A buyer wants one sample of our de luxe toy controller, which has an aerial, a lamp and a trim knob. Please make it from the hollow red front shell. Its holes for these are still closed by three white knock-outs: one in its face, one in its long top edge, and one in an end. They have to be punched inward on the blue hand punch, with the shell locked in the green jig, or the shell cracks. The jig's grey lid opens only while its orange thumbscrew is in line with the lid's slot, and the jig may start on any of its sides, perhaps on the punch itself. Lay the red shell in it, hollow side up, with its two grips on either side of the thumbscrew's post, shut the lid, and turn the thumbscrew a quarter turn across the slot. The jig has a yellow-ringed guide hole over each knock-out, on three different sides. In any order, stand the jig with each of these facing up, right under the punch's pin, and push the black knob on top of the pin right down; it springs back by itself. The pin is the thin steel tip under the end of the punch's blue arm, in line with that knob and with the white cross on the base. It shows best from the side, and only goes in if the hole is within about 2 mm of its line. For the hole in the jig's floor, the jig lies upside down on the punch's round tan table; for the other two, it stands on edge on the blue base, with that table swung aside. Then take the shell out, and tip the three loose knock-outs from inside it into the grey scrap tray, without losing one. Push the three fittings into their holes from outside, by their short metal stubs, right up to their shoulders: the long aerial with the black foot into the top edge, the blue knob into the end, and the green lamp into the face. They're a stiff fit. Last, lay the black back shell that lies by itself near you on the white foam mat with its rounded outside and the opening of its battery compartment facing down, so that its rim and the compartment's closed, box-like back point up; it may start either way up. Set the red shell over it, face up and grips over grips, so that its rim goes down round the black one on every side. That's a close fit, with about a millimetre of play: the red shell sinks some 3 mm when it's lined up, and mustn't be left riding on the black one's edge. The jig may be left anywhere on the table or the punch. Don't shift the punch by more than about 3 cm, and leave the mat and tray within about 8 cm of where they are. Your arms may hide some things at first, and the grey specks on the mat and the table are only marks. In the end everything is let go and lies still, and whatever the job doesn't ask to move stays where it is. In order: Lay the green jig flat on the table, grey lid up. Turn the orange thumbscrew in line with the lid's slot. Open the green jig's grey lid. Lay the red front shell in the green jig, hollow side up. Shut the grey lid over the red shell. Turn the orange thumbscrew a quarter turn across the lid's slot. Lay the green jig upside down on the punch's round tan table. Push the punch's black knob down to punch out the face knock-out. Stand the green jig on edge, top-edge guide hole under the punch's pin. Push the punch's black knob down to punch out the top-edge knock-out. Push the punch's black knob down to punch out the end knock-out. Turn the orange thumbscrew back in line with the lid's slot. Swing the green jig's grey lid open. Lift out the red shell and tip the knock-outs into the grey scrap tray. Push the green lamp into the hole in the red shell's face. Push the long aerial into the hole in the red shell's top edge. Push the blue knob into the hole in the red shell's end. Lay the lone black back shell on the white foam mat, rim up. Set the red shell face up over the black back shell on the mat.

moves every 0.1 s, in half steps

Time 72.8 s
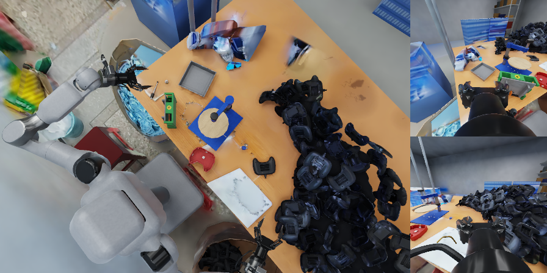C582 R580819195547527584588498452088e464839120 L435822365576559525530502405088e311779284

L504520479502508489500
L510540456502514477500
L501550457497510484500
L503548457499512484500
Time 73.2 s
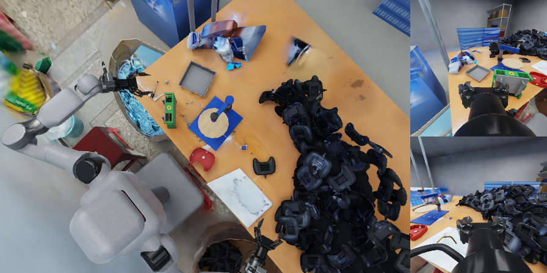C582 R580819195547527584588498452088e464839120 L437827358585548519521501402088e309780280

L507546450502516475500
L497548460497510482500
L502546463497510484460
L511542459502514479460e504502513
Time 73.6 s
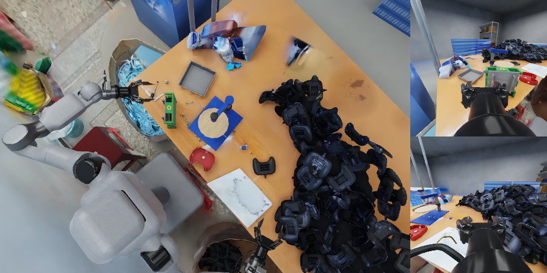C582 R580819195547527584588498452088e464839120 L439834350594533511512500401066e309781278

L507548460499512484460
L507540468498510488471
L510528476500508490482
L511524482501506492492
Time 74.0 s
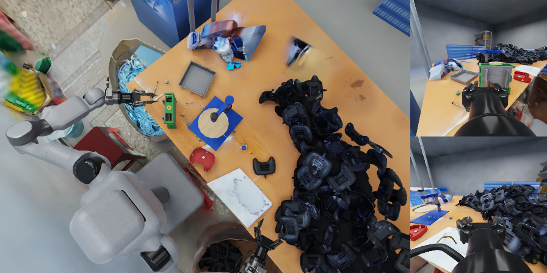C582 R580819195547527584588498452088e464839120 L441841343597524505505500400029e310782282

L509518484501506492500
L506516487499504494500
L506514489499502496500
L506512491499504496500
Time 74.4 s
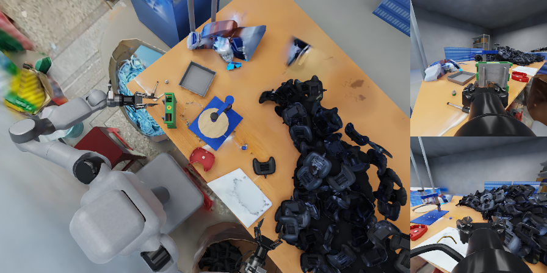C582 R580819195547527584588498452088e464839120 L442844341598520502502500400028e312783284

L506512491501504496500
L505510491501502496500
L503510493
L502504498
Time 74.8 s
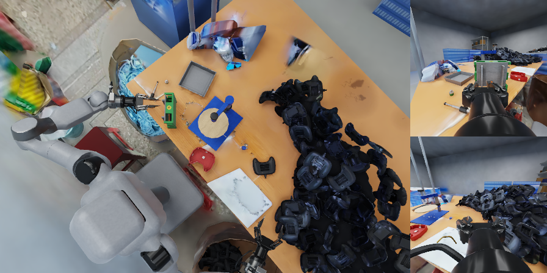C582 R580819195547527584588498452088e464839120 L443845339598518501501500400028e313784286

hold
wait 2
L514502501
L523504502500502500500
L524504498
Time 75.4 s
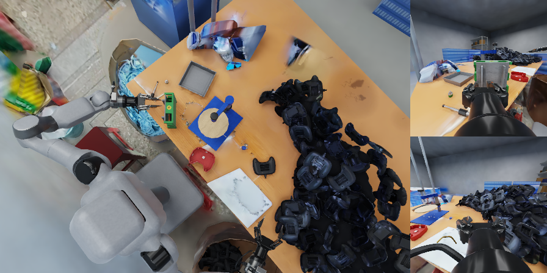C582 R580819195547527584588498452088e464839120 L446846339598518500500500400028e314784288

L512504500
L510502498
L514502500
L516502499
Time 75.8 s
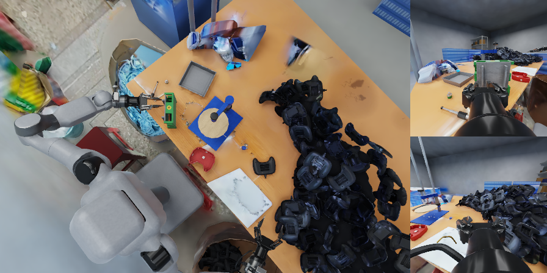C582 R580819195547527584588498452088e464839120 L448846340598518500500500400028e315784291

L516502499
L516502499
L510502498
L504500497500502498472
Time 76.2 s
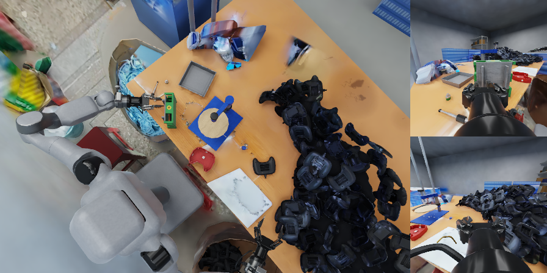C582 R580819195547527584588498452088e464839120 L451847339598517500500500400022e316784293

L502500500500500498472e499510496
L500502500500500500484e499508494
L498502500500500500494
L500502500500500500493
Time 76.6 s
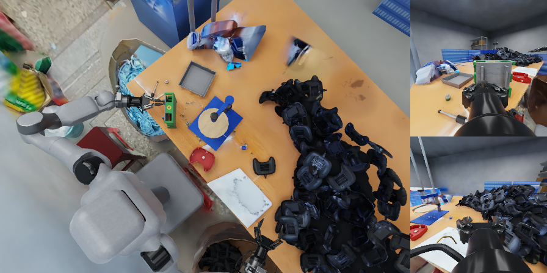C582 R580819195547527584588498452088e464839120 L451846339599517500500500400007e316784292

L500502500500500500493
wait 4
L507472505501502508493
L516442509503504516493
L529436517510508521493
L540448521513512526493
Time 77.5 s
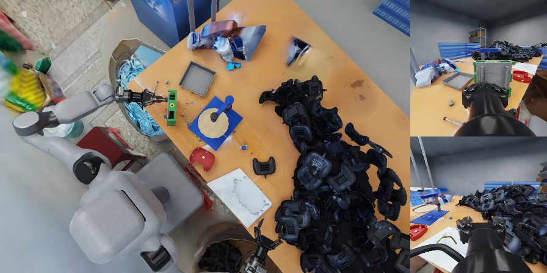C582 R580819195547527584588498452088e464839120 L454841342595532497496502400007e316781294

L544462521511512530493
L544464521513512530493
L542470517513512530493
L542470517511512530493
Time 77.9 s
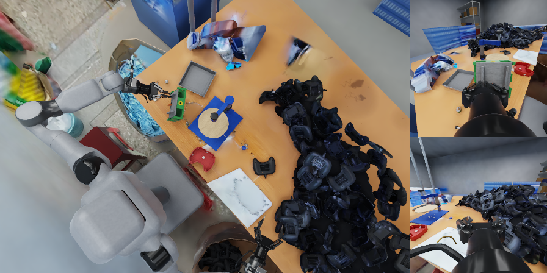C582 R580819195547527584588498452088e464839120 L461837346583555493487507401007e323776305

L539474515511512530493
L538478518513512530493
L533482512511512530493
L530486511511512530493
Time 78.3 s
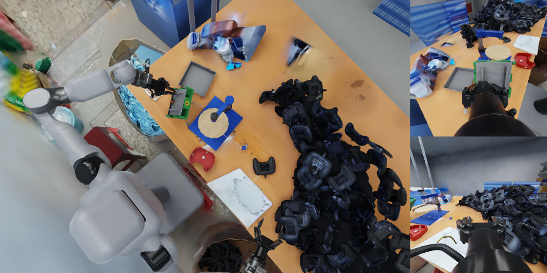C582 R580819195547527584588498452088e464839120 L466836349566575492477510403007e335768317

L526490510511512530493
L523494506512512532493
L519498503510510533493
L518500499510510531493
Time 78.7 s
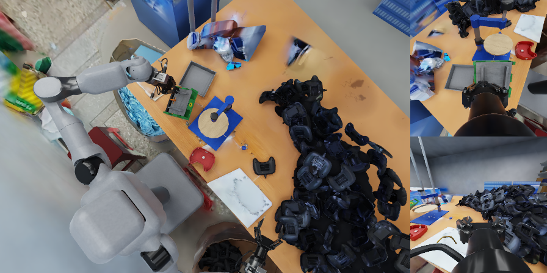C582 R580819195547527584588498452088e464839120 L469837350544589494467510406007e351757327

L512508498510512533493
L507512495510512533493
L501516494512510534493
L497520496512510534493e618388489
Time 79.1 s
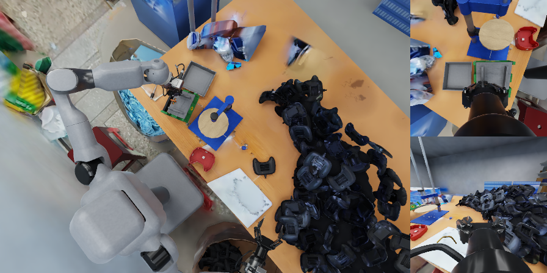C582 R580819195547527584588498452088e464839120 L471841348521598498457507410007e371739329

L493524495513510536493
L491526495513510536493
L492530487510510535493
L491534485510510533493
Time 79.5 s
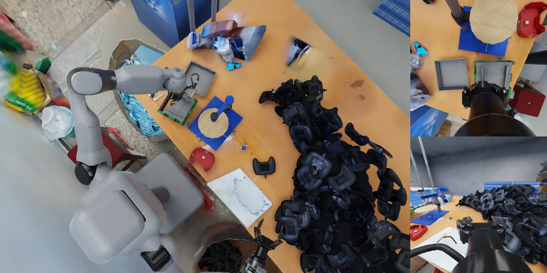C582 R580819195547527584588498452088e464839120 L469847346496600505449503414007e395725325

L493522493506506521493
L495520497502502510493e557480478
L498522498501500506493e549482477
L496520501503502508493
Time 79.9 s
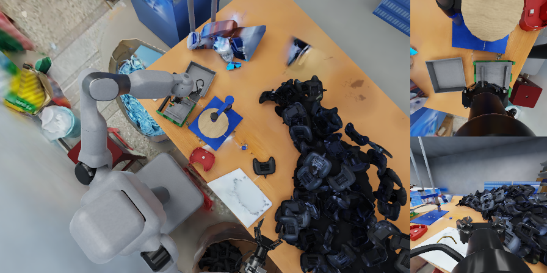C582 R580819195547527584588498452088e464839120 L468851345488599508447500415007e409721321

L500518500
L499516496500500502493e537488481
L499514496501500504493e546482472
L498506502
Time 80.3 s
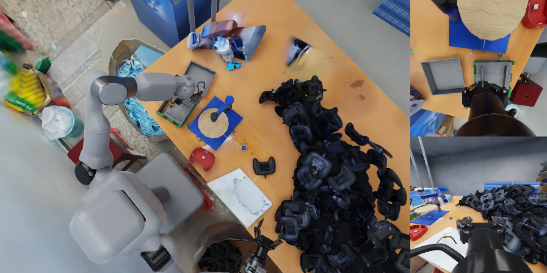C582 R580819195547527584588498452088e464839120 L468855345486599509447500415007e416719317

L500508502
L502512498e529490481
L502510498e538482471
L500508498
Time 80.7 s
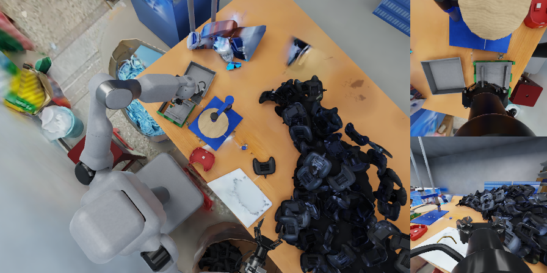C582 R580819195547527584588498452088e464839120 L468855345485599509448500415007e420717314

L500508498
L500508498
L500508498
L500508498
L500508498
L500508498
L500508498
L500508498500502500519
L500508498500502500519
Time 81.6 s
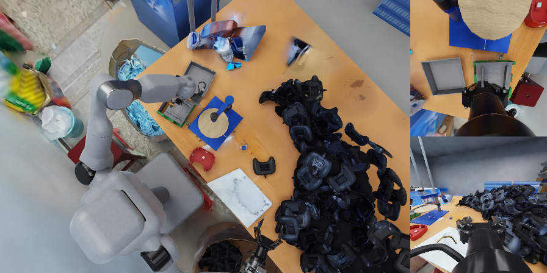C582 R580819195547527584588498452088e464839120 L468855345485599509447500415015e421717314

L497506496498500500515
L500506498498500500505
L500506498
L498508498
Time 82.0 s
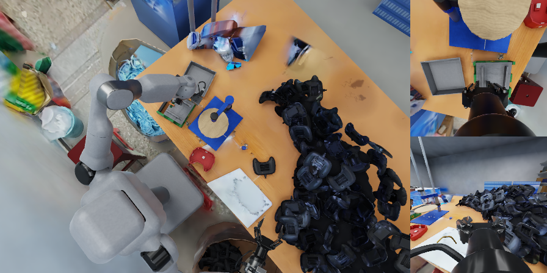C582 R580819195547527584588498452088e464839120 L468855345485599508447499415023e420716313

L498508498
L492478491497500496500
L490456488497500494500
L494460491e490462469
Re496484478 L481484485495500493500e487468474
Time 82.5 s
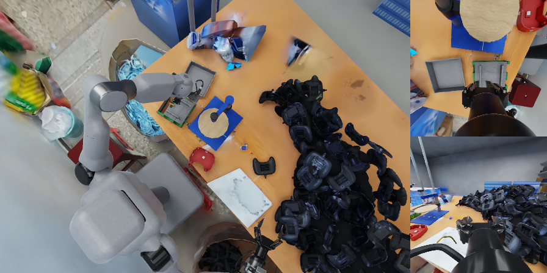C582 R580819195547527584588498452088e464839120 L467849344489599507447500415025e416712311

Re493480473 L465496486494500491500
R498504500 L461498487494498491500
L473500484495500493500
L479500485495500493500e482486491
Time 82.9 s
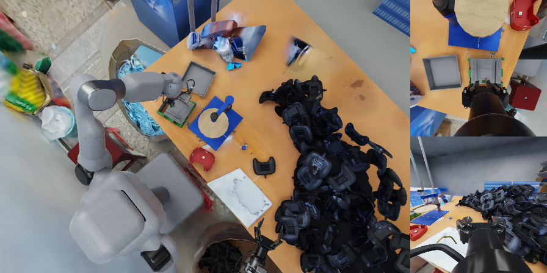C582 R580819194547527584588498452088e463836117 L461849341496600503447500415025e409708310

Re496480478 L482500489495500495500e492486487
Re495476472 L483498495498498498500
R498504500 L486500492497498496500
L488500490
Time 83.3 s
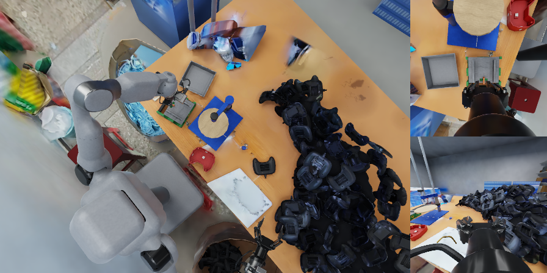C582 R580819194547527584588499452088e462834113 L458849340498600501448500415025e406706309

L486500490497500496500
Re498478478 L491500494
Re496480478 L493500495
R498504498 L499500496
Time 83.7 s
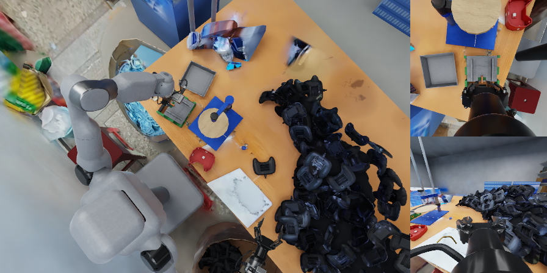C582 R580819195547527584588498452088e462831111 L456848340499600501448500415025e404706309

hold
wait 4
L502510498498496498500
L502518498498492498500
L500520500500490500500
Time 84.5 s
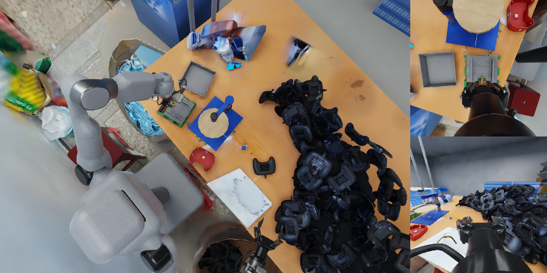C582 R579819195547527584588498452088e462831111 L456851340500600500451500413025e404707310

L502510500
L502510498500496500500
L502512498500494500500
L500516498498494500500e520502498
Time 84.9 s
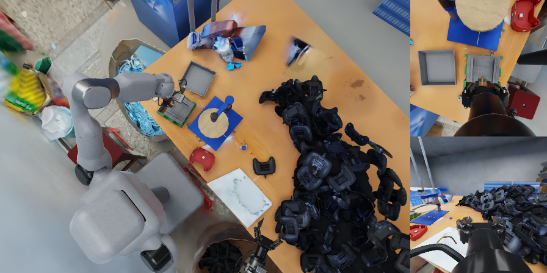C582 R579819195546527584588498452088e462831111 L457853339501600500455500411025e405708311

L502516498498494500500e524502496
L497510505
L496504503502498502481
L498500502502500502481
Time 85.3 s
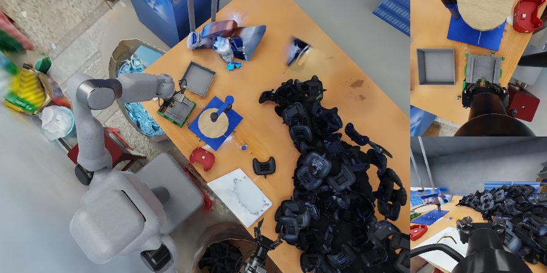C582 R579819195546527584588498452088e462831111 L457855339500600500457500410012e407709311

L498500500500500500489
hold
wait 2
L500500500500516500500
L500500500500532500500
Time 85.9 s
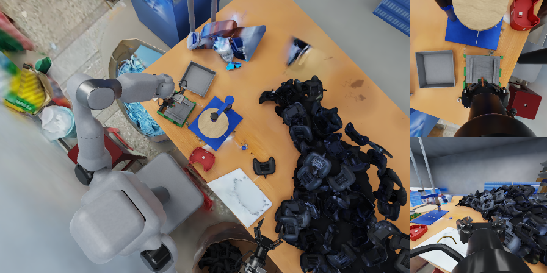C582 R579819195547527584588498452088e462831111 L457855339501600500449500414007e407708311

L500500500500536502500
L500500500500536502500
L500500500500536500500
L500500500500536500500
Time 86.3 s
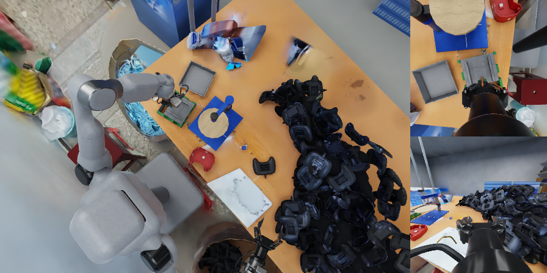C582 R579819195547527584588498452088e462831111 L457855339501600500428500431007e408708310

L498500500500536500500
L498500500500538502500
L498500500500536502500
L500500500500536500500e491504506
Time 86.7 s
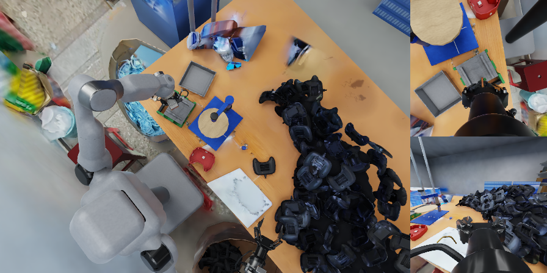C582 R579819195547527584588498452088e462831111 L457855340500600500411500454007e409708310

L500500500500536500500e487504508
L502500498500536500500
L502500498500536500500
L504500497500536500500
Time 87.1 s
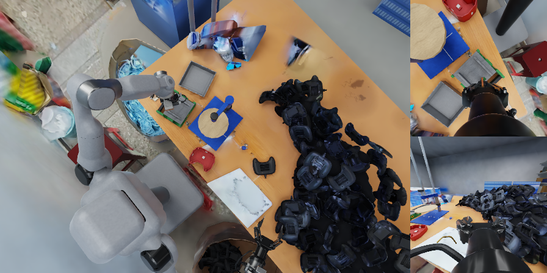C582 R579819195547527584588498452088e462831111 L456855340500600500402500480007e407708311

L504500497500536500500
L504500497500536500500
L504500497500538500500e489504508
L504500497500538500500e486506511
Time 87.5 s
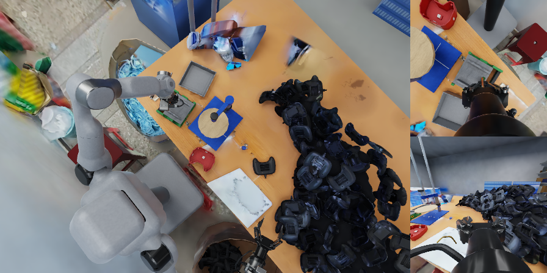C582 R579819195547527584588498452088e462831111 L456854340499600500400499508007e406709311

L503500495498536498500
L503500495498536498500
L504500497500536498500
L506500497500536500500
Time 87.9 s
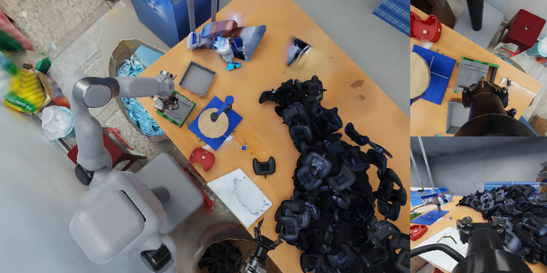C582 R579819195547527584588498452088e462831111 L456855340500600500406500535007e404710313

L506500497500536500500
L506500497500536498500e475516519
L504500497498520498500e478512516
L505500495
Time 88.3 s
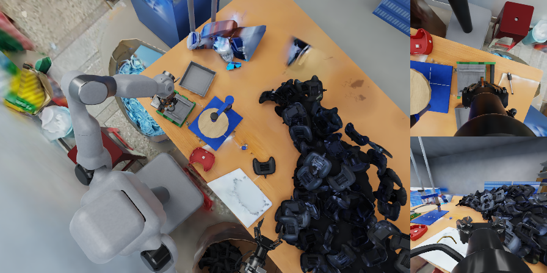C582 R579819195547527584588498452088e462831111 L456855340500600499415500552007e401711315

L506500499500500500513
L506500499500500500513
L504500499502502500509
hold
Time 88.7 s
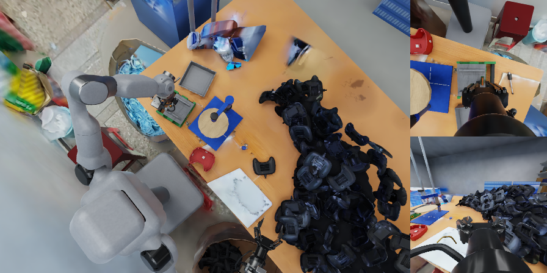C582 R579819195547527584588498452088e462831111 L456855340500600500415500552019e401712315

L504500497
L506498499
L504498499
L504498499
L504498499
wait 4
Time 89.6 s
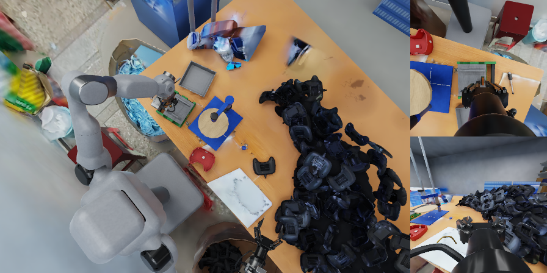C582 R579819195547527584588498452088e462831111 L457854339500600500415500553019e399711315

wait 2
L496480499496498489505
L491460497492498479505
L484472499487498472509
L483492495484498466507
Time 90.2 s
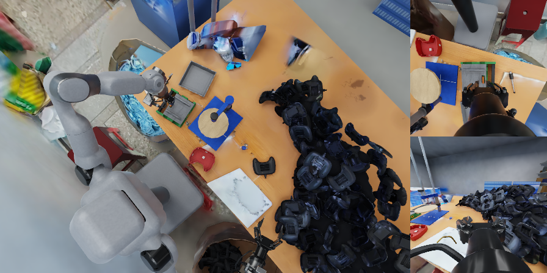C582 R579819195547527584588498452088e462831111 L456849339517598494417517553027e383713316

L476504492482498467500
L478506492482500467500
L481508493480500467500
L481510493476500468500
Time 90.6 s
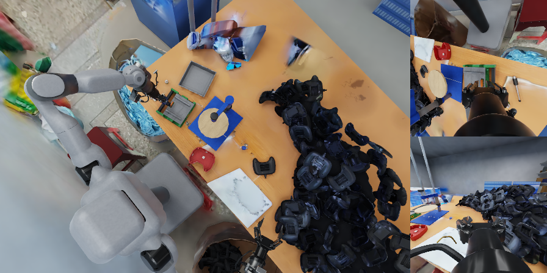C582 R579819195547527584588498452088e462831111 L452850337539590480425544550029e358727319

L483510497476500470500e436564503
L486510499476500470500e458554503
L487520496477500476500
L495528493476500478500
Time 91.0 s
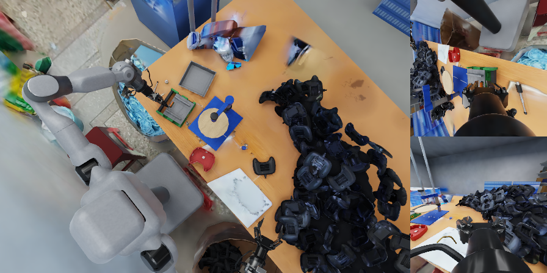C582 R579819195547527584588498452088e462831111 L451852335557575465438566541029e349739321

L512532486486500488500e533512525
L520540486e555486525
L519492480495502495500
L509450482489502486500
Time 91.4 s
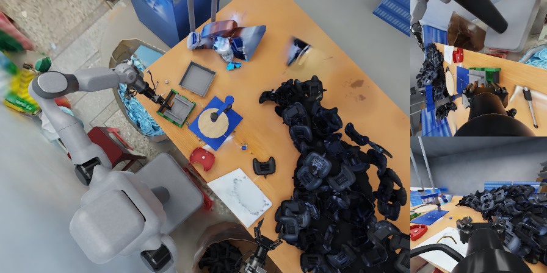C582 R579819195547527584588498452088e462831111 L454853332561569461442572538029e355738323

L514432489495498493500e519442482
L520434488503498506500e559398477
L527438479512502520500
L530448474517502525500
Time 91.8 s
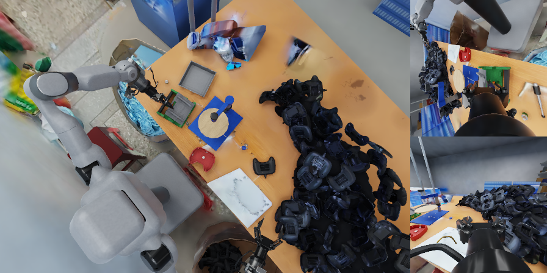C582 R579819195547527584588498452088e462831111 L460839330557574464437567539029e365721317

L539454467519504527500
L544460464517502529500e635386427
L550470461517504529500e644402420
L544486464517504527500
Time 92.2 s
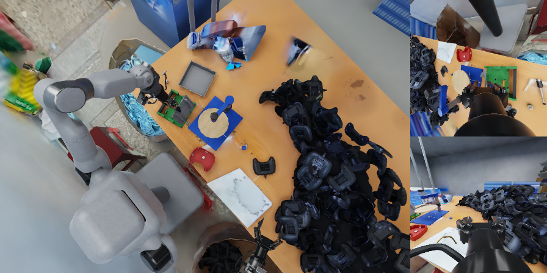C582 R579819195547527584588498452088e462831111 L470831324541588475426548546029e389701304

L528494473509502517500
L522498478506502511500
L525502481506500511500
L529500479506502511500
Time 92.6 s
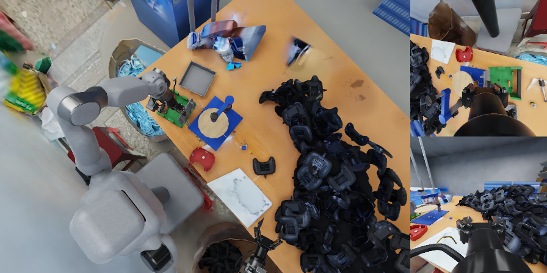C582 R579819195547527584588498452088e462831111 L476830319533592479422539549029e401695296

L520502486506502509500e517498493
L514502489505502505500e495504509
L516502489500500502500
L512502490501500504500
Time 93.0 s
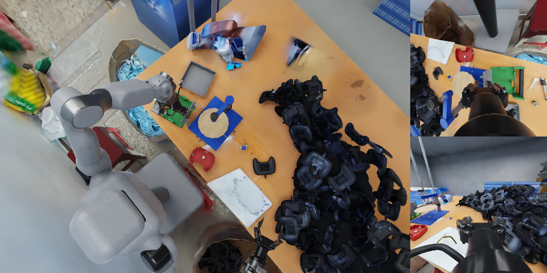C582 R579819195547527584588498452088e462831111 L479831317529594482421534550029e404695295

L511504492e496508513
L513502492503502504500e485510521
L514502489
L513500494
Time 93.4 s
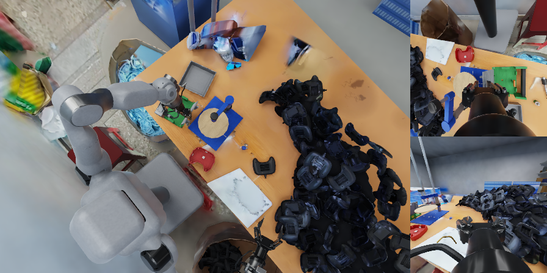C582 R579819195547527584588498452088e462831111 L481831315527595483420532551029e403696296

L502502500
Le492506512
Le492506512
hold
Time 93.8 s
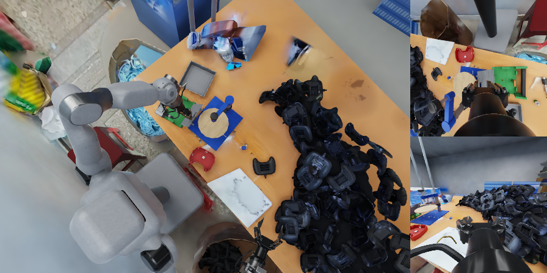C582 R579819195547527584588498452088e462831111 L481831315527595483420532552029e403696297

hold
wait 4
L497474482507504503500
L493446463513510506500
L504464440517516505500e477476463
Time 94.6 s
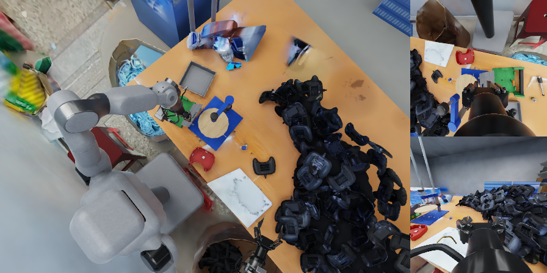C582 R579819195547527584588498452088e462831111 L481826311523597488422526557029e402693291

L509500433517516505500e488494492
L512516417513518506500
L507510446509512505500
L504522457509510505500e509510517
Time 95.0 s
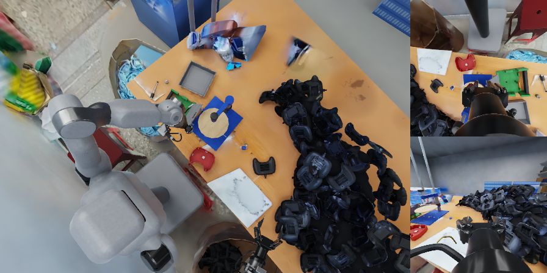C582 R579819195547527584588498452088e462831111 L483828300519598496426517566029e404692288

L508538456513510504500e520518531
L510548431509514505500
L502534455505510505500
L500538464507508505488e531522525
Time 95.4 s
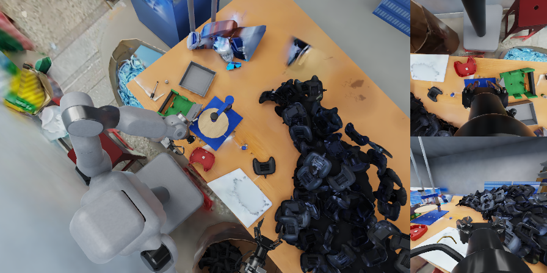C582 R579819195547527584588498452088e462831111 L485835291517599502431510571028e410694290

L506550462509508505488e541532537
L504558444505512505492
L504540465505508503500
L501534473505506503500e528532534
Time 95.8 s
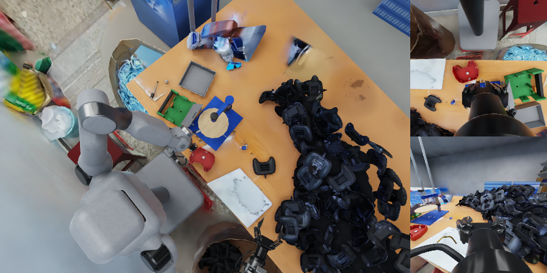C582 R579819195547527584588498452088e462831111 L486844285515599507434505575018e419699294

L502534477504506501500e523542547
L501532469500506502500
L500526478
L501520486502504502500e517532529
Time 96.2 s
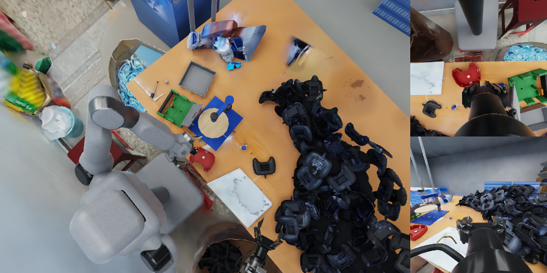C582 R579819195547527584588498452088e462831111 L487850281514599509436502577018e424705300

L500516490e509538541
L501514484500502502500
L502514487
L502514489e510528525
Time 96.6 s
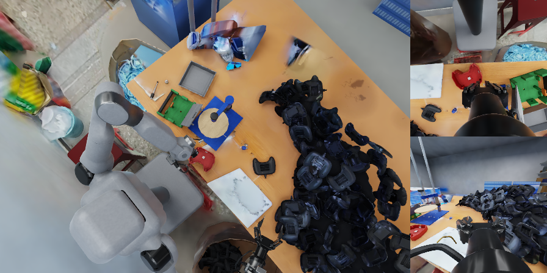C582 R579819195547527584588498452088e462831111 L487852279514599510437500578018e426710304

L501514492502502500500e506534533
L500510490
L499504492
hold
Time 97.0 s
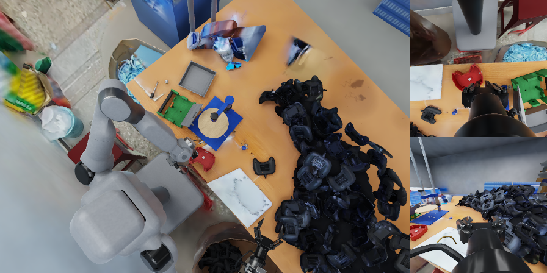C582 R579819195547527584588498452088e462831111 L487854278514598511438500578018e427714308

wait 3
L500516500
L500528502
L498530502e513536526
L501518504e501534530
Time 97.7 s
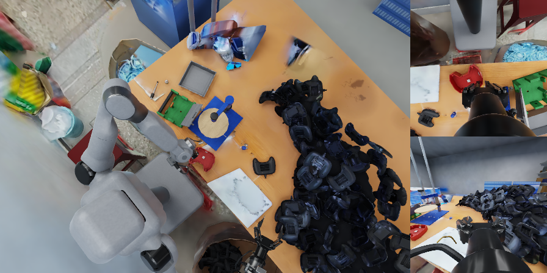C582 R579819195547527584588498452088e462831111 L487858279514598511438500579018e429718310

L502514498
L504514501
L502516502500502500500
L500516502e502530520
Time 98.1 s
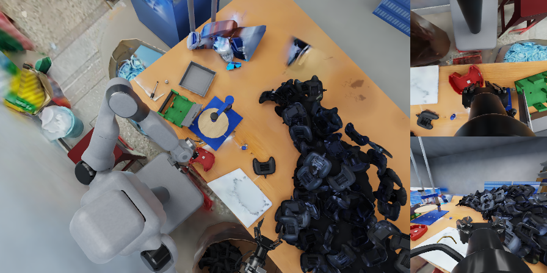C582 R579819195547527584588498452088e462831111 L488861279514598511439500579018e430721312

L500516502e500534524
L502516500
L502510502
L502504502500500500481
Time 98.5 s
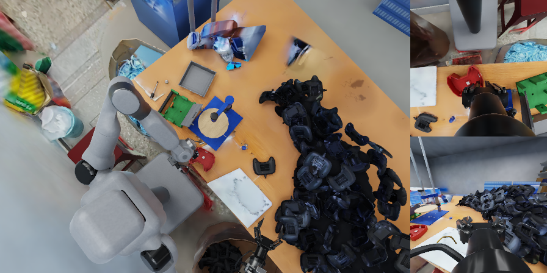C582 R579819195547527584588498452088e462831111 L488863279514598511439500579013e430726315

L502500502500500500481e497508507
L500500502500500500491e497508507
hold
hold
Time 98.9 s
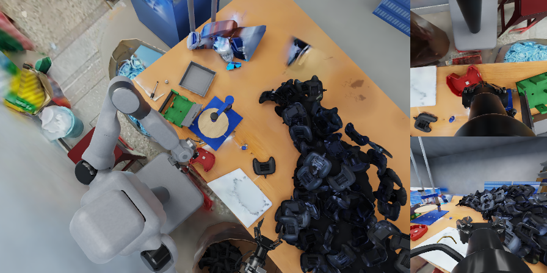C582 R579819195547527584588498452088e462831111 L488863279514598511439500579003e428726316

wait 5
L501460506501502496497
L500420512500506490497
L504402524502512477497
L500406533505516469497
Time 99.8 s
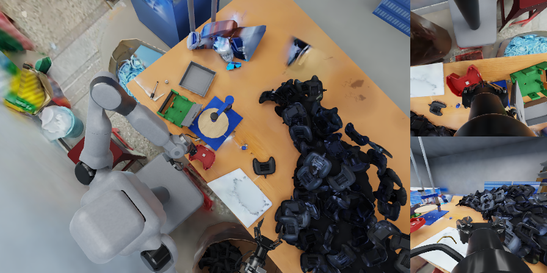C582 R579819195547527584588498452088e462831111 L489849283526596511445506583003e413720318

L490412534505518469497
L490412534503520471497
L492416536505520471497e343520518
L492418538505520471497e342540514
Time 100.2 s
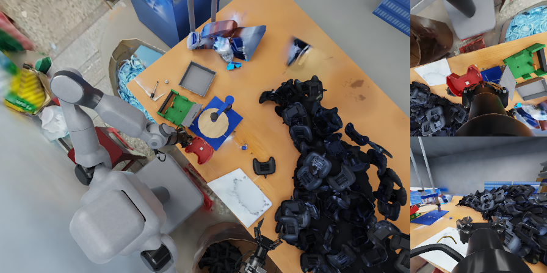C582 R579819195547527584588498452088e462831111 L487831290547588508461512591003e383720321

L490426534506524475497
L493426540508524476497
L495432540506526479497
L497438541508526478497
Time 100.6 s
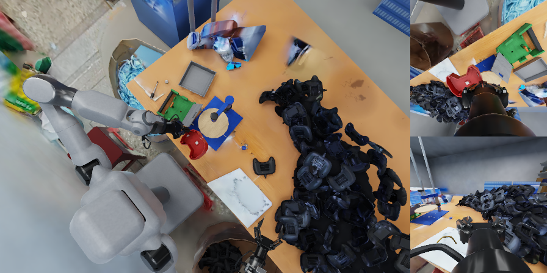C582 R579819195547527584588498452088e462831111 L486817298562579502483511598003e355734322

L496446545509526480497
L496452543509528484497
L496460547510528486497
L497466549510530488497
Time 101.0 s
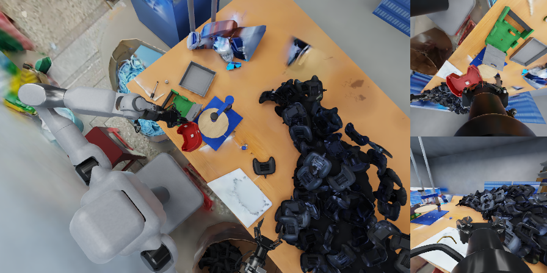C582 R579819195547527584588498452088e462831111 L484808306569572492508503600003e342750320

L495476550513530494497e484506491
L495484552513528496497e496476491
L493500552516528501497
L493510552517530503497
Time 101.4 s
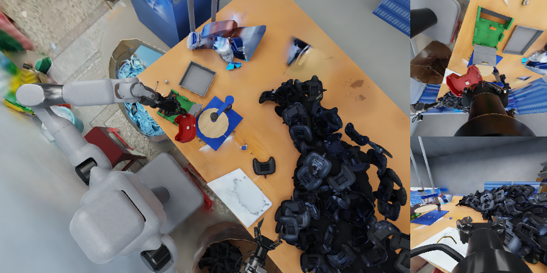C582 R579819195547527584588498452088e462831111 L483806315568572484531492595003e342748319

L493522550516530507497
L491534550516528511497e545430502
L490544548519526515497e556428504
L491552550519524517497
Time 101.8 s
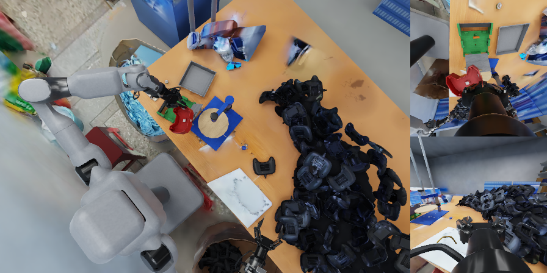C582 R579819195547527584588498452088e462831111 L481813324558579480552483584003e351736320

L492560546518524519497
L492562544518522521497
L497538527511514514497
L498540523508510513497
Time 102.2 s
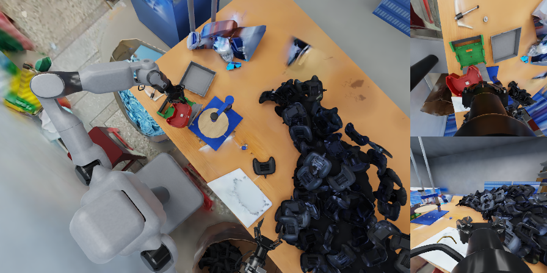C582 R579819195547527584588498452088e462831111 L480824332546587482565482574003e364728322

L495554529513514518497
L494548523511512516497
L498548523511512516497
L496554525513512518497
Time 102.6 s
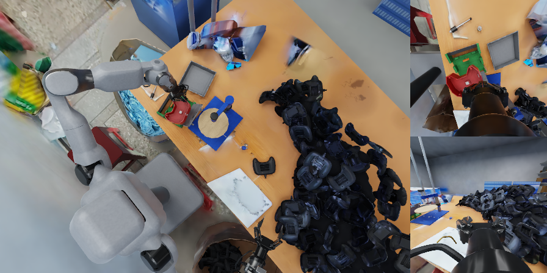C582 R579819195547527584588498452088e462831111 L479835337533593487573484566003e375725324

L498552523511510518497
L500528512506506509497
L500522510505504507497
L500526512506504509497
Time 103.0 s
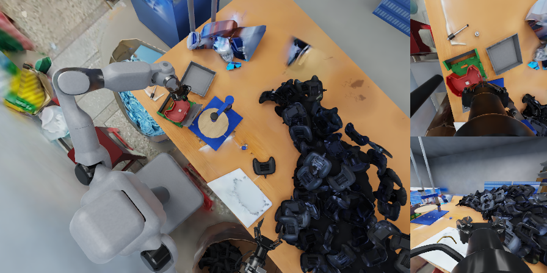C582 R579819195547527584588498452088e462831111 L478842340525596490577486562003e384724325

L500528510506504511497
L499520508504504509497
L501516506503504506497
L501514508503502504497
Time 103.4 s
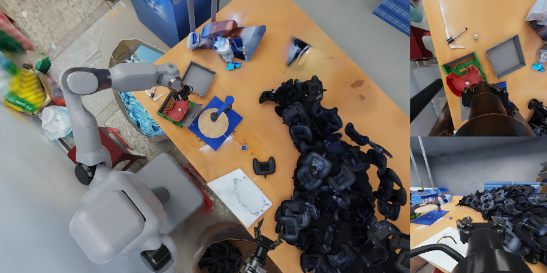C582 R579819195547527584588498452088e462831111 L478846342519598493579489560003e390724325

L501512506503502504497
L501512506503502506497e526494495
L501512506503502506497e528494495
L501510504
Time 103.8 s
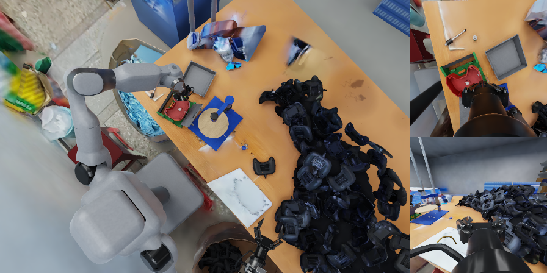C582 R579819195547527584588498452088e462831111 L478848343516599494580490559003e394723325

L500506502
hold
hold
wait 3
L498506502
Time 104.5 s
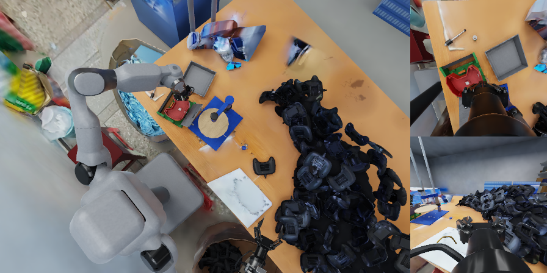C582 R579819195547527584588498452088e462831111 L478849343516599494580491559003e395724325

L499510504500500502497
L499510504
L500508502
L500510500
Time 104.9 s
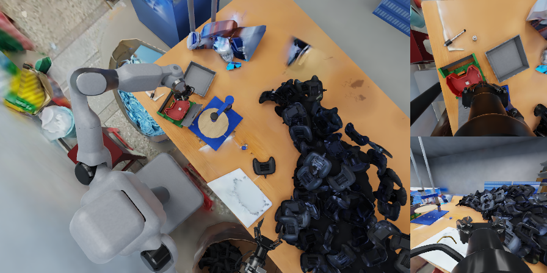C582 R579819195547527584588498452088e462831111 L478851344515599494580491559003e396724325

L497510494
L494508491
L495510493
L498512498496500503497
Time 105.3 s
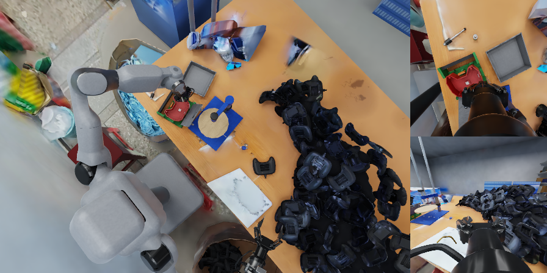C582 R579819195547527584588498452088e462831111 L477853343515599494580492559003e397725325

L501512496494500503497
L509510492496500503497
L509504492
L506506497494500503497
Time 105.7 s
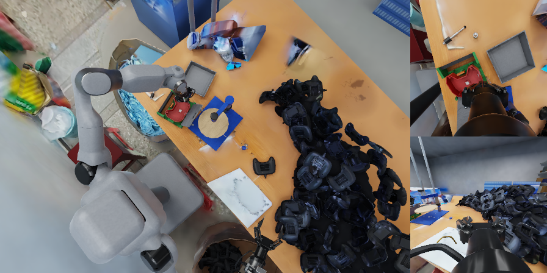C582 R579819195547527584588498452088e462831111 L478855343513599492580495559003e400726326

L506510497492500503497
L506508499
L506508499496500503497
L506508499494500503497
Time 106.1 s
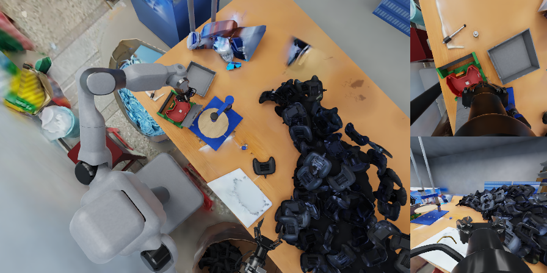C582 R579819195547527584588498452088e462831111 L478857343510599488580499560003e402728327

L504510501494500503497
L502510502
L500512502
L500512502
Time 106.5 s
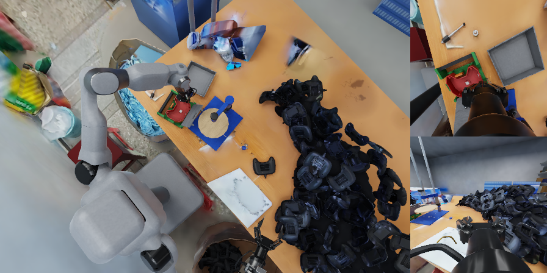C582 R579819195547527584588498452088e462831111 L478860343509599486580501560003e404730328

L498510502
L498510502
L500508500
L500506500
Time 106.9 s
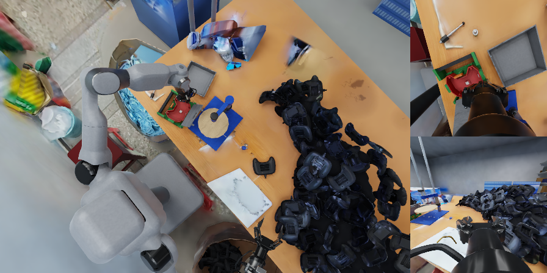C582 R579819195547527584588498452088e462831111 L478861343509599486580501560003e405731328

hold
hold
L500500500
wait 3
L500500500500500500514
L500500500500500500510
L500500500500500500507
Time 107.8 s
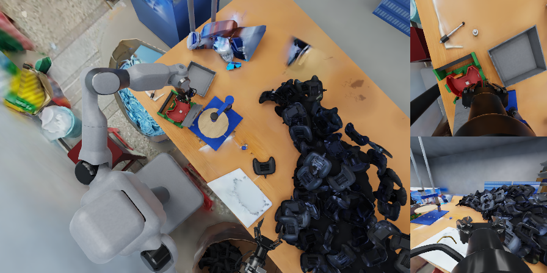C582 R579819195547527584588498452088e462831111 L478861343509599486580501560012e404731328

hold
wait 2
L501470496497494496500
L501440494495488493500
L504452497497492494500
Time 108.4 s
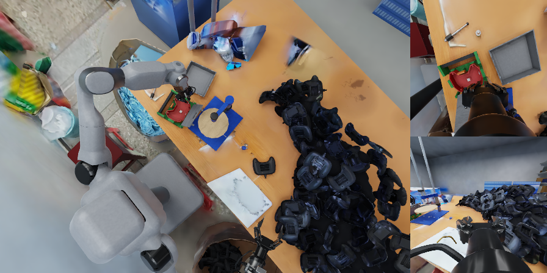C582 R579819195547527584588498452088e462831111 L478855343513598485577500564012e399729327

Re498480480 L504466489494484491517
Re497474474 L502464479487474486517
R500504500 L504456479487468484512
L506456479487466486500
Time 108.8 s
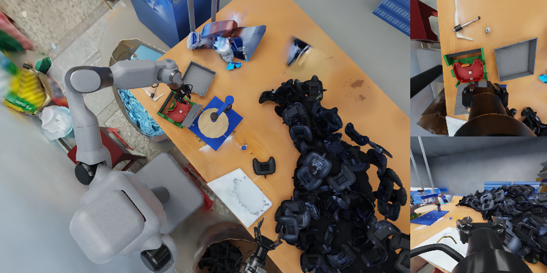C582 R579819194547527584588498452088e461828108 L479848339525595481563499578029e388728327

L504456477488468488500
Re498478480 L504458479490468488500
Re500472476 L504462477490466490500
R500506500 L504464475489466494500e453494488
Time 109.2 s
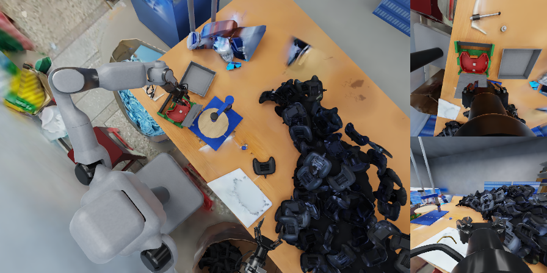C582 R580819195547527584588498452088e461825105 L480840336536591482540502591029e376729326

L504464475489466496500e463488486
L500468480489464496500
Re499480484 L498474478489464498500
Re499476482 L500476478490466500500e484476480
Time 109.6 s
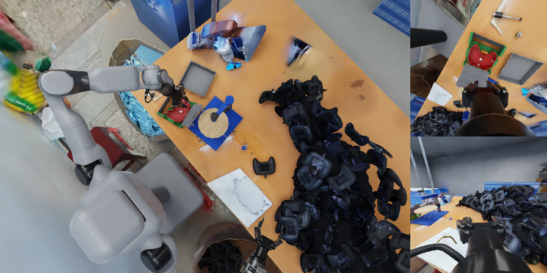C582 R580819195547527584588498452088e461823104 L481834332543589485514510599029e369728324

R498504498 L504474475490468502500e500458476
L499482482491466506500
L498486480491466506500
Re500482488 L500486480491466506500e519448470
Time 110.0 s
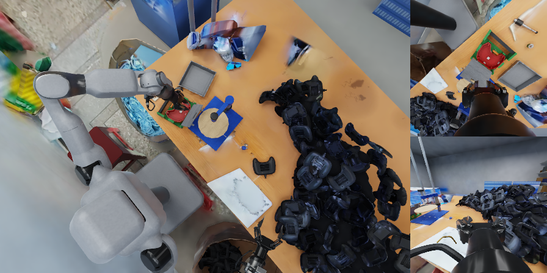C582 R580819195547527584588498452088e461822102 L482830328544589489487518597029e369722320

Re499478484 L502486477489466506500e537430459
L495492485492466510500
L495498485490468512500
L499496482488468510500e548448461
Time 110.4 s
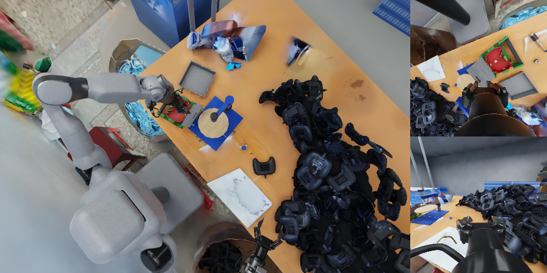C582 R579819194546527584588499452088e461819101 L482828323541591492461526589029e376711313

L501498484488468512500e555446458
Re502484489 L498502486490468514500
Re502480487 L499504484488468512500
L499506484486468513500
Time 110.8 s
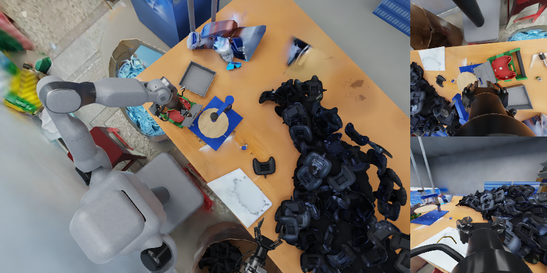C582 R580819194547527584588498452088e461817099 L483828319535593491439530573029e386703306

L501508486486472513500
L500508490488476510500
L499508492490482510500
L499506494491484508500
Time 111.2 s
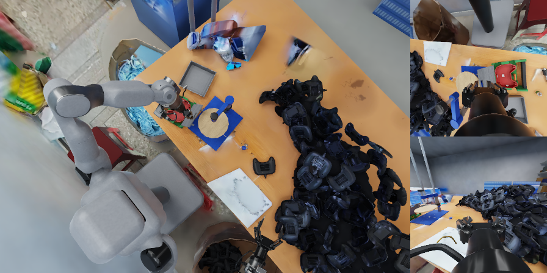C582 R580819194547527584588498452088e461817099 L483829316530595487426531559029e394700303

Re501486492 L501506494491484508500
Re502484489 L501508492491484508500
L501508494491486508500e510506508
L498506498495492505500e500508512
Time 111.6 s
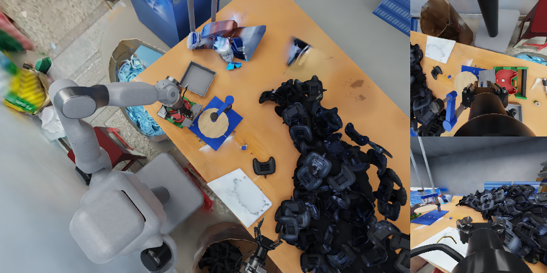C582 R580819194547527584588498452088e461815098 L483830314526595484418531549029e398700303

hold
hold
hold
L506512497
L509524494
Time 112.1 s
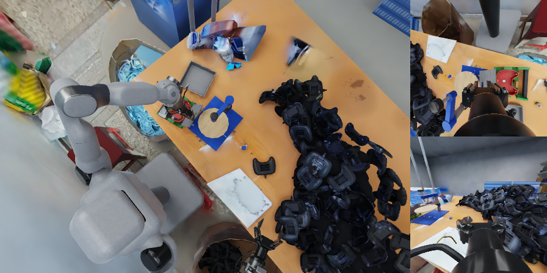C582 R580819194547527584588498452088e461815098 L484832314527595484418531548029e398701304

L509532492
L511532492e507522527
L487514504e472520527
L465492518
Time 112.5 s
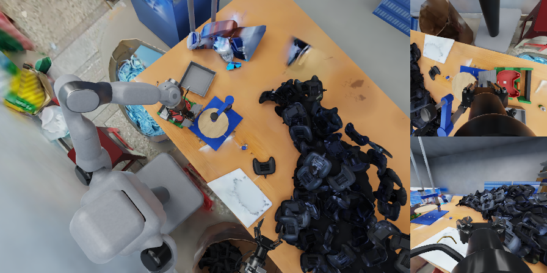C582 R580819194547527584588498452088e461815098 L484836314526595483418531549029e397705309

L454482526499498496500
L449486531
L448494529497500494500
L452496529494500491500e405538527
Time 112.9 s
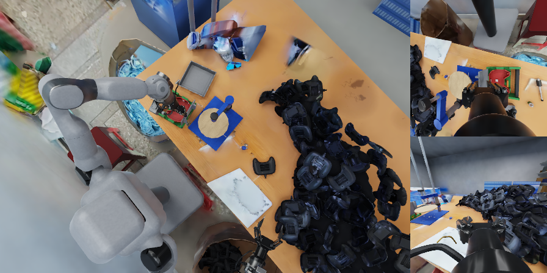C582 R580819194547527584588498452088e461815098 L474833320530594482420534549029e382708311

L446510530489498484500e381568539
L446520530486498476500
L446536528486496478500
L452542527489498482500
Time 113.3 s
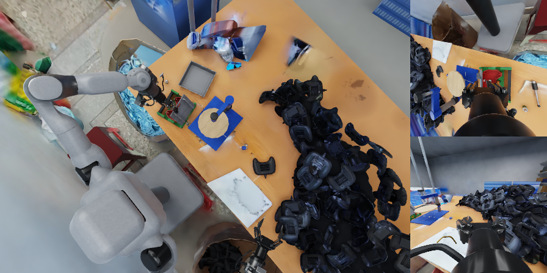C582 R580819194547527584588498452088e461815098 L463838326543587475426549546029e360723318

L472526515492498491500
L478532514492496491500e473536507
L473544517494500487500e465550508
L472540513493498493500
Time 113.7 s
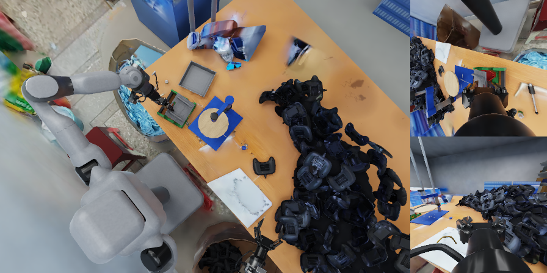C582 R580819194547527584588498452088e461815098 L458846329549582471430557543029e351734320

L485540509493498493500
L488552510494500489500e495538515
L485558507492498489500e505528515
L487552504495498493500
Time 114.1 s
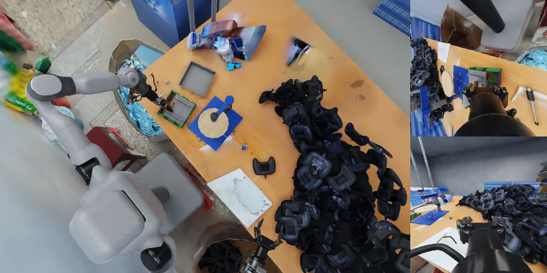C582 R580819194547527584588498452088e461815098 L456854331555577468434563540029e350740322

L478508512501498504500
L500500500500500500500
L500500500500500500500
L502496502
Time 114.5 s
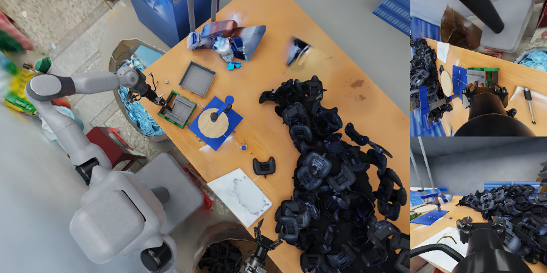C582 R580819194547527584588498452088e461815098 L455854332554578468433563540029e350740322

hold
hold
hold
L489484508503500506494
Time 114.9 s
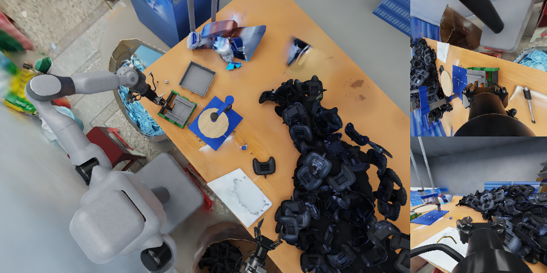C582 R580819194547527584588498452088e461815098 L454854332554578468433562540029e351738321

L480470516506500511494
L493474516514502520500e567406486
L502486510517502527500e603390488
L505494503518504531500
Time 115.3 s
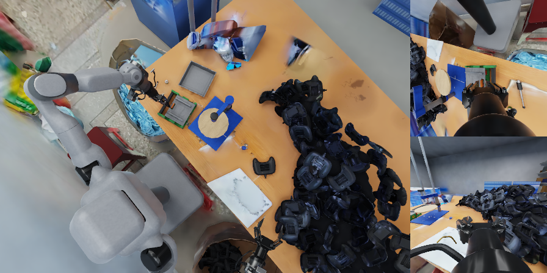C582 R580819194547527584588498452088e461815098 L453849335541588476425547545024e364723318

L509498503517504529500
L513498502517504529500
L512496500517504529500e616438469
L508498499511504516500e579460476
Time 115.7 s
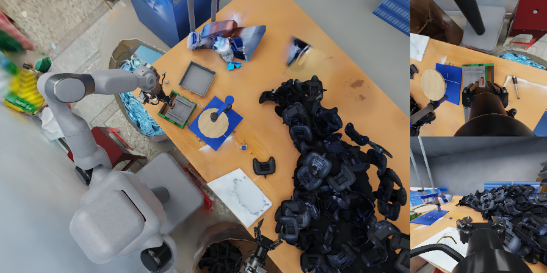C582 R580819194547527584588498452088e461815098 L456848336523596487418526551024e384710314

L506502499509504517500
L505504503512500524500
L511498504511502518500
L509502505511504518500
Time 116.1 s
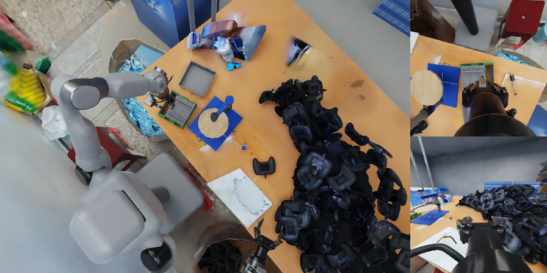C582 R580819194547527584588498452088e461815098 L457848337509599494416511553024e398705309

L507504505514502524500
L513502502511504516500
L506502501505502507500
hold
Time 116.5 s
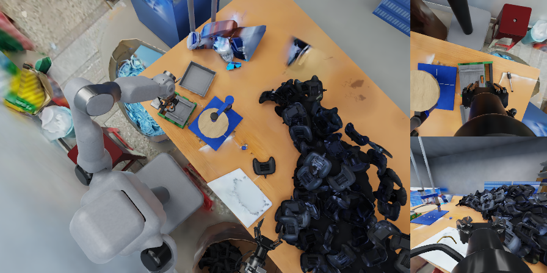C582 R580819194547527584588498452088e461815098 L458848337500600500416500554024e408704305

Le493504505
Le491504508
hold
hold
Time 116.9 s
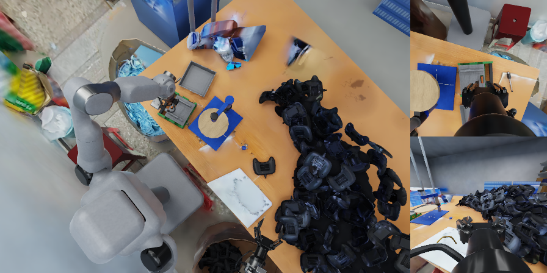C582 R580819194547527584588498452088e461815098 L458848337500600500416500554024e408704306

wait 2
L500510500500496498500
L500518500500492498500
L497520496498492500500
L496512499
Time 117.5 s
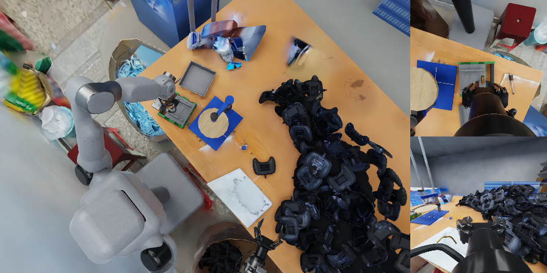C582 R580819194547527584588498452088e461815098 L458851337501600499414501551024e408706307

L496510501500494502500
L496512503500492500500e496510513
L494516501500494500500e493512516
L500516498498494500500
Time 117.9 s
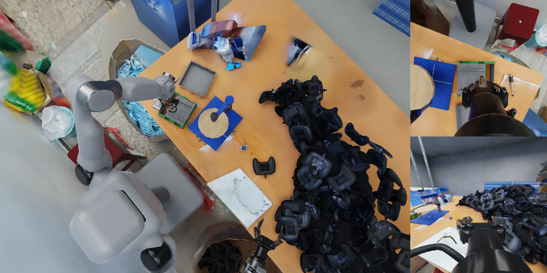C582 R580819194547527584588498452088e461815098 L458854338501600500411501546024e408707309

L501510496
L500504500500498500482
L500500500500500500482
L500500498500500500489
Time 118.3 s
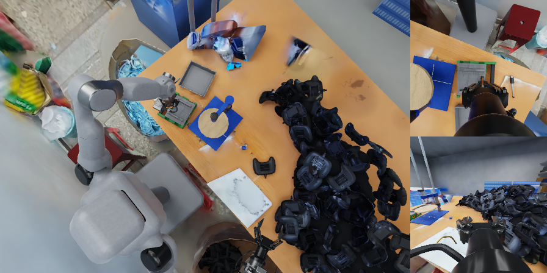C582 R580819194547527584588498452088e461815098 L458855337500600499411501545007e409708310

hold
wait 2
L500500500500516500500
L500500500500532500500
L502500498500534500500
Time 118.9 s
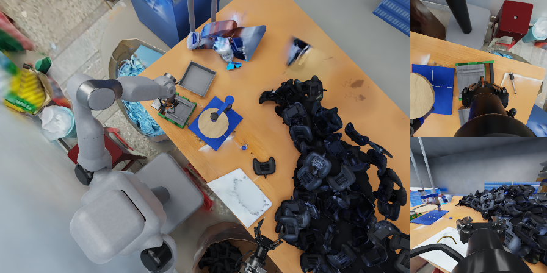C582 R580819194547527584588498452088e461815098 L458855338500600500419500558007e407708311

L502500498500534500500e473512519
L502500498500536498500e471514519
L502500498498536498500
L502500498498534500500
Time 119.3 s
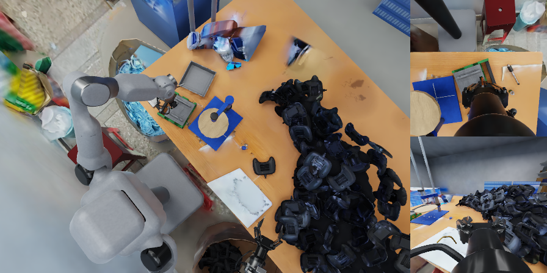C582 R580819194547527584588498452088e461815098 L458855338500600500437500578007e403711314

L502500498500534500500
L504500497500536498500e502498498
L502500498498536498500e511494492
L500500498500534500500
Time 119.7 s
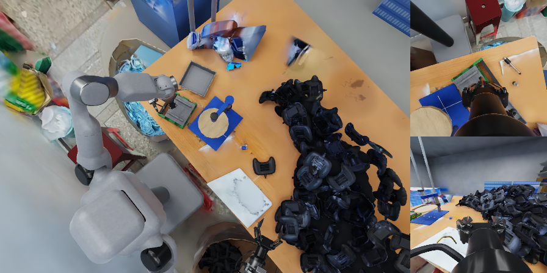C582 R580819194547527584588498452088e461815098 L458855337501600500461501592007e402711314

L498500500500534500500
L500500498498534500500e515492491
L502500498498534500500e531484480
L500500498500536500500
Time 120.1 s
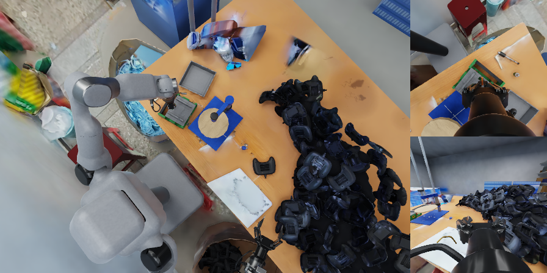C582 R580819194547527584588498452088e461815098 L458855337501600499487501599007e405710313

L496500503502534502500
L496500501500534502500e531486478
L498500500500536500500e538482473
L496500501500536500500
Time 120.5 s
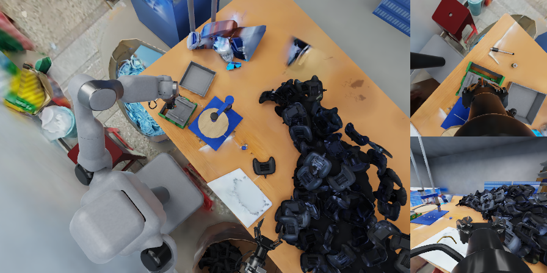C582 R580819194547527584588498452088e461815098 L459855337501600499514501599007e409708310

L494500503500534502500
L494500503500534502500
L496500503500534500500
L496500503502534500500
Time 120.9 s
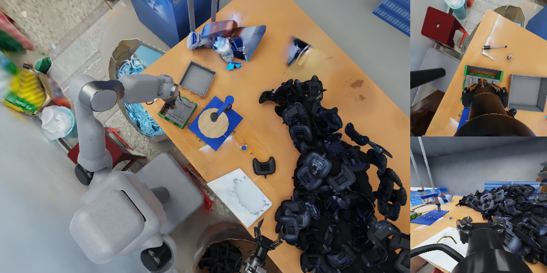C582 R580819194547527584588498452088e461815098 L458855337501600499539501592007e410708309

L496500503502534500500
L496500503500520502500
Le509498494
L498500502500500502513
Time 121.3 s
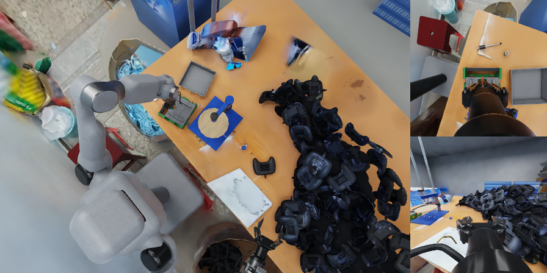C582 R580819194547527584588498452088e461815098 L458855337500600499550501587008e411707309

L498500502500500500513
L496500503500500500509
L496500503
L496500503
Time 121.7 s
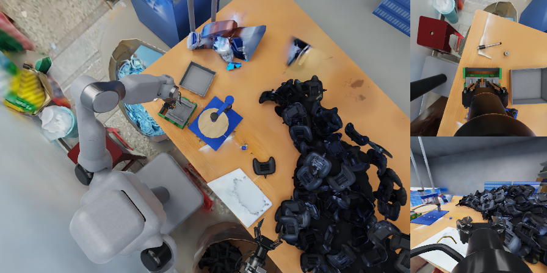C582 R580819194547527584588498452088e461815098 L458855337500600499550501587019e411707308

hold
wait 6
L511474504503500506505
L521452506506500509505
L545460512510502510507
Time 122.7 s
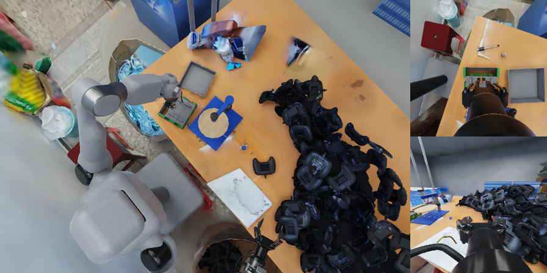C582 R580819194547527584588498452088e461815098 L460849338495600501549501587023e414706305

L545482514511502514505
L540494509508504513500e542518499
L527498505505504507500e512516512
L525502502503502506500
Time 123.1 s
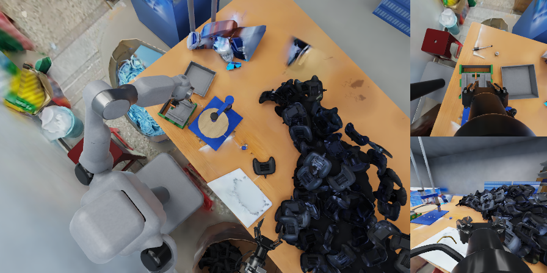C582 R580819194547527584588498452088e461815098 L466847341487599507550500586027e421707304

L521504502503500508500
L523504502503502506500
L518504501503502506500
L517502503503502506500e515514505
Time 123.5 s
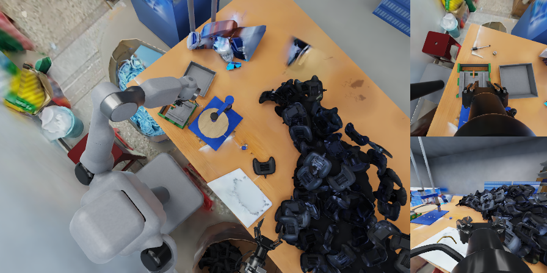C582 R580819194547527584588498452088e461815098 L469848342482598510551501586027e427709303

L518502501503502506500e514514508
L520504500503500504500
L514504500
L508502497
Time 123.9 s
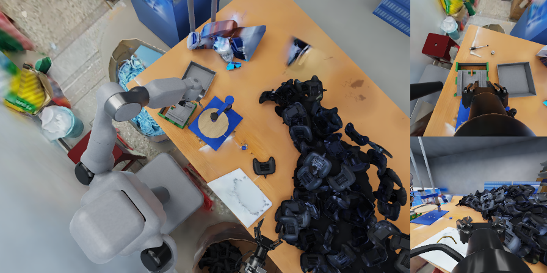C582 R580819194547527584588498452088e461815098 L471848342480597512551500586027e429711304

L504502497
L503502495
L503502495
L503502495
L503502495
L503502495
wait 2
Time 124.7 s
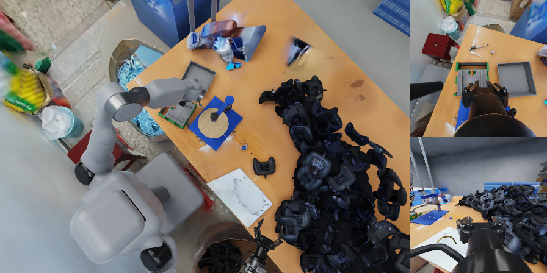C582 R580819194547527584588498452088e461815098 L472848342480597511551500586027e429712304

hold
L498512500
L496522503
L494524501500500502500
L496514501
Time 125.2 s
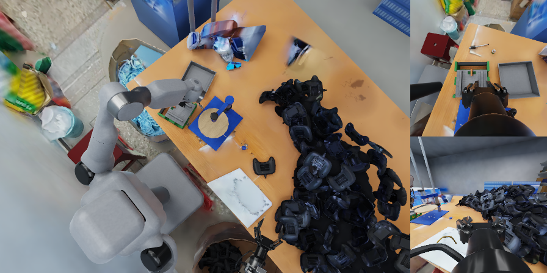C582 R580819194547527584588498452088e461815098 L471852342479597512551501586027e430713305

L496510503
L498510502
L496514503
L496514503
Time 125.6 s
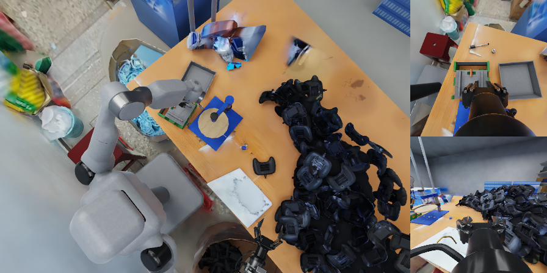C582 R580819194547527584588498452088e461815098 L471854342479597512551500586027e431715305

L496514503
L498510502
L498504502500500500472
L498500502500500500472
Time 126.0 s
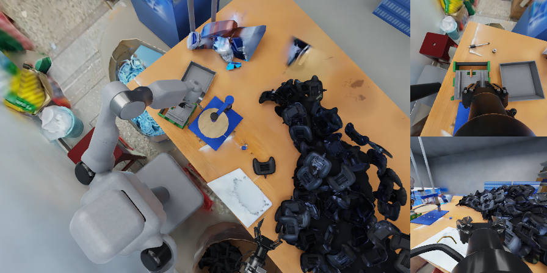C582 R580819194547527584588498452088e461815098 L470855343479597512551501586011e431715306

L500500502500500500483
L500500502500500500493
L498500502500500500493e493504507
L498500502500500500493e493502507
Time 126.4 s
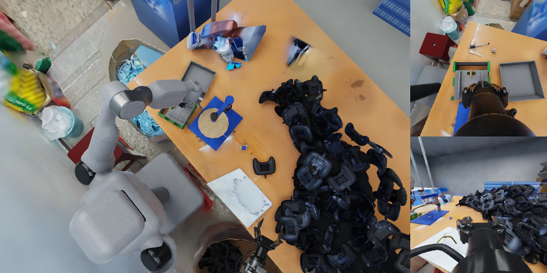C582 R580819194547527584588498452088e461815098 L470855343479597512551500586007e431716306

hold
hold
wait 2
R484492513494506491500 L501470496495500497493
R468486526489512482500 L506442491490500492493
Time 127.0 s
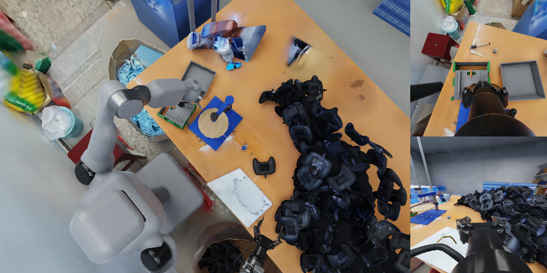C582 R579818196551527581586493449088e458815098 L470852341480598509551503586007e428714307

R459486534491510481500 L511434496494500489493
R456486536492508477500 L512436490487500484493
R452486537490508469500 L516436475476502478493
R462490527495504481500 L512456490485500482493
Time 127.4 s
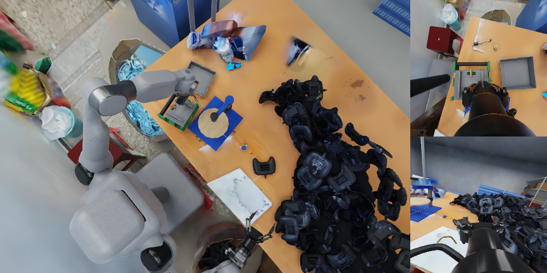C582 R571816202561523576579474444088e447818101 L473840338491600497552507585007e417708307

R462492529497502480460 L514456487485498482493
R459490530494504468460 L517444473478500478493
R444492540498500466468 L524432473473500472493
R447492542502498463486 L525434471472500470493
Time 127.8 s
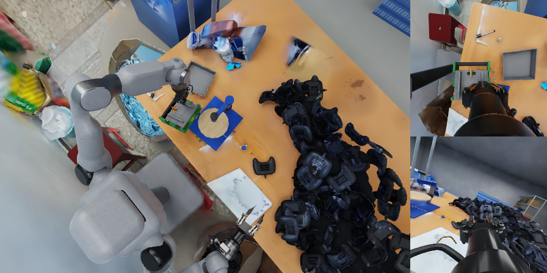C582 R562813208566509574569454444047e437819104 L475830332507598480554513583007e404708311

R448496540504496465495 L526438473472500470493
R448496540506496466500 L525438471472500470493
R450496539509494468500 L525440471473500472493
R452496541511492470500 L525440471473500472493
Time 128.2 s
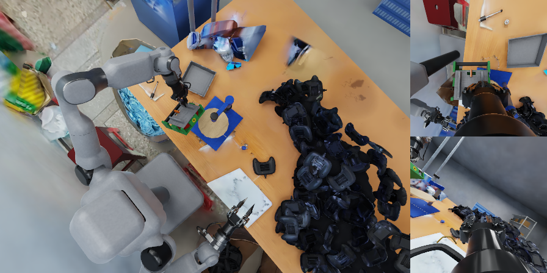C582 R551811217562488577557439445044e429823109 L480819326525588460557520580007e391711315

R454496541513492469500 L525442471472502470493
R453494543515490469500 L523444471472502470493
R453494545515488471500e517524515 L523450470473500472493
R453494545516488473500e532522507 L523454470473500472493
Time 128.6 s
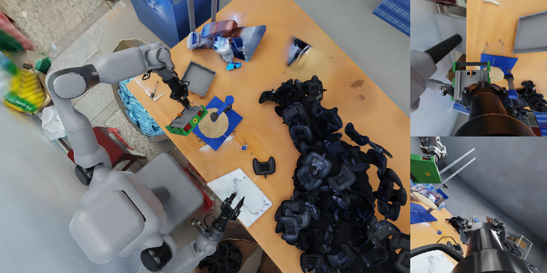C582 R540807226550466579546433442044e428829115 L484809320541572444562523575007e382717320

R471502530509490484500 L515470481483500483493
R473500531510490486500 L513472483485500484493
R459490542515486479500e542524509 L520460474478502478493
R469494532512490486500e547510492 L515470479483500483493
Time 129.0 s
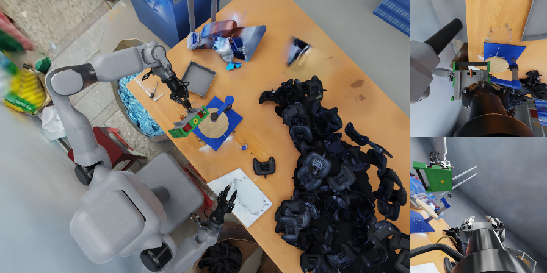C582 R533806234538453579542432439044e435833117 L486803316549558435565525572007e378723323

R468496536510488486500 L513474481483500483493
R457488546513484481500 L518464474478502478493
R468490538512488488500e548520510 L513474479483500483493
R470490536512488490500e561512499 L513476481483500483493
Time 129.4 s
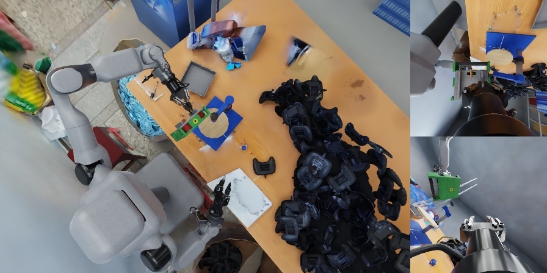C582 R525803241525442578540433437044e444837119 L489798312555543429568526568007e375729326

R456488548513482483500 L516468475480502479493
R461488543512484486500 L512474478481502483493
R463488545510484490500e582508506 L515474479481500483493
R458484548512480490500e592508512 L514472477480500479493
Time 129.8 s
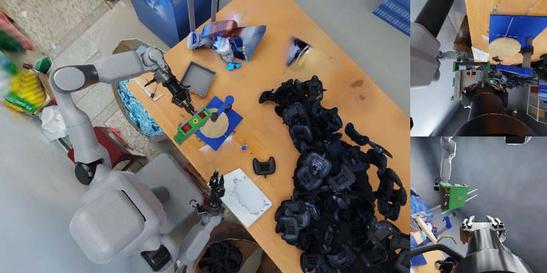C582 R516799250509433574541435436044e458840121 L491793308560525424572526565007e375735329

R458484550512480488500 L512474478480502481493e493540516
R458482550512482490500 L512476478481502483493e497540515
R456480552510480490500e579510535 L515472479480500481493
R455478553510480490500e588504537 L512474478480500481493
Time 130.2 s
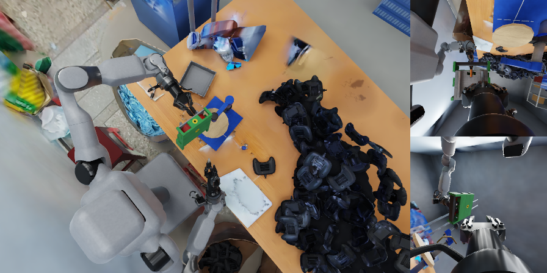C582 R507794261494427568545438437044e474843128 L494789304561507421575526561007e375742332

R475488533505488495500 L507482484488500488493
R473488533505488495500 L507484484488500488493
R467482542507484495500e557504545 L511476484485500482493
R463478545509482494500e566502549 L509480480485502484493
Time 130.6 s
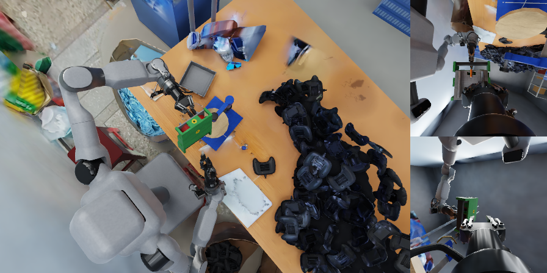C582 R500790268484424562550439438044e484843135 L495786301562493421577524559007e376746333

R472486537505486495500 L509484484488502488493e504532509
R487494521502494498500 L513478479483502485493e506542511
R497498507e539482501 L513474481480500481493
Re550474493 L511478480483500483493
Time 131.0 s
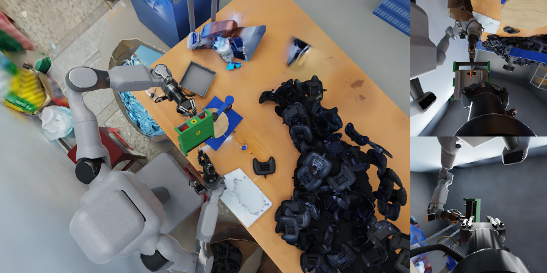C582 R498789272480423560551439439044e492842139 L497783298560478423580522556007e378753335

L507486484490502490493
L506486487490502492493e501532506
Re536478498 L508482488490500490493e497538507
R498504502e548472498 L508480488490500490493
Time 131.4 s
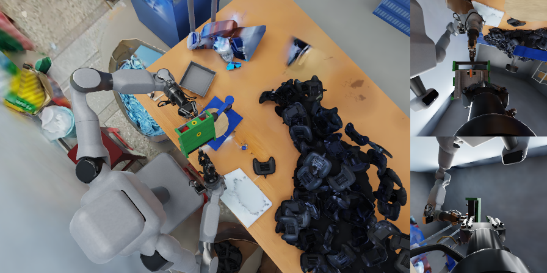C582 R498789271481422560551440439044e498839138 L498782296558470425581521554007e379759337

R496504503 L508480486490502490493
R496504503 L507480484490502490493
R498504502e531480503 L507484484490502490493e503536504
R498504502e539474503 L506486487493502493493e494538503
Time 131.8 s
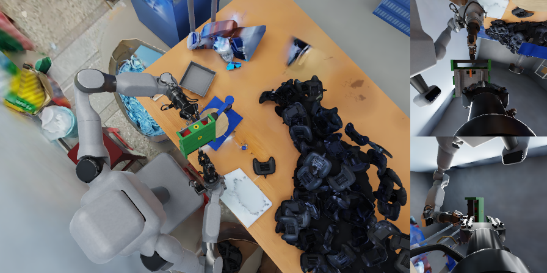C582 R498789271481423560551440439043e503835138 L499780294555462426583520552007e381764337

R497502505 L503488495
R498502502 L502490498
L502490498
L502492498
L502490498
L502490498
L502490498
L502490498
L502490498
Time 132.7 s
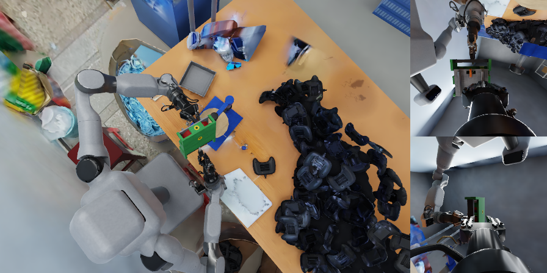C582 R498789272480423560551439439043e505833138 L499780294555461426583520552007e380766337

L502492498
L502494500
L502496500
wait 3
L499486506
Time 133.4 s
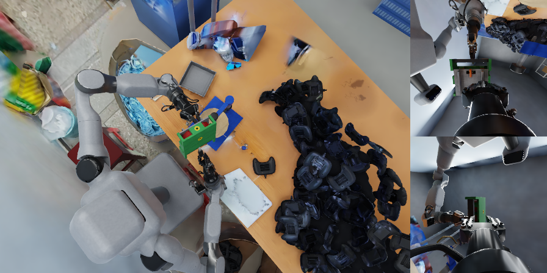C582 R498789272480423561551439439043e505833138 L500779293555460426583520552007e380766337

L498476511
L499474514
Re527480505 L496482513e481514497
Re534476506 L497494509e482520499
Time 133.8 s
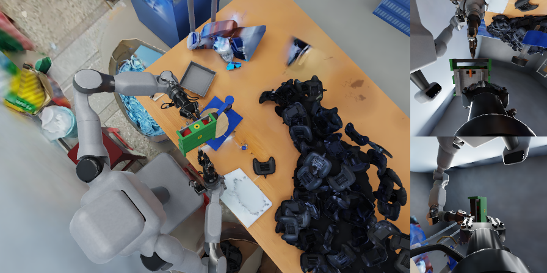C582 R497790272480423561551439440043e507832138 L499774295554460426584519551007e379766337

L499500508491496494493
L498504502484494491493
R504496499 L499512496482496491493
R504496499e521484506 L499512492482498489493
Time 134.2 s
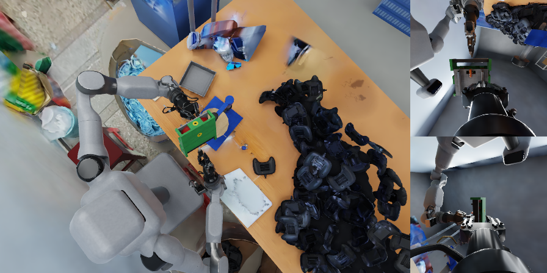C582 R497789272480423561551439440043e510830138 L499773296553448433583518553007e380772337

R502498500502500500507e525480506 L499514492482496491493
R498500500500498500507 L499516494480496491493e512546498
R498500500500500500505 L499514492480498489493e516548497
L501514492482498489493
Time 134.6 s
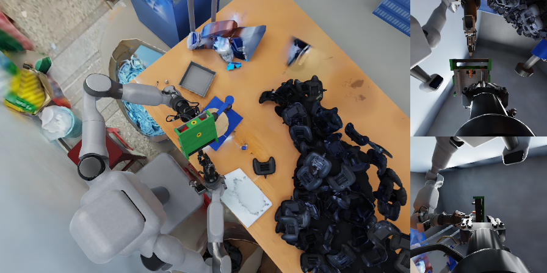C582 R498789272480423561551439439050e513828139 L499775294550435443583518552007e383779337

Re511490502 L499512496491498495493
Re511490502 L500510498
L498506500
L498506500
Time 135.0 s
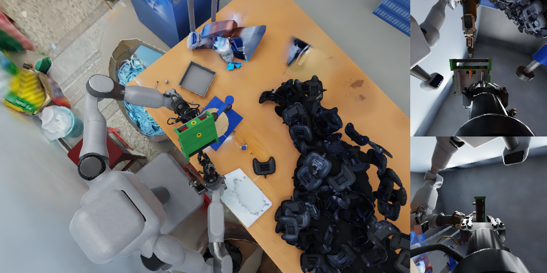C582 R497789272480423560551439439050e514827139 L499775294549433445583518552007e384782337

L498506500
L498506500
L498504500
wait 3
R498486511502500502500
R494472521505500503500
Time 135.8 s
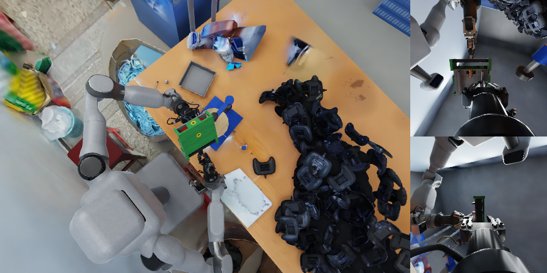C582 R497788273481422560552440439050e514827140 L499776294550433445583518552007e384782337

R488462526507500503500
R490464526
R495478515504500501460e509500519
R498490502502498500460
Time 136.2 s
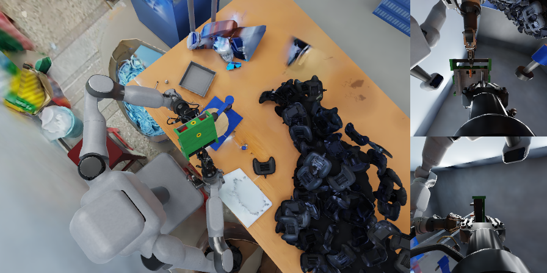C582 R496782277482420557552443437031e515829145 L499776294550433445583518552007e384782337

R498502502500498500462
R504500499500500500477
R504500499500500502477
R504500499500500502477
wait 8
L500500502500500500521
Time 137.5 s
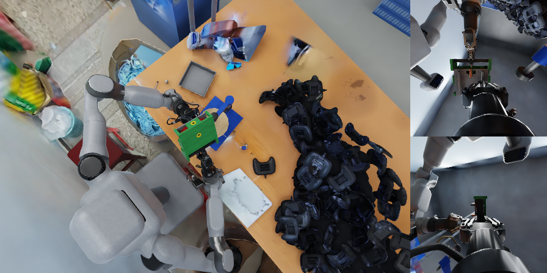C582 R496782277481420558553442438024e516828145 L499776294550433445583519552008e384782337

L500500502500500500521
L500502500500500500517
hold
L499502496
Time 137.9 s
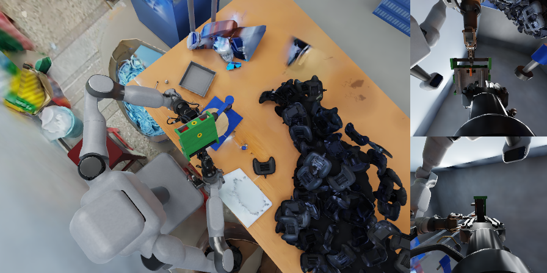C582 R496782277482420558553443437024e516828145 L499776295550433445583519552027e383782337

L499502496
L499502496
L488522512499500504500
L477540529497498509500
R515516491488506492490 L489542530494494523500
R531536482477510484490 L503530518492494534500
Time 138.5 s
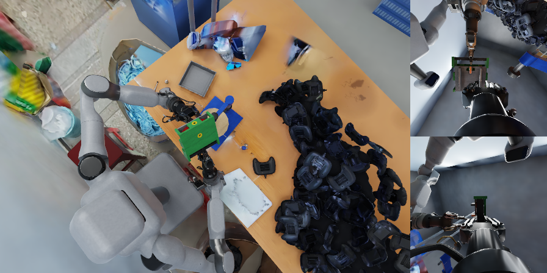C582 R498785276480424562549437440024e516825141 L498782300559438449579530554027e378780336

R543546478472512481490 L503518508492496536500
R539544481474512480490 L503514506492496534500
R538546483473512483490 L505514505492494534500
R538550485471512483490 L507514505492494536500e453454488
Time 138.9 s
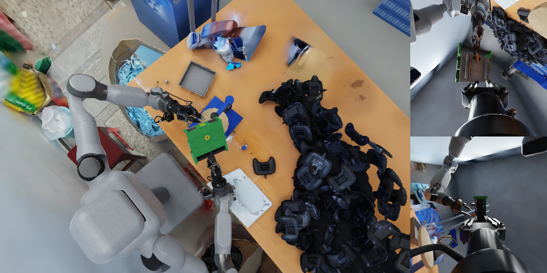C582 R506795273477442578534420451024e519812128 L500785302576453455565553555027e366773334

R534550488473512483490 L505512505492496534472e455454486
R535550490473512484490 L507510503494496534472
R530552495473512484490 L507510505494494534484
R528554497473512484490 L507508503492494534500
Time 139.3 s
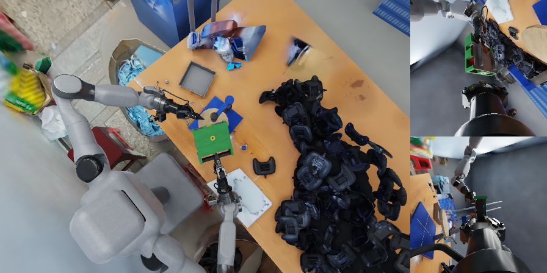C582 R513807271478462590520408467024e519802120 L502788305588472461546571553000e356767331

R522554500471512485490 L507508503492494534500
R520554500471512485490 L506504501491496532500
R517550503471512487490 L509504503492496534500
R517550505471514487490 L511502502494494534500
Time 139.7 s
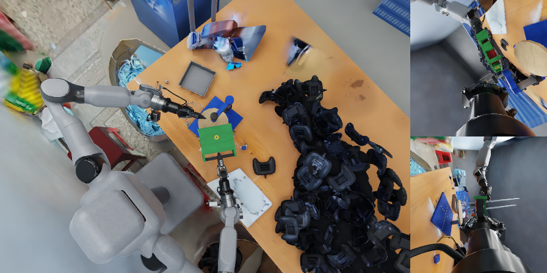C582 R517820272484486598508401487024e519794116 L504791306594494467522584549000e348765327

R515548503473514486490 L511498502493494532500
R513546502476512488490 L510500500493496530500
R506524501484506493490 L506496501499498516500
L506500501497498519500
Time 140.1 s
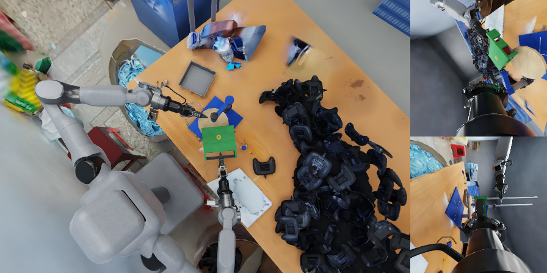C582 R519828272490501599500400501024e519791115 L506792307595511470504589546000e346764325

R502494500 L509510505493494532500
R504496499 L513500502493494532500
R504498499 L512498500495496531500
R504498499 L513504502496496533500
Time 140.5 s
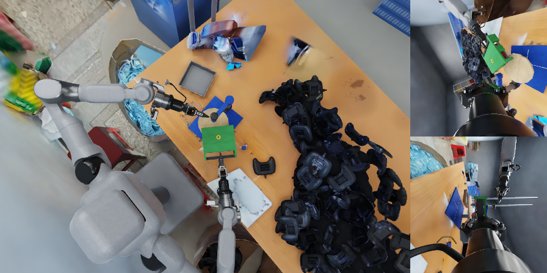C582 R519828272490501599500400501024e519791114 L507795308590533473479589539000e349761326

R504498499 L513502506494496534500
R504498499 L514504508494496534500
R504498499 L514504510496494533500
R502498500 L514504508495496531500
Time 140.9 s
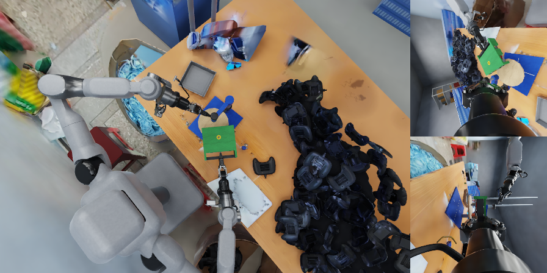C582 R519828272490501600500400501024e519791114 L509797309580554473455583533000e358754330

R502498500 L514504510495496527500
L510502510498496521500
L510504510498496521500
L510508508496496525500
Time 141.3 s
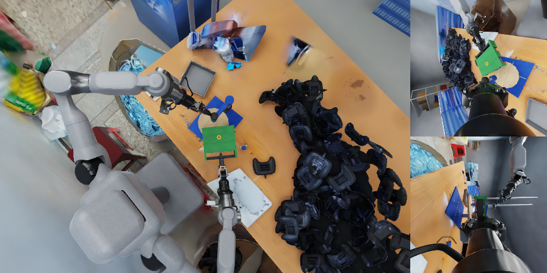C582 R519827272490501600500400501024e519791114 L511798310570566473440575528000e366747331

L510506510498496521500
L506502509500496510500
L501504506
L498506500
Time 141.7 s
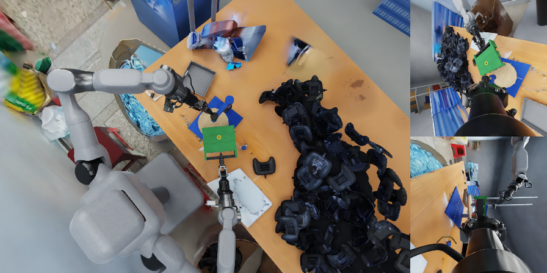C582 R520827272490501600500400501024e519791115 L512798312566570474435571526000e371744332

L500506500
L500504500
L500504500
L498504500
L498504500
L500506500
L500506500
L498506500
L498506500
L500506500
L500506500
L498506500
L498506500
L500506500
L500506500
L498506500
L498506500
L500506500
L500506500
L498506500
L498506500
L500506500
R493510519 L500504500
R489520539502500500490 L498504500
R485518551 L498506500
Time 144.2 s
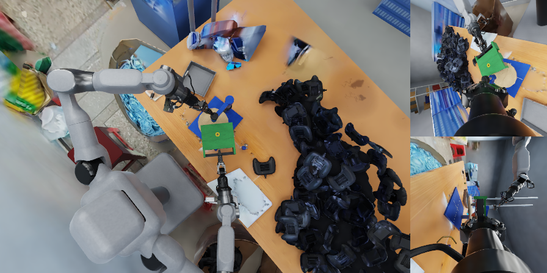C582 R518829277490501600500400501024e520796118 L512798311566570474435571526000e371744332

R489512553 L500506500
R487502553 L500506500
R488500547 L498506500
R492500534 L498506500
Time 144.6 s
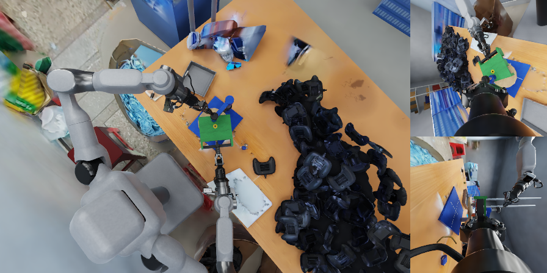C582 R515830287490500600500400500024e521805125 L512798311566570474435571526000e371744332

R495502527 L500506500
R494504525 L500504502
R494502523 L498504502
R497502519 L498506500
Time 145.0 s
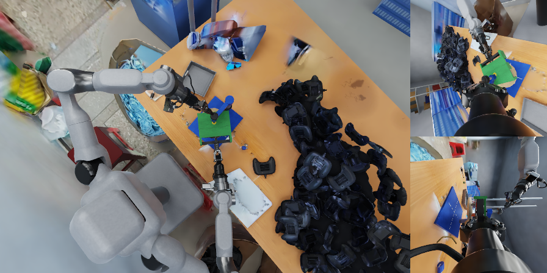C582 R514830291490500600500400500024e522808128 L512798311566570474435571526000e371744332

R499500516 L498506500
R497502515 L500506500
R498502511 L500504500
R499506504 L498504500
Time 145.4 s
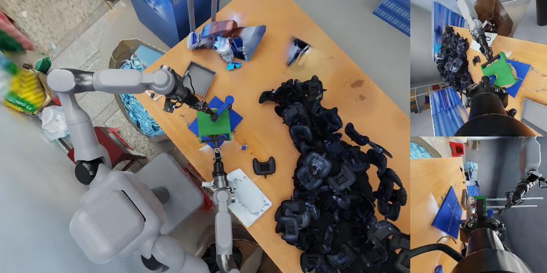C582 R513830294490500600500400500024e522810130 L512798311566570474435571526000e371744332

R500508502 L498506500
R500510502 L500506500
R500510502 L500506500
R498508502e492512499 L498506500
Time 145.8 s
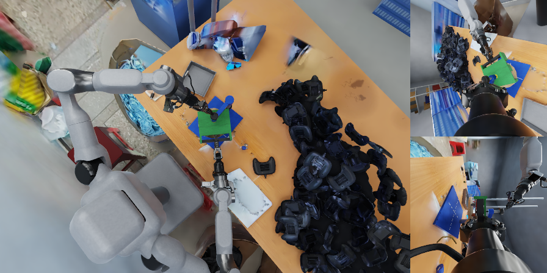C582 R514832294490500600500400500024e522810130 L512798311566570474435571526000e371744332

R496504501e492512499 L498506500
L500506500
L500504502
L498504502
L498506500
L498506500
L500506500
L500504500
L498504500
L498506500
L500506500
L500506500
L498504500
L498504500
L500506500
L500506500
L498506500
L498506500
L498506500
L500506502
L500506502
L500504500
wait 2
L500512500
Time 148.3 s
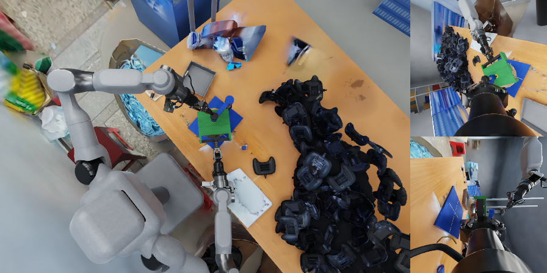C582 R513832294490500600500400500024e521812130 L512798312566570474435571526000e371744332

L500518500
L498522498
L498522498
L498524500
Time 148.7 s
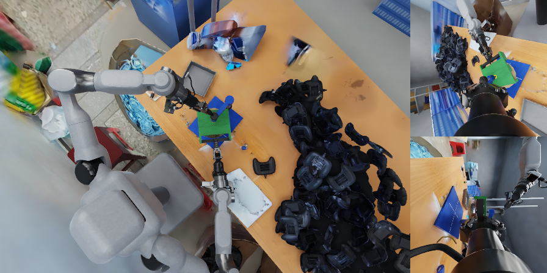C582 R513832294490500600500400500024e521812130 L512801311566570474435571527000e371745332

L498524500
L498528500
L496528501
L496528501
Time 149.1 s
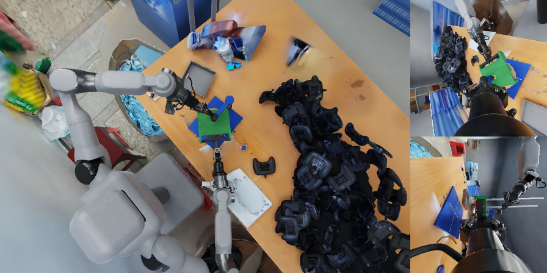C582 R513832294490500600500400500024e521812130 L512805311566570474435571527000e371746332

L496528501
L496530501
L494530501
L494532501
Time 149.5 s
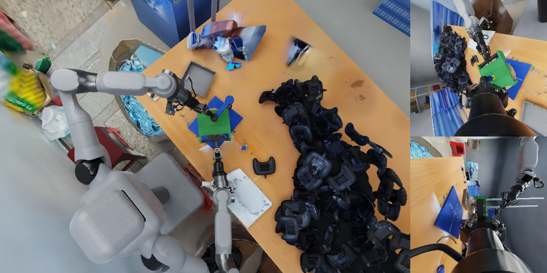C582 R513832294490500600500400500024e521812130 L513808311567569474436572527000e372747333

L494536501
L494534501
L492534501
L490542502
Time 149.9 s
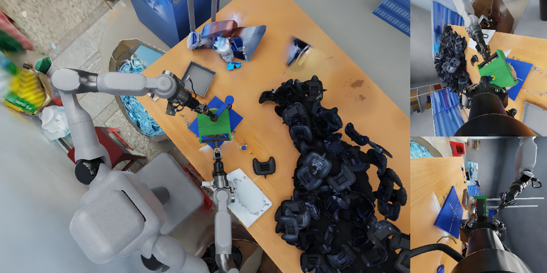C582 R513832294490500600500400500024e521812130 L514809311568568474437573526000e372747333

L500500500500500500500
L500500500
hold
L500506500
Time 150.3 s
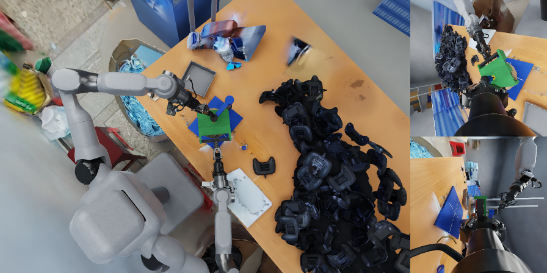C582 R513832294490500600500400500024e521812130 L514809311568568474437573526000e372747333

L498460500
L498414500
L506424501
L507468503
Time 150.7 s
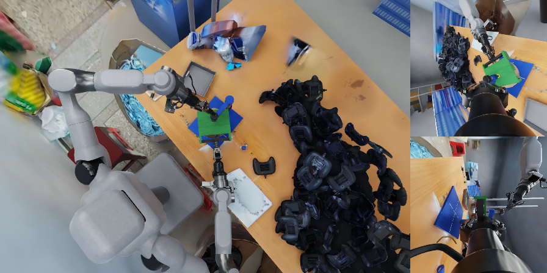C582 R513832294490500600500400500024e521812130 L514798311568569474437573526000e372744332

hold
hold
hold
R508490474
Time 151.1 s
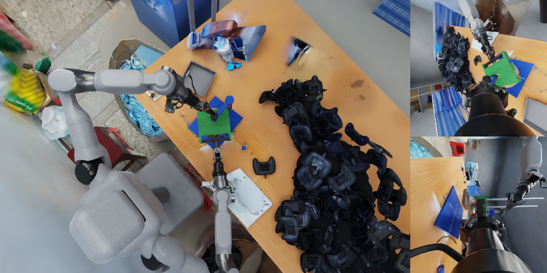C582 R513832293490500600500400500024e521810129 L514798311568569474437573526000e372744332

R515482447
R522488431 L497496496488500500528
R518496432 L497492492474502503528
R515500449 L498494500476500504521
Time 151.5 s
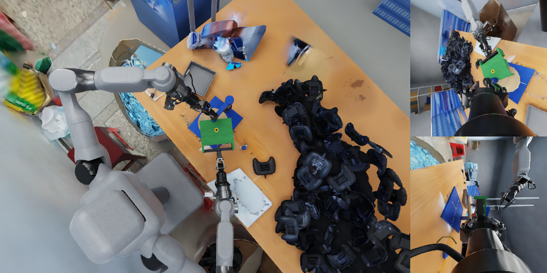C582 R517829280490500600500400500024e520800120 L513797310567566465436574519024e372745332

R512480455502498502490 L500492502477500506505
R510458452509494505490 L497490494471504507500
R510468464507496503490 L500494502480502503500
R501462482513492506490 L500496502478500504500
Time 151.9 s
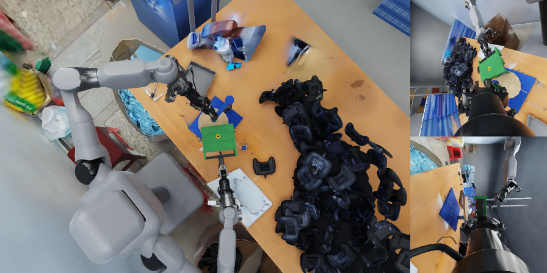C582 R518822273486494599502400494024e519793115 L512795309563561453433574507027e374746333

R490440488522486510490 L496492491468502506500
R501460494515492505490 L498498500481500505500
R502460498515492505490e497522507 L498500502481500505500
R492442499522486510490 L497490492468502506500e516530511
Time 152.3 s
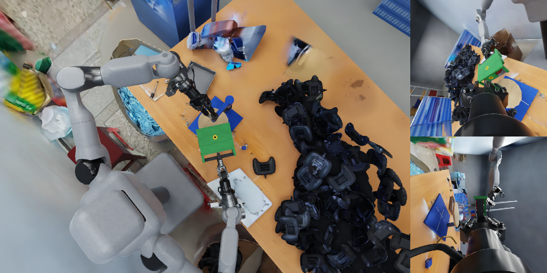C582 R515811271478479595510402480024e519796116 L511794307560554441430572494027e377748334

R492434501526484512490 L495494497465502508500e519538513
R492440503526484512490 L497488496463502507500
R493436505528484511490 L499488496465502506500
R491436506528484511490 L499490496465502506500
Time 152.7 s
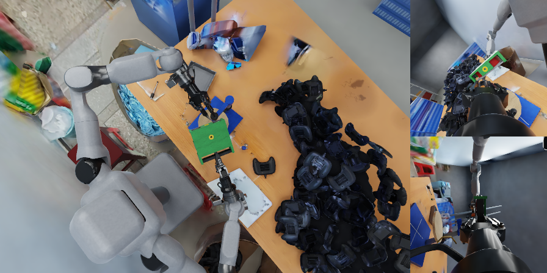C582 R512797272469457585522410463024e520805123 L510791306556538427426564477027e380754336

R491436508526486512490 L497490494465502506500e518540509
R491438508526484512490 L497492496465504508500e516546509
R489436504528484511490 L499488494463504507500
R493440505524486510490 L501490496467502506500
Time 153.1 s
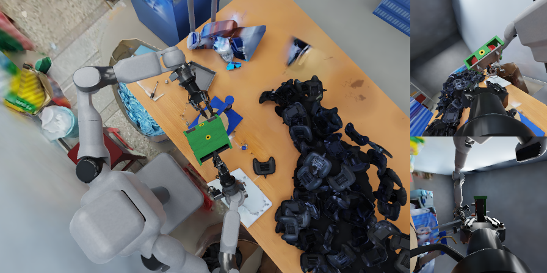C582 R508783273464439570535421449024e521813132 L509789304553521417423552463027e384761337

R496464503513490506490e516504532 L499496496481500505500
R504488501e519484513 L499492494478500504500
R507504503 L496484491467502506500e507540503
R507504503 L497494492463504509500e511548502
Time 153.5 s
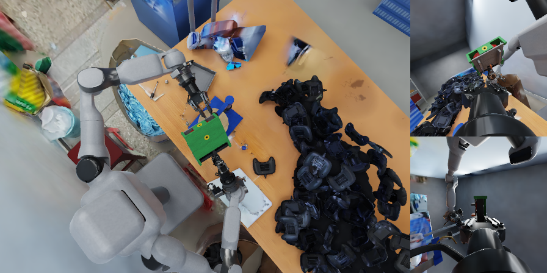C582 R507780273462435566538424447024e523813135 L508787303551506414420540455027e385766338

R506502501 L498488490463504507500
R506502501e514478501 L498488490465504506500
R506502501e519474503 L498488488465504506500
R506502501 L500488488465502508500
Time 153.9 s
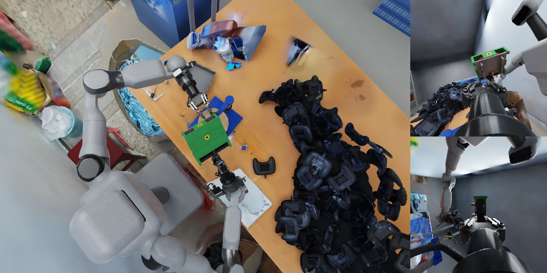C582 R508780273462435566538424447024e525811136 L508784301549485414417522448027e387773338

R506502501 L498488486463504509500
R506502501 L497486484465504506500
R506502501e513482502 L499492484470504505500
R506502501e514478501 L500490488478502504500
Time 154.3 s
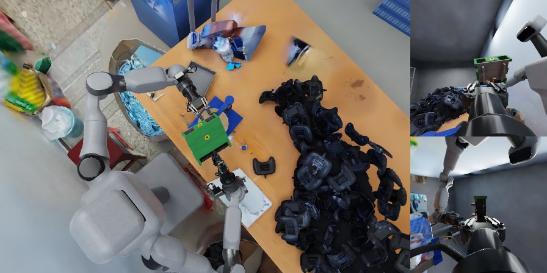C582 R508780273462435566538424447024e526809136 L507782299549468419416506447027e387778338

R506502501 L500490488480502503500e506496501
R506504501 L500486490478502504500e506494501
R506504501 L499494484479504506500
R506502501 L500494488485504505500
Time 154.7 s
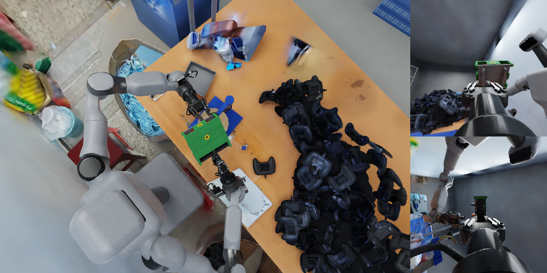C582 R508780273462435566538424447024e527808136 L507779298549458424415496447027e387778338

R506502501e511482502 L501500492494502503500
R506502501e511482502
R506502501
R506502501
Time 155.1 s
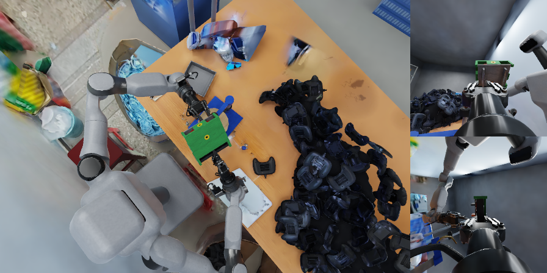C582 R508780273462435566538424447024e528806137 L507779297549457424415495448027e388778338

R506502501
R504502499
R504502499
R504502499
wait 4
L505494491
L509488482
L508488478
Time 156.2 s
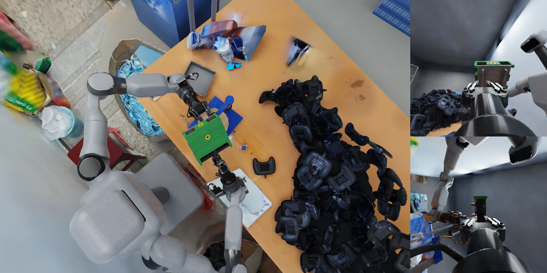C582 R508780273463435567538424447024e528806136 L508778295549457424415495447027e388778338

L506494487
L504496489500500502500e504482501
L506494487e502478502
L505492485
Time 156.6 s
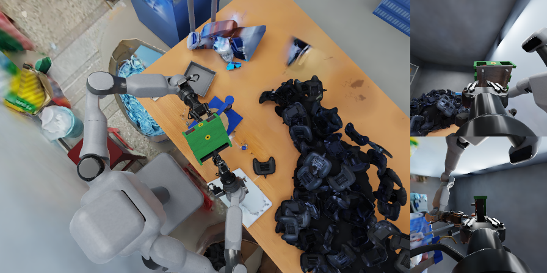C582 R508780273463435567538424447024e528806136 L509776293550458424415494447027e388775338

L506494487
L506494487500498500500
L504496487
L501498494500500500473
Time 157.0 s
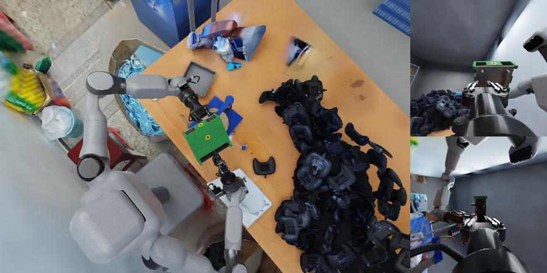C582 R508780273463435567538424447024e528806136 L510775291551458425416495446021e388774338

L500502498500500500473
L500502500500500500484
L500502500500500502493
L500502500500500502493
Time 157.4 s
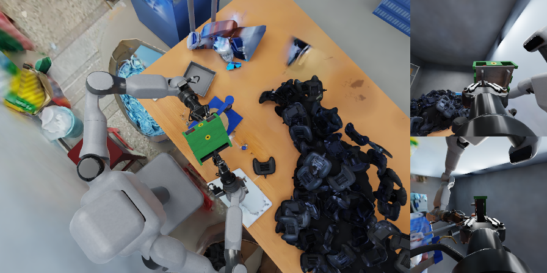C582 R508780273463435567538424447024e528806136 L510775291551458425416494446007e388774338

L500502500500500500493
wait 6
R500500500502500500521
R500500500502500500521
R498500502500500500518
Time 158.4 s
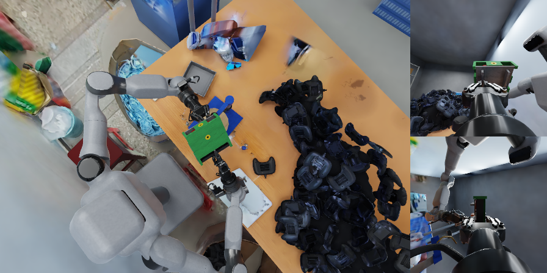C582 R509780273463435566538424446041e528806136 L510776291551458425416494446007e388774338

R496502503498500500505
R496504503 L502496500
R498504500 L502494500
R498506500 L500494500
R509526482 L500494500
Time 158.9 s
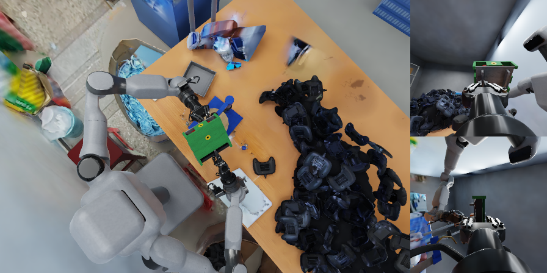C582 R509779272463434566538425446044e528805136 L510776291551458425416494446007e388774338

R520546464496500499500 L500494500
R518544476494502499500 L500496500
R504536501481504495500 L500496500
R494538513468504489500 L500496502
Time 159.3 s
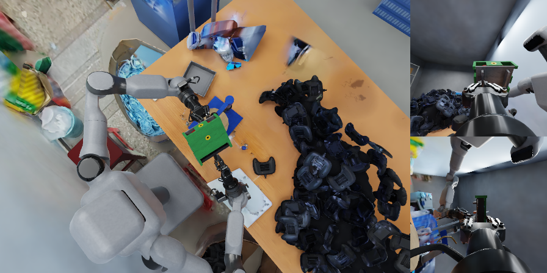C582 R512787269463442573535419453044e527802131 L510776291551458425416494446007e387774338

R494528513469504487500e505444469 L475508508500490502493
R491520516476504490500e506454479 L448520517503480504493
R487522517476504492500 L432526520503478506493
R489514508485502495500 L459512509501486504493
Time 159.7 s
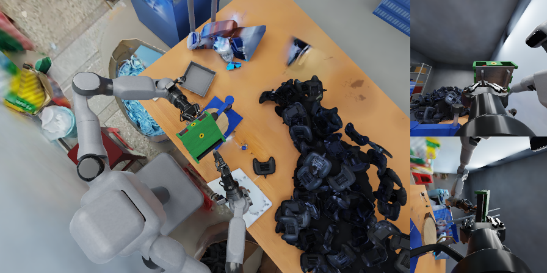C582 R511791272462458583527410467044e527793126 L502780294561461431424493436007e373773336

R490510510487500494500 L459512507501488504493
R489518520481502493500 L446520514503482504493
R489516520478504492500 L435530524501478504493
R488512512485502495500 L457518512500486502493
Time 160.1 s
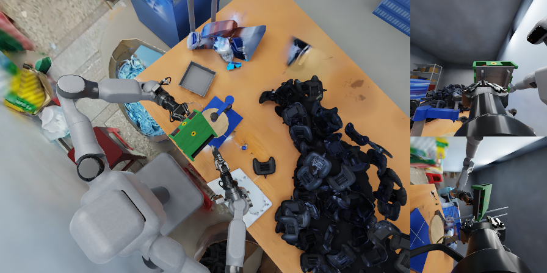C582 R510793276462471588522405478044e527789124 L492785298570464439432492427007e358771331

R488512514485502495460 L460518513501488504493
R488520522479502494460 L449522521501484504493e438486470
R484516523478502492469 L438532529501480504493
R488510514487502494488 L460520515501488504493
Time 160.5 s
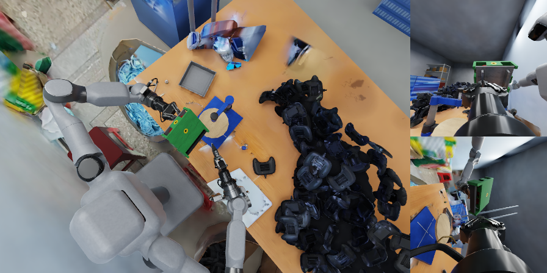C582 R508795280463484592517402490000e528787124 L482790302578467447441490420007e347769326

R489512516485502495500 L463518521501488504493
R488522524478502492500 L454524528502486502493
R483516527478502492500 L446532538503482504493
R485510519487502494500 L463522521501488504493
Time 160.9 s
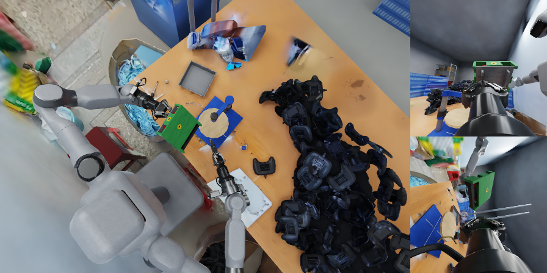C582 R506799285465498594512401503000e529786126 L474795308584470455450490414007e338769320

R481512520487500494500 L466520526500490502493
R483524529479502494500 L460526536502490502493
R479520532478502492500 L454536551501484504493
R483512519487500494500 L469524534500490502493
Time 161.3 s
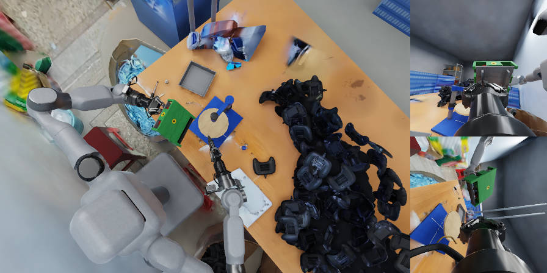C582 R504802291467512594507401515000e532786130 L466800315588471461457490410007e333768316

R483516521487502494500 L471524532500492502493
R485528529479504494500 L467528544502492502493
R475526533479502494500 L461538556501490504493
R483518521487500494500 L474526539500492502493
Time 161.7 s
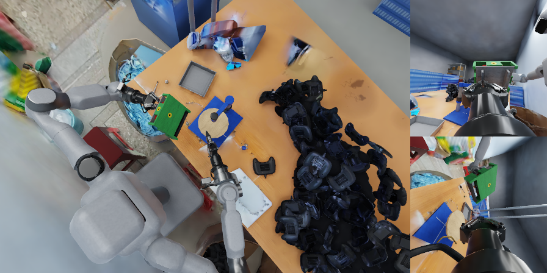C582 R501806296471525592503404527000e535787137 L460806323590472466462490408007e332768315

R481524522485500495500 L476524539500494502493
R485536529479504494500 L474528549500496502493
R478534534479502494500 L472536560502494502493
R487524521485500495500 L480526538
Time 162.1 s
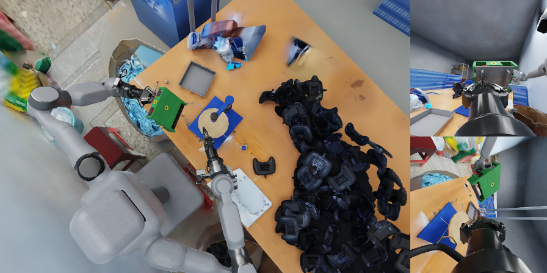C582 R498811302474538589500408540000e539788148 L455811333591473469465490407007e334768317

R490528522485502495500 L483528540500498502493
R491542530479504494500 L478530551
R480544534478502492500e514514579 L474538561502496502493
R492528522485502495500e507512552 L483528542
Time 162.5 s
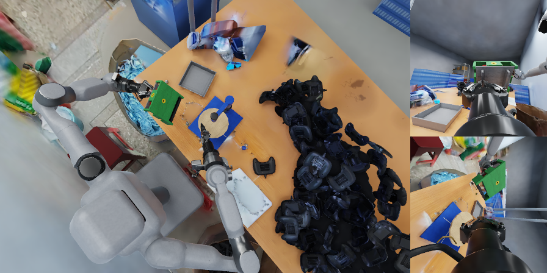C582 R496818308478551583496414551000e541789160 L451816343592473471467491406007e339770321

R488534526483502495500 L495514515
R488554537474506490500
R482548534478504492500
R487550531478504492500
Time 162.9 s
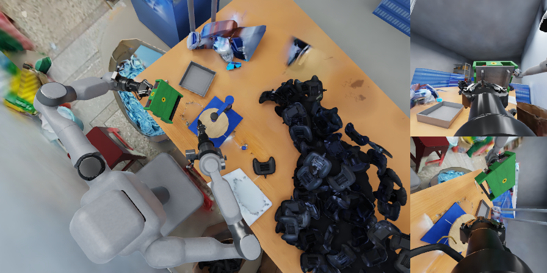C582 R493827314484564575494423564000e542789175 L450817344592474471467491406007e340770321

R491560532474504490500
R486554533478502492500
R499532518487502494500e492506546
R500530510489502496500e492508536
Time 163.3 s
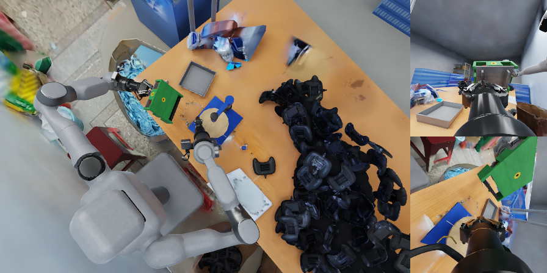C582 R491834319488573567492432573000e541788189 L450817344592474471467491406007e340770321

R496534513487504496500
R492536512487502496500
R498526511491502495500
R501524508491502495500
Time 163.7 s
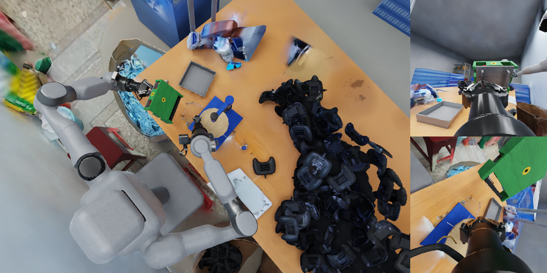C582 R490839322491578562491438578000e540787195 L450817344592474471467491406007e340770321

R497520507491500497500
R501518506493500497500
R501518504493502497500
R498518502493502497500
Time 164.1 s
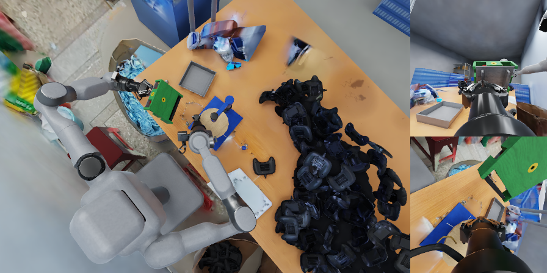C582 R489842323493581559491441580000e538787199 L450817344592474471467491406007e340770321

R497516505494500499500e493510516
R500514502e494512509
R500510498
R499508496
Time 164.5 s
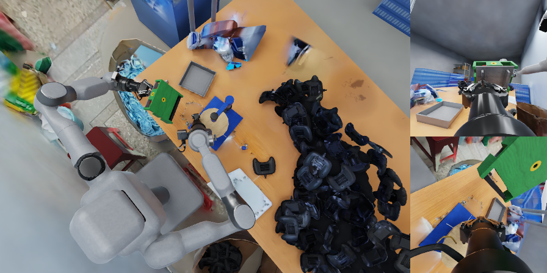C582 R489843324493582557491442581000e538788201 L450817344592474471467491406007e340770321

R499508496
R499508496
R499508496
R500504498
hold
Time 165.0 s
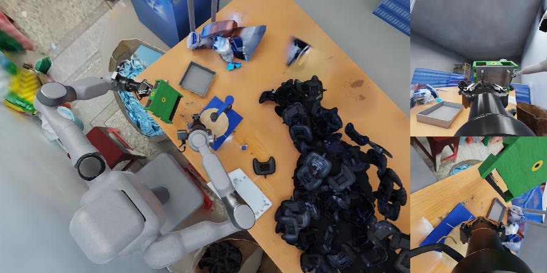C582 R489843323493582557491443581000e538788200 L450817344592474471467491406007e340770321

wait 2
R513506492
R527510483
R533508468500504500500
R527502457500508500500
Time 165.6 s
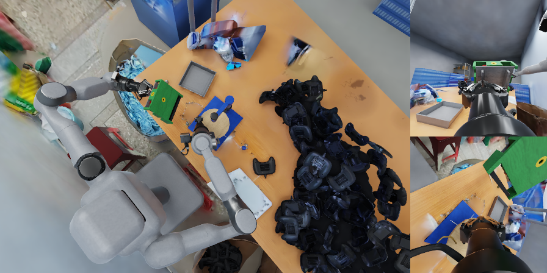C582 R493844319494582557491443581000e539788195 L450817344592474471467491406007e340770321

R532502450500510498500
R536502449500508498500
R544502448500510500500e507514438
R549502445500514500500e507518434
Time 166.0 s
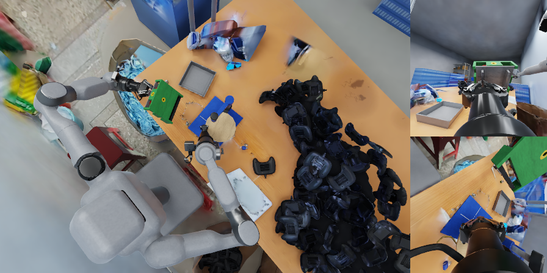C582 R501845309498582557497443582000e541789184 L450817344592474471467491406007e340770321

R532502464500510500500
R535500469500508500500
R550498463500512500500
R551500467500512500500
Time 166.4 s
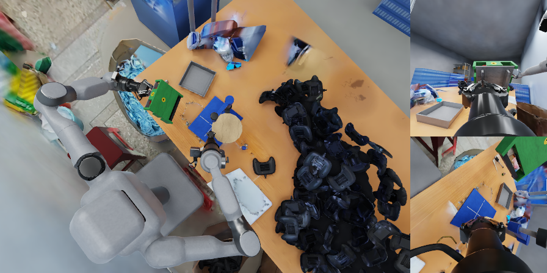C582 R509845301502582557502443582000e542790175 L450817344592474471467491406007e340770321

R550500473500512500500
R560498473500514500500e497512458
R557498478502514500500e495514462
R558498484502512500500
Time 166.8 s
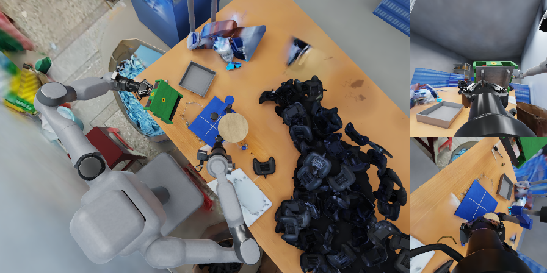C582 R520845297507582557509443582000e542791168 L450817344592474471467491406007e340770321

R569498486500514500500
R565498488500514500500
R564498497500512500500
R571498502502512500500e496510491
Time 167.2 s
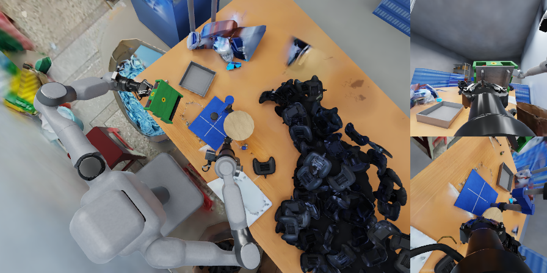C582 R532845295511582556516443581000e542790164 L450817344592474471467491406007e340770321

R557496502502510500500e497512492
R554496505500508500500
R561498512500508500500
R564496517502510500500
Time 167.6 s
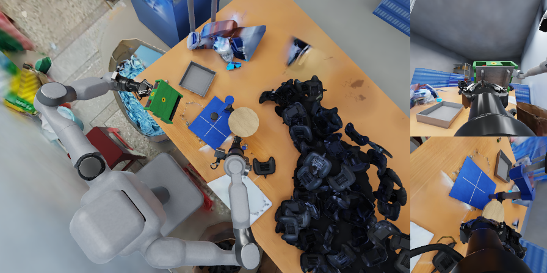C582 R544846296515582555521443580000e541792165 L450817344592474471467491406007e340770321

R554494521502508500500
R549494522
R547492524502504500500
R515468505502500500500 L516498489503500508493
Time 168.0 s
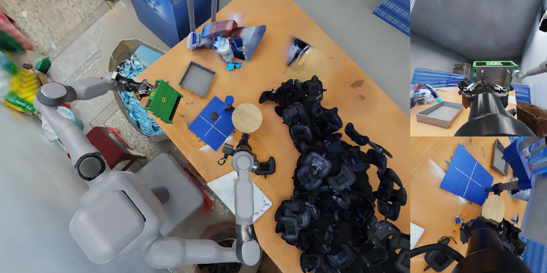C582 R552845299516582554523443579000e542791167 L451818343592476470467490406007e339770321

R481446485502494502500 L533498478507500515493
R470436479504490499500e499492474 L536484475506498513493
R466440490504488499500e500494488 L534482476506498513493
R458442501502486502500 L534484474508500513493
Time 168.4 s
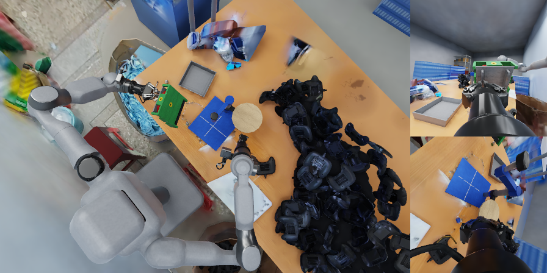C582 R546834296511582556518442580000e542789165 L458818338595489470469491405007e333768316

R458436505502486502500 L536484475508500513493
R475456507502492500500 L524486484505498505493
R472458511502490500500 L522490484505498505493
R462448513502486500500 L527502479506498513493
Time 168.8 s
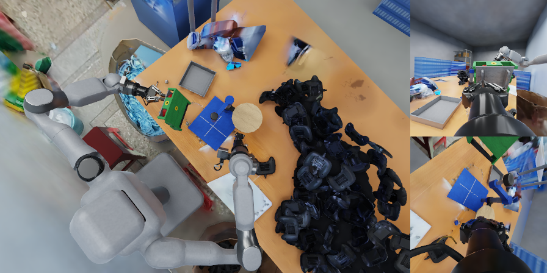C582 R540824297506582558511442581000e543786167 L463819334596499471471492405007e330768313

R458432518504486499500 L534494474508500513493e483510483
R473458511502492500500 L524490484505500507493e488512490
R472460515502490500500e505468515 L524494484505500507493
R463452519500486500500e506458523 L529510481508498513493
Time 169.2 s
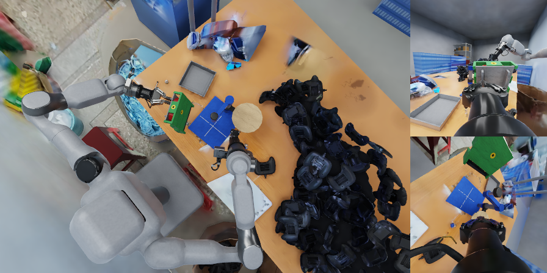C582 R532815300501581559505441581000e544781170 L469820331595509471472493404007e329769312

R462436525502486498500 L536508473508500513493
R478464516500492500500 L523498482505500505493
R475464519500490500500 L527504481505500507493
R466456524500486500500e501458530 L535518480508500513493
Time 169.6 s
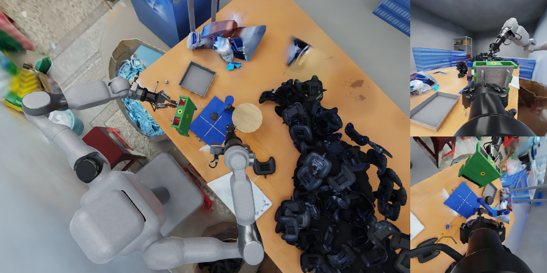C582 R526806304496581558498442581000e544776176 L474824327594519473473495404007e330769312

R455442532502484500500e500446536 L541518470508502513493
R479466518500492498500 L527506481505500507493
R467484518498488498500 L527512481506500509493
R449492519498482498500 L536524484508500513493
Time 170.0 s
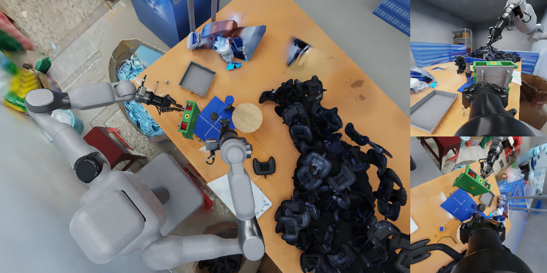C582 R518800309491582557489442581000e544769182 L481829323592529474474497403007e333769316

R443488522500480498500e495466529 L540522475506502511493
R466492514498488498500e497462515 L527512483505500505493
R491494506 L522512488505500505493
L521518490503500508493
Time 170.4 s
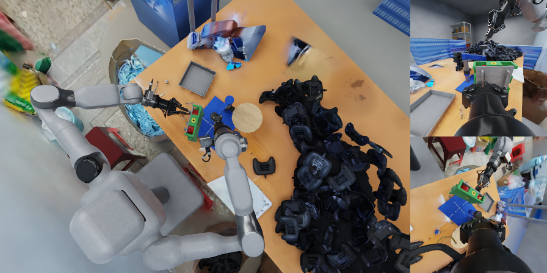C582 R512799311488582556482443580000e543764186 L486833321590535476475498403007e338768320

L520516488503502506493
Re500474490 L516512489503500504493
Re500470488 L513512494
R506498499 L509510492503500504493
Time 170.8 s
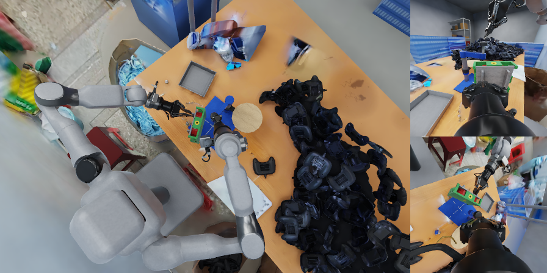C582 R512799311488582556482443580000e543761185 L489836319589539476475499403007e342767323

L509508494
L511504494502502502493
Re499482492 L511506494502502502493
Re498478490 L508506499
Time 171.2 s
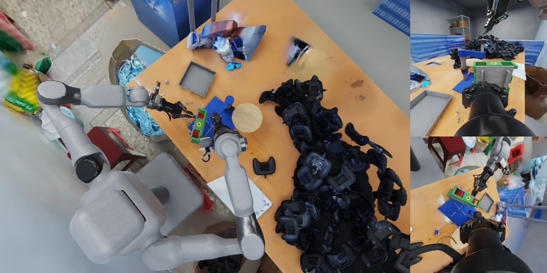C582 R511799311488582556482443580000e543759184 L491837318588541476474500403007e344767324

R504498499 L504502499
hold
hold
hold
L520510509
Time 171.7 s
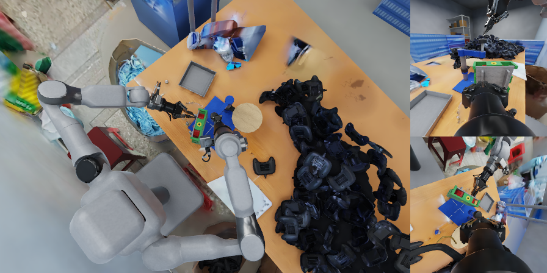C582 R512799311488582556482443580000e543758184 L492838318588541476474500403007e346767325

L539520513
L552514519
L550506520
L539496515
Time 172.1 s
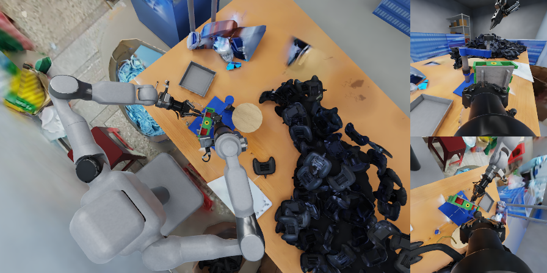C582 R512799311488582556482443580000e543758184 L501841321588541476474500403007e356766330

L531496513
L529496513
L526494512
L522494510
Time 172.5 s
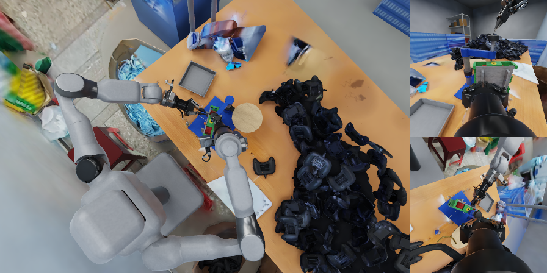C582 R512799311488582556482443580000e543758184 L506841322588541476474500403007e361766332

L520496509
L518496509
L511494506
L505498503
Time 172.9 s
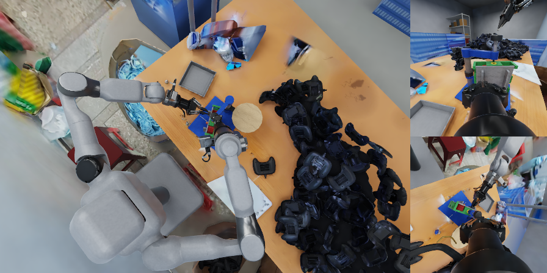C582 R512799311488582556482443580000e543758184 L509841323588541476474500403007e363766333

L505502503
L503506504
L502506502
L500504502
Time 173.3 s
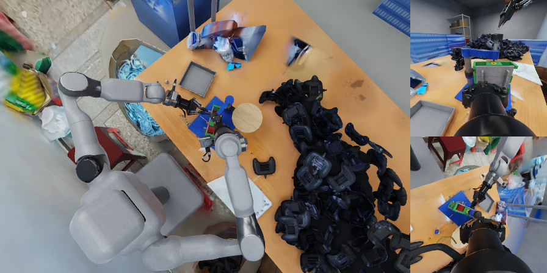C582 R512799311488582556482443580000e543758184 L509842323588540476474500403007e364766334

L500504502
L498504502
L498504502
L498504502
L498504502
L498504502
L498504502
L498504502
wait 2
L498498502
L498494502
L498498502
L498504502
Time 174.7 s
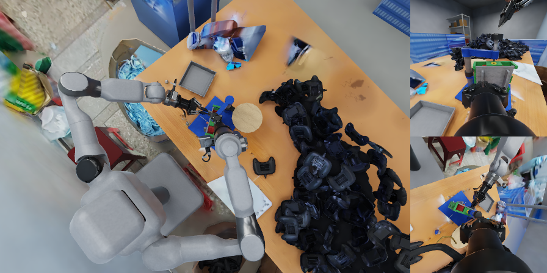C582 R512799311488582556482443580000e543758184 L509842323588541476474500404007e364766334

L498504502
L498504502
L498504502
L498504502
L498504502
L498504502
L498504502
L498504500
R500508500
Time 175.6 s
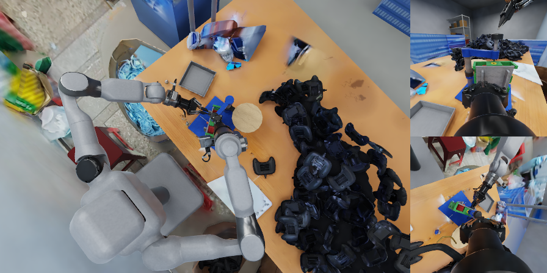C582 R512799311488582556482443580000e543758184 L509842323588540476474500404007e364766334

R500514500 L498504500
R500522498
R498524498 L498504500
R498524498
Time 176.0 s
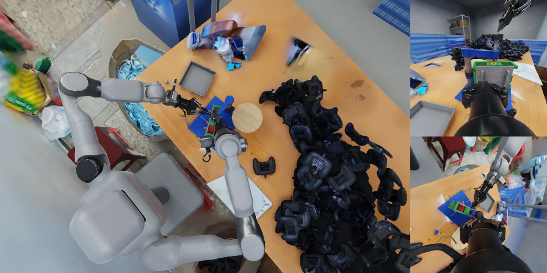C582 R512802312488582556482443580000e543759183 L509842323588540476474500404007e364766334

R498522498
R498526498 L498504500
R498526498 L498504500
R499528496 L498504500
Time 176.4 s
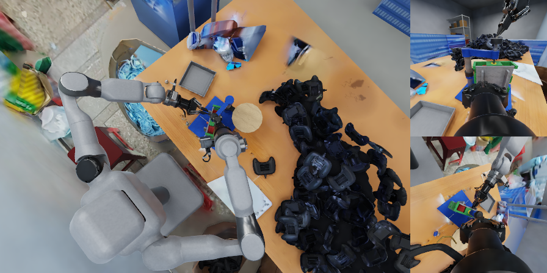C582 R512804312488581557482442579000e544761183 L509842324588540476474500404007e364766334

R499530496
R499536494
R497536494
R497532494
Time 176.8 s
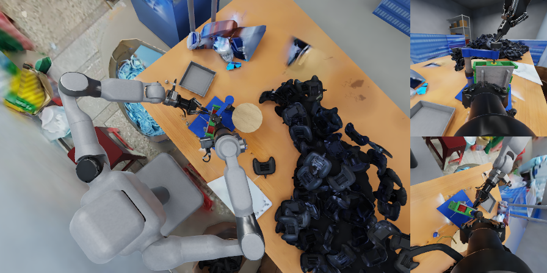C582 R512808312488581557482442579000e544762183 L509842324588540476474500403007e364766334

R497534494
R497532494
R499532494
R499538492
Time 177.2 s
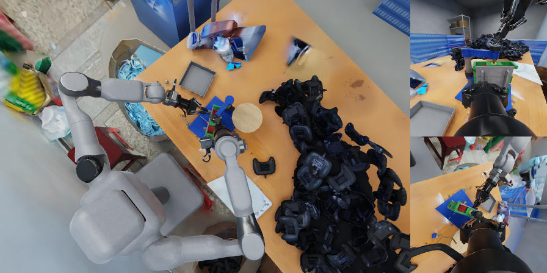C582 R512810313488580558482441578000e544763182 L509842324588540476474500403007e364766334

R500500500500500500500
R500500500
hold
R498506498
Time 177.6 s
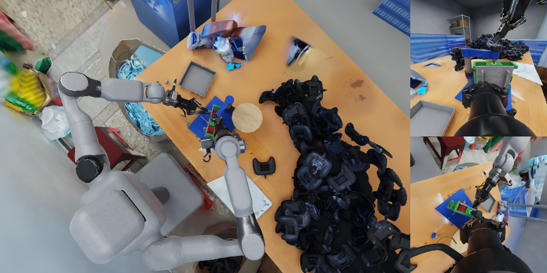C582 R513810313488580558483440578000e544763182 L509842324588540476474500403007e364766334

R498460498
R498414498
R499428506
R499476504
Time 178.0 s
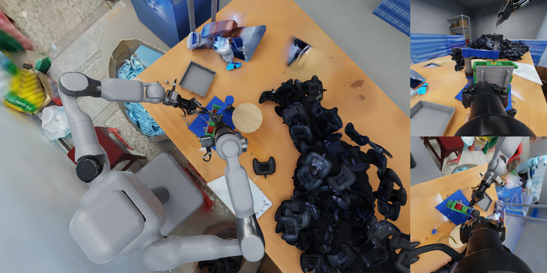C582 R513798313488580558483441578000e543758183 L509842324588540476474500403007e364766334

R496504499
R496504499
R496504501
R496504501
R496504501
R496502501
R496502501
hold
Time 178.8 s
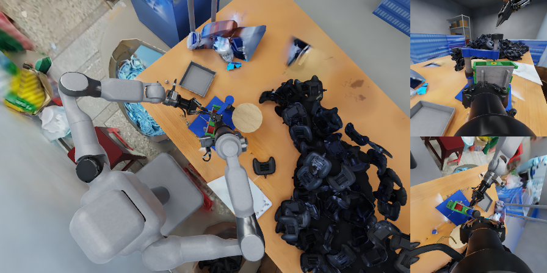C582 R512799313488581558482441579000e543758184 L509842324588540476474500403007e363766333

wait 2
R499502492 L472494491
R496502487496500501500 L446484481498500498493
R498502488 L432478471502502498493
L435472467507502495493
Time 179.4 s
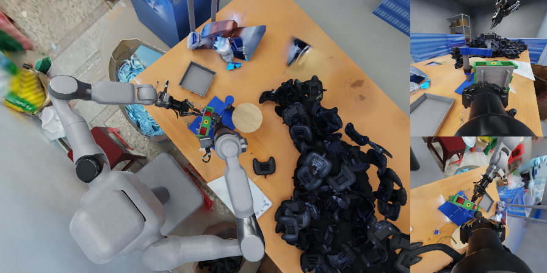C582 R512799311488582556482442580000e543758183 L498841321588541477474502403007e353766329

L461472474507500495493
Re497484496 L484458480517500491493
Re497482496 L497438482530502489493
R504496499 L498430480534502486493
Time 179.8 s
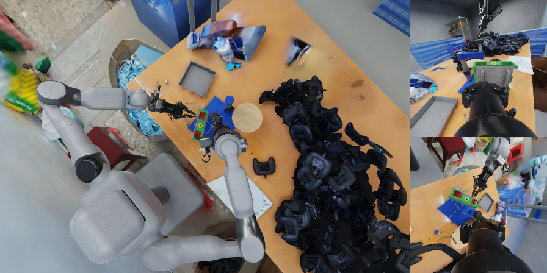C582 R512799311488582556482442580000e543756183 L493835319590541485475519405007e343767323

L502426479536502484493
L500436480534502486493
L502438479534502486493
L503444481536502485493
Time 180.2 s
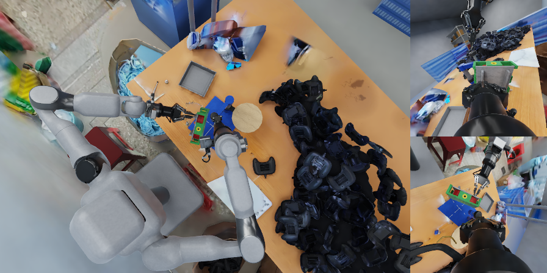C582 R512799311488582556482442580000e543756183 L492826317593537495477545414007e337768319

L503448481536502485493
L503458481534502488493
L502464479534502488493
Re498486498 L500476480534500488493
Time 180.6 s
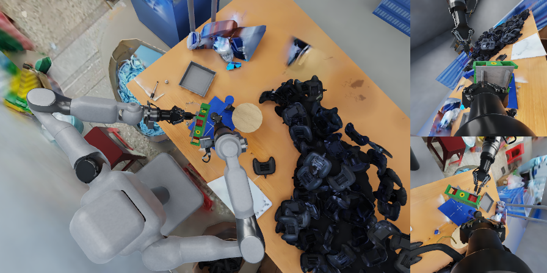C582 R512799311488582556482442580000e543756183 L492820315595530504481569430007e335768317

Re497486496 L500484480532500488493
L500494478533502490493
L502498477535502490493
L502506479532502488493
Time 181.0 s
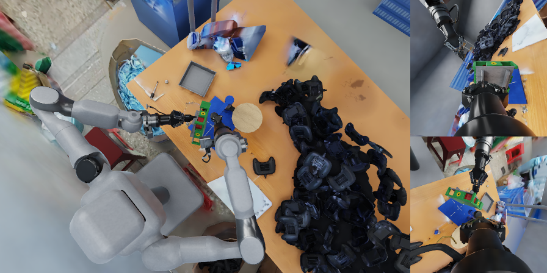C582 R512799311488582556482442580000e543754182 L492820313597521512487586451007e337768319

L502512477533504490493
L501522482533502492493
L503522483535500490493
L503528481531502490493
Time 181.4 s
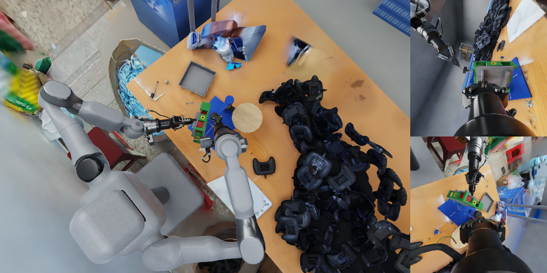C582 R512799311488582556482442580000e543754182 L492824311598511516493597475007e345769325

L501526482525502492493
L500520488521502494493
L502514487517502495493
L503506493513500494493
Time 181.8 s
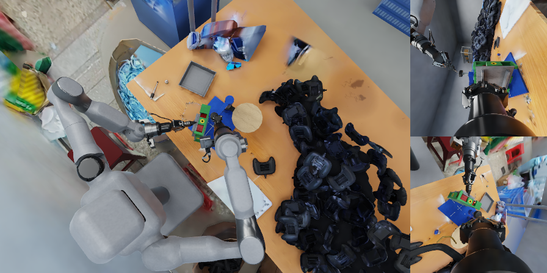C582 R512799311488582556482442580000e543754182 L492830310598505517497599490007e354771330

L503504491511502494493e538496518
L503502491511502494493e540494517
L503502491511502496493
L503502493511502496493
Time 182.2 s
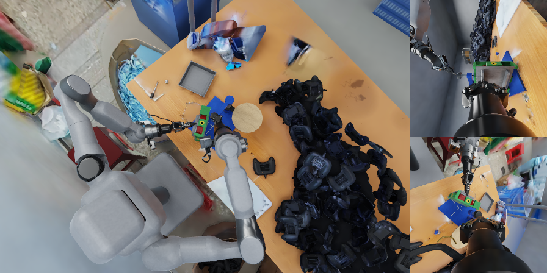C582 R512799311488582556482442580000e543754182 L492832309599502517499600498007e360771332

L503498493508502497493
Re498490498 L503492495e513498506
Re498490498 L503490495e511496504
L505490495
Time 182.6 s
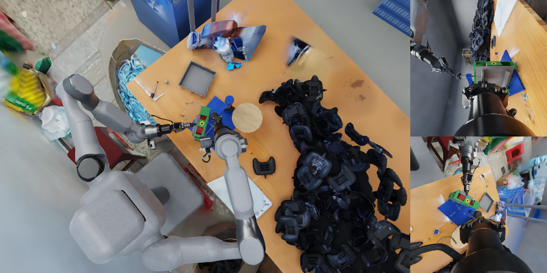C582 R512799311488582556482442580000e543753182 L492833309599501516499600500007e362771333

L504490497
L504490497
L504490497
L504490497
L504490497
L504490497
L504490497
L501492496
L502494498
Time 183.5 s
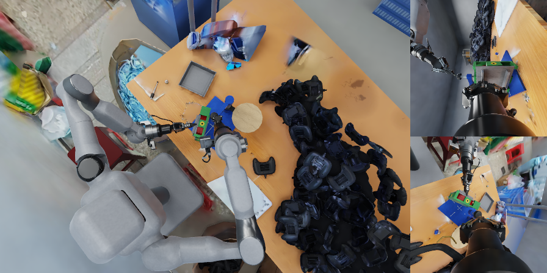C582 R512799311488582556482442580000e543753182 L492832308599501516499600500007e363771333

L502494498
L502496500
L502496500
L500496500
L500496500
L500496500
L500496500
L500496500
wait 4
L519498507500498498493
L537498512499496496493
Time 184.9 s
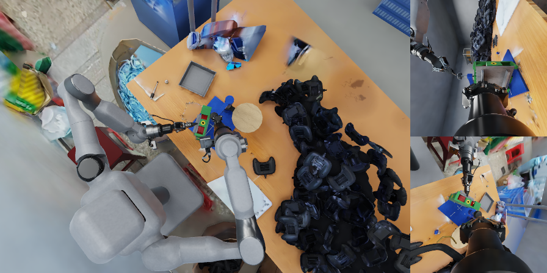C582 R512799311488582556482442580000e543753182 L494831309598499517501600500007e365771334

L546500510
L542502509
L530504507e540490509
L523504506e538488509
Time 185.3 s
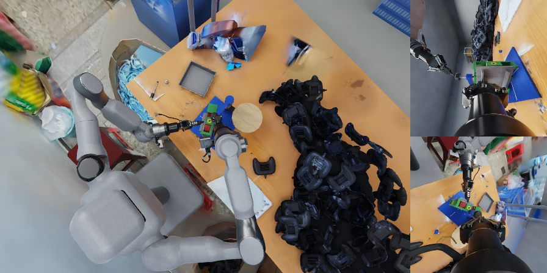C582 R512799311488582556482442580000e543753182 L501831311598498518502600499007e373772336

L523502506
L521502506
L519502505
L517504505
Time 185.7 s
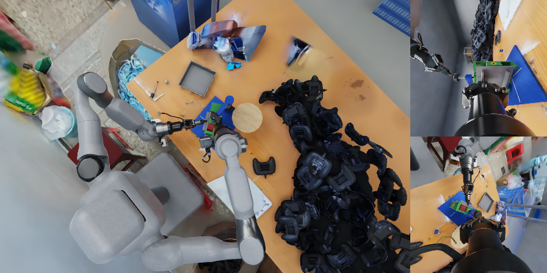C582 R512799311488582556482442580000e543753182 L505831312598498518502600500007e377771337

L511504502e521490502
L504508501e521490502
L502512498
L500518500
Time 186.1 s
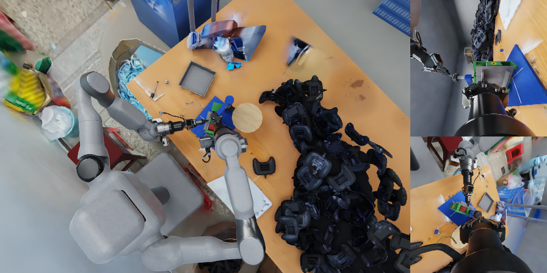C582 R512799311488582556482442580000e543753182 L506832313598498518502600500007e380770337

L500518500
L500514500
L500508498
L500504498
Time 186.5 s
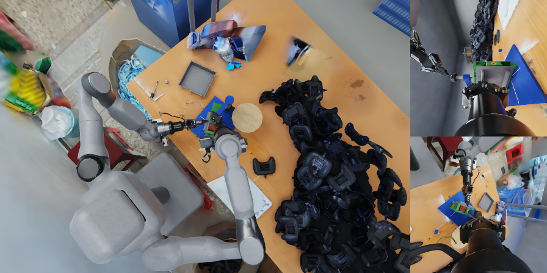C582 R512799311488582556482442580000e543753182 L506833313598498518502600500007e381771337

hold
L500504500
L500504500
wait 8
R500508500
R500516500
R500522500
R500522500
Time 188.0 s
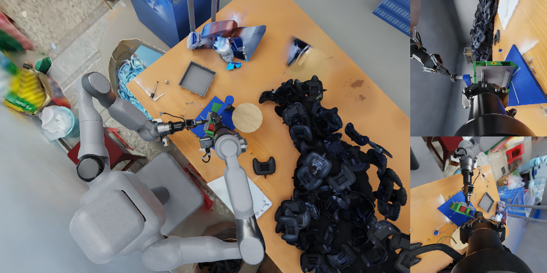C582 R512801311488581557482442579000e543754182 L506833313598498518502600500007e381771337

R502522500
R502524498
R501526496
R501526496
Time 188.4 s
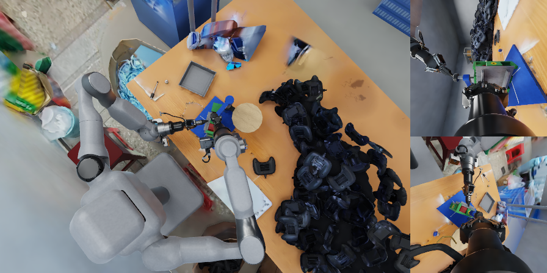C582 R512804312488581557482441579000e543756181 L506833313598498518502600500007e381771337

R502528498
R502532498
R501536494
R501542492
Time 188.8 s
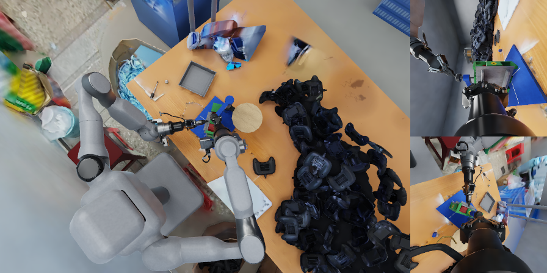C582 R512807312488581558482441579000e543757181 L506833312598498518502600500007e381771337

R501536492
R501538494e502524502
R501540492e503526504
R499534494
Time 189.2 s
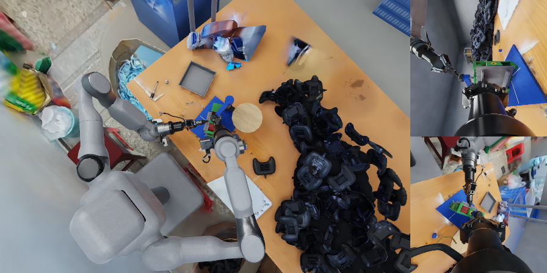C582 R512810312488580558482440578000e544760181 L506833313598498518502600500007e381771337

R499538492
R498546490494500501500
R500500500500500500500
R500500500
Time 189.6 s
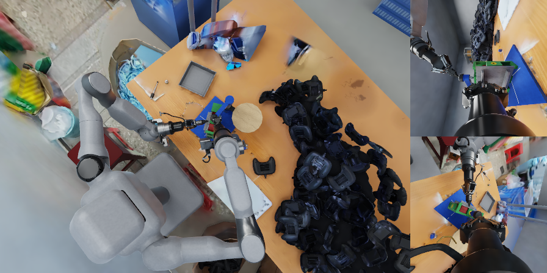C582 R512810313488579560482439577000e544760181 L506833313598498518502600500007e381771337

R500504498
R500504500
R500458500
R500412500
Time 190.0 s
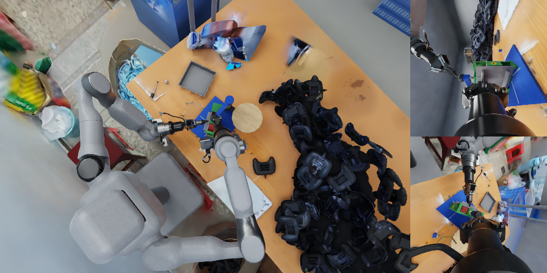C582 R512805312488580558482441578000e544759181 L506833313598498518502600500007e381771337

R501426508
R501476506e500502502
R498504500e502512502
hold
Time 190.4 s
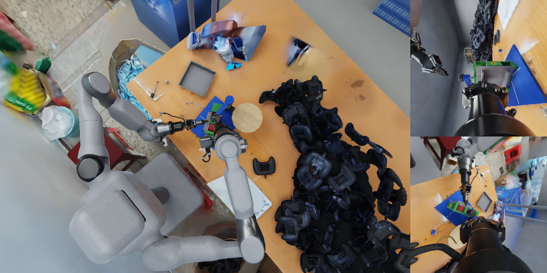C582 R512798313488580559482440578000e543757182 L506833313598498518502600500007e381771337

hold
hold
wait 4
L498502502
L497502505
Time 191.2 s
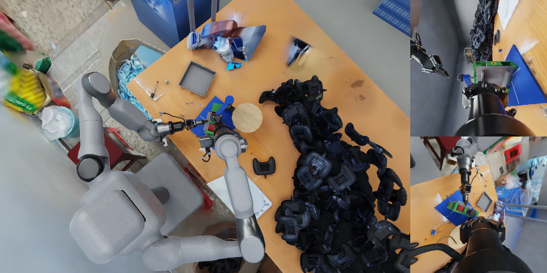C582 R512799313488580559482440578000e543757183 L506833313598498517502600500007e381771337

L497502505
L497502505
L497502505
L497502505
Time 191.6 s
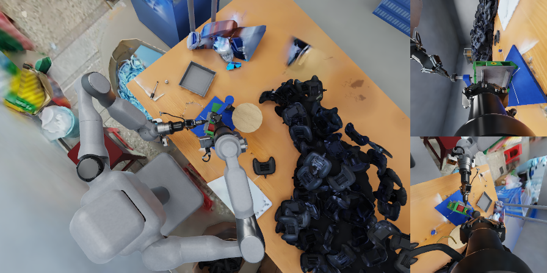C582 R512799313488580559482440578000e543757182 L506833313599498517502600500007e380771337

L497502505
L499502504
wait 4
R509500492507488493540 L472492493
R518500487512476486540 L446484481
R516502487506484491540 L457484477
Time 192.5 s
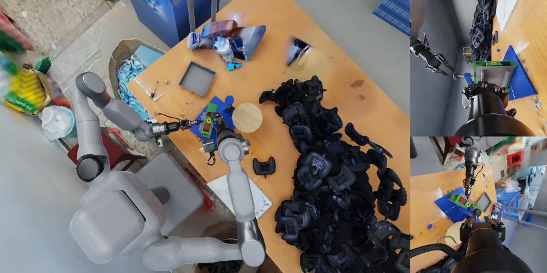C582 R514799312487578562471438573034e544758178 L499833312598500518500600500007e374769336

R512502488506484491540 L461476489500500502493
R515502483512474486540 L451468500503498506493
R522502476512472486535 L472464527501494518493
R520502476512472486519 L504458546501494528493
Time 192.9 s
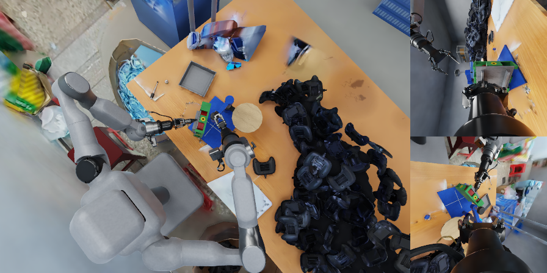C582 R518799308483574565452437560083e544761172 L492831315597513521487599500007e361762332

R520500474511472484508 L512462555499494531493
R519502470511472484500 L511468551497494531493
R514500465514472485500e499530458 L508474547497494531493
R513502459512472486500e498530454 L505476542497496531493
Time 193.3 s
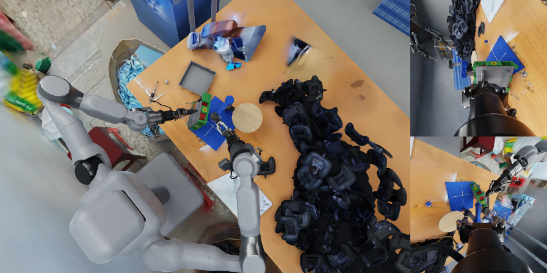C582 R522799302478571567433439542087e544763163 L492831326588540525460591494007e351755326

R507502450511472484500 L505476538499496529493
R504500444511472484500 L503478538499496531493
R494502434510476488500 L501484530501496528493
R498502417507476484500e452368411 L497486527502496524493
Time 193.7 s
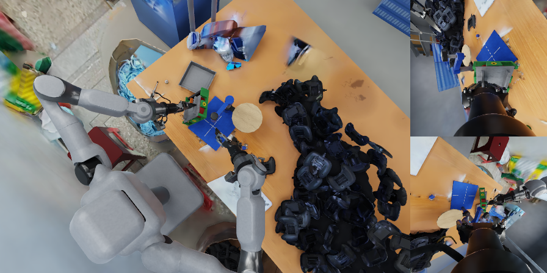C582 R521799292472567569421444523087e540752150 L490831333574561527439579489007e353747326

R501506425504484487500e459422430 L499488518501496518493
R486504433503488491500 L497490517501496518493
R480502431505490495500 L495494515500496520493
R475502429505490495500 L493496516500496520493
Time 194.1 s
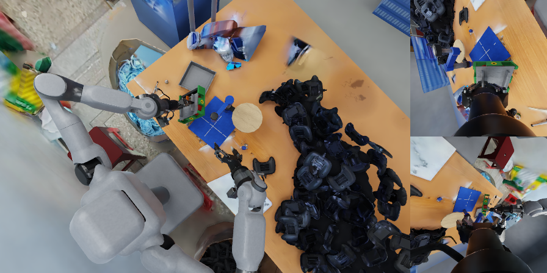C582 R520799277471566569415449513087e532743136 L487833336562574528427567484007e359739326

R471502430501492496500e460480436 L490498514502496520493
R469500430500494498500e455478439 L488500512502494520493
R472498432 L488500510502494520493
R483500460 L481506509501492526493
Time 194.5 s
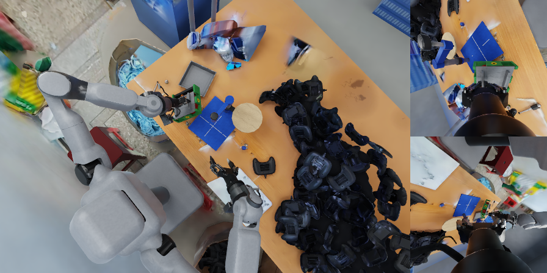C582 R515800264470567568414450511087e525740125 L481836339545584530418552478007e367732325

R490500488 L475510510499488531493
R495500497e488472502 L475514510502488532493
R495500497e484462503 L475514510503486530493e589446484
L479514506503484530493e594448479
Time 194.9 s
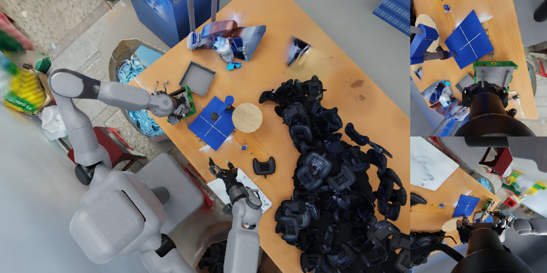C582 R515800264469567568414450511087e522736125 L473841340519593532411530466007e383723324

L473518509506484532493
L479520508505484528493
R496498501e483458509 L482522503505482528493
Re480448514 L486522502505480528493e617474463
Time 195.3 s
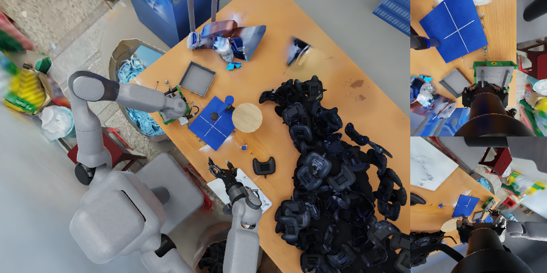C582 R514800264469566568414450510087e521732126 L466846340492594534413510452007e401719321

L490522502505480526493e620476454
L496510513507490515493
Re484466511 L500514510503496506493
Re480456514 L501518504503496504493e543494478
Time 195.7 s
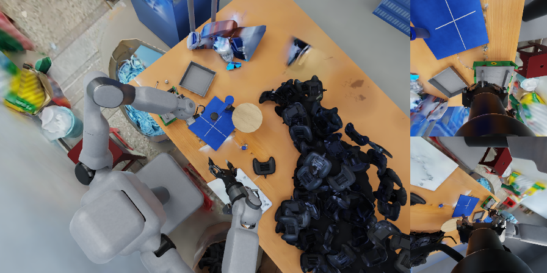C582 R514799264469566568414450510087e519726128 L464850341480592534417502444007e415717316

R502502498 L502520500e551488469
L503512506505502503493
Re484468513 L501508506503500504493
Re479458518 L504510501e536494475
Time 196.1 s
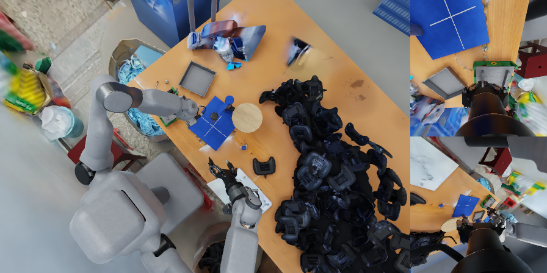C582 R514800264469566568414450510087e516721130 L463854341477591534418500443007e422716312

L504506501e537486467
L505504507
Re484472513 L505508505
Re481466518 L506508501
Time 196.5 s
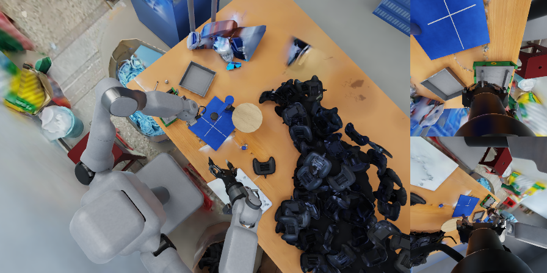C582 R514799264469566568414450510087e514716132 L463855341476591534418500443007e426714308

L506504499e521496482
L506504501e519494482
L506504501
L506504499
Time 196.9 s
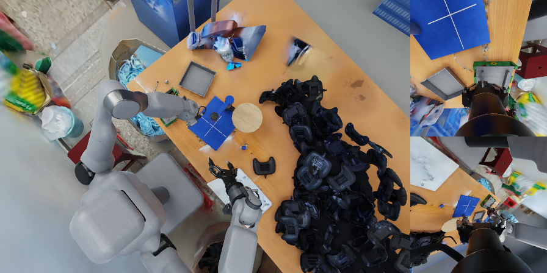C582 R514800264469567568414450510087e513714133 L463855342476591535418500442007e428714307

L506504499
L506504501
L506504501
L506504499
L506504499500502500519
L506504501500502500519
L506502499502504500515
L506502499502504500505
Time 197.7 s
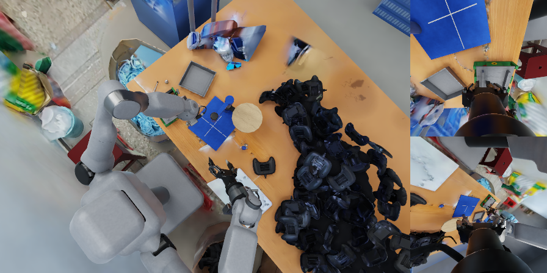C582 R514800264469567568414450510087e513714133 L463855342476591535419501442023e429714306

L504502497
L506502497
L506502497
L506478489497504496500
L507454481493504495500
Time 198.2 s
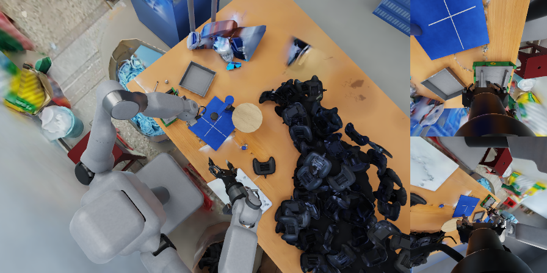C582 R514800264469567568414450510087e513714133 L463853340476591533418500442025e426712306

L488458492483502487500
Re486476515 L470476503474502480500
Re483470519 L451490511474498480500e398482522
L461494509479500483500e417490515
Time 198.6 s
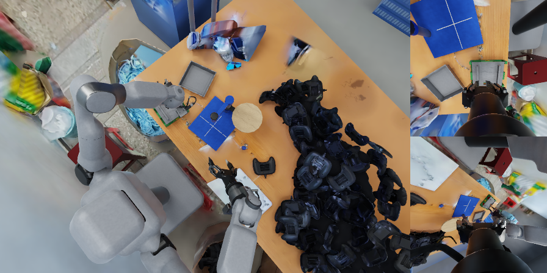C582 R514800264469567568414450510087e511711136 L457848341489598517418500442025e409707309

L469496510483500487500
L485498505491500494500
Re488480514 L489500504493502495500
Re485476517 L491500504490504492500
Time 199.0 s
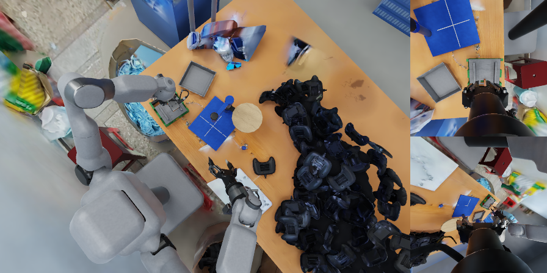C582 R514800264469566568414450510087e510709137 L453848342494600508418500442025e399708312

L487500506492500491500
L491500504495500493500
L492500501493502495500
L490502502493502495500
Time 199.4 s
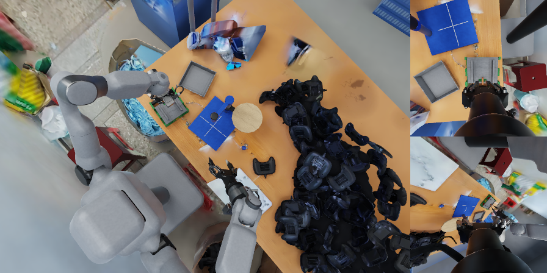C582 R514800264469567568414450510087e509707138 L450849342498600502419499442025e393709314

Re490484512 L491500506495502493500
Re488482514 L494500503497502494500
hold
L506498499
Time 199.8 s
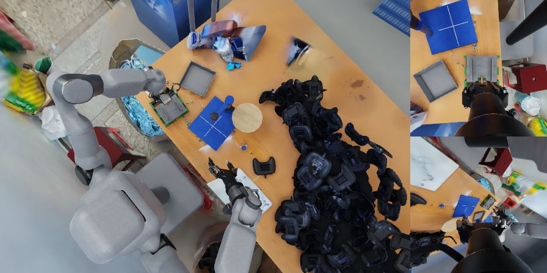C582 R514800264469567568414450510087e507705140 L448849343501600499419500442025e389710315

L506498499
L506498499
L506498499
L506498499
L506498499
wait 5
L500510500500494500500
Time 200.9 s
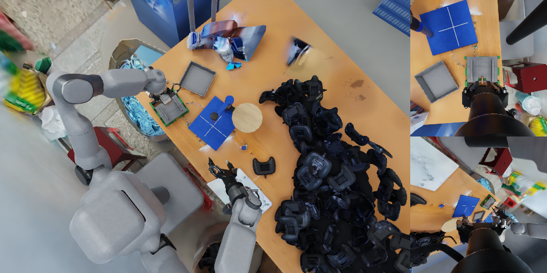C582 R514800264469567568414450510087e507705140 L449849343501600500419501442025e390710315

L498518500500492500500
L496520499498492502500
L498512498498494502500
L500512500500494500500
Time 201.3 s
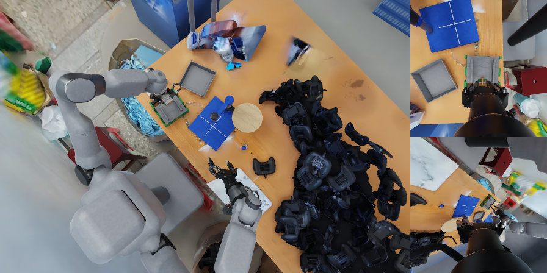C582 R514800264469567568414450510087e507705140 L449852343501600500421500438025e391712316

L498514500500492500500
L496516499498492500500
L498518498498492500500
L498512500
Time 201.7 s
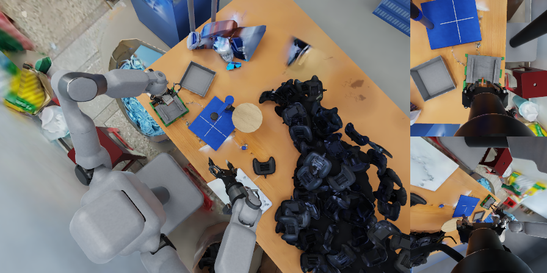C582 R514800264469567568414450510087e507705140 L449854343501600500424500435025e392713317

L498506500500498500481
L500502500500500500481
L498502498500500500488
hold
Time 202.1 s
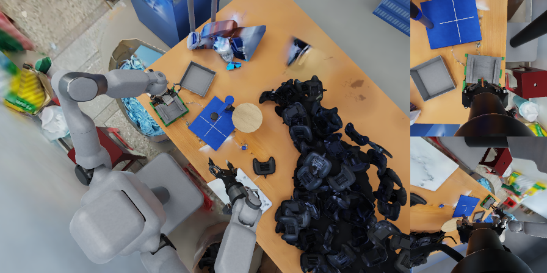C582 R514800264469567568414450510087e507705140 L449855343501600500424501435007e392713317

hold
hold
L498502500498514500500
L498502500498530500500
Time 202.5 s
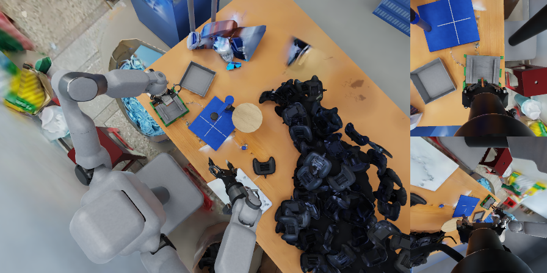C582 R514800264469567568414450510087e507705140 L449855343501600499419500441007e392713317

L498500500500536500500
L498500500500536500500
L498502500500536500500
L498502500500536500500
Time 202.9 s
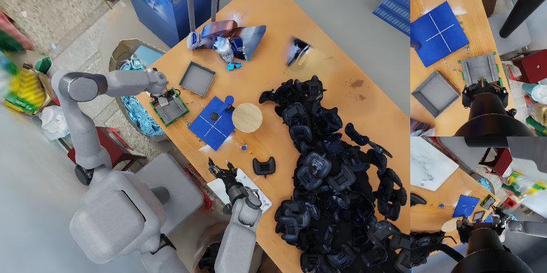C582 R514800264469567568414450510087e507705140 L449855343501600499406501466007e392713317

L498500500500536500500
L498500500500536500500e491506506
L498502500500536502500e489508506
L500502500500536500500
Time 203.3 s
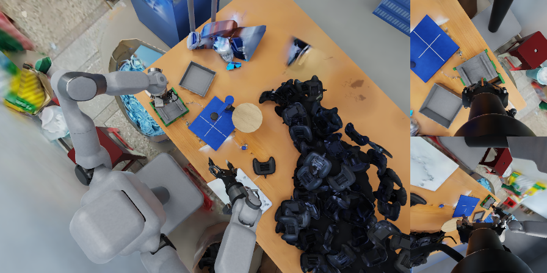C582 R514800264469567568414450510087e507705140 L449855343500600499400500493007e391714318

L500500500500536500500
L500500500500534500500
L500502500500536500500
L502502500500536500500
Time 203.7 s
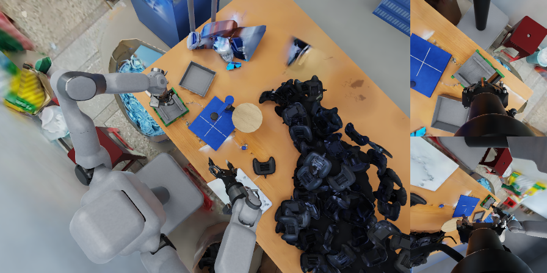C582 R514800264469567568414450510087e507705140 L449855343500600499402500521007e390714318

L502500500500536498500
L502500500500536498500
L502502500500534498500
L502502500500536500500e480518512
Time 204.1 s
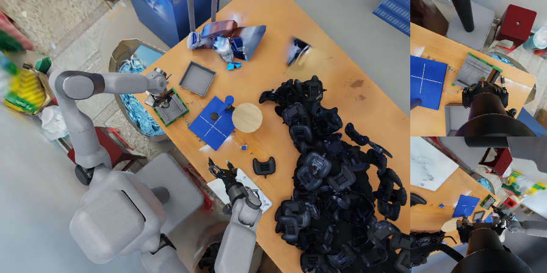C582 R514800264469567568414450510087e507705140 L448855343500600499412500547007e387716319

L502500500500536500500e478520514
L502500500500536498500
L502500500500536498500
L504502499500534500500
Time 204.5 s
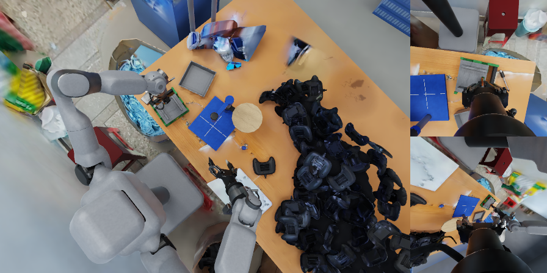C582 R514800264469567568414450510087e507705140 L448855343500600500428500569007e383719321

L504500499500536500500e500504502
L504500499498536498500e509494496
L500500500498518500500
hold
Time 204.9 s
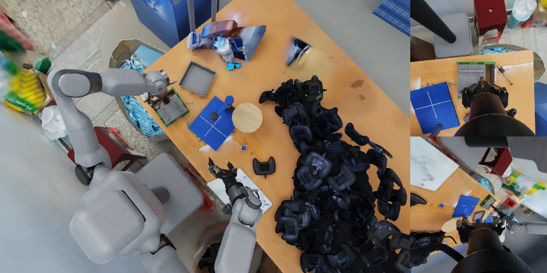C582 R514800264469567568414450510087e507705140 L449855342501600499442501582007e384719321

L498500500500500500513
L498502502500500500513
L498502502500500500510
hold
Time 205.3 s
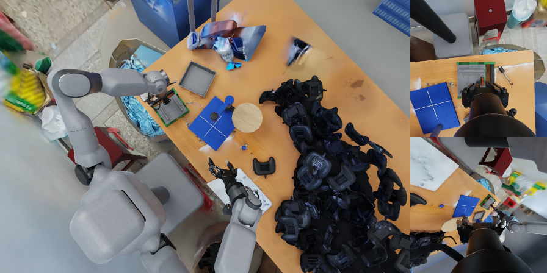C582 R514800264469567568414450510087e507705140 L449855342501600499443501582019e384719321

hold
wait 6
L496480499493500493500
L492458499485498484500
L484466511484496478510
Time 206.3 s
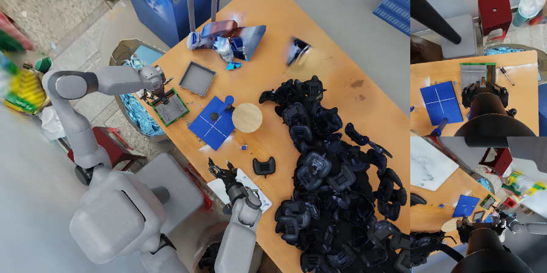C582 R514800264469567568414450510087e507705140 L448850341509599491443513581021e381716319

L480488512479496475510
L478502504475494472507e439530509
L481502507475494472500
L481504507475494472500
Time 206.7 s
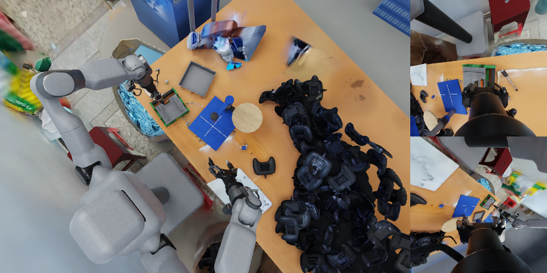C582 R514800264469567568414450510087e507705140 L444850341528592473447539575029e368722320

L485506509475494472500e464540515
L487508506475494472500e490530514
L479514508477496476500
L486522499477496476500
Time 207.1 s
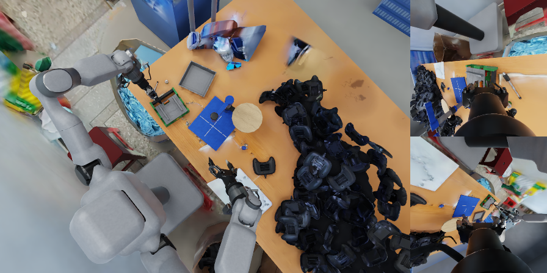C582 R514800264469567568414450510087e507705140 L442852341547577458455562564029e363731324

L497524494478496478500e515538526
L514528485488496488500e547510522
L519538480
L518490476493502497500
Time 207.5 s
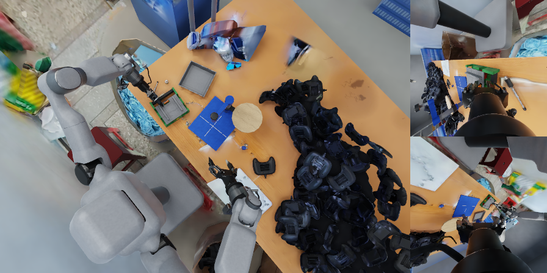C582 R514800264469567568414450510087e507705140 L444856338554569452459571557029e367734327

L513444483486502488500e522476496
L514428489497500494500e529440479
L512434486509500506500
L523432470516502511500
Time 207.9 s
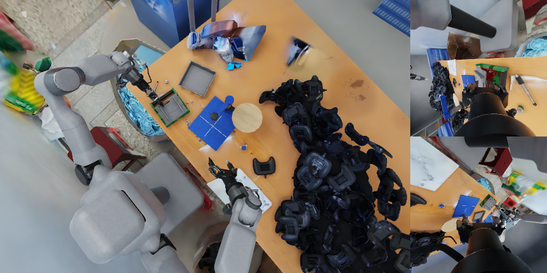C582 R514800264469567568414450510087e507705140 L447844335554569453459571557029e371723321

L528438463523502516500e550386428
L532444452527502517500e572380414
L529456446530502519500
L530468438526502520500
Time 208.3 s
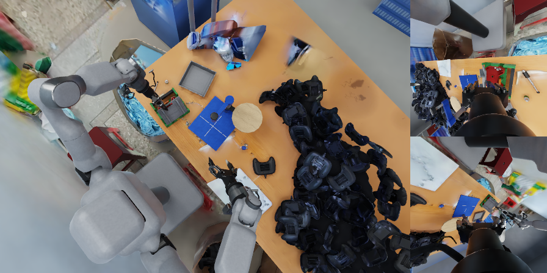C582 R514800264469567568414450510087e507705140 L453834327544584468450552569029e382703306

L534474439521504517500e569428411
L525482455514504510500e560454435
L516494467512502508500
L519498468512502508500
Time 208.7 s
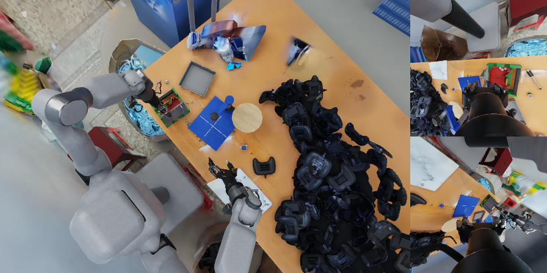C582 R514800264469567568414450510087e507705140 L458831319537590477447541575029e393693293

L520496466509504506500
L516496475507502505500
L513498481507500503500
L511500484507502503500
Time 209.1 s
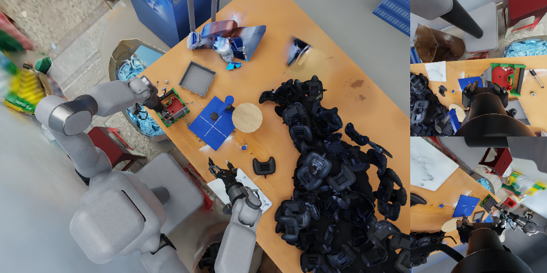C582 R514800264469567568414450510087e507705140 L461831314534592482446535577029e397690287

L509502484
L512500486502502502500e490500500
L510500486505500503500e484500503
L513498483
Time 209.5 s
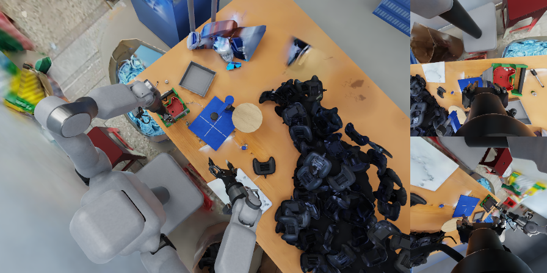C582 R514800264469567568414450510087e507705140 L463831312532593484446532577029e397690286

L510498486
L503500495
hold
hold
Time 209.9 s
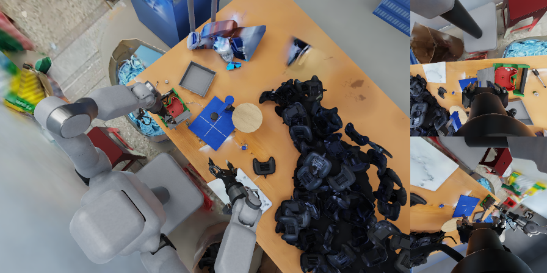C582 R514800264469567568414450510087e507705140 L464831311532593484446532578029e396690285

hold
L494480511504492501500
L488460522506484501500
L495478531507472503500
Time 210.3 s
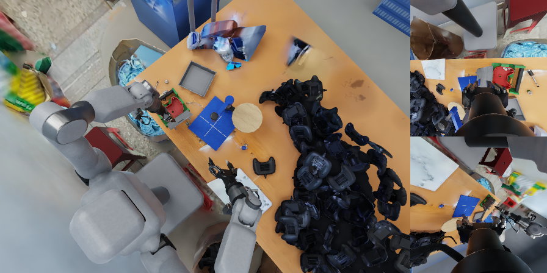C582 R514800264469567568414450510087e507705140 L463827314533594489439530573029e396688282

L504508534503464506500e502500502
L503524528497466509500e505510526
L510520521493466505500
L510522525492468510482
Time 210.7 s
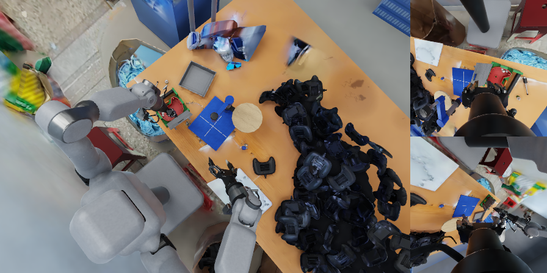C582 R514800264469567568414450510087e507705140 L464831319530595495420528553026e399689283

L509524527488468512482e521520541
L509524529486468513488e506526558
L516522520481470509500
L514524522482474511500
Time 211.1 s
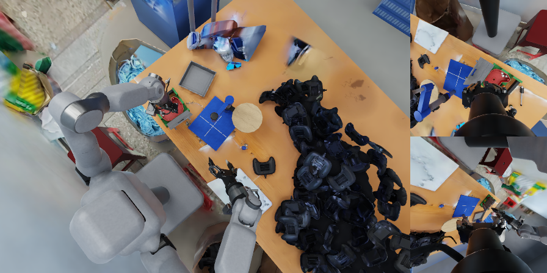C582 R514800264469567568414450510087e507705140 L466836324523597489408525530012e405694292

L510526525480474514500e520536557
L509526527478474514500e504546570
L518526521475476510500
L516528524475478510500
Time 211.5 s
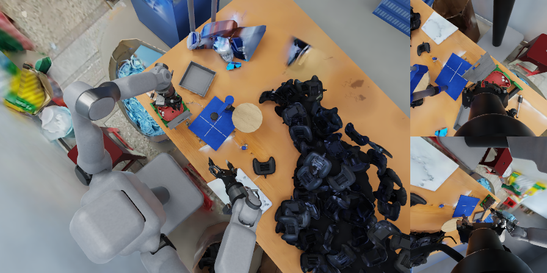C582 R514800264469567568414450510087e507705140 L468841327517596476402519508012e410703303

L511530527474478513500e514562569
L507532529474480513500e494572580
L516528524471480507500
L516528522471482507500
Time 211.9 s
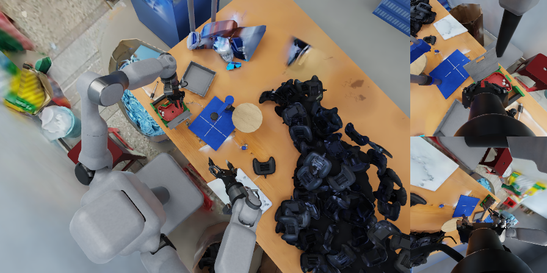C582 R514800264469567568414450510087e507705140 L469847331513590458401509490012e412716316

L512526522477486506500e483582564
L511522518482490503500
L512516512484492501500
L508514511486494502500e480556536
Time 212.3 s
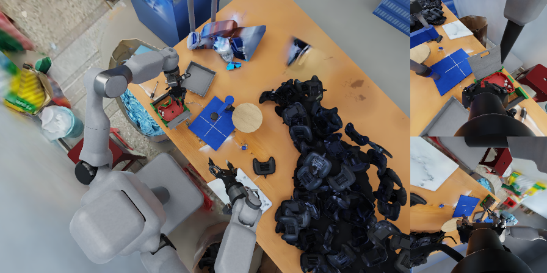C582 R514800264469567568414450510087e507705140 L470851334512584447402503483012e411729325

L506514511488494502500e468556536
L512510510487492498500
L510512508490494500500
L504512509492496501500
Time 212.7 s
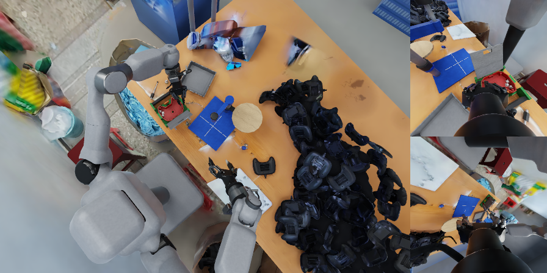C582 R514800264469567568414450510087e507705140 L471853335514579441402501478012e408738330

L503506506e478532516
L501502504e474522513
L506496499
hold
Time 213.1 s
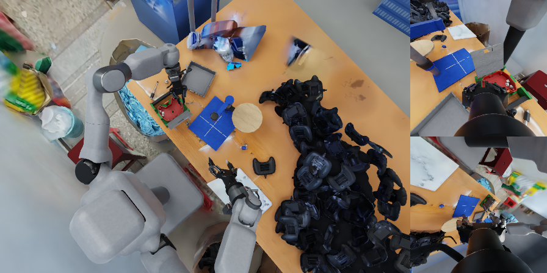C582 R514800264469567568414450510087e507705140 L471854336514579440403500478012e405742332

hold
hold
L500510500
L500520500
L498522500e486530511
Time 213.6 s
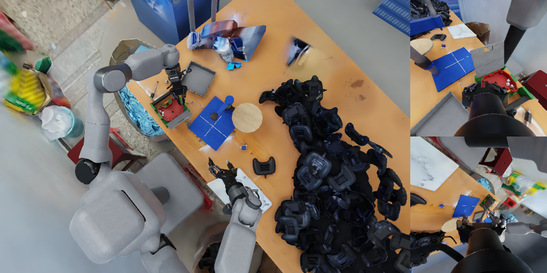C582 R514800264469567568414450510087e507705140 L471856336514579440402500478012e405743333

L500512502e478528512
L504508499498498498500
L504512499
L500516502
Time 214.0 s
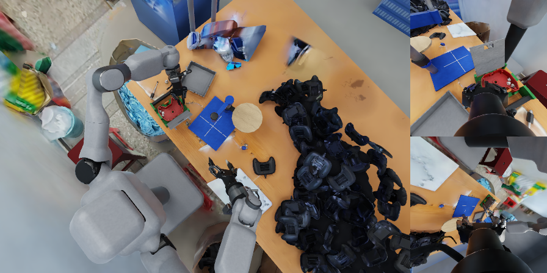C582 R514800264469567568414450510087e507705140 L471859336514579440403500477012e403747334

L500514502e485524509
L502512502e481526509
L504504499498498498488
L502502500500498498488
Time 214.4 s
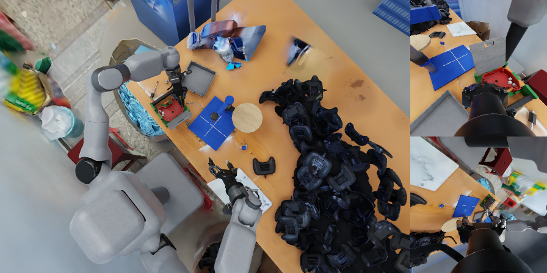C582 R514800264469567568414450510087e507705140 L471861336515578440403500477004e401751335

L500500502500500500495
hold
hold
hold
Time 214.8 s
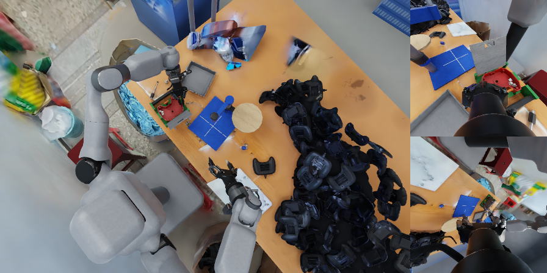C582 R514800264469567568414450510087e507705140 L471861336514578440403500477004e400750335

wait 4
L500474498
L500450498
L503426508504502499496
L504416511509504503496e474462492
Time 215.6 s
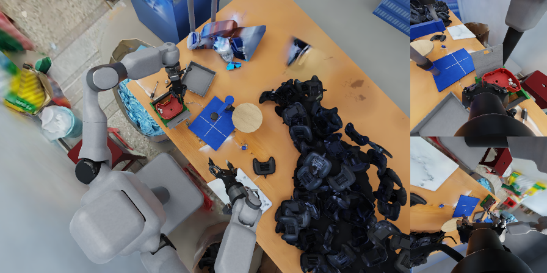C582 R514800264469567568414450510087e507705140 L471850336512580441402499479004e398745334

L511416514522506496496e463448486
L517424515531508490496
L516436509532510486496
L515452505531512482496
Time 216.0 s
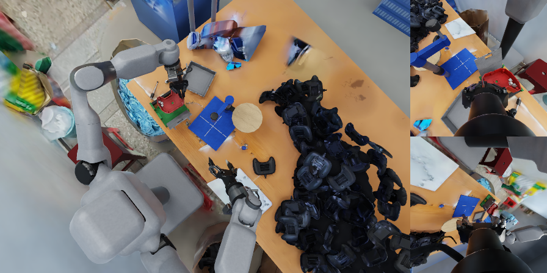C582 R514800264469567568414450510087e507705140 L474837340515590459402510486004e390734330

L515464503529512481496
L518468501527514481496
L521474502527516479496
L523478504527516479496e450504495
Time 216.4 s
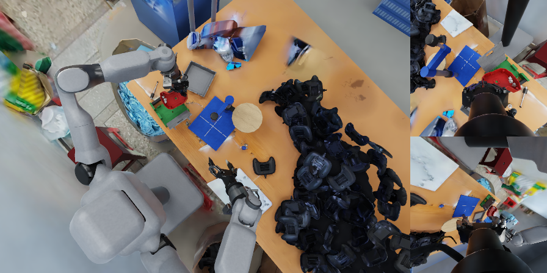C582 R514800264469567568414450510087e507705140 L478831343525594477403525500004e381730328

L525482504523518480496e457512499
L535482500522520476496
L535486502522522478496
L535490502520524478496
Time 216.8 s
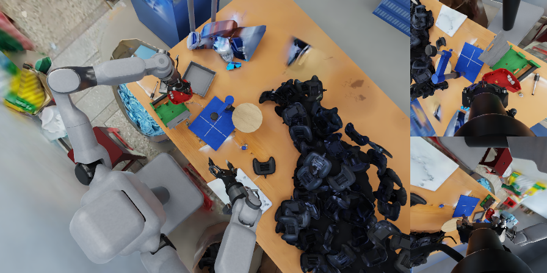C582 R514800264469567568414450510087e507705140 L485828345537592489410538520004e374732328

L537492504519526478497
L536496506517526481497
L534500506515528483497
L534500506513530483497
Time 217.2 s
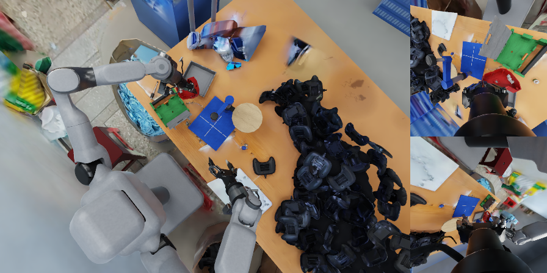C582 R514800264469567568414450510087e507705140 L492828346547588492423546544003e373735329

L534502510511530484497
L533504512511530484497
L529504513510530486497
L526504512508532488497
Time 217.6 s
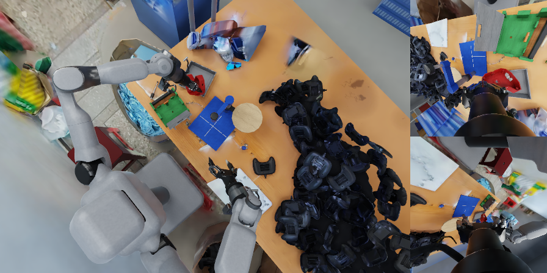C582 R514800264469567568414450510087e507705140 L498828349554583487441548565003e375739331

L525504514508534488497
L521504513506532491497
L505506515506518497497e545456488
L501502518506520499497
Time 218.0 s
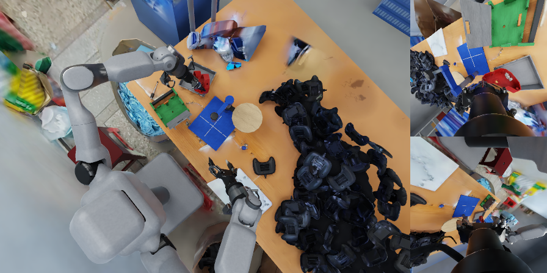C582 R514800264469567568414450510087e507705140 L502829350555581479459548578003e384735330

L504502513508530497497
L504502513504518497497
L502504512502520498497e542486495
L502502510504532499497e562484493
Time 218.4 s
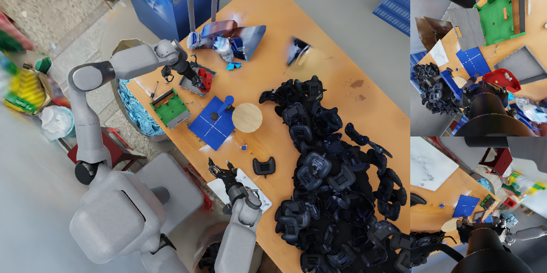C582 R514800264469567568414450510087e507705140 L503829351552580470477547585003e392734330

L495504519507534503497
L494502521506534501497
L497502517504518501497e547494492
L500502510e527490491
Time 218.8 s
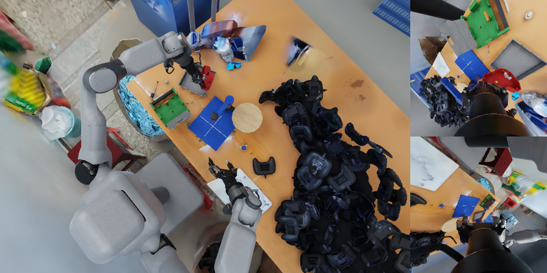C582 R514800264469567568414450510087e507705140 L502830353545582464493544590003e402733329

L496500503
L498498502
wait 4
L492500503493496485497
L487500506489492472497
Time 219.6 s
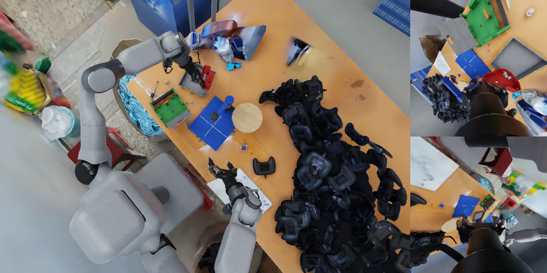C582 R514800264469567568414450510087e507705140 L502829354552577463494546589003e399734330

L475508510489488470497
L482506503488488468497e437524511
L484502503488490468497e445528508
L477508506489490472497
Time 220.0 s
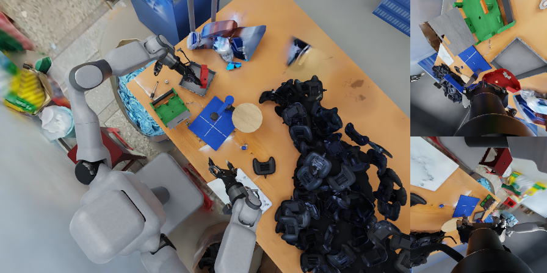C582 R514800264469567568414450510087e507705140 L499829357571560463499553585003e385740333

L479508506487488470497
L482506501486490468497
L480508502490492469497
L480510503493492471497
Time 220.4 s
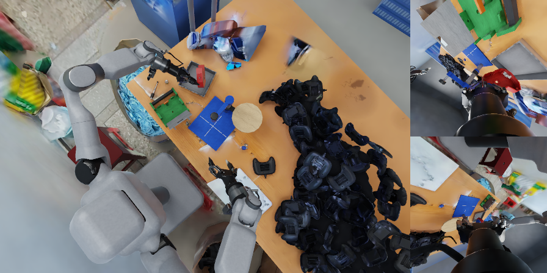C582 R514800264469567568414450510087e507705140 L495830358585539465507558581003e376750334

L480508502491490471497
L480512502493492471497
L478514502493492471497
L478514504493492473497
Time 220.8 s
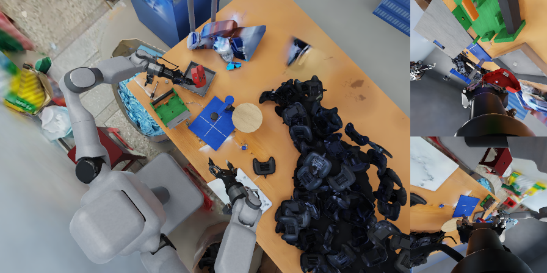C582 R514800264469567568414450510087e507705140 L491831359593517469515559579003e372759335

L478514504495492474497
L480512503497494474497
L482512501497494474497
L484512501498496476497
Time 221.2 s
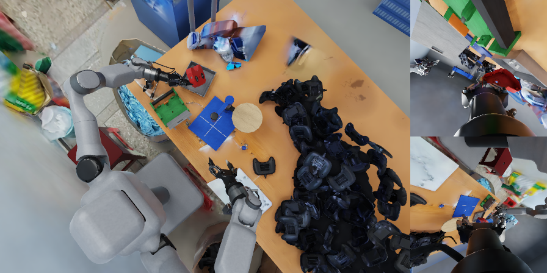C582 R514800264469567568414450510087e507705140 L487833359596498473523557579003e372768336

L487504496498498478497
L488498500500496480497
L488492500501496482497
L487488498501498482497
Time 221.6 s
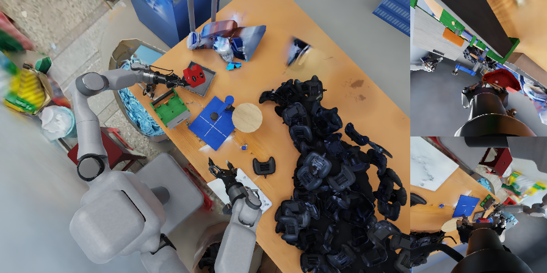C582 R514800264469567568414450510087e507705140 L484831359595483475530553580003e374774336

L494492499502500487497
hold
hold
hold
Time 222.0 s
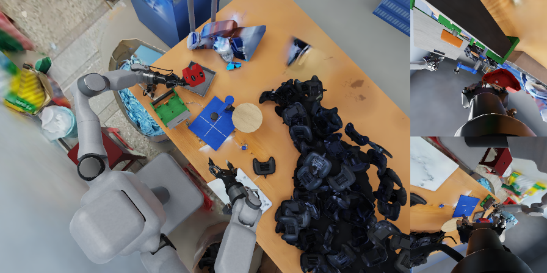C582 R514800264469567568414450510087e508706140 L484831359595480475532551580003e374775336

hold
R488496512504498511500 L501472496
R474492527508496521500 L501442492504502501497
R480496526505498519500 L497436496
R477494529506498523500 L494450479516506497497
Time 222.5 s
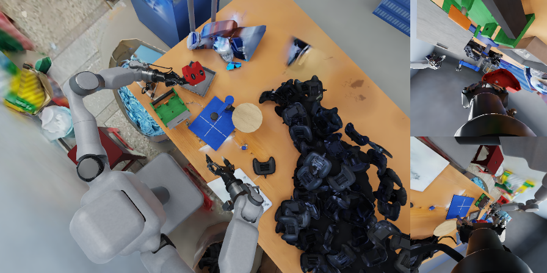C582 R509798268459559569421439506087e512708143 L483822357594482472533548581003e369770335

R470490536508498531500 L490464455528510497497
R468492538508498533500 L490464455532512496497
R468492538508498533500 L492466453532512498497e454486484
R466492538508498533500 L492468455534512498497e450492482
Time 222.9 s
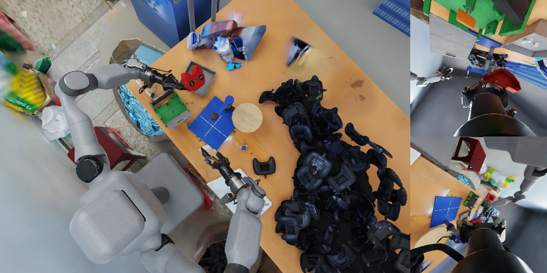C582 R502796276445544572438421501087e521713150 L481818347591490460541527587003e362766333

R466492538508496531500 L492460455532512494497
R465492541508496531500 L494464452532512494497
R465492543508498531500 L492468453534512496497
R461494543508498531500 L490474453532512498497
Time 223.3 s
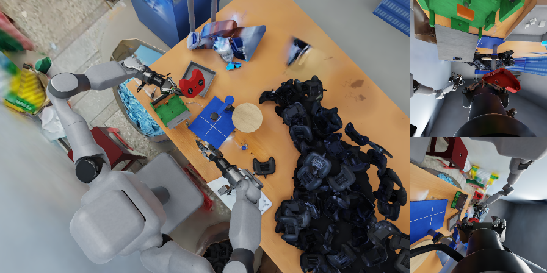C582 R494794284436525572458409495087e528720160 L479813337587500450550505587003e354763329

R459494546508496533500 L492472453532512496497
R456494548508496533500e540558552 L493476450532512496497e458506479
R454494551508498531500e537562550 L493476450532512496497e457510477
R473496531505498519500 L497476472517506495497
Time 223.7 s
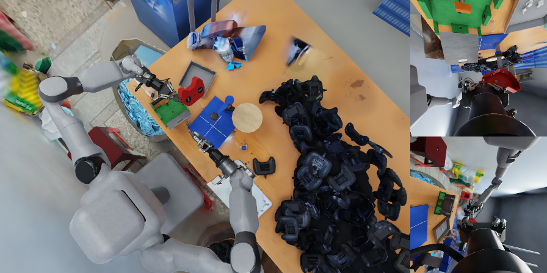C582 R485792294430506571480403489087e535729170 L477810327582511444557486581003e347764326

R492500510 L497478470519506495497
R505500503 L493484459530510497497
L493474448532514496497
L493474448532514496497
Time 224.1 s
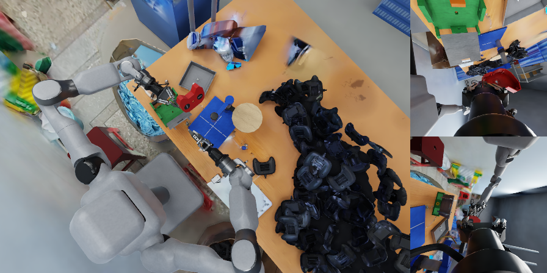C582 R485792294430505571481403488087e536731172 L476809319577523441563470571003e342764322

L493476450534512496497
L493474450534512496497
L493472448534514496497
L495474448534514496497
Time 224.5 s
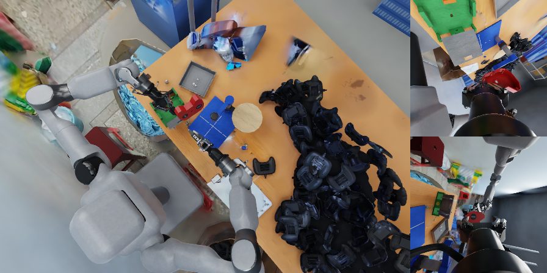C582 R485792294430505571481403488087e536731172 L474806309572538442569453555003e337767319

L493476450530512495497
L495478458526510495497
L496482468520508497497
L498486480512504498497
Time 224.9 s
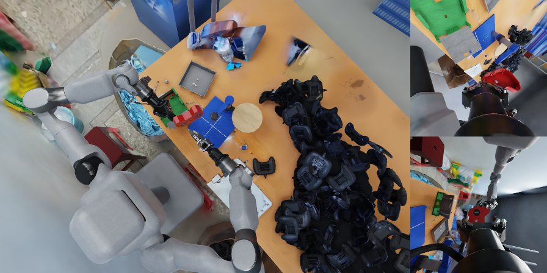C582 R485792294430505571481403488087e536731172 L473803302569546444571444542003e335768317

L497492484510504498497
L497492484510504498497
L497490484510504498497
L498490486510504498497
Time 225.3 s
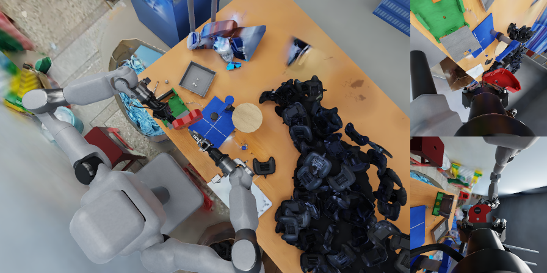C582 R485792294430505571481403488087e536731172 L472802299567549445572441536003e334768317

L498490486510502498497
L498490486510502498497
L498490486508504499497
L499494492
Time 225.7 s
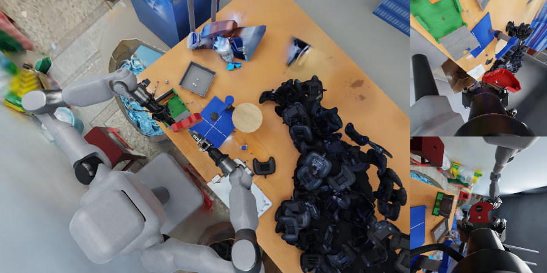C582 R485792294430505571481403488087e536731172 L471801297566552447573439531003e334769317

L502496498
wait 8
R489500508
R482500515
R480502516498502500500
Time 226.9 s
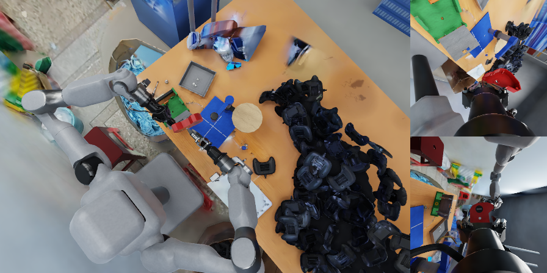C582 R483792296430505571481403488087e536731174 L471801296566552447573439530003e334769317

R489502508
R491500506
R492500510
R490500510
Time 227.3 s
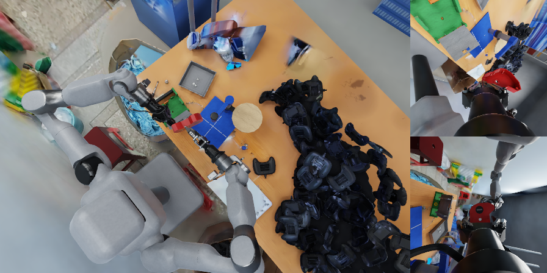C582 R481793298430506572481402489087e535730175 L471801296566552447573439530003e334769317

R490502510
R490502510
R489502508
R494500503498500500460
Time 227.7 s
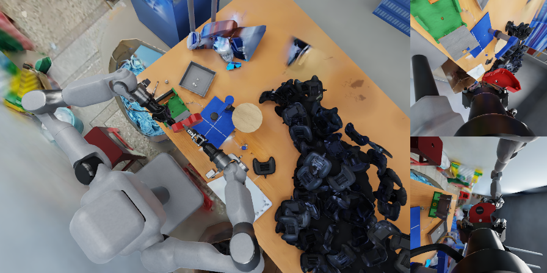C582 R479793300430506572481402489083e535730177 L472801296566552447573439530003e334769317

R498500500498500500460e503506493
R500498500500500500460e503506491
R500498500500500500460
R500498500500500500460
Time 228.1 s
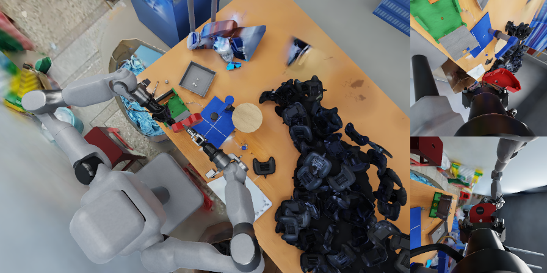C582 R479793300430506572481402490078e536731177 L472801296567552447573439530003e334769317

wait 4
L500500500500500500514
L500500500500500500513
L498502500500500500510
hold
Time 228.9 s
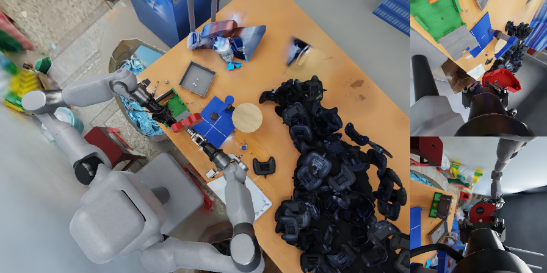C582 R479793300430506571481402490078e536731177 L472801296567552447573438530014e334769316

hold
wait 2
L481492520500498502500
L460482540498496502500
L468496559492488501500
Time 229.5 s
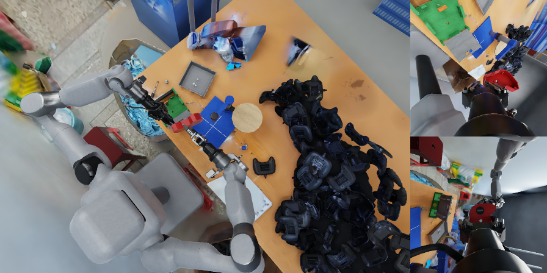C582 R479793300430506571481402490078e536731177 L467799301567553447573440533015e331771314

L477522563488484502500
L476538559487484504500
L476540559485484507521
L476540559485484507521
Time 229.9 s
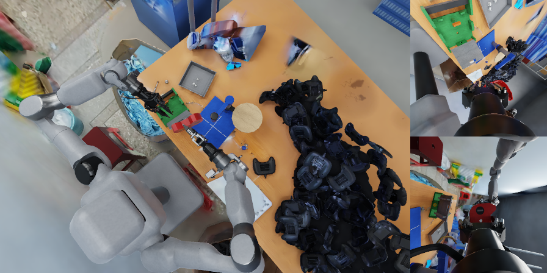C582 R479793300430506571481402490078e536731177 L462806313571550450570445546027e328774311

L476540559487484506514
L478542557485484507500
L478542557485482507500
L478544559487482506500
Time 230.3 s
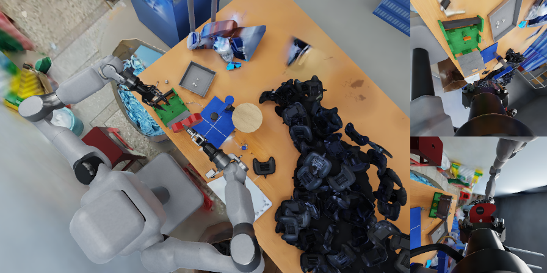C582 R479793300430506571481402490078e536731177 L458814325575548454566453558035e327775310

L480542558485482505500
L480546558485484507500
L480548556485484507500
L482546556487482506500
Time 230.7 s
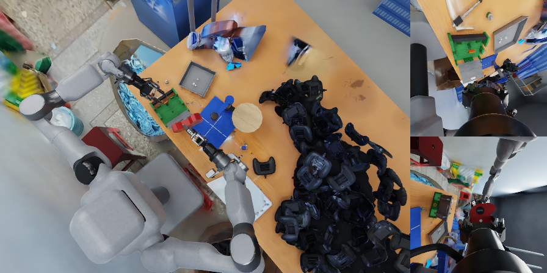C582 R479793300430506571481402490078e536731177 L454822336578546458560462570035e327774310

L482550556487482506500
L483548554485484507500
L482550556485484509500
L482552558487484508500
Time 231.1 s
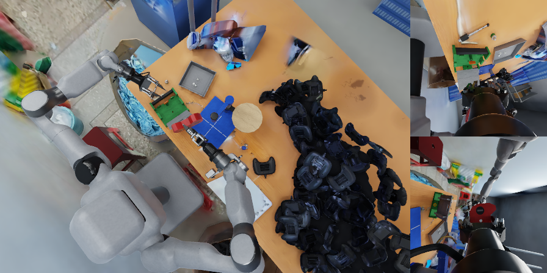C582 R479793300430506571481402490078e536731177 L451831347581545463553472580035e330771313

L483552554487484506500
L483554554485482507500
L483556554485482509500
L483556552487484508500
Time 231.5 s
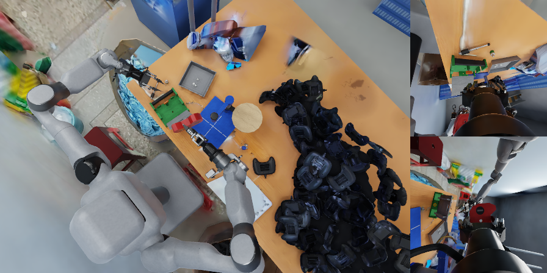C582 R479793300430506571481402490078e536731177 L448840358584545468543482589035e335768318

L485556551487486508500
L485560551487484508500
L486556547489486508500
L487540529493492505500
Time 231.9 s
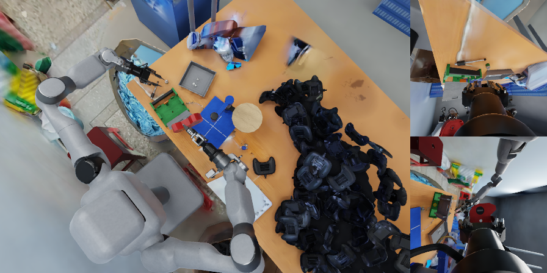C582 R479793300430506571481402490078e536731177 L446850367585545473534491593035e343765324

L490532524493494505500
L492530524493492505500
L492530522495494505500e518510511
L493524517494494503500
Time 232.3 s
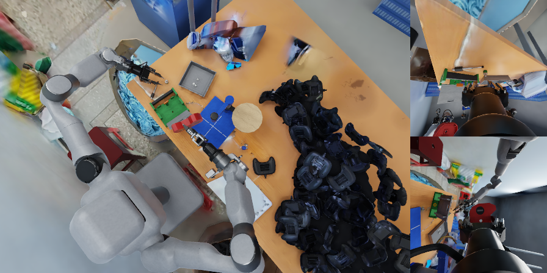C582 R479793300430506571481402490078e536731177 L445855372585546475530496595035e348766326

L497518517496496503500
L498514513498498502500
L500510510498498500500
L499512508496496501500
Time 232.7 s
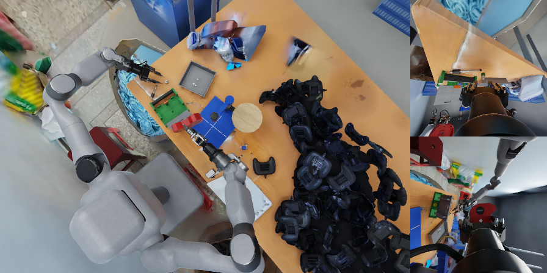C582 R479793300430506571481402490078e536731177 L445857374586546476527498596035e350767328

L499512508
L498512511498498502500
L499508506
L500504502e496508499
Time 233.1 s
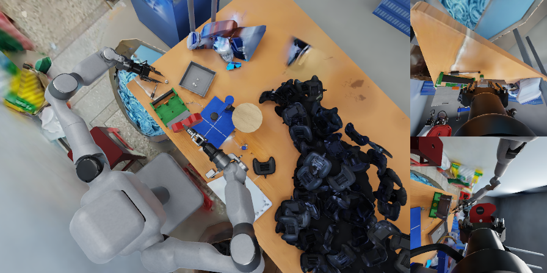C582 R479793300430506571481402490078e536731177 L444859375585547477526500596035e352768329

Le495508497
hold
hold
hold
L504510499
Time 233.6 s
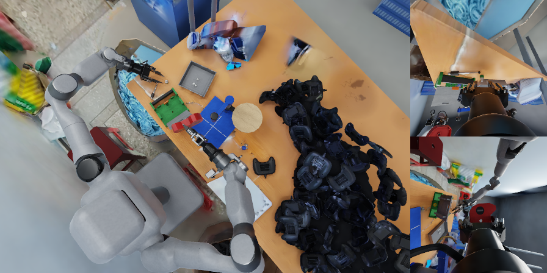C582 R479793300430506571481402490078e536731177 L445860376585547477526500597035e352769329

L510518498
L515518495
L509512496
L506510497
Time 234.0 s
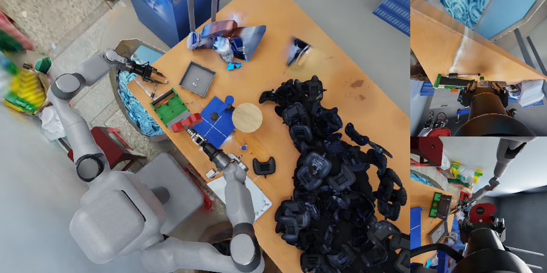C582 R479793300430506571481402490078e536731177 L446862375585547477526500597035e354769329

L508512499498498502500
L509514496
L511514494
L511514494
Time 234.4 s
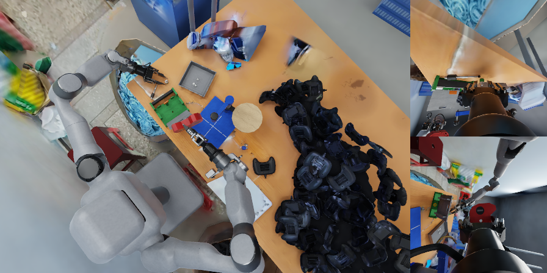C582 R479793300430506571481402490078e536731177 L448864375585547477525500597035e355770330

L508510497500500500464
L502504500500500500464
L500502500500500500477
L502502500500500500482
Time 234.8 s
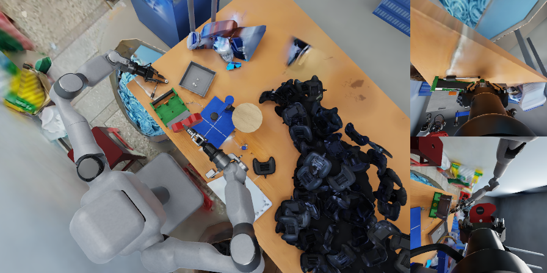C582 R479793300430506571481402490078e536731177 L449865375585547478525500597018e355769330

L502502498500500500482
L502502498500500500482
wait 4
L500480500504502511490
L498460500508504521490
L502460502512504524490
L509472505515504528490
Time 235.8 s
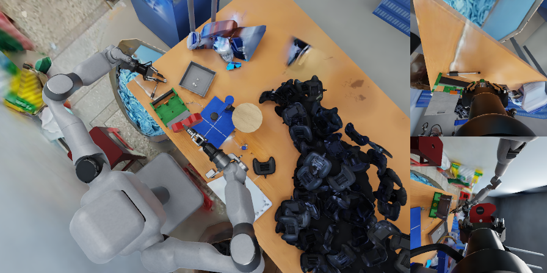C582 R479793300430506571481402490078e536731177 L447862375574564479528499596018e349765327

L510480500513506528490
L509482503515506530490
L507486503516506532490
L510484500513506530490
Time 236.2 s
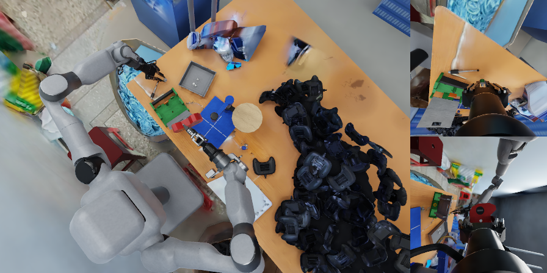C582 R479793300430506571481402490078e536731177 L446861376555582485532496595018e349762327

L510486498513508530490
L508490499514508532490
L506492499514506534490
L506492497514506534490
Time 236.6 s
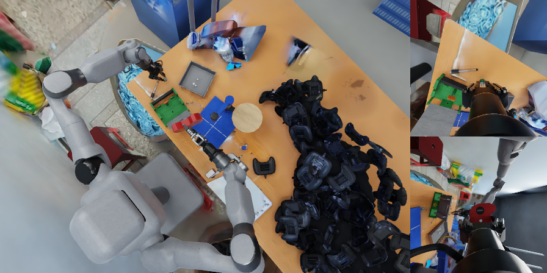C582 R479793300430506571481402490078e536731177 L446860376532594492536495593018e356756329

L506494497514508532490
L504496499514508532490
L502498500514506534490
L502498500514506534490
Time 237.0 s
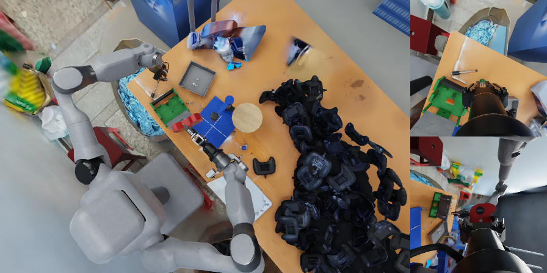C582 R479793300430506571481402490078e536731177 L446860376508600502541495591018e369749332

L504498497514508534490
L500500500515506536490e598454503
L500502500515506536490e609456499
L497500505515506536490
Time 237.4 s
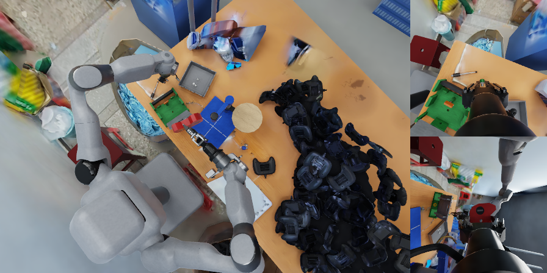C582 R479793300430506571481402490078e536731177 L446860376482598513546497589018e389741333

L496502503515506536490
L498506502515506536490
L500514502508504525490e594488481
L500518502504502513490e566490484
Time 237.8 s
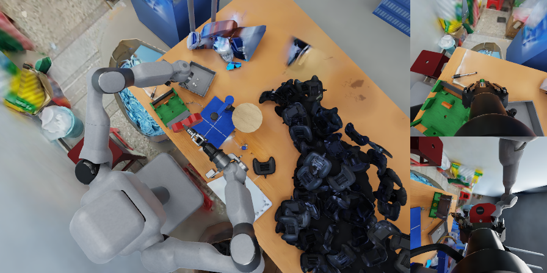C582 R479793300430506571481402490078e536731177 L446862376463591521550500587018e408739331

L493514507506500509490
L498514502503500508490
L500512500
L500512500e532492488
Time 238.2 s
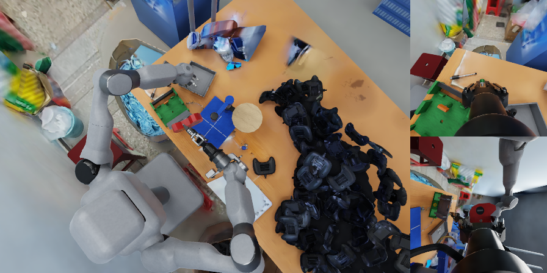C582 R479793300430506571481402490078e536731177 L445865377460589522550501587018e413739329

L500512500e534488486
L499506504
L498506502
L498506500
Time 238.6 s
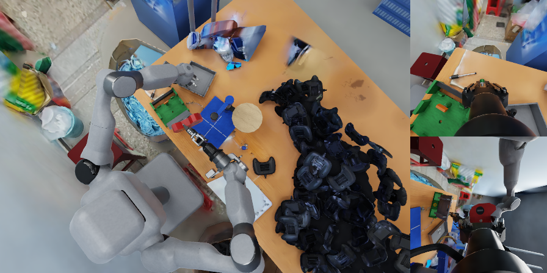C582 R479793300430506571481402490078e536731177 L445865377460589523550500587018e417737328

L500506500
L500506498
L498506498
L498506498
L499506496
L499506496
L498506498500500500518
L498506498500500500518
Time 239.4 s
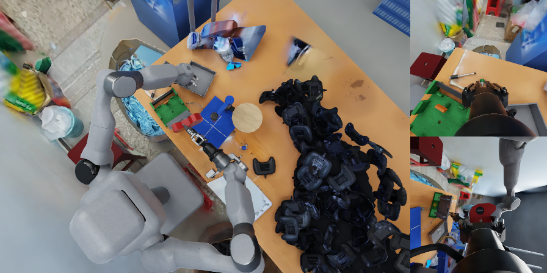C582 R479793300430506571481402490078e536731177 L445865377460588523550500587026e417738328

L497504496500500500515
hold
hold
hold
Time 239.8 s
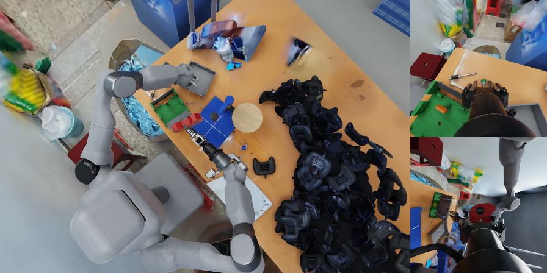C582 R479793300430506571481402490078e536731177 L445866377459588523550500587035e416737328

hold
L502486500495500495500
L502474500492500489500
L500470502494500489500
L498482500497500494500e498472488
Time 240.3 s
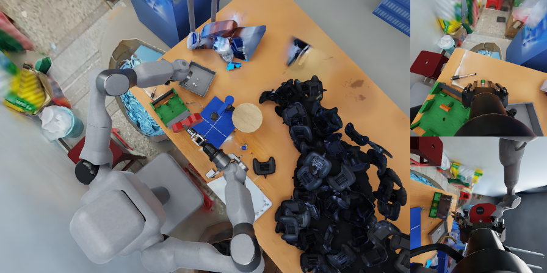C582 R479793300430506571481402490078e536731177 L445862377465592519550500587035e410734328

L498490498491500485500e480472491
L497488505485500474500
L491488508482498469500
L494490503482498469500
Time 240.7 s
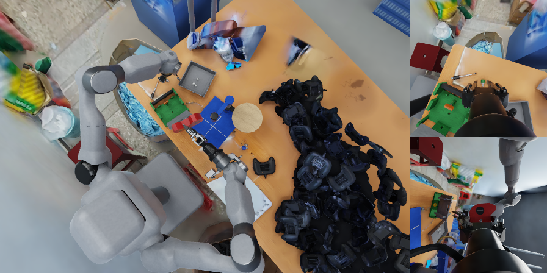C582 R479793300430506571481402490078e536731177 L445860377483598509550501586035e399731329

L498492500482498469500
L500492502482498469500e428508505
L500492502482498469500e434514504
L495492507485498470500
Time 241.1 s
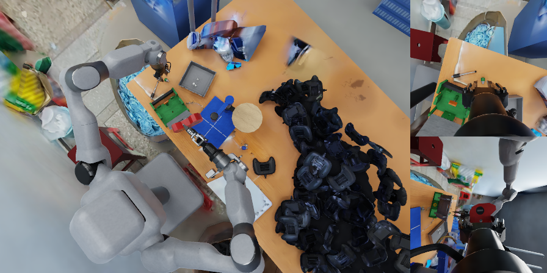C582 R479793300430506571481402490078e536731177 L445859377506600496550500586035e384734330

L495494505482498469500
L497494505482500469500
L499496506484498468500
L499498504483498471500
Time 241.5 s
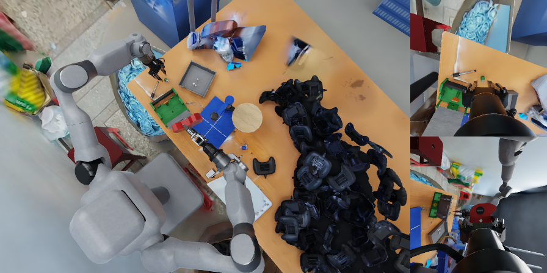C582 R479793300430506571481402490078e536731177 L445858377529594483550500586035e372741331

L496500503483498471500
L499500506482498469500
L497502505489498484500
L493504507
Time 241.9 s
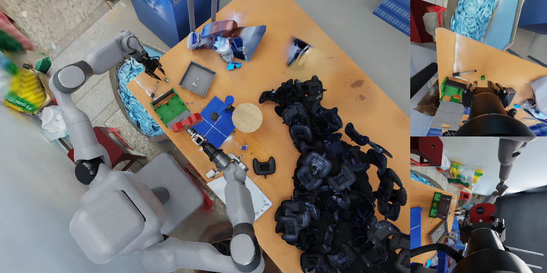C582 R479793300430506571481402490078e536731177 L444858378543587475549501587035e367748332

L504496501
hold
hold
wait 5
L504514499500502500500
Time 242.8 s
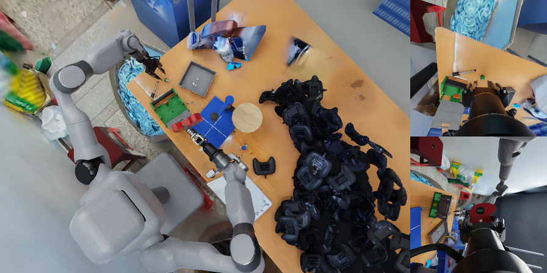C582 R479793300430506571481402490078e536731177 L445858378543587475550500587035e368748332

L508524497
L509526496
L506514499
L504510499
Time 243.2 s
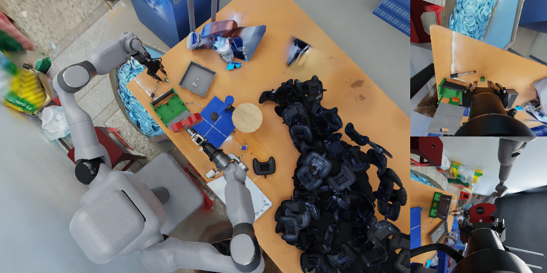C582 R479793300430506571481402490078e536731177 L446862377543587474550501586035e370750333

L506512501502502498500
L506514499
L506514499
L506512501
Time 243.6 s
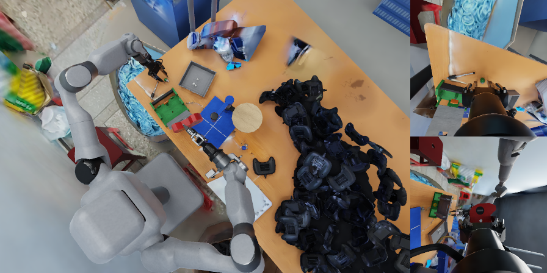C582 R479793300430506571481402490078e536731177 L447864377543587474551500586035e372751334

L506510499
L504506501500500500464
L502502500500500500464
L500500500502500500477
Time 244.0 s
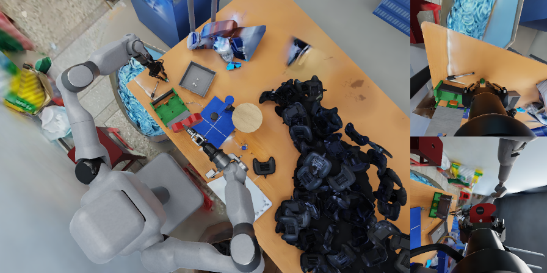C582 R479793300430506571481402490078e536731177 L448865377543587475551500586017e373751334

L500500500500500500483
L498500500500500500483
L498502500500500500483
hold
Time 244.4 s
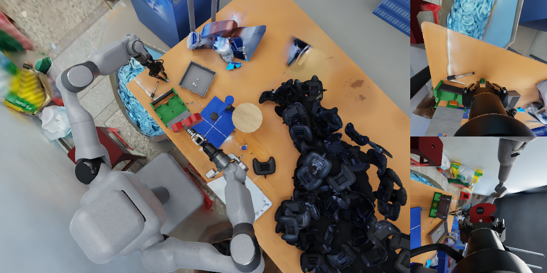C582 R479793300430506571481402490078e536731176 L448865377543587475551500586017e372751334

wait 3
R506500499499508514490 L506470497494494499490
R514500500497514529490 L513442492489488498490
R505506495496508521490 L512454498493492497490
R506504497496508521490 L517476491487486498490
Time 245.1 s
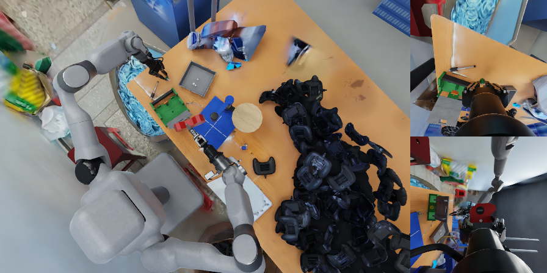C582 R481793300436498576495400492078e538736175 L450858375546584472545505589017e371749333

R512500500495512531490 L524482486479476498490
R513506496494514536490 L529480483477474496490
R511504496496516535490e517548479 L527482481475474496490
R512502498496516535490e517550479 L528476477475472496490
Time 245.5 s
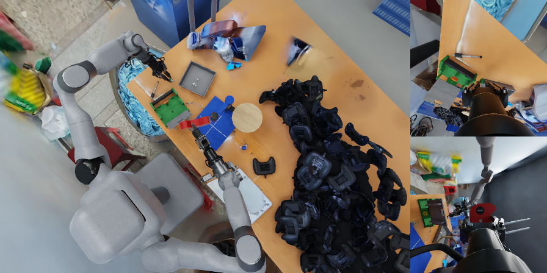C582 R485793300447485584519402495078e541743172 L456854372554578467527521594017e369750333

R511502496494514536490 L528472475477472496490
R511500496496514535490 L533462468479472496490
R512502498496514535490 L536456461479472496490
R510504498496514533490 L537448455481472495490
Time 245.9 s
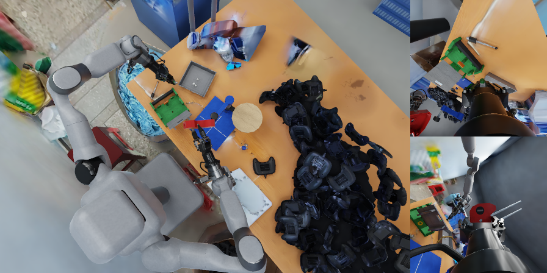C582 R489793300462476589542410494078e543750170 L462847366562572468506536593017e362750331

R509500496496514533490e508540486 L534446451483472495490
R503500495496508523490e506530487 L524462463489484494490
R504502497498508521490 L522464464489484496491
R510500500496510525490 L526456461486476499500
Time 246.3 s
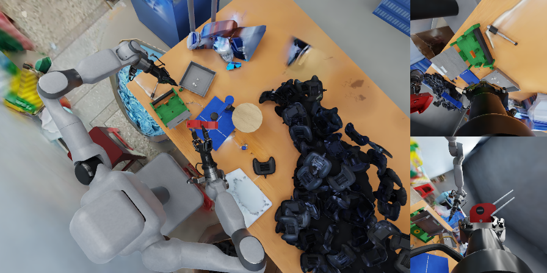C582 R492793300475473593558419492078e543756169 L467839359568568473491545589000e353751327

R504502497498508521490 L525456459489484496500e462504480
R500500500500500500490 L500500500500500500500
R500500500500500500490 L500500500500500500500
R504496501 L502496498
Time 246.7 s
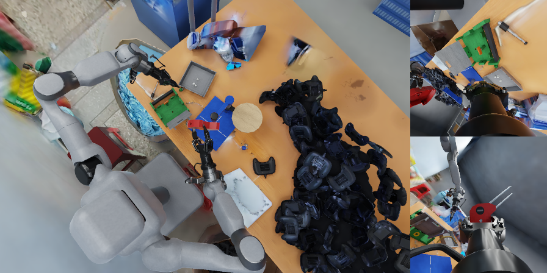C582 R493793300478472594561421491078e544757169 L469836356570566474488547587000e350751325

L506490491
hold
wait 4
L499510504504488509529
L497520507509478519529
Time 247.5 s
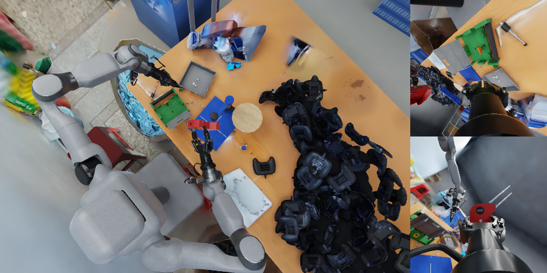C582 R493793300478472594562422491078e544757169 L469837358569570481479544587015e348752324

L499518496509478519522
L499518494507478519505e497480492
L497520494507478519500e511462496
L495522497510478521500
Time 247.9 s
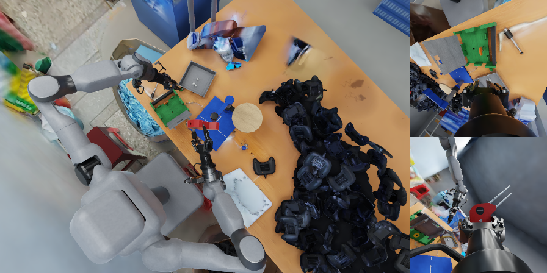C582 R493793300478472594562422491078e544757169 L469841359560580498457534584028e348748323

L494524499510476521500
L495522497510478521500e547438504
L497524496510478523500e564428505
L492528501510478525500
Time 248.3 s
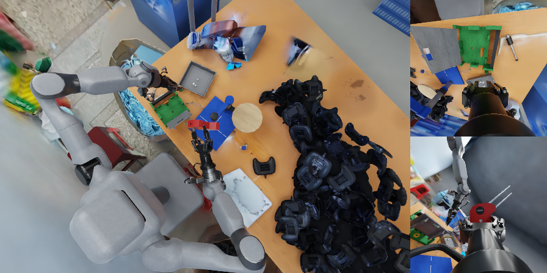C582 R493793300478472594562422491078e544757169 L468846360545588515437520575028e357737324

L495532497508480521500
L498526498507482517500
L498520498504486513500
L498516500504490511500
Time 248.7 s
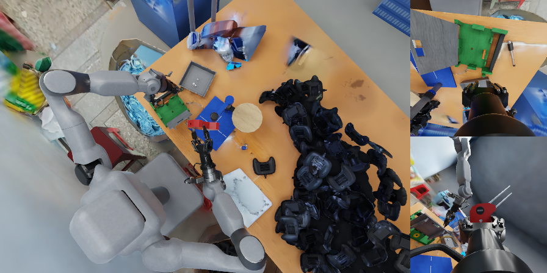C582 R493793300478472594562422491078e544757169 L467850361533592524426509567028e369731326

L500516502504492509500
L500516502504492509500
L498516502506490509500
L500514502506490509500
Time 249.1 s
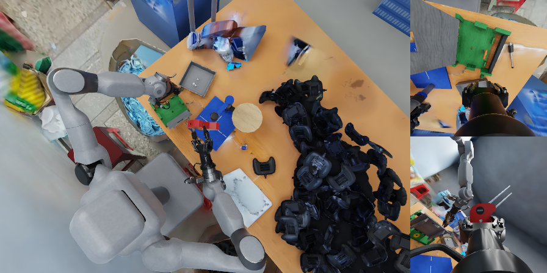C582 R493793300478472594562422491078e544757169 L467853362524592529421502561028e376729327

L500508498501496506500
hold
hold
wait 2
L501520504489502506500
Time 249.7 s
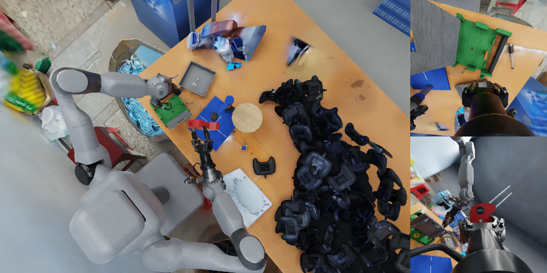C582 R493793300478472594562422491078e544757169 L467855361522594527421501561028e380729327

L501534506482502513500
L502524514490500510500
L506520509493500505500
L503522506493500505500
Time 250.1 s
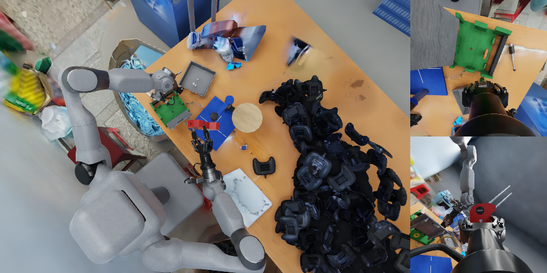C582 R493793300478472594562422491078e544757169 L467860362516597519421501562028e386730328

L505522505497500505500
L505514503
L502512502
L503512504
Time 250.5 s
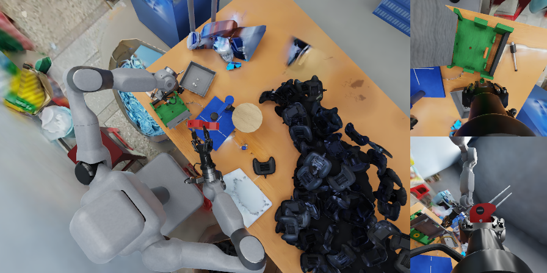C582 R493793300478472594562422491078e544757169 L467863363515597518421500561028e389732329

L505514503
L504514501
L504512501
L502508502498500500472e514496498
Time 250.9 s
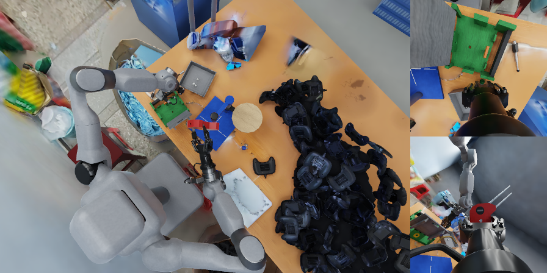C582 R493793300478472594562422491078e544757169 L468866363515597518421501561023e391733330

L502502500498500500472e512494498
L496500503500500502481
L498500500500500502481
L498500500500500500481
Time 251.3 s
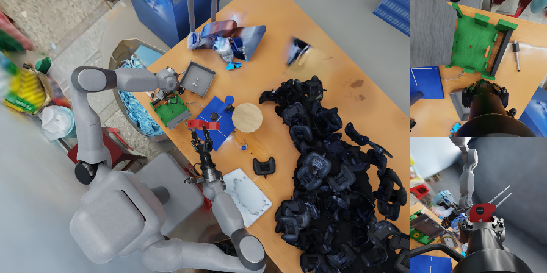C582 R493793300478472594562422491078e544757169 L468866363514597517421501561019e392732330

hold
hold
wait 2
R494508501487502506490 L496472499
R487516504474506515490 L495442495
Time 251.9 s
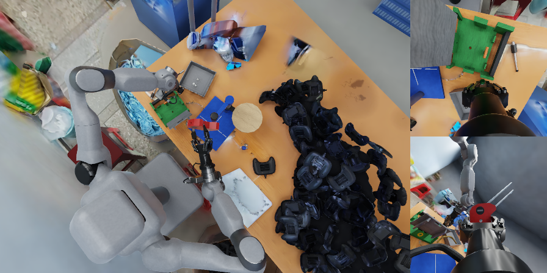C582 R493795301481478596565424495078e543756168 L467862363514598517421501561019e390731329

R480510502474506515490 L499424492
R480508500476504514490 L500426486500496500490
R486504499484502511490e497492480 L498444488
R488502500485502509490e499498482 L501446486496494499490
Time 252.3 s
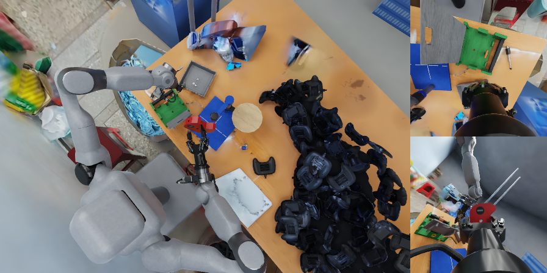C582 R490798301486493599572430505078e543752166 L467849360514598516419502559004e385724325

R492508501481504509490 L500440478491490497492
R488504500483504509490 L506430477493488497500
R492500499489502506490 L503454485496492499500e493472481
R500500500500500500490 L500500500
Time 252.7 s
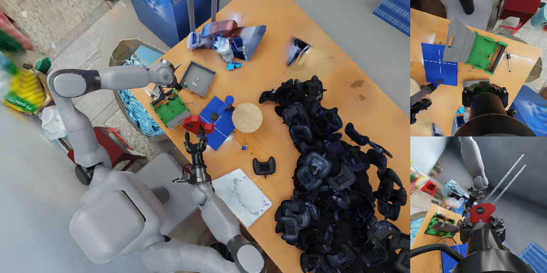C582 R488799301488502599575435510078e542750165 L468839357515598513416506554000e382719321

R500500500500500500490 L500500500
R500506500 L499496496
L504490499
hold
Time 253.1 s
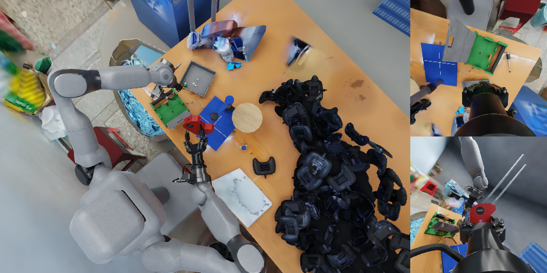C582 R488800301488502599576436510078e542750165 L468839356515598512416506553000e384719321

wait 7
L507520517500486502528
L516542534501472504528
L515552538499470506521
L512546534499474506505
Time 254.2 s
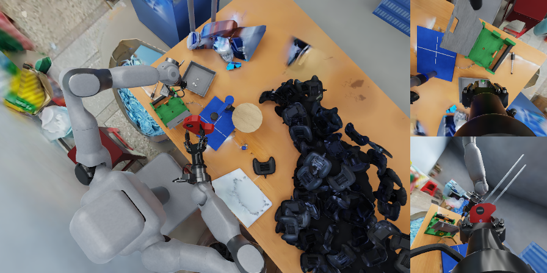C582 R488800301488502599576436511078e542750165 L471846362510599514407504537026e393721323

L509534529501482504500
L508528521500486502500
L505526517500488502500
L504522513500490502500
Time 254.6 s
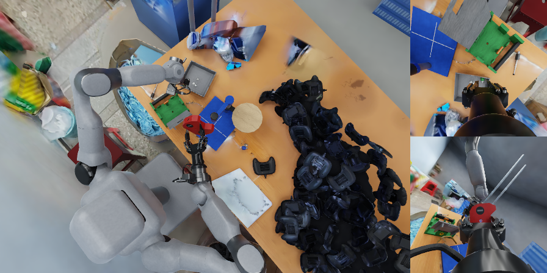C582 R488800301488502599576436511078e542750165 L473851366507599515404502528027e400724325

L504518509500492502500
L504516509500494502500
L501516508500494502500
L501516508500492502500
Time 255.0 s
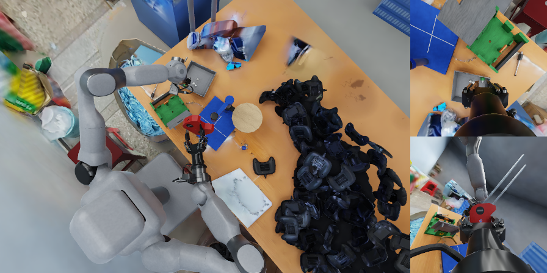C582 R488800301488502599576436511078e542750165 L473854368505599516403501523027e403726325

L501514508498494502500
L503512508500496500500
L501508506
L500504500
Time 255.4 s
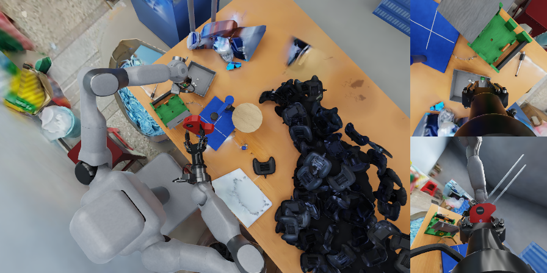C582 R488800301488502599576436511078e542750165 L474855369504599516402501520027e405727326

hold
hold
L498516500
L498530500498500502500
L494536501
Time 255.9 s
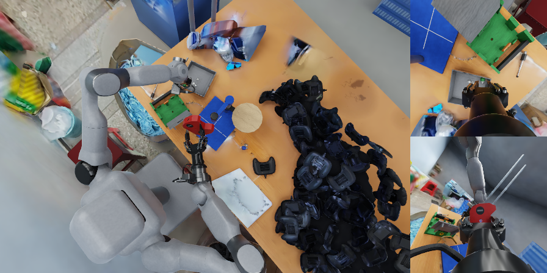C582 R488800301488502599576436511078e542750165 L474859369503599515402500520027e406729326

L498530502
L498522502
L498518502
L500516502
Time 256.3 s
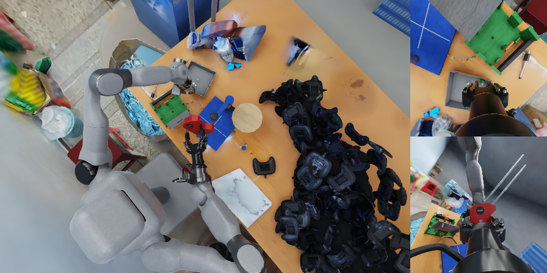C582 R488800301488502599576436511078e542750165 L473863369503599515402500520027e408731327

L500516502
L500516502
L498516502
L498514500
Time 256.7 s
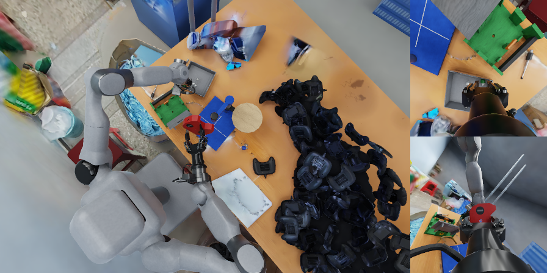C582 R488800301488502599576436511078e542750165 L474865370503599515402500520027e409732328

L498512498
L496510499
L495512497
L493512497
L493510497
L493510497
L493510497
L493510497
L493508497
L493506497
L493506497500502502473
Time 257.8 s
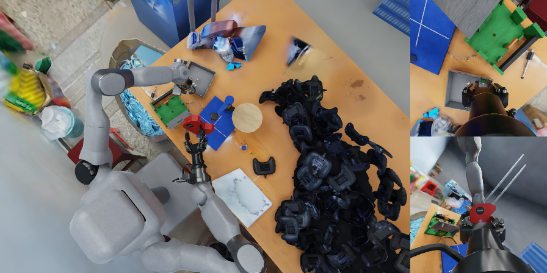C582 R488800301488502599576436511078e542750165 L474865370503599516402500521022e409732328

L493506497500502502473
L496504499498500500483
L496504499498500500483
L494504501500500500483
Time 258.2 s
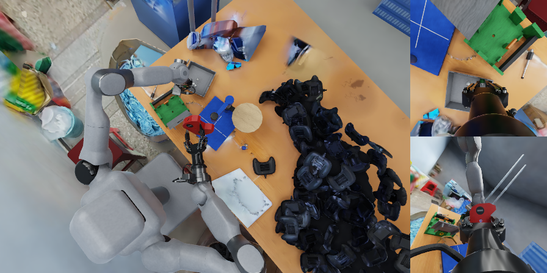C582 R488800301488502599576436511078e542750165 L474865370503599515402500522017e409732328

L494504501
L494504501
L494504501
L494504501
L494504501
L494504501
L494504501
L494504501
L494494501
L494482501
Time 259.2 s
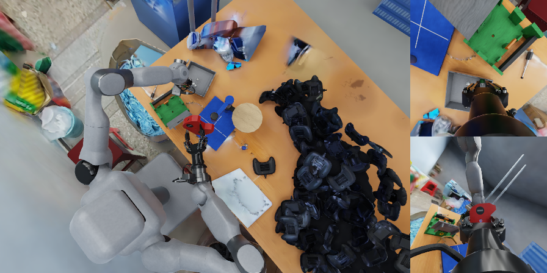C582 R488800301488502599576436511078e542750165 L474864370503599515402500522017e408732327

L498466502
L503458506
L503454508
L504452509
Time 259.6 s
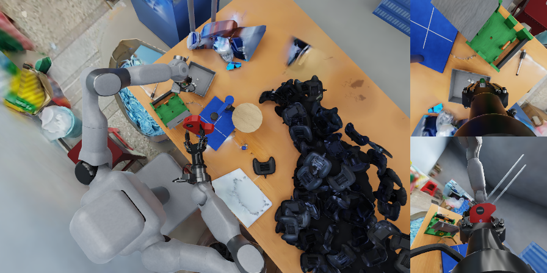C582 R488800301488502599576436511078e542750165 L474856370503599515402500522017e406728326

L504470509
L501490506
hold
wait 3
L492484475491506495490
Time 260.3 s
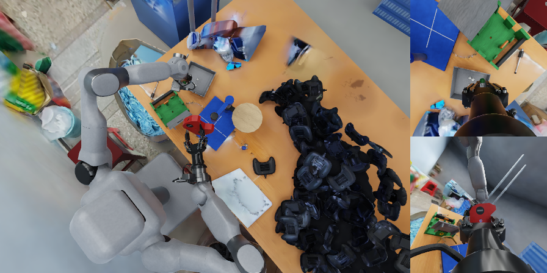C582 R488800301488502599576436511078e542750165 L474853370504599514403501522017e404727326

L485470448482514491490
L491474461486510492490
L487476462488508492490
L480470447486508490490
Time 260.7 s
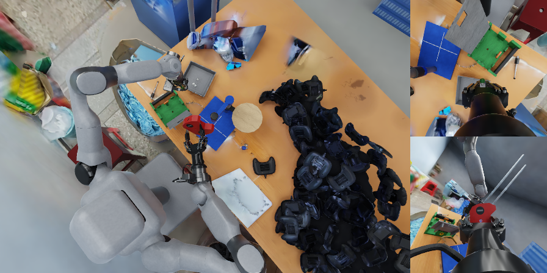C582 R488800301488502599576436511078e542750165 L471848361510599503405509529017e394725325

L483474460489504494490
L484472458489502494490e441506500
L479468449488502492490e425510499
L488472455490502492490
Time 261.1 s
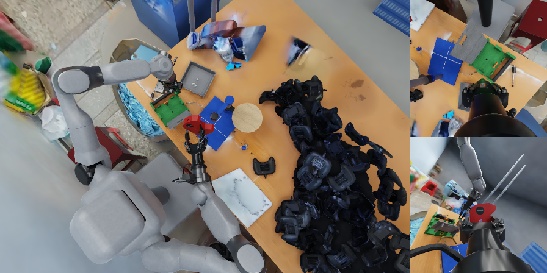C582 R488800301488502599576436511078e542750165 L467842352515599495406516530017e381725325

L490468455490500492490
L483462448488498490490
L483472460492498491490
R472506501502500502490 L488476466495496493490e444518496
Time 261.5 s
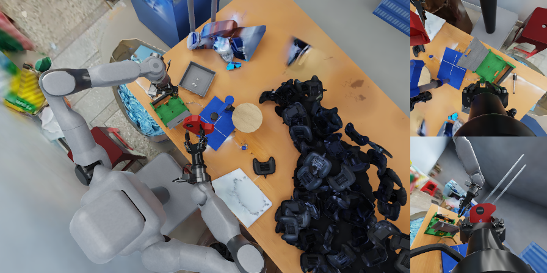C582 R487800301489502599576435510078e542751166 L464836343521597489407523527017e370726323

R441510502504502501490 L487472462493494493490e440524494
R421516500503500504490 L492466457492496489490
R447508499e507538537 L497476472497498492490
R472510527504500501490e503542542 L495476470495496493490
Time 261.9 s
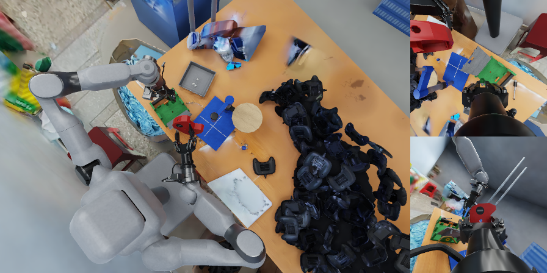C582 R476802303489499599577436508078e543757178 L462831336527595485407530523017e359730322

R488512557507502503490 L491468461492492491490
R488518567507502503490 L491464459494490489490e435542489
R510512567504504501490 L495466460496490489490e435550489
R524512567502502502490 L501462457496492487490
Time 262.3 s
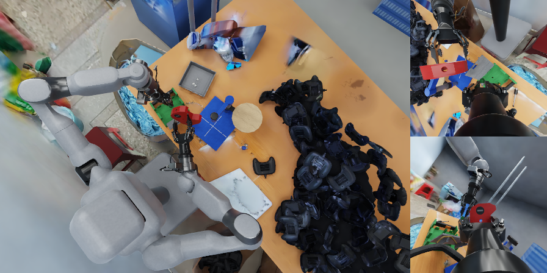C582 R474804315490496599578437505078e543763190 L460824328535592484408537515017e348738319

R533506569504502501490e498536521 L501460457495492485490
R524508546e499534508 L501476471496494491490
R515504518 L506470466496490487490
R505500503 L507456458497484482490
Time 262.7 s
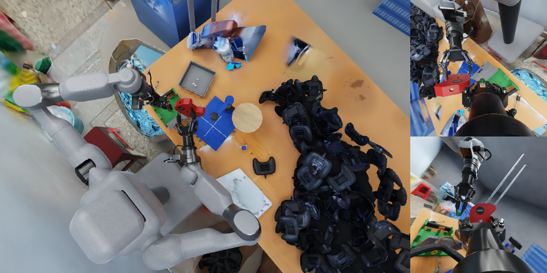C582 R478805323491494599578438504078e542767192 L461817322544588485411546506017e339750317

L509462460497490484490
L517458460499490482490
L521452460498482478490
L520464466499492482490
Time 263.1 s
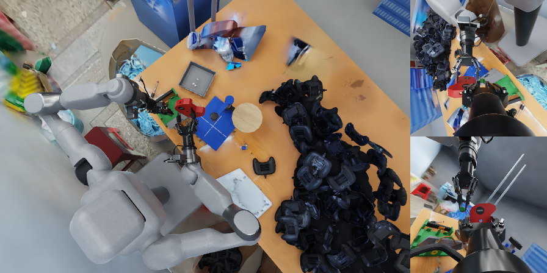C582 R478805323491494599578438504078e542767192 L464810314556582488417556497017e335774317

L530464474501496482490
L533464482503490483490e498506498
L533466478503492483490e498496498
L514484489503498491490
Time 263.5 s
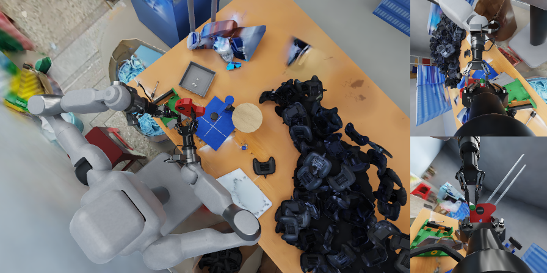C582 R478805323491494599578438504078e542767192 L470803311566575493425566494017e335777317

L514498500
L523500504500504498490
L520504509
L516504509500502502490
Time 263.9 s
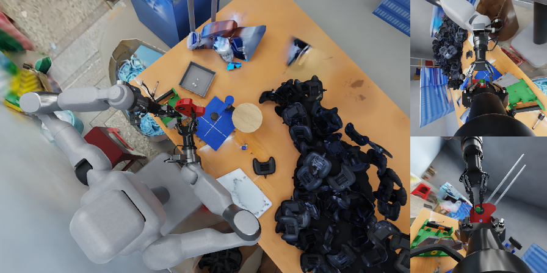C582 R478805323491494599578438504078e542767192 L474802311567573491426567496017e334765317

L511506506
L509506506500502500490e506462499
L511504504e506474501
L511504506
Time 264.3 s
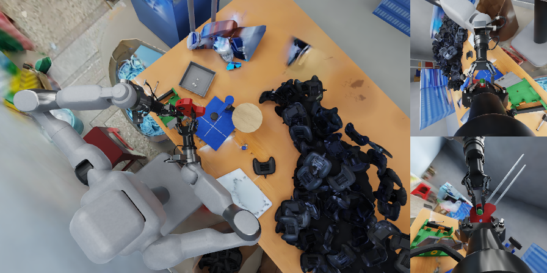C582 R478805323491494599578438504078e542767192 L477803311567573490426568497017e335756316

L513500504502502500490
L507500503
hold
hold
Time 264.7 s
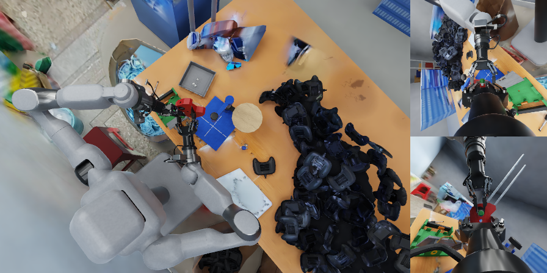C582 R478805323491494599578438504078e542767192 L478803312568573490426568498017e337752316

hold
L508508501498502500490
L514516500496504501490
L510516500
L508514501498502500490
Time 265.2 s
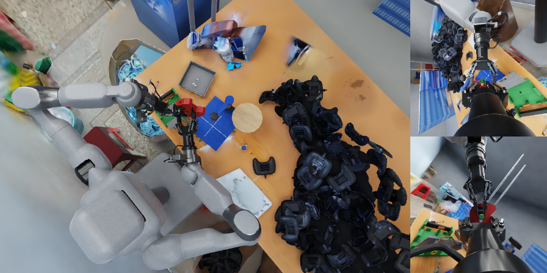C582 R478805323491494599578438504078e542767192 L480805311567573487426568498017e339747317

L510510498
L508512501498502500490
L508510501
L505508507
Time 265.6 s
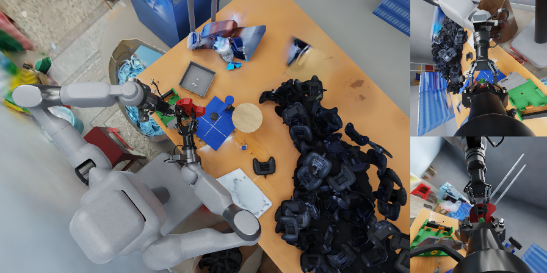C582 R478805323491494599578438504078e542767192 L482807311567573485426568498017e341745317

L504504511
L502502512
L501500506
hold
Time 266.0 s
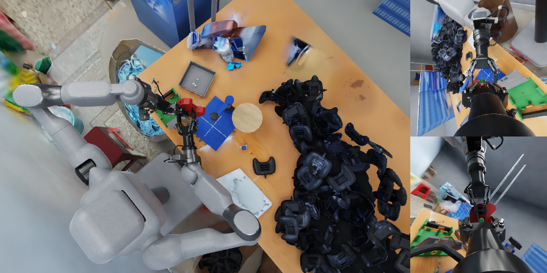C582 R478805323491494599578438504078e542767192 L482808313567573485426568498017e341744318

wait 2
L500500500500502500490
L500502502
L501502508
L502502512
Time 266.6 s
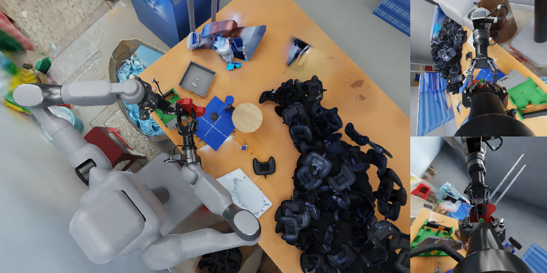C582 R478805323491494599578438504078e542767192 L482808313567573485426568499017e341744318

L502500512
L502500514
L503502516
L502502514
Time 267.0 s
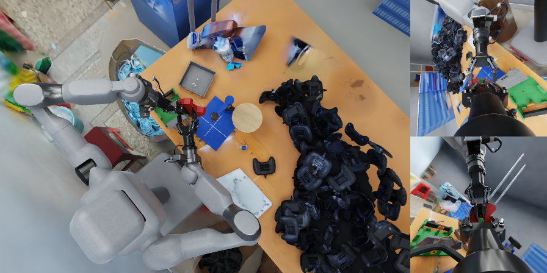C582 R479805323491494599578438503078e542767192 L482808315567572484427568499017e342743318

L501504516
R496500499 L500504522
R496500499 L500500500500500500490
R496498499
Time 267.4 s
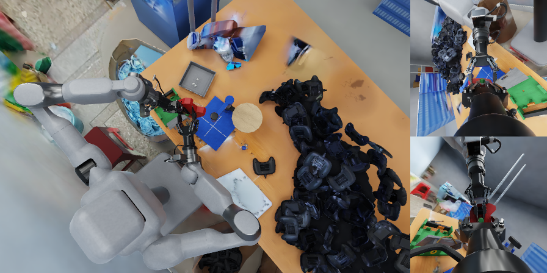C582 R479805323491495599578438504078e542767192 L483808315567572483427568500017e342743318

R496498499
R496498499
R496498499
R496498499 L498498500
R496498499 L494498499
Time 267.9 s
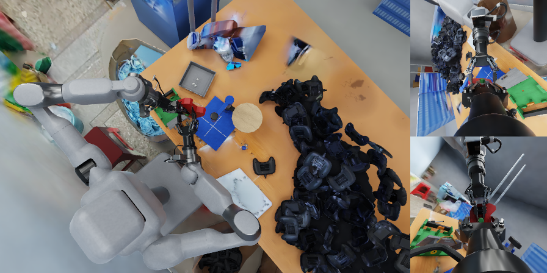C582 R478805323491494599578438504078e542767192 L482808315567573483426568500017e342744318

L496498501500500500514
L500500500500500500508
L500500502500500500505
hold
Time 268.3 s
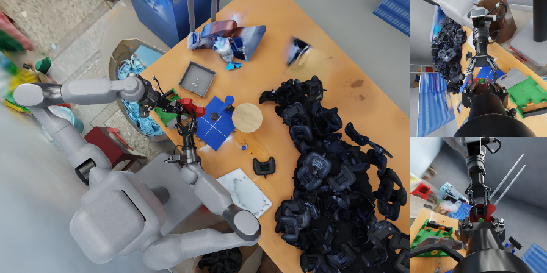C582 R478805323491494599578438504078e542767192 L482808315567572483426568500025e341744318

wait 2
L499498496504496499500
L497496492510490500500
L495496483512490500500
L496496478512490500500
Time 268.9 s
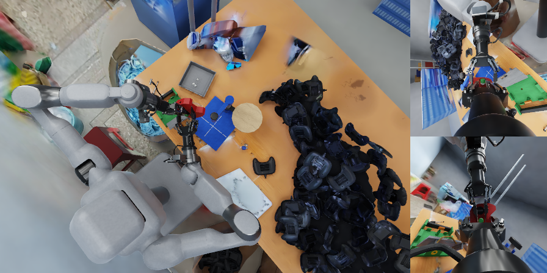C582 R478805323491494599578438504078e542767192 L482807314568573494427568499024e340745317

L497498482508494501500
L497498482509494503500
L498496488513490502500
L497492480514492500500
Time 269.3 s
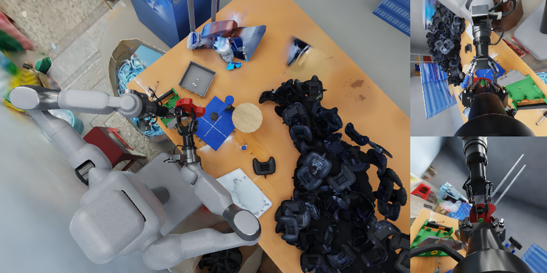C582 R478805323491494599578438504078e542767192 L481806312567574504426567499024e340742316

L497494480514492500500
L497494484510494500500
L498498488504498501475
L501498496500500500475
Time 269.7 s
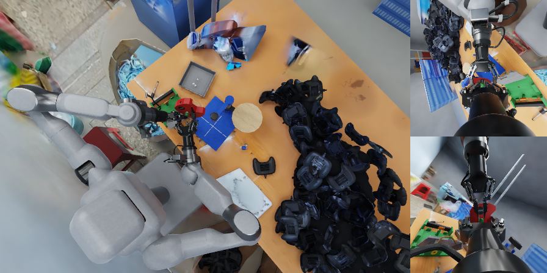C582 R478805323491494599578438504078e542767192 L480806310567574511426567500007e341739315

L502500498500500500486
hold
hold
hold
L501502504
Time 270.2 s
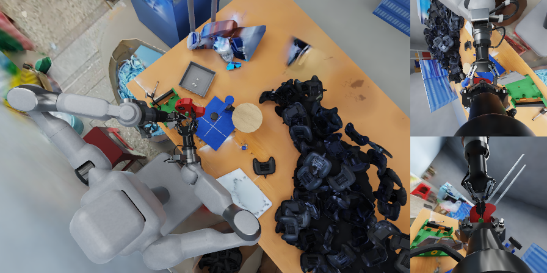C582 R478805323491494599578438504078e542767192 L481806310567574511426567500000e341738315

L502504510
L500504510
L500504510
L500504514
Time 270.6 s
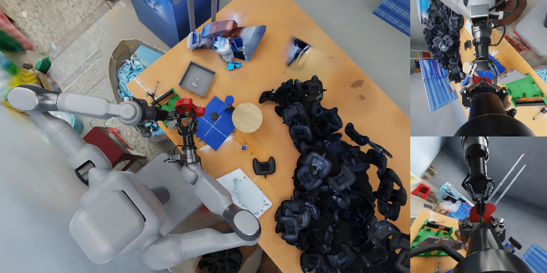C582 R478805323491494599578438504078e542767192 L481806312567573511426567500000e341739315

L500504512
L500504514
L502504520
L502504520
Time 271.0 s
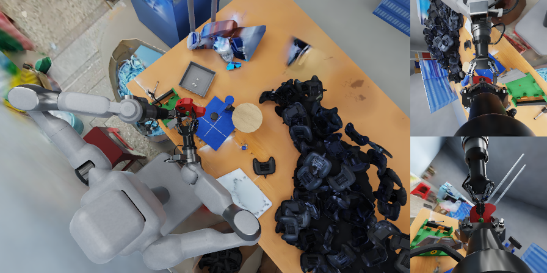C582 R479805323491495599578438504078e542767192 L481806313567574510426567501000e341739315

L501504518
L502504524
R496498499 L500500500500500500500
R494498499 L500500500
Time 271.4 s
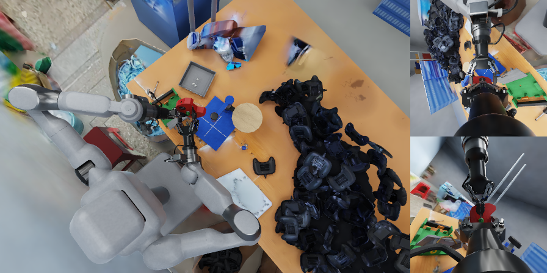C582 R479806323491495599578437503078e542767192 L482807313567574510426567501000e342739316

R494498499
R496498499
R496498499 L499498494
R496498499 L498496488
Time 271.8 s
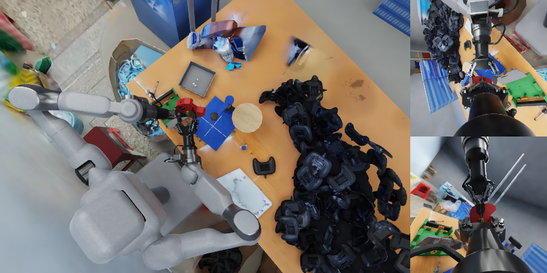C582 R478805323491495599578437504078e542767192 L482807313567574510426567500000e342739316

L497496482
L497496484
L497496484
L497496484
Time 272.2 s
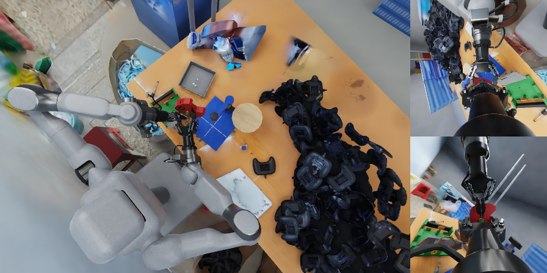C582 R478805323491494599578438504078e542767192 L481806310567574510426567500000e342738315

L497496484
L498498490
hold
hold
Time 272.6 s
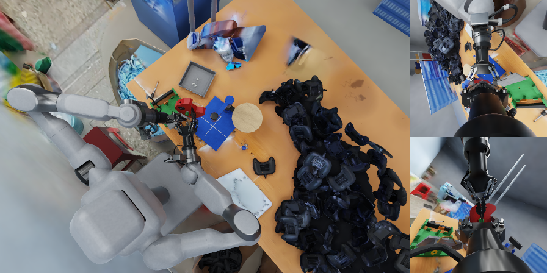C582 R478805323491494599578438504078e542767192 L481806308567574510426567501000e341739315

hold
L469498508495502509532
L440498517491504520532
L441492525489502518524
L446502530493500517506
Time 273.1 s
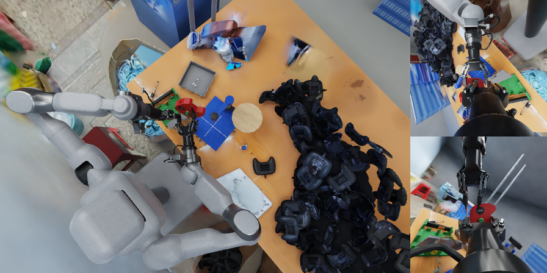C582 R478805323491494599578438504078e542767192 L469806311556582504417556500030e337745314

L445518534495500517500
L443526536493500517500e487550506
L469516522494500511500
L474518525498500511500
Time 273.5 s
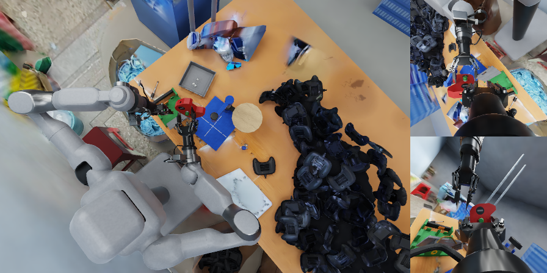C582 R478805323491494599578438504078e542767192 L460810317547588501412547498030e334751314

L459532534497502517500e498514502
L454540541495502517500e498512502
L472528527496500511500
L475530529498500511500
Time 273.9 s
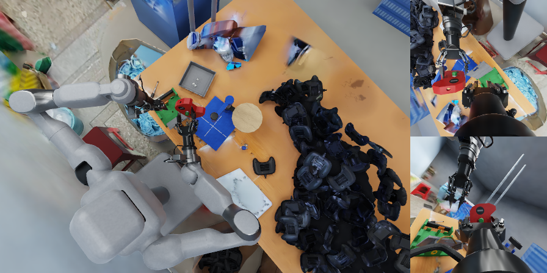C582 R478805323491494599578438504078e542767192 L453816323538593499407538499030e335750314

L468540538499502514500
L463550545497502519500e518450497
L475534531498502513500e515448495
L477536532500502512500
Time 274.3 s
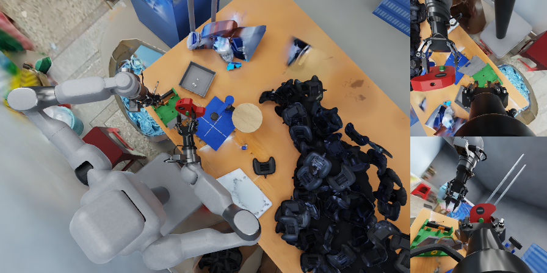C582 R478805323491494599578438504078e542767192 L448824330529596498404529501030e337743314

L474548539500506514500
L470554546501506516500
L481534530502504510500
L483534529502506510500
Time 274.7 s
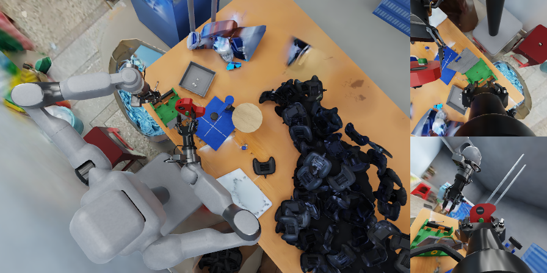C582 R478805323491494599578438504078e542767192 L443832337520598498402520506030e342740316

L478544538504510511500
L471554544504510513500
L480534526502506510500
L480534526502510510500
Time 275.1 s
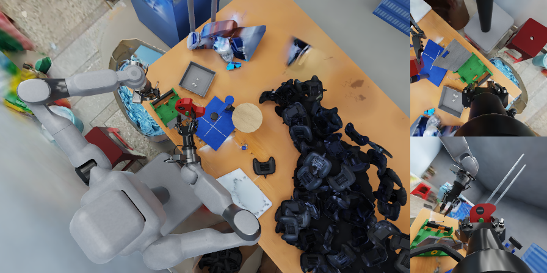C582 R478805323491494599578438504078e542767192 L439840344512599499402512514030e347737319

L476544537506516509500
L468552538504514511500
L480536522501508508500
L483528519503508506500
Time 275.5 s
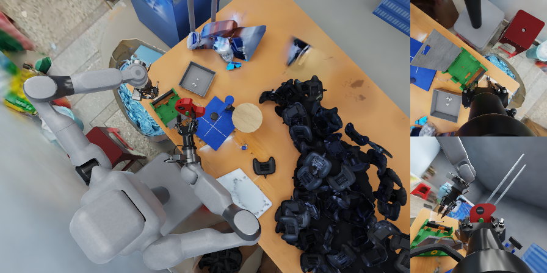C582 R478805323491494599578438504078e542767192 L434848350506600502403506523030e351738321

L483528519505510503500
L483528517503508504500
L484526511501506504500
L486520511501506504500
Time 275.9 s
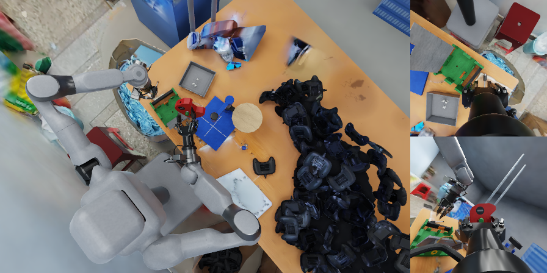C582 R478805323491494599578438504078e542767192 L431853354504600504404502529030e351739322

L489514508
L491512508500504502500
L493514507
L493514505500504502500
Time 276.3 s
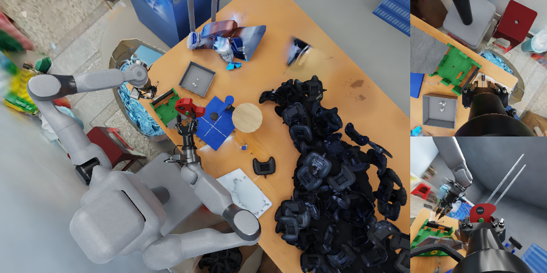C582 R478805323491494599578438504078e542767192 L430855356502600505405501532030e352740323

L491512508502504502500
L494508503
L498506498
L498504498
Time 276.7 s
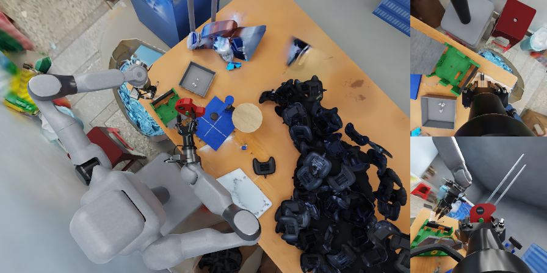C582 R478805323491494599578438504078e542767192 L429856356502600506406500533030e352740323

L498504498
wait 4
L498518498
L496530499
L496526499
L500518500
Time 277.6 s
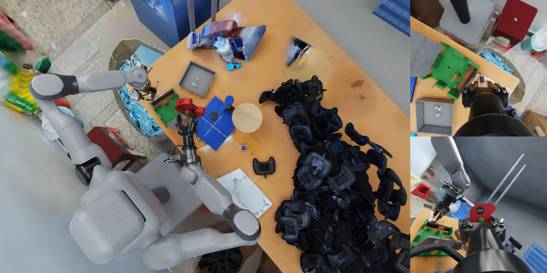C582 R478805323491494599578438504078e542767192 L428861356502600505406500533030e353741324

L502516502
L500516502
L498514502
L500508502e513490502
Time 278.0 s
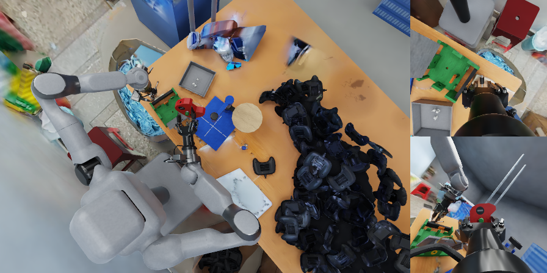C582 R478805323491494599578438504078e542767192 L428865356502600505406500533030e354742325

L502508502e515488503
L499510504
L496512503
L498506502498498500469
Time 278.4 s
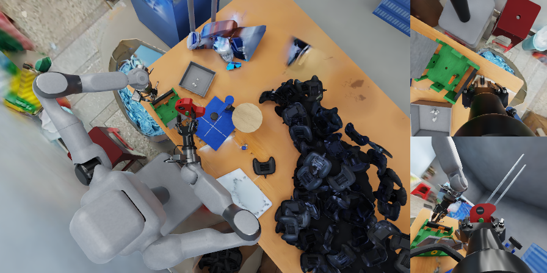C582 R478805323491494599578438504078e542767192 L429866356502600505406501533024e356741325

L500502502498498500469
L496500503500500502481
L498500502500500502485
L498500502500500500485
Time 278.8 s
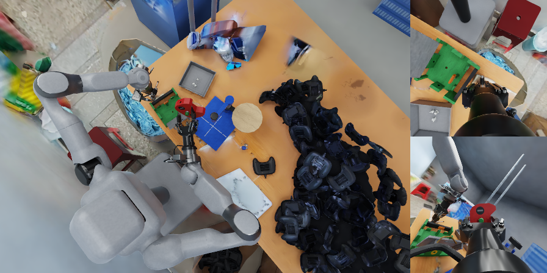C582 R478805323491494599578438504078e542767192 L429866356502600504405500532015e356741325

L498500502500500500485
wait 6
R498500500507498484490
R494498499513496469490
R500504500514498465490
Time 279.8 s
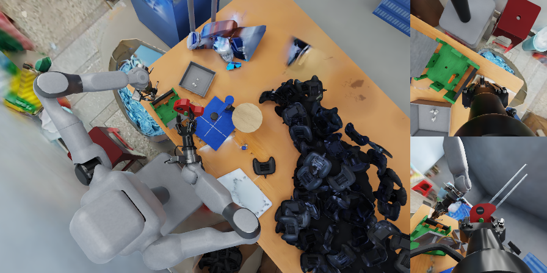C582 R476805322487489599569427501078e542767194 L428866356502600504405501532015e356741325

R500500500514498465490
R500504500514496465490
R500500500514496465490e500502500
R502502502514498463490e500502500
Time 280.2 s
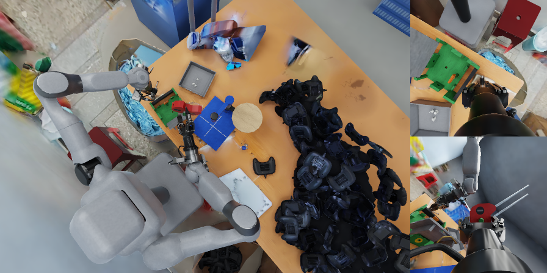C582 R474804322480483596548412494078e541766196 L428866356502600504405501532015e357741325

R504502499514498465490 Le508488499
R502502500514498465490 Le508486499
R500500500514498465490
R500500500514496465490
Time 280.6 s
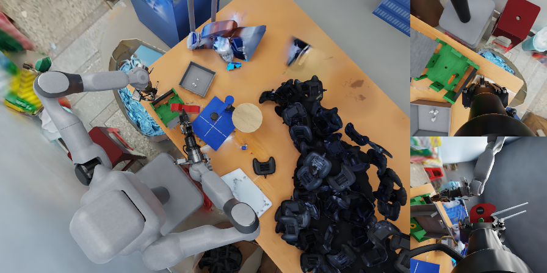C582 R473804321472478593524404485078e540763198 L428866356502600504405500533015e358739325

R502500502516496465490e499490504
R502500502516498463490e498492502
R502504502514498465490
R498500500514496465490
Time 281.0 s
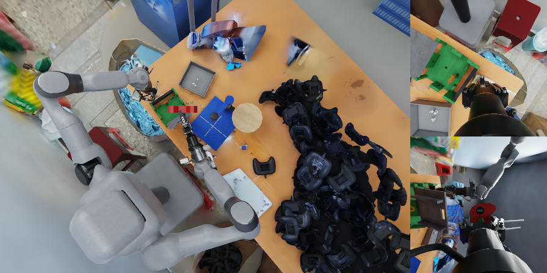C582 R471804321462477590500403475078e540761200 L428866356502600504405500532015e357739325

R500498502514498465490
R500498500516498465490 L502476498e496482491
R500500500516496465490 L504450497502502498490e487474482
R502500502514496465490e498484500 L526436495502506489490
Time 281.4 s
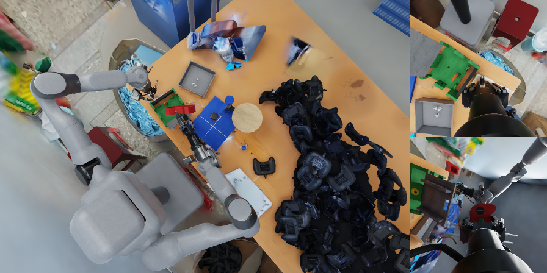C582 R469804320453478585477410464078e538756203 L429860356504600505406502533015e356737323

R502498502512498467490e499486496 L540438487501506482490
R507496503511500480490 L532458486500504486490
R504496501510500478490 L534460486499506484490
R500500500511498472490 L544454484500508480490
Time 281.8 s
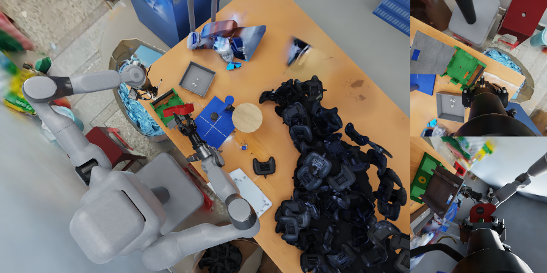C582 R469804320448480583462419456078e538753203 L436851353515599504408513537015e349738320

R502498502508498478490 L538460487501506484490
R502500502510498478490e502498489 L540460487501508482490
R500500500513498471490e504498487 L548454485498510478490
R509496505511500480490 L540460487499508482490e488498490
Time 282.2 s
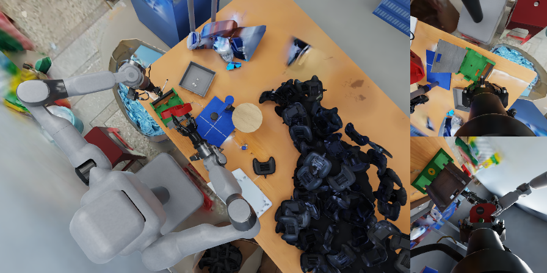C582 R467804319442483580450430449078e537751203 L445843350529596503413525542015e343741318

R507494503510500478490 L541460491501508482490e492494491
R502498502511498472490 L545456490500510480490
R500498502508498478490e505500485 L539462491499508484490
R502498502510498478490e510508478 L541462491499510482490
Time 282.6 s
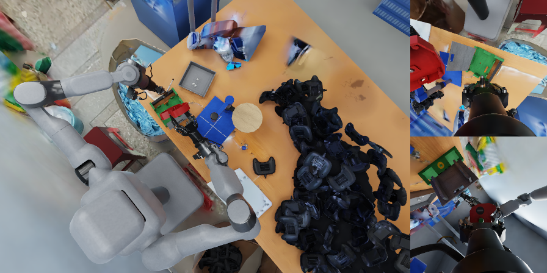C582 R466804319438489577440443443078e537748202 L453835348541591500420536547015e341742316

R506496501514500475490 L553450489498512478490
R505494503511500480490 L541458493499508482490e498498498
R500498502508498478490e505498485 L542458495501510482490e500494498
R500500500511498472490e508502478 L543454490498512480490
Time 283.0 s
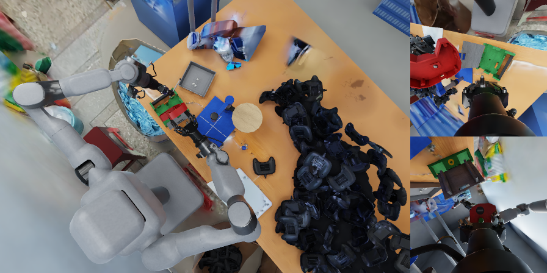C582 R465805318434494575433459438078e537746200 L462826345553585495429547553015e340744316

R507494503511500480490 L537460491497510482490
R502492502511498480490 L535458492499510482490
R500496502514498473490e503494485 L542450484498512478490e500500500
R500496502510498478490e510510476 L534458486497510482490e506482497
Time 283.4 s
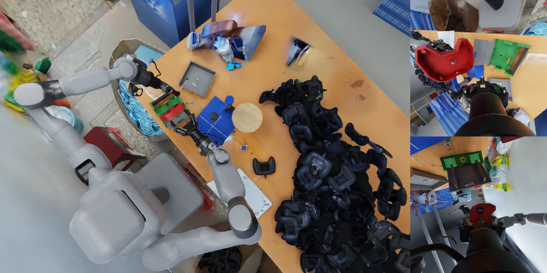C582 R464804318432500573429477434078e537745198 L471817342564576489442558557015e339745316

R504494501509500480490 L522458486497510484490
R500496500512498474490 L524450477497514480490
R498494500511498480490e505504483 L519458482499510484490e510456488
R498498500511498480490e512518476 L511458480498510488490e507456484
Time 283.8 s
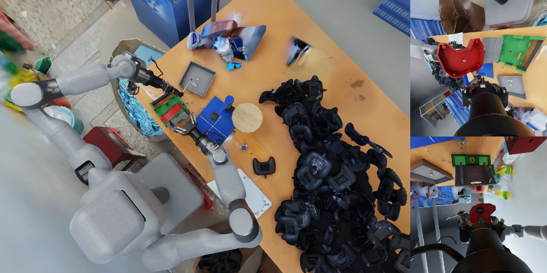C582 R464805318431506572428494431078e537744196 L475808338572567481455566560015e340739315

R502496500511500480490 L507456470498512486490
R500492500509498480490 L508458474498510486490
R500494500509498482490e509512480 L503466473496508489490e501470484
R500498500508498486490e516530475 L498474478499506494490e503462481
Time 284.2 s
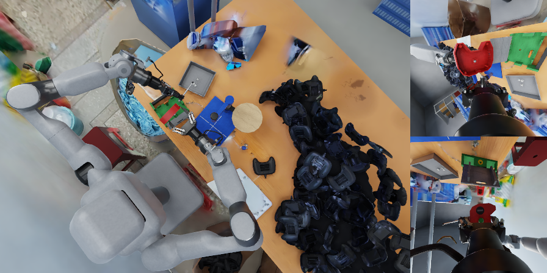C582 R463805318431512571429509430078e538744193 L476800332576560475465571561015e340735312

R502496502505500493490 L495480485501506496490
R502496502505500493490 L498482486499506494490
R502496500505500493490e509518482 L500484486497504494490e511462484
R500496500503500493490e511526480 L500488490e519444478
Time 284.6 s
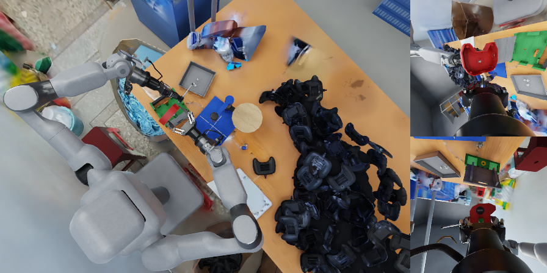C582 R463805318431514571431515429078e540747191 L476796329578556472470573562015e340730310

R504494501503502495490 L495496493502502502490
R502494502 L496494491500502498490
R504498501502500498490 L499490492e518460485
R502498500509498482490e504508487 L501494494e529446483
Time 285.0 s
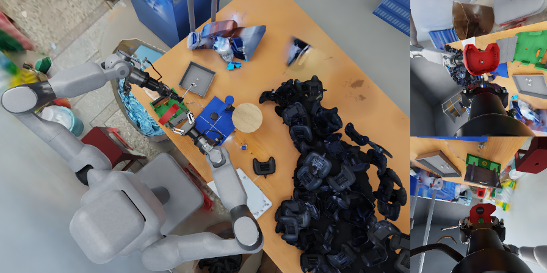C582 R462805317431516571432520429078e540749189 L476794328578555471472573562015e343724307

R500496500515496469490e501498486 L498506498
R500490502509500484490 L498506498
R500492502 Le511486496
Le511486496
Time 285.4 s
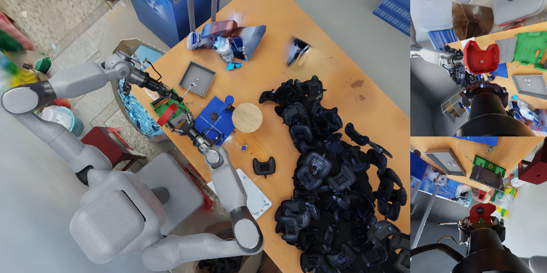C582 R462804317432520571435530430078e541748188 L476795328578556471471573562015e345719305

R504498501
R506498501
R504498501
R504498501
R504498501
R504498501
R504498501
R504498499
R504498499
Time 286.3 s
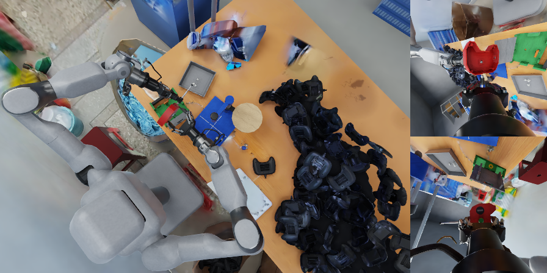C582 R462804318433520571435530430078e541748188 L476795328578556471471573562015e346719305

hold
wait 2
L497502496
L495504493500502500490
L495504493500504502490e526466487
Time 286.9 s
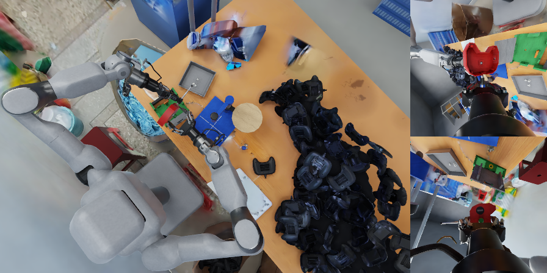C582 R462804317433519571435530430078e541748188 L476795326577556470472573562015e346718305

L495504493e538454483
L489512496
L486514492
L491508494e522472486
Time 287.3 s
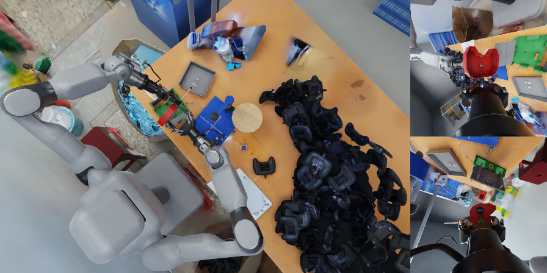C582 R462804317433519571435530430078e541748188 L474796325577556469472573563015e350712302

L493504493e531464482
L488510492
L490510492
R503500504 L490510490e520478488
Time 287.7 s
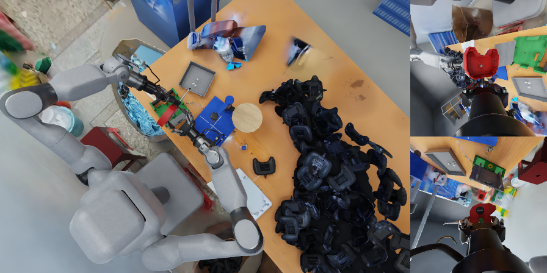C582 R462804317432519571435530430078e541748188 L473796324577556470472572563015e353708299

R503500504 L487510486e525472483
R505500503 L487512486
R505500505 L487512484
R505498505 L487512484
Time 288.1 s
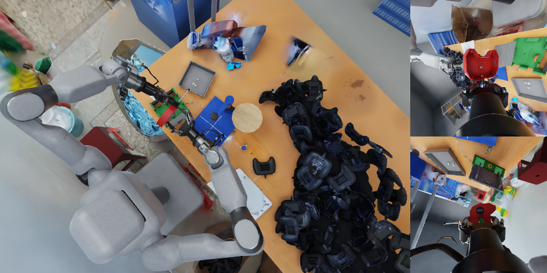C582 R461804317432520570436530429078e541748188 L472797323578556471472572563015e356704297

R507498507 L487512484e520482488
R510498508 L500500500500500500490
R512498508 L500500500
R510498508
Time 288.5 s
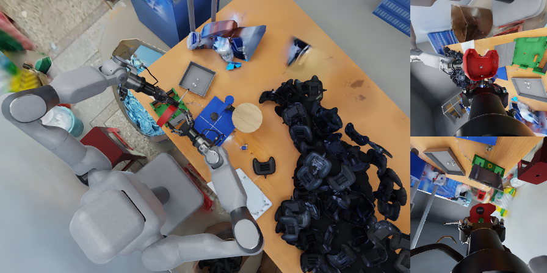C582 R461804317432520570436530429078e541748188 L472796323578556471472572563015e358702296

R509500506 L497502496
R509500506 L497502496
R509500506 L505500503
R509500506 L512500510
R507500505 L510500510500500500514
L503500506502500500512
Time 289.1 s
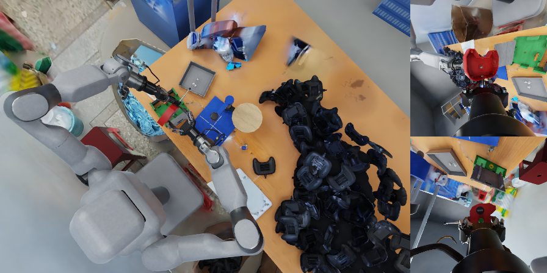C582 R462804318433519571435531431078e541748188 L473796324577556471472572563021e360702297

L501500504502500500509e508496499
R498500498 Le508496499
R498500498 L499502504
R495500497 L499502504
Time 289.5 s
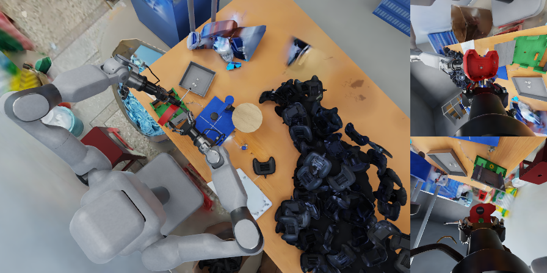C582 R463804318433519572435530431078e541748187 L473796324577556471472572564026e360702296

R495500497 L501502504
R495500497 L489486516
R495500497 L479470528
R509492472e508512462 L485476529
R521484446e512510429 L497490517e525482490
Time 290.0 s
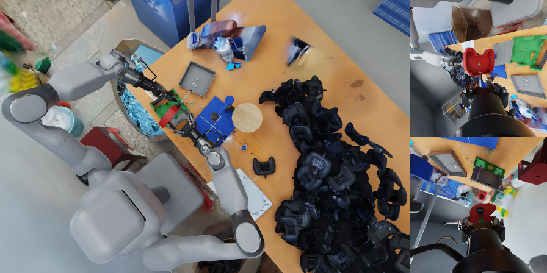C582 R465803314433520572435530431078e541749183 L471792327578556470473572564026e359701295

R525478437498500500490 L499498506e533478490
R505486460 L497504507
R514490463491506506490 L499504506
R527494446480514512490 L501502506
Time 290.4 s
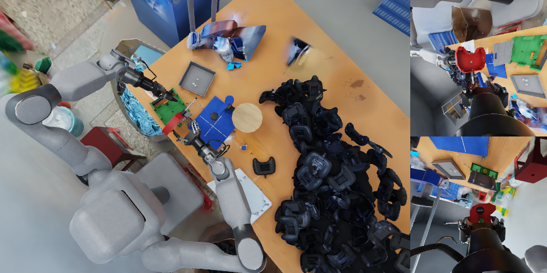C582 R470801305436522573431524432078e542749170 L470793327577556470472572564026e363699293

R526490453484512511490e497504427 L501500504e525486493
R522492453484510511490e494510430 L501500504e531484490
R533496447480516514490 L497504507
R524494461488512510490 L497504505
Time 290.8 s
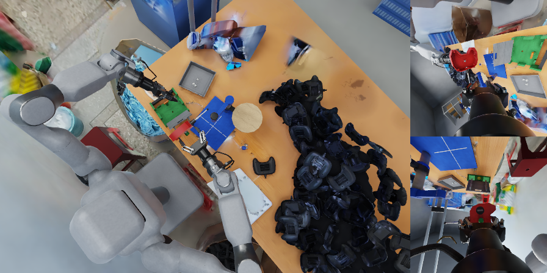C582 R477800295442526577422509438078e540749154 L471792327577556470472572564026e367697292

R521496460486510511490 L499500504
R534500451478516516490 L501500504e520492497
R527496467486512511490 L501500504e524490496
R522500466486512511490 L499504504
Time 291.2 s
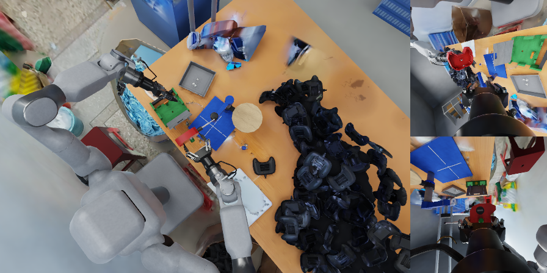C582 R484800288447531579416494446078e537750143 L471792327577556470472572564026e369696291

R537502455480518516490 L499502506
R527500469488512510490e483520452 L499500504
R523500471488510512490e484524456 L499500504
R535504459481518518490 L501500504e520492497
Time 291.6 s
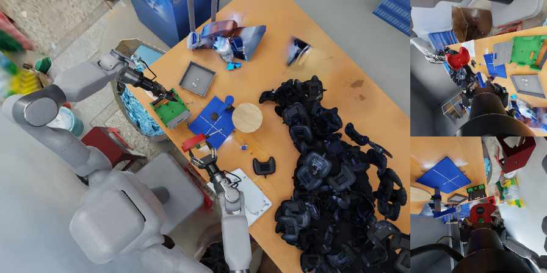C582 R492801280453536581412479458078e533754132 L471792327578556470472572564026e370695291

R549504455479524520490 L501500504e524492496
R545502455481522520490 L499504504
R545506457481522520490 L512520486513506504505
R546506459481522520490 L526534465526514508505
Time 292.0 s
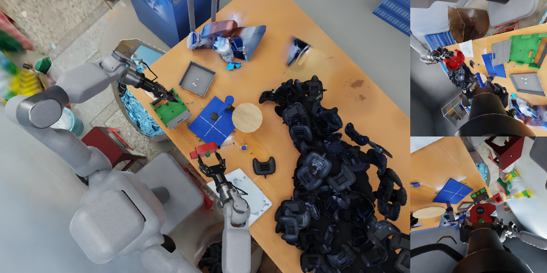C582 R502803271461542582411460479078e526758120 L472795326576559472473567569029e374693290

R542506462481522520490 L534540449530518509500
R543504466483522519490 L536542449530518509500
R527502479490514512490 L524530463517512505500
R527502481492514512490 L526530463515510505500
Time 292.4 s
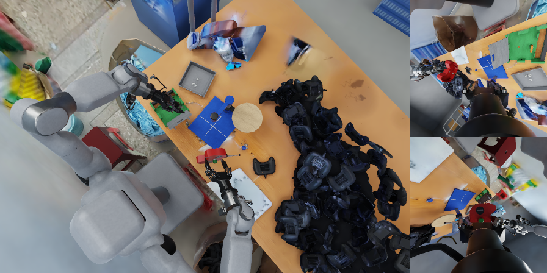C582 R510804264467547582415448496078e522762114 L478802317570568476477552582030e381690286

R530504476489516516490 L532540464521510506500
R531504478488516514490 L533536458519512507500
R529504481490514512490 L533536460517512507500
R529502479490516512490 L542540460519512505500
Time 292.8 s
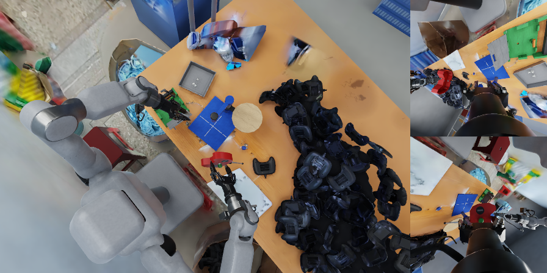C582 R516806260472551581422439511078e519764110 L485810310565574481482539591030e388689283

R533502480488518514490 L543544456519512505500e532504511
R518498489495508507490 L525528471511508504500e503508518
R518500489495508507490 L531522470509508503500
R524502484490514514490 L542532472515508503500
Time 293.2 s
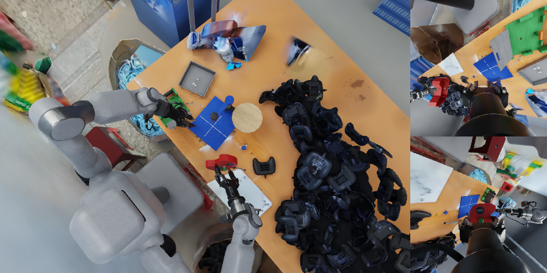C582 R520807256474554580429434522078e517766108 L492816304561578485486528595030e394689285

R531502480490518514490 L548542461517510505500e544512519
R520500488495510507490 L530526474509506503500e511514530
R517500491495510507490 L536522471506506501500
R522502486492514512490 L547534477511506502500
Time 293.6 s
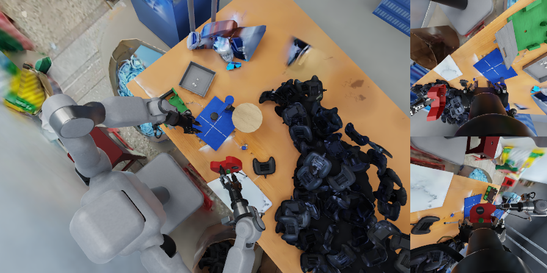C582 R525808253478557579437430533078e515767107 L499823298558580489490520597030e401691288

R527502481490516514490 L555540466513510504500e552524531
R518500489494510509490 L535524482509506503500e514524542
R517500491494508509490 L541520477504504499500
R522502486492512514490 L552530483508504501500
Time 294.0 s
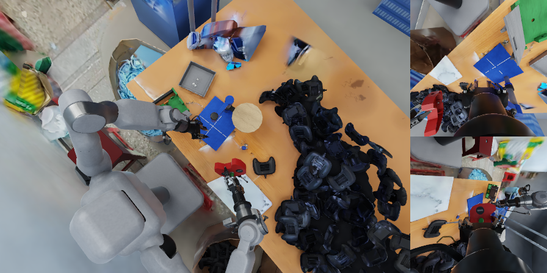C582 R529809250480560577447427543078e514768106 L507830294556582492494513599030e409696293

R527504483490516514490 L558538473511506502500e557536533
R518502489495510509490 L540522485506504501500e520534545
R517498491495510507490 L541520481502504500500
R520500488492514512490 L554528486506502499500
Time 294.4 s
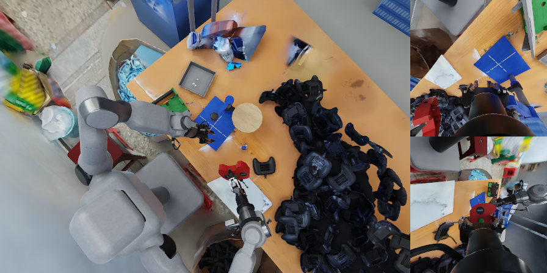C582 R532811247482564575458426552078e514769106 L516836290554584495497508600030e418701298

R526500487492518514490 L563538479508504501500e556548531
R519500493495510509490 L540524487e523544547
R515498493495510509490 L544520484500502498500
R518500489492516512490 L557526488504502499500
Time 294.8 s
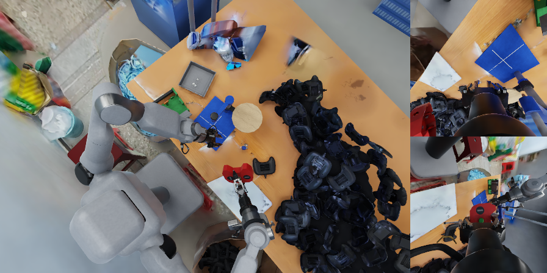C582 R536812244484566573470426560078e514769106 L525842287553584497499504600030e427709303

R522500488490518512490 L566534484e553556525
R515498493495510507490 L543520490e519554541
R515498495495510507490 L543520490500500498500
R517500491492514514490 L557526490504500499500
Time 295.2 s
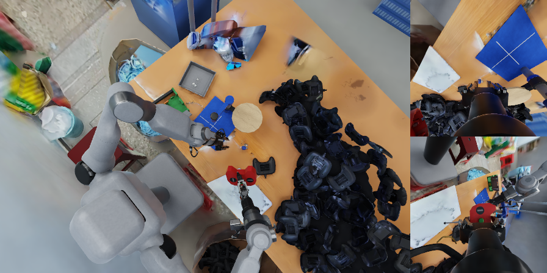C582 R539812242485569571482428567078e514769106 L534848284553585498501502600030e434718306

R521500490490516514490 L567534486e548566518
R515498495495510507490 L543520492e517562538
R510496498497510505490 L539518493
R511498496494512509490 L546520494500500498500
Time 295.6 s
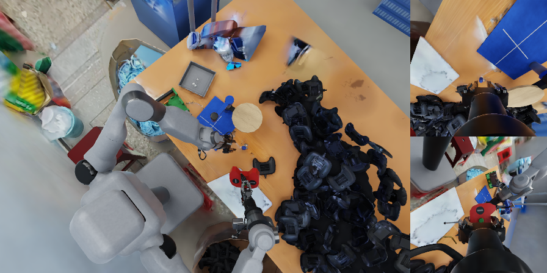C582 R542813240486572568494431572078e515768107 L543853282553585499501501600030e441728309

R509498496494510509490 L546522494e523556516
R512498498495508505490 L538516497e511558527
R508498499497508505490 L532512496
R506496501499506504490 L526508497
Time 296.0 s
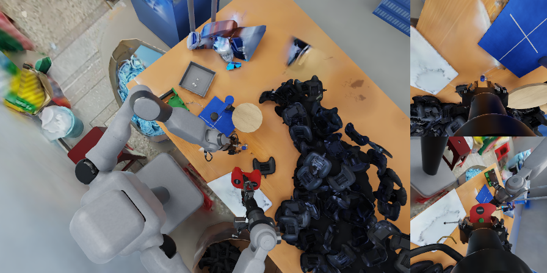C582 R543814239487574566502433574078e516767107 L550857281553585499502501600030e445737312

R509498496495510507490 L514502501e499534518
R513498494492516512490 L507498503e489536528
R513498496492516512490 L505498503
R510498500495510507490 L504498501
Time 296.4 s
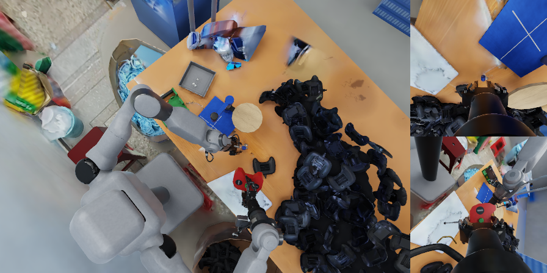C582 R545814237487576564515438577078e516766108 L551858280553585498502501600030e444742315

R508498499492516510490 L503498506
R509498496487524517490 L503496508e489528520
R508496499492514512490 L503498506e488534524
R508496501492516510490
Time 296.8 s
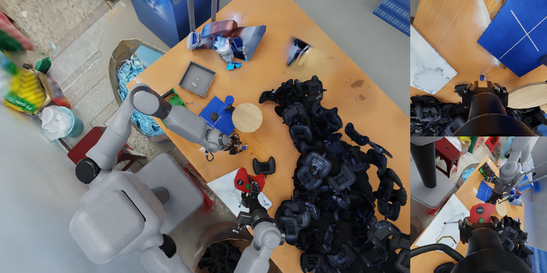C582 R547815236488580559531446578078e518764110 L551857281553585499501500600030e442745317

R506498499487524517490
R502496502485526517490e520492521
R505496503485528517490e520494521 Le492522514
R499500504485528519490 Le493528516
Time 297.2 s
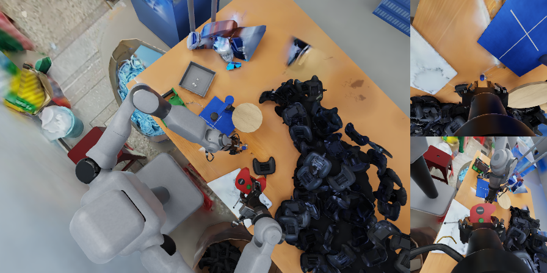C582 R547814236488584552553461575078e521762113 L551857281553585499501500600030e442747318

R500500502483528517490
R500498502482528515490
R503496504484528513490
R503496504484530513490 Le495518509
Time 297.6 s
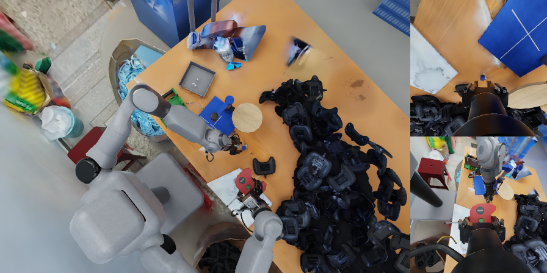C582 R547815235488589544573478565078e525758118 L551857281553585499501500600030e441749319

R503496504484530513490 Le494520509
R502498502484530511490
R502498502482530511490
R501498504491516506490
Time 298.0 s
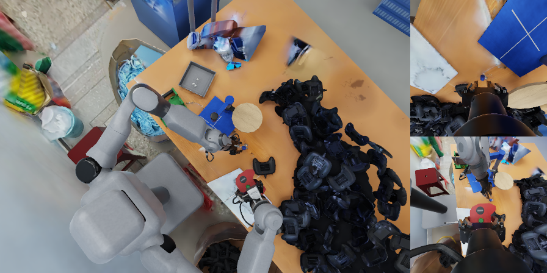C582 R547815235488593535586492550078e528754123 L551857281553585499501500600030e440751321

R503498504
hold
hold
hold
L504514499
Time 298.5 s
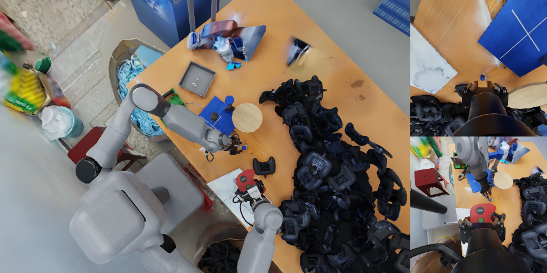C582 R547815236488593535587492549078e528754123 L551858281553585499501500600030e441752320

L506526499502500502500
L505526495
L505522495
L504518499e501528506
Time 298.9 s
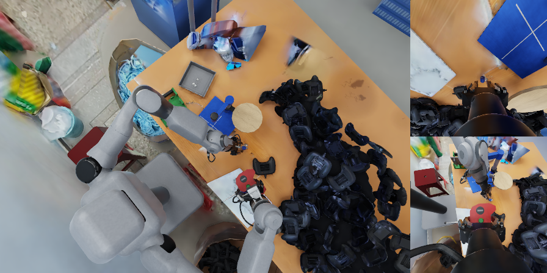C582 R547815236489593536587492549078e528754123 L553862281553585500501499600030e443754320

L502520498e499530506
L503516495
L508512499
L509512496
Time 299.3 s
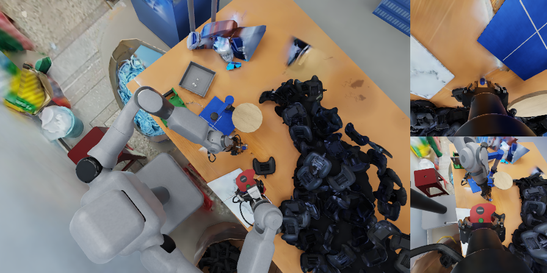C582 R547815236489593536587492549078e528754123 L553865281553585500501499600030e443759320

L507510495
L503508495500502500469e498516502
L499504496500502500469e497514505
L500502498498500500481
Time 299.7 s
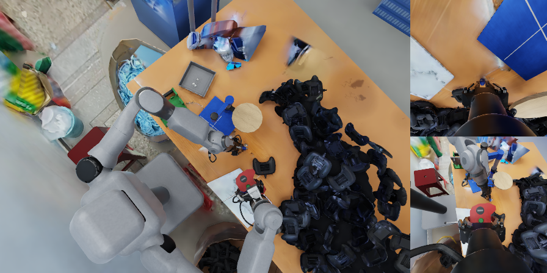C582 R547815236489593536587492549078e528754123 L554866281553585500502499600018e443761320

L500502498498500500482
L500500498500500500482
hold
hold
L499502496
L499502496
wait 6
R500522520492490501490 L496482501
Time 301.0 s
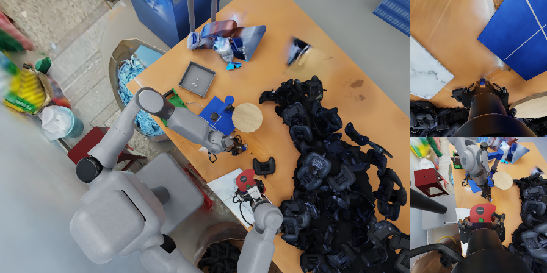C582 R547815236488593535586492550078e529753125 L554866280553585500502499600018e443760320

R499544539484480503490 L494464501
R499546539485480505490 L499456504500502498490
R502546536487482504490 L486458513501510496490
R501550542485478505490e527458597 L465462520503516495490
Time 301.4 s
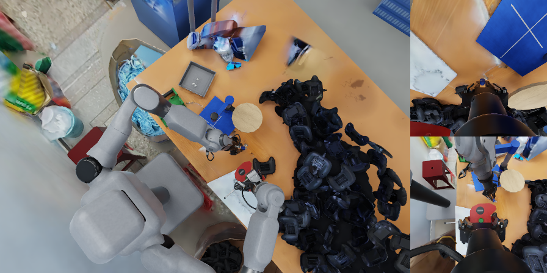C582 R546825245482596522577500564078e535748141 L551859281554584497507499600018e439756323

R498546537485480505490e520458592 L463468523503514495490
R508542535486482502490 L460470517503516493490
R505548542485480505490 L452470517503520493490
R500546536485482505490 L457474520503516495490e450462515
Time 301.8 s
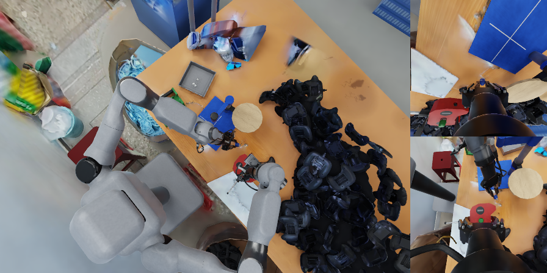C582 R546834253477597508566509575078e539742160 L543853285556582492519496598018e427751328

R503524520492492501490e502482555 L459472511505520493490e451458511
R505506503e493476517 L456468506506528491490
R506498497 L459470495507528493490
L471468483505528491490
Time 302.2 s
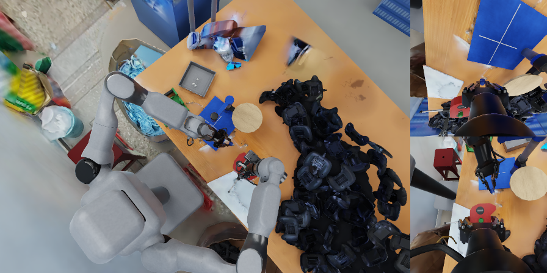C582 R547836254477597505565511576078e539739166 L535848284559579484538490592018e418745330

L485468464505528491490
Re493480507 L494474467505522493490
Re492476510 L501478469503518493490
L506484475503512495490
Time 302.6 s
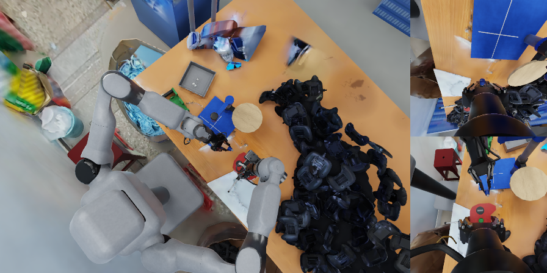C582 R547836254477597506564511576078e538737167 L533843277560577477551486585018e416742330

L506486479504510497490
L506486477502510498490
L507484483501508496490
Re492480510 L508486486501506496490
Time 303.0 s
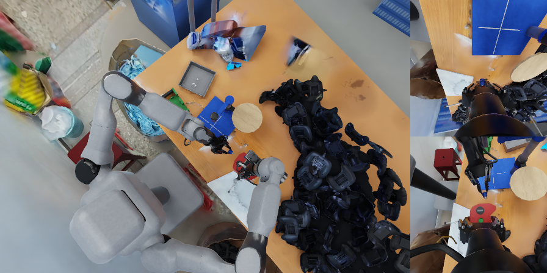C582 R547836254477597506564511576078e538736167 L534842273559576475556484581018e418741329

Re492476510 L508488486502506498490
L506488487502506498490
L508486488501504496490
L506488489499504496490
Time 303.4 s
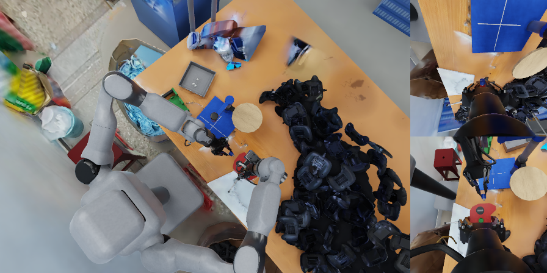C582 R547836254477597506564511576078e537734169 L535840271559576473558483579018e419740328

L505492491
Re497490505 L504494497
Re497490505 L504494499
L504494499
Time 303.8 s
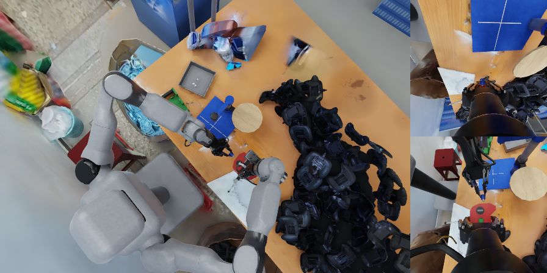C582 R547836254477597506564511576078e537733169 L535840270559576472559483579018e419740328

L504494499
L502496500
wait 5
L504498497503502504490
L505494495505502507490
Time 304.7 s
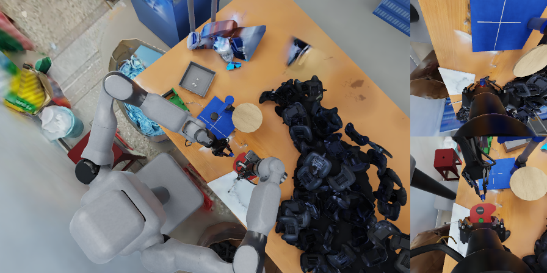C582 R547836254477597506564511576078e537733169 L535840270558577473560483578018e420740328

L511492494
L511496494
L504502497
hold
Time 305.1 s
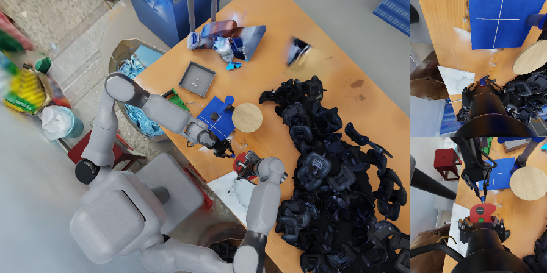C582 R547836254477597506564511576078e537733169 L537838269557578473560482578018e422738326

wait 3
L500504500
L500504500
L506502497
L509498492
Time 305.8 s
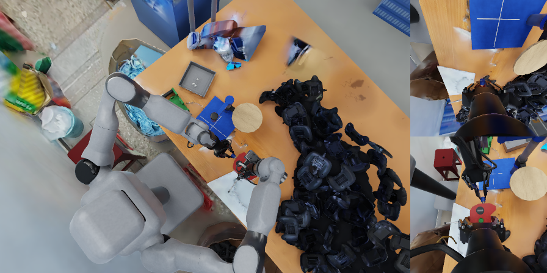C582 R547836254477597506564511576078e537733169 L537839268557578474560482578018e423739326

L509498492
L509496494
L511496492
L511496492
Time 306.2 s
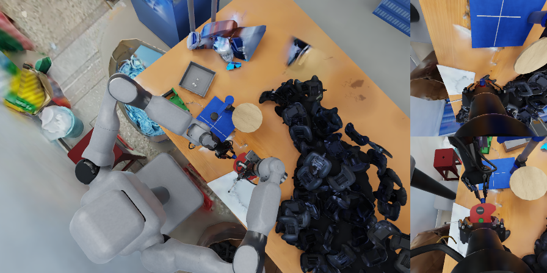C582 R547836254477597506565511576078e537733169 L538839267557578474560483578018e424738325

L512494490
R496500503 L514490487
R496500503 L512492490
R496500503 L512490488
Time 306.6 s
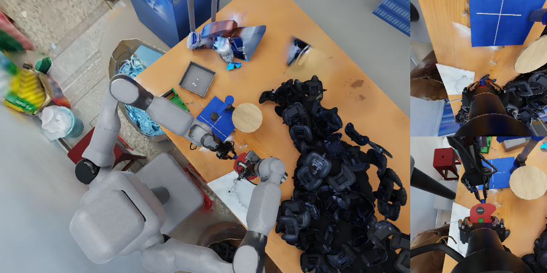C582 R548836254477597506565511575078e537733169 L540839267556579474560483578018e426738325

R494500501 L500500500500500500490
R492500501 L500500500
R492498501
R492498503
R492498503
R492498501 L494500503
R492498501 L487502504
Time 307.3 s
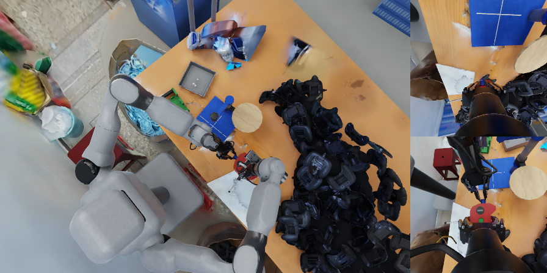C582 R547836254477597506565511575078e537733169 L539839267557578474560483578018e426738325

R494500501 L489504504500500500514
L494504503500500502509
L496504503500500502507
L499502504
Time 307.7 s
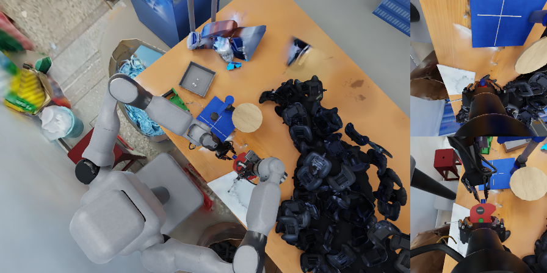C582 R547836254477597506564511576078e537733169 L538839267556578474560483578026e424738325

L498502502
L498502502
L478482514498500500500
L457464524496500499500
L468470524
R512510474502510500490e495492472 L477476506487500496500
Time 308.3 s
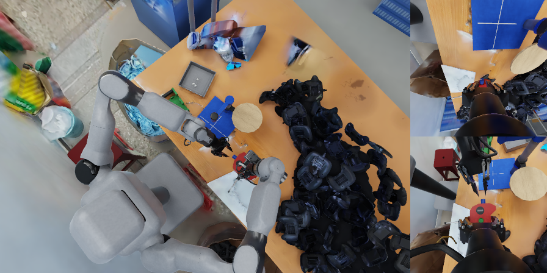C582 R547836254477597507565510575078e536733167 L533833269557576471560485579026e416737328

R521520448506520501490e495500438 L478470500477502494500
R522522439504522501490 L479472508477500496500
R518520442504520501490 L482474503477500496540
R520518442506522499490 L484470499475500494540
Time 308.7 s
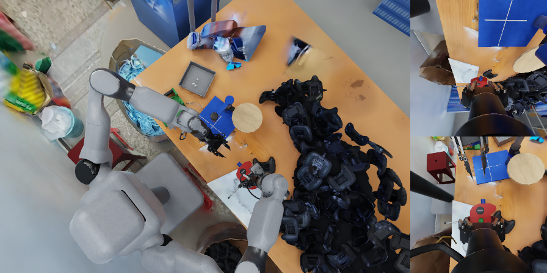C582 R552840243478597514576508565078e535735154 L529827269560568457561496579048e406740331

R522520441506522499490 L484472501477500494540
R517520444506520501490 L486472499477500494526
R522520439506522501490 L486472499475500494514
R520520444504520499490 L486474500477500494505
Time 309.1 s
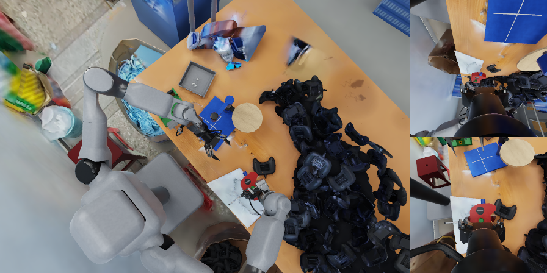C582 R557845230481596521585505552078e532740139 L526820268563556446562508578083e399745334

R519522446504520499490 L488476502477500494500
R520524444506522501490e477548427 L487472498473502495500
R519526446506520501490e476548433 L490476502475500494500
R518530450506518501490 L492476503477500494500
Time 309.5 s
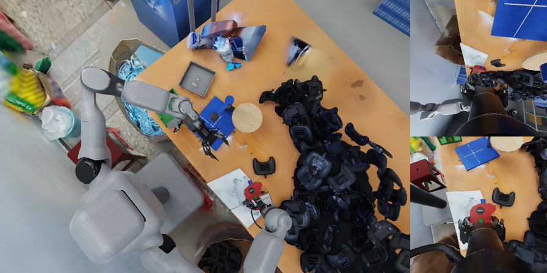C582 R561850219485595528592503540078e528748125 L524815267564542436563519575083e394750336

R519534448504520499490 L489474498475502494500
R517534448504520501490 L492478499477500494500
R509538470504512501490 L490474500472500493500
R507548484502506500490 L487466496466502492500
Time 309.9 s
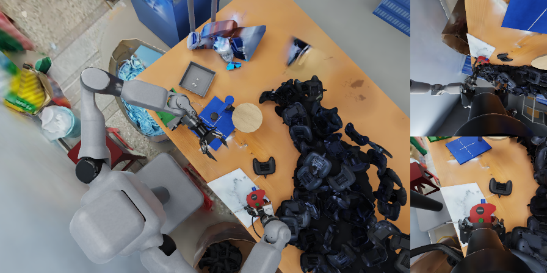C582 R565857212488594532595502530078e524755118 L522808266565524428566530569083e391756337

R501538492 L487466498464500492500
R499524494 L487468498464500492500
R500510500 L485470497466502494500
R500504498 L487474498473502495500
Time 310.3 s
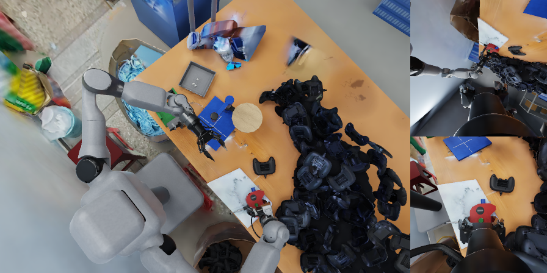C582 R564861211488594532596502529078e525756118 L519800265564502424569542559083e389763338

L492478499479500494500
L496490501487500496500
L496494501490500500500
L496486501489500498500
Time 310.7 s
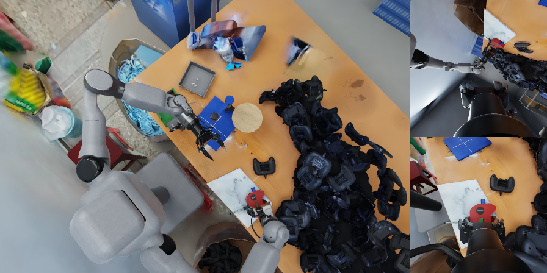C582 R564861211488594532596502529078e525756118 L518797265564492424570546554083e389766338

L494486499489500496500
L494488499487500498500
L494490499487502498500
L494488499489502498500
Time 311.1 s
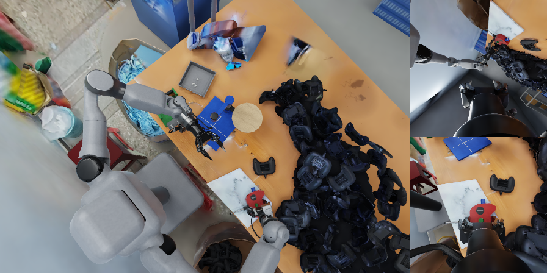C582 R564861211488594532596502529078e525756118 L517795265563484424572549550083e389768338

L496494501494500499500
L498496498
hold
hold
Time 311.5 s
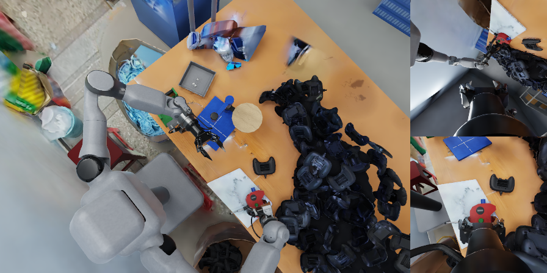C582 R564862211488594532596502529078e525756118 L517794264563482425572549549083e389769338

hold
hold
R500500500500500500514
R500500500500500500510
R500500500500500500509
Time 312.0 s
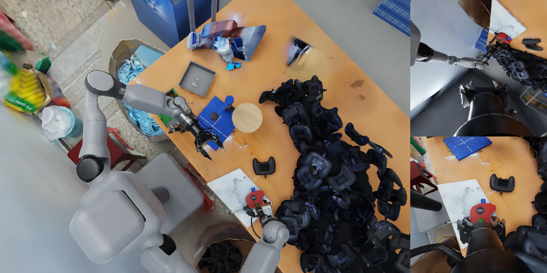C582 R564862210488594532596503529086e524756118 L517794264563482425572549549083e389769338

hold
hold
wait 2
R503470495
R506442491
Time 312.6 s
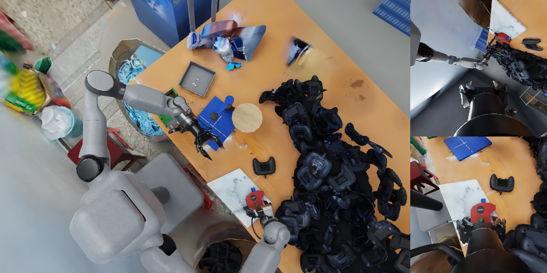C582 R565858209487594531596503529087e524755118 L517794264563482425572549549083e389769338

R510446510499486492500
R511464528494472487500
R507478537491468485500
R511490537491468485500
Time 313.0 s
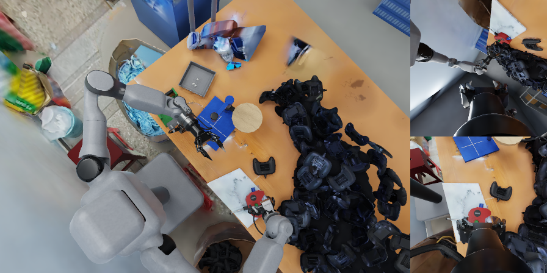C582 R567851215491596525589496546087e527749123 L517794264563482425572549549083e389769338

R508496535489466486500
R511494539489468484500
R509496539491468485500e523482551
R507500537489466486500e521488551
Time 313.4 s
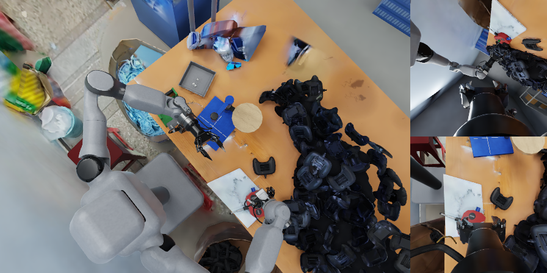C582 R569850222497599517574491566087e531743135 L517794264563482425572549549083e389769338

R507502539489468486500
R507500541491468485500 Le506490501
R509502539491468485500 Le506490501
R507504539489466486500 L499502496
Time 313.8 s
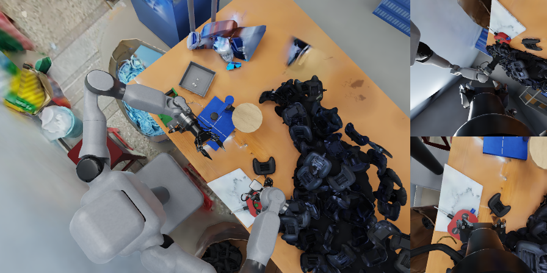C582 R571850230505599510555489583087e535739146 L517794265564482425572549549083e389768338

R507506541489466486500
R509508541491468485500e513496552
R509508541492468487500e511502549
R505510542490468488500
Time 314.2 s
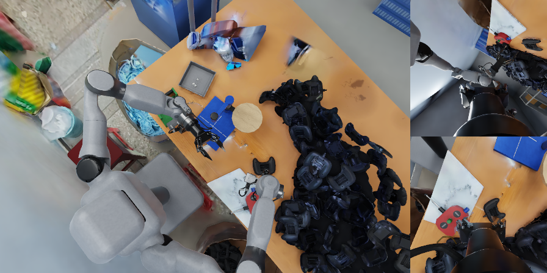C582 R573852238514599505532491594087e537737157 L517794264563482425572549549083e390768338

R507512541489468486500
R507514541491466485500
R509514537492470487500
R505514530492476489500
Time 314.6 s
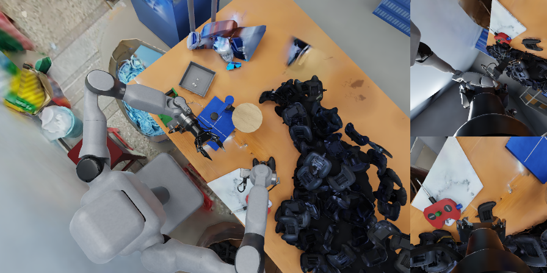C582 R575854247523597503509494599087e538736167 L517794264563482425572549549083e390768338

R506512523492480491500e505508528
R502508512495488497500e504510513
R500508512498492498500
R502506514497490494500
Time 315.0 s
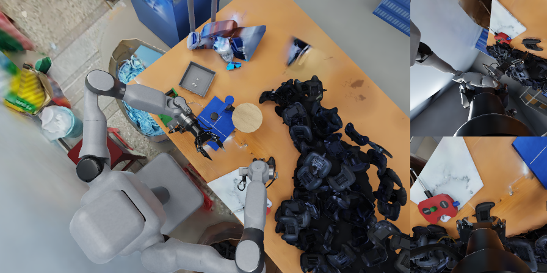C582 R576855250527596503500497600087e538737171 L517794264563482425572549549083e390768338

R500508514497488494500
R500508512497490496500
R500510510495490497500
R502508512495490497500
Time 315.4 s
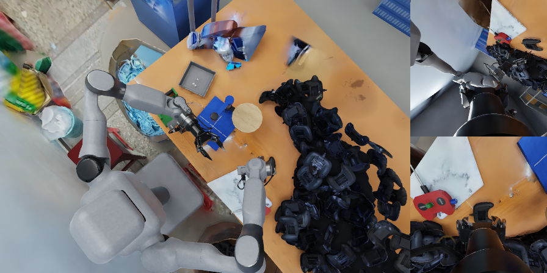C582 R577856252530595503493500600087e538737174 L517794264563482425572549549083e390768338

R501506508498492498500
R501504504
hold
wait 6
R502516500
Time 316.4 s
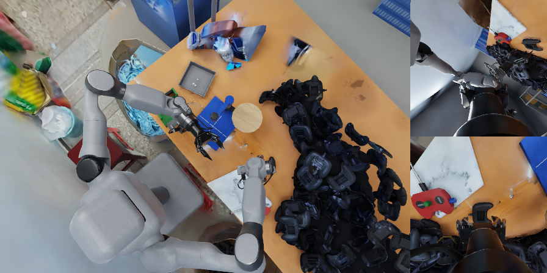C582 R577857253531595503490500599087e538737176 L517794264563482425572549549083e390768338

R504530499
R503528495
R504520497
R504516501500502498500
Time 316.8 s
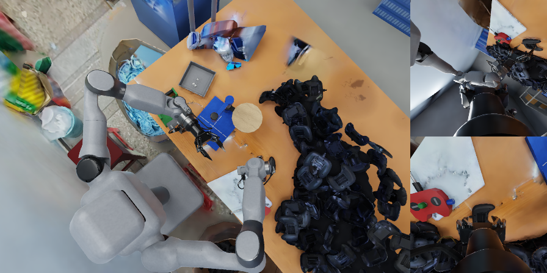C582 R578863253530595503490500600087e539740177 L517794264563482425572549549083e390768338

R504516499
R502514500
R504510499
R502510502
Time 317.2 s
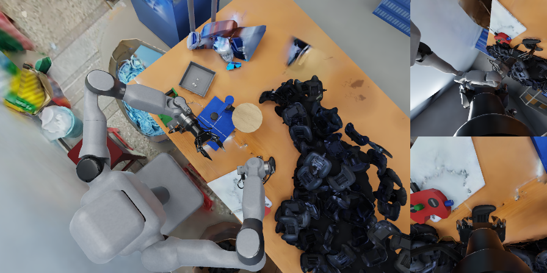C582 R578865253531595502490501600087e540741179 L517794264563482425572549549083e390768338

R504510501
R504512499
R504508499500502500460
R502502500500502500460e503510495
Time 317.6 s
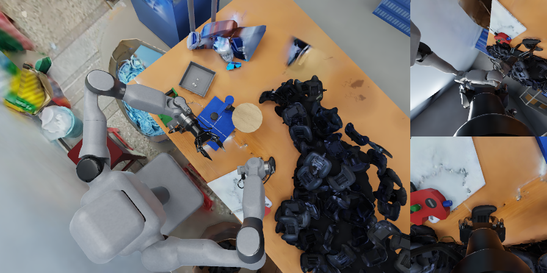C582 R578867253531595502491501600071e540742179 L517794264563482425572549549083e390768338

R500498500500500500460
R500500498500500500460
R500500498500500500460
R500500498500500500460
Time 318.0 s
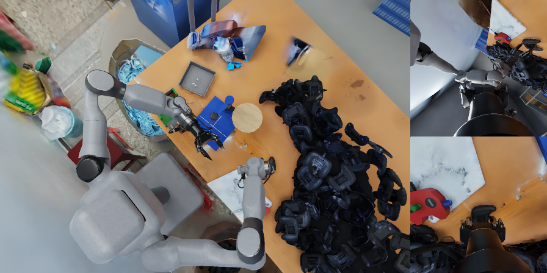C582 R579867253531595502491501600066e540743178 L517794264563482425572549549083e390768338

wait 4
R498470500500502502490
R496438501501502504490
R489428508507510515490
R477440508511516527490
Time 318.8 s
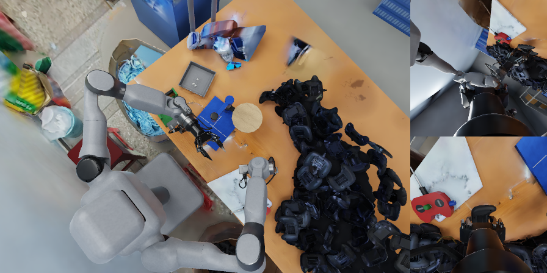C582 R575857253522598503495498600066e539740174 L517794264563482425572549549083e390768338

R483446505511518528490e503508461
R483448507511518528490e504512467
R481454507511520528490
R481456505509520529490
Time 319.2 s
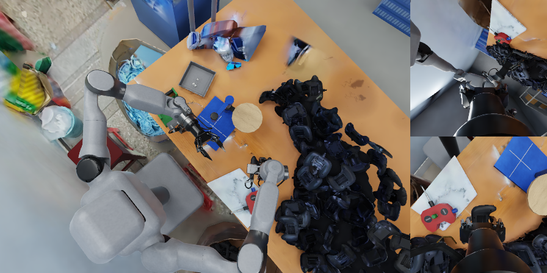C582 R569848253500600508510492599066e540741168 L517794264563482425572549549083e390768338

R481454507509518529490
R483454507511518528490
R481456505511518528490
R482460503509518529490
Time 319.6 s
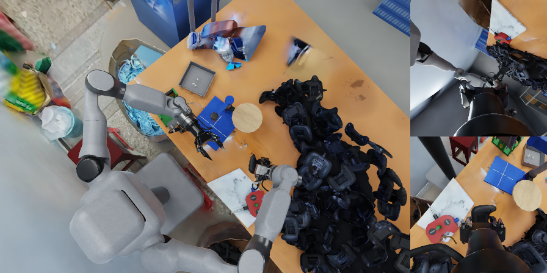C582 R563839254480597516524489596066e540742164 L517794264563482425572549549083e390768338

R481460505510518531490
R481460505510520531490
R481462505509520529490
R481462505509518529490
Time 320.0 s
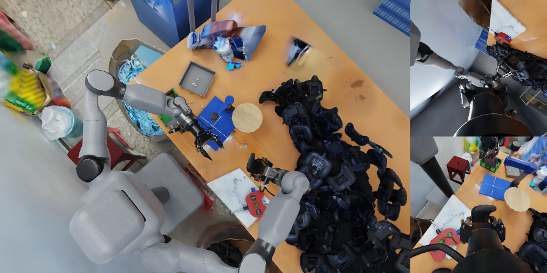C582 R558830256461588526539490592066e540745161 L517794264563482425572549549083e390768338

R480462503510518531490
R480462503510520531490e497502484
R478464504509520529490e497500482
R480464502507518529490
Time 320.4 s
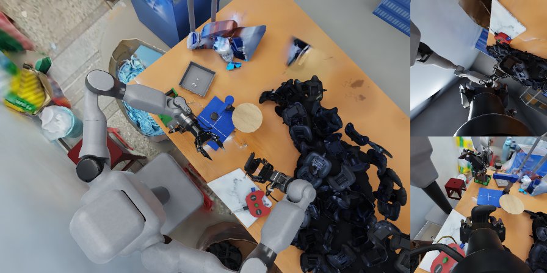C582 R552822257446575538553495585066e540747157 L517794264563482425572549549083e390768338

R478462504510518531490
R478466504509518529490
R476466502507518529490
R472464505508516531490
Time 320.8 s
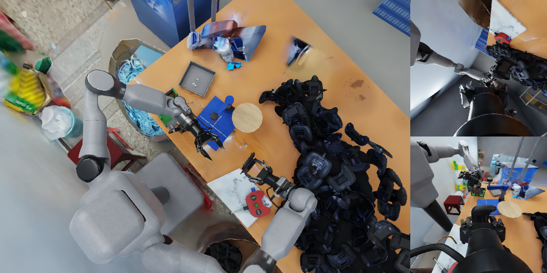C582 R547815258437559550564503577066e540750150 L517794264563482425572549549083e390768338

R474466503510516531490
R474466503510518531490
R472466505510518531490
R470464505510516531490
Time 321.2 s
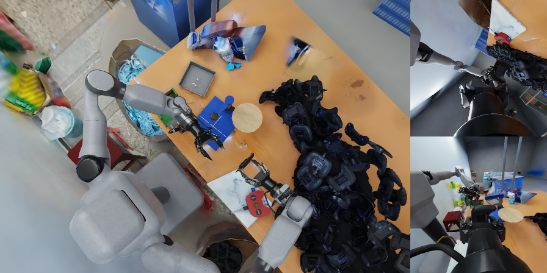C582 R542807258433540562572513569066e538754143 L517794264563482425572549549083e390768338

R472466503510516531490
R472466503510518531490
R472466503508518531490
R470464503508516531490
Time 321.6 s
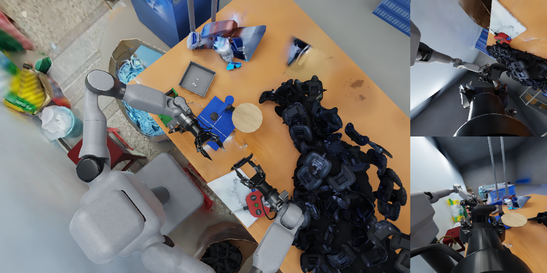C582 R537800259435521573576526560066e535758134 L517794264563482425572549549083e390768338

R470464503510516531490
R470464503510516531490
R468464504510516531490
R468462504510516531490
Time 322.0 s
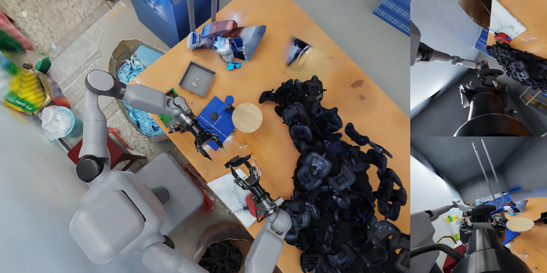C582 R532792260443501582576539552066e530762125 L517794264563482425572549549083e390768338

R468464502508514533490
R468464502508514531490
R480480502505508517490e483518475
R488494500e494512491
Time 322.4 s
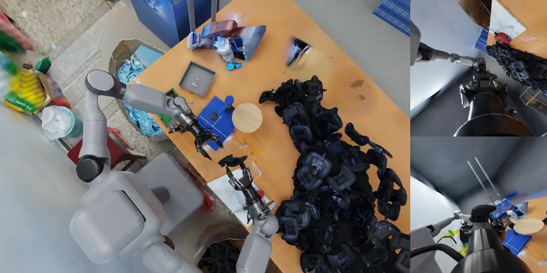C582 R528786260451488586573549548066e526765119 L517794264563482425572549549083e390768338

hold
hold
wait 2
L517494491
L532488484
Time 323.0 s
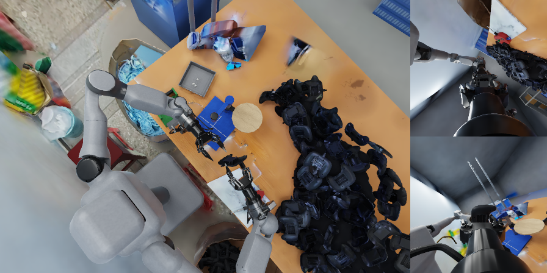C582 R528786261451488586573549548066e526765119 L519794263563482425572550549083e392767338

L529484483
L522488486
L520492486
L518490489
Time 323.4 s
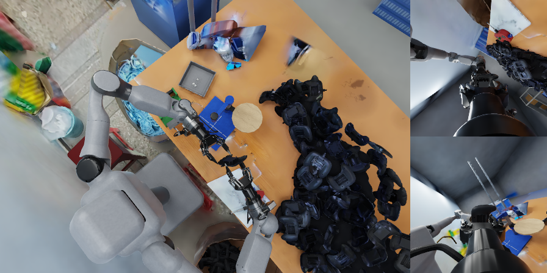C582 R528786261451488586573549548066e526766119 L523792260563482425572550549083e396767338

L515490491502500498500
L509494496
L509496494
L511496492
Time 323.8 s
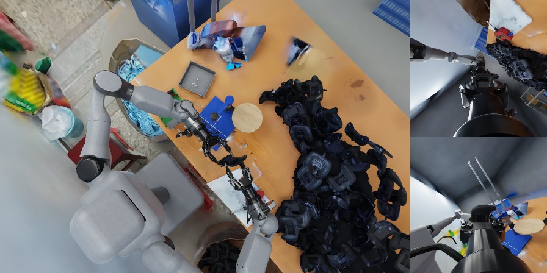C582 R528786261451488586573549548066e526766119 L526791259563483424572549549083e399767338

L510494488
L508494490
L505496493500500500460
L502496498500500500460
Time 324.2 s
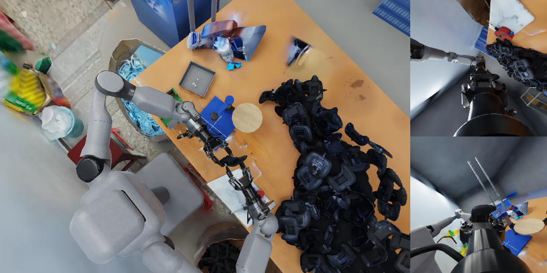C582 R528786261451488586573549548066e526766119 L527791257563483424572549549069e400767338

L502496500500500500460
L502496500500500500460
L502498500500500500460
L502498500500500500460
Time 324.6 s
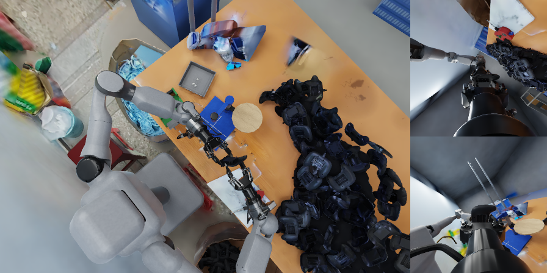C582 R528786261451488586573549548066e526766119 L527791257563483424572549549066e400767338

hold
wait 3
R500500500500500500516
R500500500500500500516
R500500500500500500514
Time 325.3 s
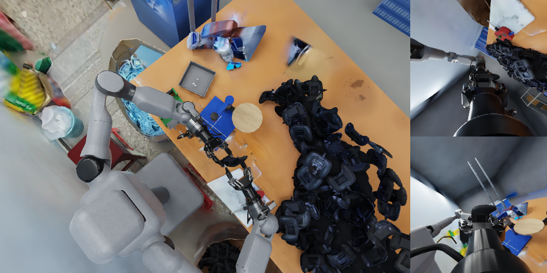C582 R528786261451488586573549548079e526766119 L527791257563483424572549549066e400767338

R500502500500500500505
hold
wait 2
R514506473
R529512448498500498500
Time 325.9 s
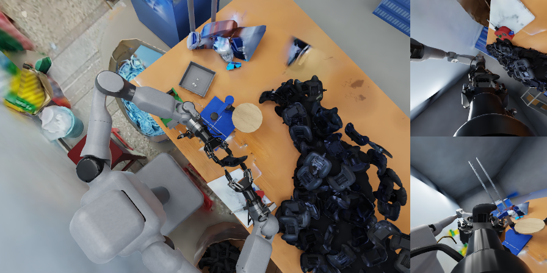C582 R528787257450488586572549549082e525766118 L527790257563483424572549549066e400767338

R530510464
R530520472490502492500
R528538463483498485500
R538532463485502484500
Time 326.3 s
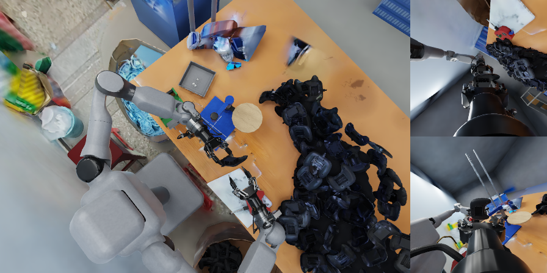C582 R534794249449500586575548545082e522766114 L527790257563483424572549549066e400767338

R535534465483502483506
R534540462480500481506
R531528468485500484505
R531532470485500484500 L502528487513500504490
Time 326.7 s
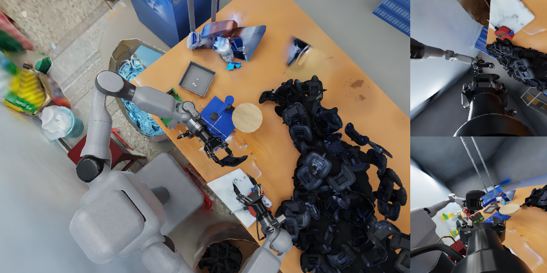C582 R539803242449518584580544540087e520766112 L527791257563485424572548550066e401766337

R534542463480500479500 L506554475524502508490
R530530472485500484500 L504540475519502507490
R528526475485500484500 L504540475521502506490
R531544468478500480500 L505554471528502509490
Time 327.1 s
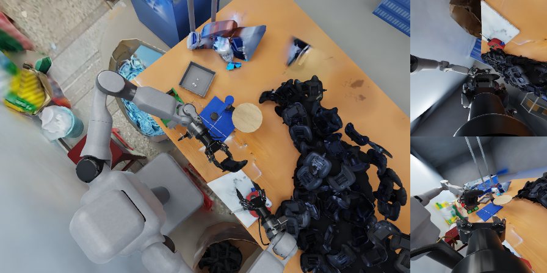C582 R544812236451537579585539534087e520766111 L529802253564501423569543558066e403763337

R524526477487500486500 L503536473519504507490
R524528475487500486500 L503536473519504507490
R531546466478498480500 L507556472528502509490
R524526477485500484500 L504536475519502507490
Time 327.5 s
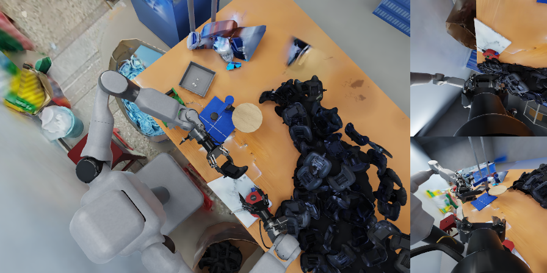C582 R548821230456552573589533531087e519766111 L530811248562517424568537563066e408758336

R523526482485500484500 L503536473519504507490
R527544471478498480500 L505554471528502509490
R519526480487500486500 L501536473519504507490
R517526483487500486500e498508498 L501538473519504507490
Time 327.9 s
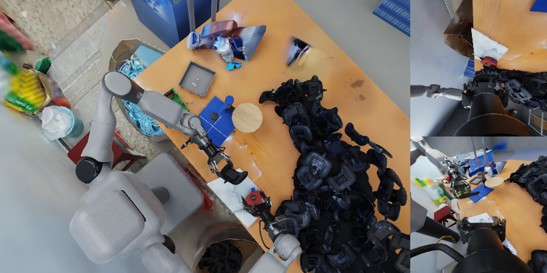C582 R553828225462566565593526528087e519766111 L531820243560532427567531568066e413754334

R525546471478498478500 L508558474528502509490
R517532481485498486500 L503536473519504505490
R515528483485498486500 L502536475519504505490
R525546471478498480500 L506558475528502509490
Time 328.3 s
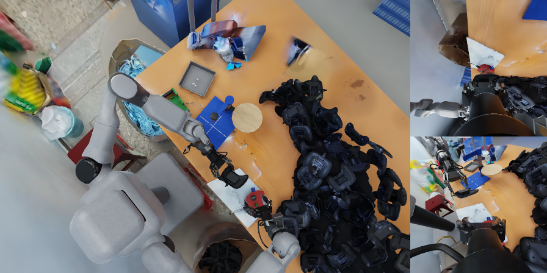C582 R558838219471579554595517526087e519767111 L532830239557548433566522572066e421750330

R515528483485498486500 L501540473519504507490
R515530483485498486500 L502540475519504507490
R524542473480498479500 L508560478526500510490
R515530481485498486500 L505542473519502505490
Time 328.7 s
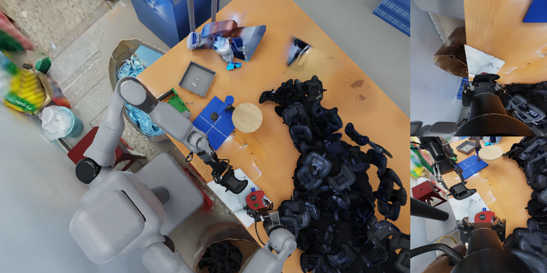C582 R562846213480588543596509526087e520767111 L533840234553561441566515574066e431747325

R515530481485498486500 L504544477519504505490e547486469
R522538476483498483500 L505556481524502508490
R515534479485498486500 L504550475521502506490
R506516491493500493500 L505540483517502505490
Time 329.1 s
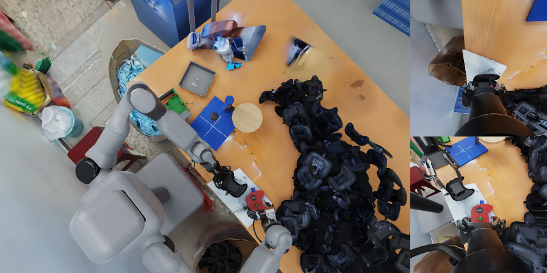C582 R565852209489594533597503526087e520766112 L534850230550571450566507575066e440745319

L504534487513502506490e526522487
L504528489511502502490e518530497
L505518485506500501490
L502514487505500503490
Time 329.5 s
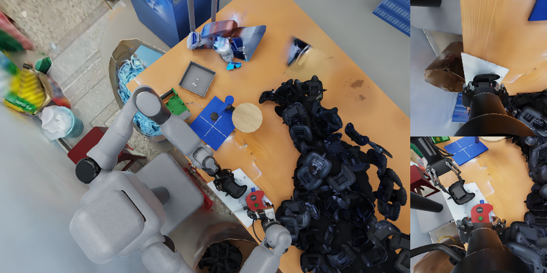C582 R565853209489594533597502526087e520766112 L534856229547576455566503575066e445749317

L502512489504502501490
L505512493504502501490e505532505
L503514493504500501490e503538508
L505508491502498500490
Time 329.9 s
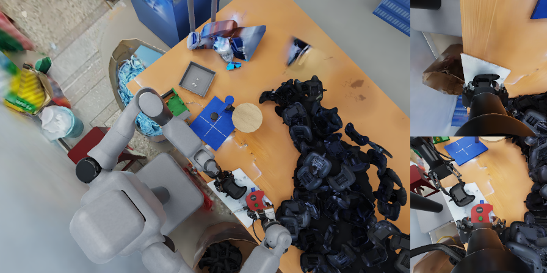C582 R565853209489594533597502526087e520766112 L535859228546578458566501575066e446753317

L503508491504500501490
L501504492
L503498495e497518507
L504498497e495518509
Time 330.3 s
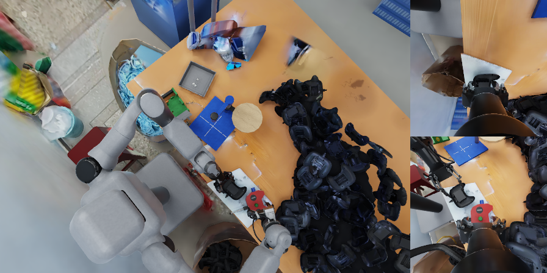C582 R565852209489594533597502526087e520766112 L534860227545579459567500575066e447755316

L504496497
hold
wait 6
R500516502500498500500 L500508502
R499528504 L500516502502502500490
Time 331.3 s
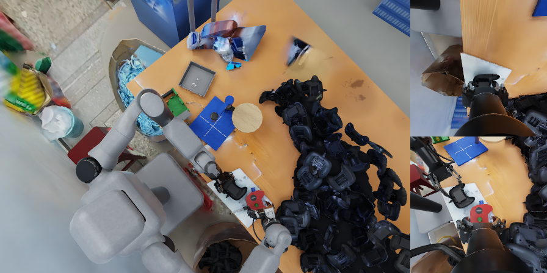C582 R566854210490594533596501526087e521766112 L535860227546579459567500574066e447756317

R496534499 L500520502
R498526498498498502500 L498518500502502502490e501530506
R498522498 L498514500e497532509
R500518498 L500506498500498502490
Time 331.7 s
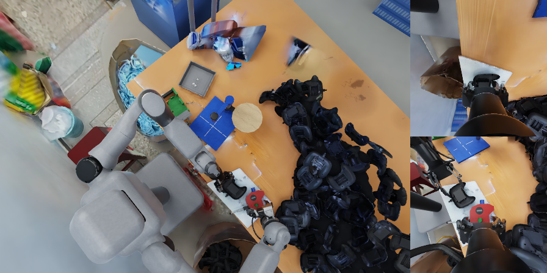C582 R565858210489594533596502528087e522766114 L535863228545580460567499574066e447760318

R498518498 L502506500
R498516500 L499508496
R496516501 L499510496e497524505
R498514498 L499510496e495526507
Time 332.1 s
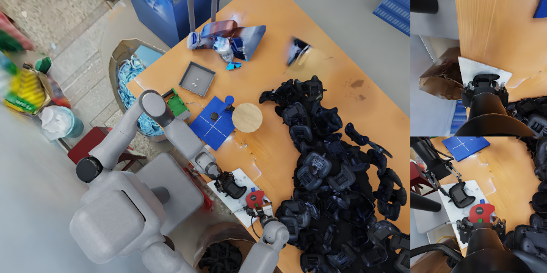C582 R565861211489594532596502528087e523766115 L535864228545580461567499574066e447762318

R498510498498500500460 L500504498498500500514
R500506498498500500460 L498502500500500500512
R499504496500500500460 L498502500500500500510
R499504496500500500460
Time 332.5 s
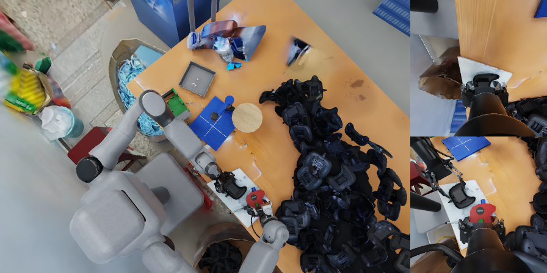C582 R565861211489594532596502528078e523766115 L535864228545580461567498574077e446763318

R499504494500500500460
R499504494 L498502498
R499504494 L498502498
R499504496
R499504496
R499504496
R499504496
R499504496
R499504496
R499504496
R499504496
R499476496 L493480505
R498450498498498502490 L486458513
R488448524502484500490 L480442526493502493500
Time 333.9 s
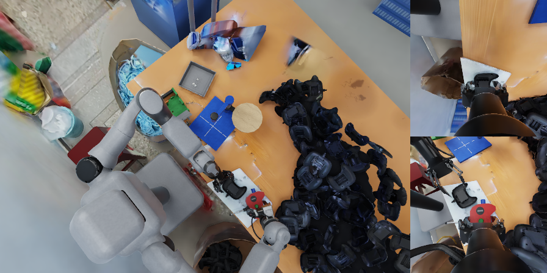C582 R564856210487594531595503530078e523766114 L533860230545579459568499574077e443761321

R477464541504472497490 L476440535487504486500
R479480530502478500490 L481466530492502491500
R479486528502478498490 L475476533488504488500
R471490532502472498490 L469472542478506480500
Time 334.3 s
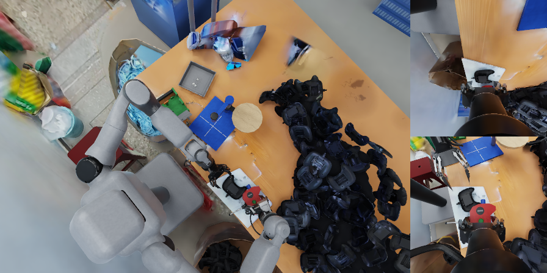C582 R559853216482594529588502547078e525765118 L528851236552569450570499571077e429760328

R476490525502478500490 L475490543486500490500
R481494520500480500490 L477494530488502492500
R479494520500478500490 L479482528485506484500
R477496520500478500490 L477494543486502488500
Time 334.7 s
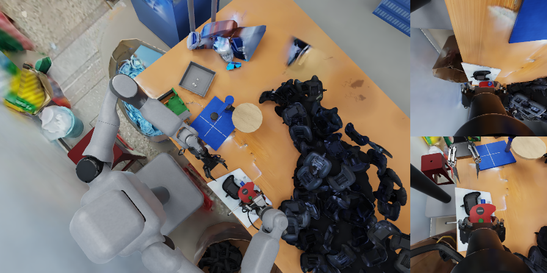C582 R554853220478594526580502560078e528763122 L523848243556558441572500569077e415763334

R488498510500488500490 L487498521493502493500
R489498508500490500490 L493496517495500495500
R487496508500488500490 L491492516493502493500
R487496508500490500490 L489496520493502493500
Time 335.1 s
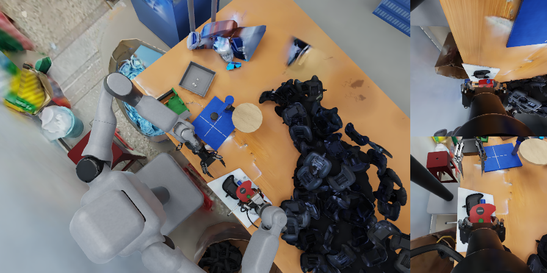C582 R551853221476594524575502566078e529763124 L521846246558552437574500568077e409765336

R489498508500492500490 L493498517493500495500
R491498508500492500490 L495498517495500497500
R491498508500492500490 L495496515495500497500
R491498506500492500490 L497496515495500495500
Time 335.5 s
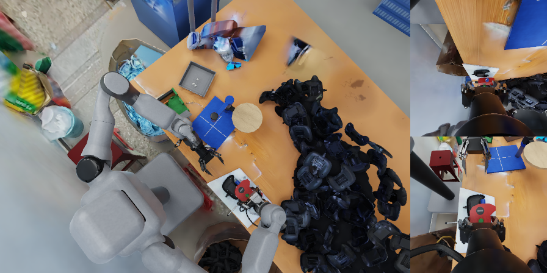C582 R550853222475594523572502570078e530763125 L519845249559547434574500567077e405766337

R491498506500492500490 L494498513495500495500
R493496505500494500490 L496500511
R495496505 L499500506e500494500
R498496502
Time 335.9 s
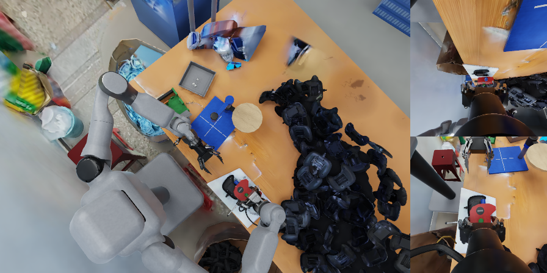C582 R549853222474594522570502572078e531762125 L518845250560545434574500567077e403767337

R498496502
R499496504 L504498501
R499496504 L504498501
R499496504
R499496504
R499496504
R500498502
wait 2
R474498513
R451500523
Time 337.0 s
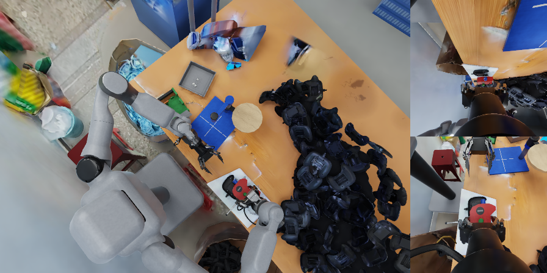C582 R546853224475594522570502571078e531762126 L519845251560545434574500567077e404766337

R458498518
R466500514
R466500516
R464500515
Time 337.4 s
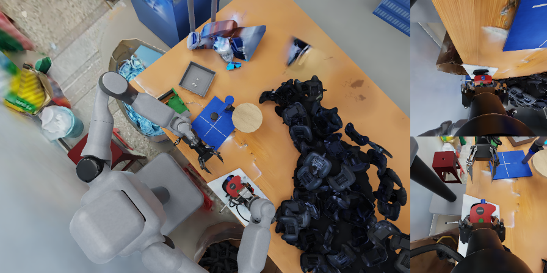C582 R538853227474594522570502572078e531762126 L519845251560545434574500567077e404766337

R472500511
R479506510
R485512507
R489512504
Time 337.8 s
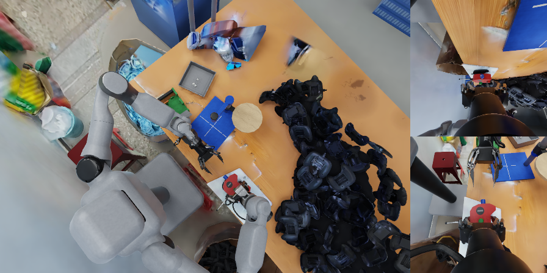C582 R535854229475594523569501572078e531762127 L519845251560545434574500567077e404766337

R488512502
R490510502
R494512499
R498514500
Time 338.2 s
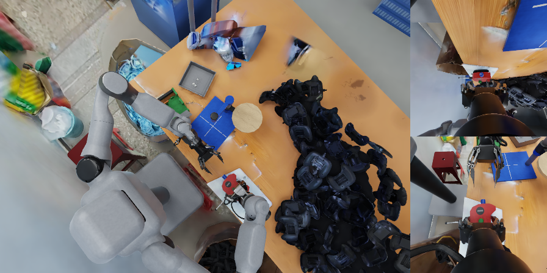C582 R534856229474594523569502572078e532763127 L519845251560545434574500567077e404766337

R498512500
R500506498
hold
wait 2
R500504498
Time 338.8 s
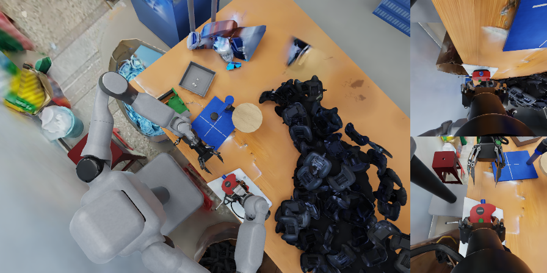C582 R533857229474594522569502572078e532763127 L519845251560545434574500567077e404766337

R500506498
R502508498
R502508498
R502508498
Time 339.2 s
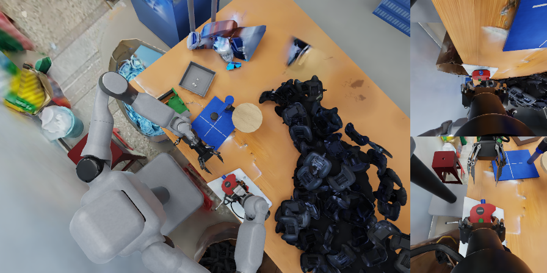C582 R533858229474594522569502572078e532763127 L519845251560545434574500567077e404766337

R502508500
R502504500
hold
hold
hold
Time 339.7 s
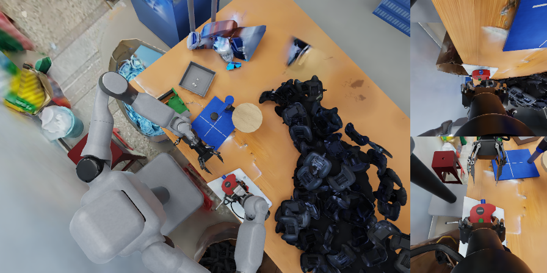C582 R533859229474594523569502572078e532763127 L519845251560545434574500567077e404766337

R500502500500500500514
R500502500500500500510
R500502500500500500509
hold
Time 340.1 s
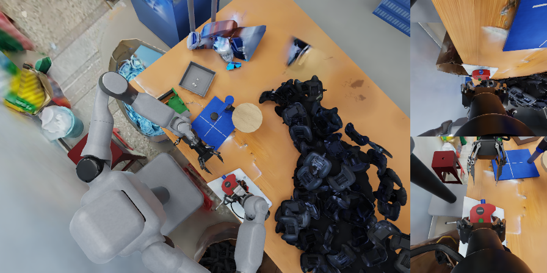C582 R533859229474594523569502572087e532763127 L519845251560545434574500567077e404766337

hold
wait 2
R509474492
R518446485
R535436478
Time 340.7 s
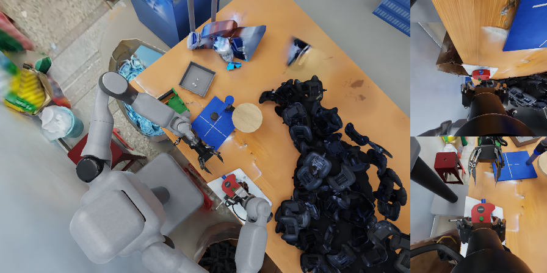C582 R535853227473594522569503572087e530763125 L519845251560545434574500567077e404766337

R540446473
R540456473
R525470483
R524478486
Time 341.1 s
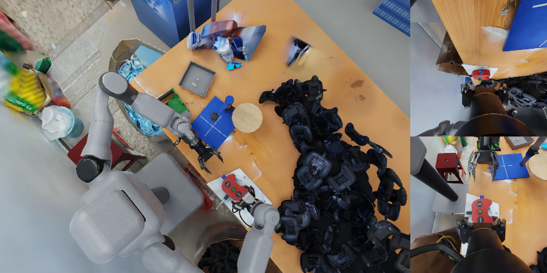C582 R541845222474594522569502572087e528762122 L519845251560545434574500567077e404766337

R523482482
R527482481
R520486484
R516488489
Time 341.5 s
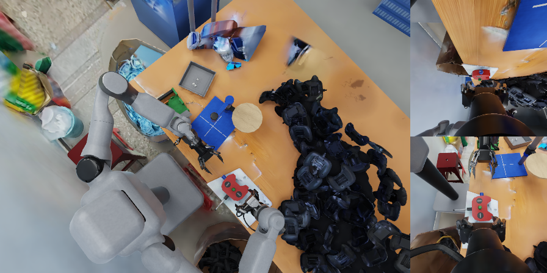C582 R545843218474594522569502572087e527762120 L519845251560545434574500567077e404766337

R513488492
R513490492
R513490492
R512490490
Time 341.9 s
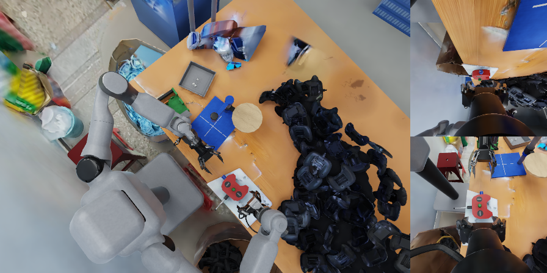C582 R547841217474594522569502572087e526762119 L519845251560545434574500567077e404766337

R513490492
R507494495
R504496497e498488498
R502496500e498488498
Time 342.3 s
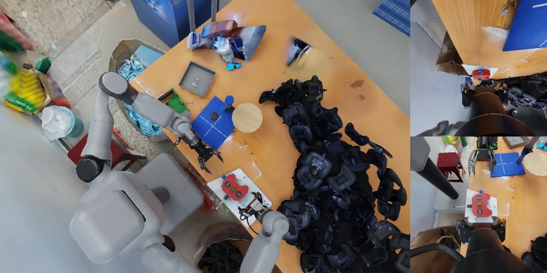C582 R548841216474594522569502572087e526761119 L519845251560545434574500567077e404766337

R500496502
R500496502
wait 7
L491482528498490511500
L482464556498478521500
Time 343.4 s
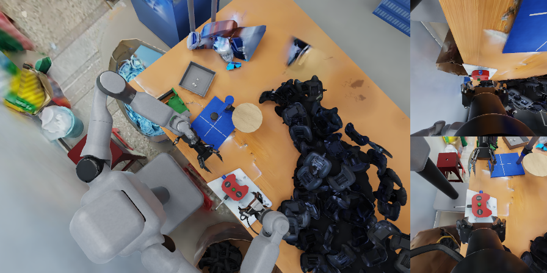C582 R548840216474594522569502572087e526761119 L518844255561548437570505571077e400764337

L480448569498474523500
L479448563496476523500
L477450565496476521460
L475452565498474521460
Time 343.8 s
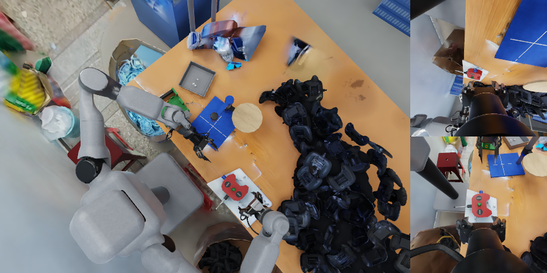C582 R548840216474594522569502572087e526761119 L513834269562558447553519583056e387757337

L472456562498474523464
L473458556496476521483
L484472535498486511493
L480476536498486513500
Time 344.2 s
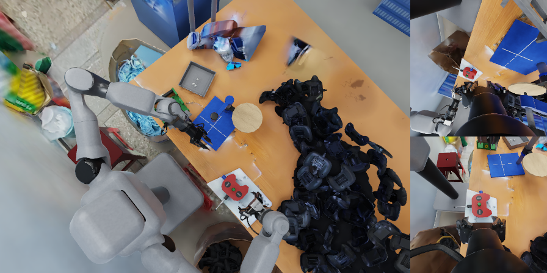C582 R548840216474594522569502572087e526761119 L508828278561565454537527589030e378752335

L466474547496478523500
L482476536500484512500e476468488
L479480530500486510500e477464486
L458490540496478523500
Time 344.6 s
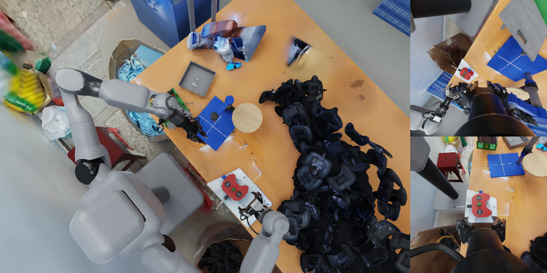C582 R548840216474594522569502572087e526761119 L502824286557572461520533592030e373747333

L454484551496474525500
L451486547498474523500
L449492546498474523500e470460477
L446496540496476523500e477440472
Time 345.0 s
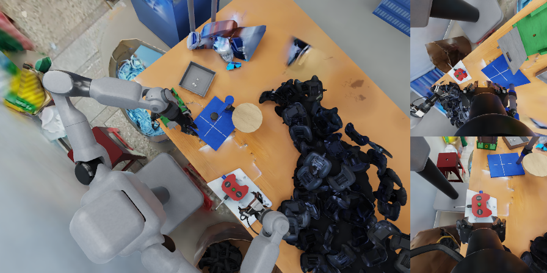C582 R548840216474594522569502572087e526761119 L492822295550581469496538592030e366740329

L440504541498474525500
L438510539498474525500
L437516532496476525500e498414454
L433520536497474527500e505416450
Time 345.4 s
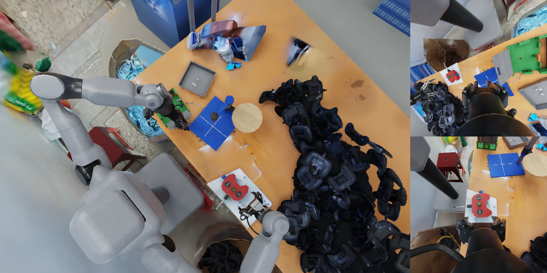C582 R548840216474594522569502572087e526761119 L480823302540588475472538588030e364727322

L431522535499474527500
L431526533499474527500
L458518516499486514500
L460526513499486514500
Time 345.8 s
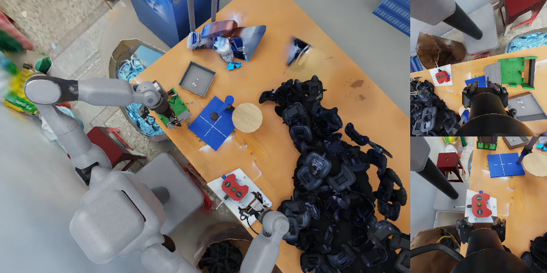C582 R548840216474594522569502572087e526761119 L469828307531593479454534582030e365717316

L449538513495480519500e530454472
L469548508499486514500e544462484
L494552499501496506500
L487528506
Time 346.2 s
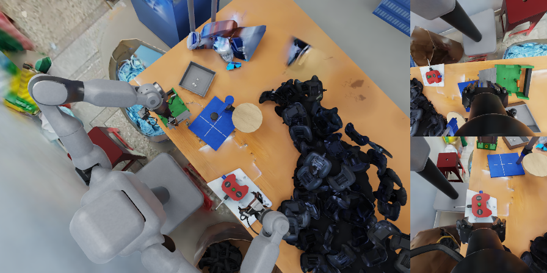C582 R548840216474594522569502572087e526761119 L465836309525595480446531578030e371713314

L472498525
L469486544498498498500e471498487
L470488548495498497500e506460464
L464494551493498497500
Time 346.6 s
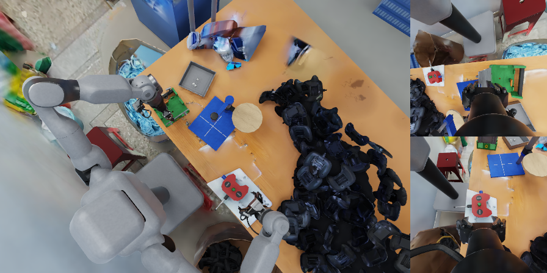C582 R548840216474594522569502572087e526761119 L460833316527593477448534578030e368711311

L459498556493496497500
L459512556486496492500e508496499
L459524556479498487500e500520520
L456540559480496489500
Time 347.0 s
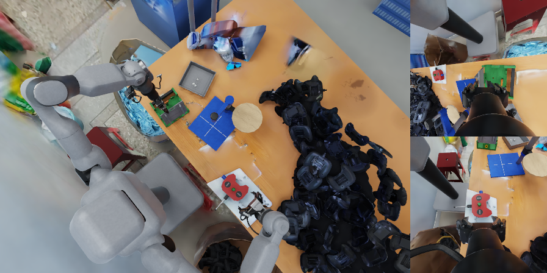C582 R548840216474594522569502572087e526761119 L452836326534588467451546574030e370711311

L459548554484496491500
L477530530491496495500e516518522
L482536524489496496500e538510522
L477552529487500494500
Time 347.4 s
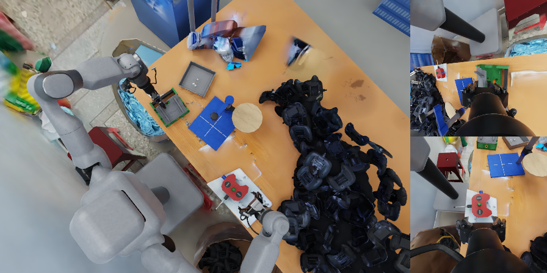C582 R548840216474594522569502572087e526761119 L448843333539583460453555569030e371718318

L476546523491498497500
L488544514491498495500e539520524
L494552511488500492500e557528533
L478566512489500498500
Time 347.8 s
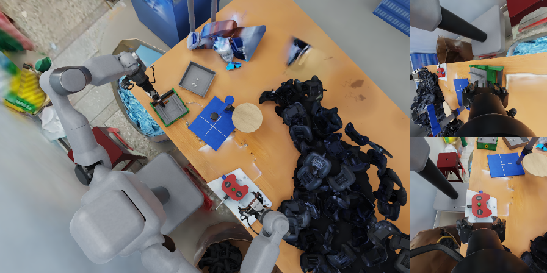C582 R548840216474594522569502572087e526761119 L446853337543578455456562565030e377724324

L483556509491500497500
L483502517495498497500e525502506
L470456528e526466485
L471436532
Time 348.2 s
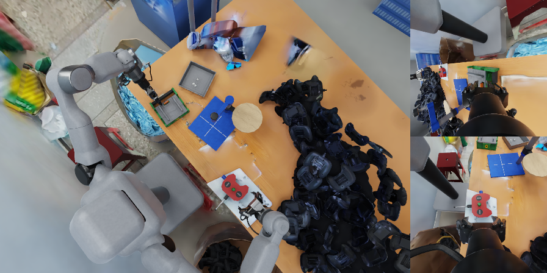C582 R548840216474594522569502572087e526761119 L442851340545576452457565562030e381724325

L480434522
L486432515e523454471
L486432515e533454470
L486464511
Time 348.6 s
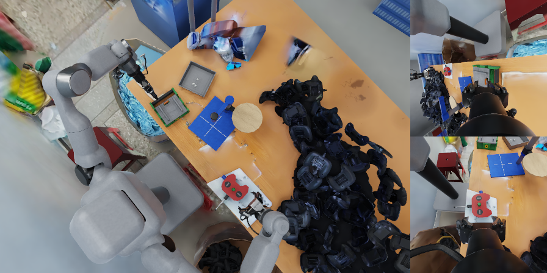C582 R548840216474594522569502572087e526761119 L440837343545576453457565563030e384716319

L491492506
L494502499
L496500499
hold
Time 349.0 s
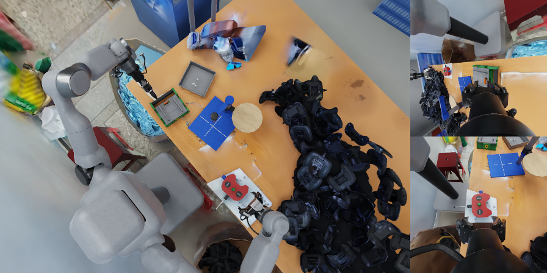C582 R548840216474594522569502572087e526761119 L439837343544576453456564563030e384716319

hold
hold
hold
hold
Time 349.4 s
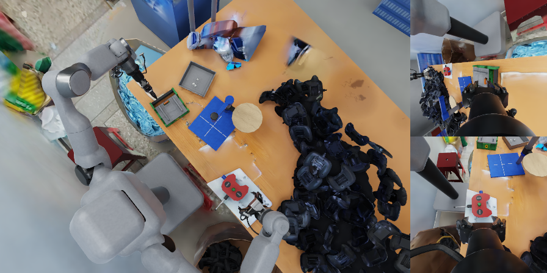C582 R548840216474594522569502572087e526761119 L439837343544576453456564563030e384716319

hold
hold
hold
hold
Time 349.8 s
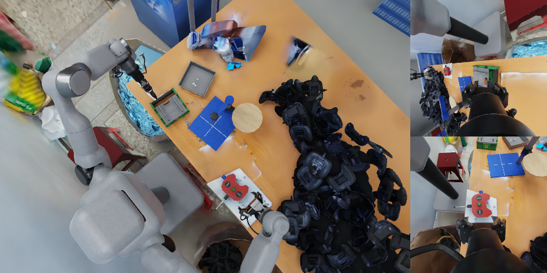C582 R548840216474594522569502572087e526761119 L439837343544576453456564563030e384716319

hold
hold
hold
hold
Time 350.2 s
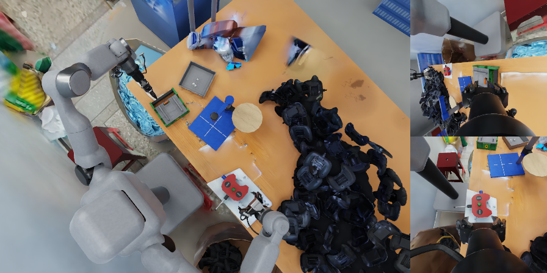C582 R548840216474594522569502572087e526761119 L439837343544576453456564563030e384716319

done
